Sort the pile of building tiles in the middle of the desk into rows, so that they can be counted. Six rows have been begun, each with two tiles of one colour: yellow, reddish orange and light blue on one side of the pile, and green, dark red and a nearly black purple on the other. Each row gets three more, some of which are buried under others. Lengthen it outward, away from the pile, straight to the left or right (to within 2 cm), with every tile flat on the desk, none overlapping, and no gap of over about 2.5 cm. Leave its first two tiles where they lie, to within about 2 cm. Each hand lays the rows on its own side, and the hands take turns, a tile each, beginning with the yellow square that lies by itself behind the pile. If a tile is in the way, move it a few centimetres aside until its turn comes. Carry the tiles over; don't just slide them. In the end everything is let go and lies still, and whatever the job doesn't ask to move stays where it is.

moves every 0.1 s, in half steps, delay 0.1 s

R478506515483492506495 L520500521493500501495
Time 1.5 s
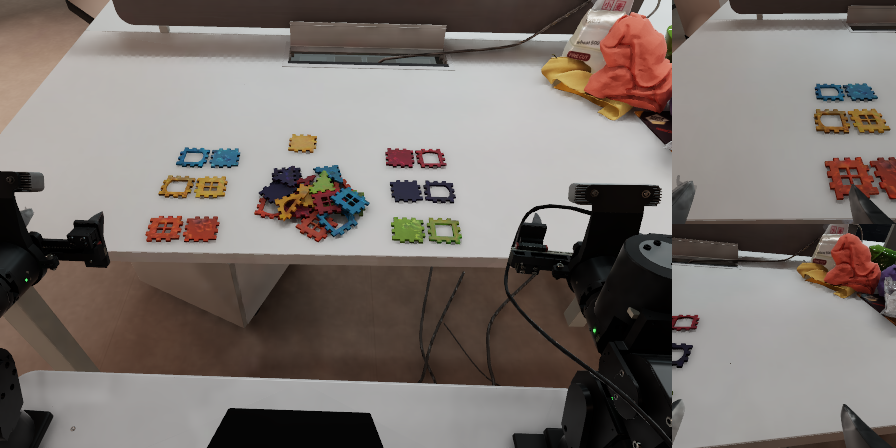C547 R575604349517522596599494484087 L415608353503528596600500497087

R455512530466484511495 L543502543487500499495
R436504544458478518494 L567490572484498500494
R430500550456478521494 L580478594485496498494
R424506553450474522494 L591482607483496497494
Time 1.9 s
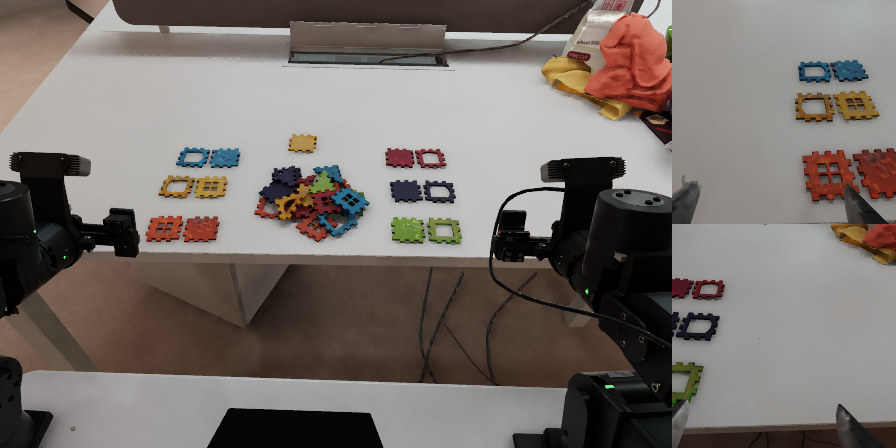C547 R565607356503549587600498497079 L427612363505545589600502494079

R421514550448474523494 L594492606480494495494
R420516544446472522494 L598504604474496497494
R421518542444474521494 L597512601469496498494
R420520540443472523494 L595520595466498499494
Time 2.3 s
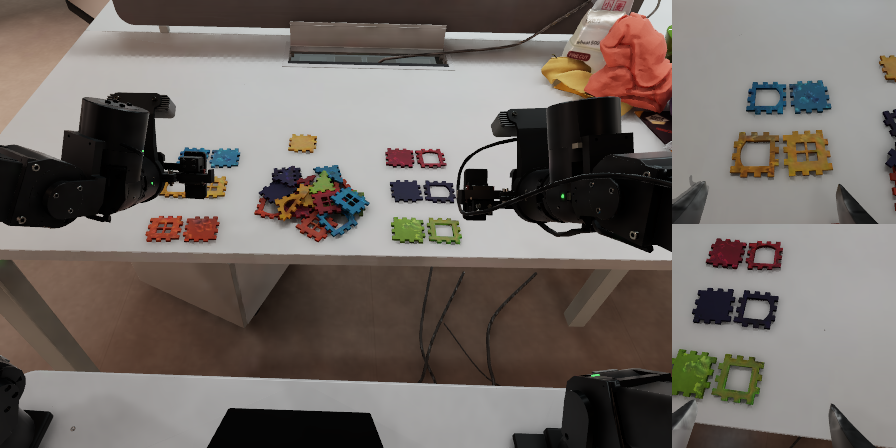C547 R552609366483575564599512511071 L446612384505559581600500495071

R420520540443472523494 L595524593465498501494
R420518535443472523494 L597528589463500500494
R422518532444474521494 L598528588463500500495
R435514521451478518500 L593530583463500500500
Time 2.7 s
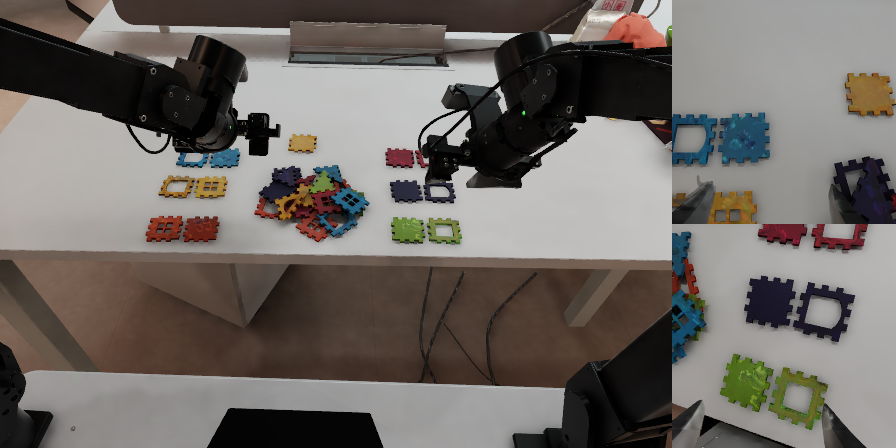C547 R538613376465588531593530518063 L465615404504574567600498495063

R447512512459480516500 L589528578462500502500
R469504498476488510500 L575526563467500502500
R483498490490492506500 L562524549471502502500
R492494491495496504500 L546518533476502502500
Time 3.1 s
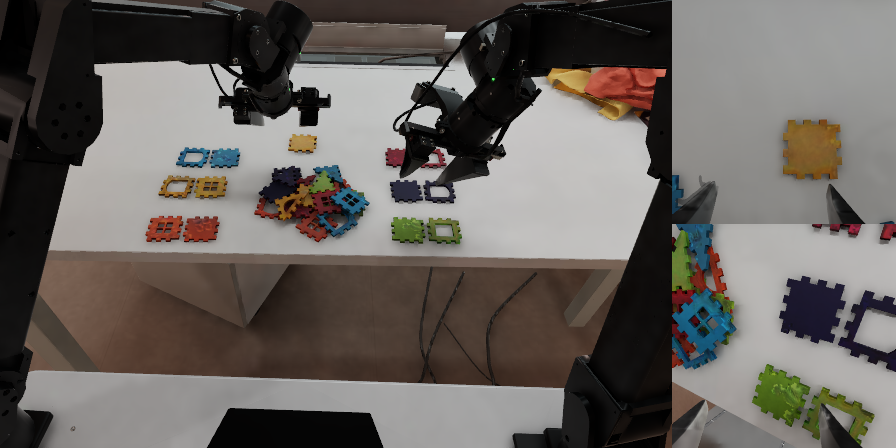C547 R533615378459590513590538519062 L481619421505585552600497496062

R492494493 L536514522480500503500
R493496492 L517508503486500504500
R495494493 L502508488491500504500
R496496495 L500500488
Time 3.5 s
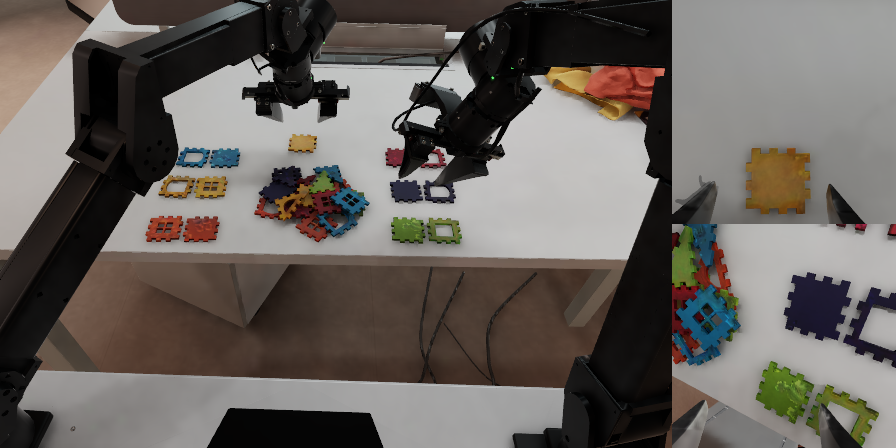C547 R532615378458590512590539520062 L485622424504589545600498496062

R497496498 L502496497
R498496499 L502496497
L500498496
L502498497
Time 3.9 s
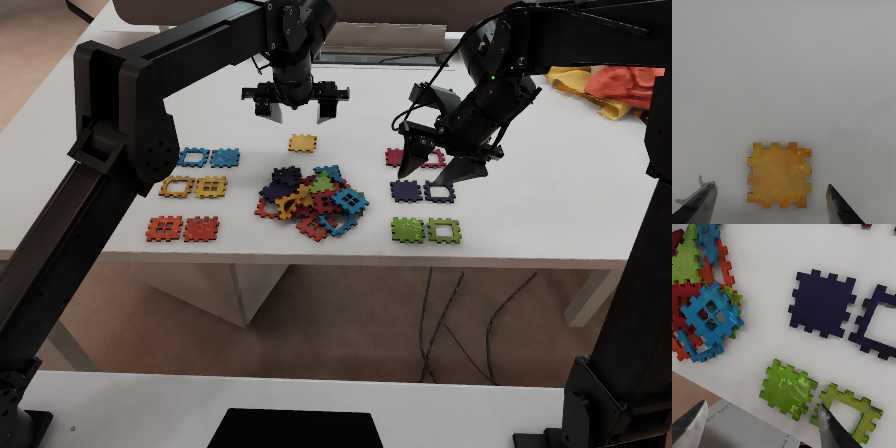C547 R532615378457590511589540520062 L486622424504589545600498496062

hold
hold
hold
hold
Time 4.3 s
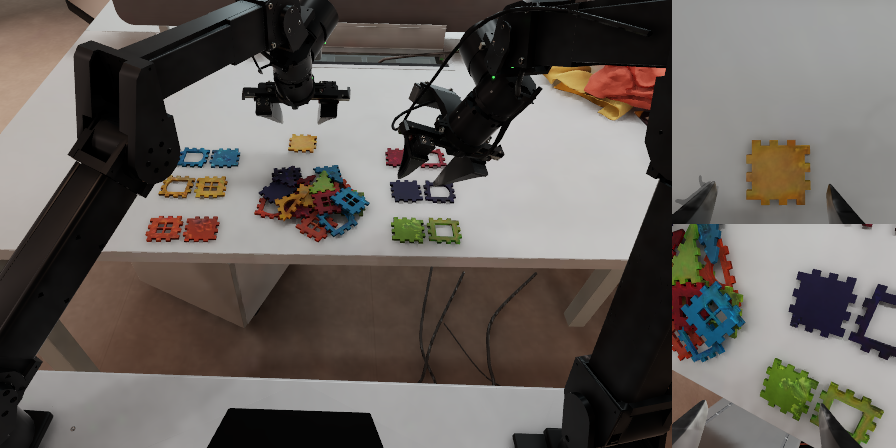C547 R532614378457590511589540520062 L486621423504589544600498496062

hold
L501522498499498502500
L505542496496496502500
L504548498
L503542499499498502500
L500530504
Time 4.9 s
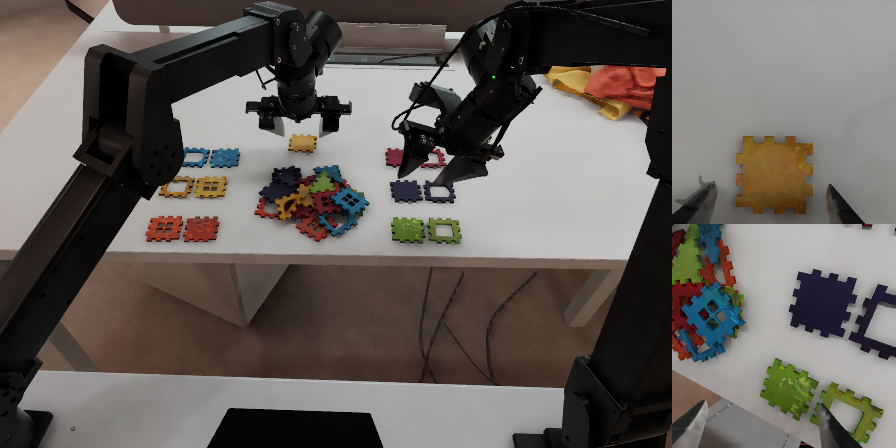C547 R532614378457590511589540520062 L486630422502591541600499497062

L501520507
L500514504
L498512503
L498506503
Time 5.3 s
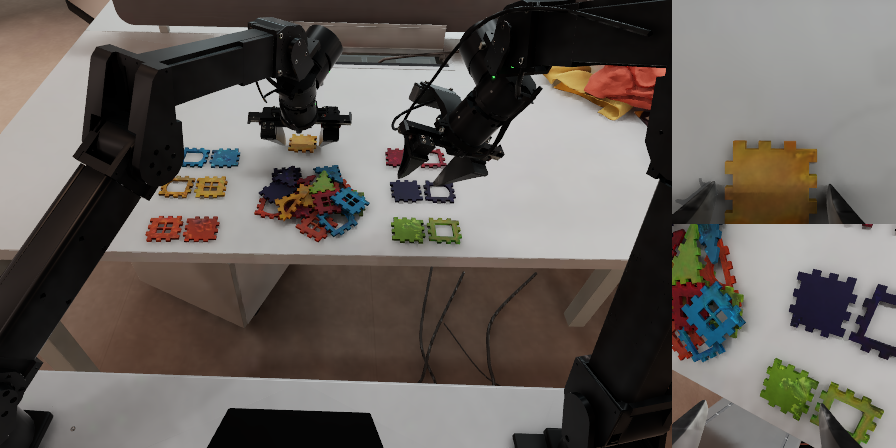C547 R532614378457590511589540520062 L487633422502591542600499497062

L499504502
L497504501
L498504499
L498504499499500502495
L498504499499500502495
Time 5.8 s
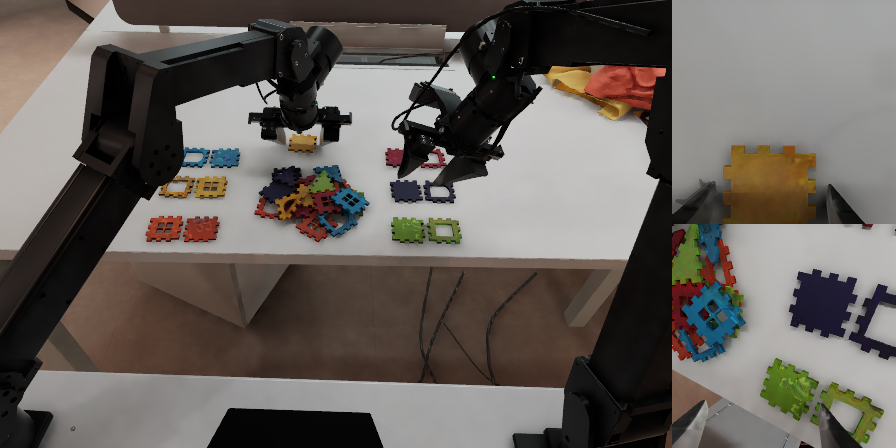C547 R532614378457590511589540520062 L487633423502590543600499498060

L497504498499500502494
L497504498499500502494
L497504498499500502494
L497504498497498501494
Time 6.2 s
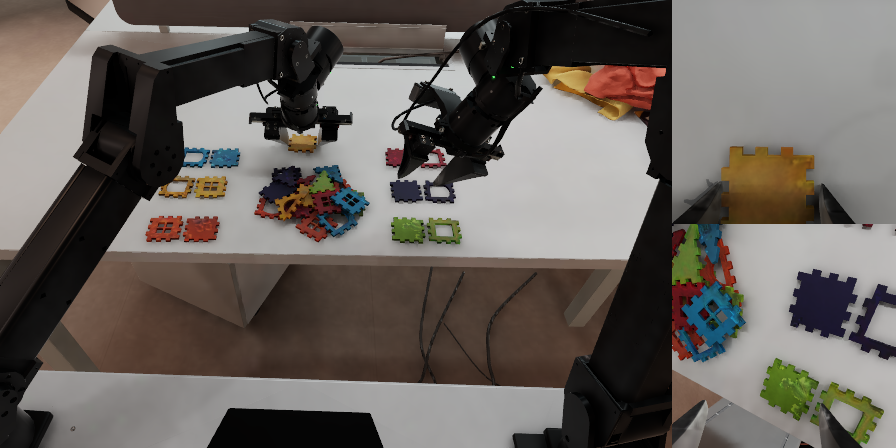C547 R532614378457590511589540520062 L487633423502590543600499498052

L497504498497498501494
L497504498499500502494
L497502498499500502494
L497502498499500502494
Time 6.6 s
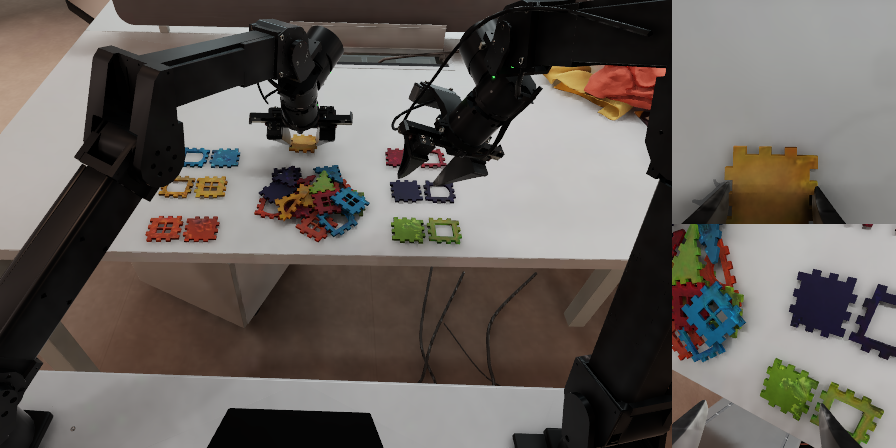C547 R532614378457590511589540520062 L487633423502590543600499498045

L497502498499500502494
L498502499500500500495
L498502499500500500495
L497482498500500500507
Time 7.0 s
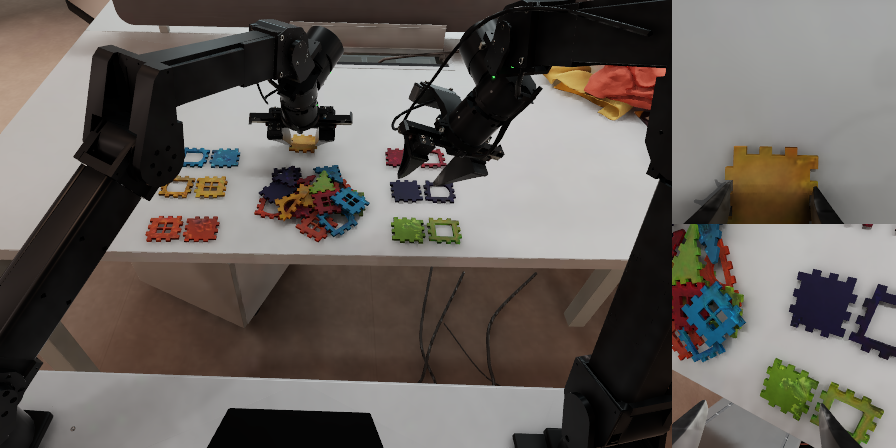C547 R532614378457590511589540520062 L487633423502590543600499498044

L497462498
L493434501
L495412509505500496500
L501436507505500496500
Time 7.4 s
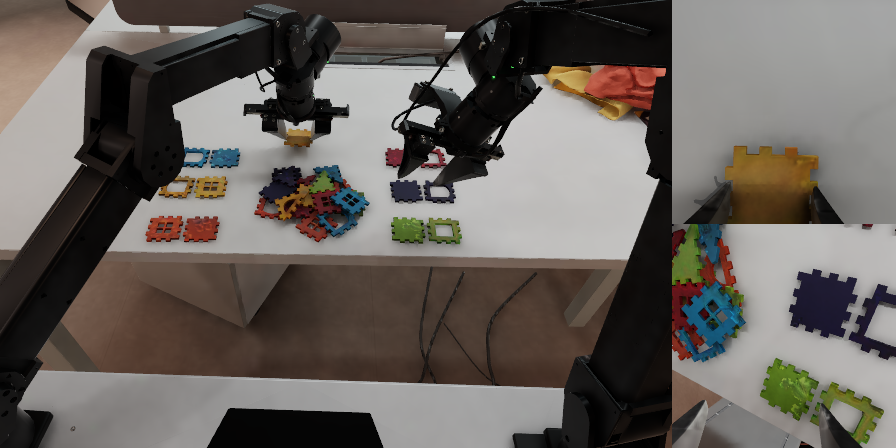C547 R532614378457590511589540520062 L485624422500591542600500499044

L503472502
L506494501
L508490507
L510484510507502495500
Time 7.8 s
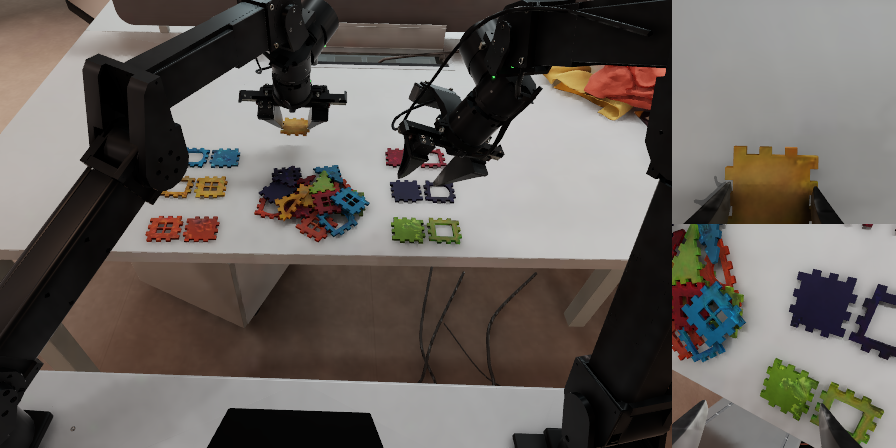C547 R532614378457590511589540520062 L484623422499592540600501499044

L510482510507502495500
L509482508506502497500
L508482507505500496500
L507488504
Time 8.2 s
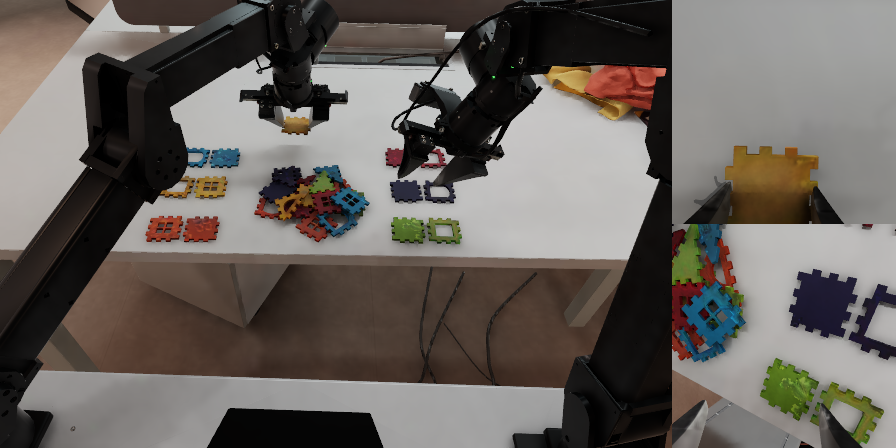C547 R532614378457590511589540520062 L485621423501590543600500499044

hold
L500508496
L500510496
L500506500
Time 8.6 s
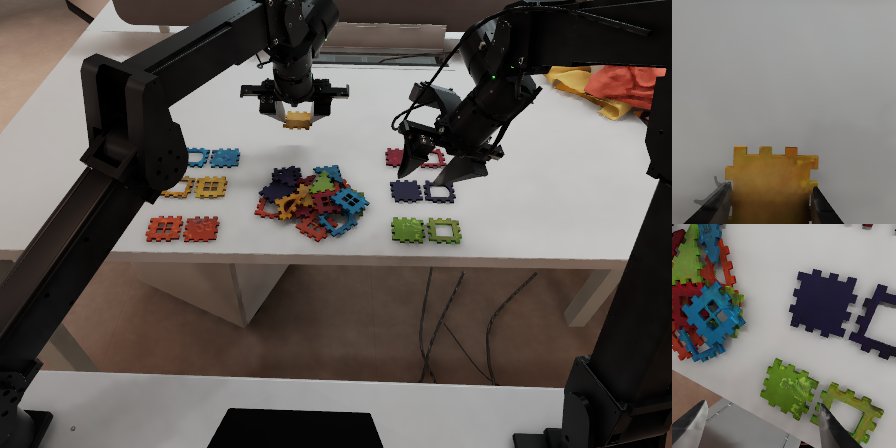C547 R532614378457590511589540520062 L485621422501591542600500498044

L501498503
L501496503
hold
hold
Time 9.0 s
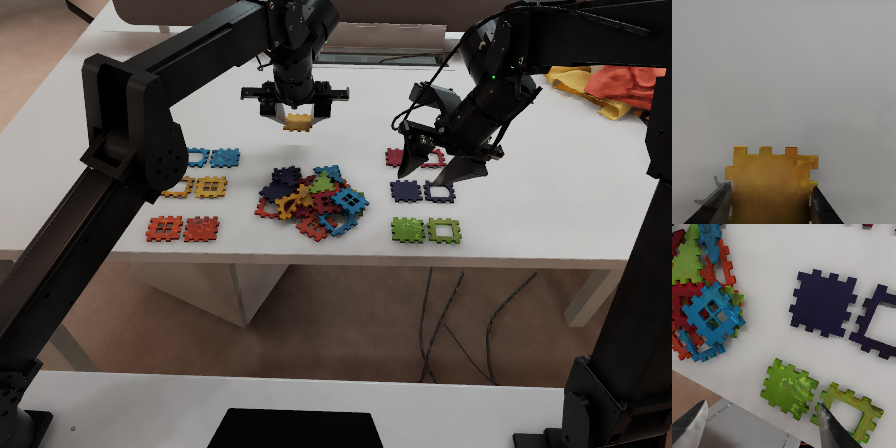C547 R532614378457590511589540520062 L485621423501590543600499498044

hold
hold
R478500510499504493492 L473498487500500500490
R454502520498508487492 L446498474
R425510535495514476486 L414486470
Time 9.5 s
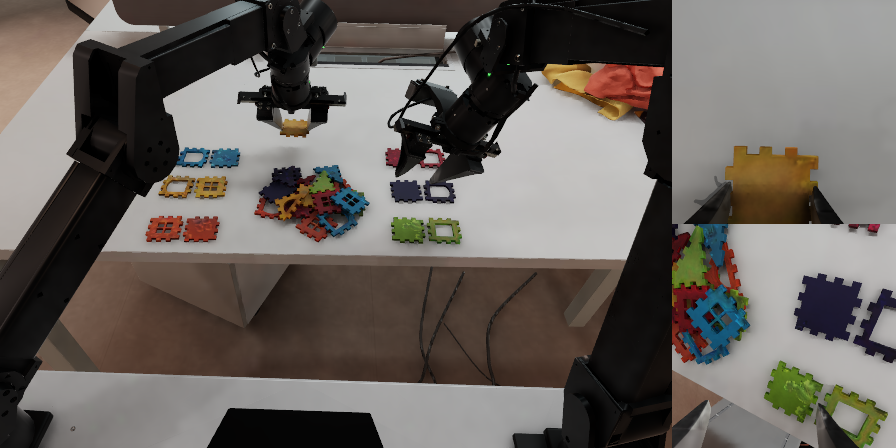C547 R525613380461591512591536519053 L478623417500592539600501498044

R412518542493518468490 L392478471507498495490
R406522543492522466494 L379486461505498498490
R412524542492522466500 L379494454
R429526536493522468500 L384500453
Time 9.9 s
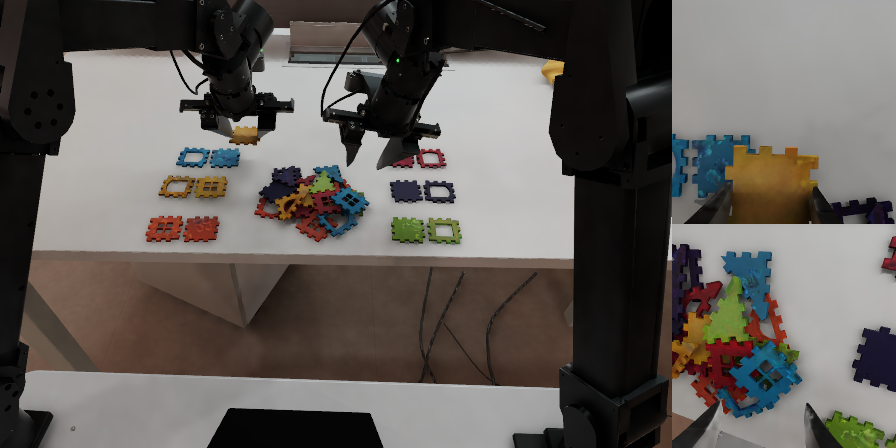C547 R507616388477597512597522512045 L457621409499592540600500501044

R440526528492520470500 L390502458
R460522521493516475500 L399504463504502498490
R474522513494514478500 L405508465
R494516506496510486500 L418514467
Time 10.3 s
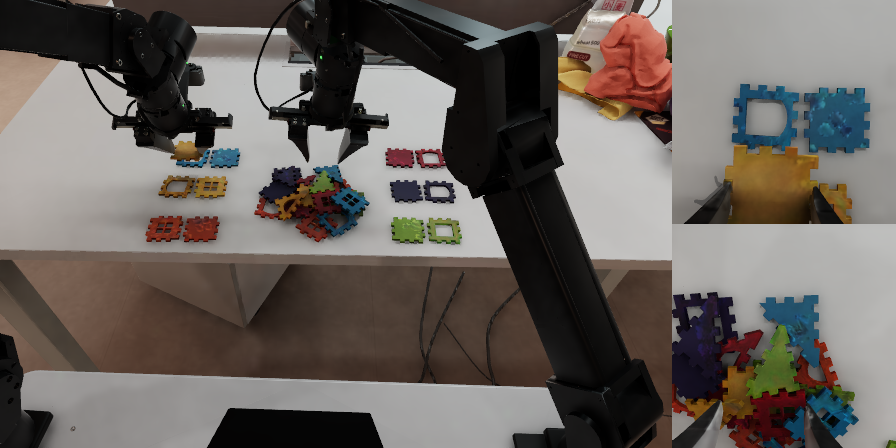C547 R495619393490599510599509504045 L436622400500591541600499502044

R507510499499506490500 L425518469502502501490
R511504501498504495500 L439522477
R510504503 L449526480
R510506503 L466532487
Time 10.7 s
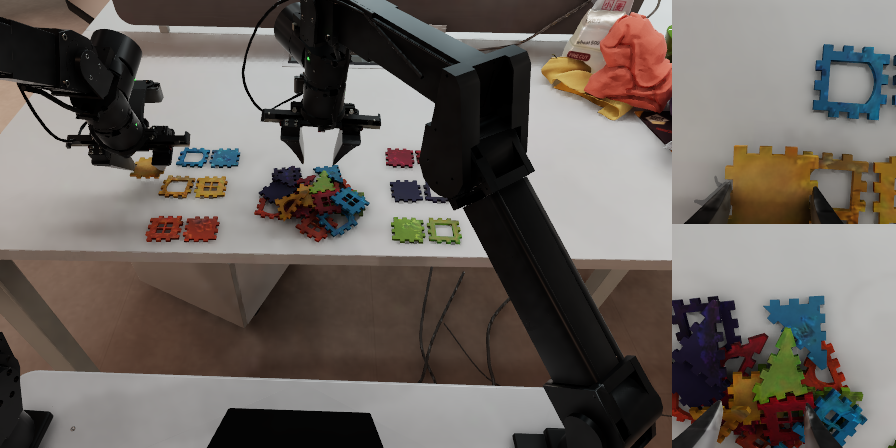C547 R495619393493599509600507502045 L423627394499592540600500502044

R510508503 L476534493
R508506502 L490530501
R504504500 L496528502
L499520502
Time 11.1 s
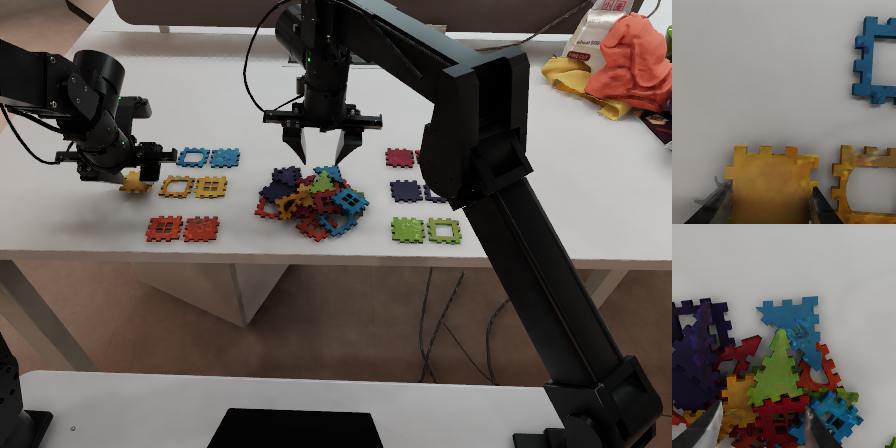C547 R496620393495600508600505501045 L420632393500591541600499502044

L499510502
L501504503
L502504501
L500506500
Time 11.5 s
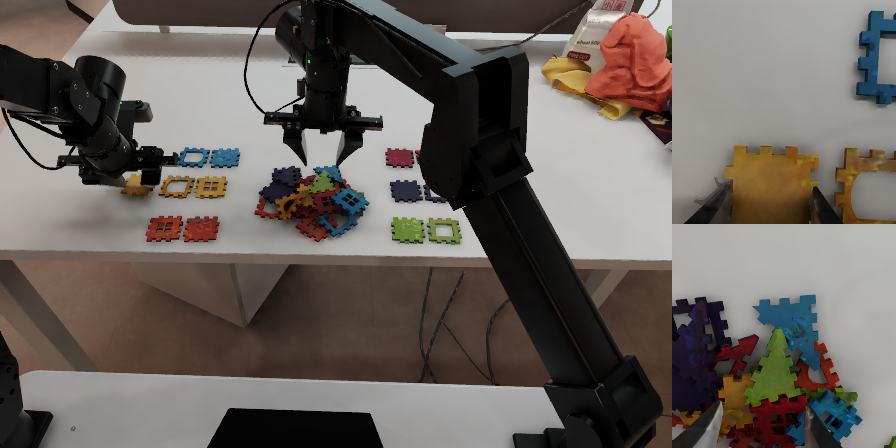C547 R496621393495600508600505501045 L421633393500591542600499501044

L499506502
L500504500
hold
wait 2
R503516502498502496500 L500500500498500499514
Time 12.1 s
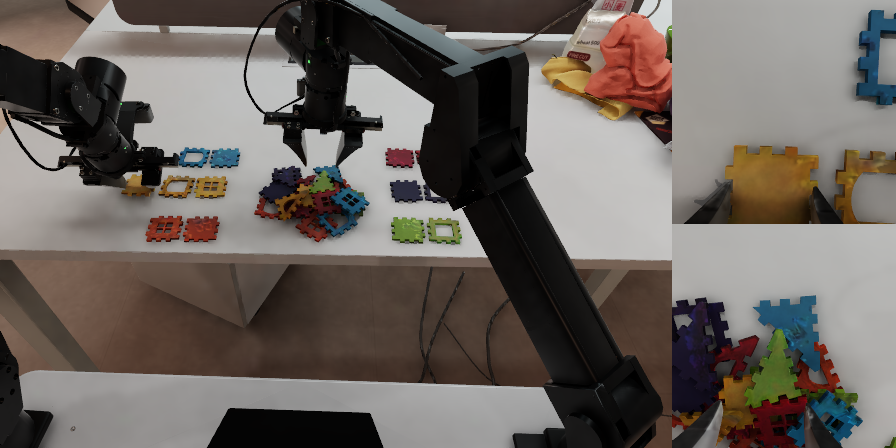C547 R496621393495600508600505501045 L421633393500591542600499501044

R505534503494506494500 L500500500498500499514
R506546501492506493500 L500500500498500499510
R506546497490506494500
R504532498495504497500 L501480498
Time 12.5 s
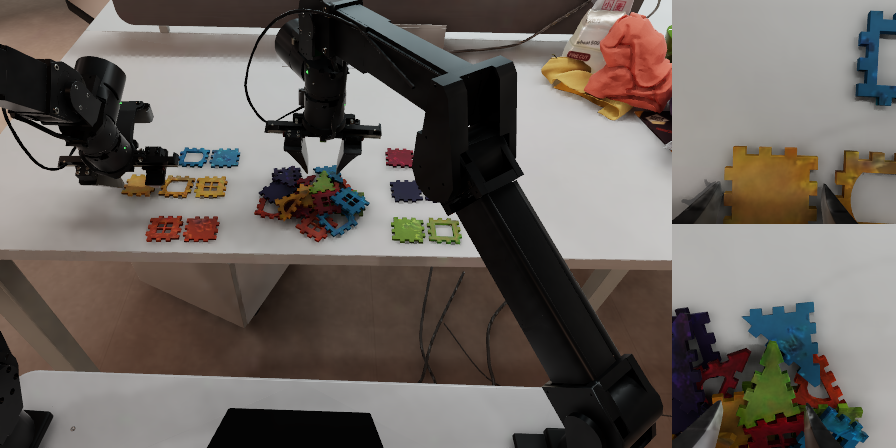C547 R496627394498600506600502498045 L421633393501591541600499501056

R504526498 L503460499
R501518498 L511432501
R498504503 L518418501
R498498503 L515446497
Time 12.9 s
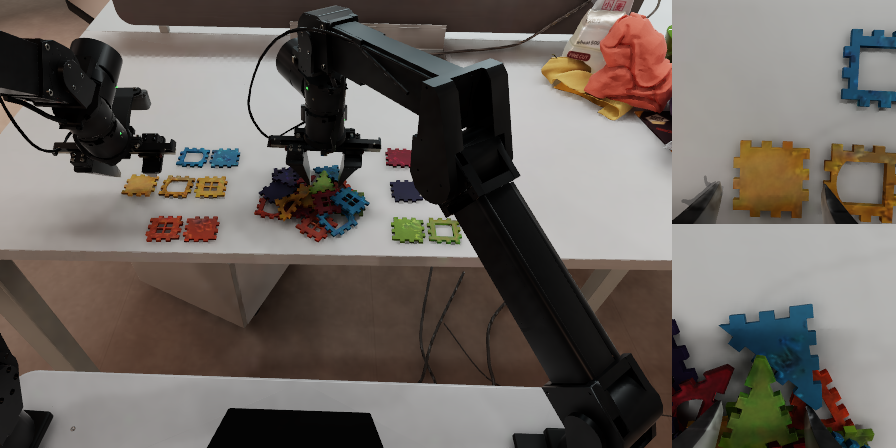C547 R497631393499600504600501497045 L422623393502591541600498500056

R499500502 L505478496
L498498496
L498496499
R500498500500500500495 L499496502
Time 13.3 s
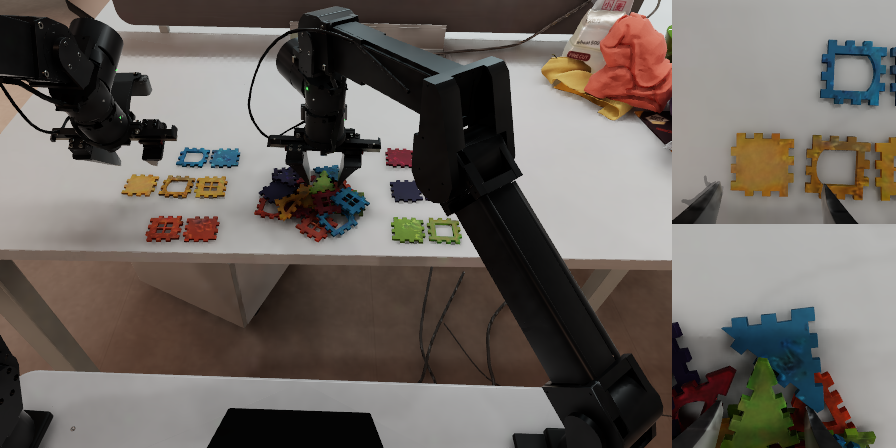C547 R497632393499600504600501497045 L423621393502592540600498500056

R500498500500500500495 L499496502
R498498499500500500494 L499496502
R498498499500500500494 L499496502
R498498499500500500494
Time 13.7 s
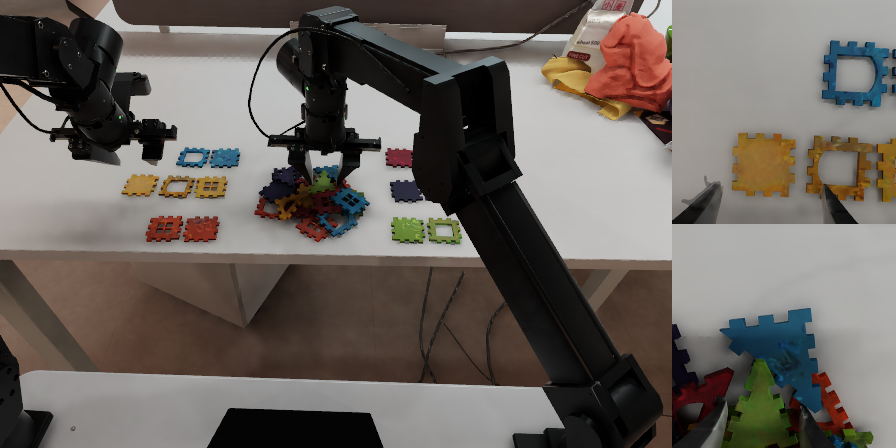C547 R497631393499600505600501496037 L423621393501591540600499501056

R498500499500498500494
R499500497498498499494
R499500497498498499494
R499504497498500499494
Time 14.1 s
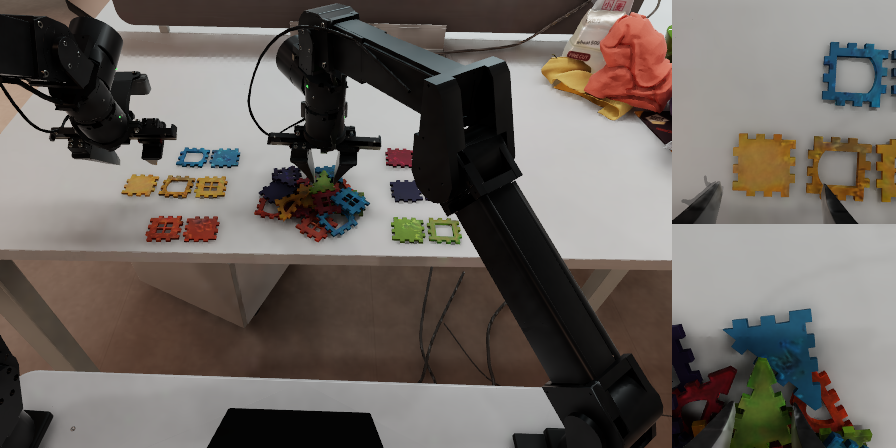C547 R497630394499600505600501496029 L423621393501591541600499501056

R499508497498500499494
R501506498498500499494
R500502500500500500494
R500502500500500500495
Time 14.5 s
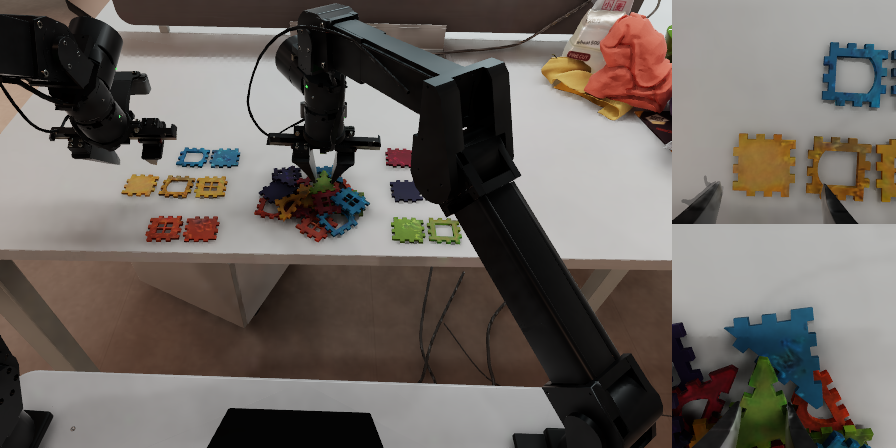C547 R497631393499600505600501497024 L423621393501591541600499501056

R500502500500500500495
R502482501502500501507
R503462499
R507434499502500504500
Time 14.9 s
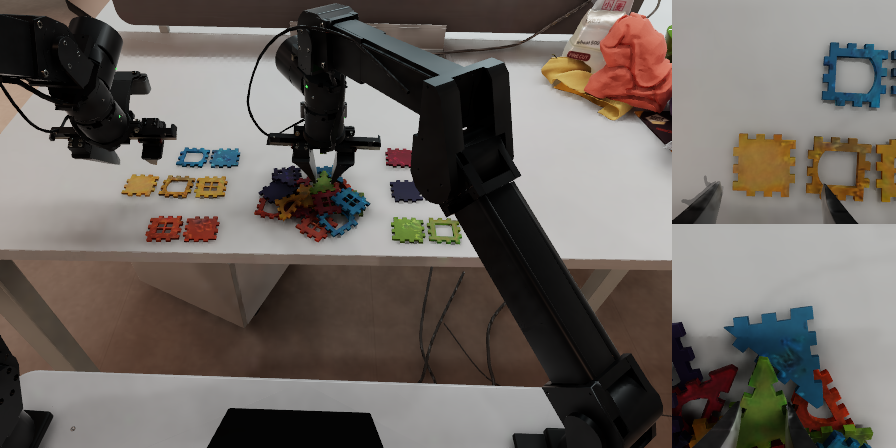C547 R497629393499600505600501497024 L423621393501591541600499501056

R512418500504500505500
R513448498
R509478496
R505498496
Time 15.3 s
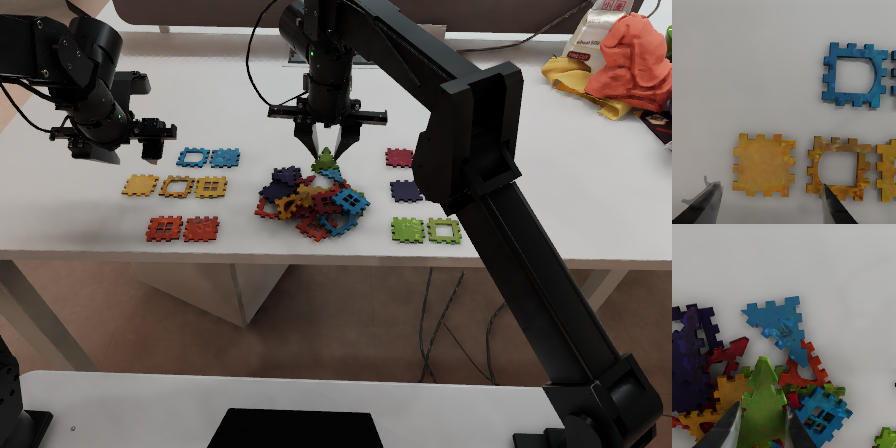C547 R498619394497600507600503496024 L423621393501591541600499501056

hold
R499492502
R497486505
R498490503
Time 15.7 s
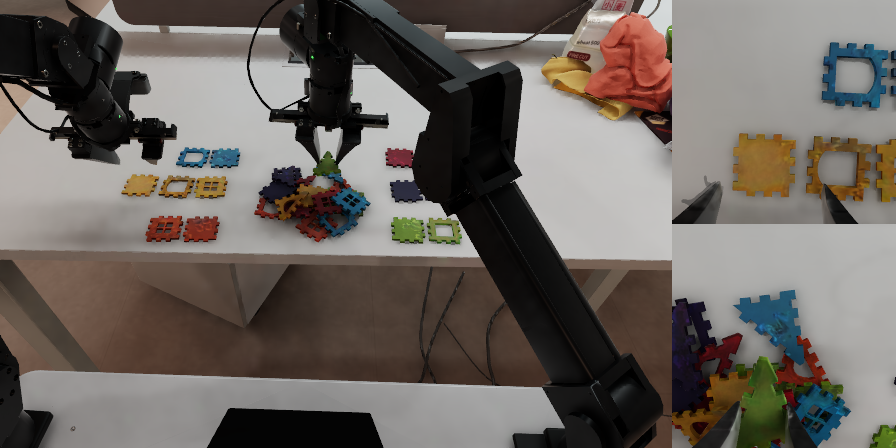C547 R498619394497600506600503497024 L423621393501591541600499501056

R502496501
hold
hold
hold
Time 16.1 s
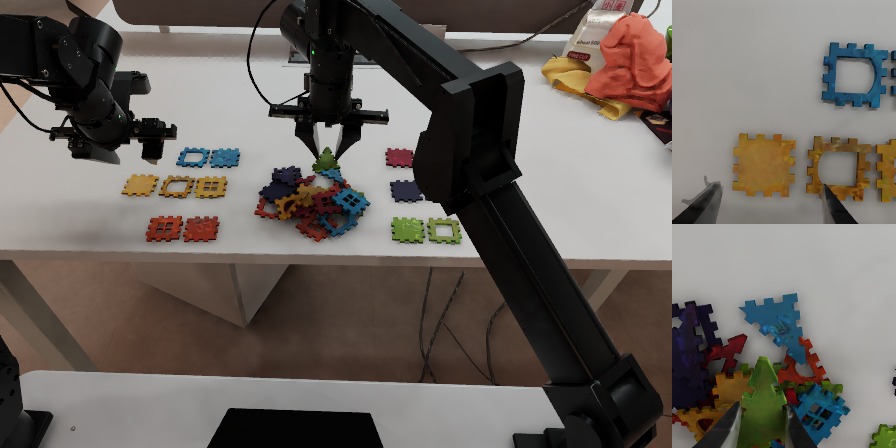C547 R498618394497600507600503497024 L423621393501591541600499501056

hold
hold
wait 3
R527502490501504498490 L530498496498506503505
R553500479502508497490 L558496491495512504505
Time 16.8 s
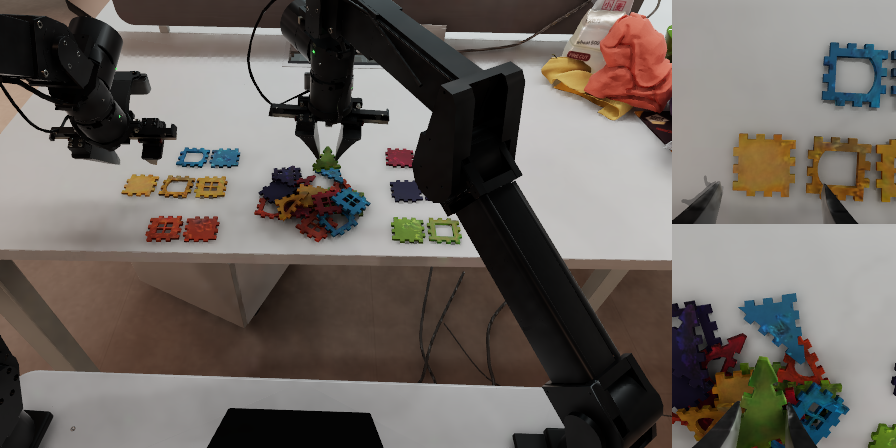C547 R500620391499600504600501496024 L424620393500591541600500500058

R582488477508514498490 L598496485492520507500
R601482479511518497490 L615498480488522509500
R620492471510520494490 L629500475487526511500
R623498466508520493490 L630500473486526513500
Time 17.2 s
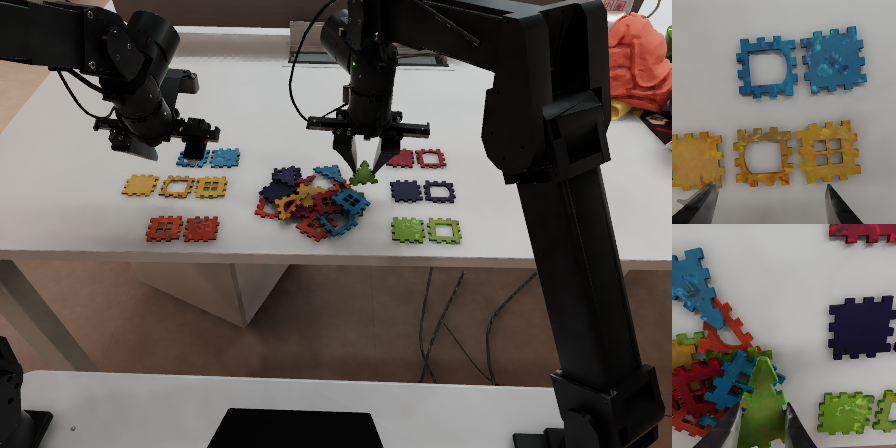C547 R519619384502600505599499486024 L445618391502593537599504484060

R617500468507518495490 L633502472486526513500
R611504471507516495490 L631502471485526514500
R601510472507514492490 L629504472487526515500
R593514474507514492490 L629506472487528515500
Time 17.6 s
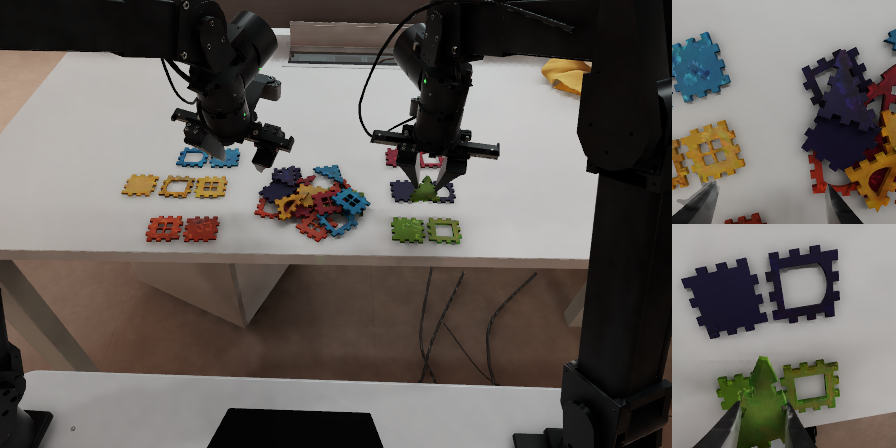C547 R540620376506600506597496475024 L472616387502595530593509465061

R582518477506512494490 L624508472487526515500
R575520481506510494490 L617510472487524515500
R563526485506510494490 L595514474488522514500
R553532488505508496490 L578518475488518514500
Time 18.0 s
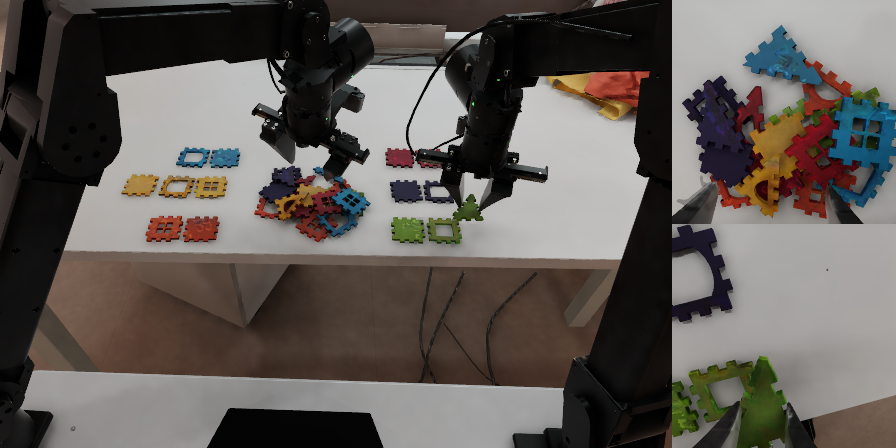C547 R555624371509599506594493467024 L497617384500597524585512449060

R535536495505506496490 L557516481490514510500
R523536499505506496490 L543516481491512511500
R511530504505502496490 L520512486493508508500
R507526504 L502510488494504506500
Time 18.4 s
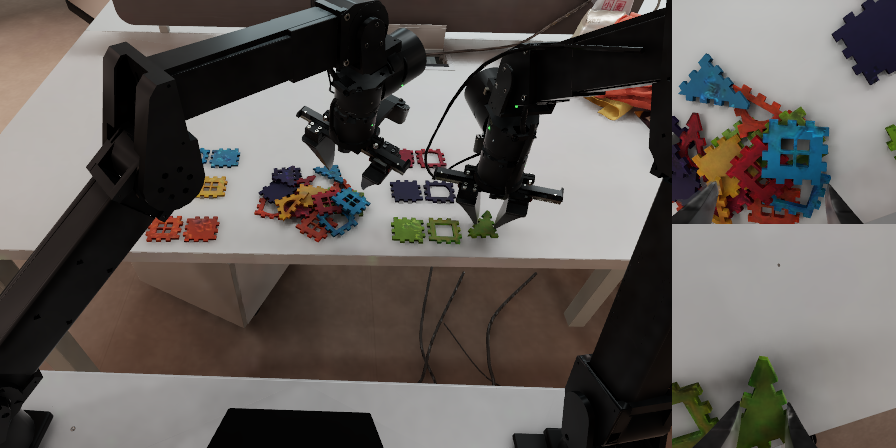C547 R559631370510599507593493464024 L507618382498598520581513443060

R505516503 L494506494
R505506503 L497506498
R505502503 L498508496
R503502502 L498508496
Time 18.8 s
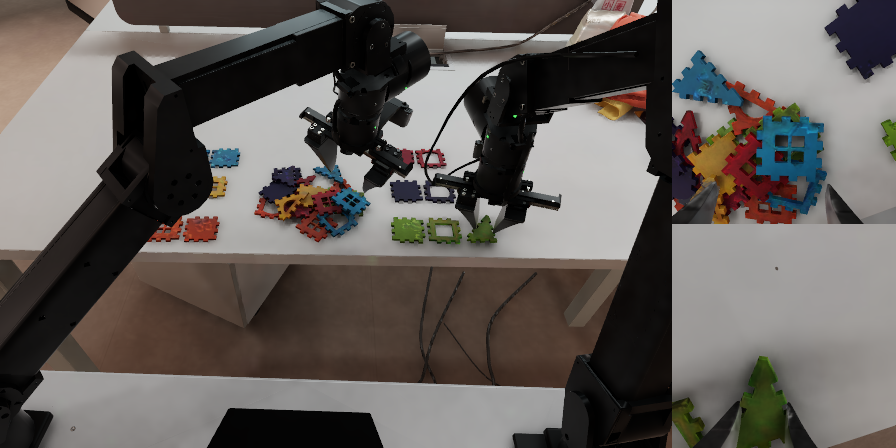C547 R559632370511599508593493464024 L506618382497598520581514443060

R503502502 L498508496
R503502502 L499504497
hold
hold
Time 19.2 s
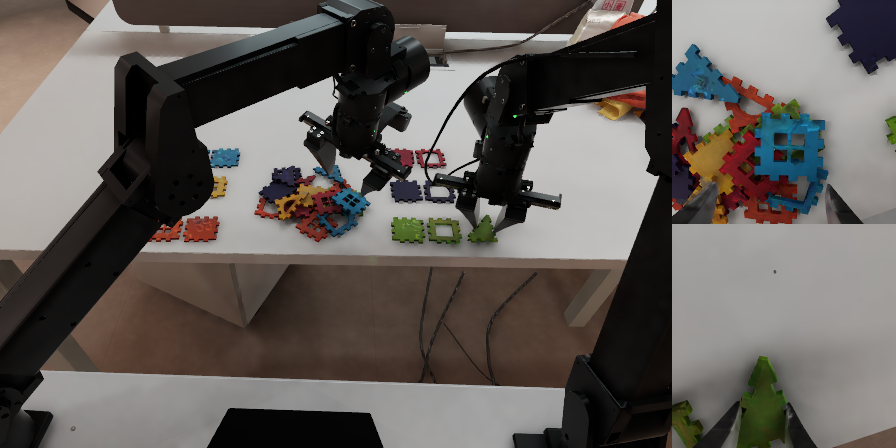C547 R560632370511599508593492464024 L506619381497598519581514443061

hold
hold
R500500500500500500514 L502520497498500503500
R500500500500500500514 L503538495495502504500
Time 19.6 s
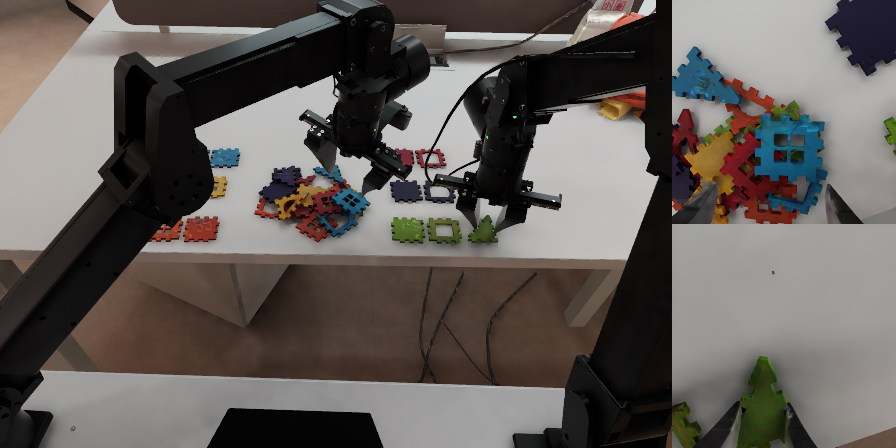C547 R560633370512599508593492464027 L506620381496598519581514442061

R500500500500500500510 L503546495
L505542498499500502500
R498480499 L506526501
R498460499 L507516504
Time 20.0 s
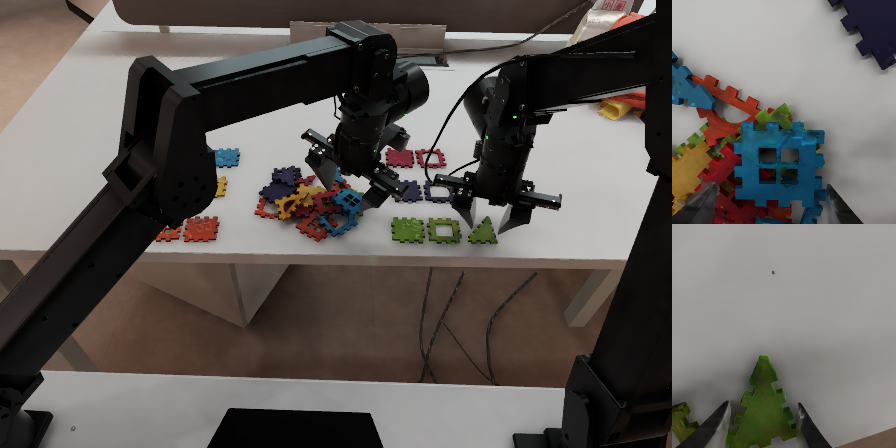C547 R560632370512599508593492464036 L506628380494599516580514441061

R489432499 L503512502
R480418498 L504504505
R484444496 L502500504
R495476493 L502498504
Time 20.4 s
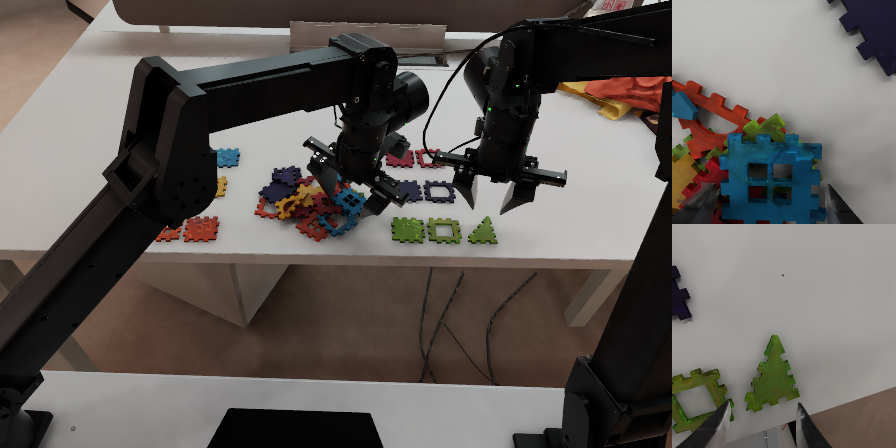C547 R557620371512599509593492465036 L506631380494599516580515441061

R501496494 L502498504
R499496497 L502498504
R501496498 L502498504501500498495
R501496498 L502498504501500498495
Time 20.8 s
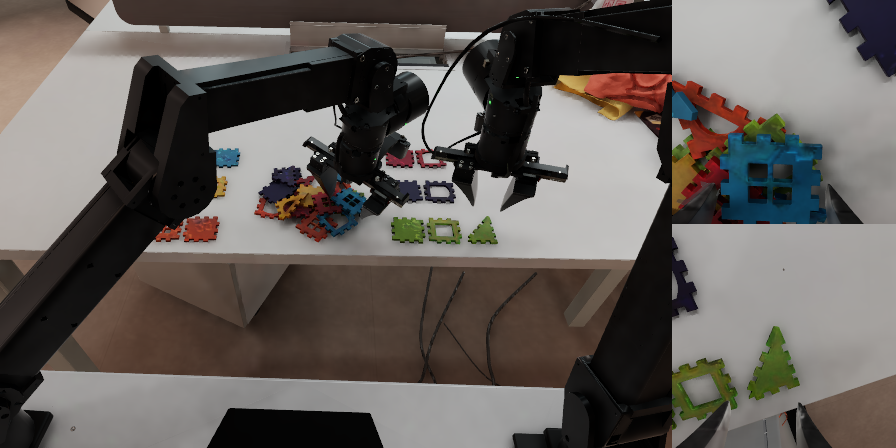C547 R557620370512599508593492464036 L506631380494598516580515441059

L502498501501500498494
L502498501501500498494
L502498501498500499494
L501500498498500499494
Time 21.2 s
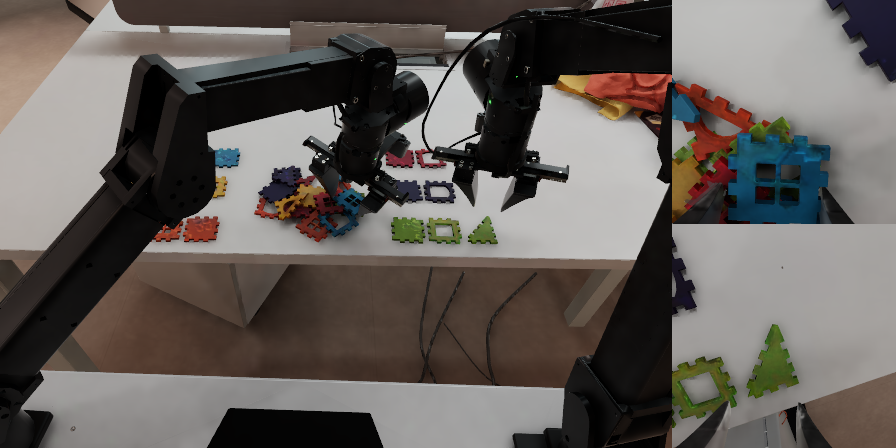C547 R557620370512599508593492464036 L507630381495598517580514442051

L497502498499500502494
L496504500501500503494
L498500499499500502494
L499500497500500500494
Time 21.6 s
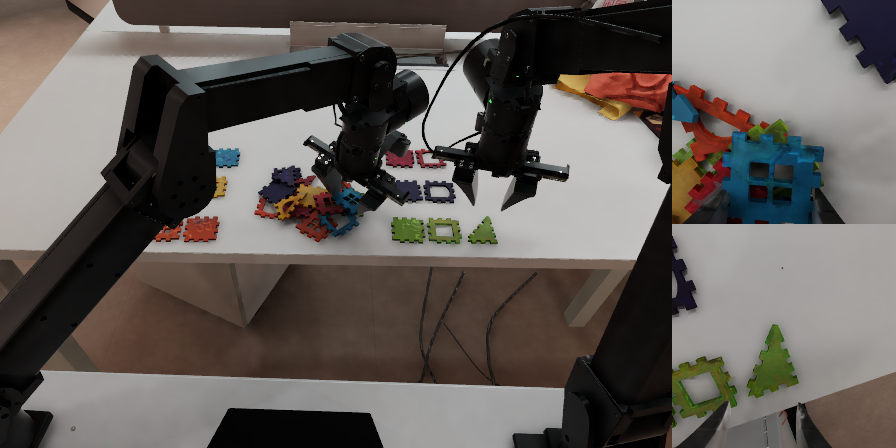C547 R557620370512599508593492464036 L506630381494598517580515442045

L499500497500500500495
L500500500500500500495
L498480499500500500507
L497460501
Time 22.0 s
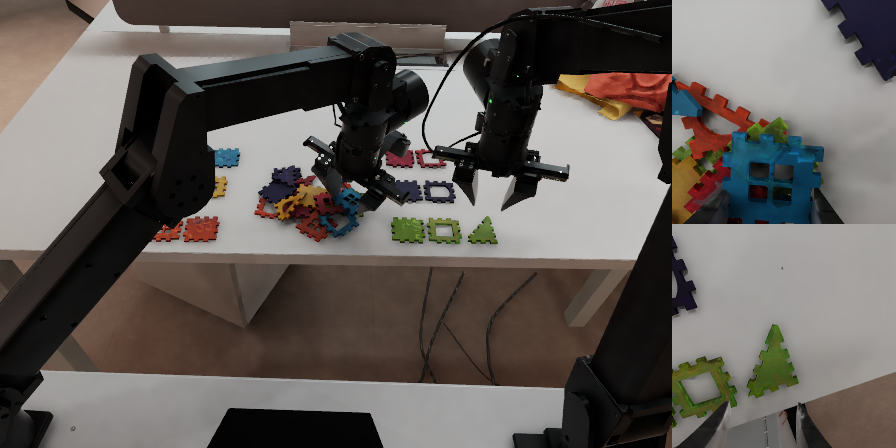C547 R557620370512599508593492464036 L506629380495598517580514441044

L493438501
L487428499
L486456497
L487486495
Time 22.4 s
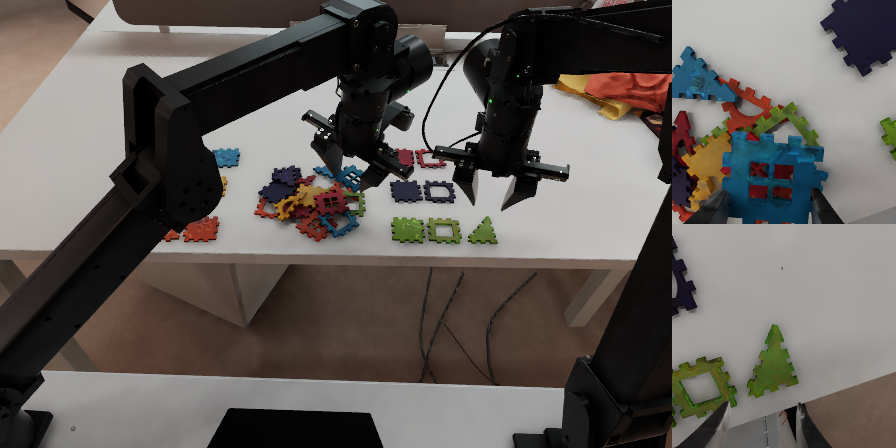C547 R557620370512599508593492464036 L506617381496598518580514442044

L495506497
hold
hold
hold
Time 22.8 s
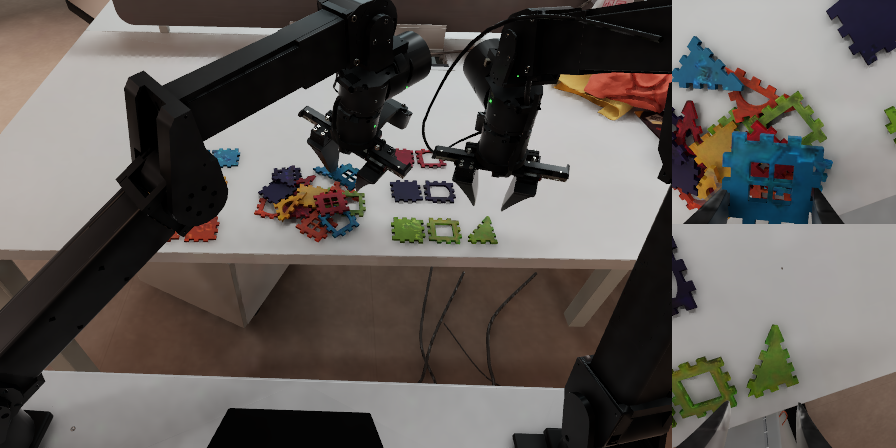C547 R557620370512599508593492464036 L505618380495598517580514442044

hold
L471498511501494498490
L442498522504488498490
R470498504499492502524 L408488544510478490490
R442498509498484503524 L391482558514472487490
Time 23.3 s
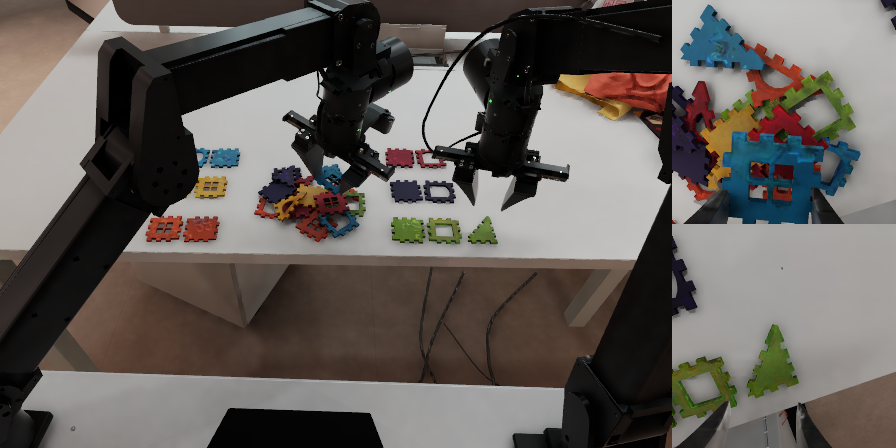C547 R555619371511599509594492467052 L491618383493599516585514449044

R401498513495472504514 L379488560512470486490
R378500512493466505500 L374494560511470488490
R362498512493460508500 L375496558511470488490
R361498511493458508500 L375498558510470490490
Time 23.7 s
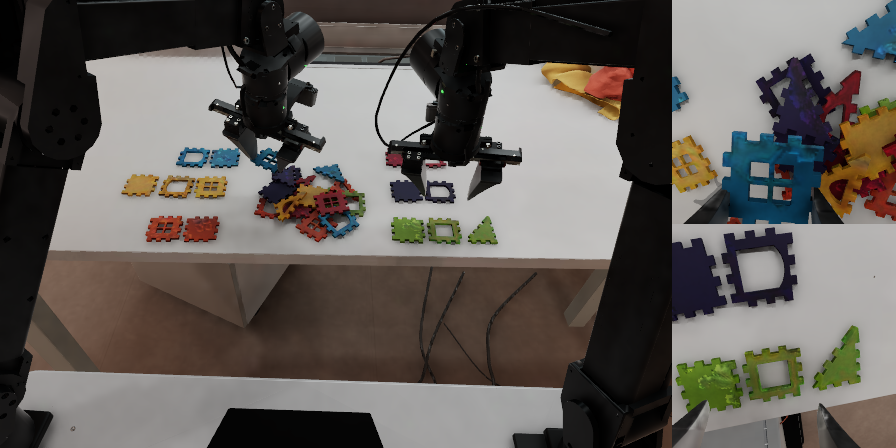C547 R536618374508599509599494485060 L469619392495598519594511467044

R365500511492460507500 L380502554510472490490
R368504510492460507500 L384504551510472490490
R388510508491464504500 L394506545509476492490
R401512504494468503500 L402508543509478492490
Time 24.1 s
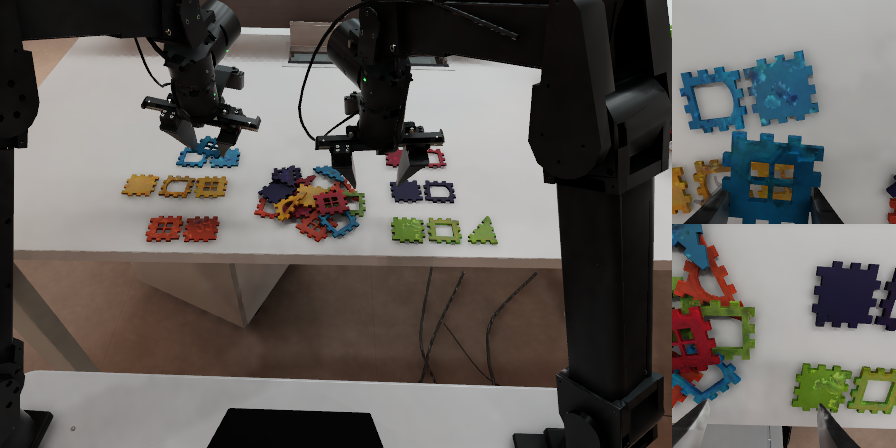C547 R511617378502600508600497509060 L445621401495597522599508486044

R428514501494476503500 L414514538508480493490
R443514500494480503500 L424518537508482493490
R469510498495488502500 L437522531507484495490
R485508494496494500500 L446532527506486494490
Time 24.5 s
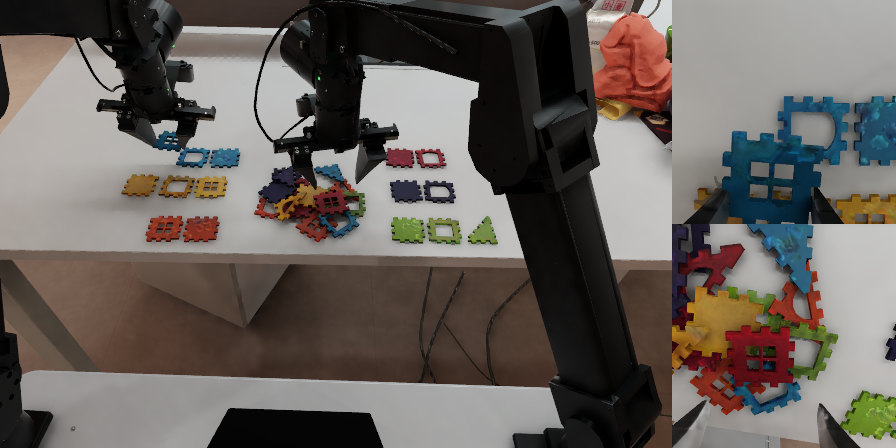C547 R501619379500600506598499521060 L429624407495597526600505499044

R495506493 L464538519503490495490
R496506495 L477538517505492496490
R496506495 L491534511504496498490
R496506495 L498528508
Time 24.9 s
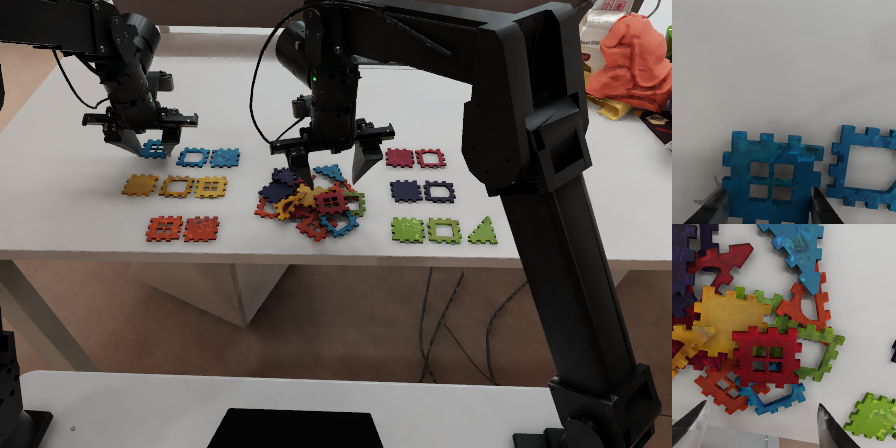C547 R501619379500600505598498521060 L423631409496596526600503505044

R496504495 L501514507
R498502496 L502506505
L502500505
hold
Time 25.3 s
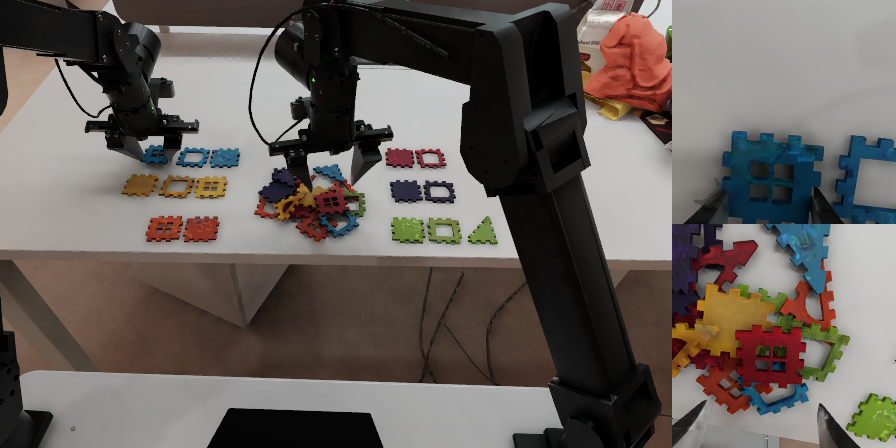C547 R500619379500600505598499522060 L423633409496596526600503505044

hold
R501522503 L501500503501498498514
R501540507 L501500503500498500514
R500546509502502501500 L501500503500500500510
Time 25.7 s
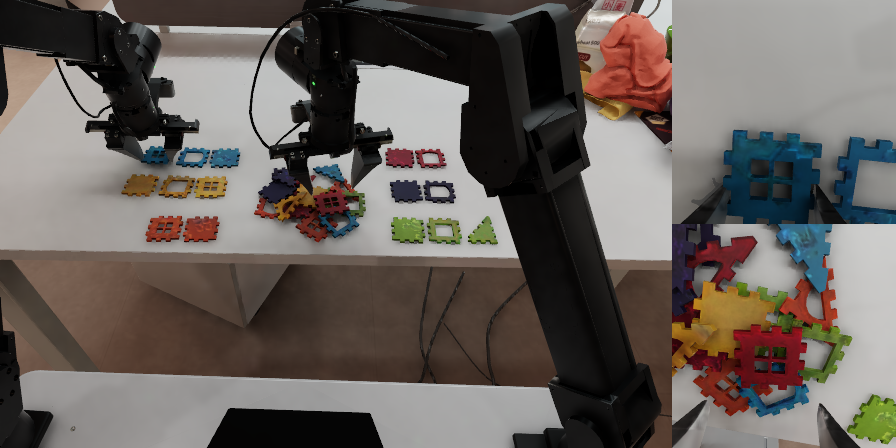C547 R500623378501600503597499522060 L424633410496596527600502505056

R500540512
R499528511 L501480498
R500522509 L503458499
R499514506 L510432499
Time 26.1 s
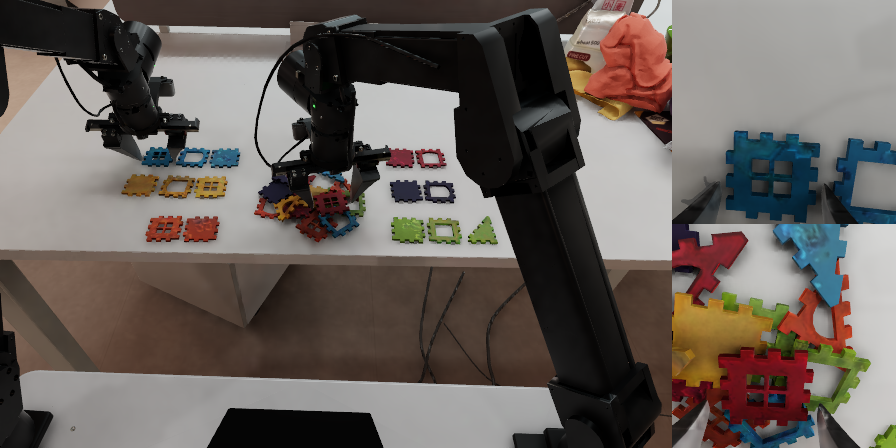C547 R500630379500600504598499522060 L424629410496596526600502505056

R499510506 L519414499
R501506507 L516442495
R502506505 L507476492
R500502504 L498498492
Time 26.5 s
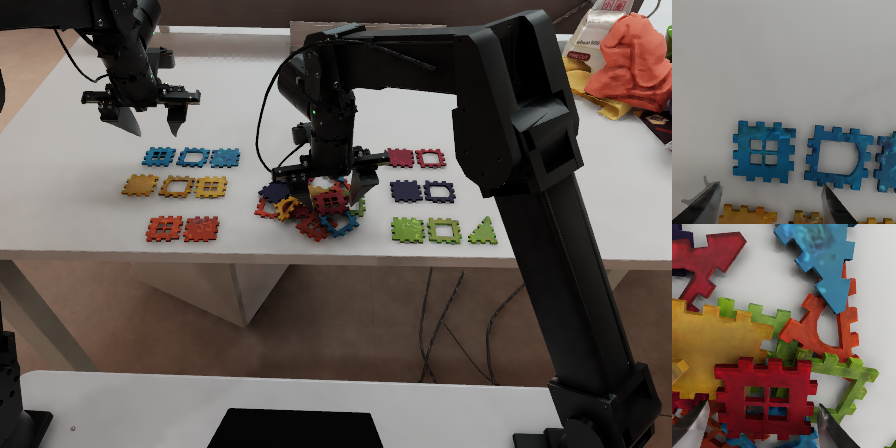C547 R500631379500600504598499522060 L426620410497596527600502505056

R500500504 L498498496
R500500504500502500495 L499496497
R500500504500502500495 L499496497
R501500503500502500494 L497498498
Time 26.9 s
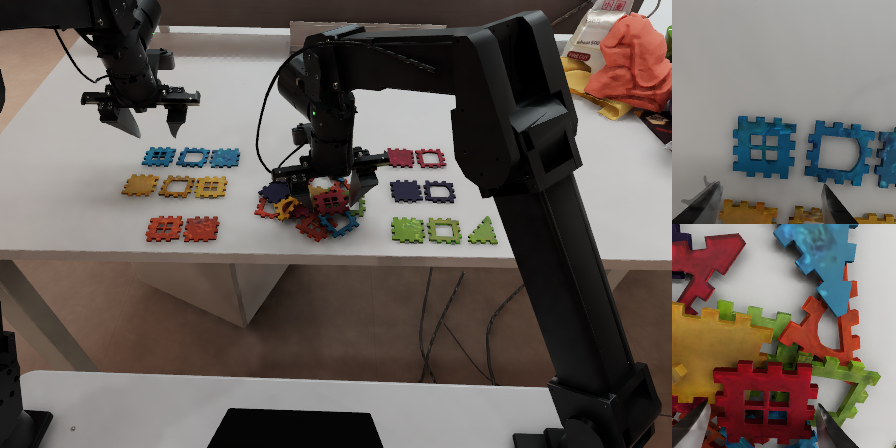C547 R500631379500600504598499522056 L426620410497596526600502505056

R502498501500502500494
R502498501500502500494
R502498501500502500494
R502498501500500500494
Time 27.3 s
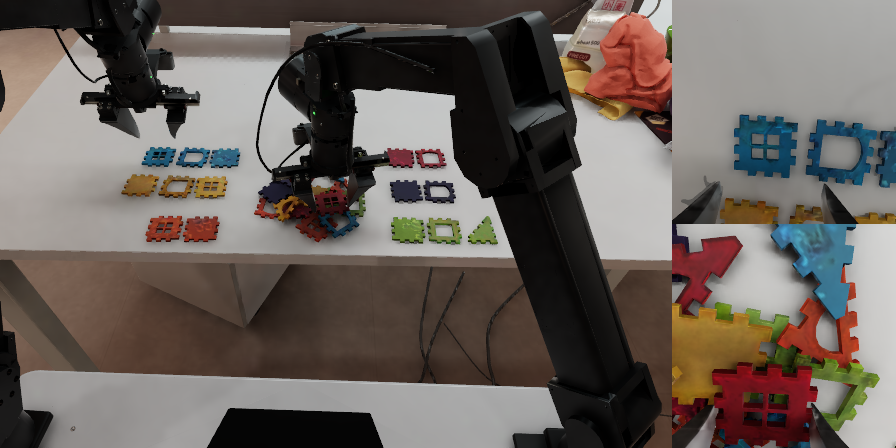C547 R500631380500600504598499521049 L426620410497596526600502505056

R500498500500500500494
R500498500500500500494
R500500500500500500494
R500500500500500500495
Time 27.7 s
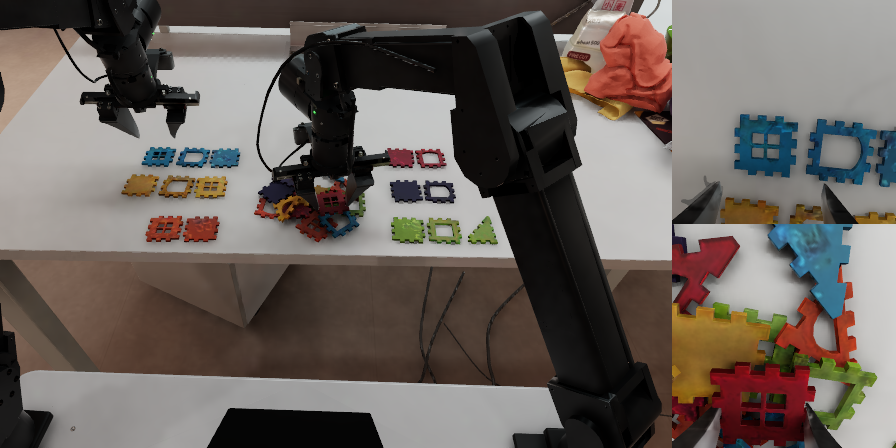C547 R500631380500600504598499521044 L426620410497596526600502505056

R500500500500500500495
R500480500500500500507
R500460500
R507438499
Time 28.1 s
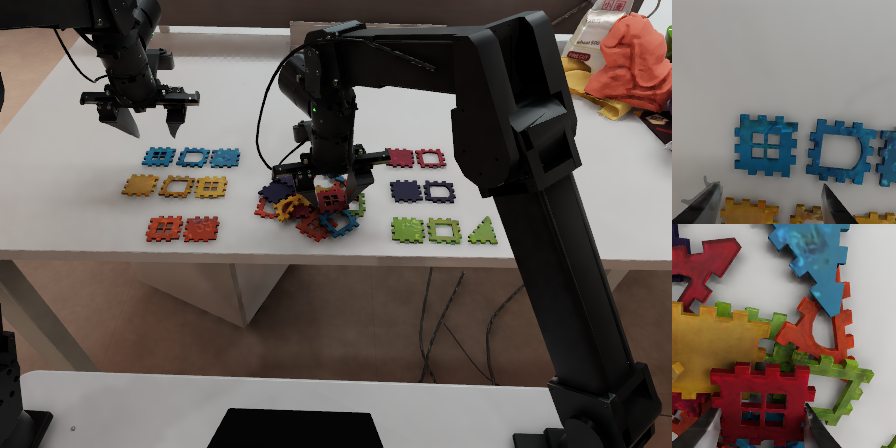C547 R500628380500600504598499521044 L426620410497596526600502505056

R514422496
R511444497
R506476497
R503500495
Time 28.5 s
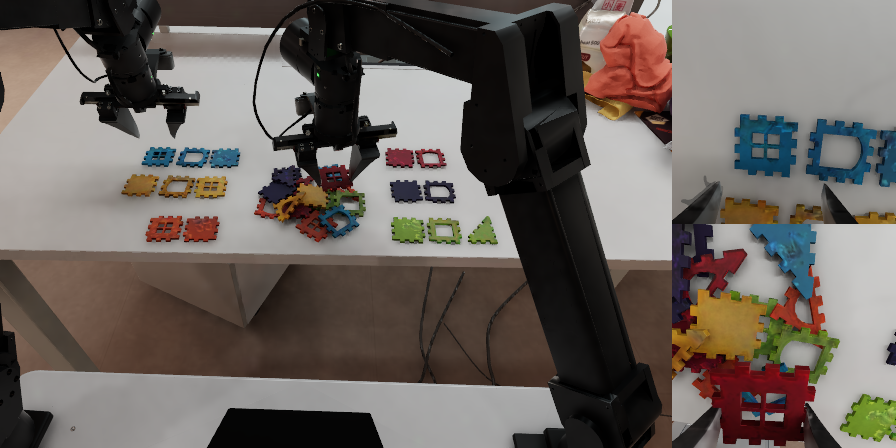C547 R502618380500600504598499520044 L426620410497596526600502505056

hold
hold
hold
hold
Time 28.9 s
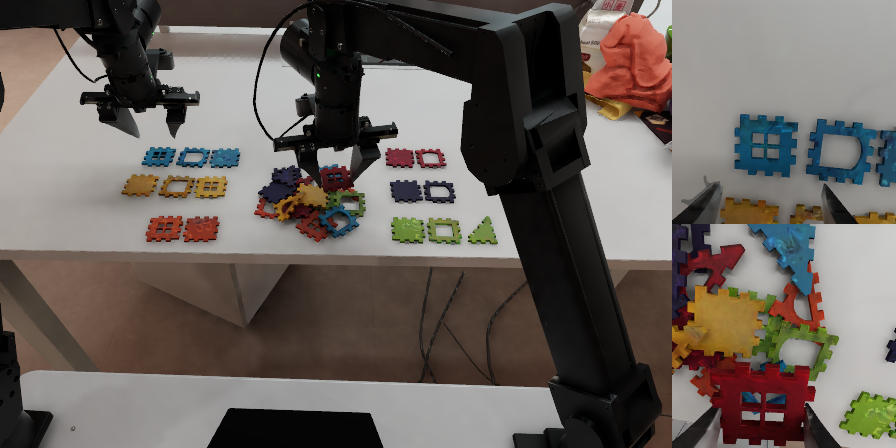C547 R502619380500600504598499520044 L426620410497596526600502505056

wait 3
R524496514502502501490 L527498488499508502500
R549496528 L553498475498516503500
R584494550502508501490 L591498457494528506500
R604496564502510501490 L612498449493536508500
R614500567500510500490 L622500438492542509500
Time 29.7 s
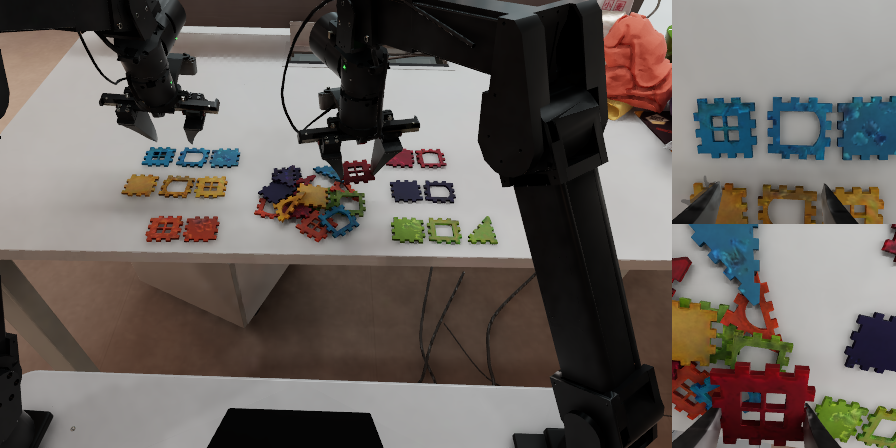C547 R515618387500600504599499516044 L440620404497597525599505490056

R614502567502508501490 L624500435491544508500
R608510561500506500490 L623498434490542510500
R602516555497506501490 L623498434490542510500
R593520551 L623504434490542510500
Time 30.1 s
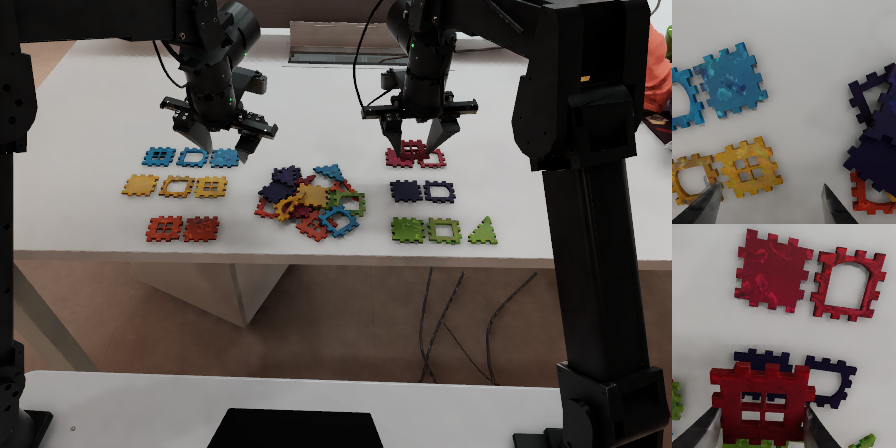C547 R539619401500600505600499508044 L468618391499598521591509460056

R586522547497504501490 L621510433489542512500
R576526541497504501490 L616512437490542513500
R567528536497504501490 L612512437490540513500
R555534529497504501490 L593514445491534511500
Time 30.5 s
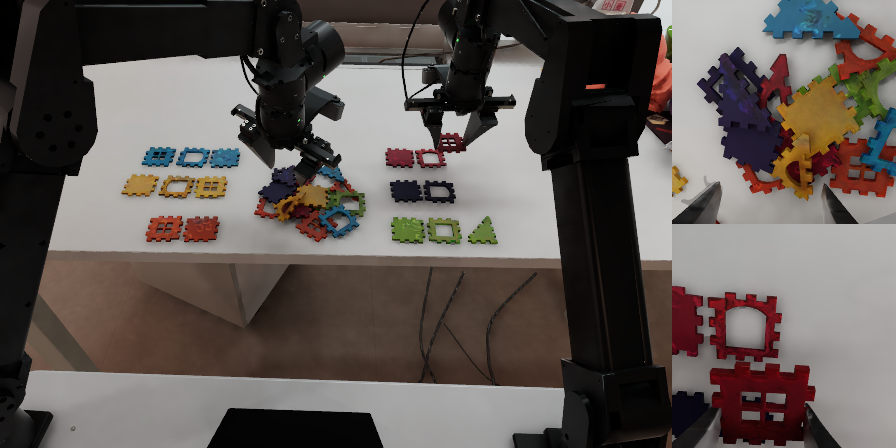C547 R553622408500600505600499505044 L488619381499598518579511439056

R546538524 L578514452491530511500
R530542517497502501490 L555514464492522509500
R518542513499502502490 L543514469493518508500
R507536508 L520512481494510506500
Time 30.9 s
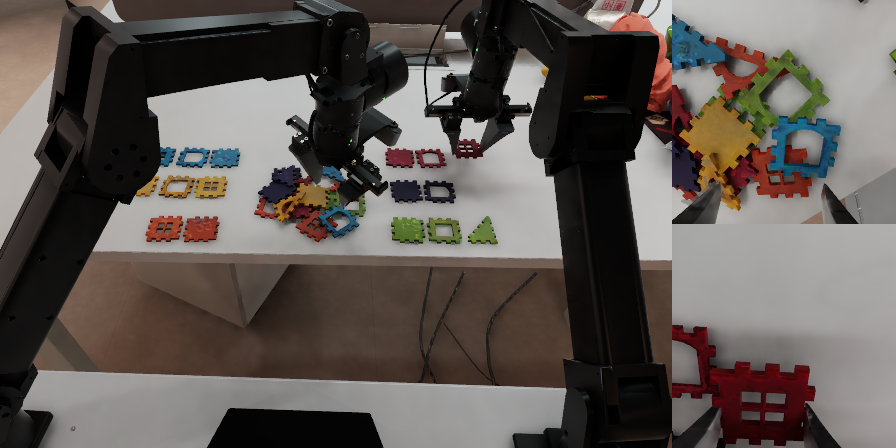C547 R560629411501600504600499503044 L501620375498599515568512428056

R502532505 L506508490495504504500
R500522504 L496508495
R500512504 L496506495
R501508503 L498508496
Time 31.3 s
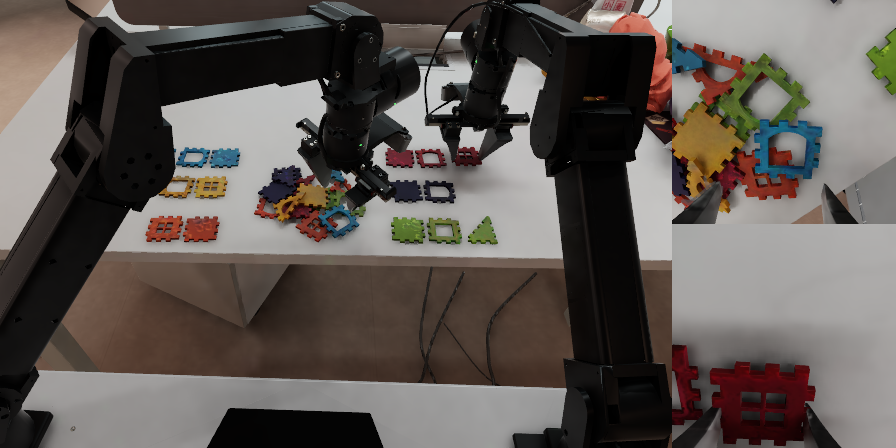C547 R560632412500600504600500503044 L502620374498599514567512427056

R499508502 L498508495
R499506502 L500506496
R499506502
R500504500
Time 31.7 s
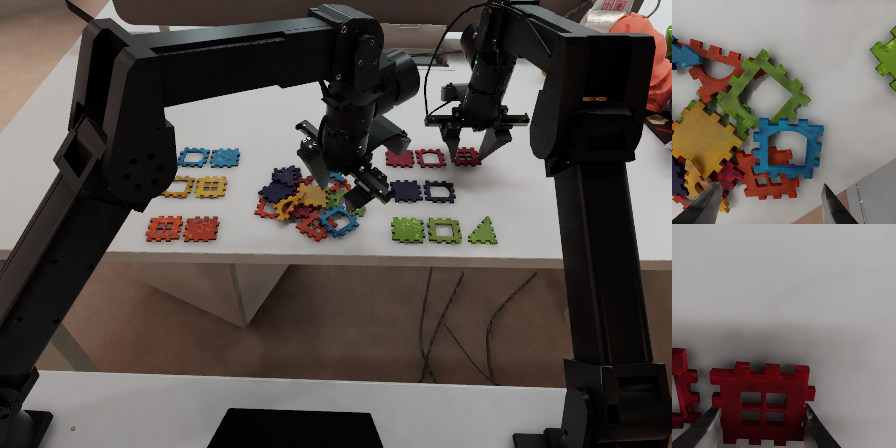C547 R560633412500600504600500503044 L502621374496599513567512427056

hold
hold
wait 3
R500500500500502500514 L501520498
R500500500500502500514 L504540498500502500500
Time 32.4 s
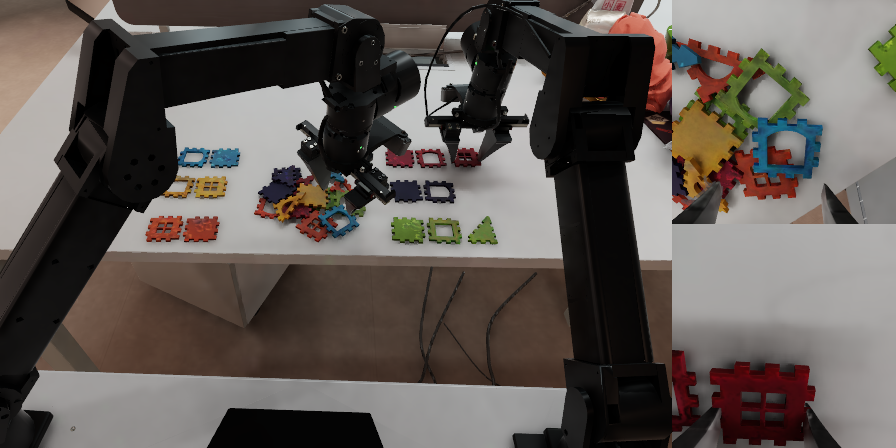C547 R560633412500600504600500503046 L502622373496599513567512426056

R500500500500500500510 L505544498
L508538502
R500480500 L505530503
R497458501 L502524504
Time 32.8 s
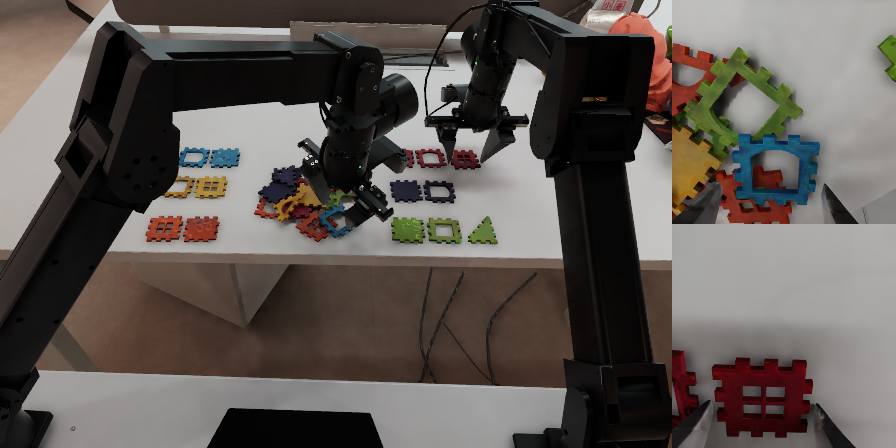C547 R560632412500600504600500503056 L502630373496599513566512426056

R489434499 L501516503
R481424494 L501512503
R482454487 L501510503
R492488482494500499500 L501506503
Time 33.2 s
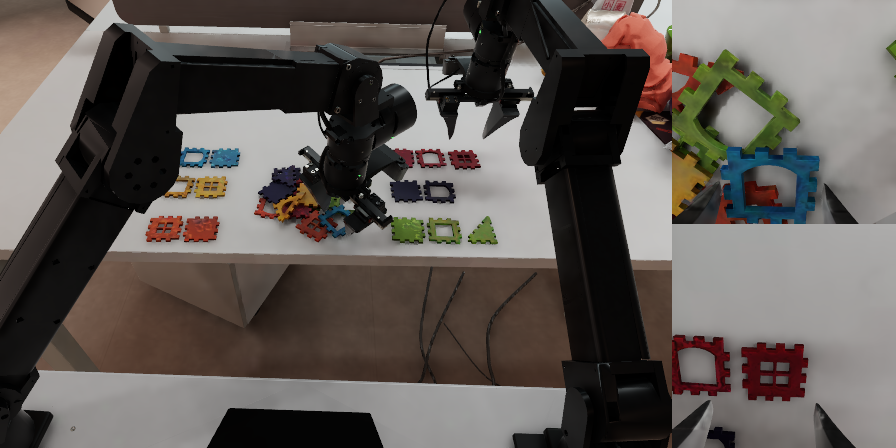C547 R557620413499600505600500504056 L503632373496599513566512426056

R500504488 L499504502
hold
R501486503 L499502502500502500495
R502490501 L499502502500502500495
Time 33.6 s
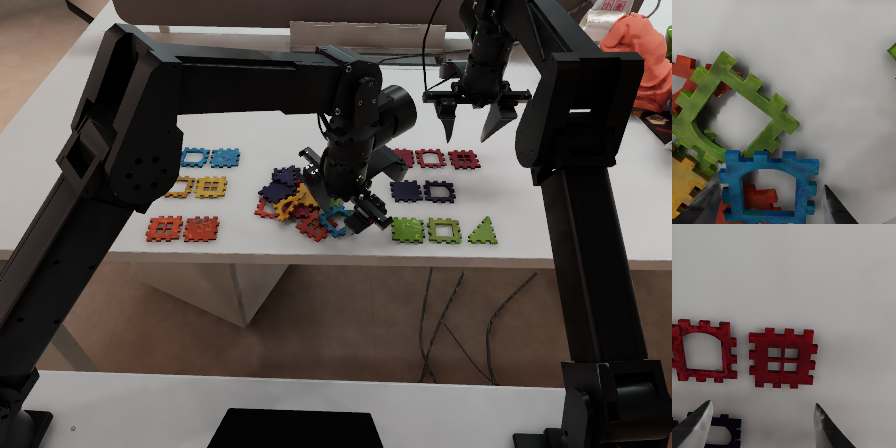C547 R557621412499600503600500503056 L503632373496599513565512425055

R502494501 L499502502500500500494
L499502502500500500494
L499500502500500500494
L499500502500500500494
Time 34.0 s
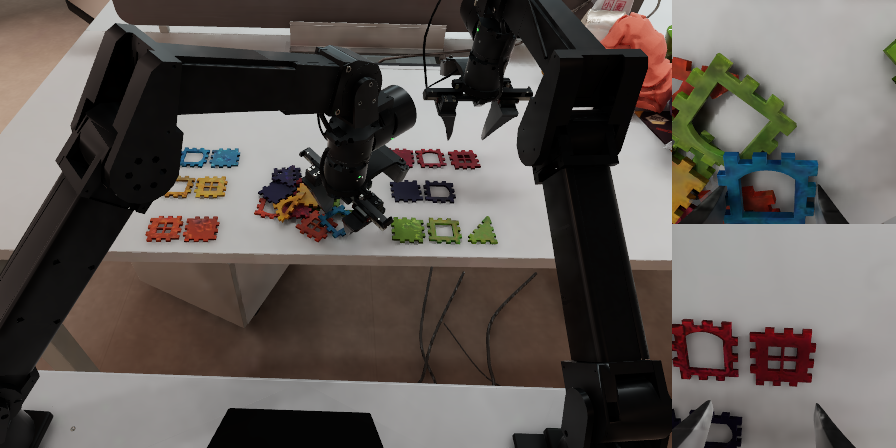C547 R557620412500600504600500503056 L503632373497599512565511425046

L499500502500500500494
L500500500500500500494
L500500500500500500495
L500500500500500500495
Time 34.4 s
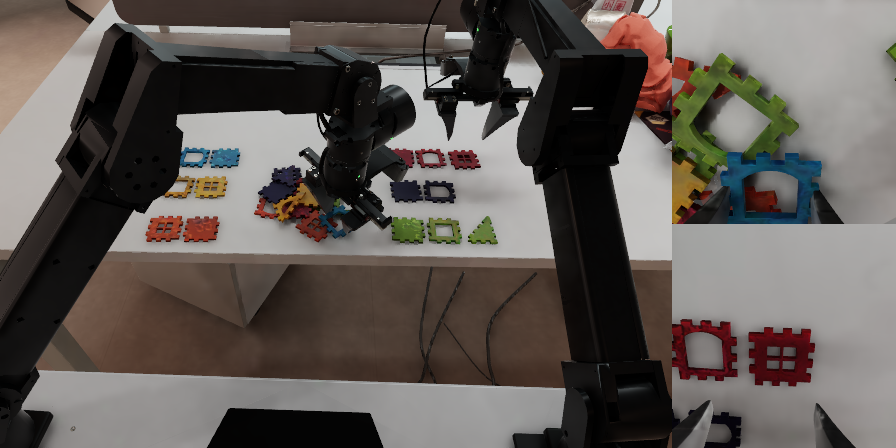C547 R557620412500600504600500503056 L503632373497599512565511425044

L500480500500500500507
L498460499
L493436501
L488420498
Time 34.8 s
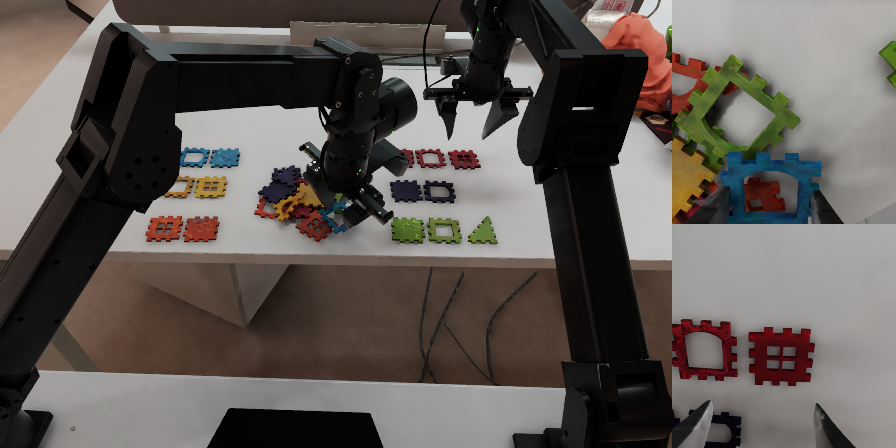C547 R557620412500600504600500503056 L503628373497599512565511425044

L488440498
L491470495
L495492497
L498494499
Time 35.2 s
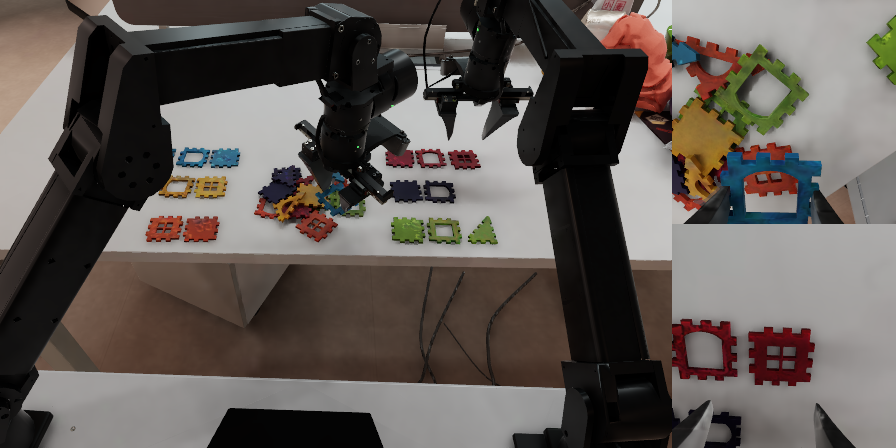C547 R557620412500600504600500503056 L501621373497599512565511425044

L498494499
L498494499
L500494500
L500494500
L500496500
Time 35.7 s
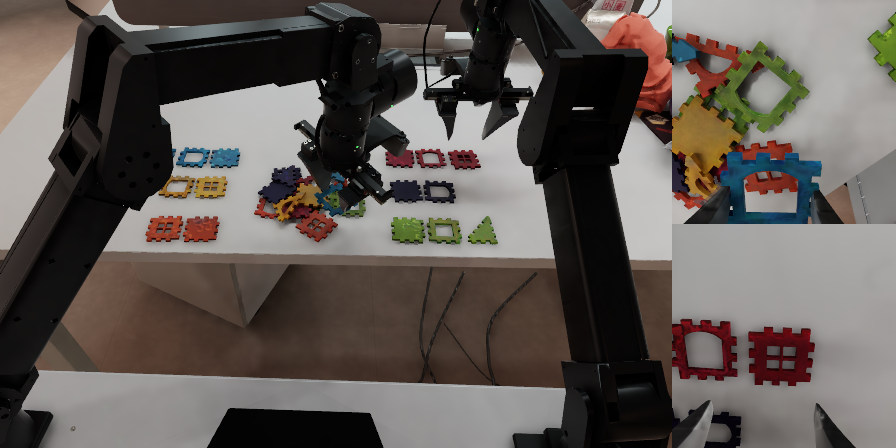C547 R557620412500600504600500503056 L501620373496599512565511425044

hold
hold
hold
hold
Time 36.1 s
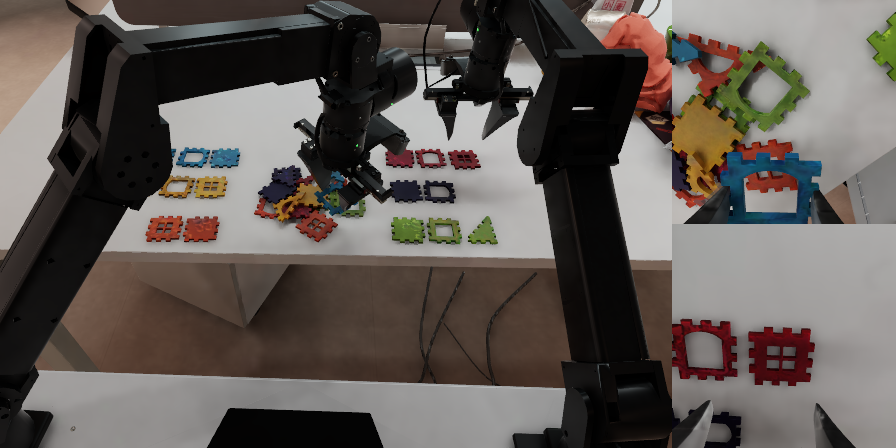C547 R557620412500600504600500503056 L501620373497599512565511425044

hold
L473498512501492498490
L443498523499484497490
R476500486502500501500 L406496543500474496490
R451498472503500502500 L389498554498470495490
R413494460509500505500 L378498557499466493490
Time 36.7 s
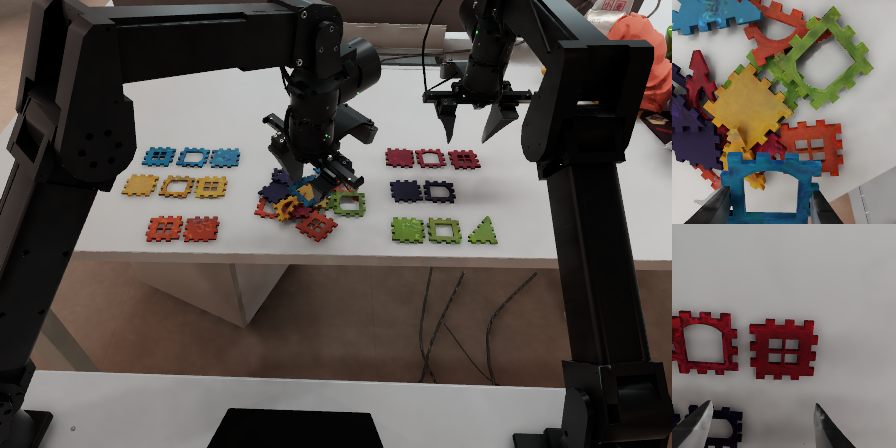C547 R554621408500600503600500503056 L485619379496599511575510435044

R390494451512500507500 L375500558499466493490
R379496443512500507500 L374502555499468493490
R374496442514502508500 L376504556498468492490
R380500444512502507500 L374508555498468492490
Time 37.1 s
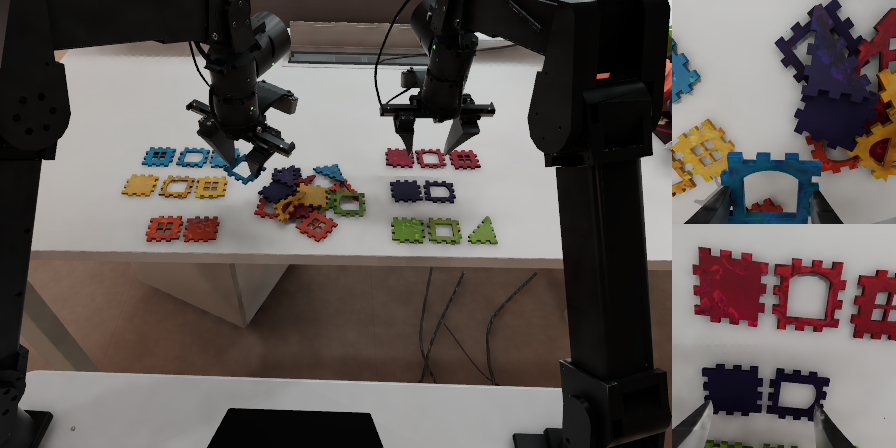C547 R533619396497600509600503505056 L460619390498600509589507454044

R386502445512502507500 L374510555498468492490
R405508453509504505500 L380510554497468494490
R417508460509504505500 L385512552498470495490
R438510472507504504500 L397520543496474495490
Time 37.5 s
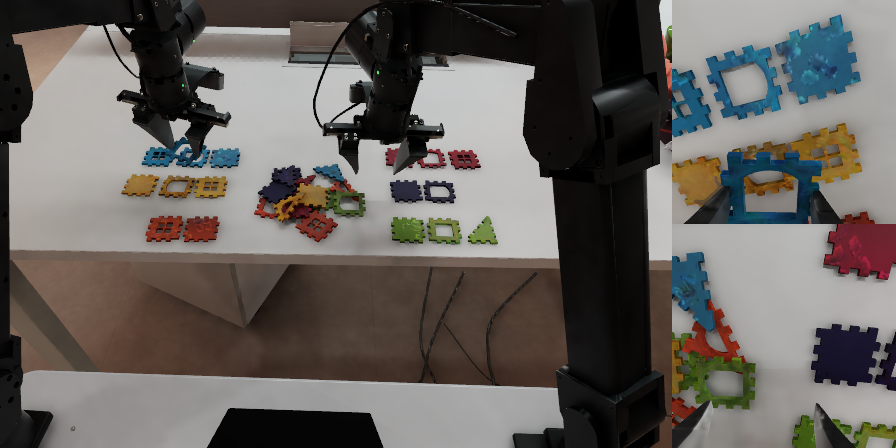C547 R514620386493599515600506505056 L436620401500600510597503475044

R451510477505504503500 L403524537494476494490
R475506491 L416526535494478494490
R491502500 L423528530496480495490
R500500504 L435530525496482495490
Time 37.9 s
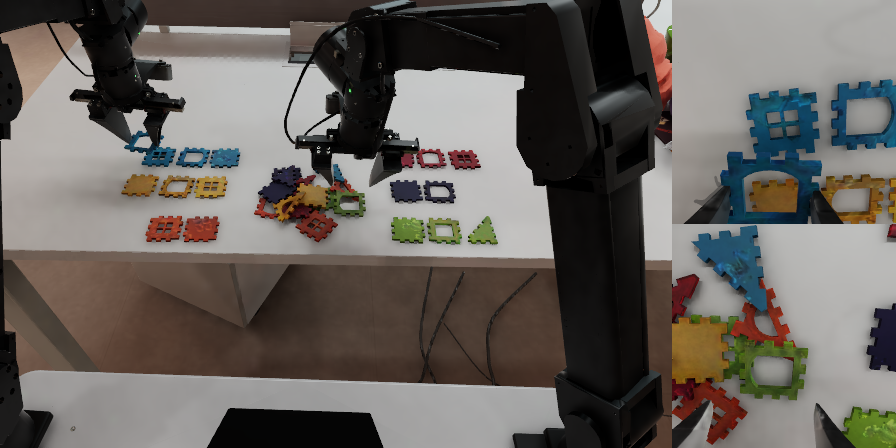C547 R507621382492598517600507504056 L418623408501600508600500491044

L446532522496484495490
L463538516496488495490
L474544509496490495490
L490540506498494496490
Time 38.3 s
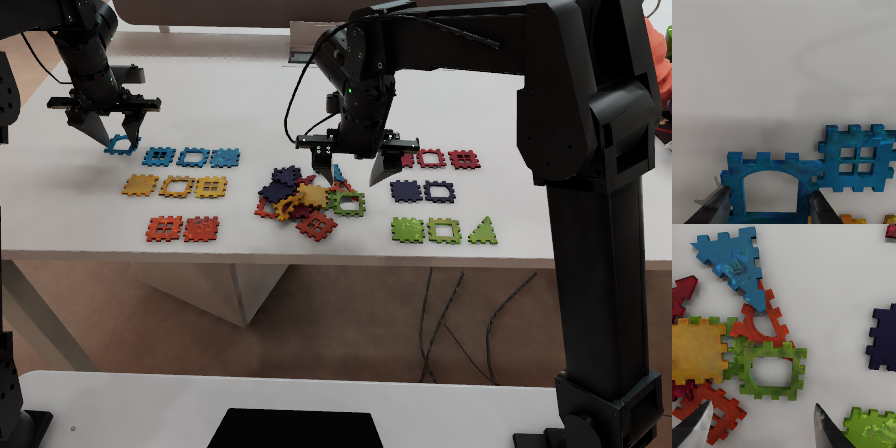C547 R508621383493598517600507504056 L409629411502600506600498499044

L497534505
L501524503
L503516502
L503510502
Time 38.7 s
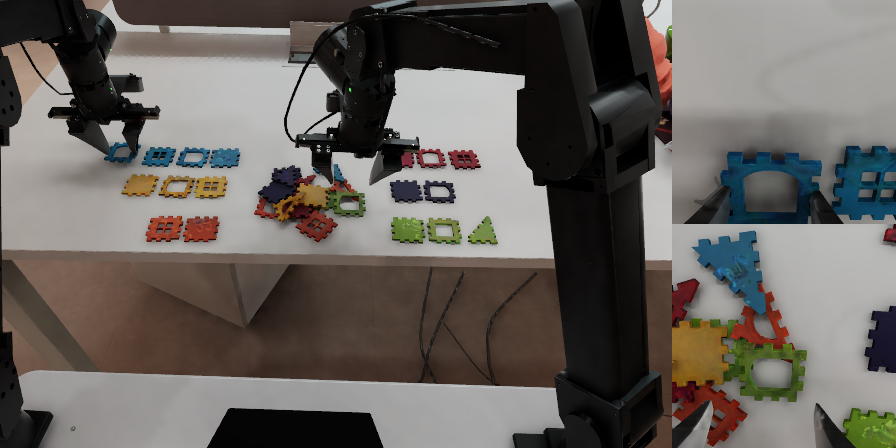C547 R508621383492598517600507504056 L408632412502600507600498500044

L503510499
L503510499
L503510499
L503508499
L502504501
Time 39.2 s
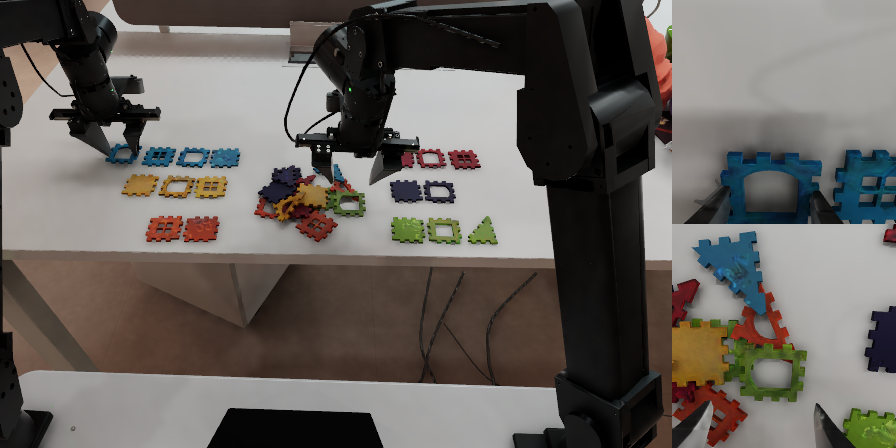C547 R508621383492598517600507504056 L408633412503600506600497500044

hold
hold
hold
hold
R500522500 L500500500500500500514
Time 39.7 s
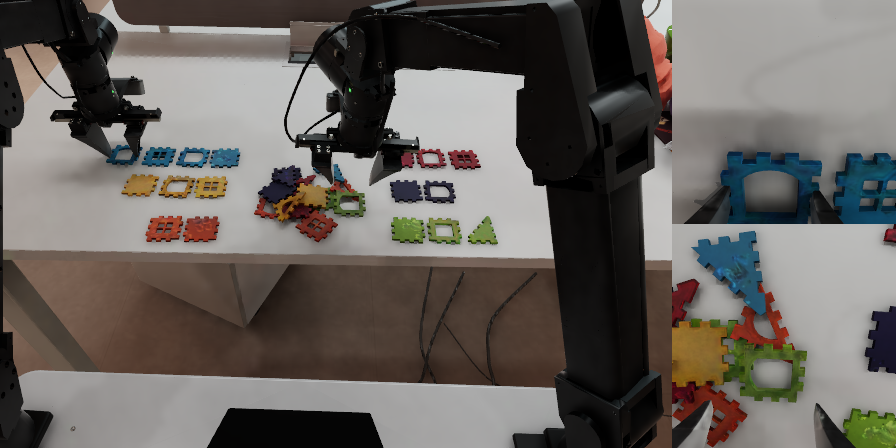C547 R507621383492598518600507504056 L408633412503600506600497500045

R499540502 L501500498500500500514
R500548500 L501500498500500500510
R500542500
R501530503 L500478500
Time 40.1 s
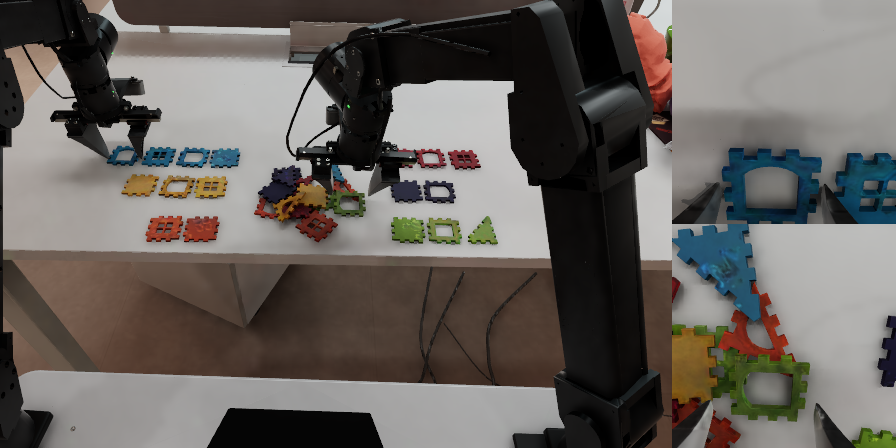C547 R507628383493598517600507504056 L408633412503600506600497501056

R499526502 L502458501
R500518500 L512432500
R501514498 L521420496
R501508498 L516446493
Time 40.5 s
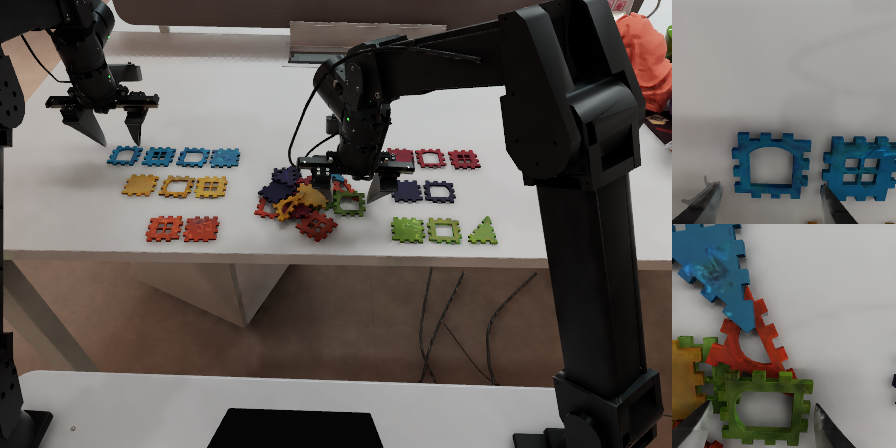C547 R507632384492598518600507503056 L410623413503600507600497500056

R501506498 L507478492
R502506497 L499498493
R502504497
R502502497498500499495 L497500498
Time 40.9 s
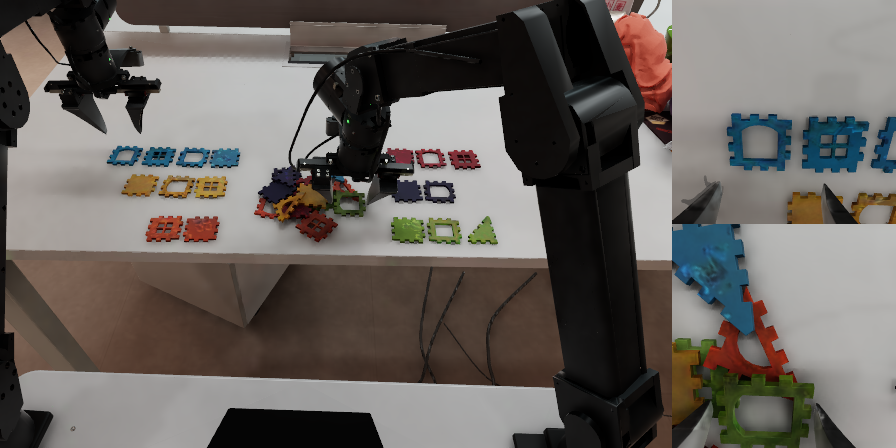C547 R507632383492598518600507503056 L411620412503600506600497500056

R501502498498500499495 L497500498
R501502498500500500494
R501500498500500500494
R500498500500500500494
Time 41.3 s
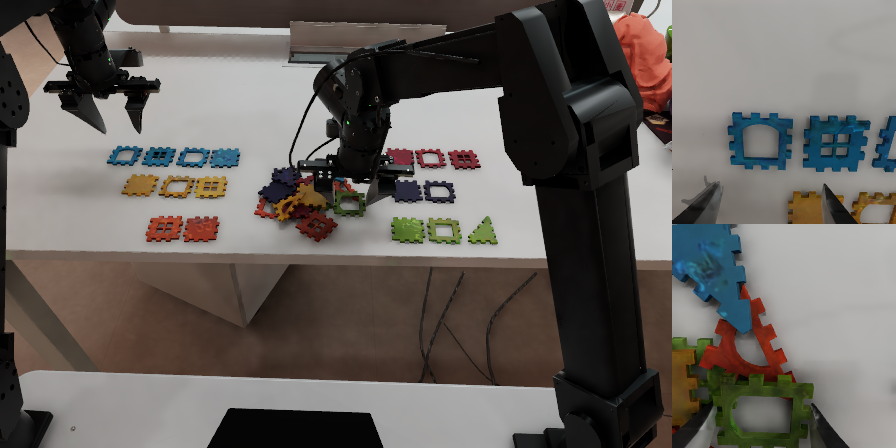C547 R507633383492598517600507503049 L411620412503600506600497500056

R501498498501500498494
R501498498501500498494
R501498498501500498494
R501500498500500500495
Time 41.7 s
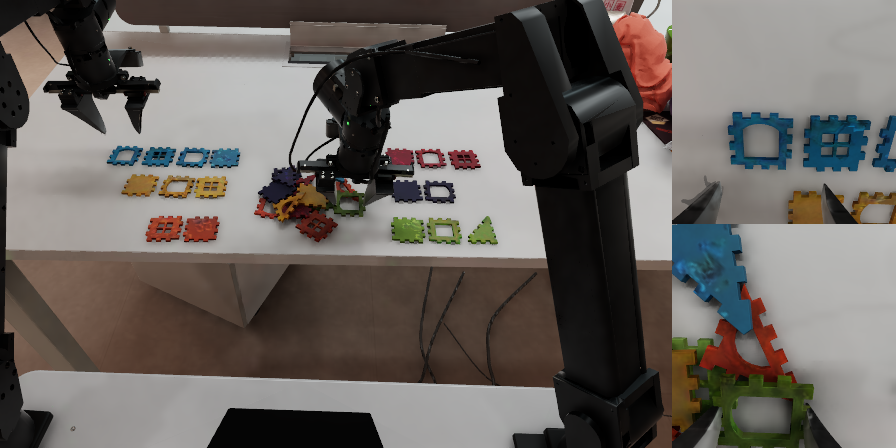C547 R507633383493598518600507503044 L411620412503600506600497500056

R501500498500500500495
R500480500500500500507
R500460500
R504434500
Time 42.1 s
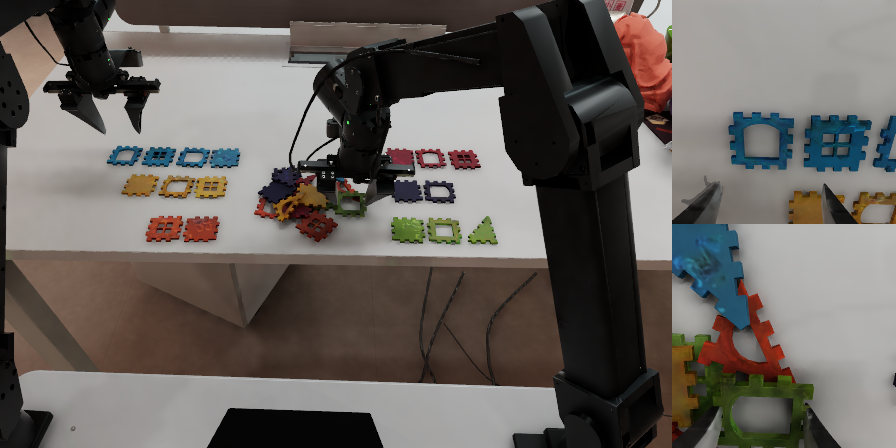C547 R508630383494598517600506503044 L411620412503600506600497500056

R508418502
R509446500
R505478498
hold
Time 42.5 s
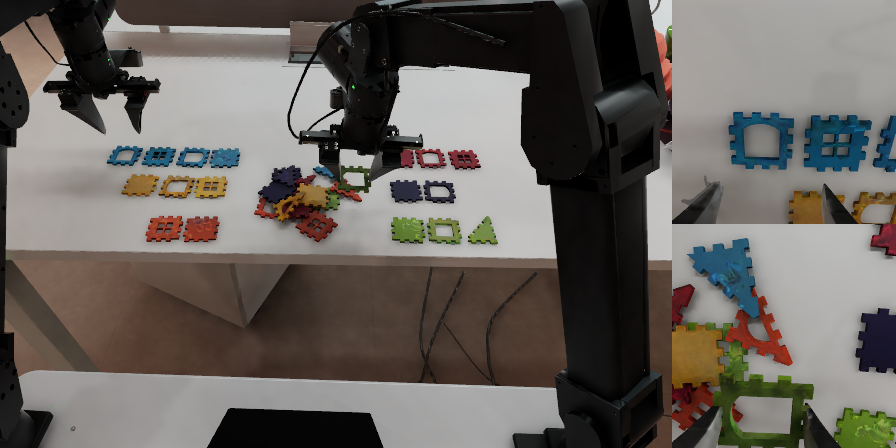C547 R509620383493598518600506502044 L411620412503600506600497500056

hold
hold
hold
R525500496497500501490 L525500489500492500505
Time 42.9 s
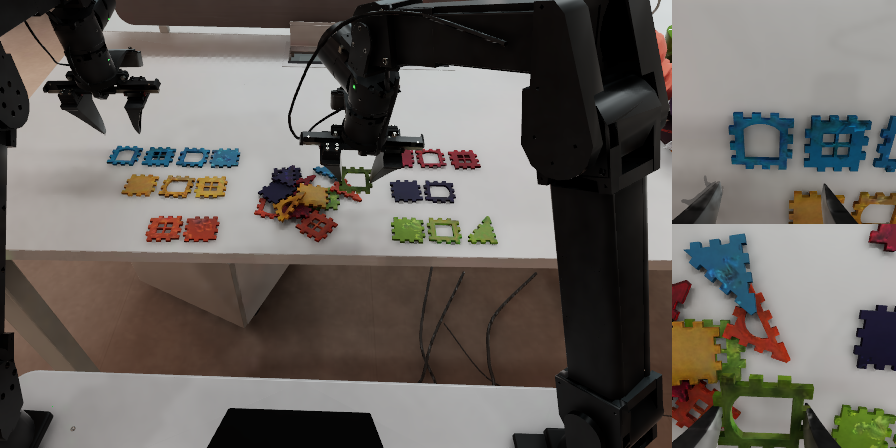C547 R509620383493598518600506503044 L411620412503600506600497500056

R553498491 L549500475500484500505
R590496484496500500490 L585496463500472500500
R608492481497500498490 L606490459503466499500
R619496478494500499490 L617490451503458499500
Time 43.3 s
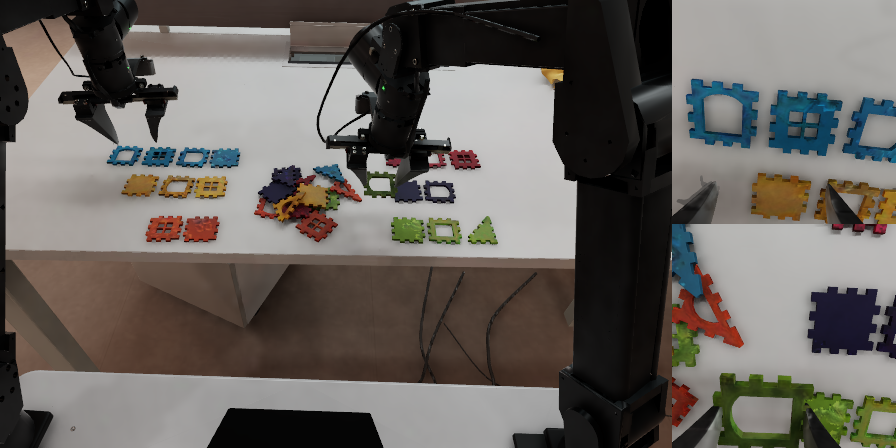C547 R524620380495599514600505501044 L424621404501600504599498513061

R621500477494500499490 L619492448503454499500
R615506476494498499490 L619492448503452499500
R608508476496498500490 L620494446503452499500
R597510479496498500490 L619494444503452499500
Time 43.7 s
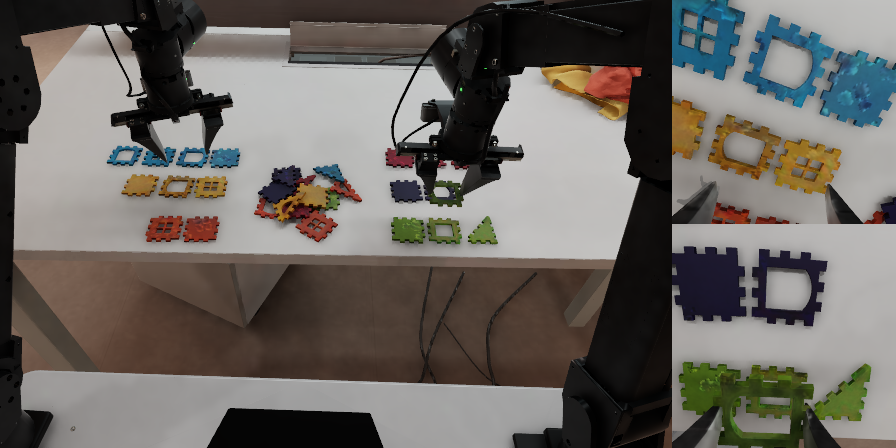C547 R550621375498600509600503499044 L450620392499600504591499541061

R590512482 L619494444501452498500
R578518484497496501490 L619496444501452498500
R570522487497496501490 L618498443500452500500
R556526490497498501490 L610506443499454502500
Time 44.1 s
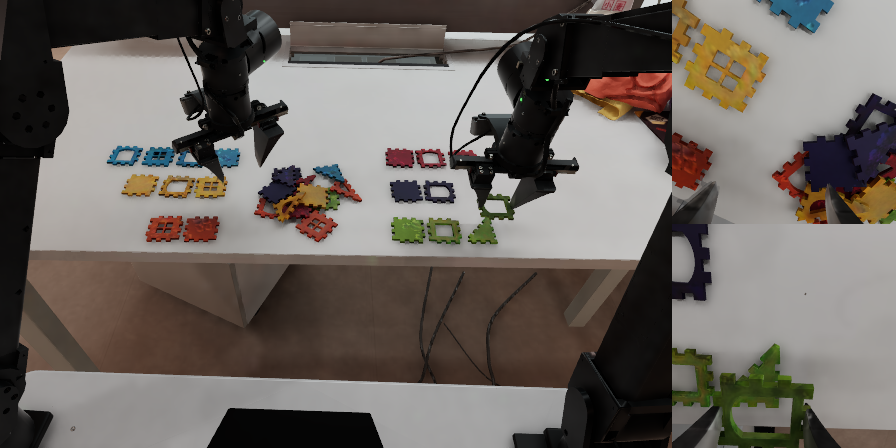C547 R566624371498600506600502498044 L474619382499600505577498564061

R546530492 L603510444497456501500
R531536494497498501490 L587510453497462501500
R518540496 L573508461497466501500
R507536499 L553508471498474503500
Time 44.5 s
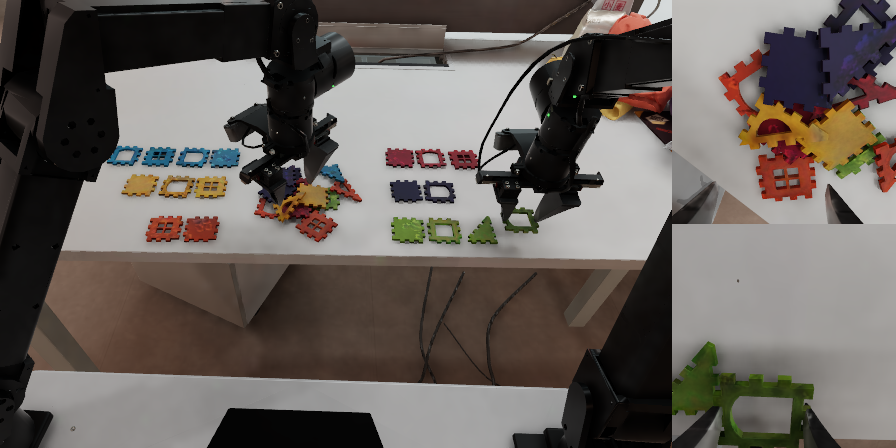C547 R572629370499600505600501499044 L489620374499600504564498577061

R502530501 L542508475498478503500
R498518503 L521506484498488503500
R497510501 L505504491499494502500
R497504501 L497504498
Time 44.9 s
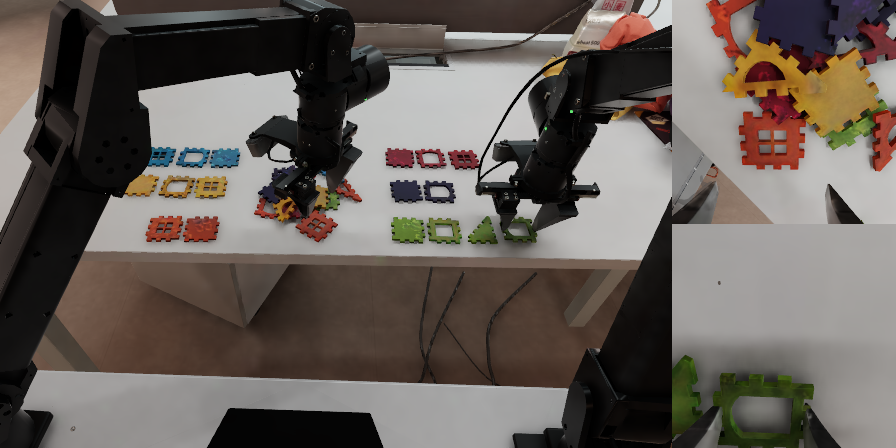C547 R572632370499600505600501499044 L495621372498600503557499582061

R498504499 L497502498
R498504499
R497504498
R496504500
hold
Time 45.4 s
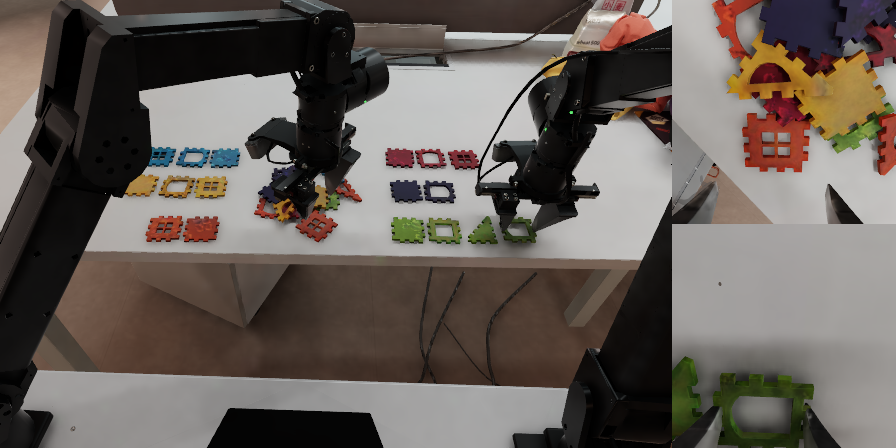C547 R572633370498600505600502499044 L495621371497600502556500583061

hold
hold
hold
R500500500500500500514 L502520501
R500500500500500500514 L502544501
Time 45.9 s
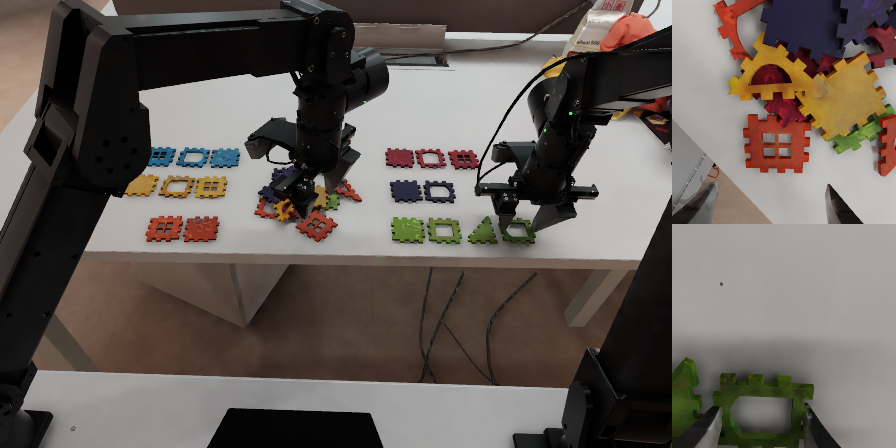C547 R572633370498600505600502499046 L494622371497600503556500583061

R500500500500500500510 L503550502
L504546505
R500478500 L504538505
R498458499 L502534504
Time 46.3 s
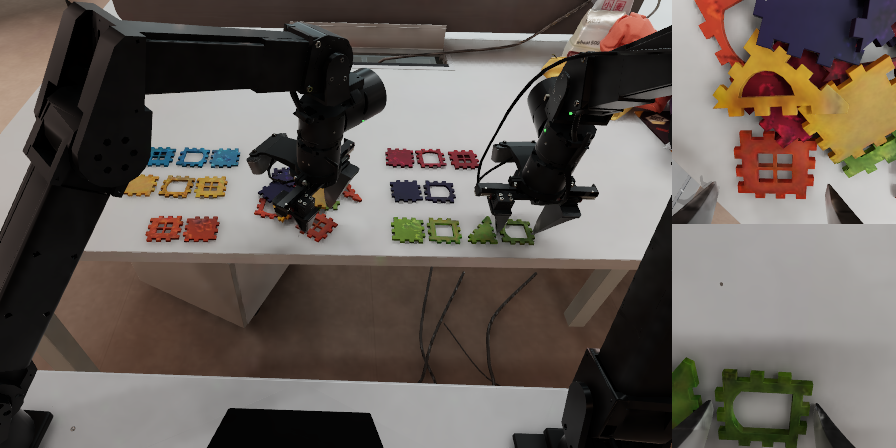C547 R572631370498600505600502499056 L495630371497600503556499583061

R489432499 L502524501
R481418496 L500520500
R482446495 L500514500
R493478492 L500512500
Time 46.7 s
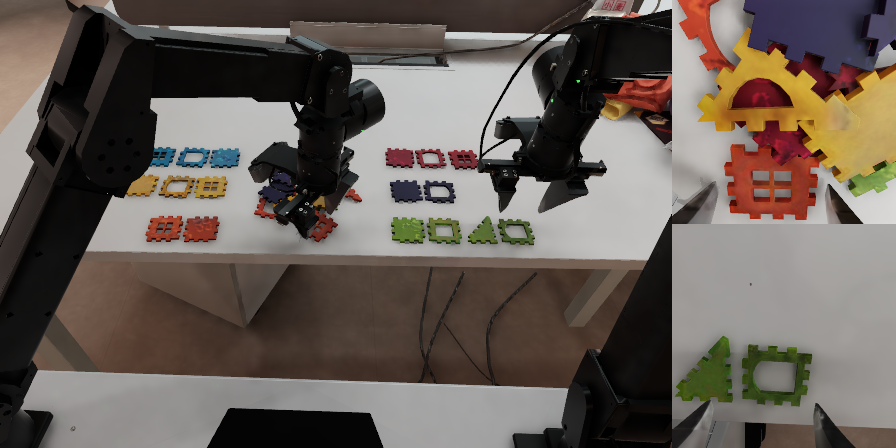C547 R570620371498600506600502500056 L495632371497600503556499583061

R499498493 L502510501
R500498496 L500510500
R499498497 L500508500499500502495
L500508500499500502495
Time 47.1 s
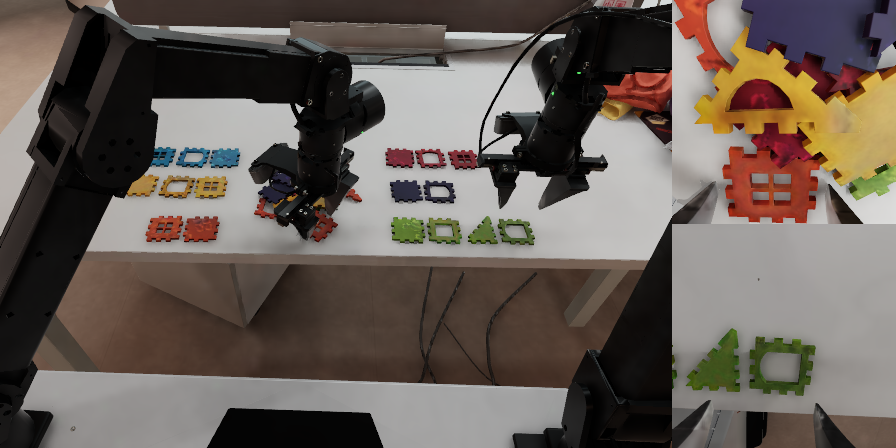C547 R570620371498600505600502500056 L495633371497600503556499583058

L500506500500500500494
L500502500500500500494
L500502500500500500494
L500502500500500500494
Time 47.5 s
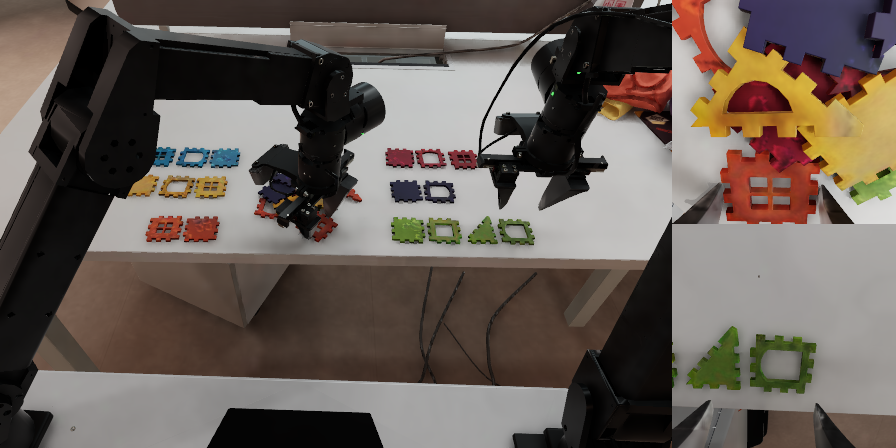C547 R569620370498600505600502500056 L495633371497600503556499583051

L500502500500500500494
L500502500500500500494
L500502500500500500494
L500502500500500500494
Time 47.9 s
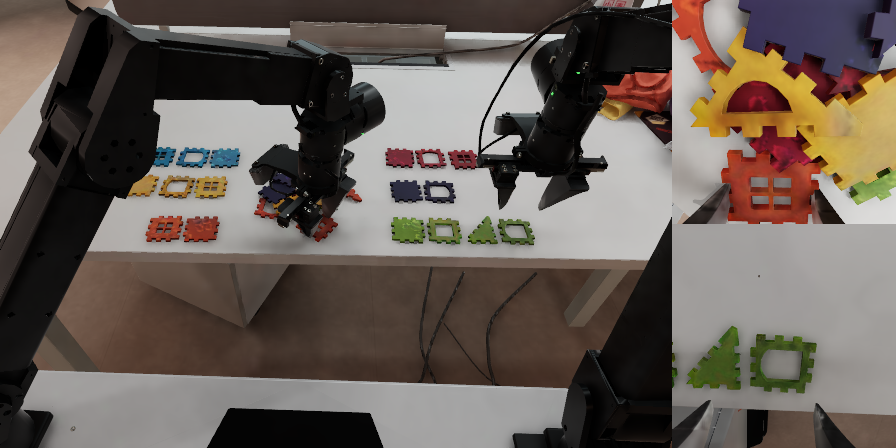C547 R570620370498600505600502500056 L495633371497600503556499583044

L500500500500500500495
L500502500500500500495
L503484495500500500507
L506466490
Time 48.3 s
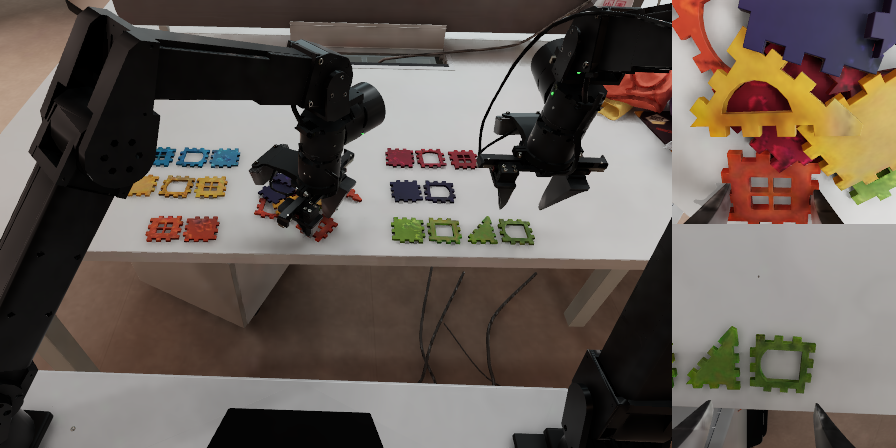C547 R570620370498600505600502500056 L495633371497600503556499583044

L506434490
L502408492
L498430496
L494466494
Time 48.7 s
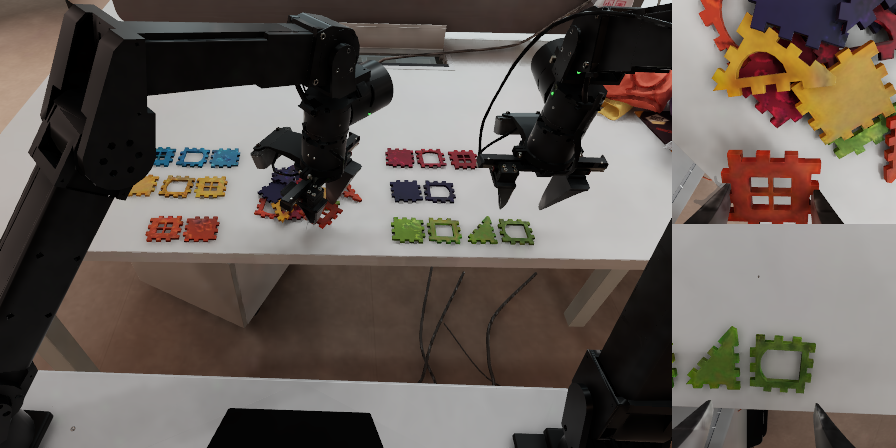C547 R570620370498600505600502500056 L496622371498600504556498583044

L495490493
L498492496
L499492497
L499492497
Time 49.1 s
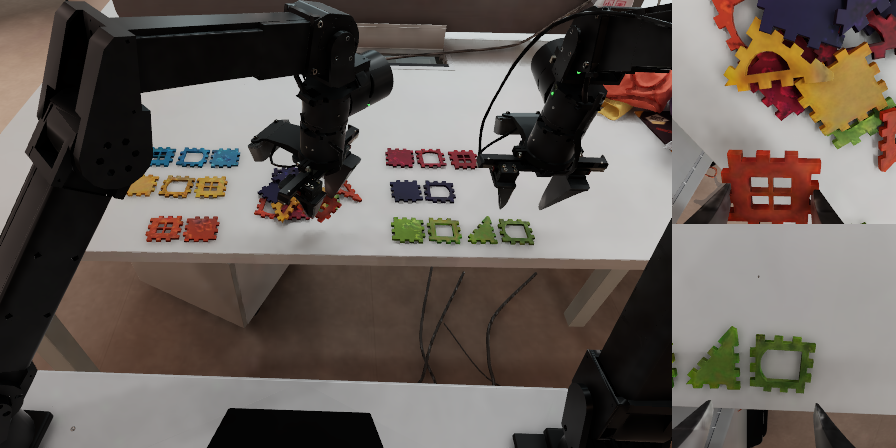C547 R570620370498600505600502500056 L496622371497600503556499583044

L501492498
L501492498
L500494500
hold
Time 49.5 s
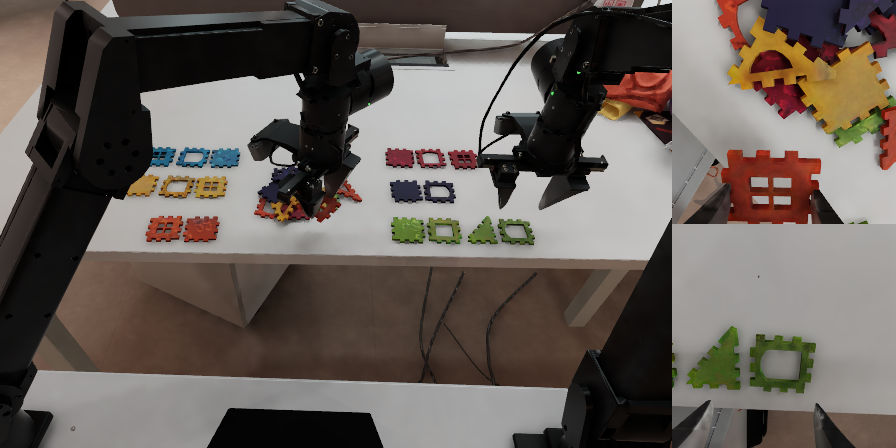C547 R570620370498600505600502500056 L496621370497600503556499583044

hold
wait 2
R475498507503502499492 L469498501500492500490
R448496514505504498492 L438498499500486500490
R412494526511508501492 L400498503500476500490
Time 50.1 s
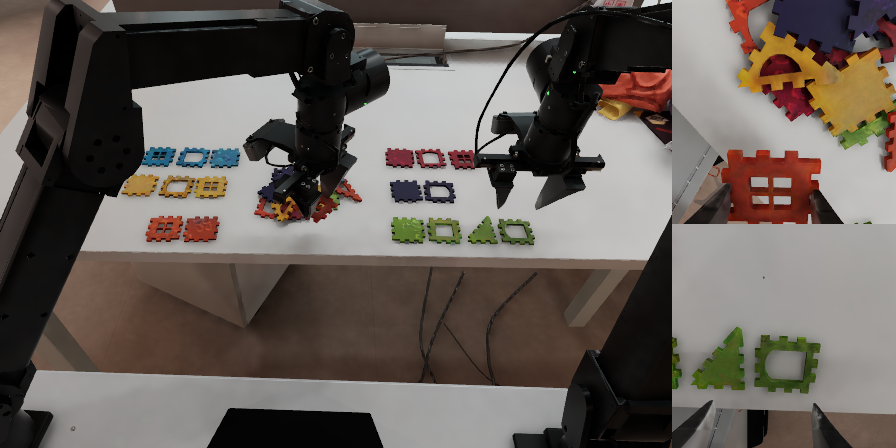C547 R565620371499600506600501500049 L490620369496600502553500585044

R395494535513512501500 L379500507501472498490
R381496540516514500500 L365502506501468498490
R378498541514516499500 L361504506503468499490
R375498542514516499500 L367508503501470498490
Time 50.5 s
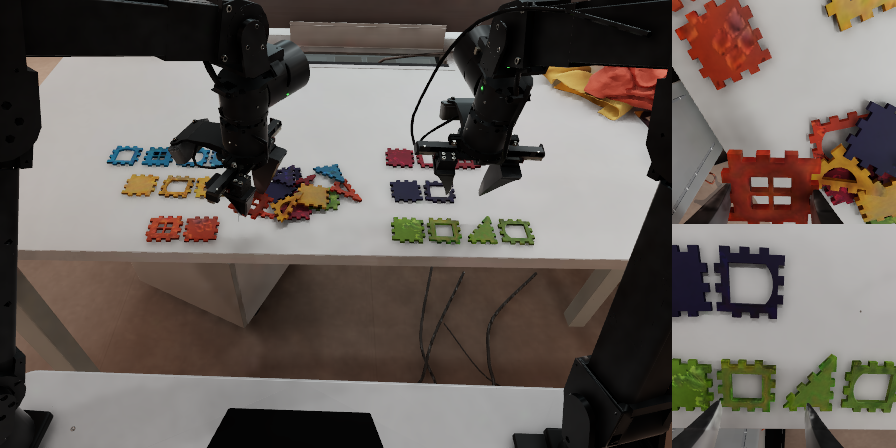C547 R543618377499599515600501495046 L464619369495600501535500594044

R377498543514518499500 L372512503501472498490
R376500540516518500500 L383516503501476498490
R379500539516518500500 L392516503501478498490
R379502539515516497500 L407520502501480498490
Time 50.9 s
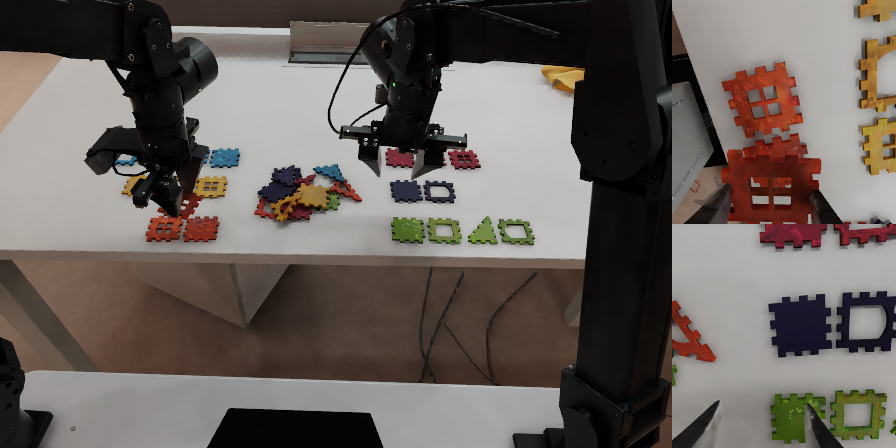C547 R518617385501597524599502487046 L441621369495600501517500599044

R379504539514516496500 L414524502500482500490
R386508534514516496500 L428530501498486499490
R395510530513514498500 L437534501499488497490
R414512527511512497500 L457538503501490498490
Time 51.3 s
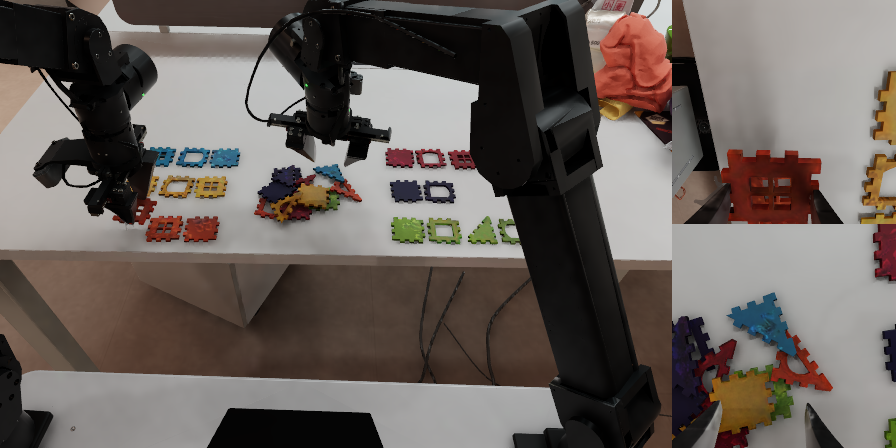C547 R494618392503594533598503480046 L425626369495600500505500600044

R427512523509512496500 L471540502501492498490
R448512519506510494500 L486538504
R463514513505508496500 L495536502
R485512506500506496500 L500524500
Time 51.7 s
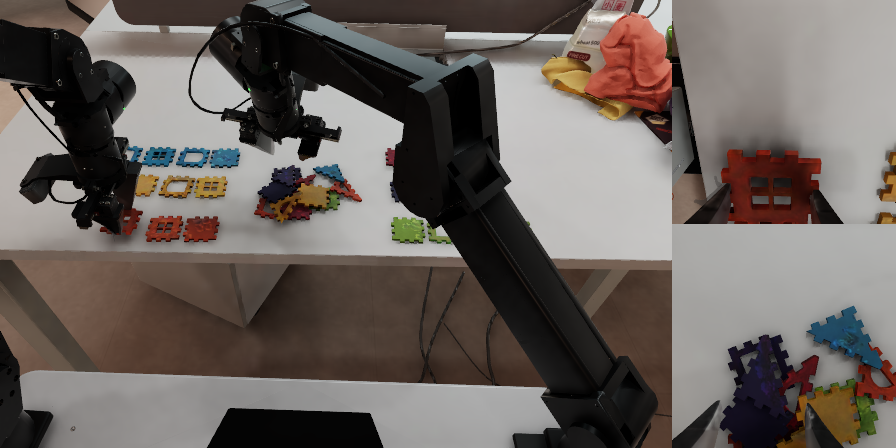C547 R481619396505592538597504476046 L421631370495600501500499600044

R499508502 L503514499
R507506499 L503510499
R506504501 L501508498
R505504503 L501508498
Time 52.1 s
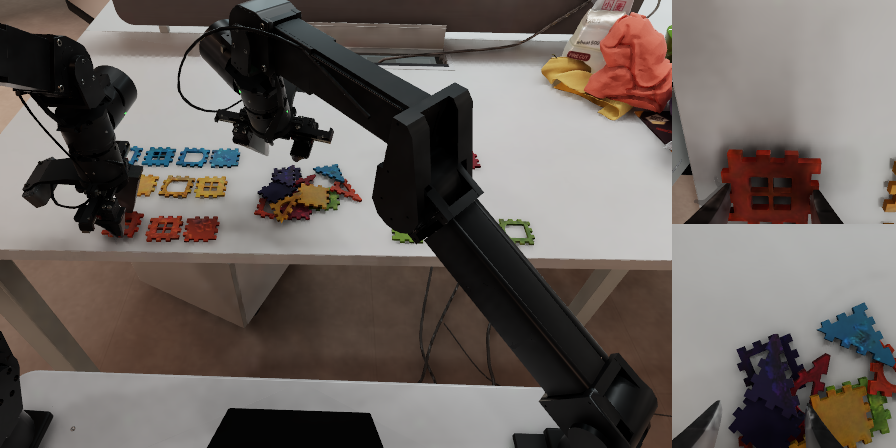C547 R480620396507593537597503474046 L421632370495600501501499600044

R505504503 L501508498
R503504502 L501506498
R501502503 L501504498
hold
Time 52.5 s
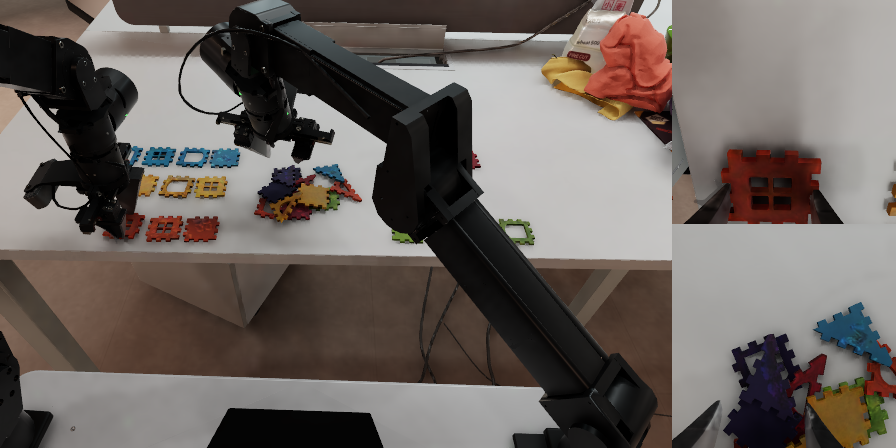C547 R481620396508593537597502474046 L422633370496600501501499600044

hold
hold
hold
R497512501496484500500 L500500500500500500514
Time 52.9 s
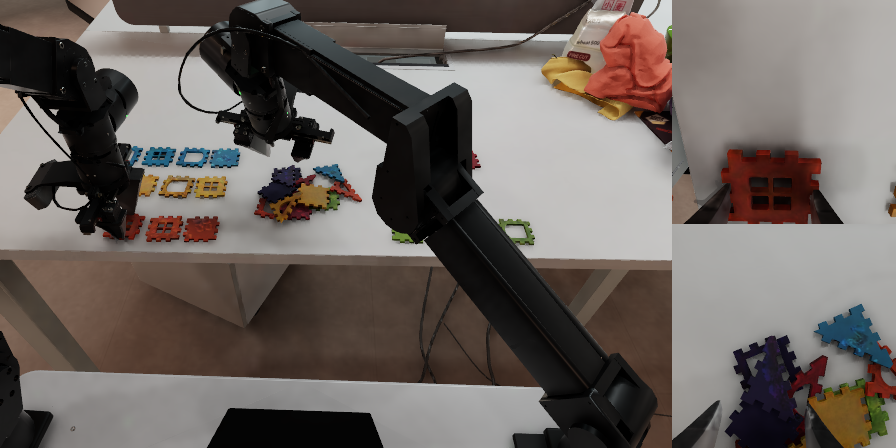C547 R481621396508592537597502475046 L422633369496600500501500600045

R496522500489470499500 L500500500500500500514
R491522500483460502500 L500500500500500500510
R491516500485458503500
R494526494483460502500 L502480501
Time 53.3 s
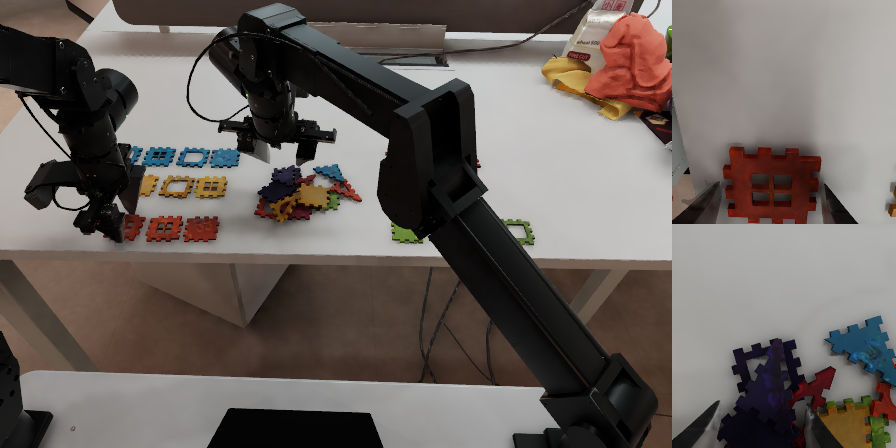C547 R481624397502595532600501492046 L422633369496600500501500600056

R493532492484464500500 L502458501
R491524495490478501500 L510434499
R494526494493488501500 L518420496
R494518494496494500500 L515446494
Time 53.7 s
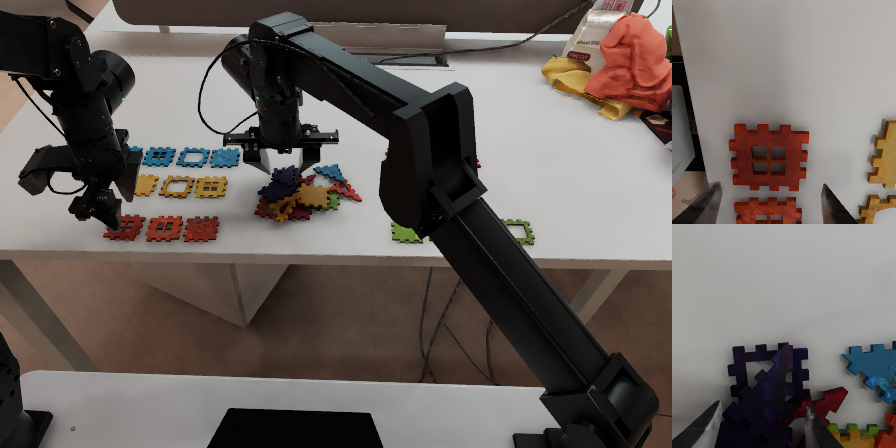C547 R481630397498597525600500506046 L423623371496600501502499600056

R493512496 L506476494
R496508495 L501496494
R496504495 L501496498
R496498495 L500496500
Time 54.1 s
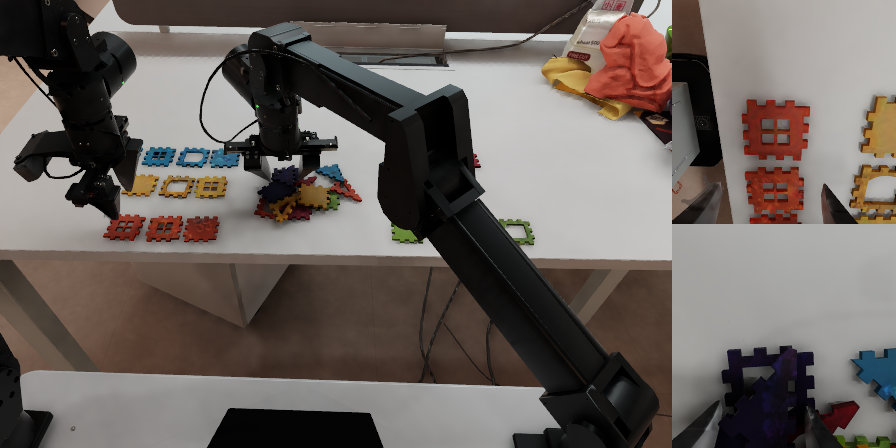C547 R481633396499597524600499507046 L424621370496600500502500600056

R495494497 L500496500
R495494497498498503495
R495492497498498503495
R496494495498498503494
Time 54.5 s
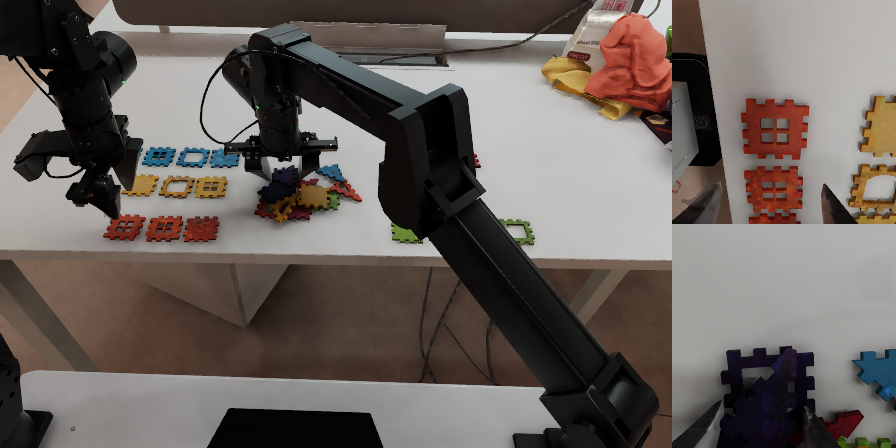C547 R480631397498597525600501507042 L424620370496600500501500600056

R498500495497498501494
R498498499499498502494
R497494501502500501494
R500498500500500500494
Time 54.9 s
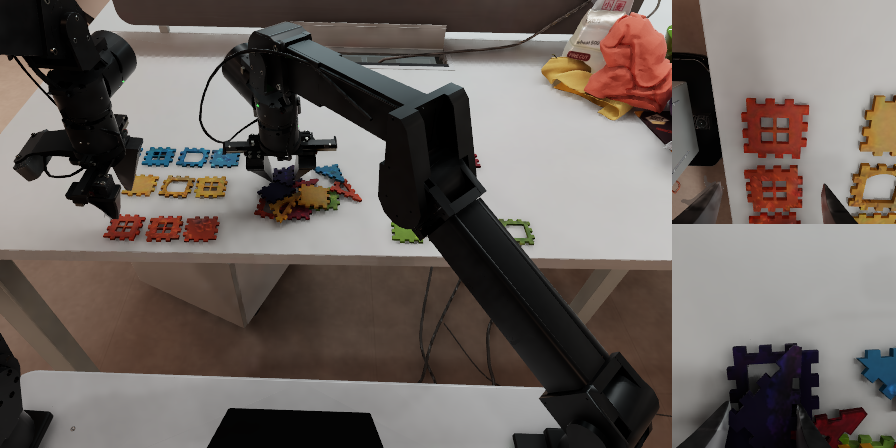C547 R480632396498597523600501508034 L424620370496600501501500600056

R499496502502500501494
R500496500500500500495
R500500500500500500495
R500480500502500501507
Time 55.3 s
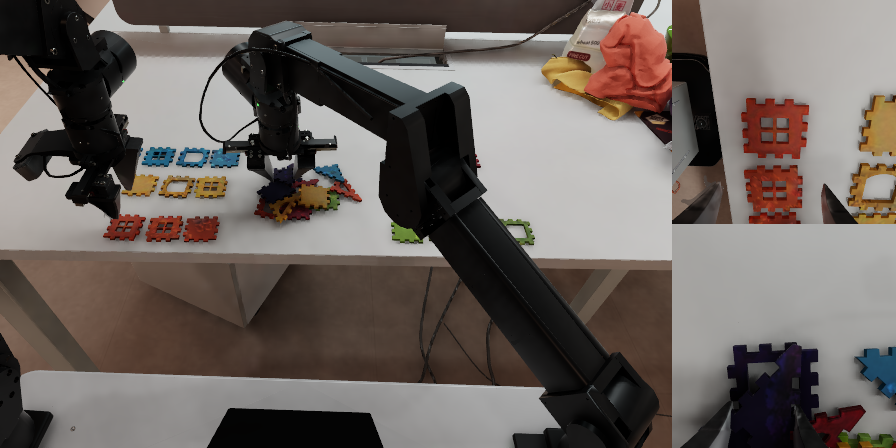C547 R480631396497597524600501508033 L424620370496600501501500600056

R504464498503500502500
R507434499508500507500
R512418500511500509500
R507444504509500508500
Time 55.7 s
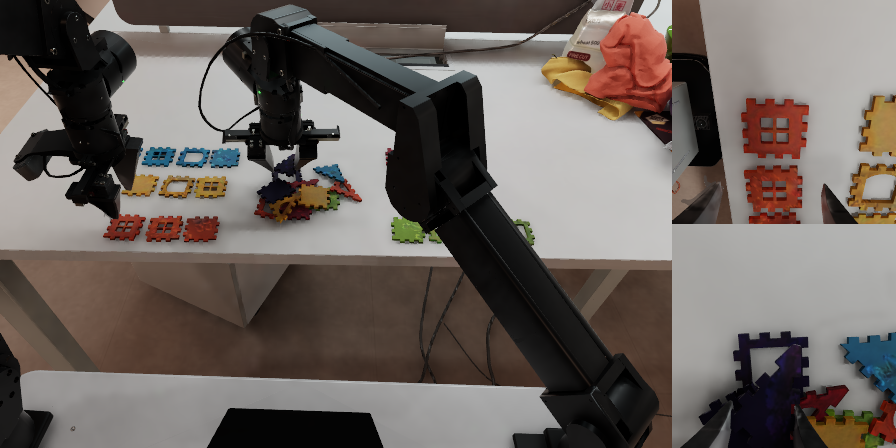C547 R481622395494596527600504508033 L424620370496600501501499600056

R502478505
hold
R500504500
R500504500
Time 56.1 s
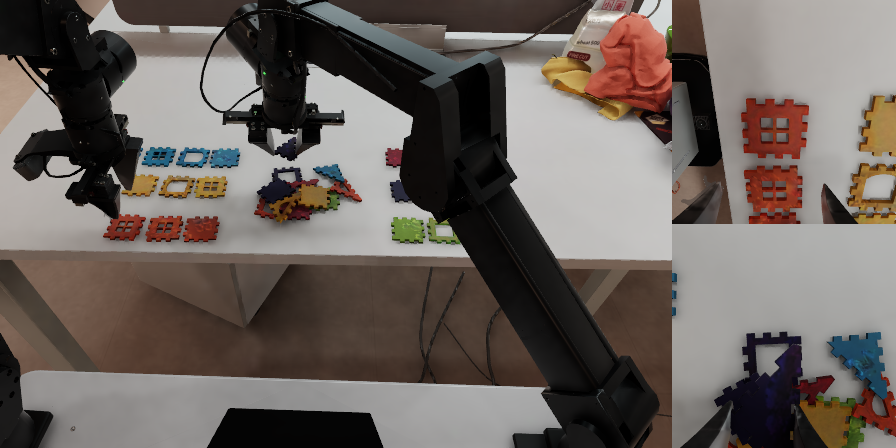C547 R481618396493595529600505508033 L424620370496600501501499600056

R500504500
R500504500
R500504500
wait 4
R526500499501494498490 L519500504499522502505
R555498497503488499490 L537500507499546502505
R589486497506480501490 L550500510496564502500
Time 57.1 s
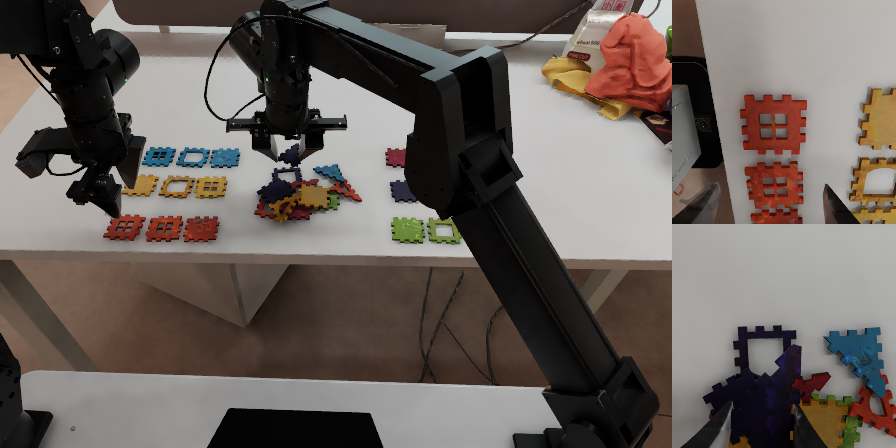C547 R486621394494596526599503512033 L427619370495600501513499599060

R607476506511474504490 L547502511496568502500
R620482504511468504490 L547502511496568502500
R622490500511466504490 L547502511495568504500
R621494497511464504490 L547502511495568504500
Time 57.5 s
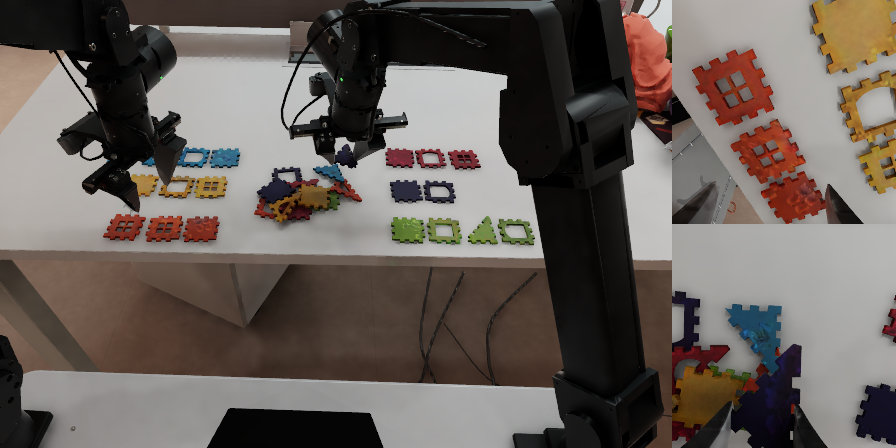C547 R511619393489595528596503526033 L437619373495600502552501585061

R618494498511464504490 L545502510495568504500
R612498497511466501490 L545502510496568502500
R606502496509466500490 L548502509496568502500
R593508495508468502490 L548502509496568502500
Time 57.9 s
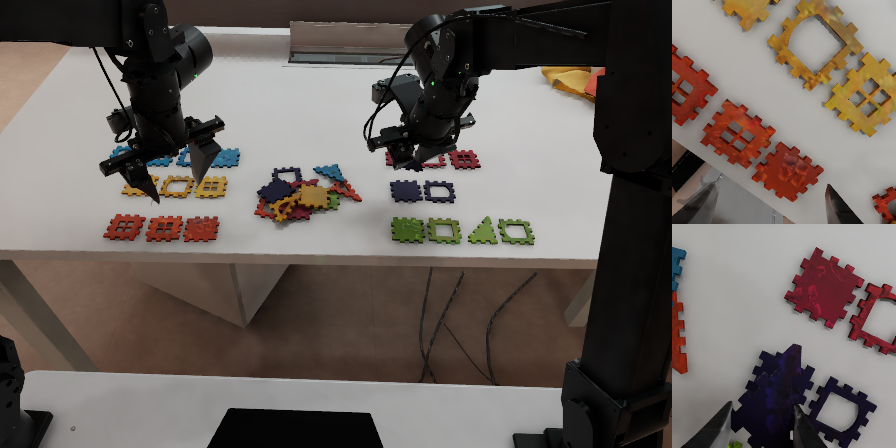C547 R534620392483594530590503544033 L446619375495600502582503557061

R586510494508470502490 L547502511495568504500
R576514495508474502490 L545502510495568504500
R566516496508474502490 L545502510495568504500
R552522497506478501490 L546502508496568502500
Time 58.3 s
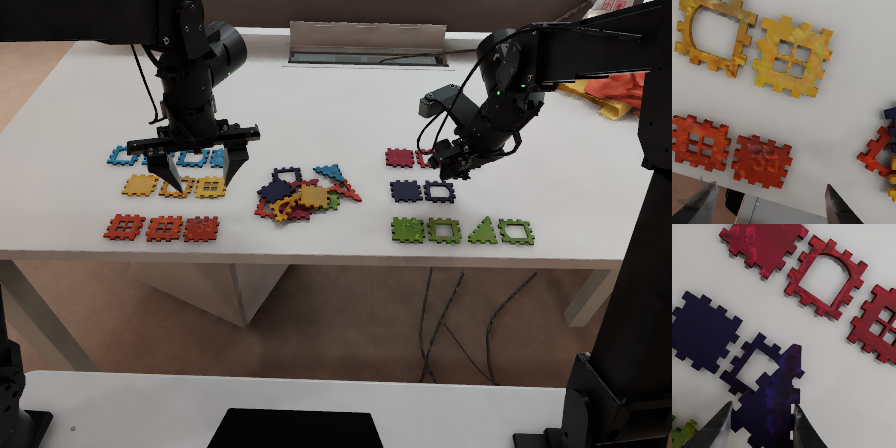C547 R551624391478593529583502556033 L455618377494600503598505519061

R543526497505480503490 L547504511498568503500
R526532499505484503490 L547504511498568503500
R515536497502486504490 L549504512496568502500
R504530500502492504490 L548504509495568504500
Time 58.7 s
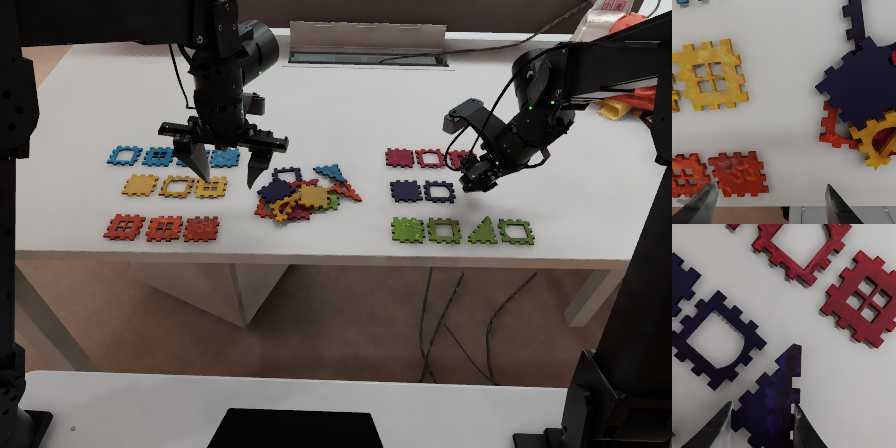C547 R559630390475592529577501563033 L464618379495600504597506478061

R497524501502494504490 L548504509495568504500
R495514502 L548504509496570502500
R493504501 L547504511496570502500
R493500501 L548506509496568502500
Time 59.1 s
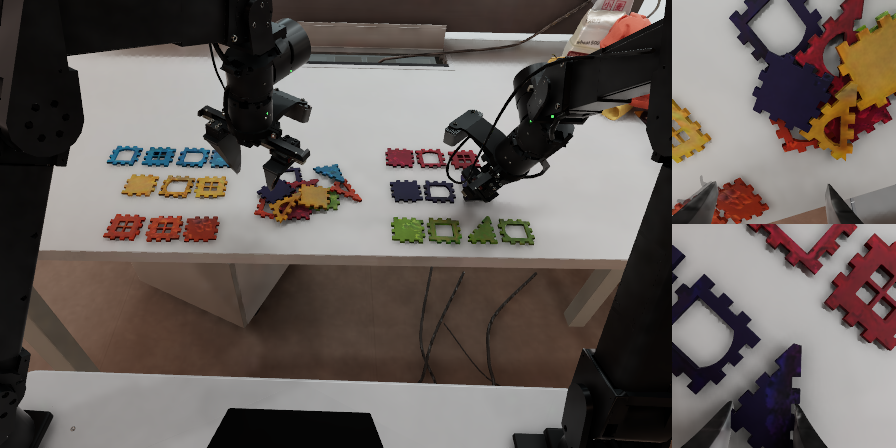C547 R559633390475592529576500565033 L474618382495600505577507436061

R494500499 L551506508495568504500
R494500499 L549506507495568504500
R494500499 L549508507494570503500
R496500500 L546510508495570502500
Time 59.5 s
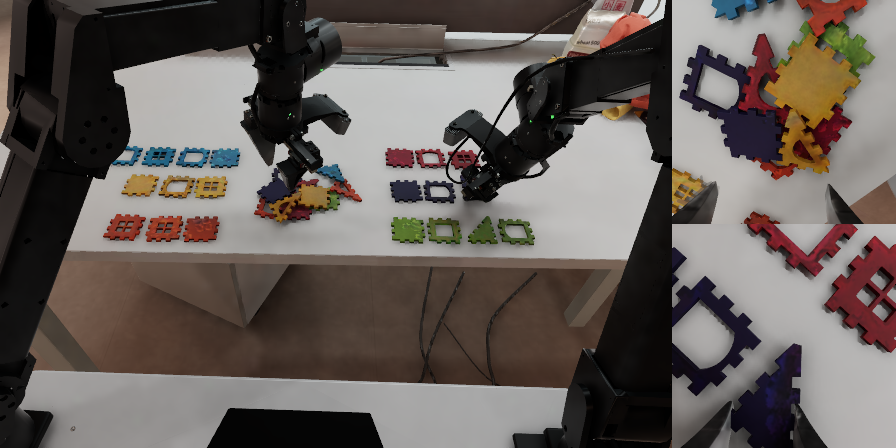C547 R559633390474592529576501565033 L482618384495600505549507413061

L546510508496570502500
L547510506495566502500
L546512503495562502500
L526512499494540503500
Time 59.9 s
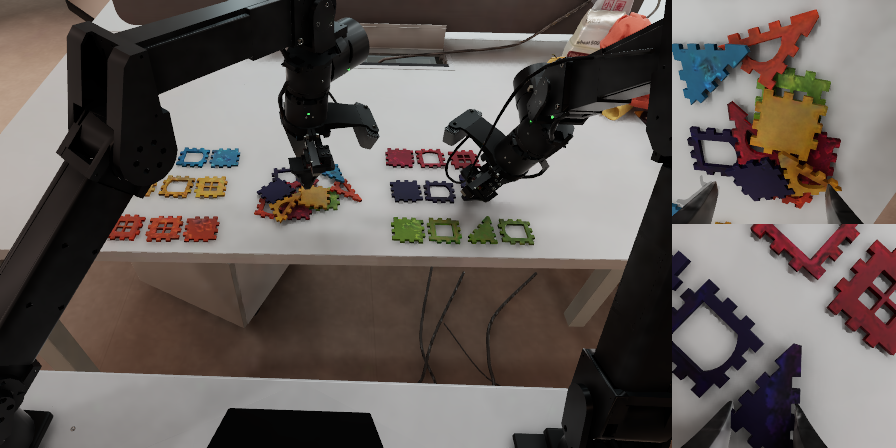C547 R558633390473592530576501565033 L491620387496600506511506401061

L508508493495520502500
L500504496496506500500
L501504498
L504500500
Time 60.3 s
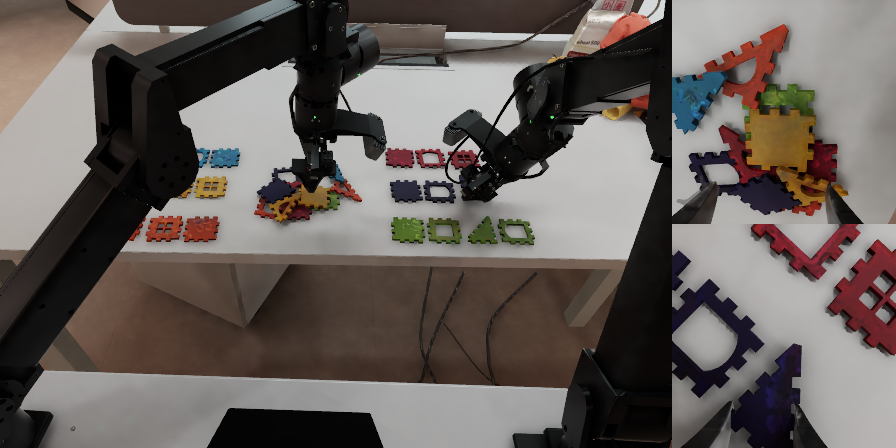C547 R558633390473592529576501565033 L492620386495600504503505400061

L503502499
hold
hold
hold
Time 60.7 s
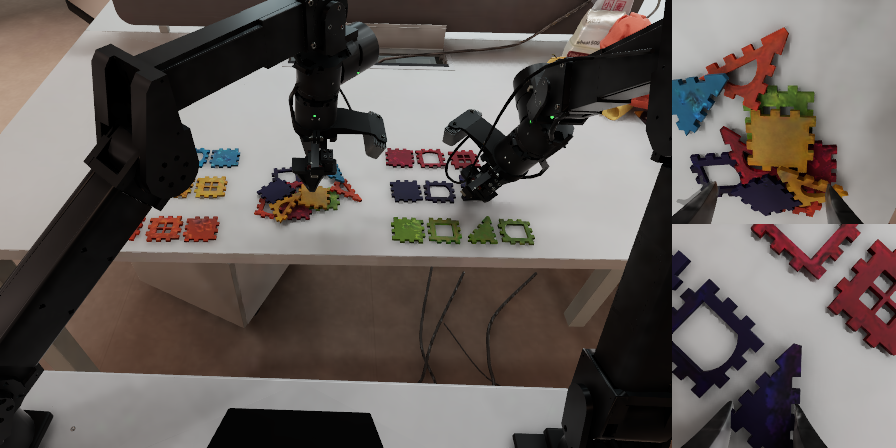C547 R558633390473592529576501565033 L492620386496600504503504400061

hold
R500500500500500500514 L498522499497500501500
R500500500500500500514 L493540501494500503500
R500500500500500500510 L494540503
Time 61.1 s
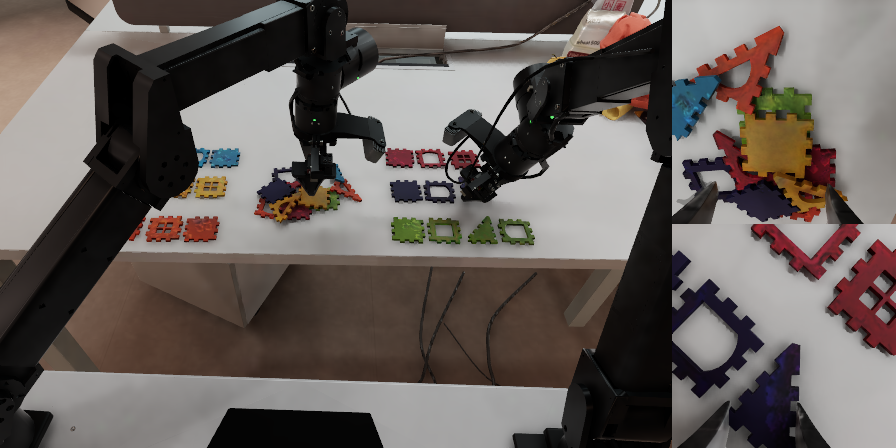C547 R558633390473592529576501565044 L491624386495600501503501400061

L496534502497498501500
R498480499 L502528501
R498458499 L503518502
R489430499 L501514503
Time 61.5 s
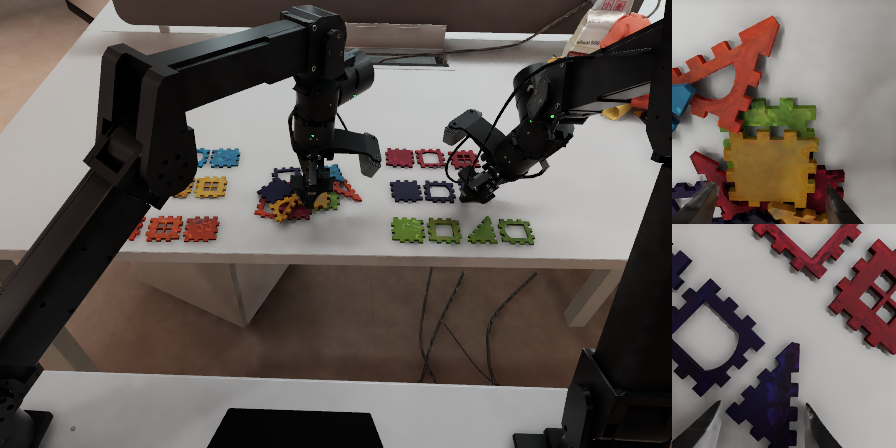C547 R558631390473592529576502565045 L491630386494600499503499400061

R481416501 L501508503
R484444496 L502500504
R497478494 L502502504
R504498493
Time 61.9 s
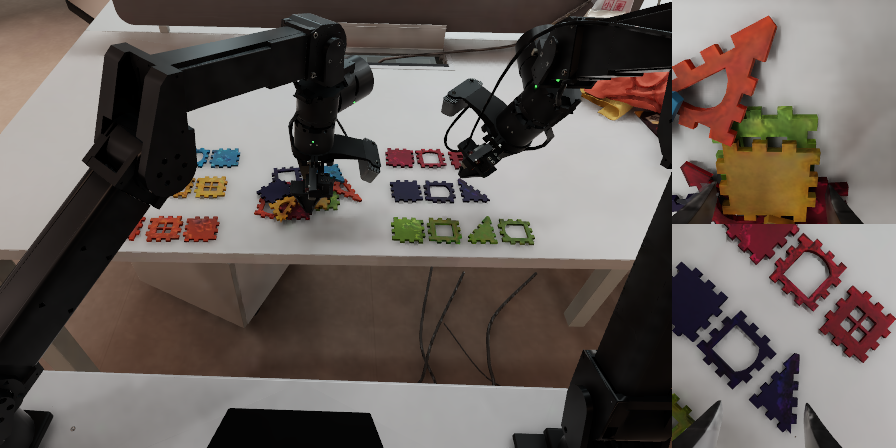C547 R555620391472591530575501567045 L491632386494600499503499400061

R504498498
R504498498 L501500503501500498495
R504498498 L501500503501500498495
R504498500 L502500501500500500494
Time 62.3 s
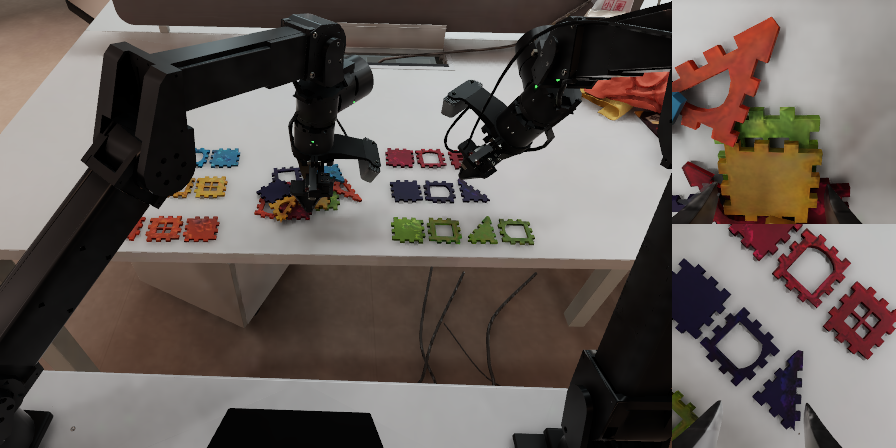C547 R555620390472592529575502566045 L491632386494600500503500400057

R504498500 L501500498500500500494
L501500498499500502494
L499500497499500502494
L498500495499500502494
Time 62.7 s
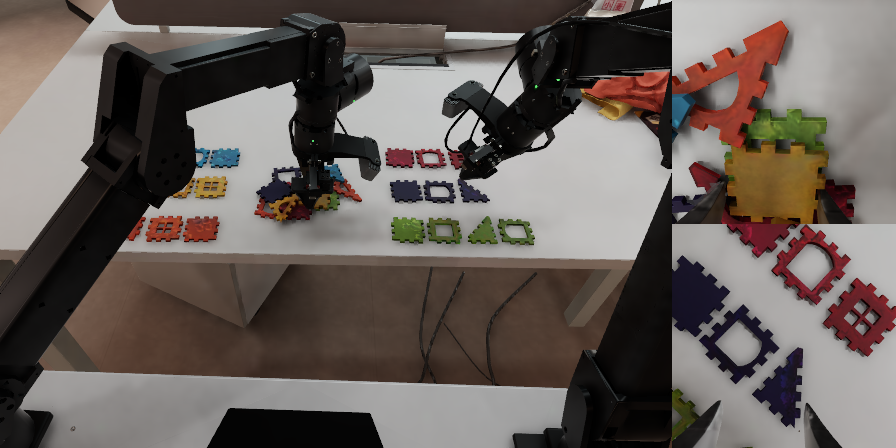C547 R556620390473592529575501566045 L491632386494600500503500400049

L499500497500500500494
L499500497500500500494
L500500496497500501494
L500500496497500501495
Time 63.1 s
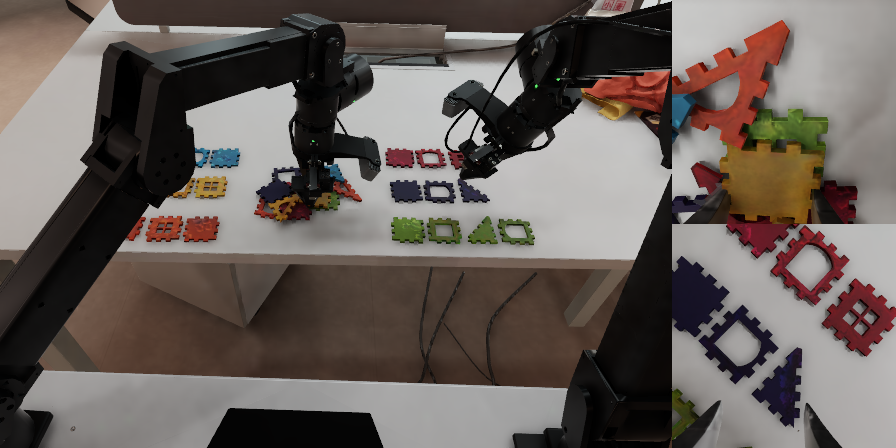C547 R556620390473592529575501566045 L491632386494600500503500400044

L501500498500500500495
L500480504503500499507
L498460503504500498500
L494434503505500496500
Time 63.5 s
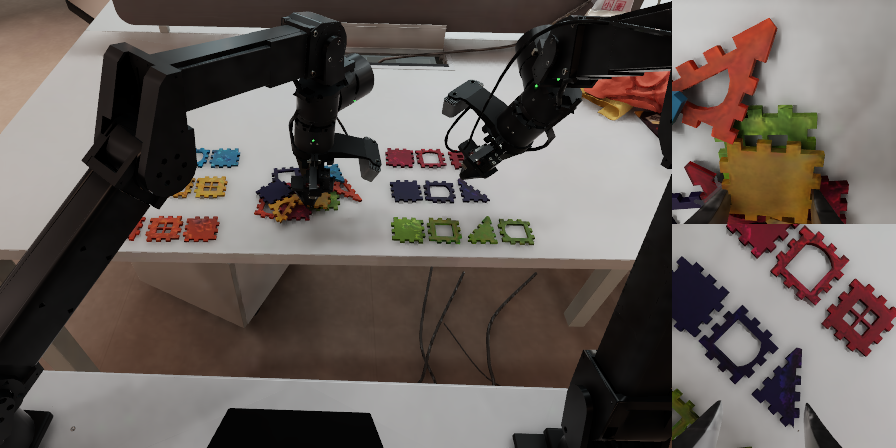C547 R556620390473592529575501566045 L491629386494600500503500400044

L487418502506500497500
L491436504506500497500
L492470502
L494494503
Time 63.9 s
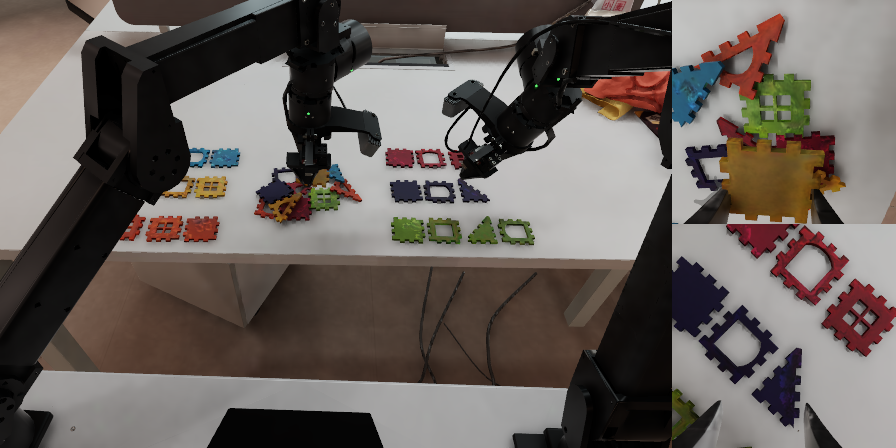C547 R556620390473592529575501566045 L490620385496600501503502400044

L496494507
L498490508
L496492507
L497496505
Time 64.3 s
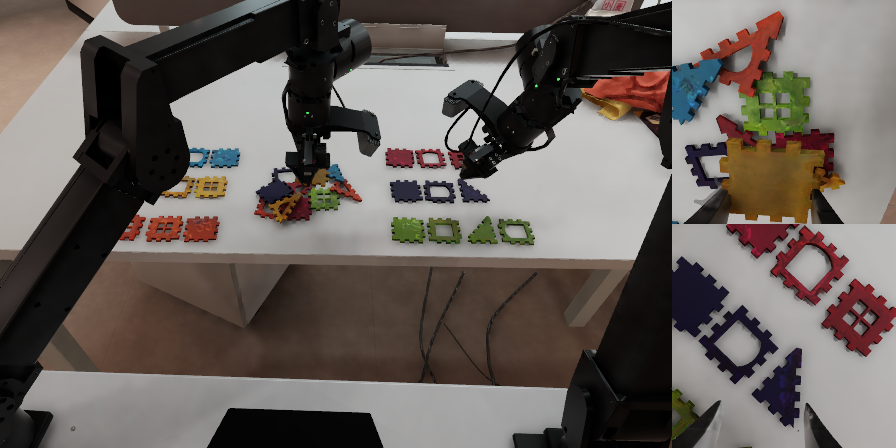C547 R556620390473592529575501566045 L490619386496600502503502400044

L498496503
hold
hold
hold
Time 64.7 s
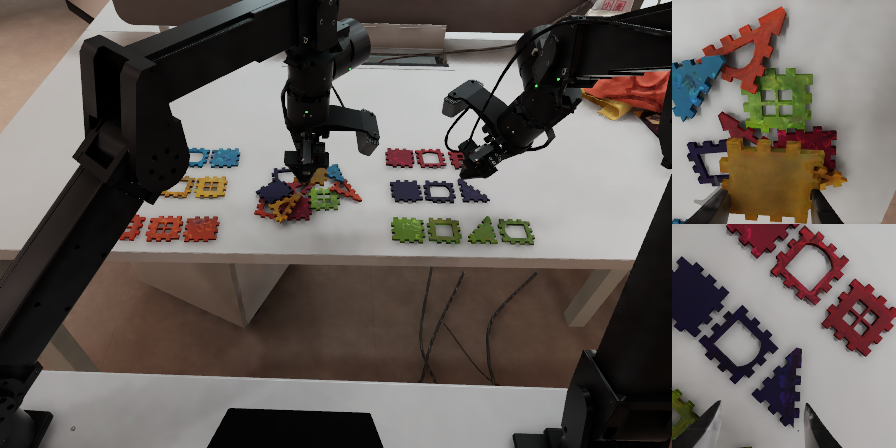C547 R556620390473592529575501566045 L489619386496600502503502400044

hold
R469498498499502497515 L470498504501500498490
R437498497498502495515 L439496507
R392496496495502493509 L402494515503500495490
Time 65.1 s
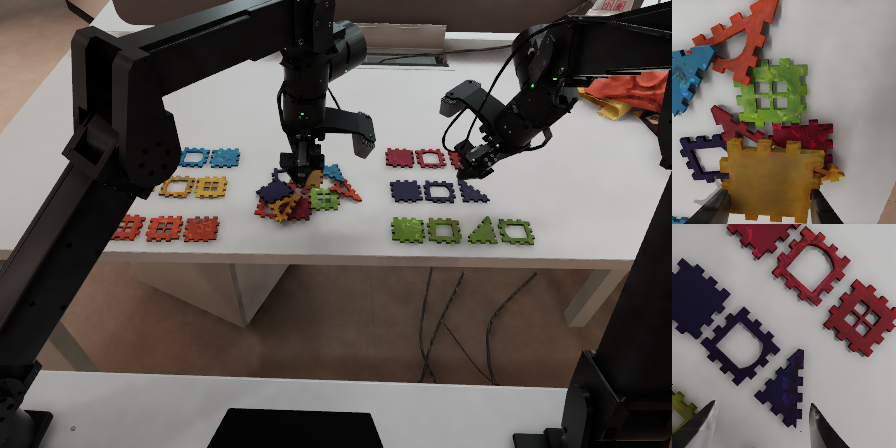C547 R551620390475593528575500566058 L484619385495600501503501400044

R370494498496506491500 L383496519502500492490
R358498495494508490500 L370500518502502492490
R358504491491508488500 L368502517501502494490
R358504491492510486500 L367504516501504494490
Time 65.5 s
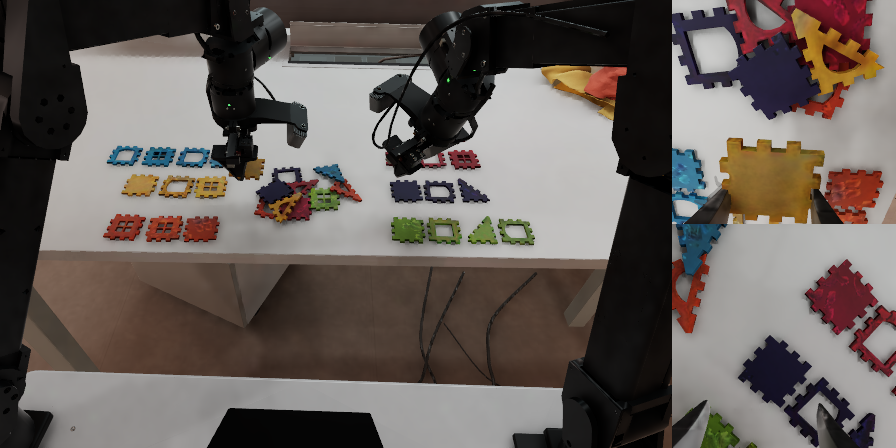C547 R524618390481594527576496565060 L458618388498600502505502400044

R359506489492510486500 L368506515499504493490
R364508489492510486500 L373510513499506493490
R369512488492510486500 L378512512501506494490
R390514488492508486500 L390516511501506494490
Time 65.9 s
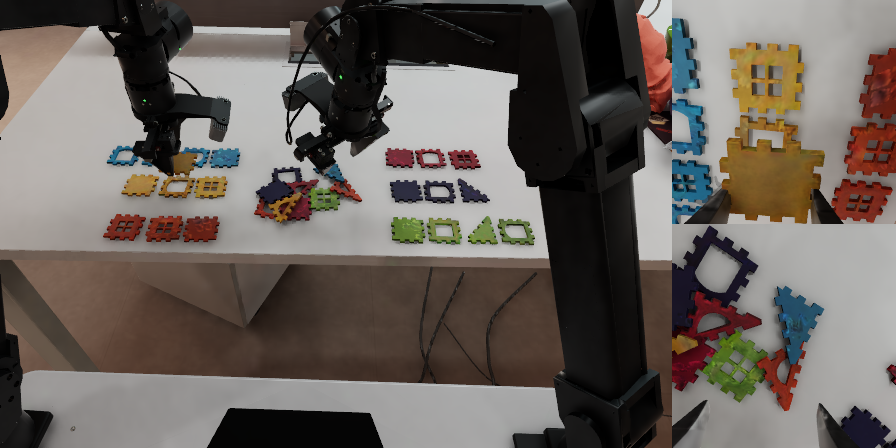C547 R493617389489596525577492563060 L429620390501600502505502400044

R406518488494506487500 L399518512501504494490
R434518490494506490500 L412522510498504495490
R452518491494506490500 L420526507498504495490
R479514493495504493500 L435534505498504495490
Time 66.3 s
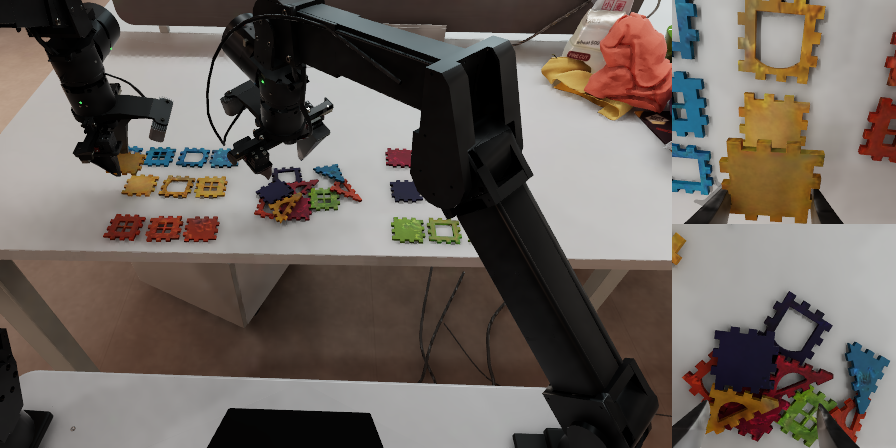C547 R479619389493597523578491561060 L413622392503600502505502400044

R498512492497502494500 L445538503498504495490
R505506496 L464544503
R502504501 L477546503
R502506501 L492542502
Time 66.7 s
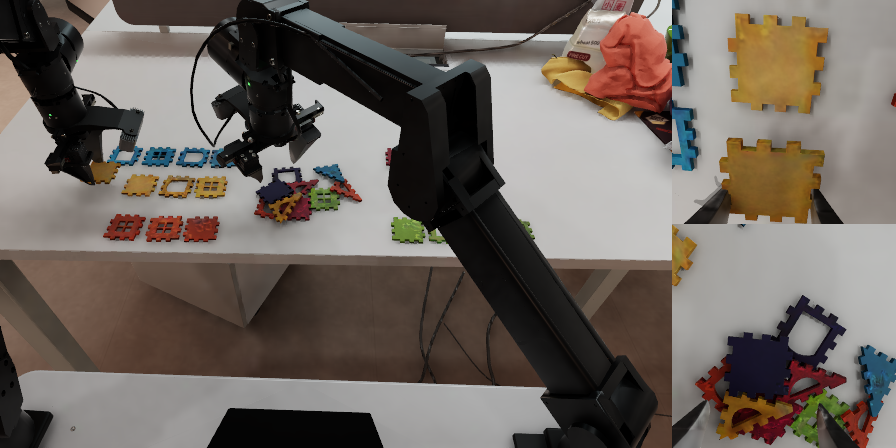C547 R479619388495598521579490561060 L404629392504600502504502400044

R500506500 L499536502
R501508498 L504524500
R501504498 L504514500
L505508498
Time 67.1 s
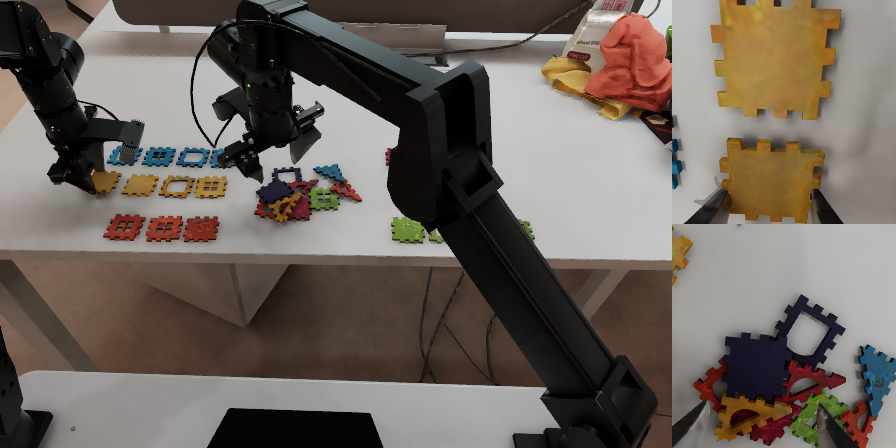C547 R479620388496598521579490561060 L403632393504600502503502400044

L505508498
L505508498
L505508498
L504506498
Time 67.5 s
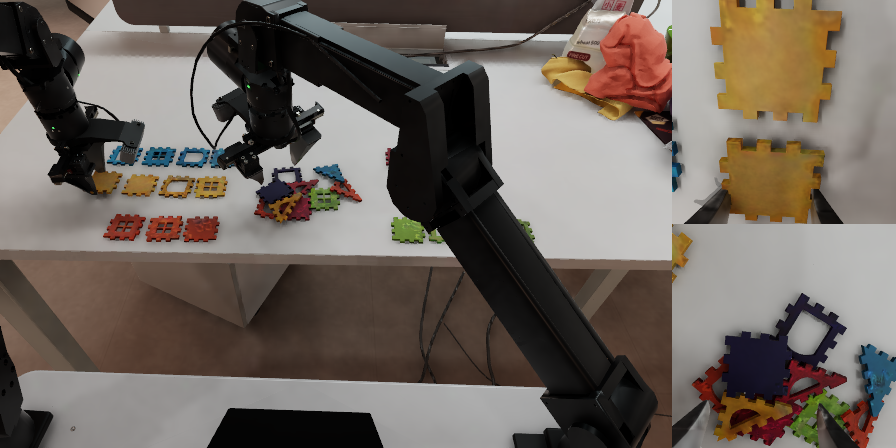C547 R479620388496598521579490561060 L403633393505600502503502400044

L503504499
hold
hold
hold
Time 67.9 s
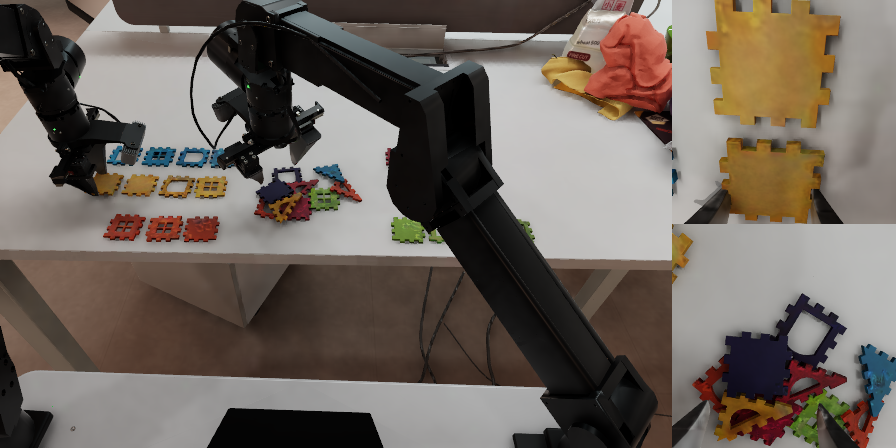C547 R479620388496598521579490561060 L404633393505600501503501400044

hold
R498518496496506502500 L500500500500500500514
R496538491494512503500 L500500500500500500514
R496544491494512506500 L500500500500500500510
R494534494496510507500
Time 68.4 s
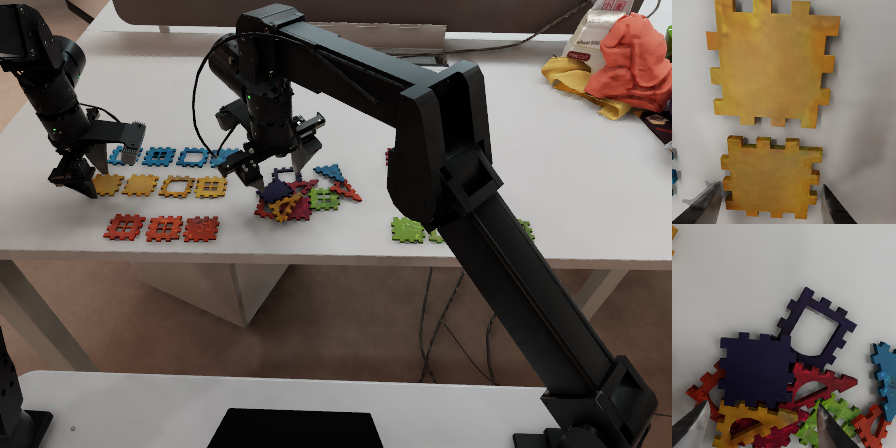C547 R480627386498598518582491557060 L404633393505600501503501400056

R493520501501504507500 L500478500
R495514502 L503458499
R495508502 L512434500
R495504502 L520418497
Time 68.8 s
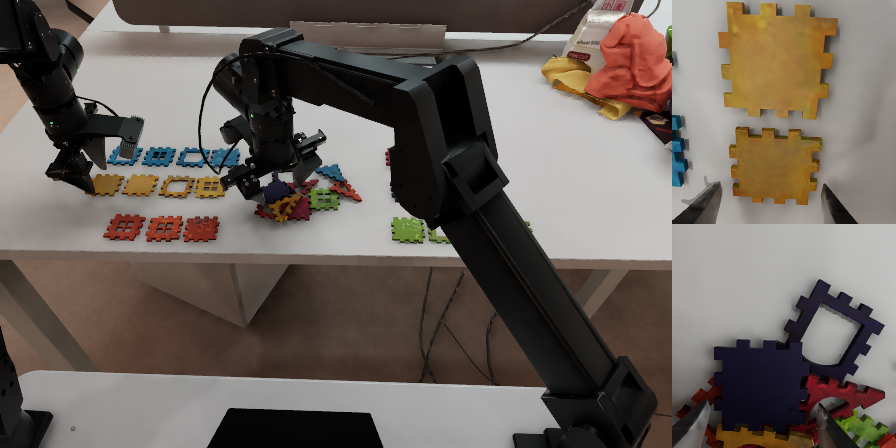C547 R479631386497598519583492555060 L404628393505600501503501400056

R497502501 L516442495
L507474492
L499494493
L499496497
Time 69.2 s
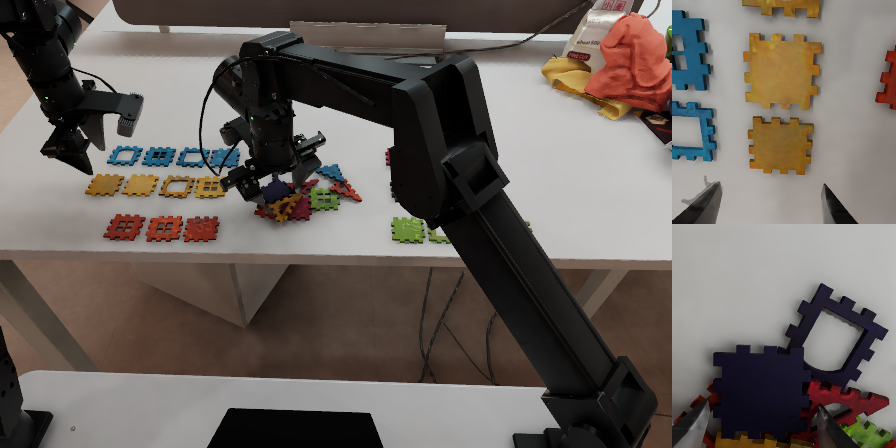C547 R479632386497598519583492555060 L406621393506600501502501400056

R498498499499500502495 L499496497
R499500497499500502495 L500496500
R499500497499500502494
R498498499499500502494
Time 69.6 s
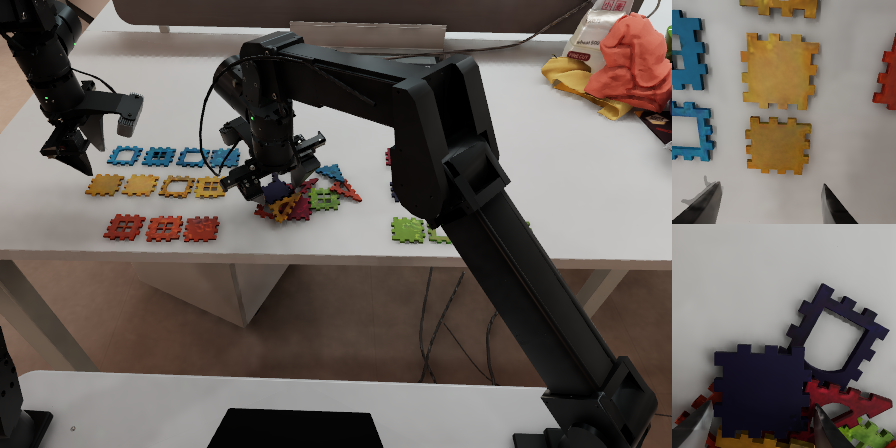C547 R479632386496598519583493555054 L406621393506600501503501400056

R500500500497500501494
R502500501500500500494
R504504500499500497494
R503504499499500497494
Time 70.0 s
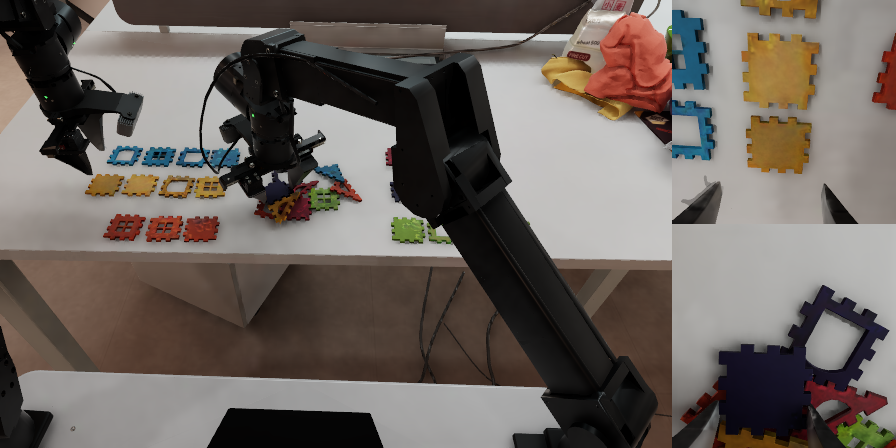C547 R479631386495598518583494555046 L406620393506600501503501400056

R500500500500500500494
R501504498498500499494
R500504500501500498495
R500502500501500498495
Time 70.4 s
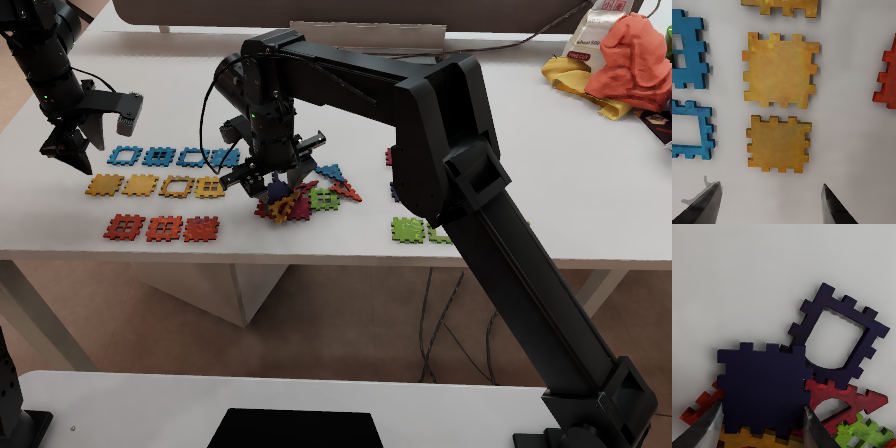C547 R479631386495598518583494555044 L406620393505600501503501400056

R500482500500500500507
R500460500
R507436499
R514426496
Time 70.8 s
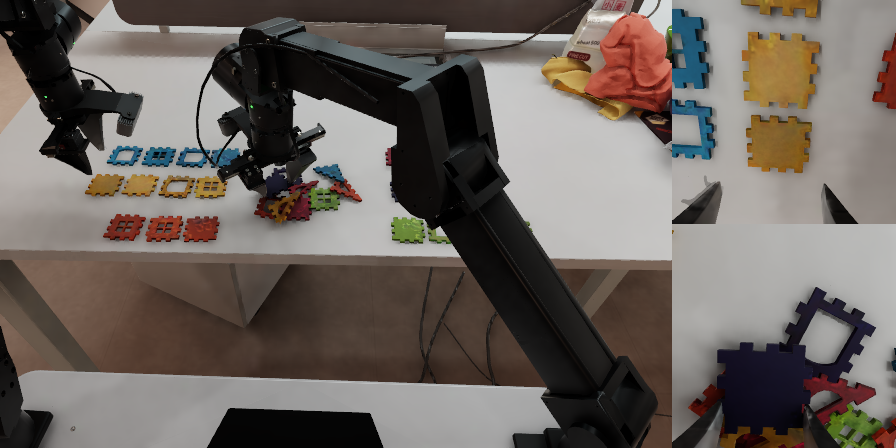C547 R478624387494598519583494555044 L406620393505600501503501400056

R515454494
R510486494
R506504497
hold
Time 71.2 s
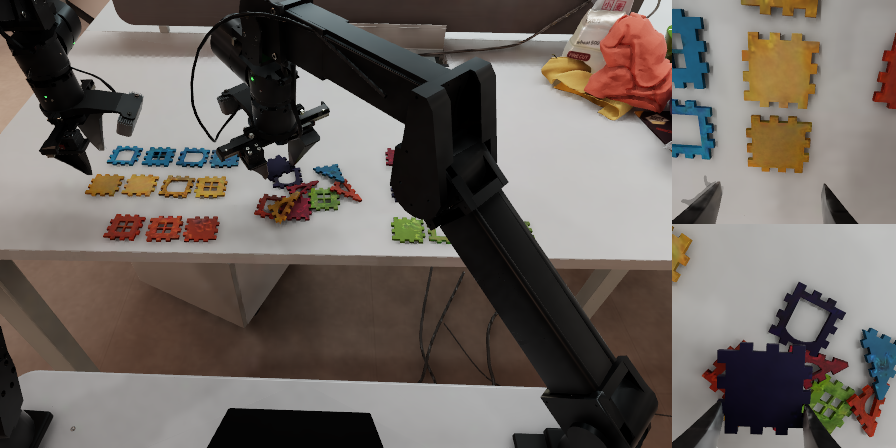C547 R480619386495598518583494555044 L406620393505600501503501400056

hold
hold
R531498502502504501490 L529500493499488497494
R559498501502510501490 L558500487498474496494
R593488511506518506490 L603498480497458494500
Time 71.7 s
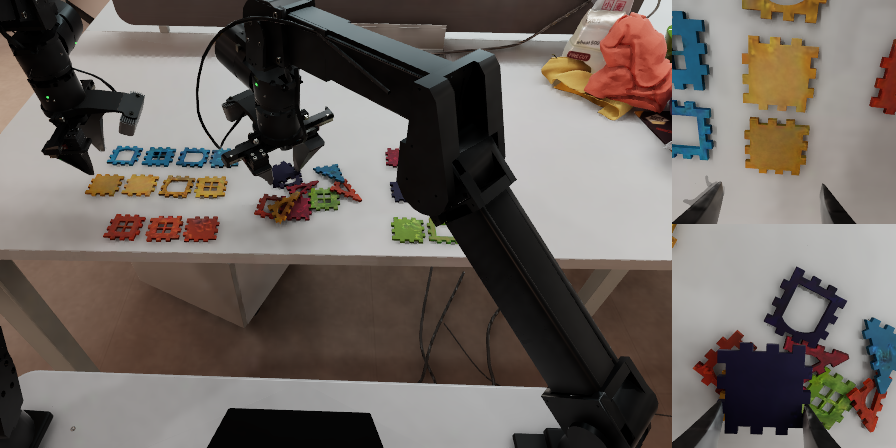C547 R486621384498599516584493554044 L410620392506600501509500400051

R611480519511522509490 L627498478498444492500
R624486517511522509490 L643496475499436490500
R626490516511522509490 L645496476498430487500
R627494512511522509490 L645498476498428487500
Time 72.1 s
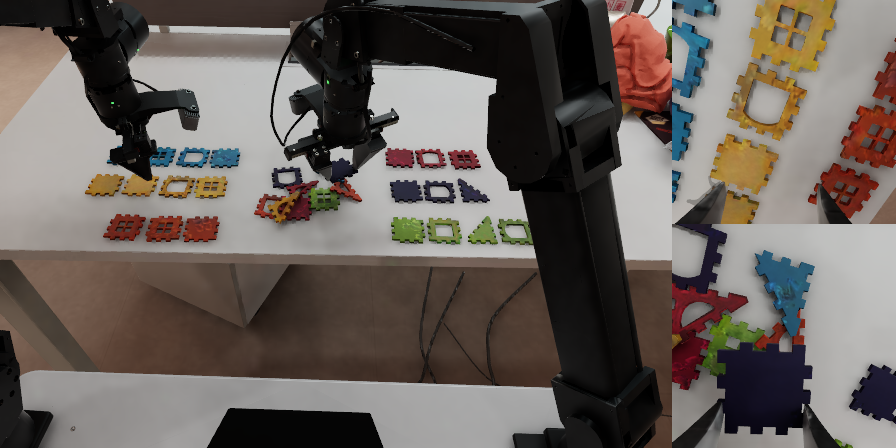C547 R510619386498598520592494540044 L435619387508600502542498409051

R628494513511522509490 L645498476498428487500
R627498512511522509490 L643500475497430489500
R627500512509522508490 L637502477497432489500
R619504513509520508490 L618508482496440491500
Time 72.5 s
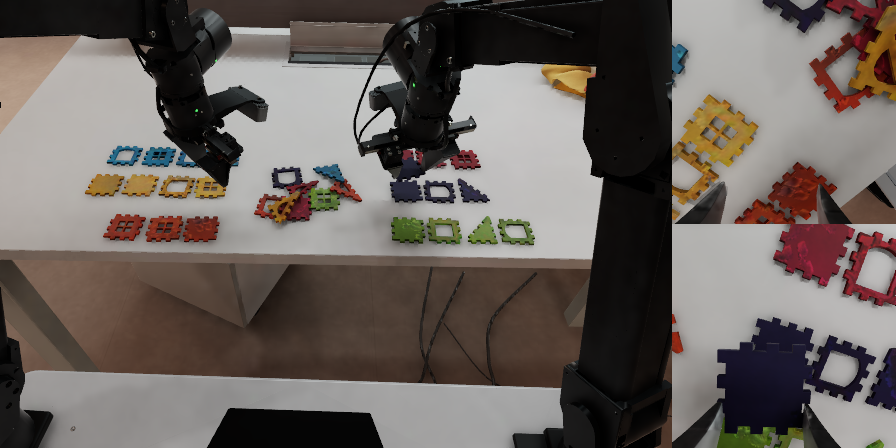C547 R536619387499597525597495524044 L462618381513599505574494433051

R613506511508518507490 L600514486498446492500
R602510510508516507490 L574514491498458495500
R595512508509514505490 L559512497500468496500
R582514510509512505490 L531510502499480497500
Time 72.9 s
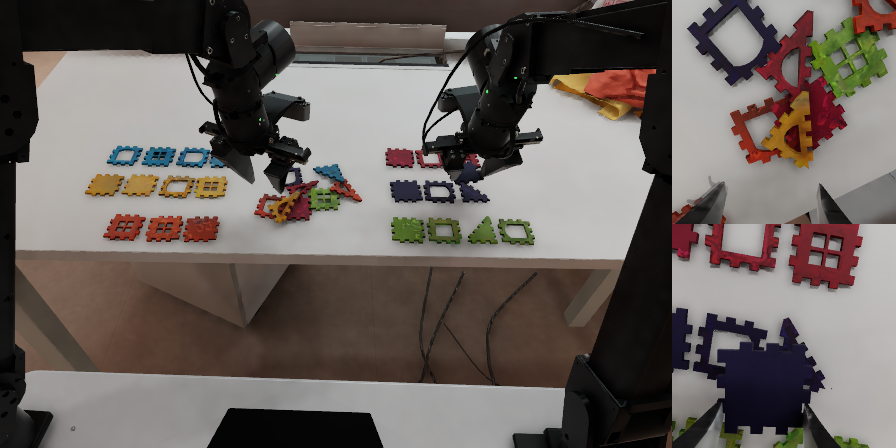C547 R558622387500596528599497511044 L478619378515599507588490454051

R575516510509512505490 L512508502500490500500
R561520509507510504490 L502506504
R551524508507508504490 L502506505
R535530508505506503490 L502508504
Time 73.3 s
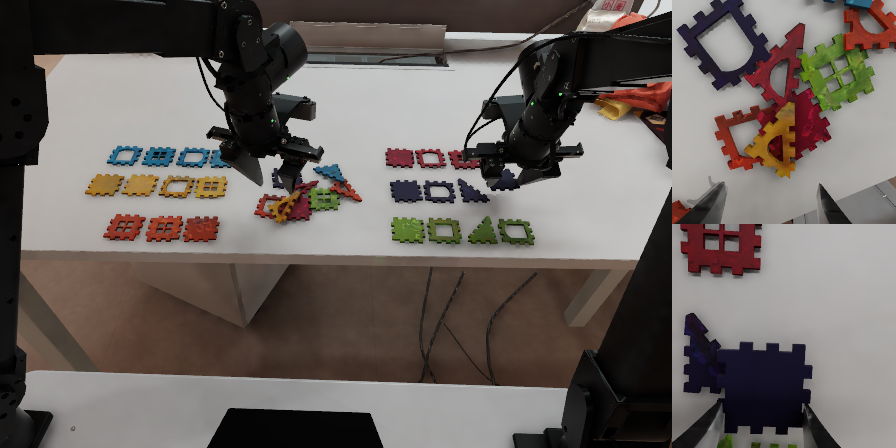C547 R571626388501595531600499502044 L479619378515599508590490458051

R522536506504504505490 L501508503
R509532505 L501506503
R502526505
R499514506
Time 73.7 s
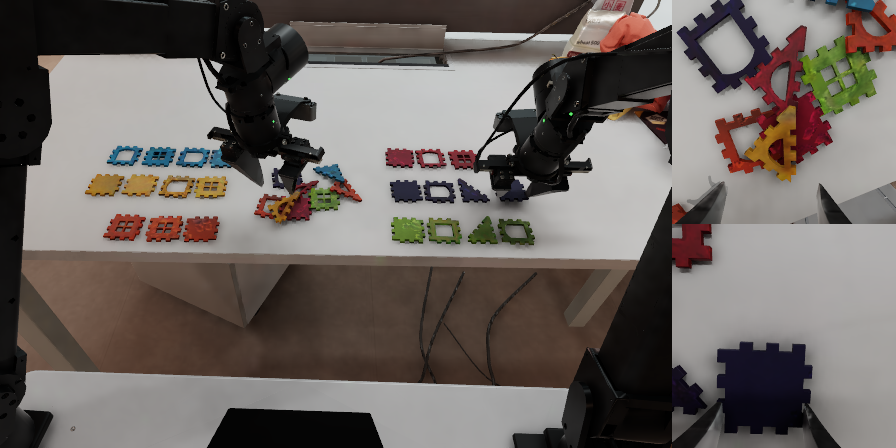C547 R574632388500595532600500500044 L479620379514599508590490458051

R497506505
R497500505
R496500502
R496502502
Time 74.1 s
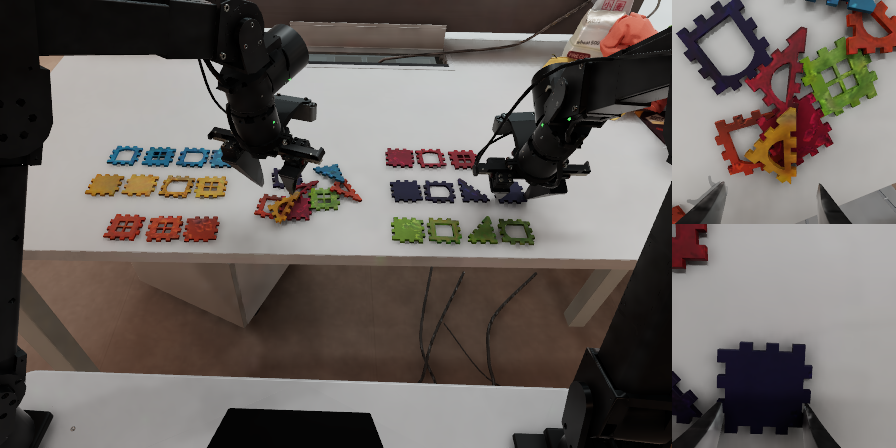C547 R574633389500595532600500500044 L479620379514599508590490458051

hold
hold
hold
hold
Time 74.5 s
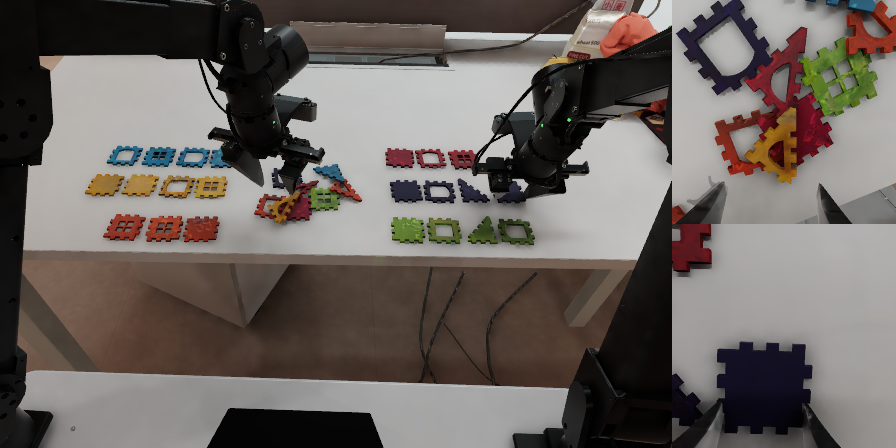C547 R574633389499594533600501500044 L479620379514599508590490458051

R500500500500500500514 L501520498504498500500
R500500500500500500514 L499540497509498500500
R500500500500500500510 L500542500511498501500
L504530509512496500500
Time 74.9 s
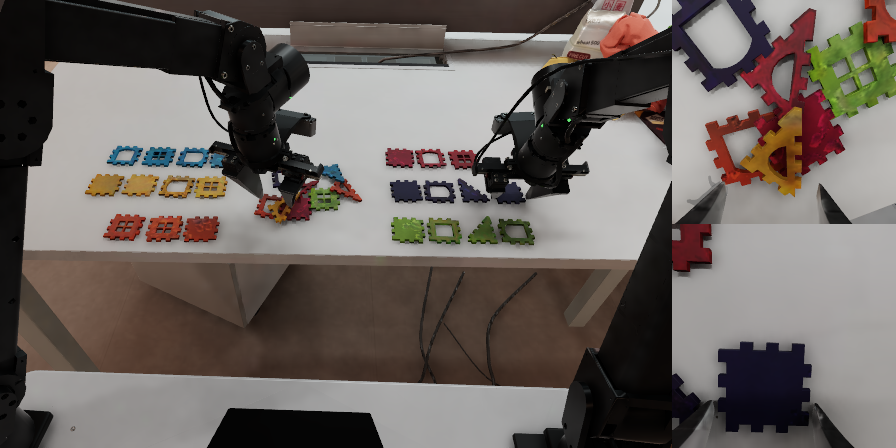C547 R574633389499594533600501500056 L479628377512599510591493459051

R500478500 L506518510508498498500
R497458501 L503516506
R488432500 L502512504
R480416498 L501510503
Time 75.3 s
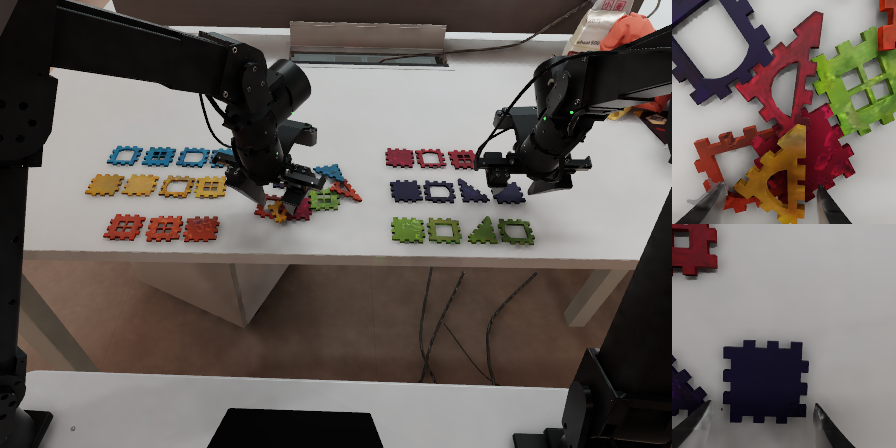C547 R574627389499594533600501501056 L479631378513598513591493459051

R484444496 L499506502
R495478493 L499504502
R502498492
R502498497
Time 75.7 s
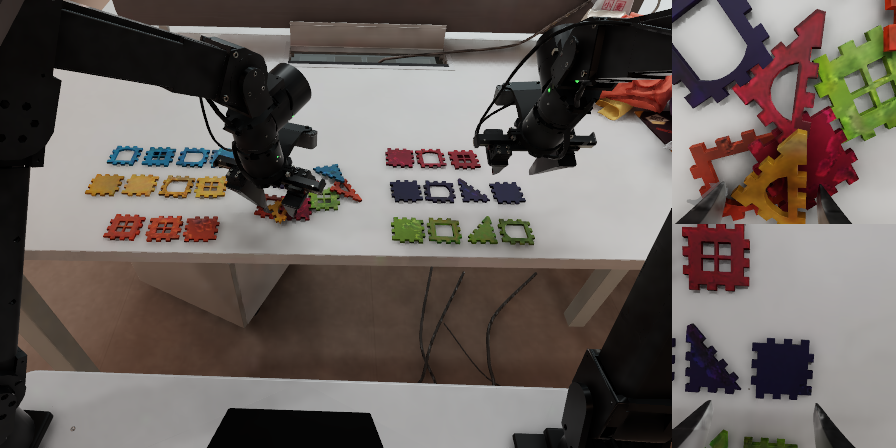C547 R571620389498594533600501502056 L479632378513598514591493459051

R502498497 L499502502502498501495
R502498497 L499502502502498501495
L500502500500500500494
L498502499500500500494
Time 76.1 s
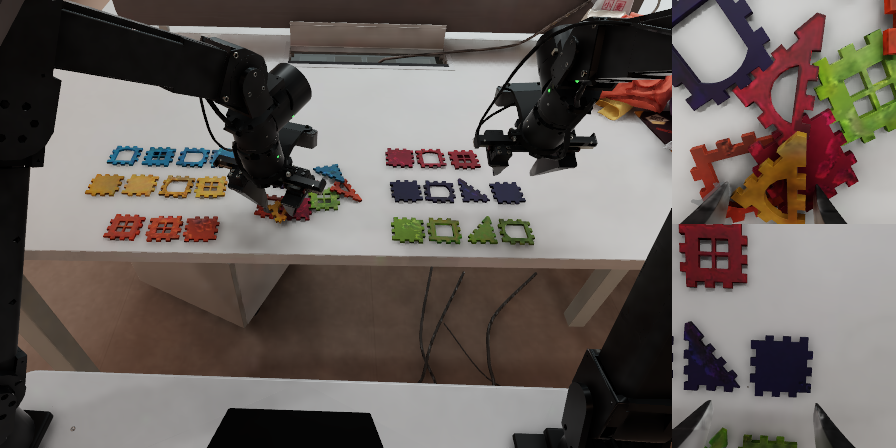C547 R572620389499595532600501501056 L480632379513598514591494459046

L498502499500500500494
L497502498499500502494
L497502498499500502494
L497502498499500502494
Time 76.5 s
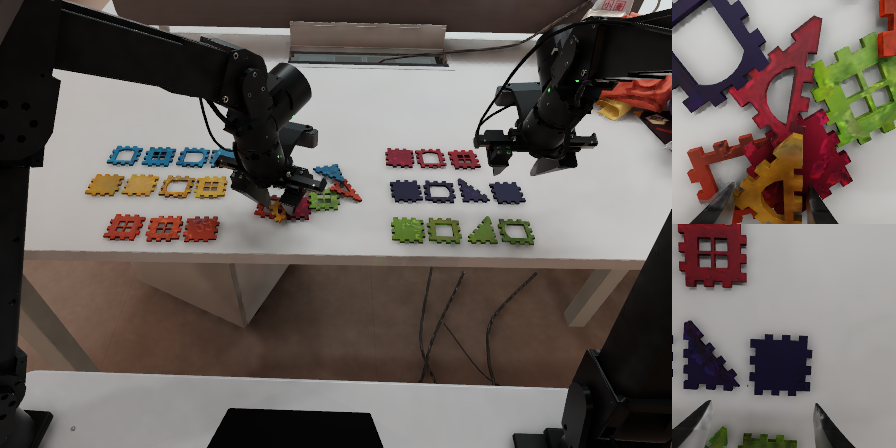C547 R572620389499595533600500501056 L480632379514598515591493459037

L494502499499500502494
L494502499499498502494
L494502499499498502494
L494502499499500502495
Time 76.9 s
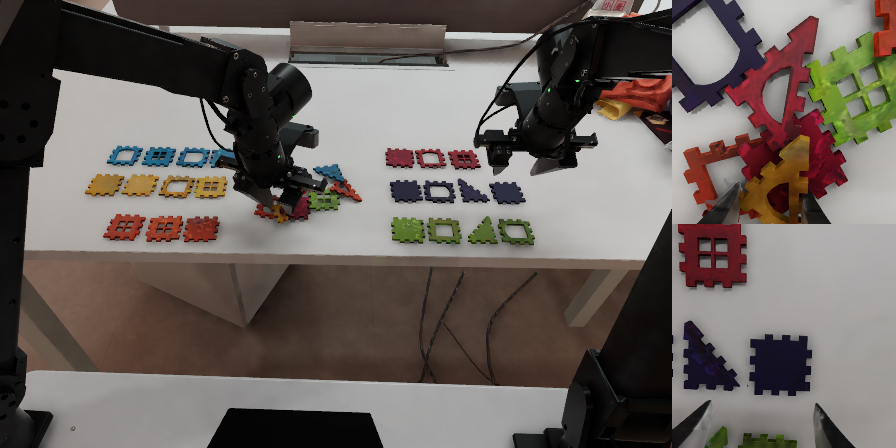C547 R572620389499595533600500501056 L480632379515598514591492459033

L496502500499500502495
L494480499499500502507
L494460499
L493434501
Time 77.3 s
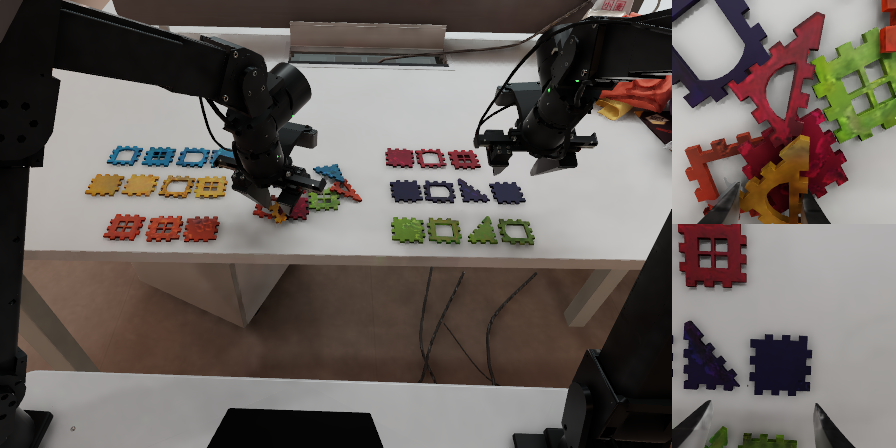C547 R572620389499595533600500501056 L477631377510599512592495460033

L503410506504500493500
L510430506505502491500
L512464502502502492500
L513486501501502494500
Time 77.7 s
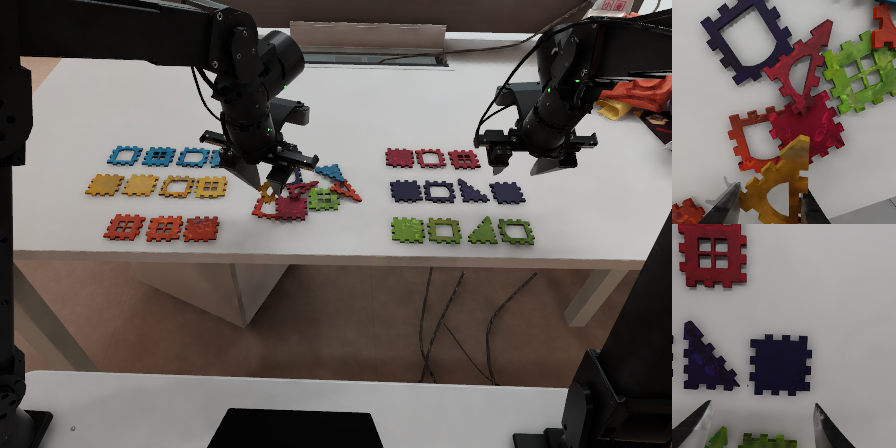C547 R572620389499595533600500501056 L476621378510599513592496461033

L516486504502502492500
L517486507505502491500
L518486508503502490500
L517486507504502493500
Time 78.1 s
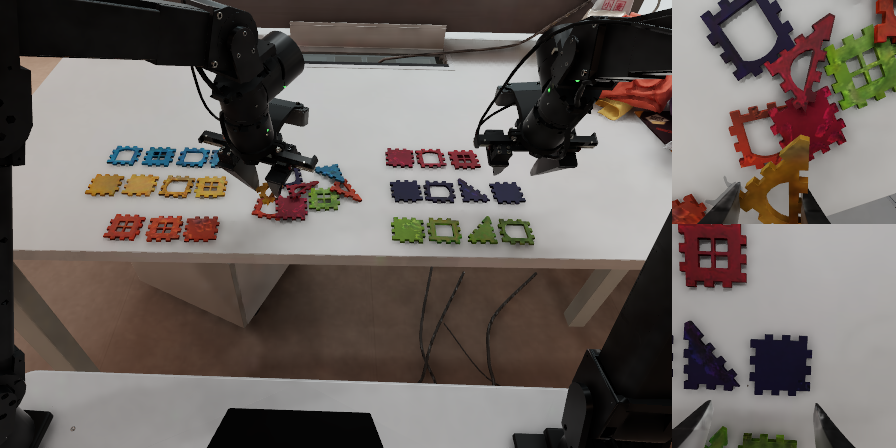C547 R572620389499595533600500501056 L476621378511599513592495461033

L511490504503502495500
L506496501
L504498500
hold
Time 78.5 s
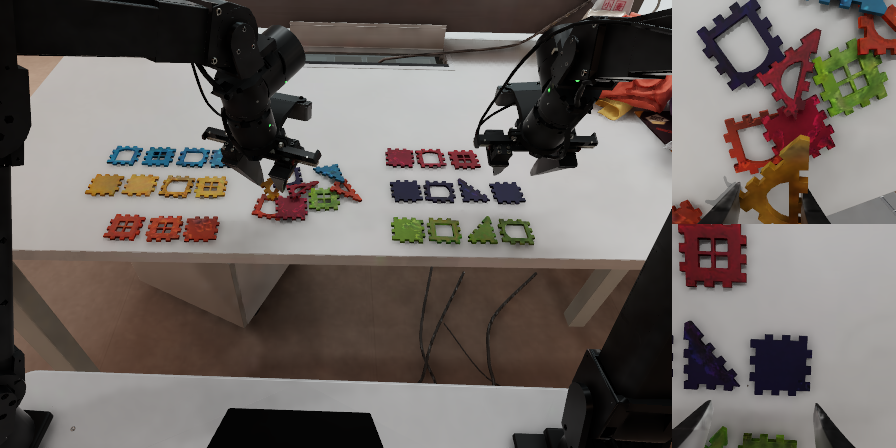C547 R572620389499595533600500501056 L478620379513598514591494460033

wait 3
R475500504 L472498505499504502490
R448500507500498500500 L444498510500508504490
R411498511499496502500 L402496518501512507490
R394498513499496502500 L381498520500516509490
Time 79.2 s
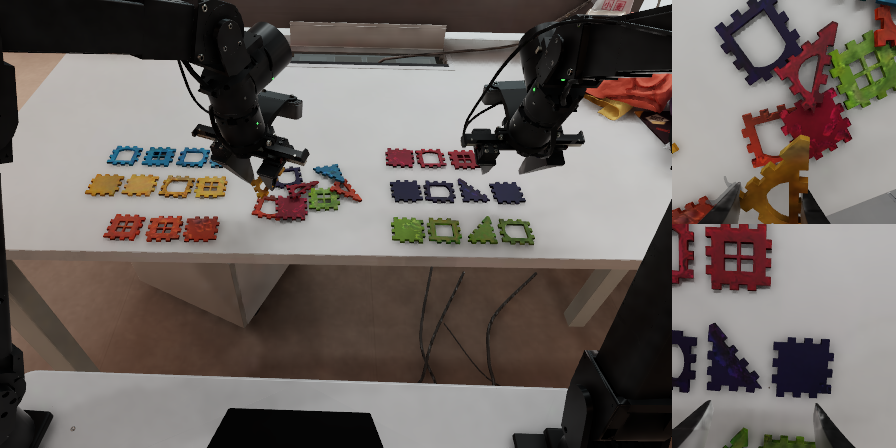C547 R563619390499594533600500503056 L469619380512598514590495456033

R377500513497494501500 L368500522499520511490
R375500514497496501500 L366502521499522511490
R373502513498496499500 L367504519499524511490
R375502514500496500500 L367504519499524511490
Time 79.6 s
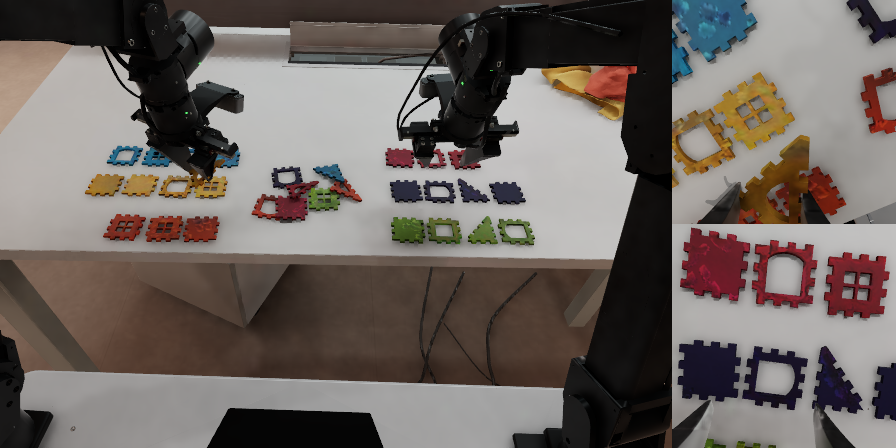C547 R538619393496595532600501509056 L443619385508599513585500448033

R375502514500496500500 L370506518499524511490
R375502514497498501500 L371508517497524510490
R376502512497498501500 L378510516498524508490
R376506512498496499500 L384514517498522508490
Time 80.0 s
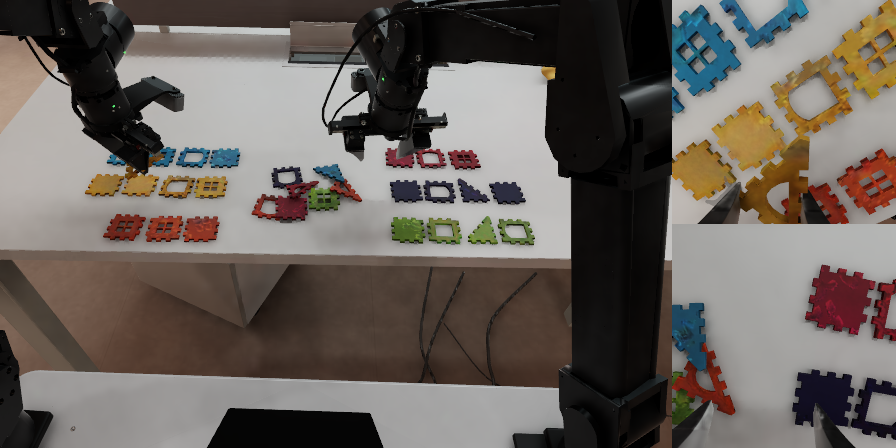C547 R513618396494595532599502513056 L419619389504599513578505438033

R383508512498496499500 L395518514496520507490
R389510509498496499500 L404520515496520507490
R409510506 L415524512497518505490
R423512507497498498500 L422526511497516505490
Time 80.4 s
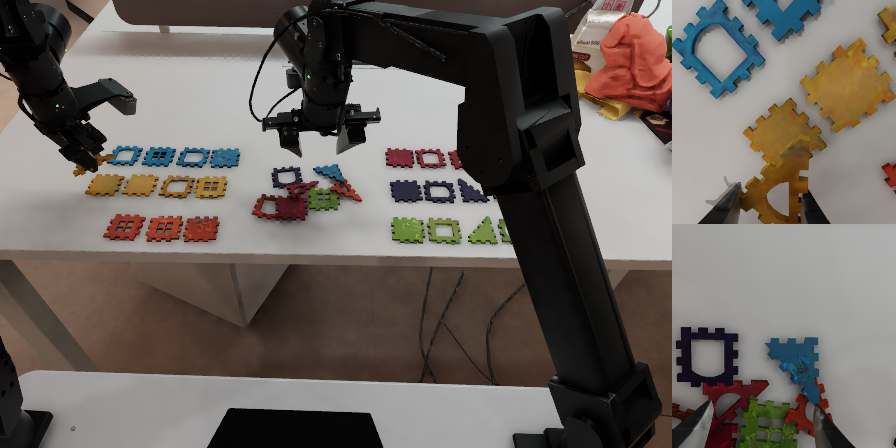C547 R490619398492594532598503517056 L400622392501599511571508430033

R444512505 L434528511498512503490
R460514502498498496500 L444532510498512503490
R482510499 L459536507498510503490
R497506498 L472538505498508503490
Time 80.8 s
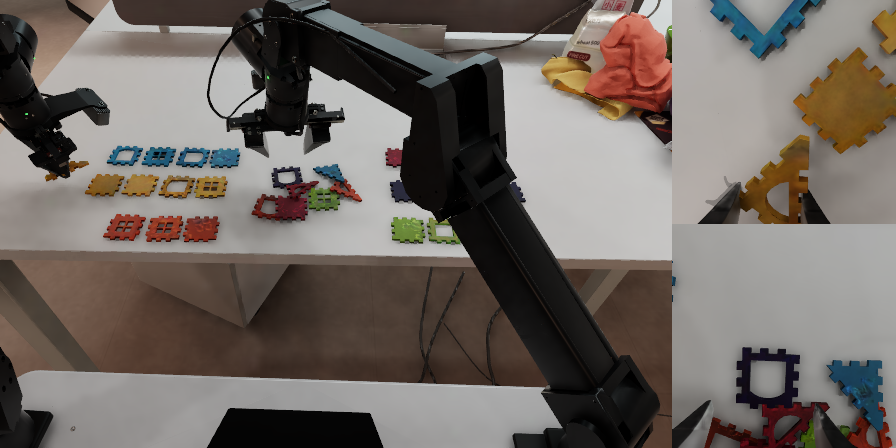C547 R481621399491595531598503519056 L389627394499599511566509425033

R505502503 L485534503
R504502505 L491532500
R504504505 L495522497
R505506503 L497512498
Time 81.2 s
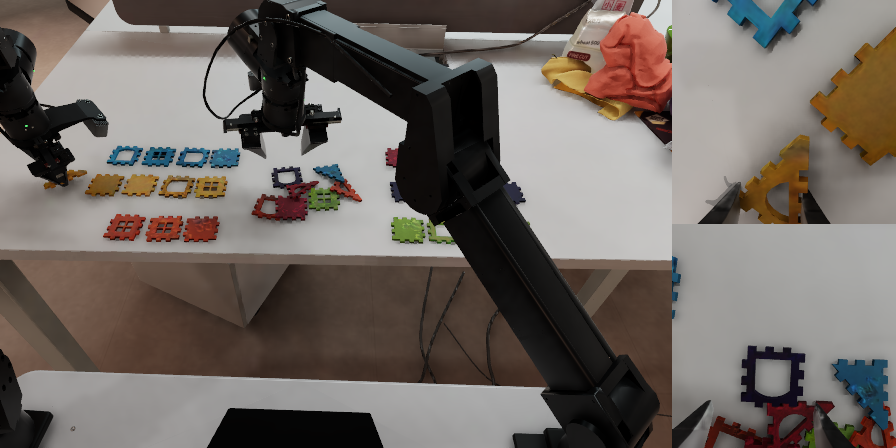C547 R481621399492595530598502519056 L388632394499599511564509423033

R503504502 L497506498
L498506496
L498506496
L498506496
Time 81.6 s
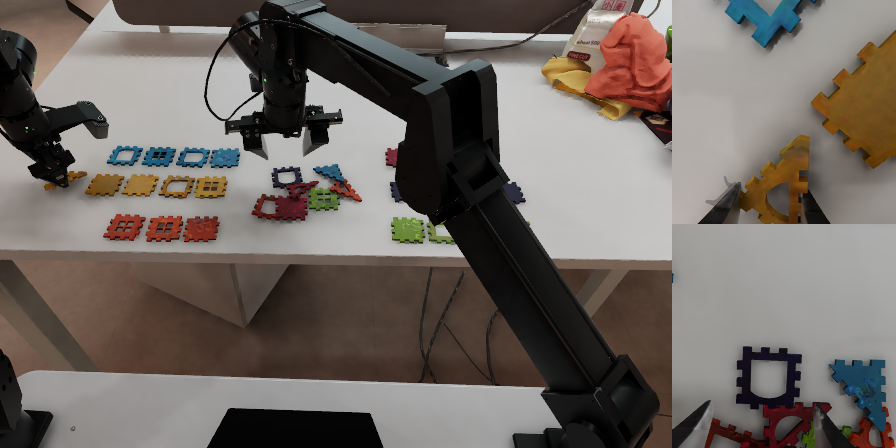C547 R481621399493595530598502519056 L388632394499599511564510423033

L497506498
L498504499
hold
hold
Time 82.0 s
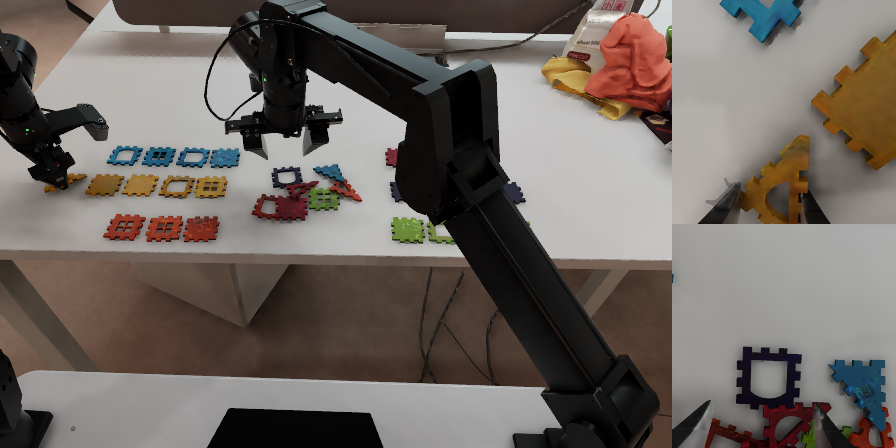C547 R481621399493595530598502519056 L387633394498599510564509424033

hold
R499522502498500499500 L501500498500500500514
R498542503497500498500 L501500498500500500514
R499552502495500497500 L500500500500500500510
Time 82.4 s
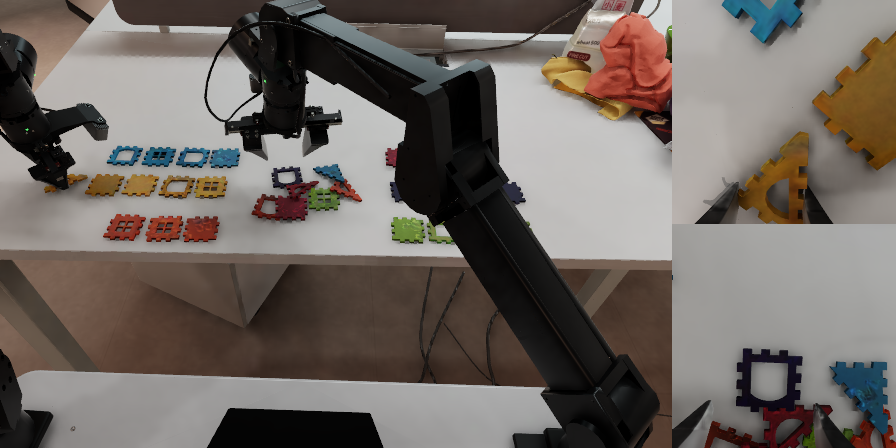C547 R481624399493595530598501519056 L387633394498599510564509424044

R500548500
R497532501 L503478499
R497524501 L503458499
R497514501 L512432500
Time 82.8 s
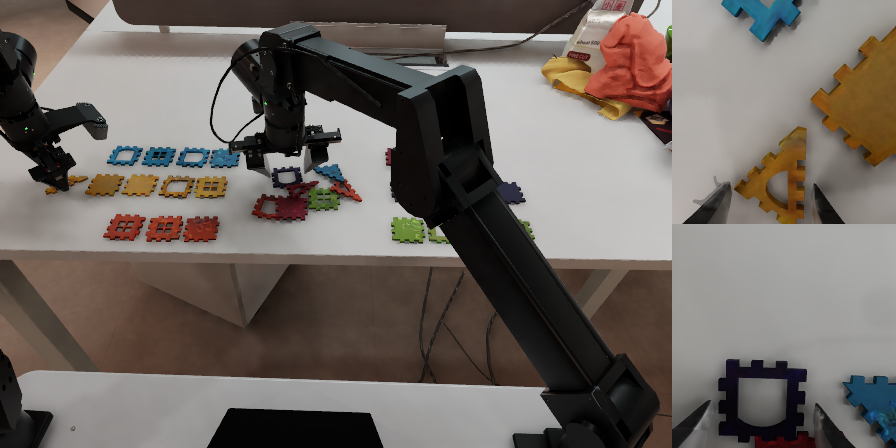C547 R481633399495596528598500518056 L387630394499600510564508424045

R498508499 L519418499
L517444498
R498502499 L507476495
L502498497
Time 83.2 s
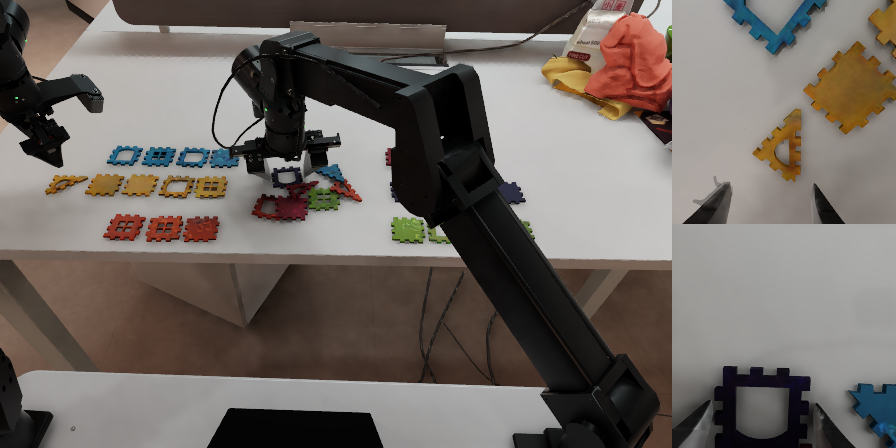C547 R481633399494596529598500518056 L390620394499599510563509423045

hold
R499502497497500501495
R499502497497500501495
R499502497498500499494
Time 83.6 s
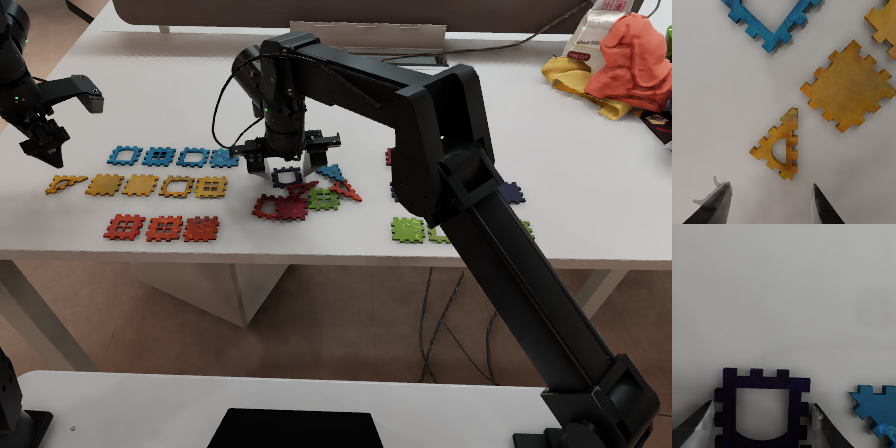C547 R481633400494596529598500518052 L390620394499599510563509423045

R499502497498500499494
R499502497498500499494
R499502497500500500494
R499502497500500500494
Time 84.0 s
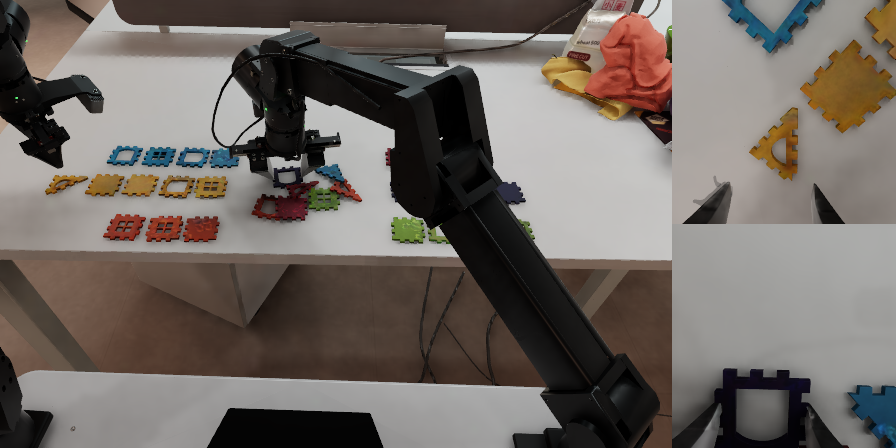C547 R481633400495596529598500518045 L390620394498599510564509423045

R499502497500500500494
R499502497498500499495
R499500497500500500495
R499478497500500500507
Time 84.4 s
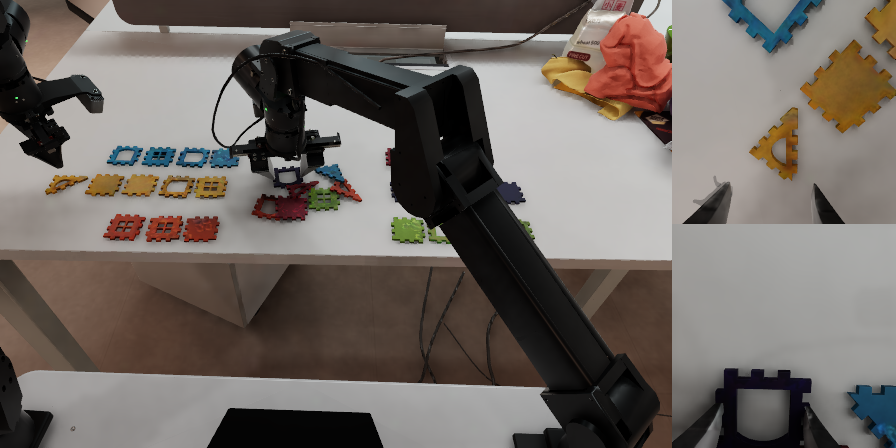C547 R481633400495596529598500518044 L390620394498599510564509423045

R501456498502498501500
R507432499504500505500
R512416502506500506500
R509432508507500504500
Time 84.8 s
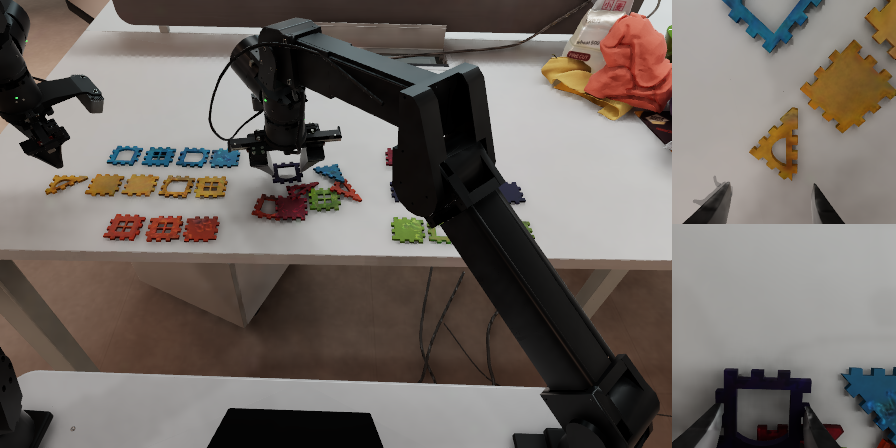C547 R482624399493595529598502518044 L390620394498599510564509423045

R508462507
R505488503
R504490505
R503488506
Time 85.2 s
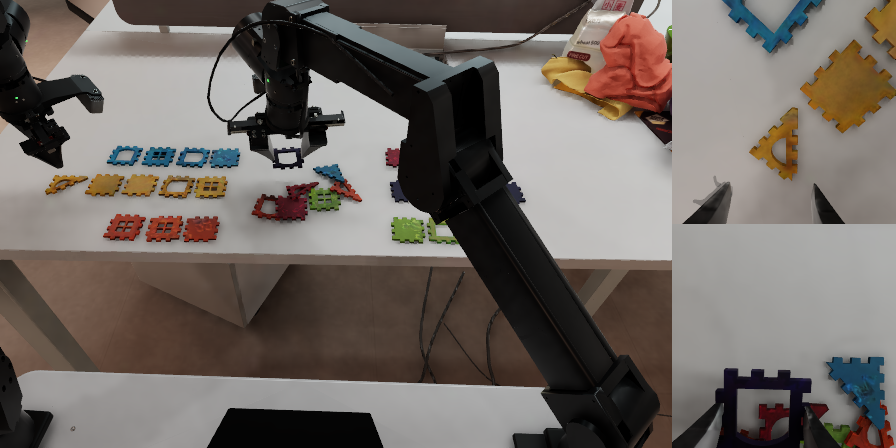C547 R482622399493595529598502518044 L390620394498599510564509423045

R503488506
R503490506
R503492506
R502494504
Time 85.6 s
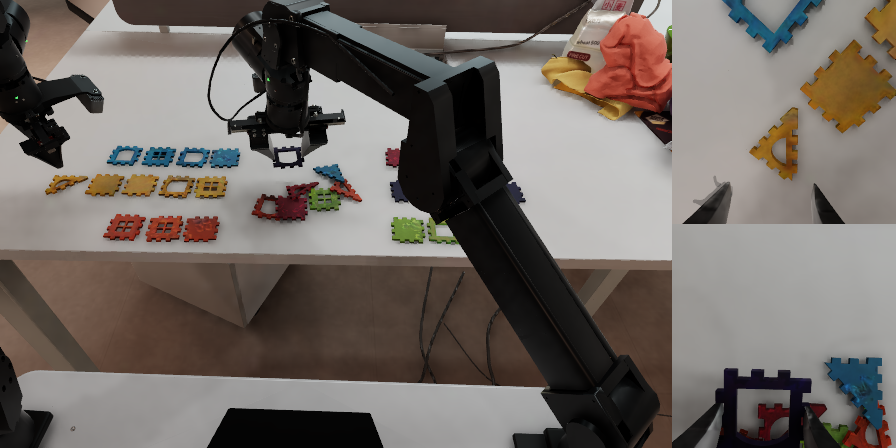C547 R482621399493595530598502518044 L390620394498599510564509423045

R501496503
hold
hold
hold
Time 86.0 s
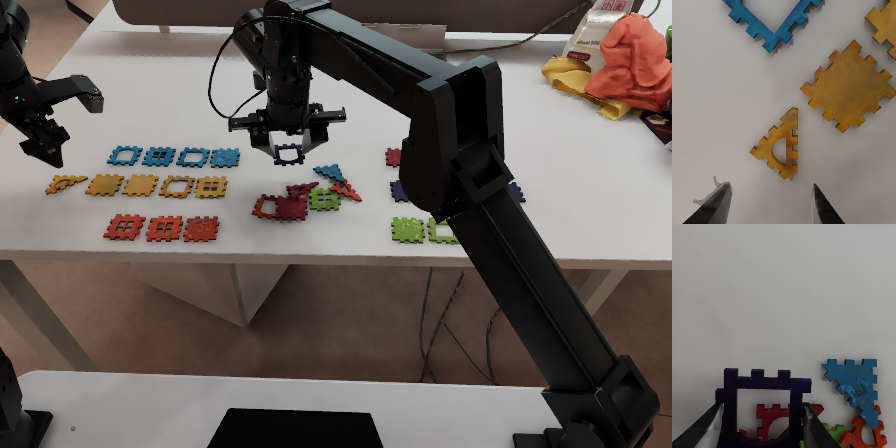C547 R482621399493595530598502518044 L390620394498599510564509423045

hold
R529500498500502500490 L528500495500508500516
R558498496 L558500491498516499516
R592492499502506501490 L600500486497528498509
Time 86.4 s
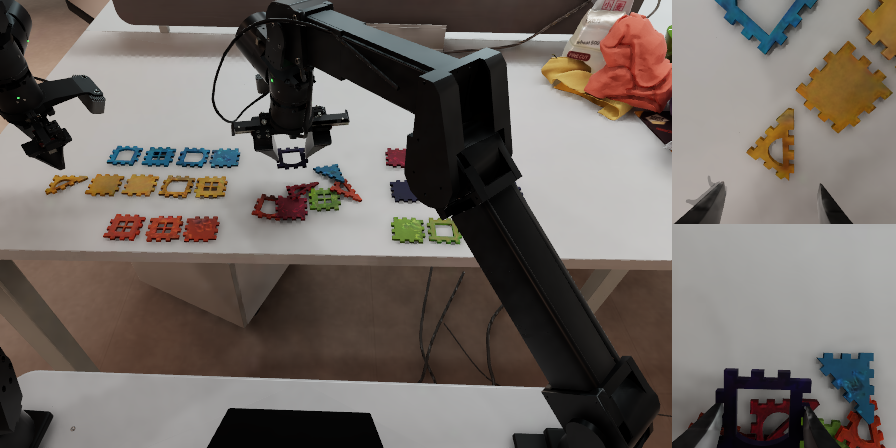C547 R490621397495595529599500517044 L396620393499600510559508420060

R611488503502506504490 L623500482497536498500
R623494498502506504490 L638500479497540498500
R627496496501504503490 L641500479496542500500
R627498496502504501490 L640502476494542499500
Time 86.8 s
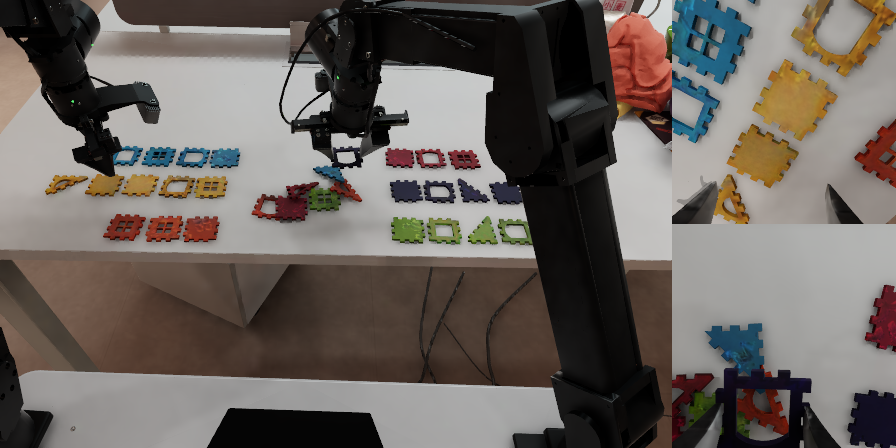C547 R512620397497595530599500511044 L419619390502600508540507408060

R626500493502504501490 L639502473493542501500
R626504493501504503490 L639502473493542501500
R627504494501502503490 L641506474493542501500
R626506493499502502490 L633512472493540501500
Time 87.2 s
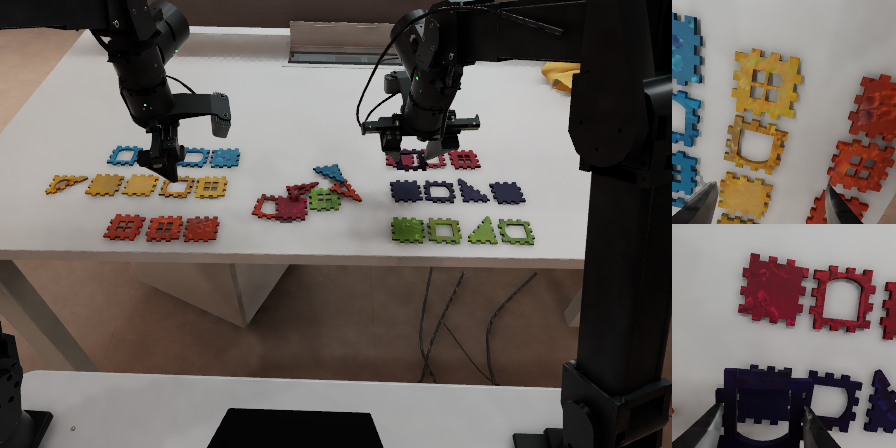C547 R538620396498595530600500507044 L446618386504600505513504401060

R624508492500502500490 L628514474493538501500
R615510492499502502490 L611514478493532501500
R611512491499502502490 L596516481493528501500
R600514494 L572516483493522501500
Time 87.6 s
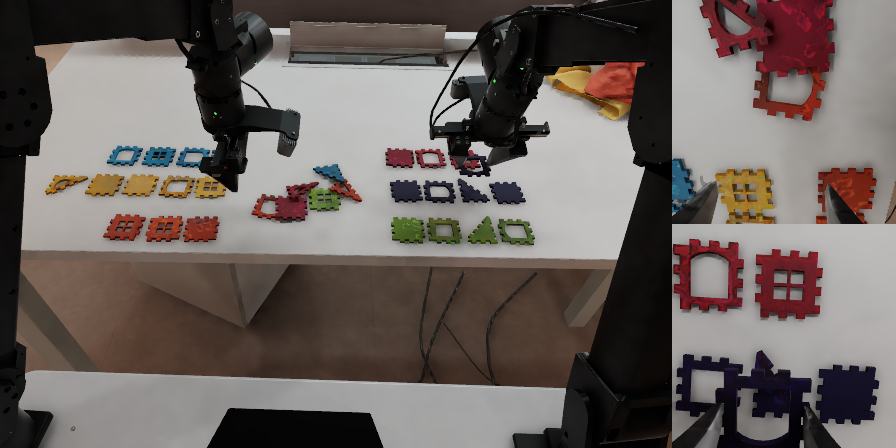C547 R563621394500595530600499502044 L468619383504600502492502400060

R591516494501500503490 L555516485493518501500
R579518494501500503490 L529512489496512500500
R572520495 L511510493496506500500
R559524497499500502490 L501508494
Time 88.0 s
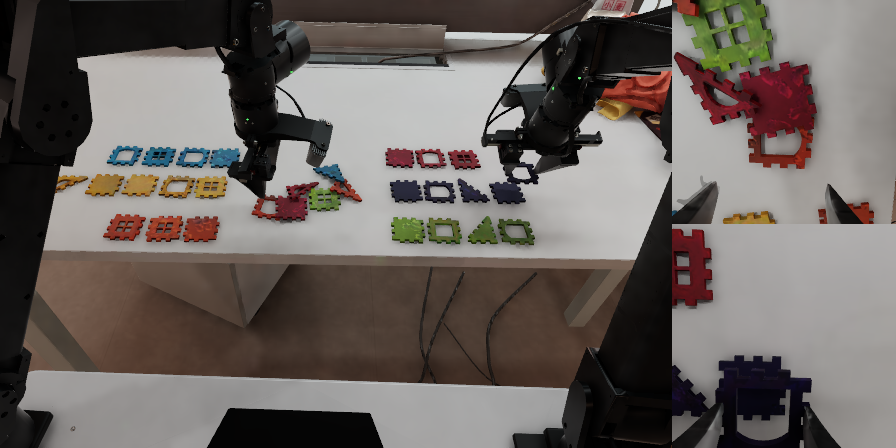C547 R580623393502595531600499500044 L475620382504600500484501401060

R549532495 L500508496
R532540495 L500508496
R522542498500500504490 L500508496
R507538499 L500506496
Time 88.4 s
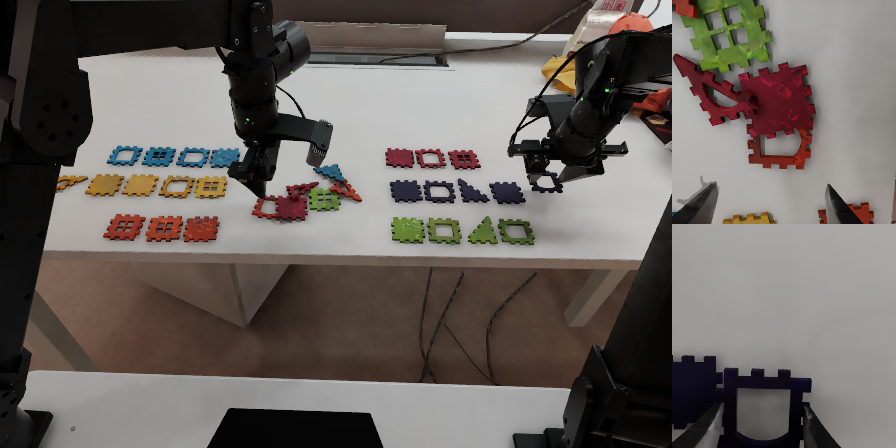C547 R589629392503595530600498498044 L475621382504600499484500401060

R499532502 L499504497
R495522502
R493514501
R492510498
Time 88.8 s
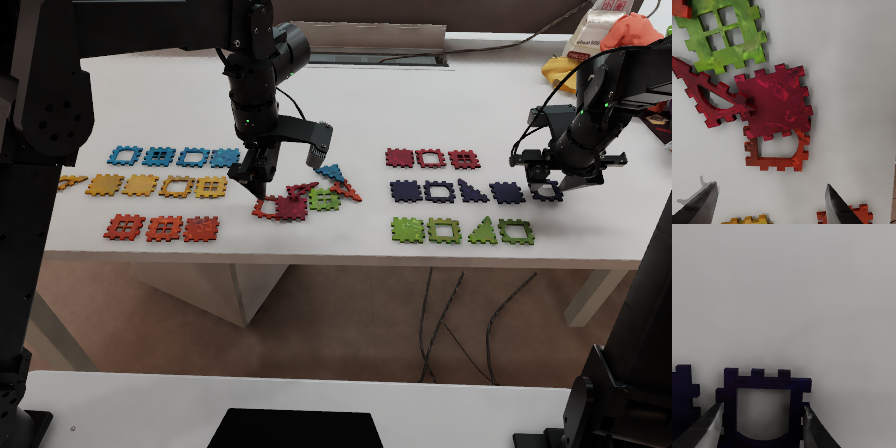C547 R590632393503595530600498498044 L475621381504600499484499401060

R492510498
R492508498
R494508499
R496506500
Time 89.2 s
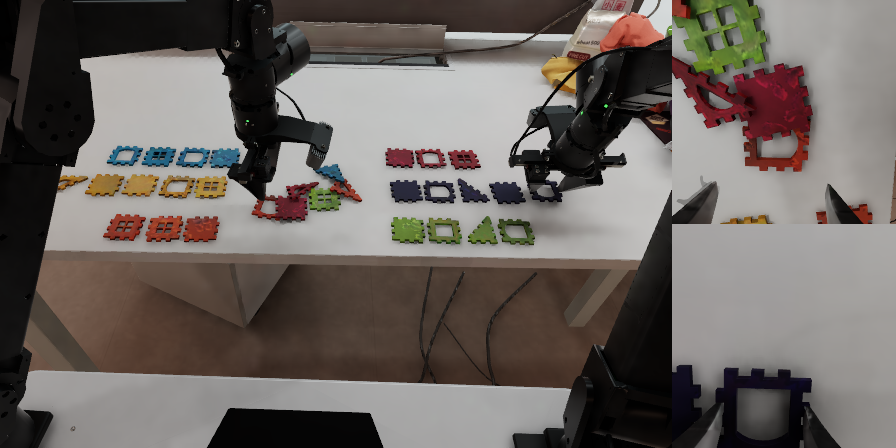C547 R589632392501595530600499499044 L475621381504600499484499401060

R497506498
hold
hold
hold
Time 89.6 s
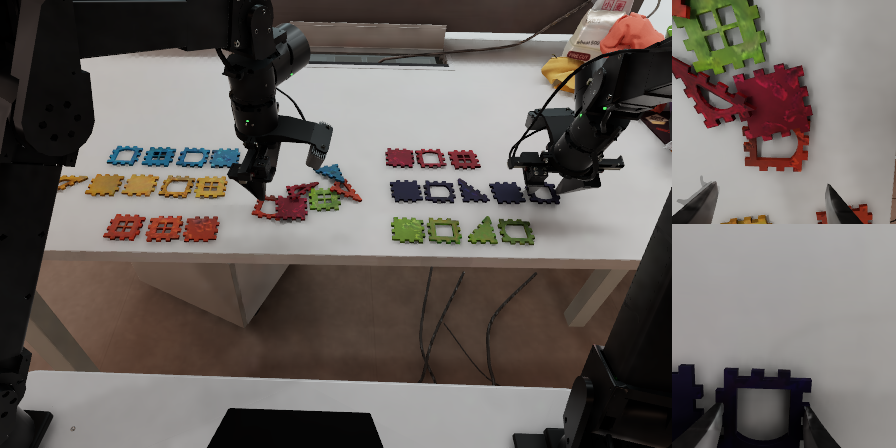C547 R589633392501595530600500499044 L475621381504600498484499401060

hold
R500498500500500500514 L502522501
R500500500500500500514 L502544501
R500500500500498500510 L505550503
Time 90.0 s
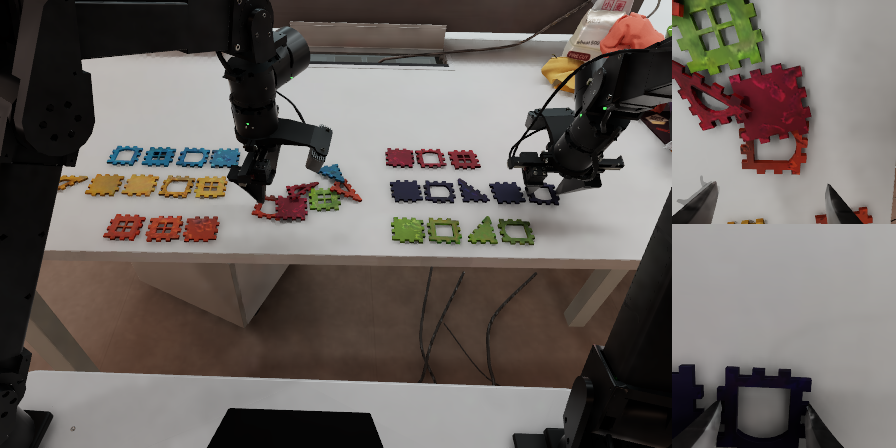C547 R589633392501595530600500499055 L475625381504600497484498401060

L506544506502500497500
R499478502 L505530507
R497458501 L503524506
R489432499 L503516506
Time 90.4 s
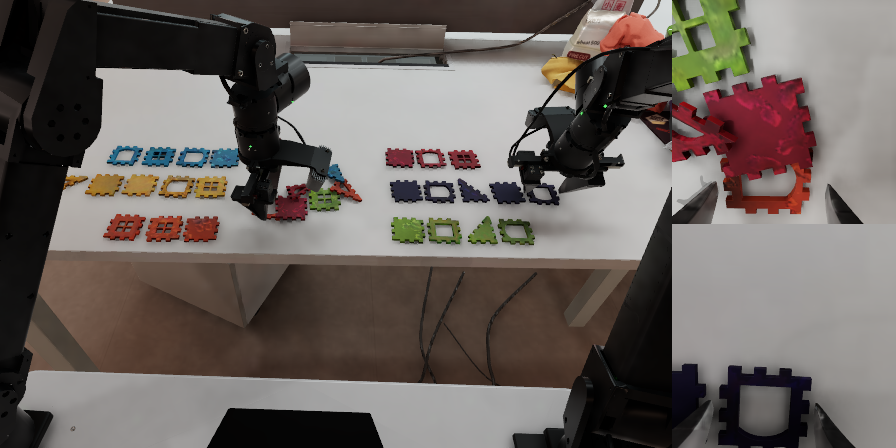C547 R589630393500595530600500499056 L475632381504600497484498401060

R481418496 L504512505
R484444496 L502506504
R492478493 L502504504
R499500493 L502504504
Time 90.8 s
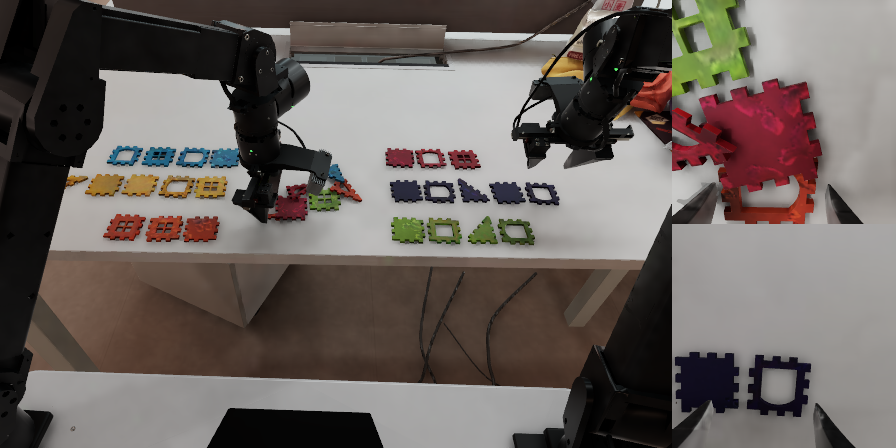C547 R586620393500595531600500501056 L475633381505600497484498401060

R500500496 L502504504
L502504504503500499495
L502504504503500499495
L503504502501500498494
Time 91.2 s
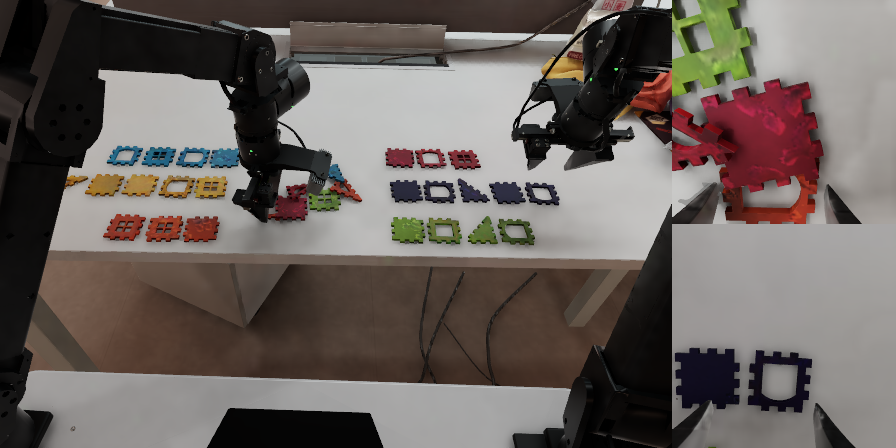C547 R586620393500595530600500500056 L475633381505600499484499401056

L502504501501500498494
L502502501501500498494
L502502501500500500494
L501504503500500500494
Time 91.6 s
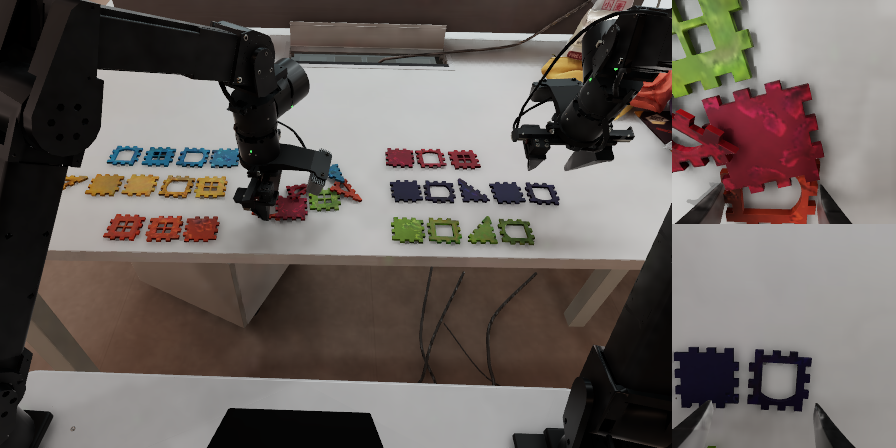C547 R586620392500595530600500500056 L475633381506600498484499401049

L501502503502500501494
L499502502502500501494
L499502502502500501494
L499502502502500501495
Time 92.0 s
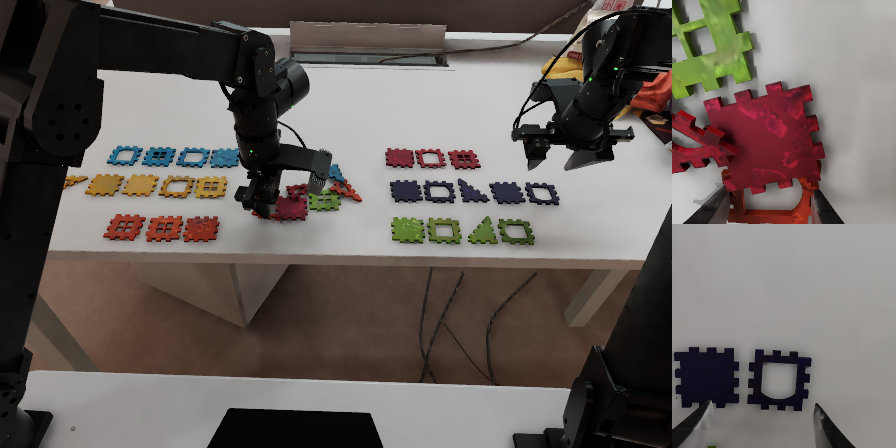C547 R586620392500595530600500500056 L475633381506600498484499401044

L499502502502500501495
L483490506502500501507
L466476511
L465440510
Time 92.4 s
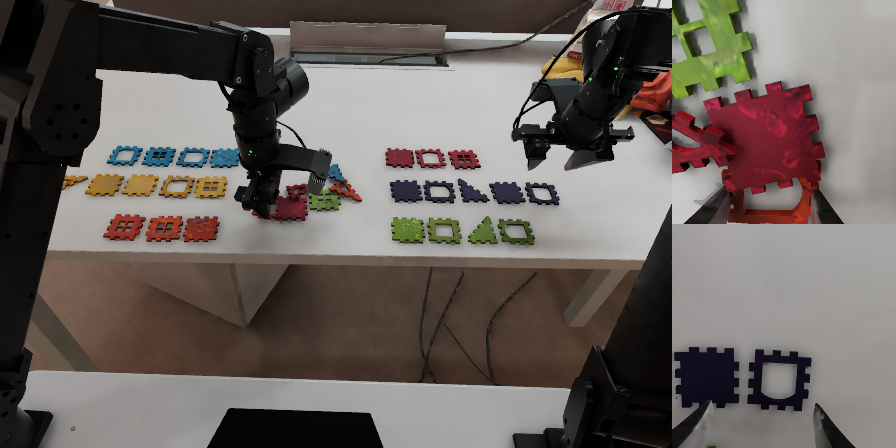C547 R586620392500595530600500500056 L474633382506600498483499401044

L473402508
L491418500
L495458493
L494488490
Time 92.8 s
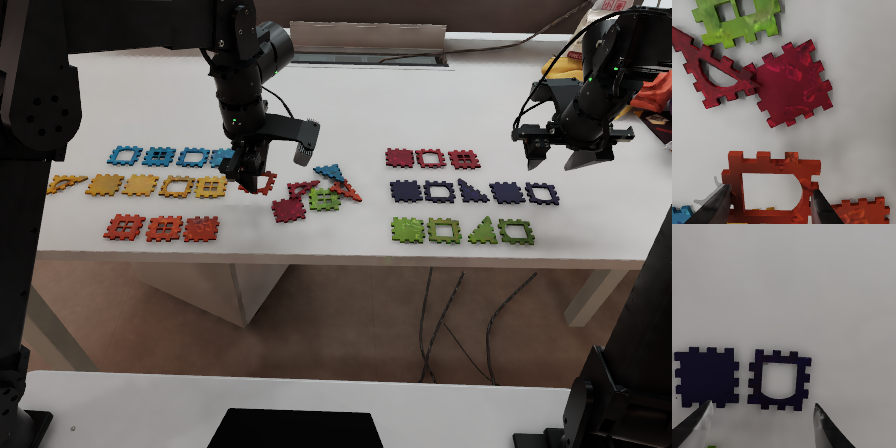C547 R586620392500595530600500500056 L471622384506600499484500401044

L496490495
L498490496
L498490496
L499492497
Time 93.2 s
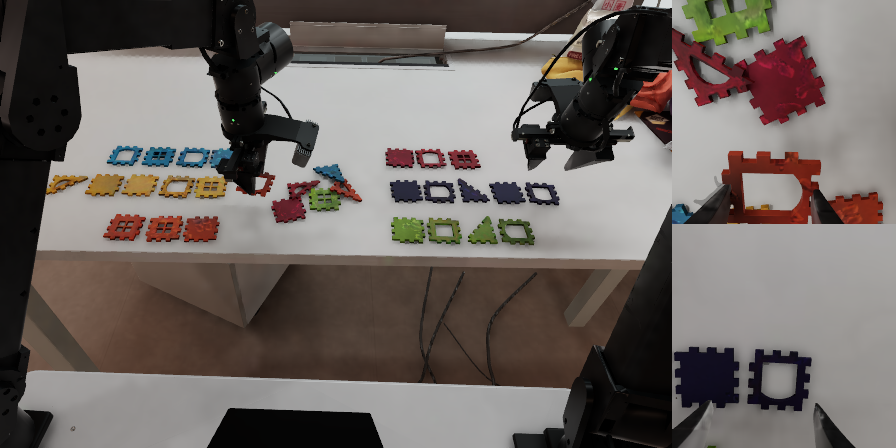C547 R586620392500595530600500500056 L470622383505600498484499401044

L498492499
L500494500
L500494500
hold
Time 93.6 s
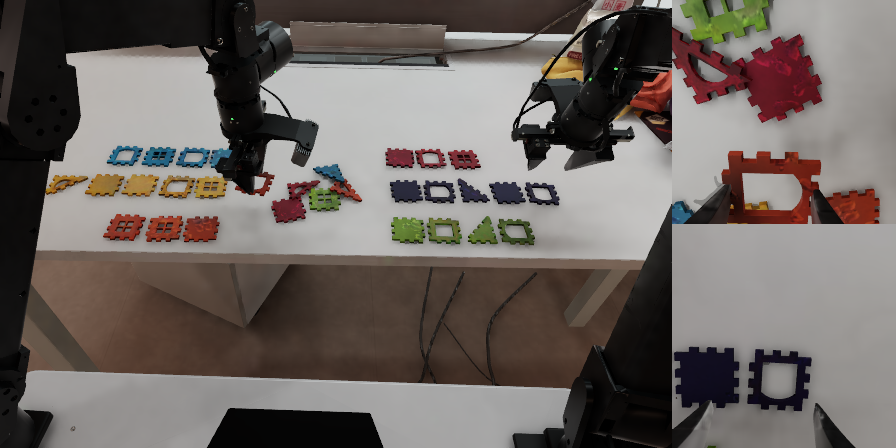C547 R586620392500595530600500500056 L470621383505600498484499401044

hold
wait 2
R470498497497500501500 L473498494500498500490
R438498495496498500500 L444498489500496500490
R397498492491498500500 L408498484500492500490
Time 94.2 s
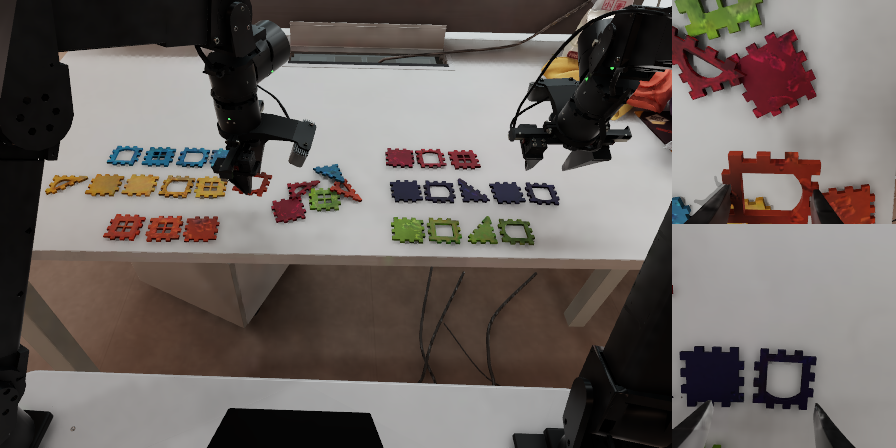C547 R581620392500596529600500501056 L466620381505600498484499401044

R376500487488498500500 L387500484500492500490
R361498486487498502500 L376502480498492499490
R360498487488500500500 L374504479501492498490
R361502486487500499500 L382510477499492497490
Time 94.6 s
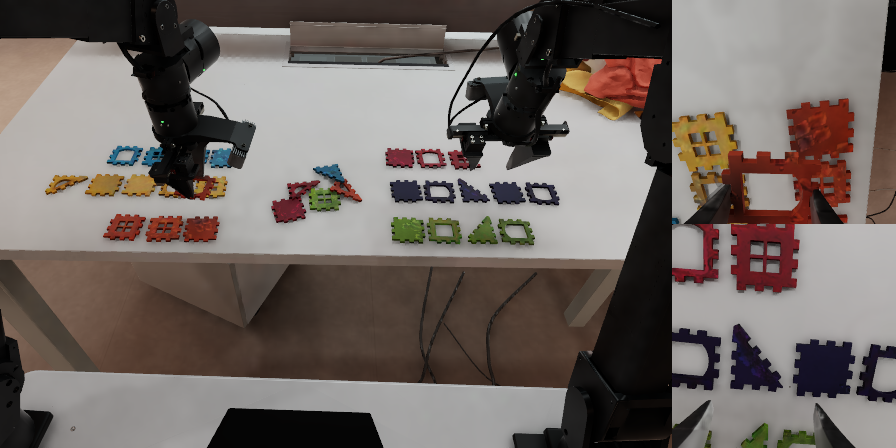C547 R552618390499598522600500505056 L439620376504600498493498400044

R359504485486500501500 L390512479499494497490
R359504485486500501500 L401516480499496497490
R360506483487500499500 L407516482501496498490
R366510481485500498500 L419520484502496497490
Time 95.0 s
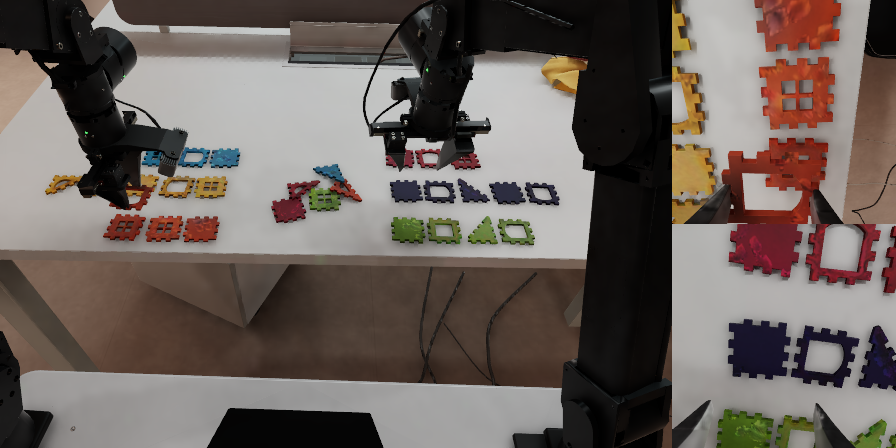C547 R527618388498599515600501508056 L422622372505600498497498400044

R371510484485502498500 L426524485500496496490
R391512486488502498500 L440530489
R406514483488500498500 L450532490499498497490
R432514487489500499500 L467538493
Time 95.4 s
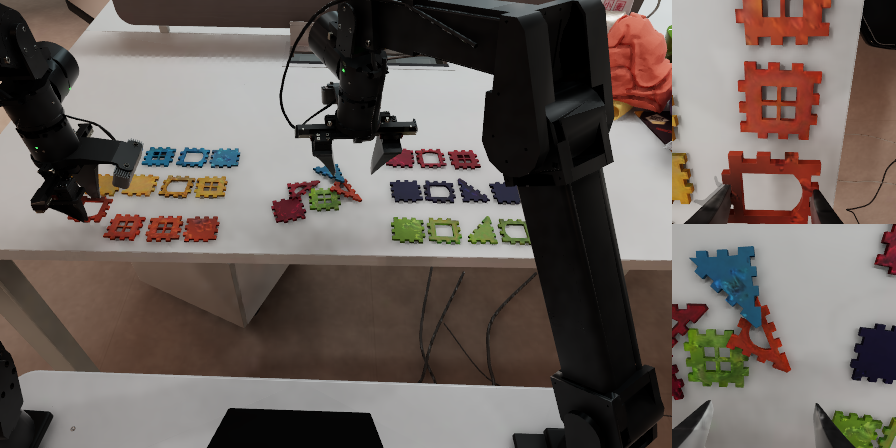C547 R504619386498600509600501510056 L409626370506600499500499400044

R449514489492502498500 L479542497
R474510492494502499500 L491540500
R491506495 L497534501
R501504498 L501522498
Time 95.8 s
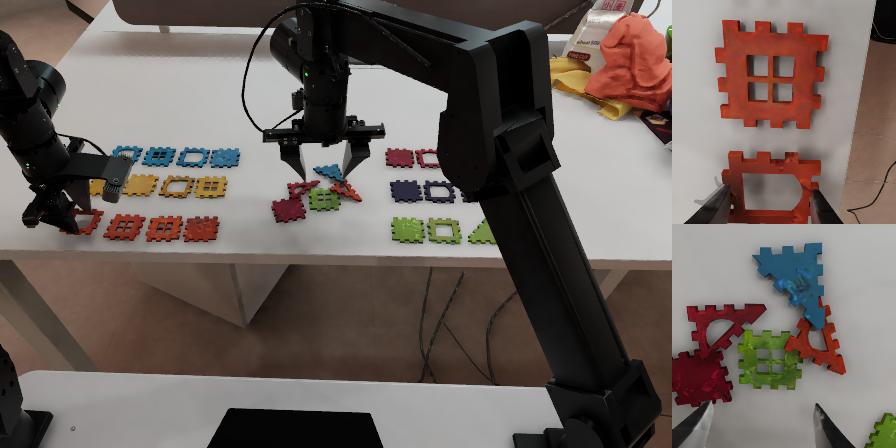C547 R497621385499600506600501509056 L406632369505600499500499400044

R502504501 L501514498
R503506499 L503508499
R503506499 L504508498
R501504498 L502508497
R501504498 L502508497
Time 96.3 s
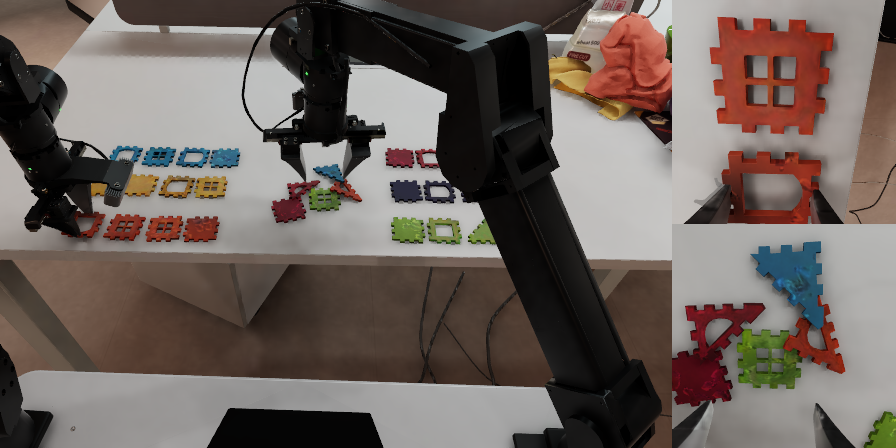C547 R497621385499600506600501509056 L406633369506600499500499400044

L502506497
hold
hold
hold
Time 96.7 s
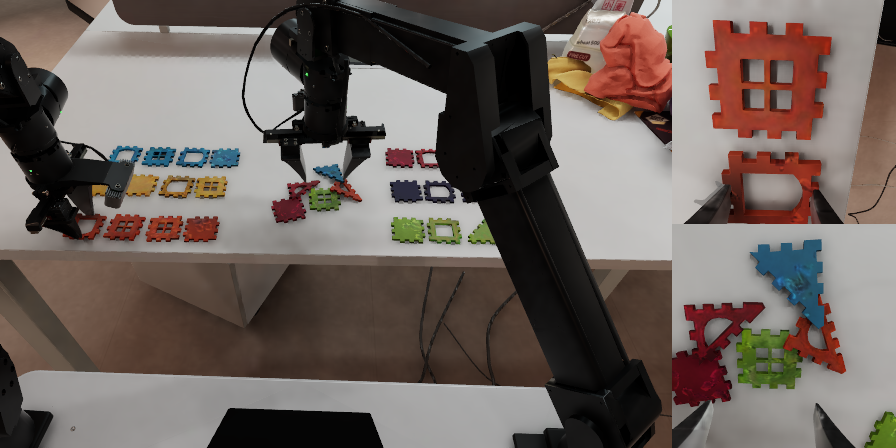C547 R497621385499600505600501509056 L406633369507600498500498400044

hold
R500522500 L500500500500498500514
R499544502 L500500500500498500514
R497546505 L500500500500498500510
R495538509
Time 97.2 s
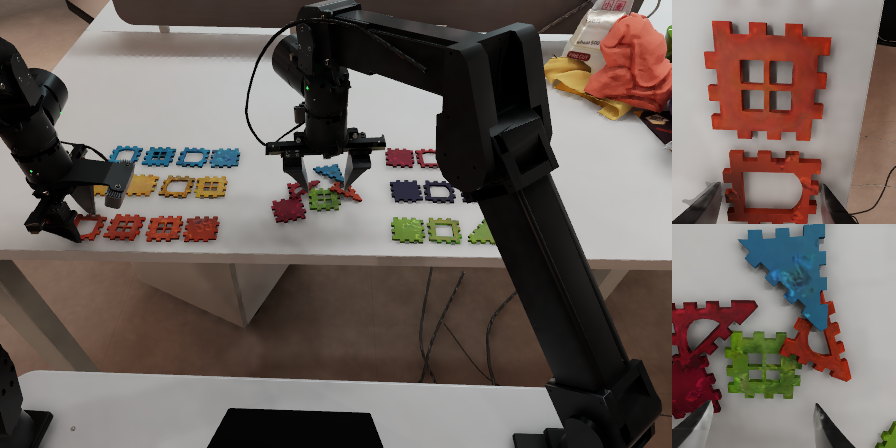C547 R498628384500600504600500509056 L406633369507600498500498400056

R494530506 L502478501
R495524504 L502458501
R494516506 L510432499
R495510504 L518420496
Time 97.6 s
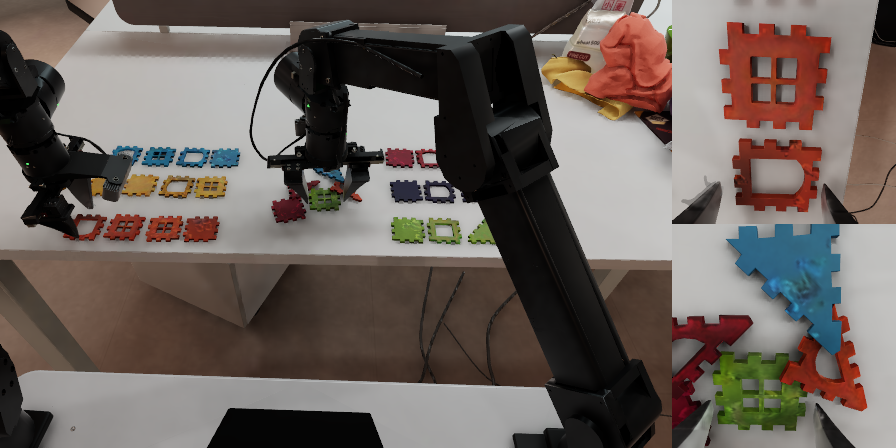C547 R498633384499600504600500509056 L406627370507600499501499400056

R495506504 L516446495
R498504503 L508478493
R498502503 L501496494
L501496498
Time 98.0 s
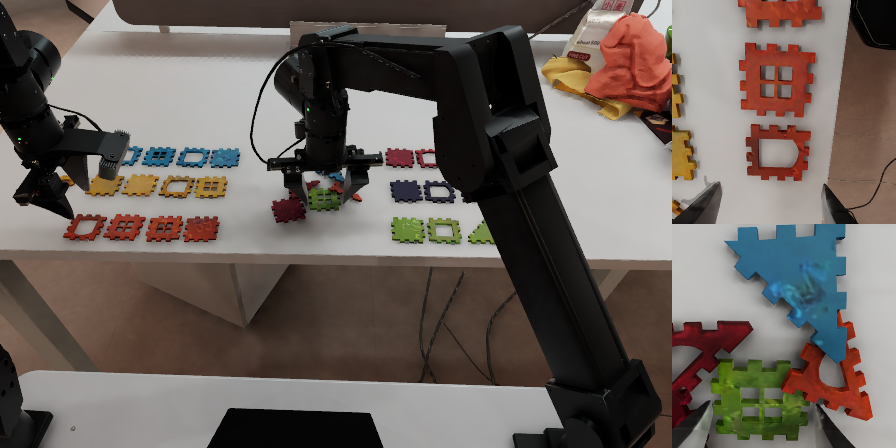C547 R498633384499600505600500509056 L408621369507600498501498400056

R496502502502500501495 L501496498
R496502502502500501495
R496502502501500503494
R497500501501500503494
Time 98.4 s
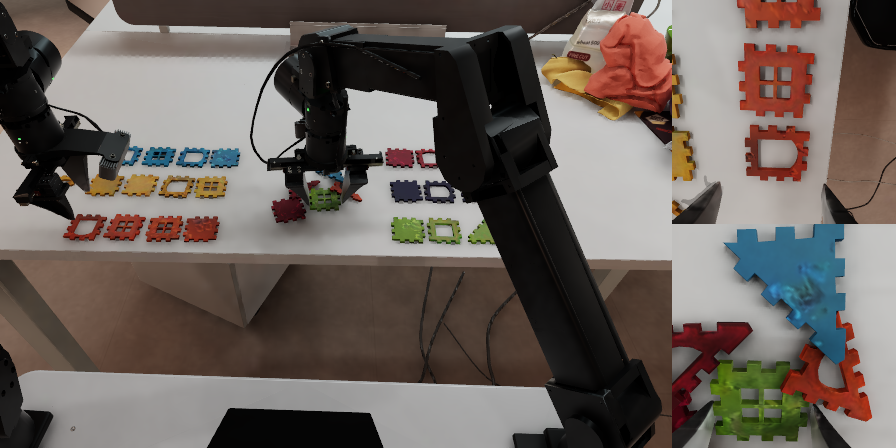C547 R498633385499600505600500509051 L408621369507600498501498400056

R497500501499498502494
R495500502499498502494
R496502500499498502494
R497500498500500500494
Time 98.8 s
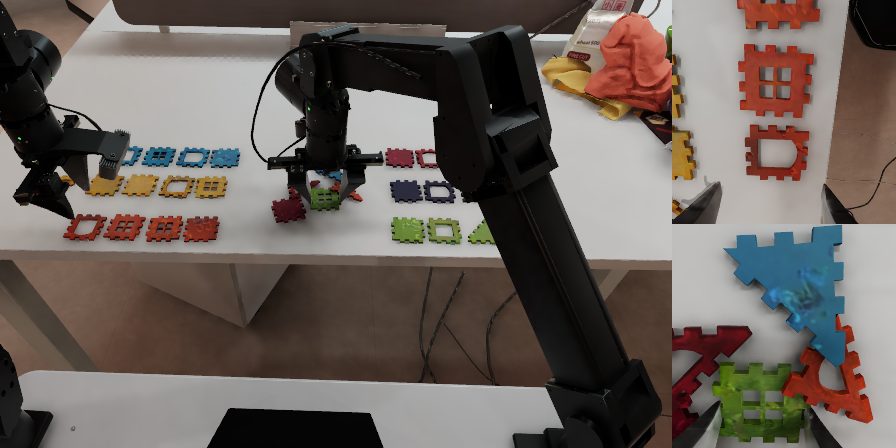C547 R498633385499600505600501508044 L409620369507600498501498400056

R498500499500500500495
R498500499500500500495
R488486498500500500507
R476470498
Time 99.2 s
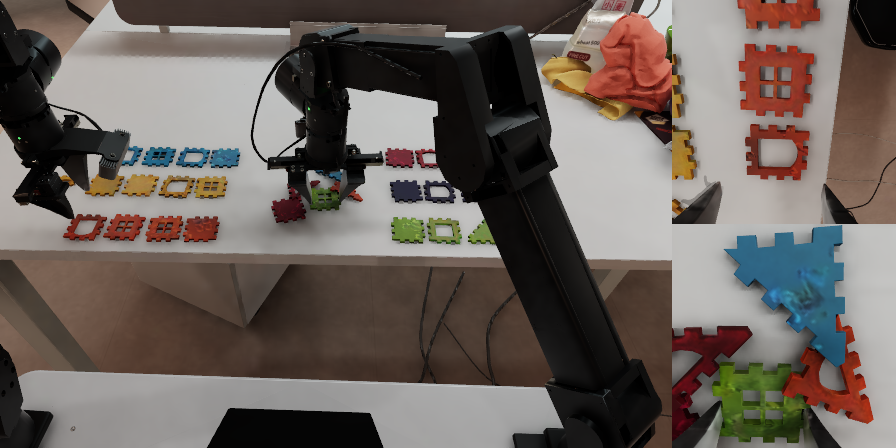C547 R497633385498600505600501509044 L408620369507600499501498400056

R483436497
R498412496
R511436497
R515474494498502495500
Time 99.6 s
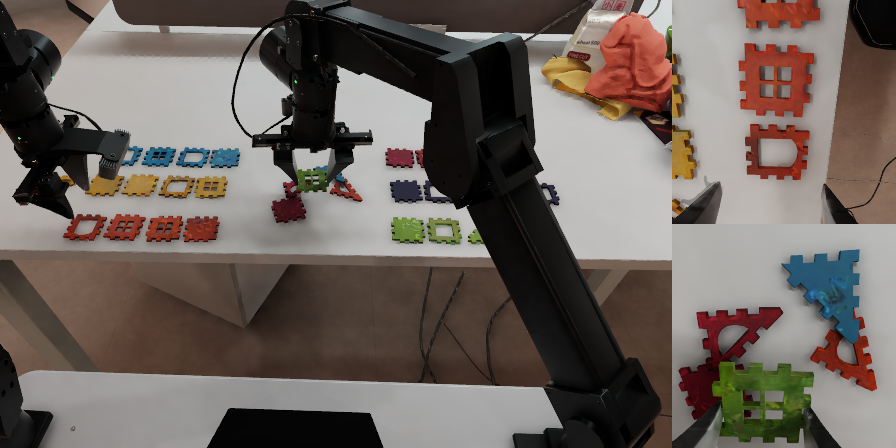C547 R493621386496600506599503510044 L408620369507600499501498400056

R513500494497502494500
R510498499
R509496500
R509494500
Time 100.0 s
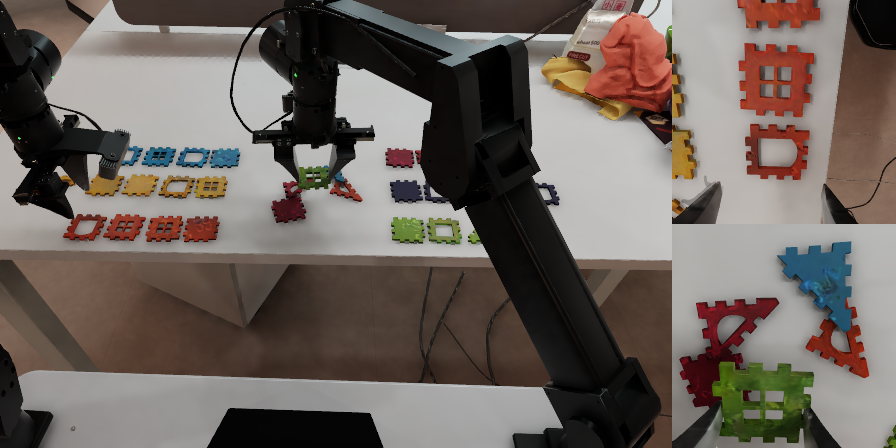C547 R493621385498600504600502509044 L408620369507600499501498400056

R508494502
R506496501
R503496502
R503496502
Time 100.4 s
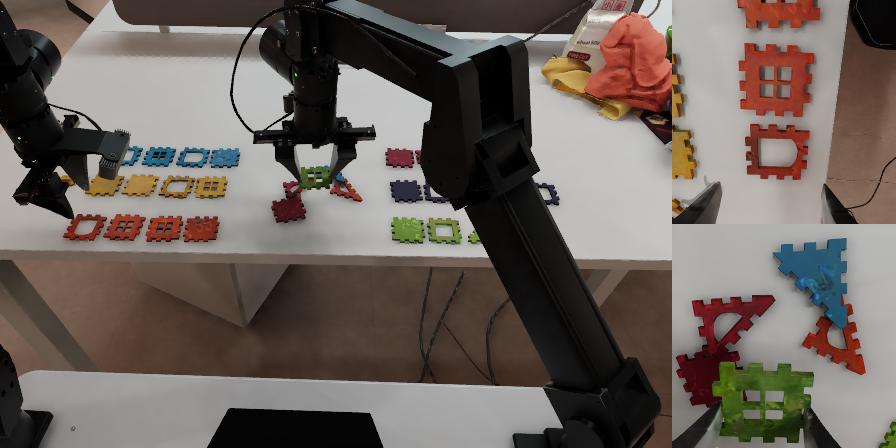C547 R494621385499600504600501509044 L408620369507600499501498400056

R502496501
hold
hold
hold
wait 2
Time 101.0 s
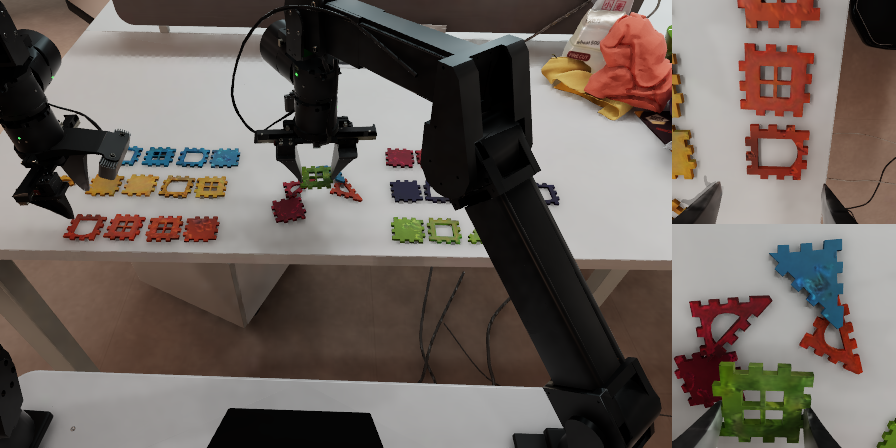C547 R494621385499600504600501509044 L408620369507600499501498400056

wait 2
R528498495500500500490 L530500508501486498500
R558498491 L559500513502472497500
R591496490502502501490 L597498523503452495500
R612498490 L618496530507438492500
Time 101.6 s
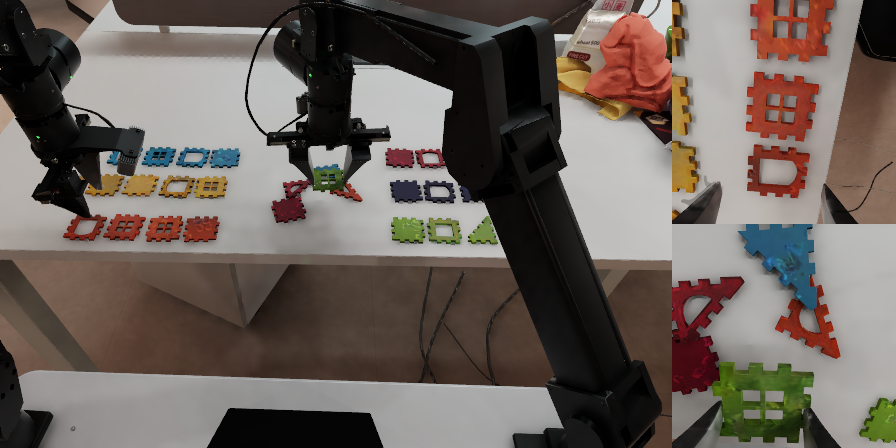C547 R504620382500600503600500507044 L418620371507600500514499401056

R623502487503502502490 L633496534508430491500
R627502487 L634500535506426490500
R628506485503500502490 L633500537506424490500
R627506482502500504490 L632500536505424491500
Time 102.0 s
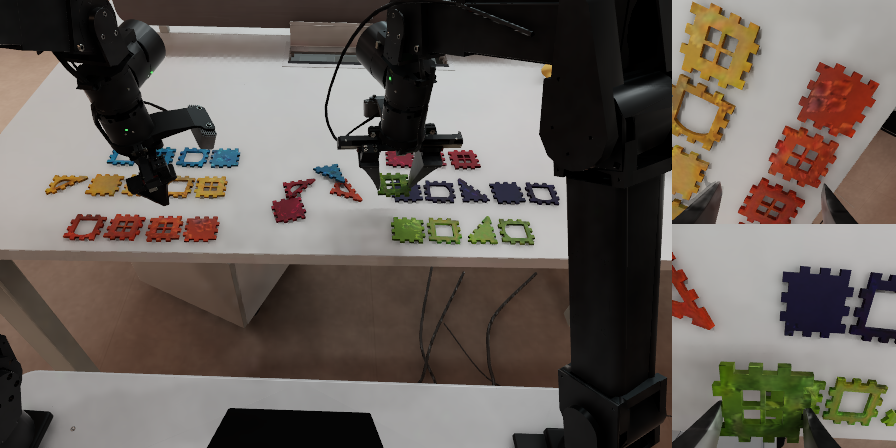C547 R530619378501600505600499503044 L444619377510599508552501415056

R625510481501500503490 L632500536505424491500
R624510483501500503490 L631500537505424491500
R618514482 L629500536507424492500
R611516483501498503490 L628502534507424492500
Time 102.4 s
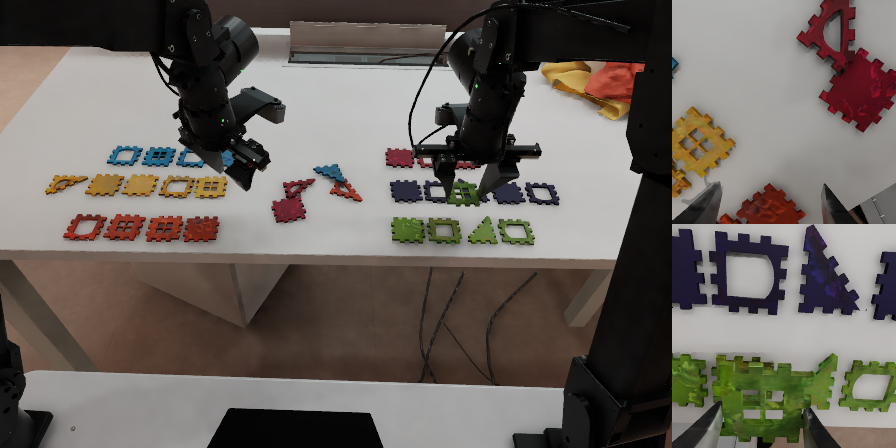C547 R558620374500600505600500499044 L473618384509598517586501449056

R599518483 L625506532504426493500
R593518486501498503490 L623508531504428493500
R580522488 L604510527503434495500
R573524489 L589512521502442497500
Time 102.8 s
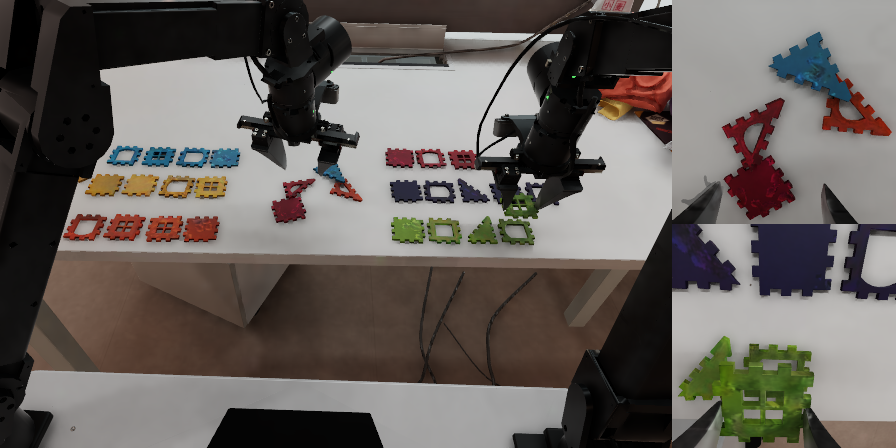C547 R574623371500600505600500498044 L494619389506597522598498483056

R560528491501498503490 L562512517501456498500
R552530493 L543514513502464501500
R536536497 L518508505502480501500
R523544497 L500506500501490503500
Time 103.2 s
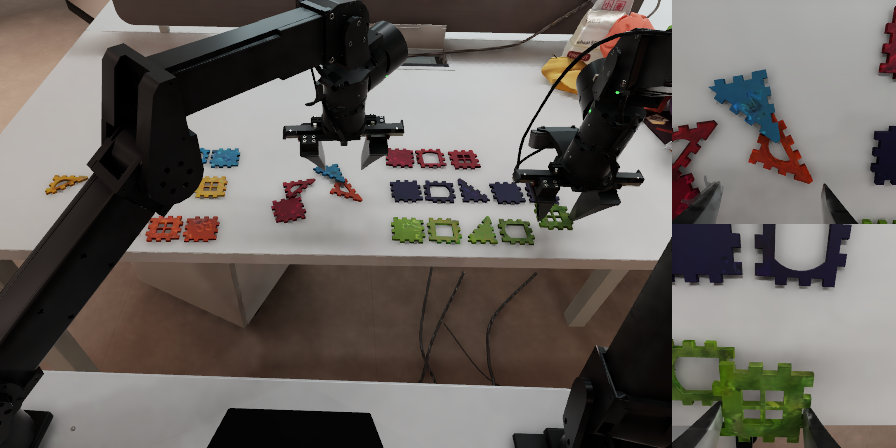C547 R586627369501600506600499497044 L505621391503597524600496504056

R507542499 L495502504
R502536501 L498496508
R498524503 L497502505
R495514502 L495504504
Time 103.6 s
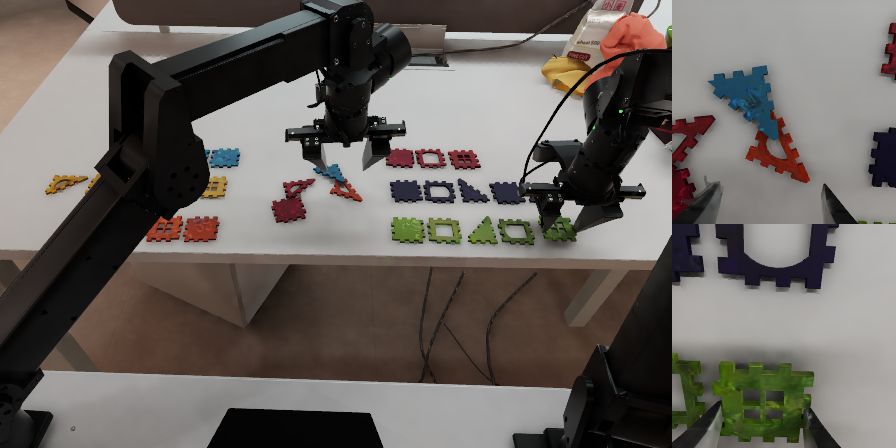C547 R587632369501600506600499498044 L505621391502597524600497506056

R496510500 L497502505
R496510500 L502498505
R494510499
R494510499
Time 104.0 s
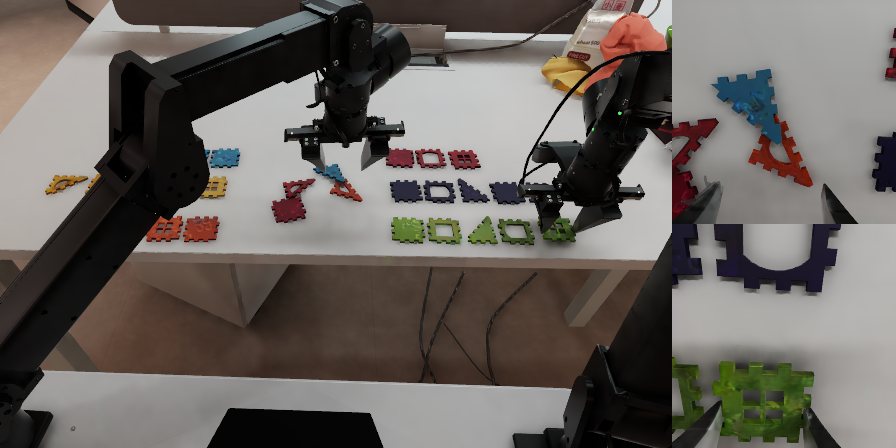C547 R587632369500600506600500498044 L504621392502597525600497506056

R497508498 L498504499
R498504499
hold
hold
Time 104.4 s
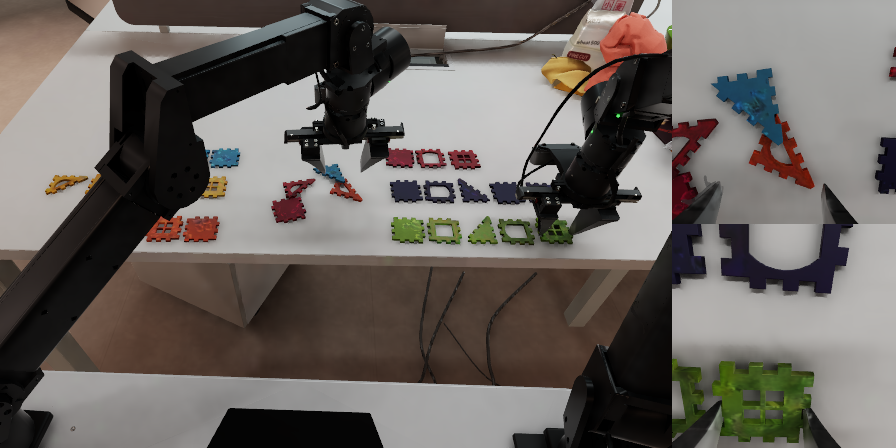C547 R587633369499600506600501499044 L504622391501597524600497506056

hold
R500502500500500500514 L502518501499500502500
R500500500500500500514 L503540502496500502500
R500500500500500500510 L502552501
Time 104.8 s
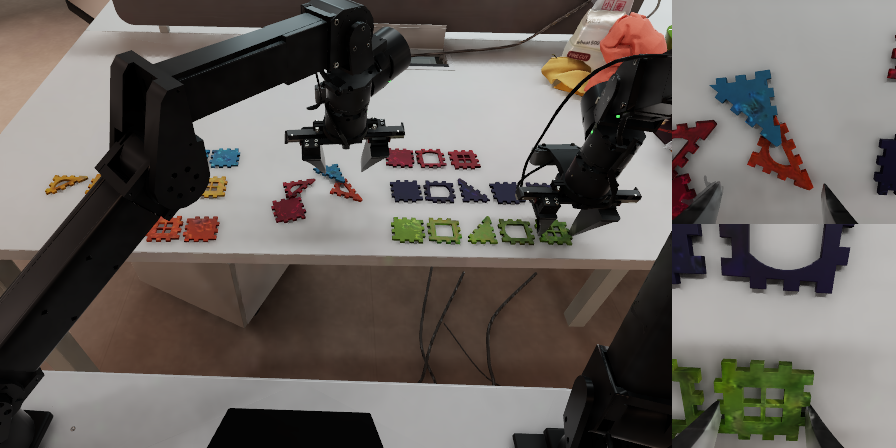C547 R587633369499600506600501499055 L505623392501597524600497506056

L501554498495500504500
R497478501 L502538501
R497458501 L502526501
R489432499 L500520500
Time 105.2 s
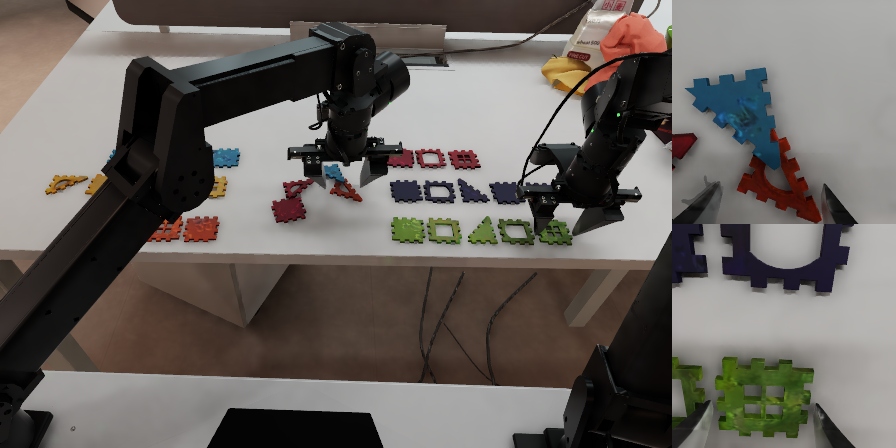C547 R587630369499600506600501499056 L504632392499598522600500506056

R480418498 L502512501
R484446496 L502506501
R492478493 L500506500
R499496493 L498504499
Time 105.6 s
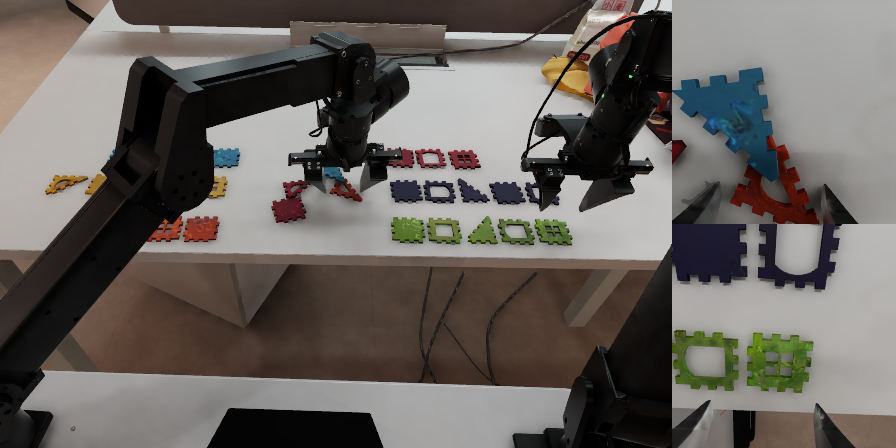C547 R584620369499600506600501500056 L505633392499597522600499506056

R499498497 L498504499
L498504499500500500495
L498504499500500500495
L499504497500500500494
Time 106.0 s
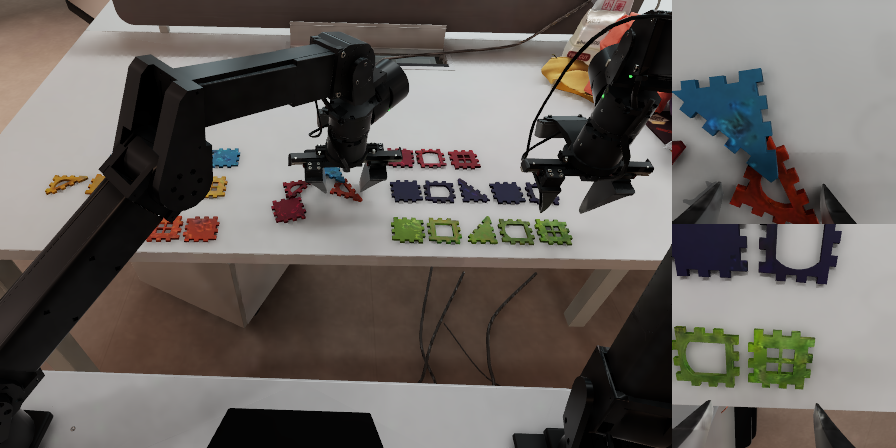C547 R584620369499600506600501499056 L505633392500597523600499506052

L499504497498500499494
L501504498497500501494
L501504498497500501494
L500504496498500499494
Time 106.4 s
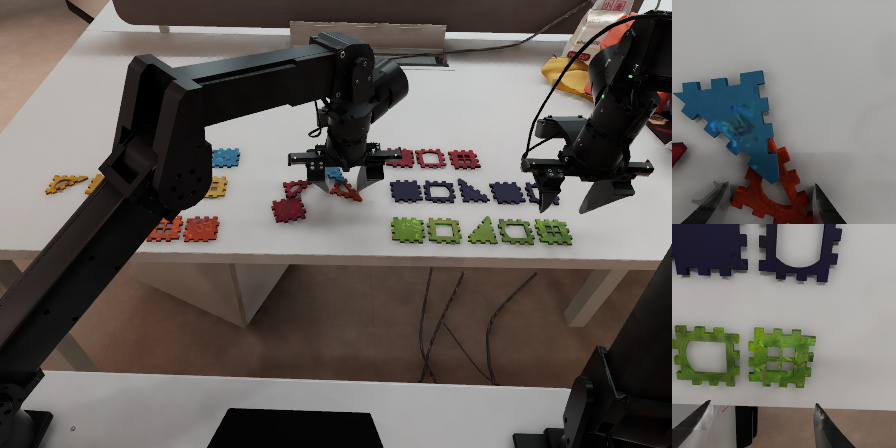C547 R584620369499600506600501499056 L505633392500597523600499506044

L499502497500500500494
L499502497498500499494
L501502498497500501494
L501502498499500502494
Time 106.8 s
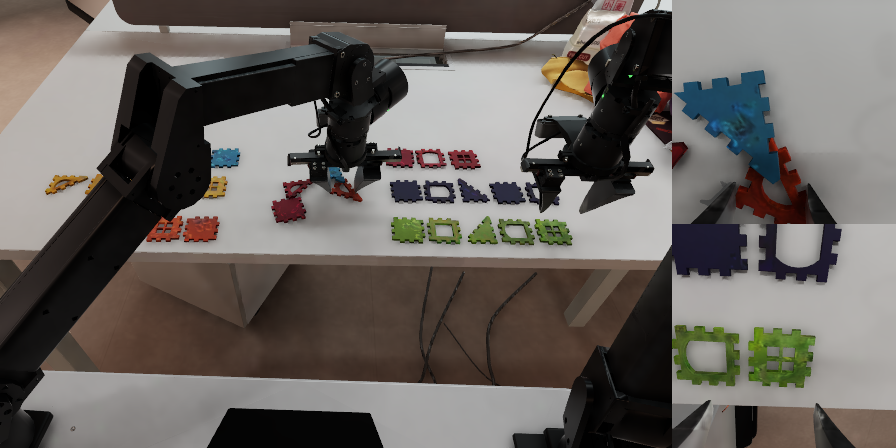C547 R584620369499600506600501499056 L505633392500597523600499507036

L499502497500500500494
L499502497500500500495
L499502497500500500495
L511486493500500500507
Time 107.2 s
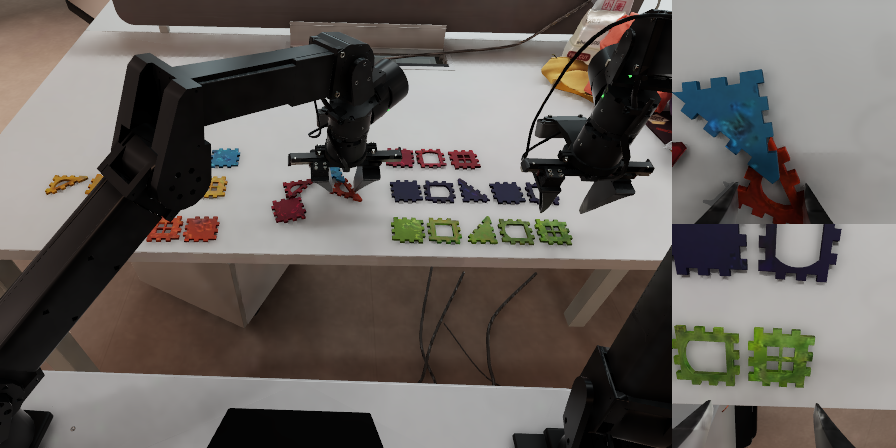C547 R584620369499600506600501499056 L505633392500597523600499507035

L522472485
L522436485505500496500
L516406493508500493500
L505426503507498495500
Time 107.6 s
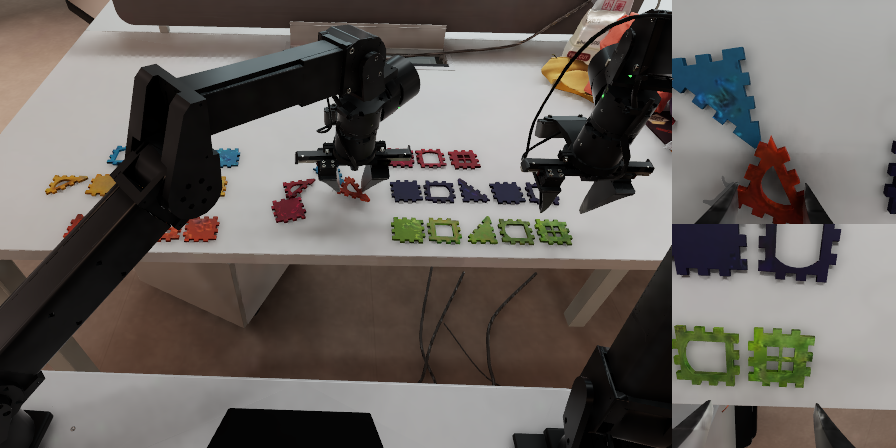C547 R584620369499600506600501499056 L508625389501597523600497506035

L497460505505498498500
L493498501
L498496503
L501490507
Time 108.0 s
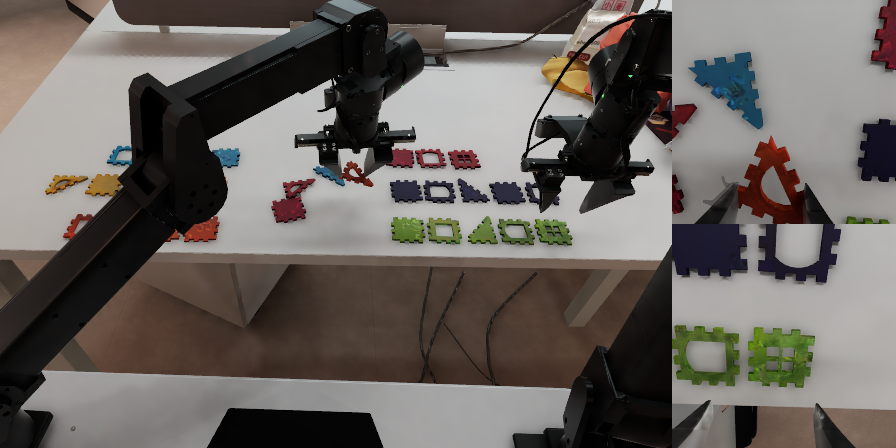C547 R584620369499600506600501499056 L508622389501597523600497506035

L501488507
L501488507
L503484506
L502490504
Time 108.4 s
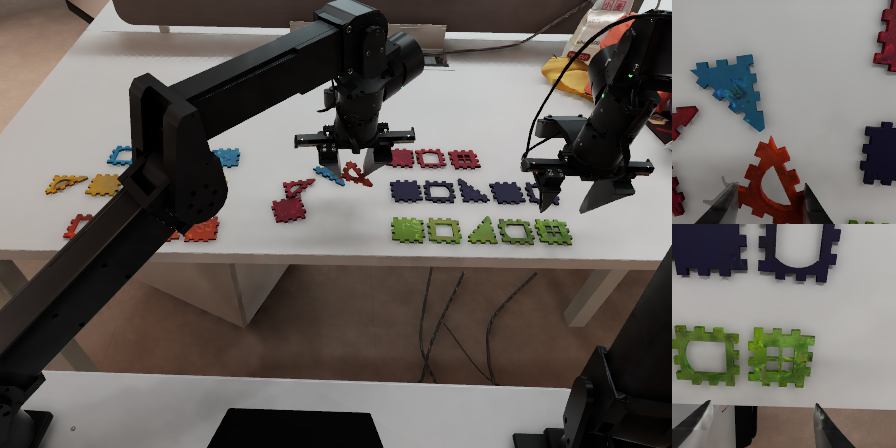C547 R584620369499600506600501499056 L508621390501597525600497507035

L500496500
hold
hold
hold
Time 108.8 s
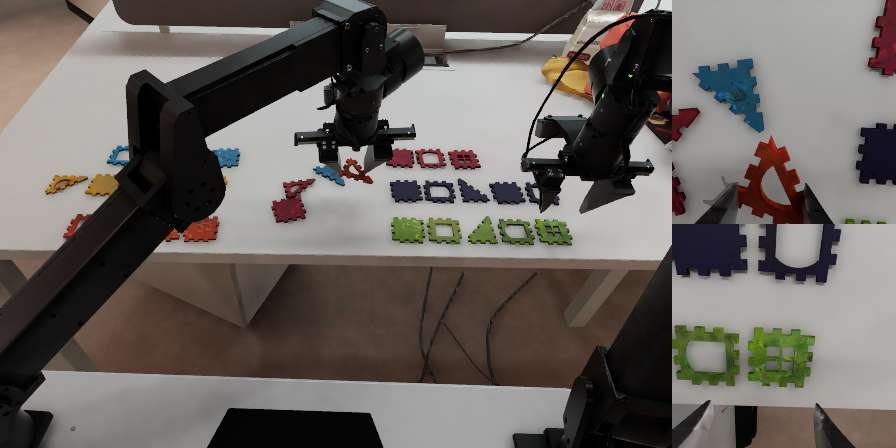C547 R584620369499600506600501499056 L508621390501597525600497507035

hold
R470498504500498500500 L471498495500498500490
R440498505500496500500 L441498490500496500490
R398498509500492500500 L410492493502492497490
R378500512500490500500 L390492495503488495490
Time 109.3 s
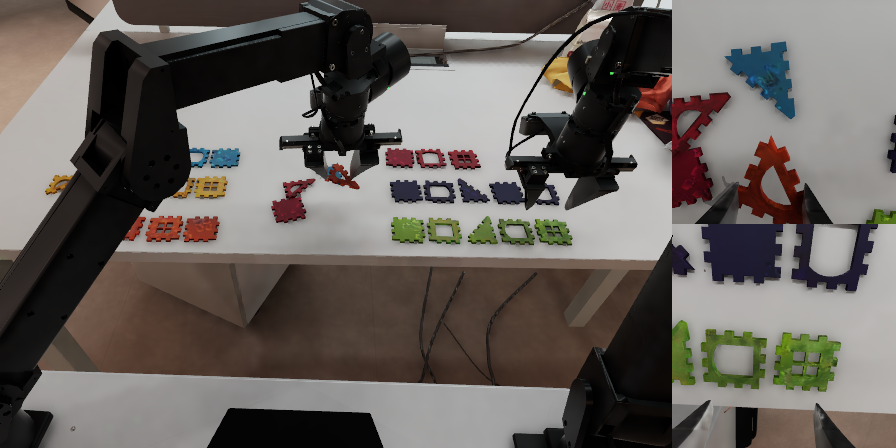C547 R574620371499600506600501503056 L498620386500597524600498510035

R362500512499488502500 L373498488501488498490
R361500513497490501500 L373500485501490498490
R360502512498492499500 L372502483501492498490
R362502512498492499500 L370504482498490499490
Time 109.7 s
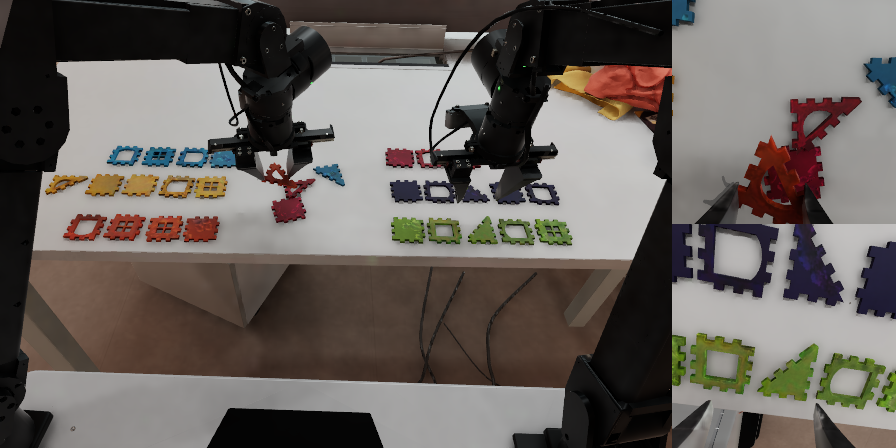C547 R547619373498600506599501513056 L472619383497597524598498519035

R361502513498492499500 L370504482498490499490
R361502513497490498500 L369506479498492499490
R362504512497490498500 L370508477498492499490
R363506510497490498500 L370510477498492499490
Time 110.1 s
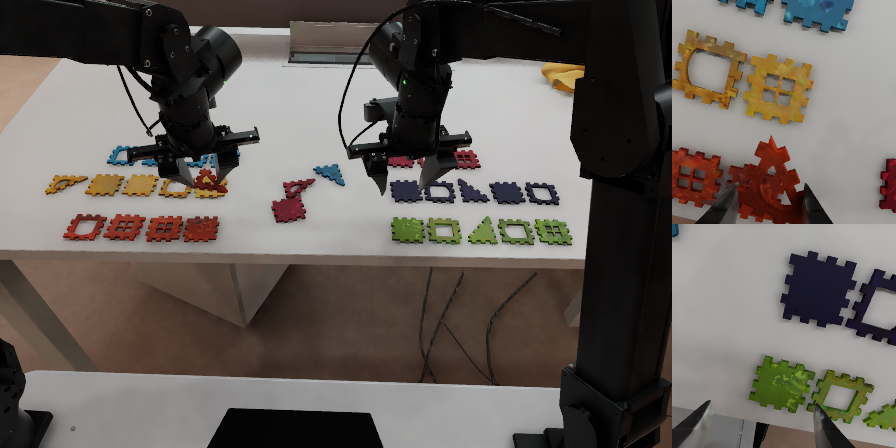C547 R519618377497600506598501522056 L446619379495597523596498527035

R369510508497490498500 L371512480497492501490
R373510509497490498500 L372514478497494501490
R393512506498492496500 L378516479497494501490
R410514504498494496500 L386516479498494499490
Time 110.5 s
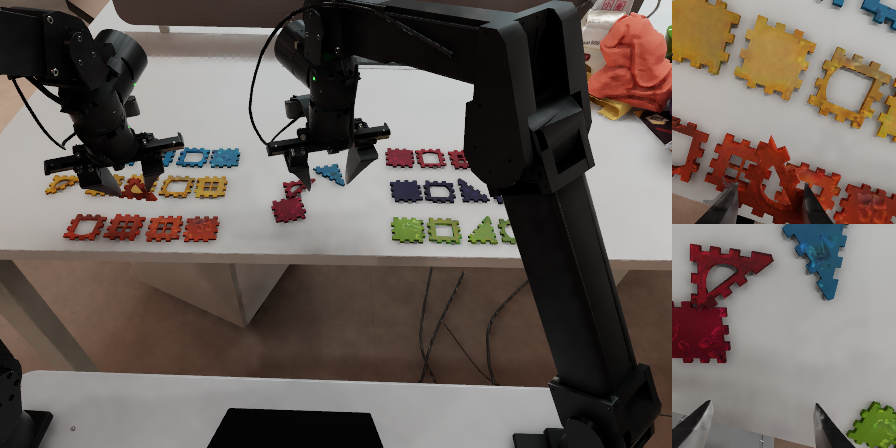C547 R493619379497600506596502529056 L421620374492597522594499535035

R436514503498496496500 L395518482498496499490
R453514501498496496500 L404520482498498499490
R480510498 L417522485498498499490
R498508496 L425524487498498499490
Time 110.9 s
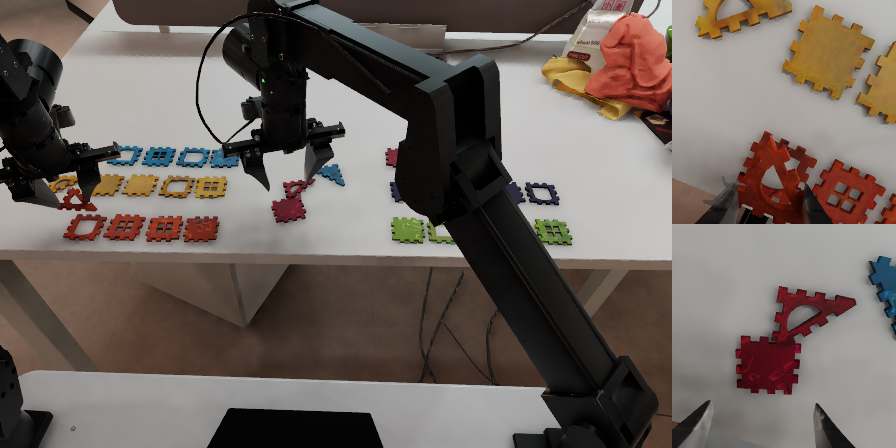C547 R483621380497600505595501532056 L401623371490597521592500540035

R504504500 L437528490498498499490
R503504502 L446532490
R504506500 L461538492499500497490
R504508500 L472540496
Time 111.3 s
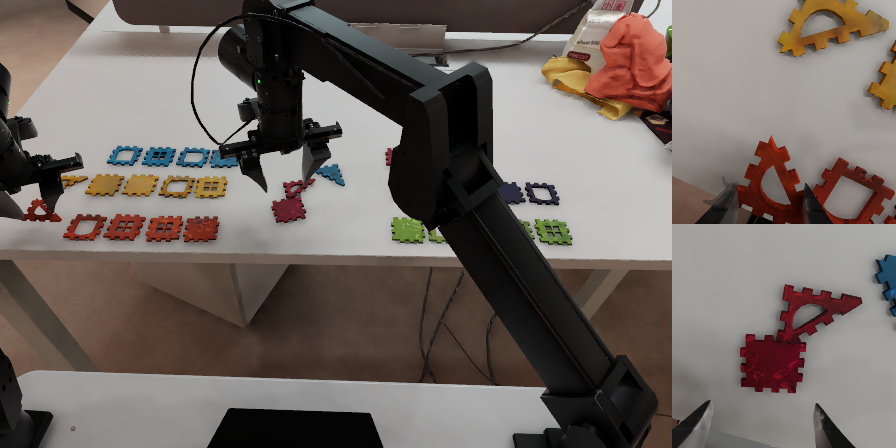C547 R483621380498600505595500532056 L390627369489597521590501543035

R502504504 L488538498
R501502503 L497534501
L502522501
L502514501
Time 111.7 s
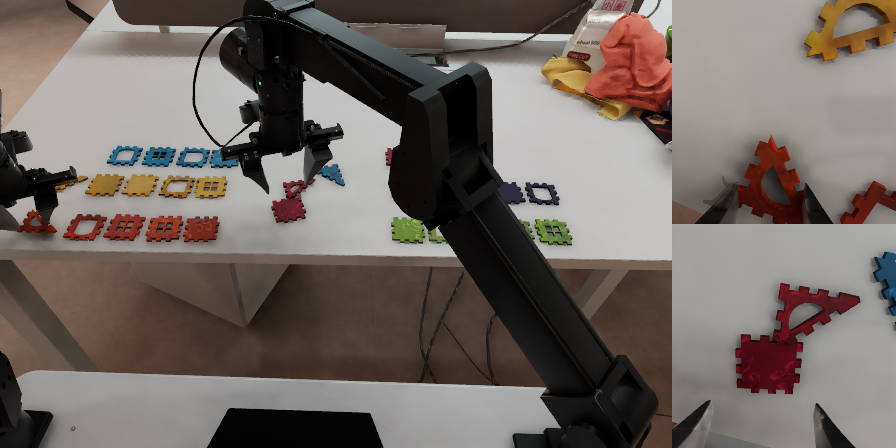C547 R483622380499600504595500532056 L388632368489597521591501542035

L503508499
L504508498
L504510498
L504508498
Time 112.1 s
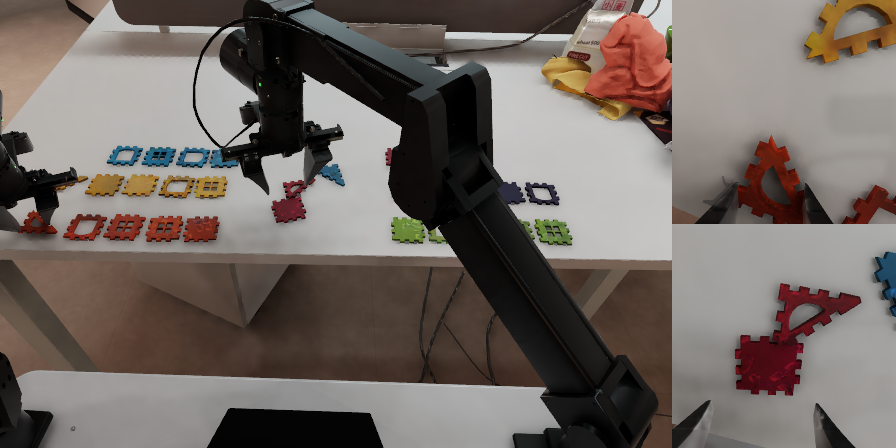C547 R483622380498600505595500532056 L388632369490597521591500542035

L501506498
L501504498
hold
hold
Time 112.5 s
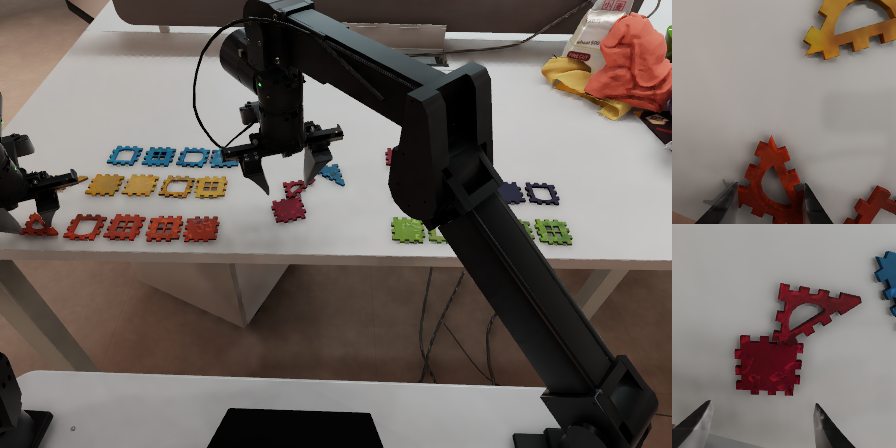C547 R483622380499600505595500532056 L388633368491597521591500542035

hold
hold
R499520502 L500500500500498500514
R498542503 L500500500500498500514
R497548505 L500500500500498500510
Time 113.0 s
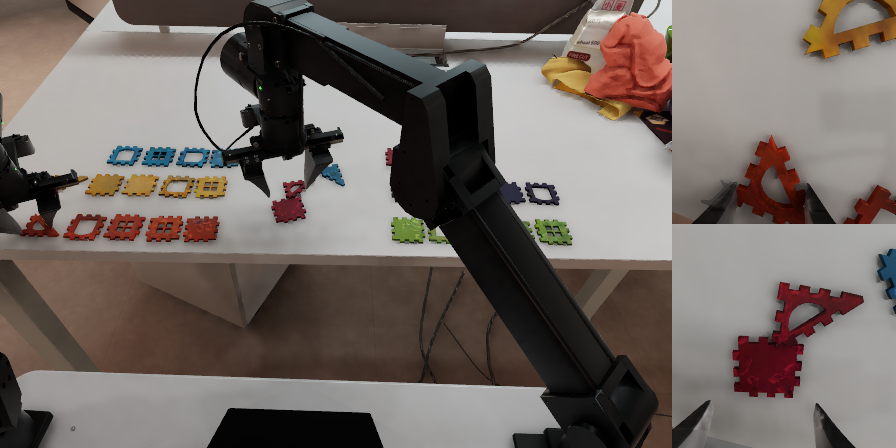C547 R484627379500600503595499532056 L388633368491597521591500542047

R495540504
R497526505 L500480500
R496518507 L502458501
R497512505 L510432499
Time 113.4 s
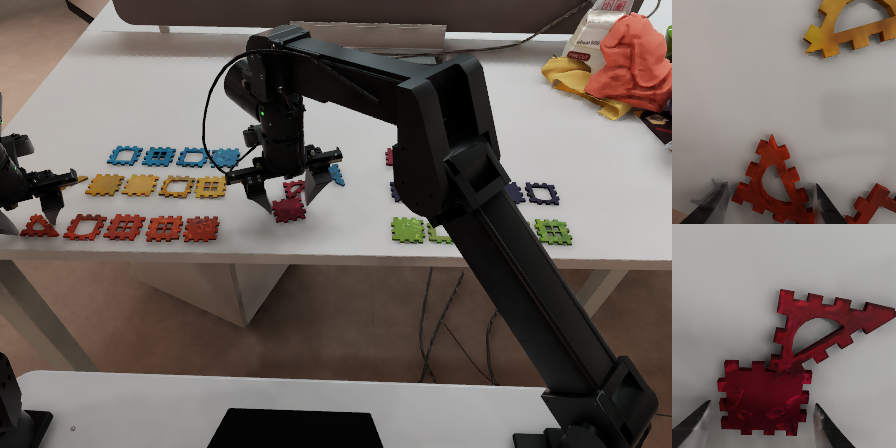C547 R483632380499600504595500532056 L388630369491597521591499542047

R498508503 L520420497
R502506501 L516448495
R502504501 L507480492
L499498493
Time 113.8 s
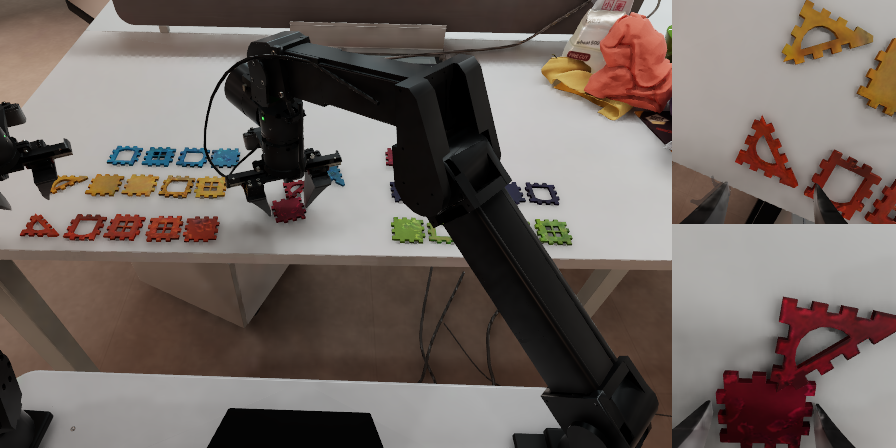C547 R483633380498600505595500532056 L391621369491597521591499542047

L499498497
R502502501500500500495
R502502501500500500495
R502502501500500500494
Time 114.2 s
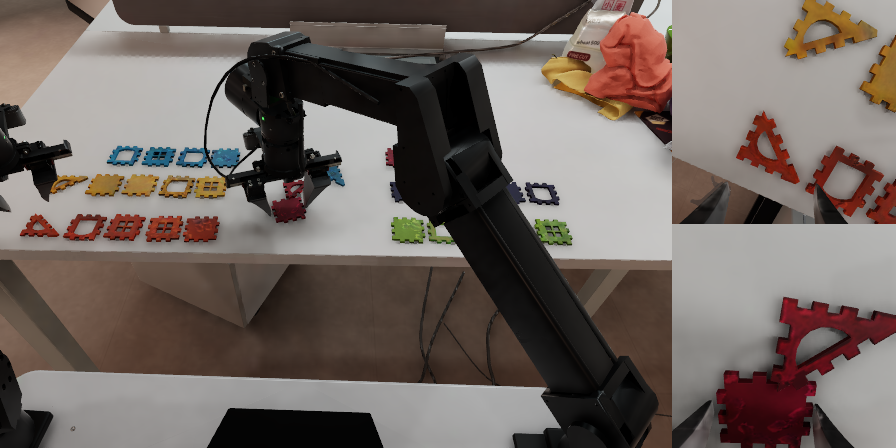C547 R483633380498600505595500532052 L391621369491597521591499542047

R500502500498500499494
R500502500498500499494
R501502498498500499494
R501504498498500499494
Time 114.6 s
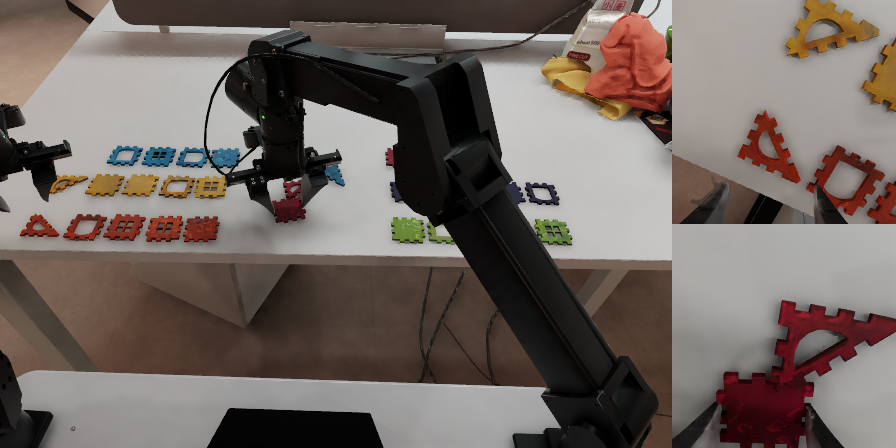C547 R483633380498600505595500532045 L391621368491597521590499543047

R501504498500500500494
R501504498500500500495
R501504498500500500495
R504486493498500499507
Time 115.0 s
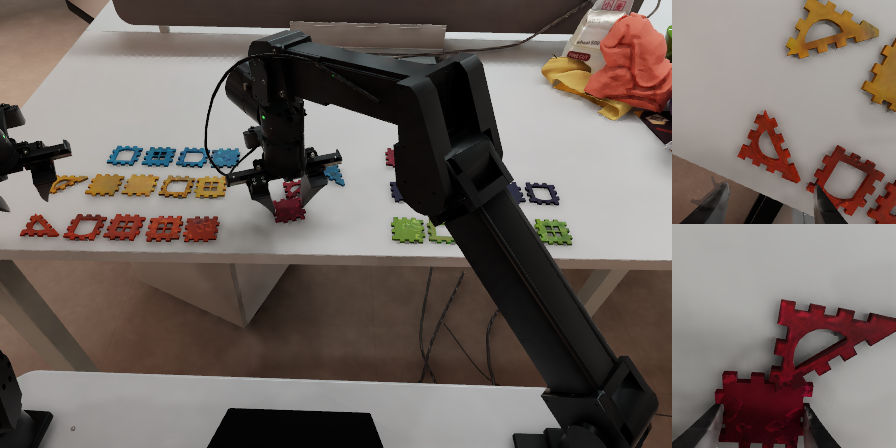C547 R483633380498600505595500532044 L391620369491597521590499543047

R507468488
R507436488
R500406496
R499428497
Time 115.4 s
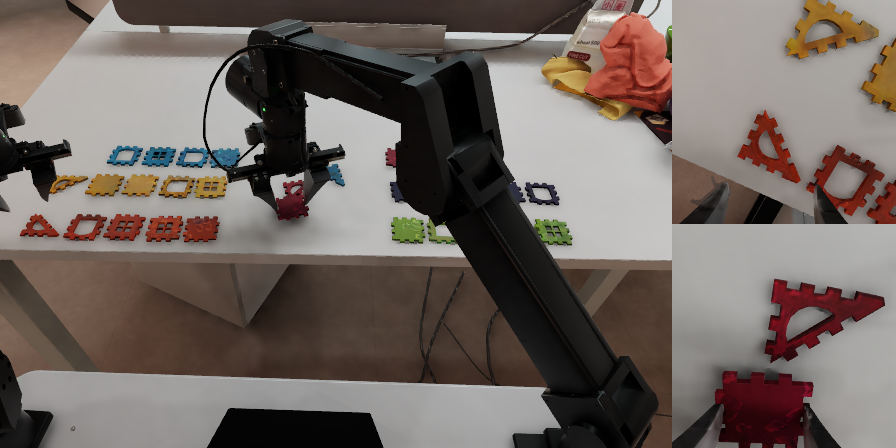C547 R484624380498600505595500532044 L391620369491597521590499543047

R502472492
R502498492
R497498498
R496496500
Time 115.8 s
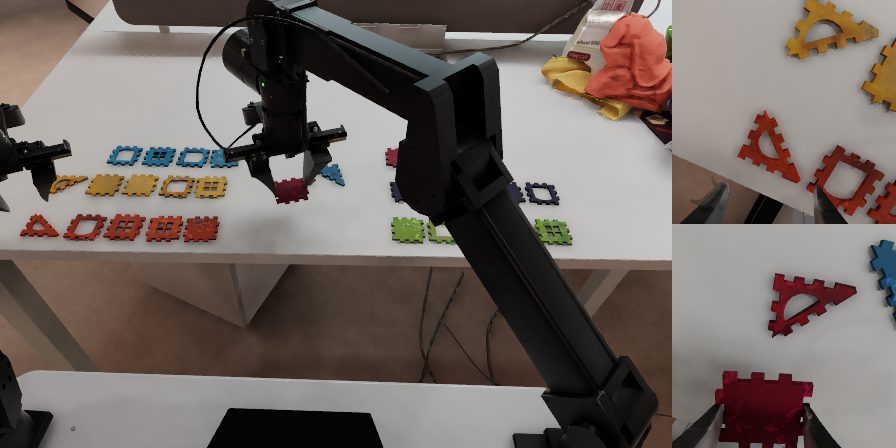C547 R484621379499600504595500532044 L391620369491597521590499543047

R496496500
R497496498
hold
hold
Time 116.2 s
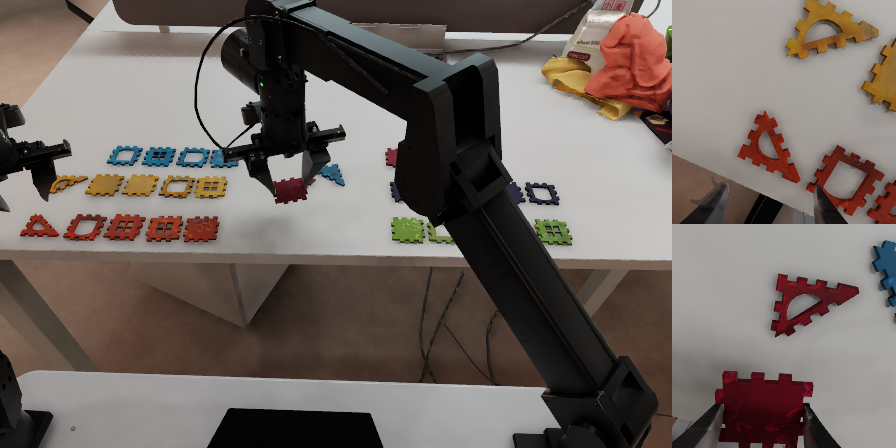C547 R484621379499600504595500532044 L391620369491597521590499543047

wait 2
R528496511502502501490 L530498508500514500520
R556496523502506501490 L560498516500528500520
R590492544503510502490 L600498527504546498512
R613492557503510502490 L621498534505556496500
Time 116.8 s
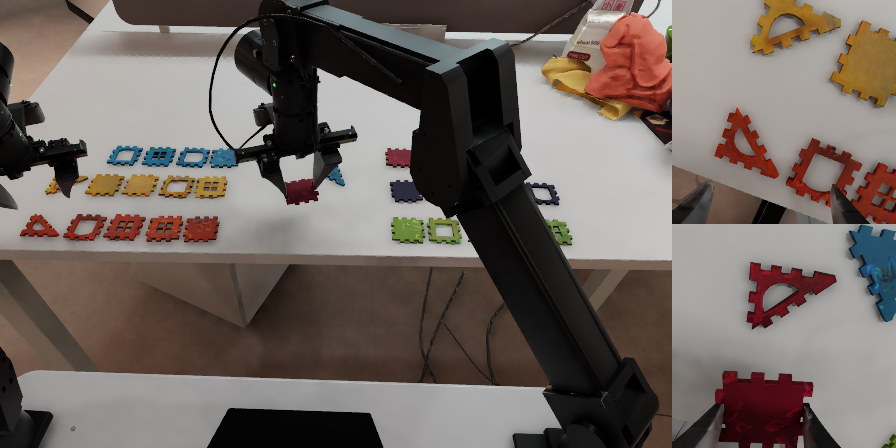C547 R493621381500600504596499528044 L400620371493597522596500529067

R624494557503510502490 L638496541505562496500
R627494556503510502490 L641496543506564497500
R625496555502510504490 L642500541506566497500
R625498555501508503490 L640500540505566496500
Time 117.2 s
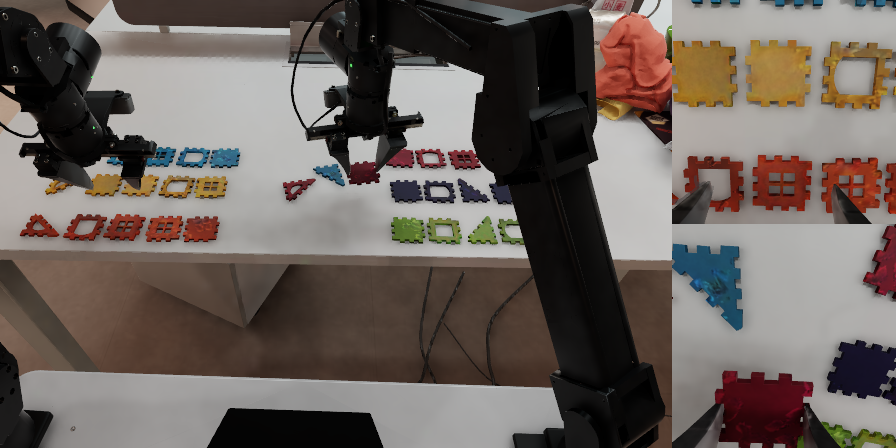C547 R518620391500600505598499519044 L427619378505597525599498488067

R626502553501508503490 L642500541505566496500
R624504552501508503490 L643500540505566496500
R618506551501508503490 L642500537505566496500
R614510546500508500490 L641502536504568498500
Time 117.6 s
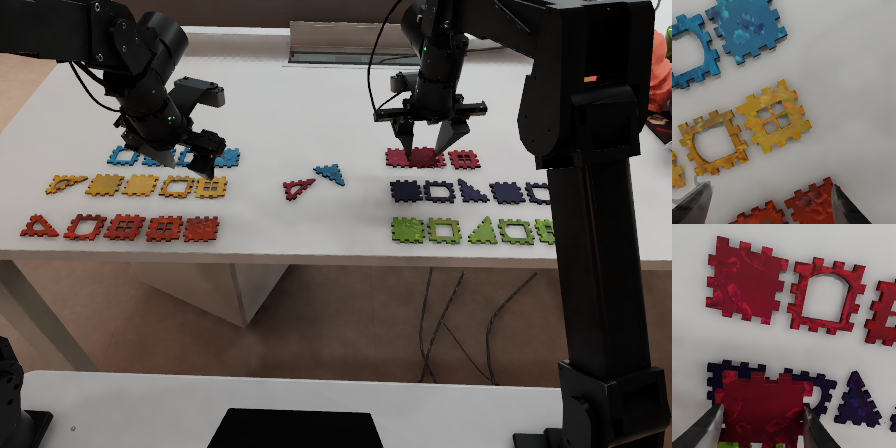C547 R543620402500600506599500511044 L453618387518595524586497449067

R603516538497506501490 L642504534504568498500
R596516534497506501490 L642506534502568497500
R584520529499504502490 L636508531502566497500
R576522527499504502490 L631510528502564497500
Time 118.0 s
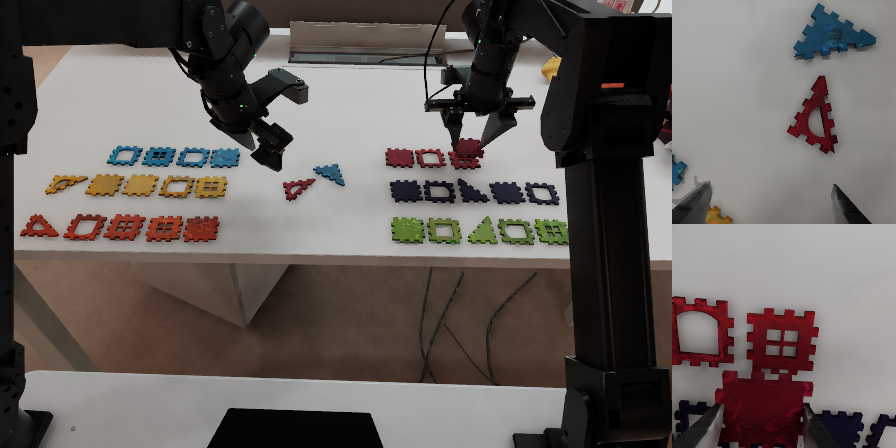C547 R562623409501600506600499504044 L480619396528594518558498419067

R562524524498504503490 L613512520501556498500
R555528520496504502490 L595512515500550500500
R539534513 L568512509498538499500
R527538509497502501490 L553512505498530499500
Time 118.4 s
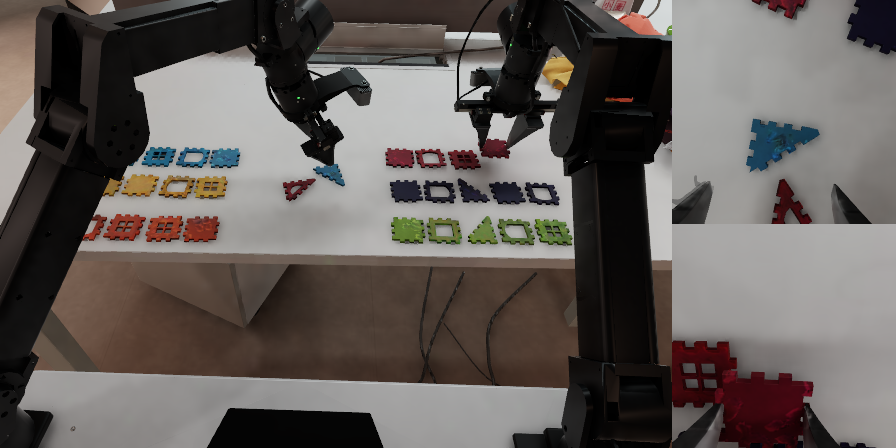C547 R573628413501600506600499501044 L499620401534594511531500405067

R513534505 L527510497496518500500
R506530506 L510508490496510500500
R502520504 L501506489496504500500
R502510504 L503502495
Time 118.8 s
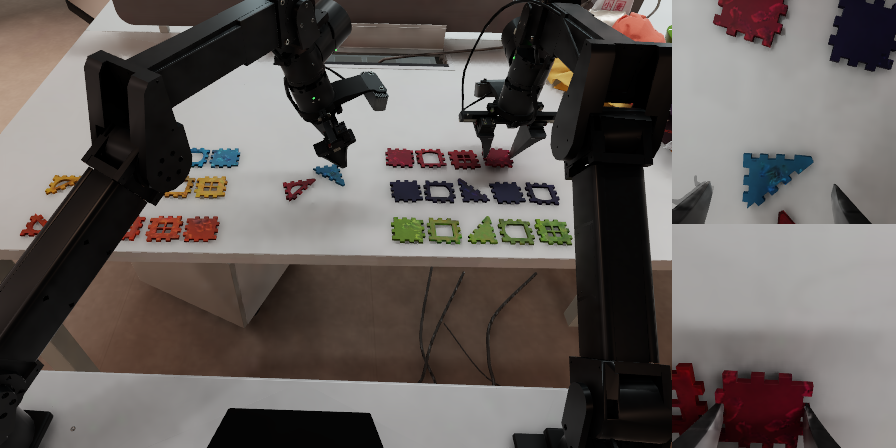C547 R574632414501600505600499500044 L502622401533594507525498403067

R502504501 L505496498
R502504501 L504492500
R502504501 L504492500
L503496499
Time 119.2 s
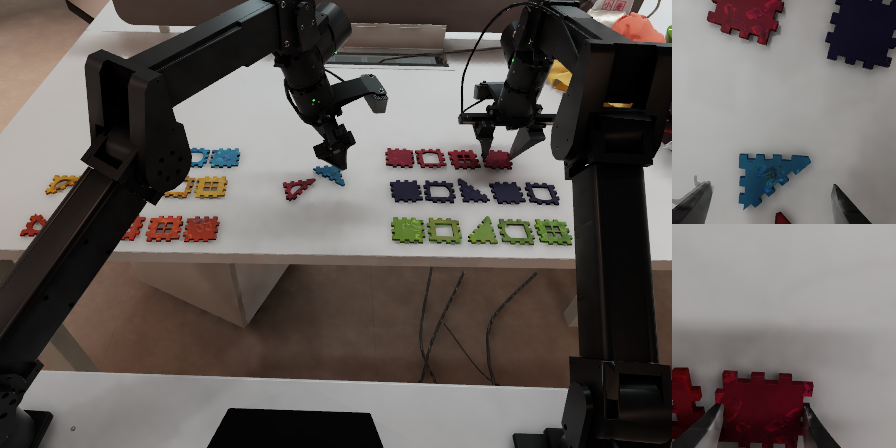C547 R574633414501600505600499500044 L503622401534594507524498403067

hold
hold
hold
hold
R500500500499500502514 L502522501
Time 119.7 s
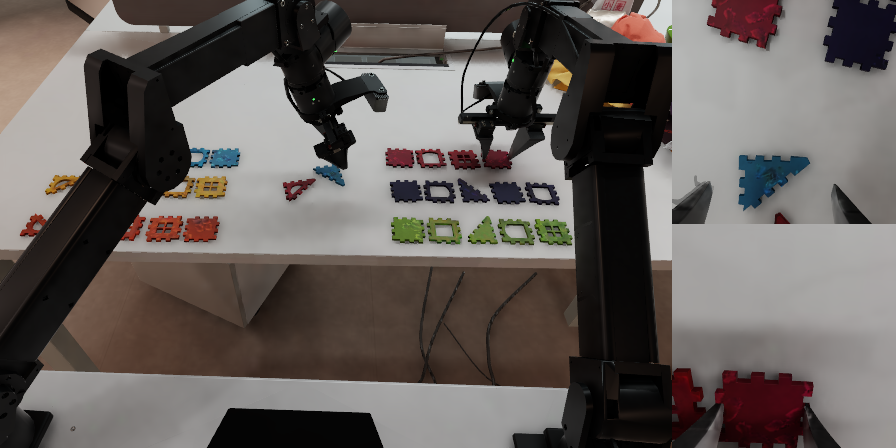C547 R574633414500600505600500501044 L503621401534594507524498403067

R500500500499500502514 L502542504
R499502497499500502510 L504548505
L502542505
R498478499502500501500 L502528505
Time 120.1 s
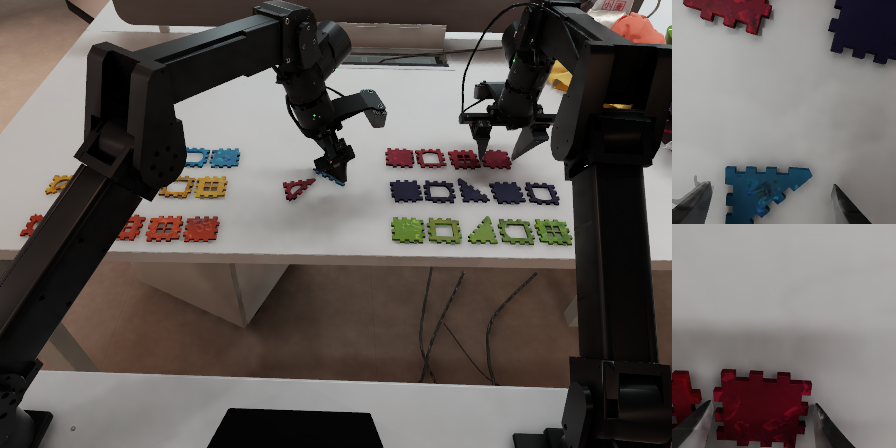C547 R574633414499600505600500501056 L503631401534594506524497403067

R497454501504500500500 L503520506
R488430500505500498500 L502514505
R482414499507500499500 L501510503
R484440496 L499508502
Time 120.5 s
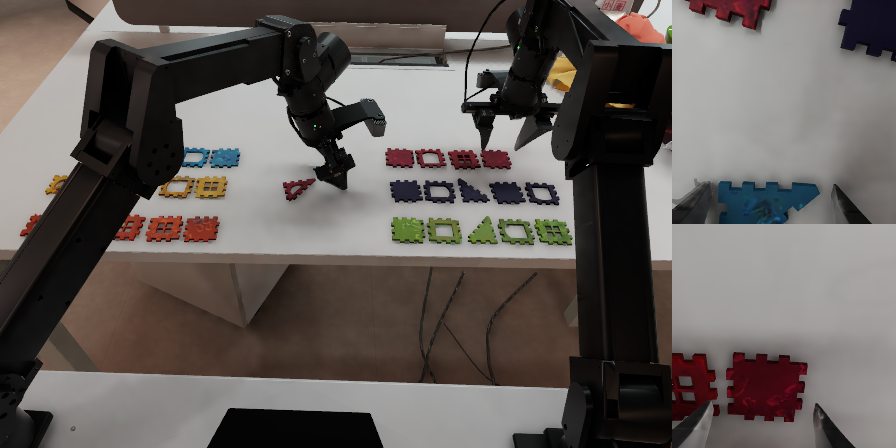C547 R573624415499600508600500501056 L503633401535594506524498403067

R492474493 L499506502
R500494496 L497506501
L497506501
L497506501500500500495
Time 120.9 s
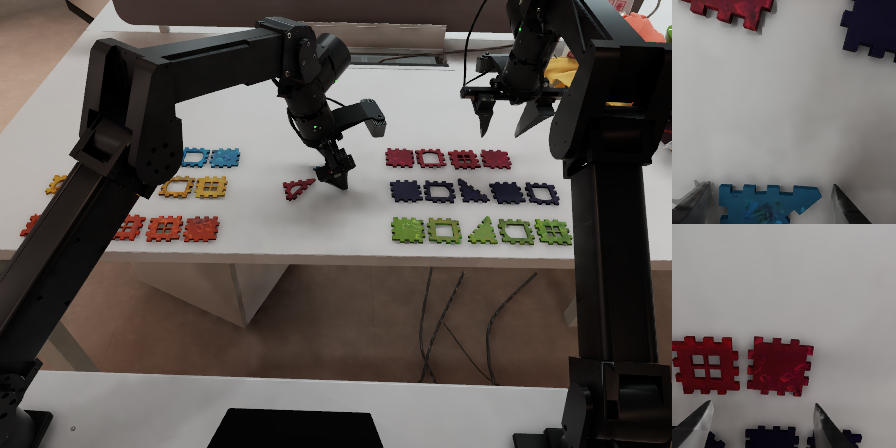C547 R572620414499600509600501502056 L503633401535593507524498403067

L497506501500500500495
L497506498499500502494
L498504496497500501494
L498504496497500501494
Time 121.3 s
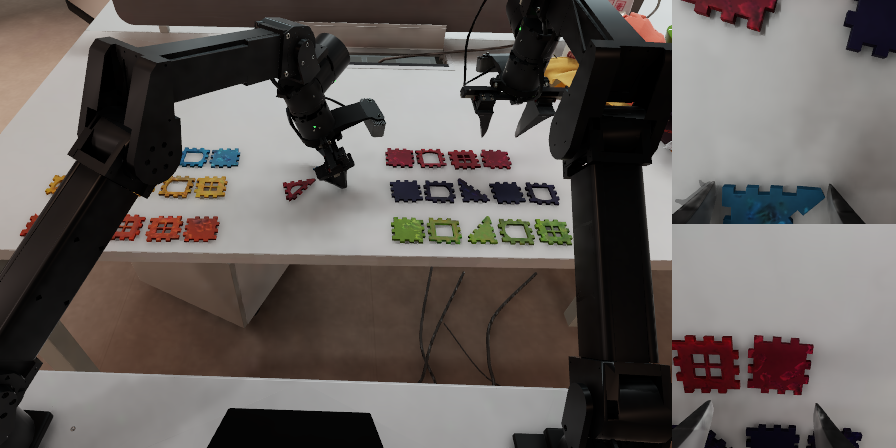C547 R572620414499600509600501501056 L503633402535593508524499403060

L498504496497500501494
L499504497499500502494
L499504497499500502494
L498504499499500502494
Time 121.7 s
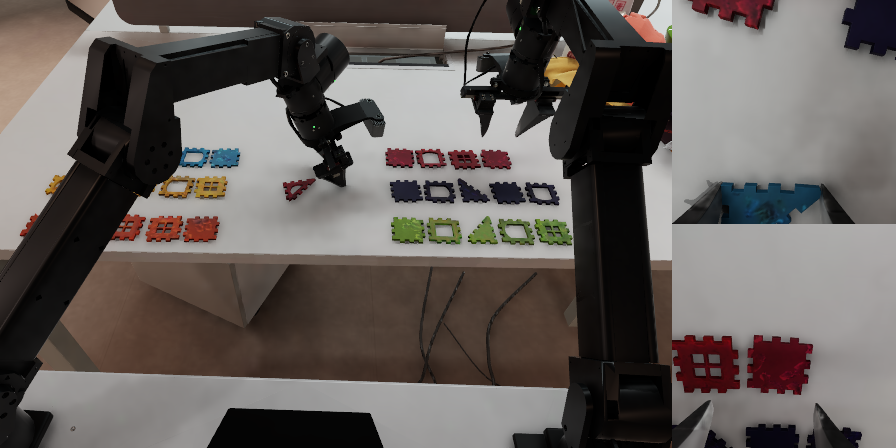C547 R572620414500600509600500501056 L503633401535593507524498403051

L500504500500500500494
L500502500500500500494
L500502500500500500495
L500502500500500500507
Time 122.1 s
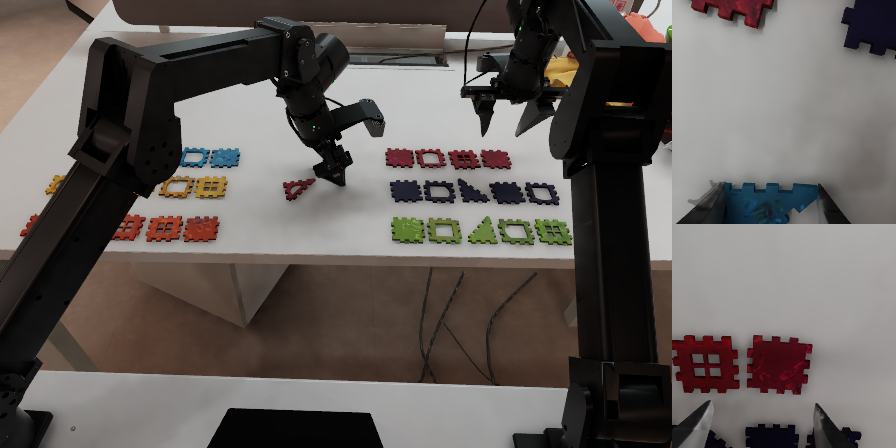C547 R572620414500600509600500501056 L503633401535593507524498403050

L500480500
L498458499
L493432501
L490416501
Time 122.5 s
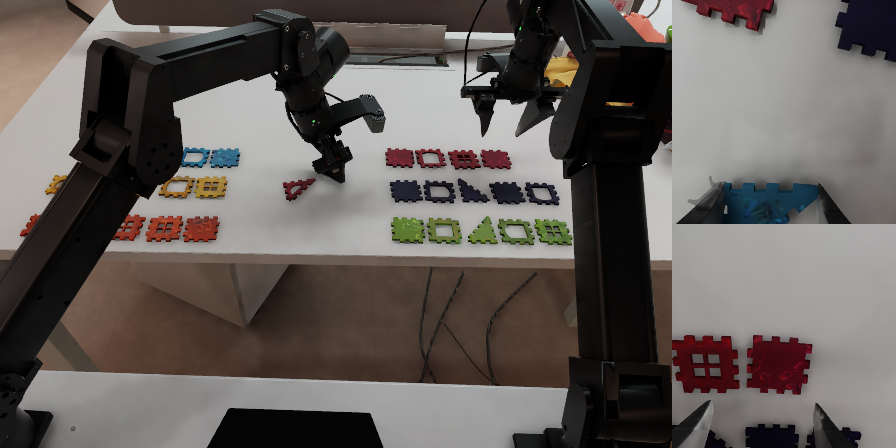C547 R572620414500600509600500501056 L503627401535593507524498403050

L491444500
L491480495
L495502497
hold
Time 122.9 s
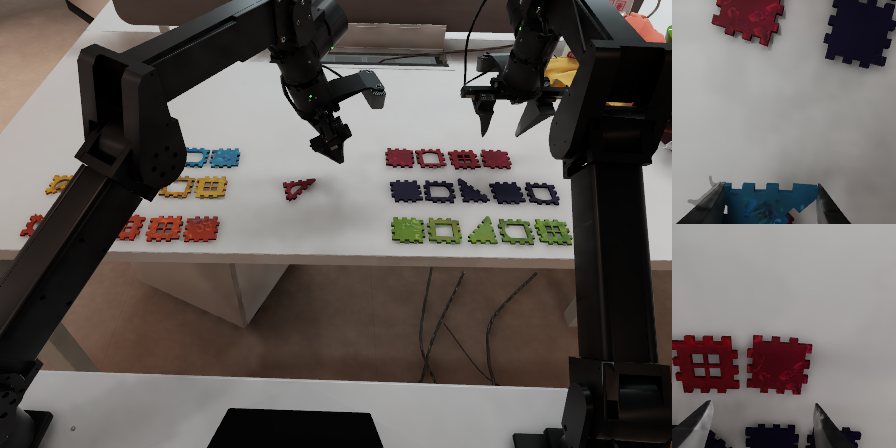C547 R572620414500600509600500501056 L502621401534594506524498403050

L500494504
L502492505
L502492505
L500498500
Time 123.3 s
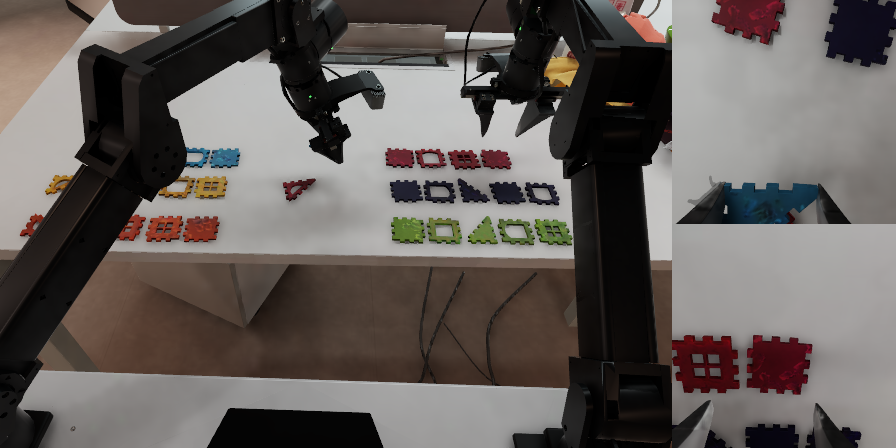C547 R572620414500600509600500501056 L502620402535593507524499403050

hold
hold
L503488506
L502488504
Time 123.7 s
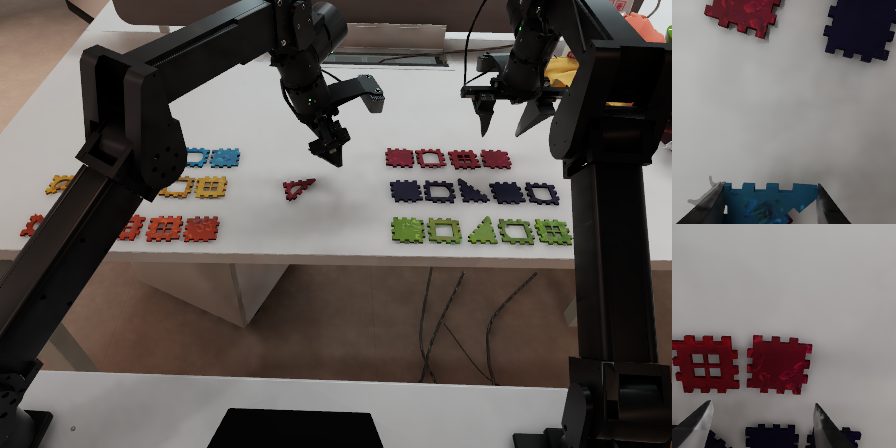C547 R572620414500600509600500501056 L502621401535594507524498403050

hold
hold
hold
hold
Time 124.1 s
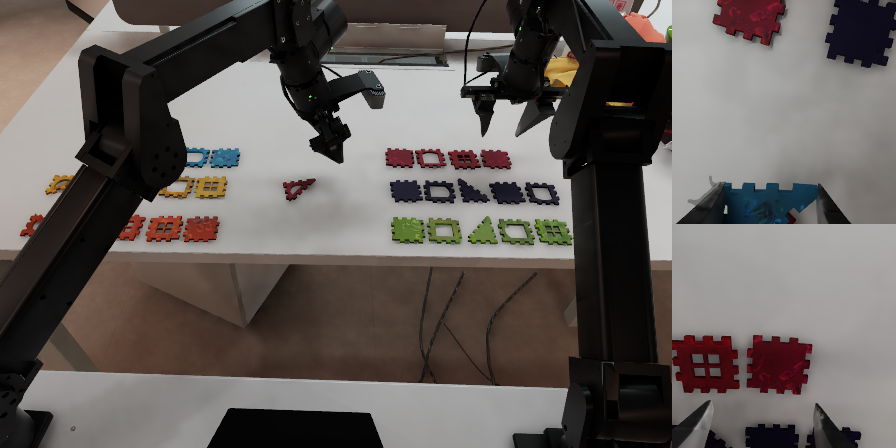C547 R572620414500600509600500501056 L502620401535593507524498403050

hold
R471500495500498500511 L469498503500502500490
R441500487503496499511 L437498506500504500490
R397498483506492501507 L398494518503506499490
R371494484511490501500 L373494525505508498490
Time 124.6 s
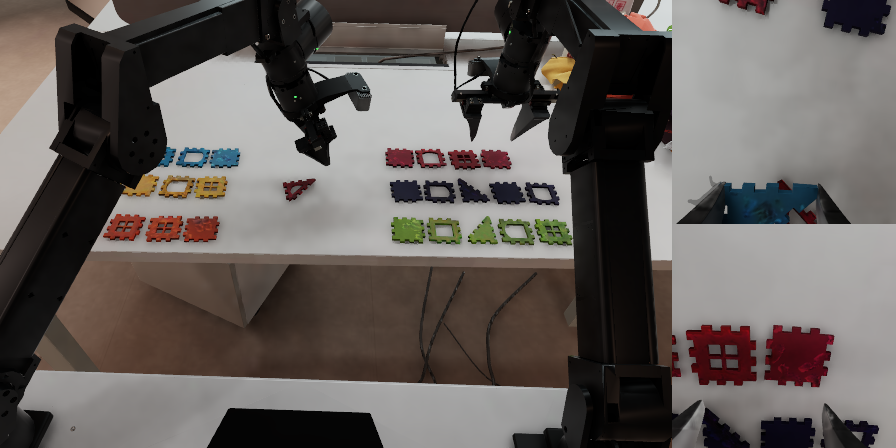C547 R563620411500600508600500503066 L491620401534594504522496402050

R360494483511490501500 L361496522503512499490
R358496479511490501500 L360498520503514499490
R360496476510492503500 L360502515503514499490
R360496476508492502500 L359504510502516501490
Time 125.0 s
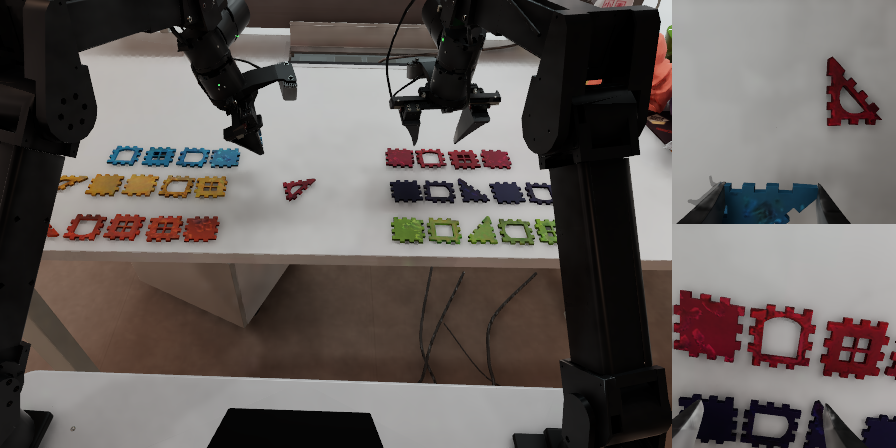C547 R536620406498599513599500512067 L463619405535594504517497402050

R360498476508492502500 L359506510500516500490
R358500475509492500500 L359508510500516500490
R363510473506492501500 L364510508498514499490
R370514474506494501500 L370518507498514499490
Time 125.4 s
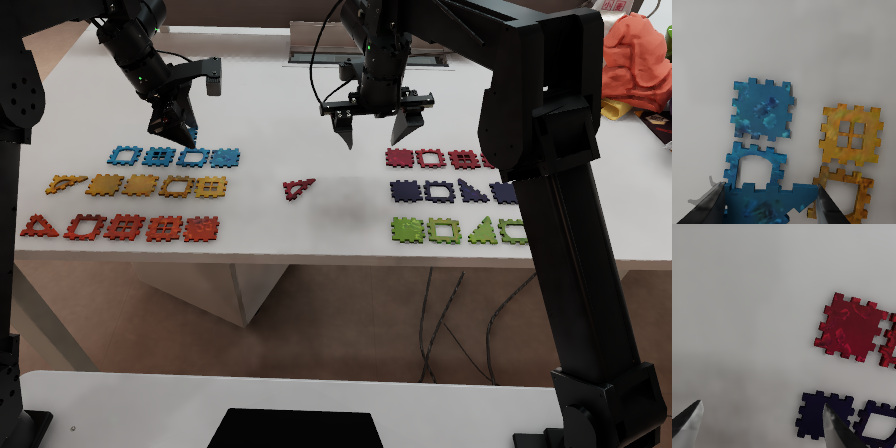C547 R506618400495598519598501519067 L432619409535594503510499401050

R391514477504496500500 L382524502496514500490
R406516479503496499500 L392524503496512500490
R431516484501496498500 L405526501497512498490
R448516487 L413528499497510498490
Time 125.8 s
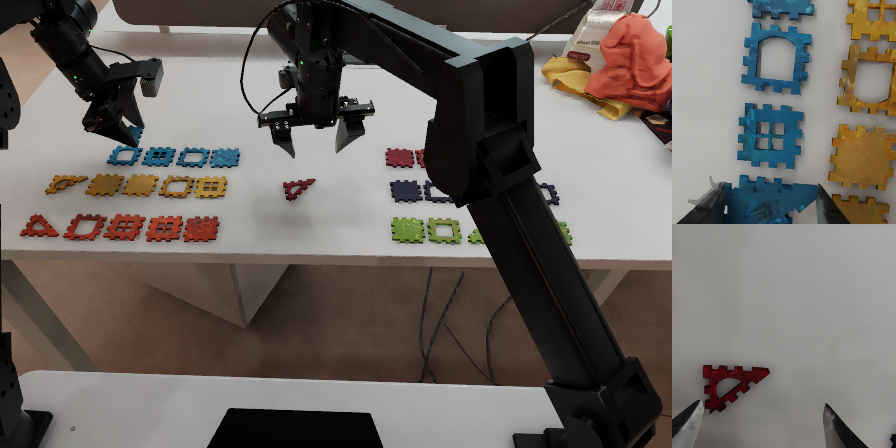C547 R489620397493597521597502523067 L411622411535594502504500400050

R474514492 L428530498497510498490
R493512496 L439534498496508500490
R501508498 L456540496494508499490
R502506501 L469544494494506499490
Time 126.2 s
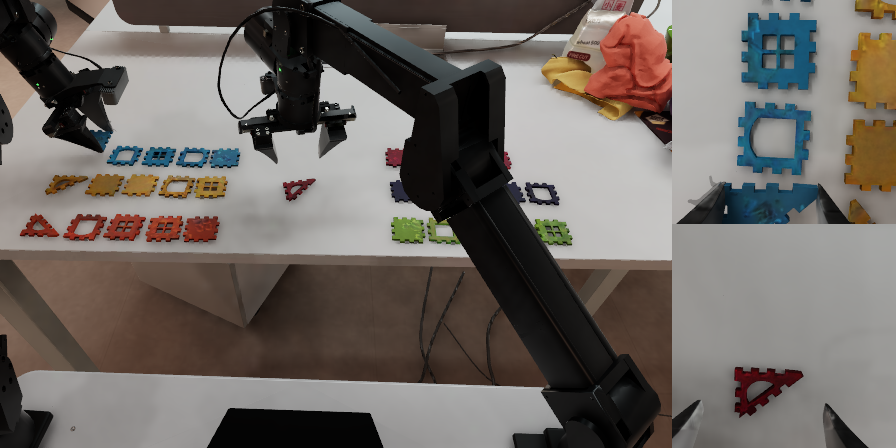C547 R487620396494598521597501523067 L400627412535594501501500400050

R502508501 L483542493496504500490
R500508500 L493536496
R500506500 L497522498
R500504500 L497506501
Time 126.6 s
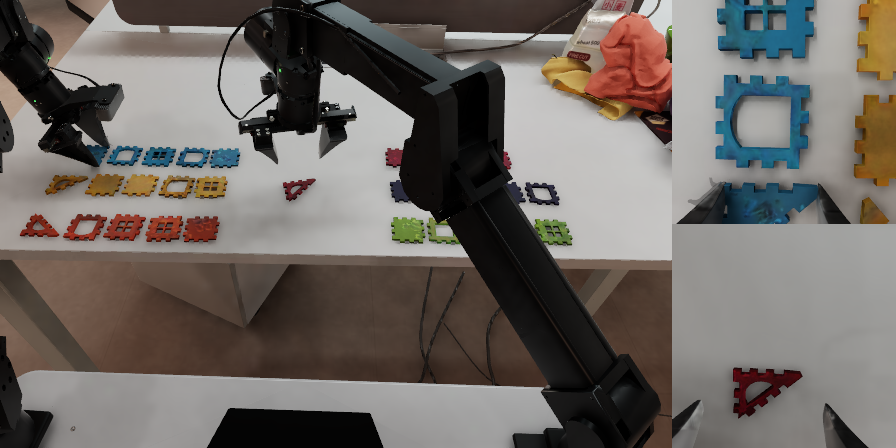C547 R487621396495598521597501523067 L399633411536593498499498400050

hold
hold
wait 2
L499502497
hold
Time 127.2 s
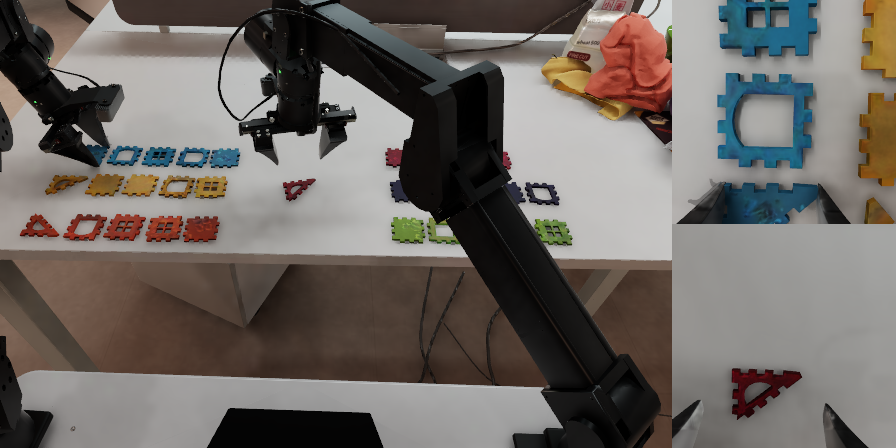C547 R487621396495598521597500523067 L398633411535593499499499400050

hold
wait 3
R499522502498498499500 L500502500498500499514
R499544502498498496500 L500502500500500500514
R497552501 L501504498498500499510
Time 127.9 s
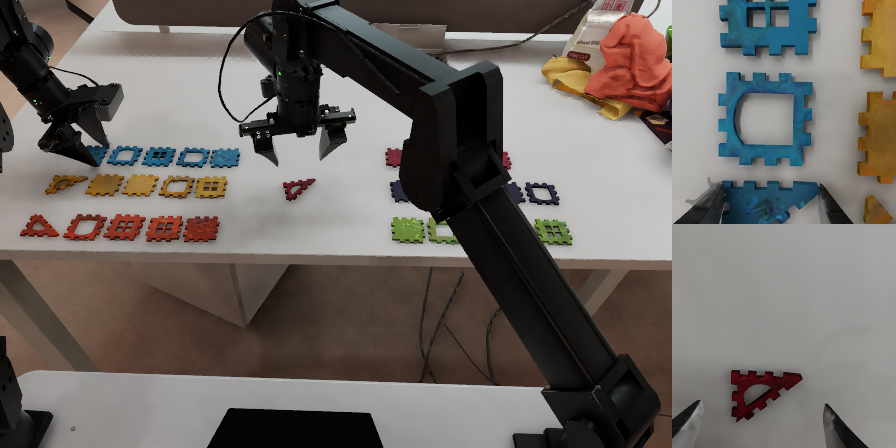C547 R487625396496598520597500523067 L398633411535593498499498400061

R496546502499500497500
R495530504 L500480500504500500500
R498524503 L499462497
R499518502 L499428497511500501500
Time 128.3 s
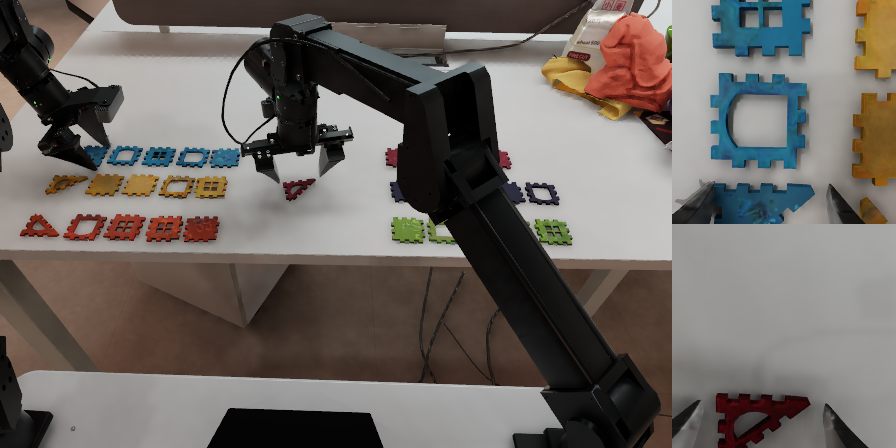C547 R487633396498598518597498523067 L398631410536593498499499400062

R498506503 L502404492515500502500
L504402484515500502525
R499504502 L504404481515500502525
R500504500 L503442486510500499515
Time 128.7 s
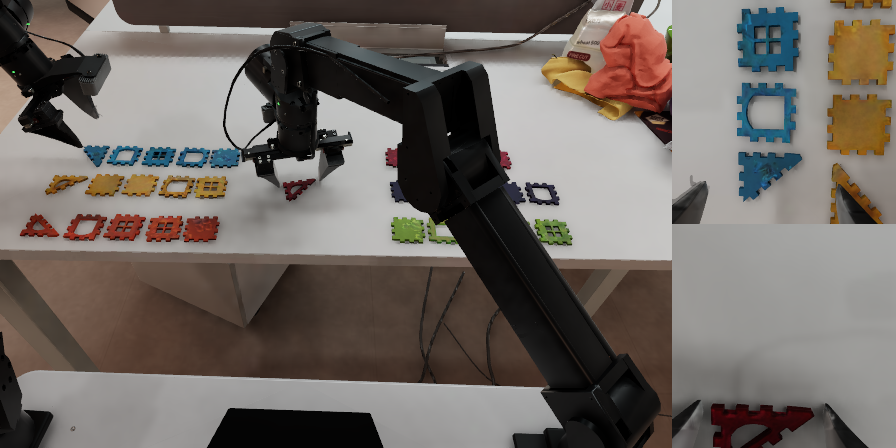C547 R487633396497598519597499523067 L399614408533594506499507400085

L503474495
R500502500500500500495
R500502500498500499495
R502502501498500499494
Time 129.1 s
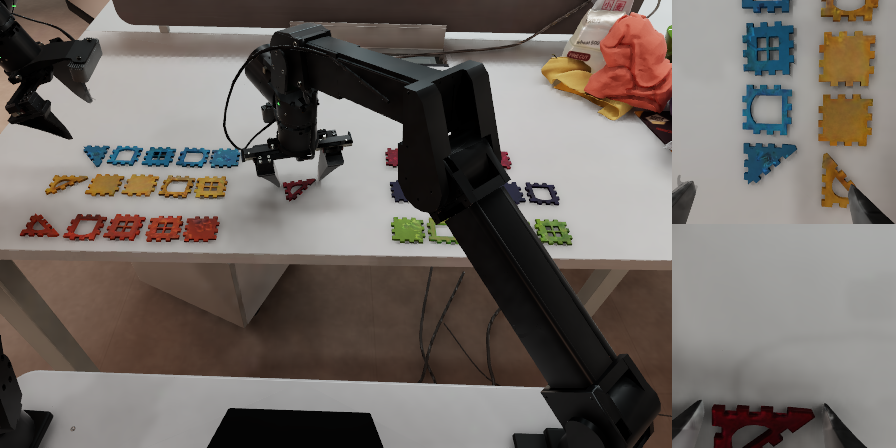C547 R486633397497598520597499523063 L399611407533594508499509400087

R504502498498498499494
R504502498498500499494
R505502498498500499494
R505502498499500497494
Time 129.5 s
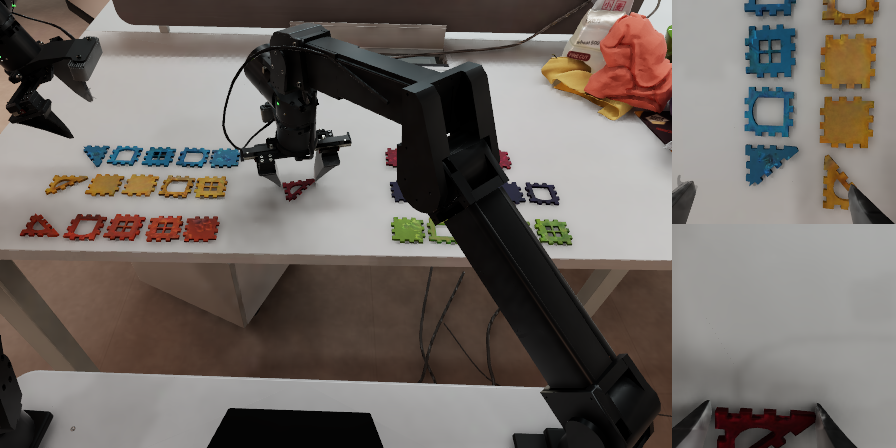C547 R486633396496598519597500523056 L399610407534594508499509400087

R504502500498500499494
R504502500498500499494
R503502499500500500494
R500502500500500500494
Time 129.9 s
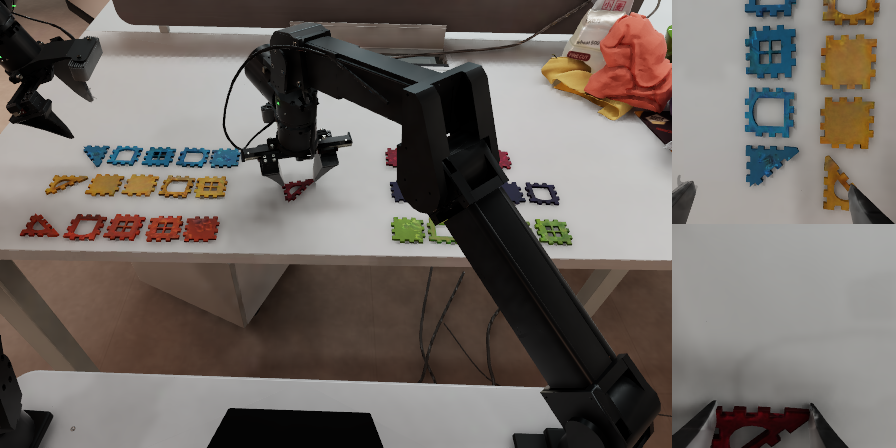C547 R486633396496598519597499523050 L399610407534593508499509400087

R500502500500500500495
R500500500500500500495
R500480500502500501507
R503458499
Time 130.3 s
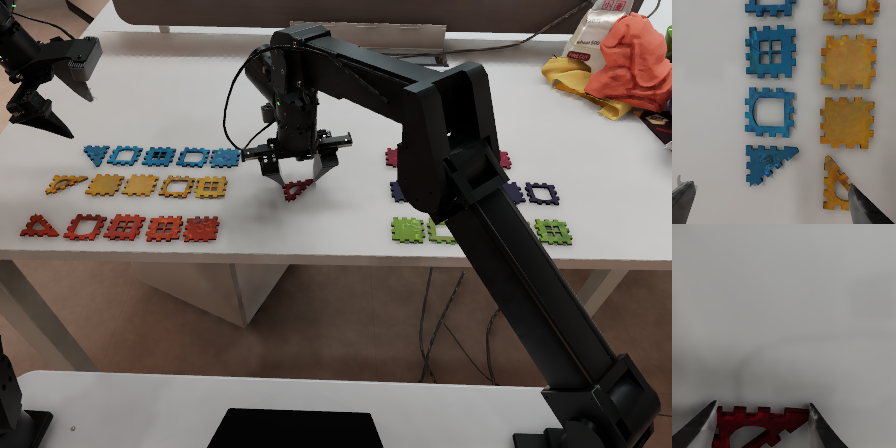C547 R487633396497598519597499523050 L399610407534593508499509400087

R506430501505500503500
R505412503508500507500
R502434501506498506500
R496458502506498506500
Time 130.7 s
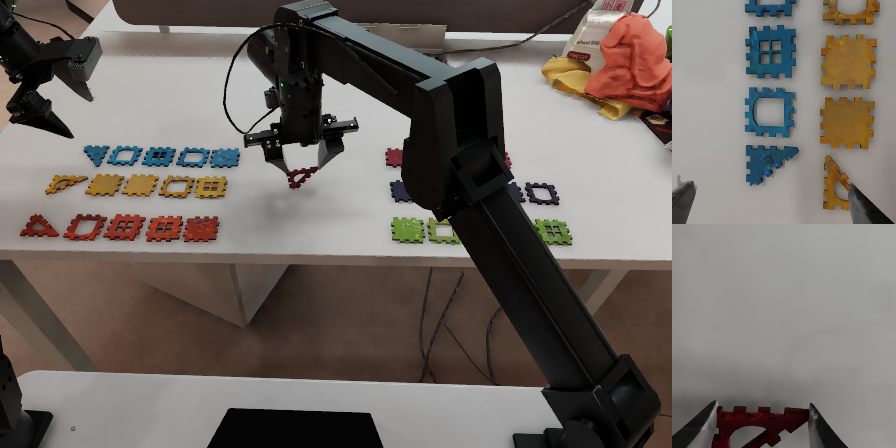C547 R489623396497598520597499522050 L399610407534593508499509400087

R495482502
R492484502
R490480506506500506500
R490480506506500506500
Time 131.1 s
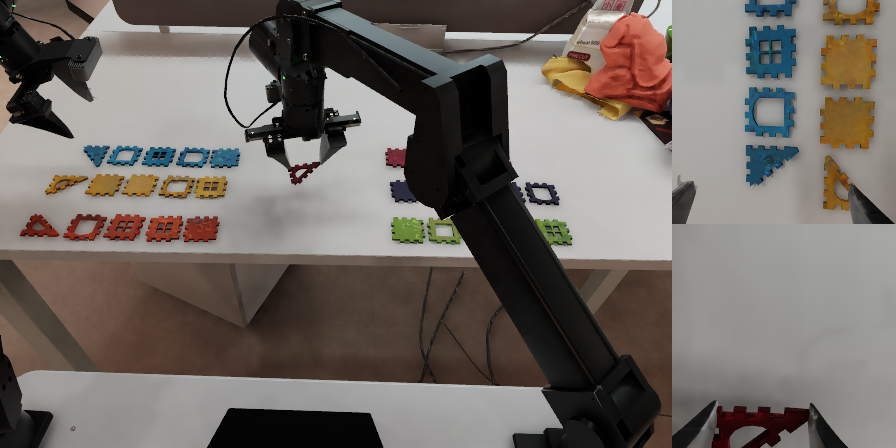C547 R489623396497598520597498523050 L399610407534593508499509400087

R491484504504500505500
R495492502
R497496498
hold
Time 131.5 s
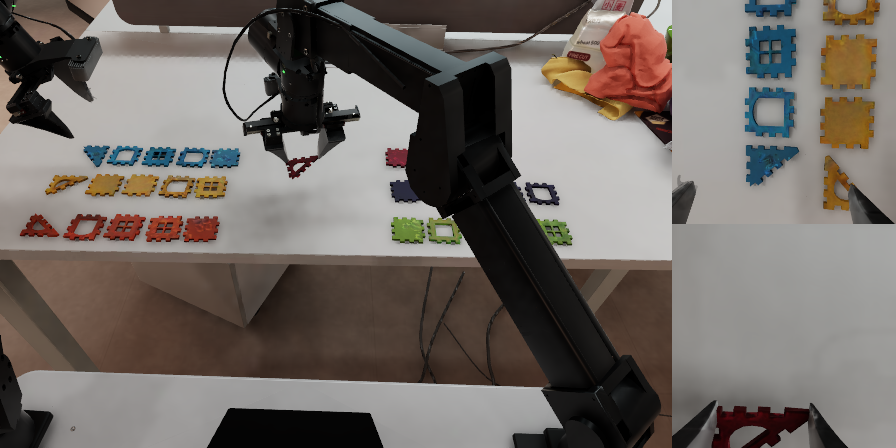C547 R488621397495598522597499523050 L399610407534593508499509400087

hold
hold
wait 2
R530500508500502500490
R561498514500504500490
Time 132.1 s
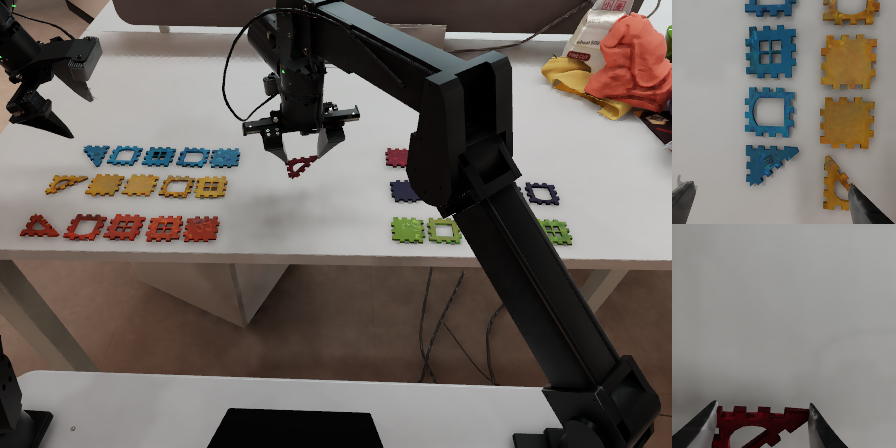C547 R489621396496598521597499523049 L399610407534593508499509400087

R603494529500508500490
R631494537502510501490
R642498537502508501490
R641500536502506501490
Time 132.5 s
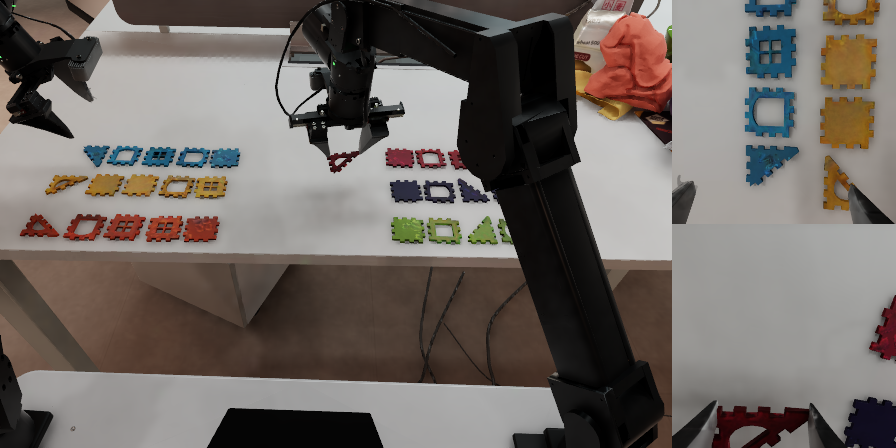C547 R513620401497598521599499516049 L399610407534593508499509400087

R636502536503506499490
R637504534502506501490
R640506533500506500490
R641506532500506500490
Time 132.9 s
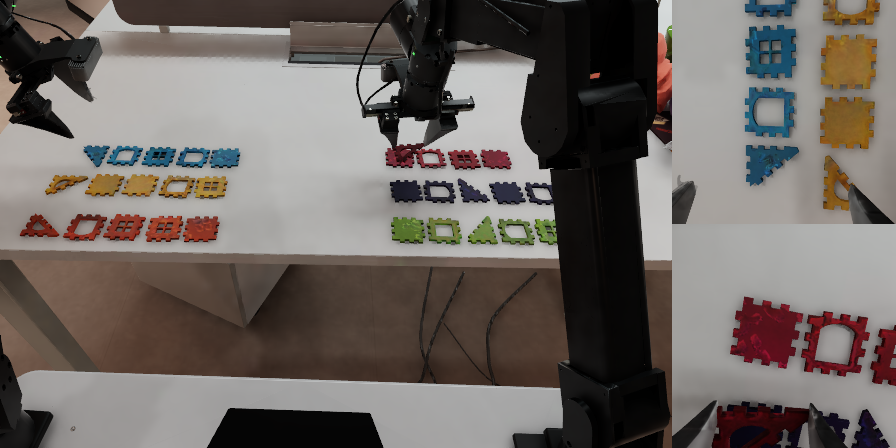C547 R539620407498598522599500510049 L399610407534593508499509400087

R637508530501506498490
R631510528500504500490
R616514527500504500490
R609520523497504501490
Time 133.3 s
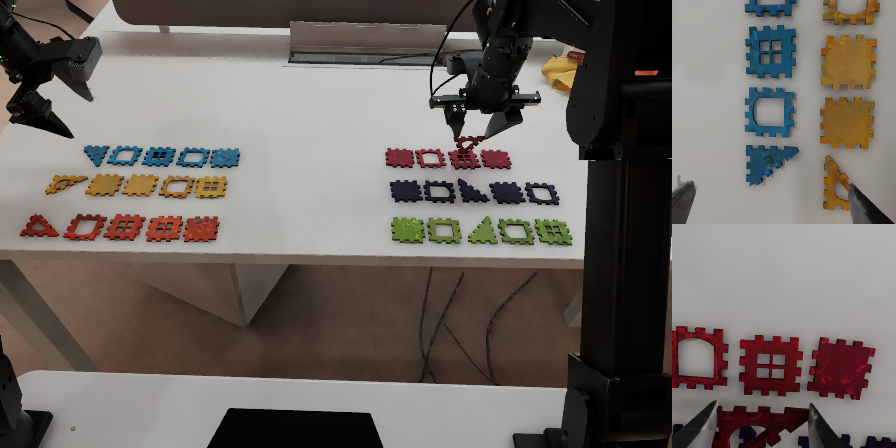C547 R565620413500597524600499504049 L399610407534593508499509400087

R596526518
R588526515496502502490
R574530512497502501490
R563534510497502501490
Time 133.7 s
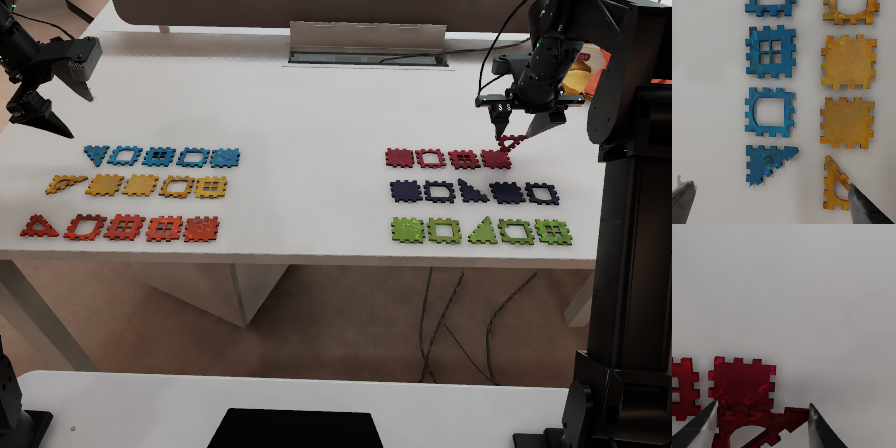C547 R583624417501597524600498501049 L399610407534593508499509400087

R546538508497502501490
R535542508
R519540506
R509536505
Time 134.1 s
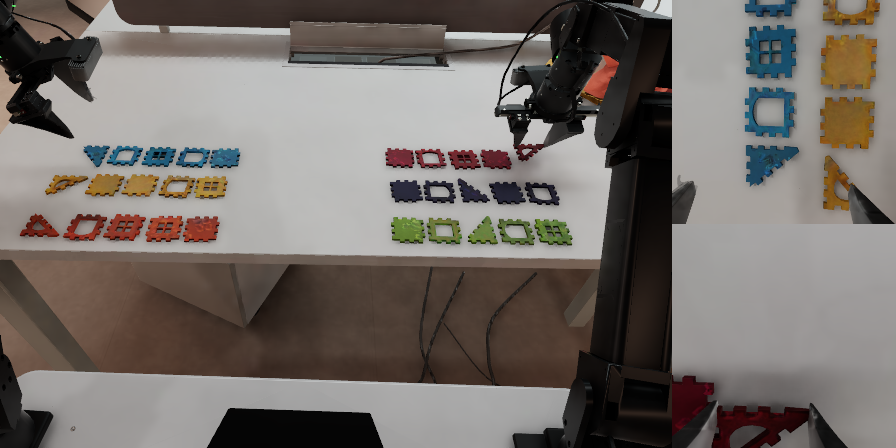C547 R590630418502597523600498499049 L399610407534593508499509400087

R502524501
R500518500
R500512500
R501512498
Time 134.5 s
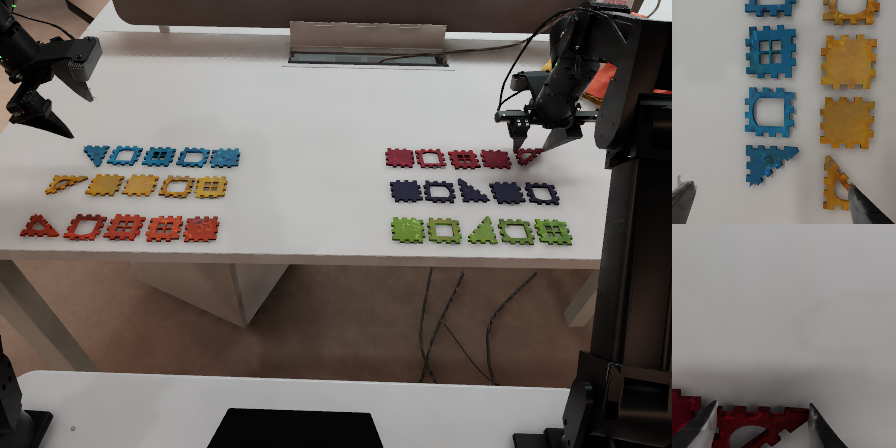C547 R590631418502597523600498500049 L399610407534593508499509400087

R501512498
R501510498
R498508499
R498504499
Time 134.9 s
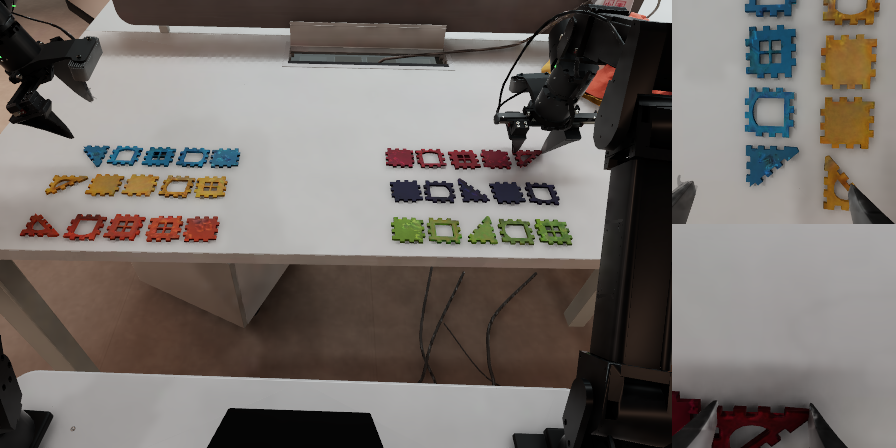C547 R590632418501597523600499500049 L399610407534593508499509400087

hold
hold
R500502500500500500514
R500502500500500500514
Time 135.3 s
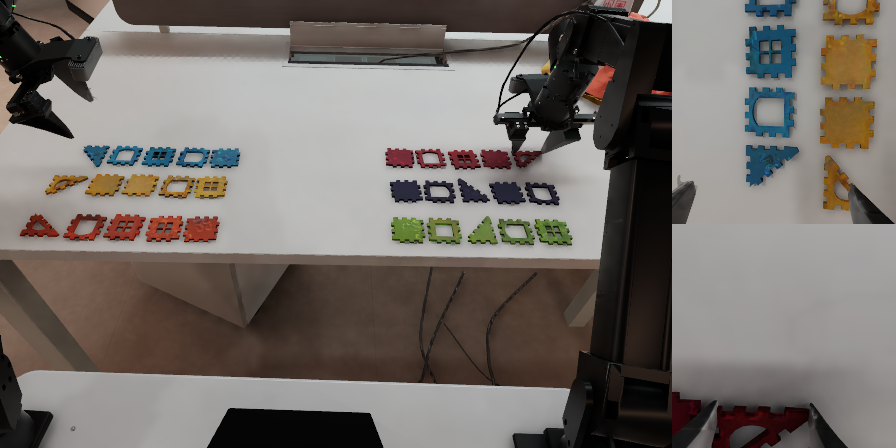C547 R590633418501597523600499500052 L399610407534593508499509400087

R500502500500500500510
hold
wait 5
R501478498
R501458498
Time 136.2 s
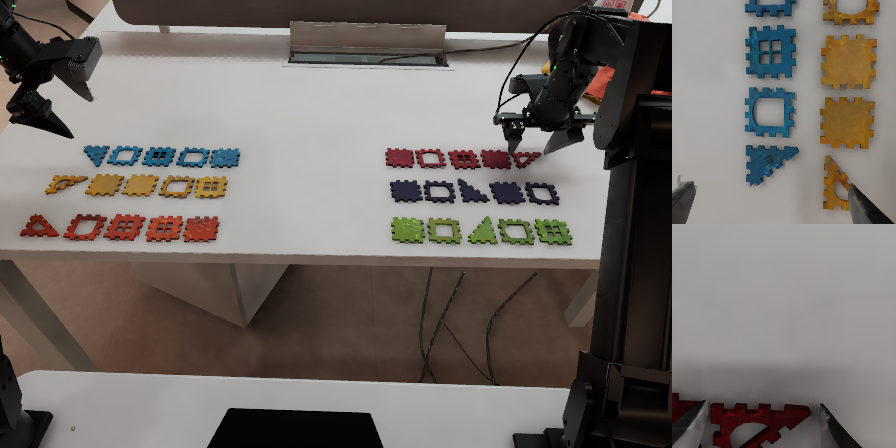C547 R590632418501597523600499500062 L399610407534593508499509400087

R499428493
R498408487
R497398477497500501525
R495398472499500502525
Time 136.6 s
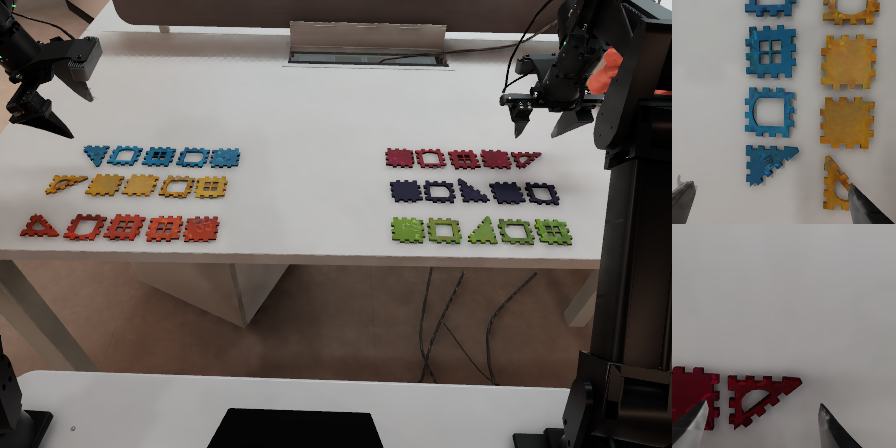C547 R590618418501597523600499500072 L399610407534593508499509400087

R496438475497500501514
R497472485
R498492492
R500494496
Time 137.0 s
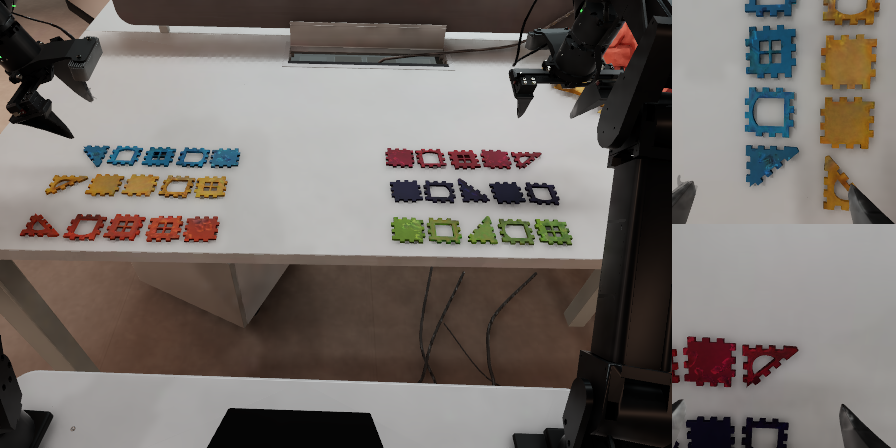C547 R589611415501598522600499500086 L399610407534593508499509400087

R502494497
R502494497
R502494497
R501494498
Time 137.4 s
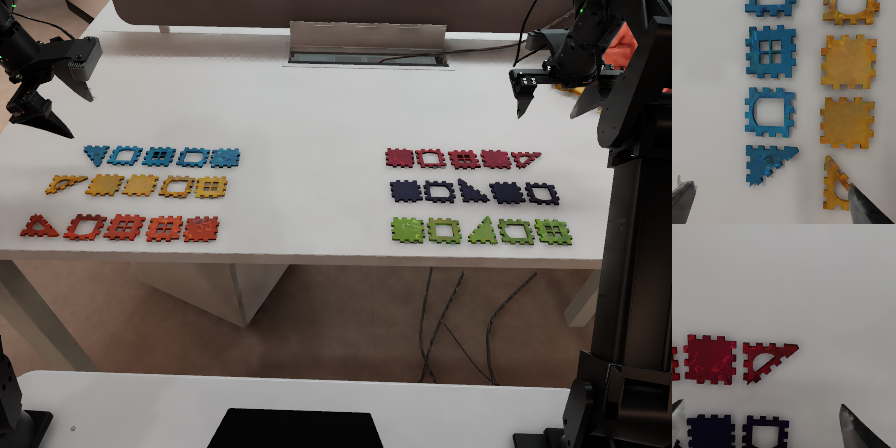C547 R589611415500598522600500500086 L399610407534593508499509400087

R500494500
R500496500
hold
hold
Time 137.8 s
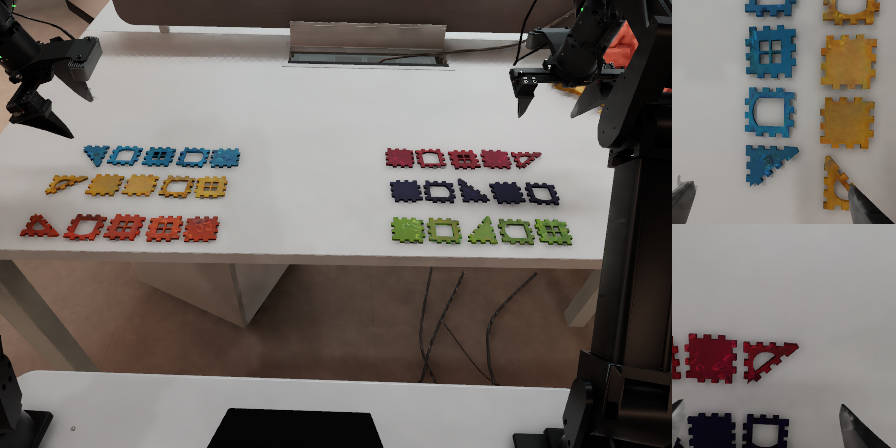C547 R589610415501598522600499500086 L399610407534593508499509400087

hold
hold
hold
hold
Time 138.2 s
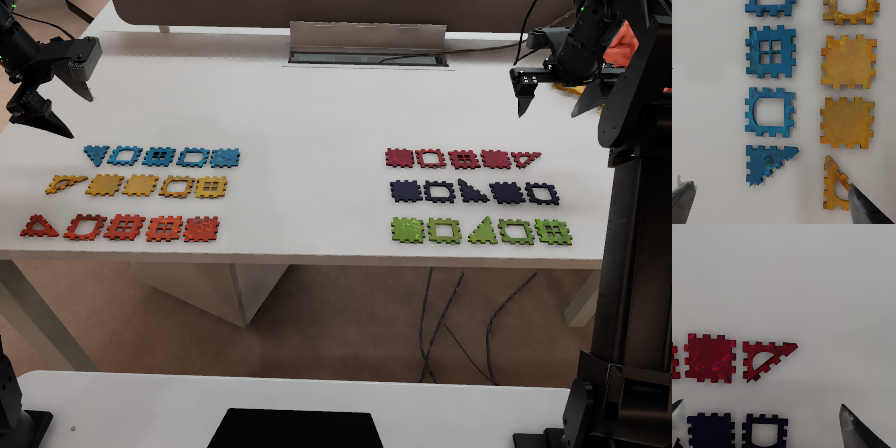C547 R589610415501598522600499500086 L399610407534593508499509400087

hold
hold
hold
hold
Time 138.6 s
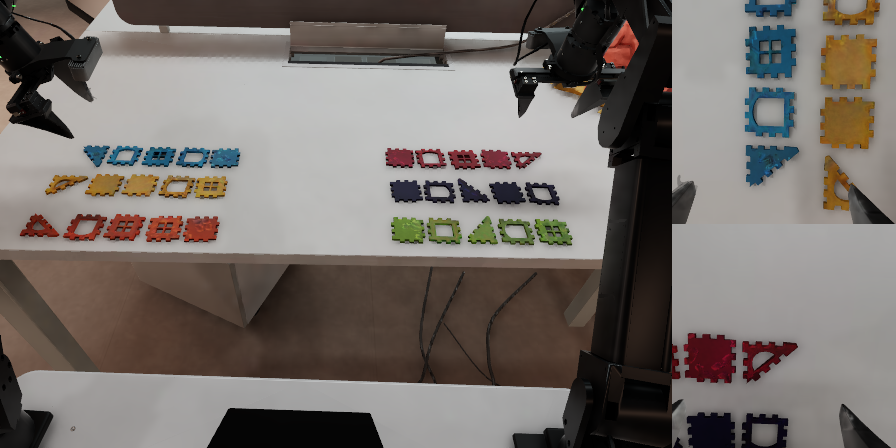C547 R589610415501598522600499500086 L399610407534593508499509400087

hold
hold
hold
hold
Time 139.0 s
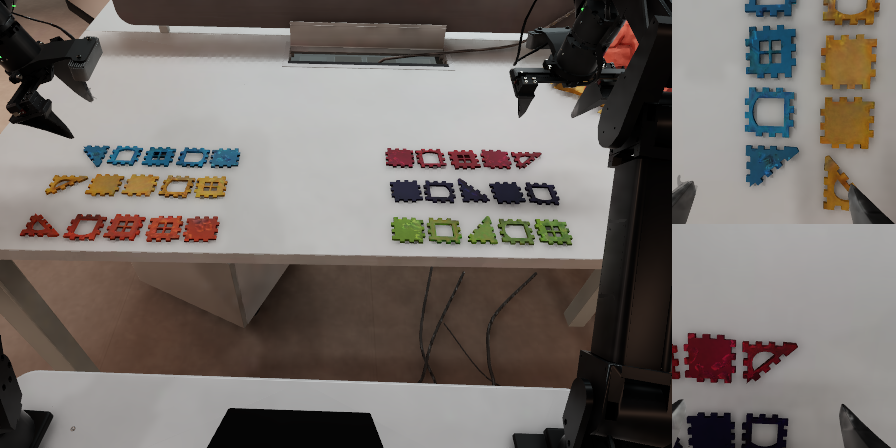C547 R589610415501598522600499500086 L399610407534593508499509400087

done
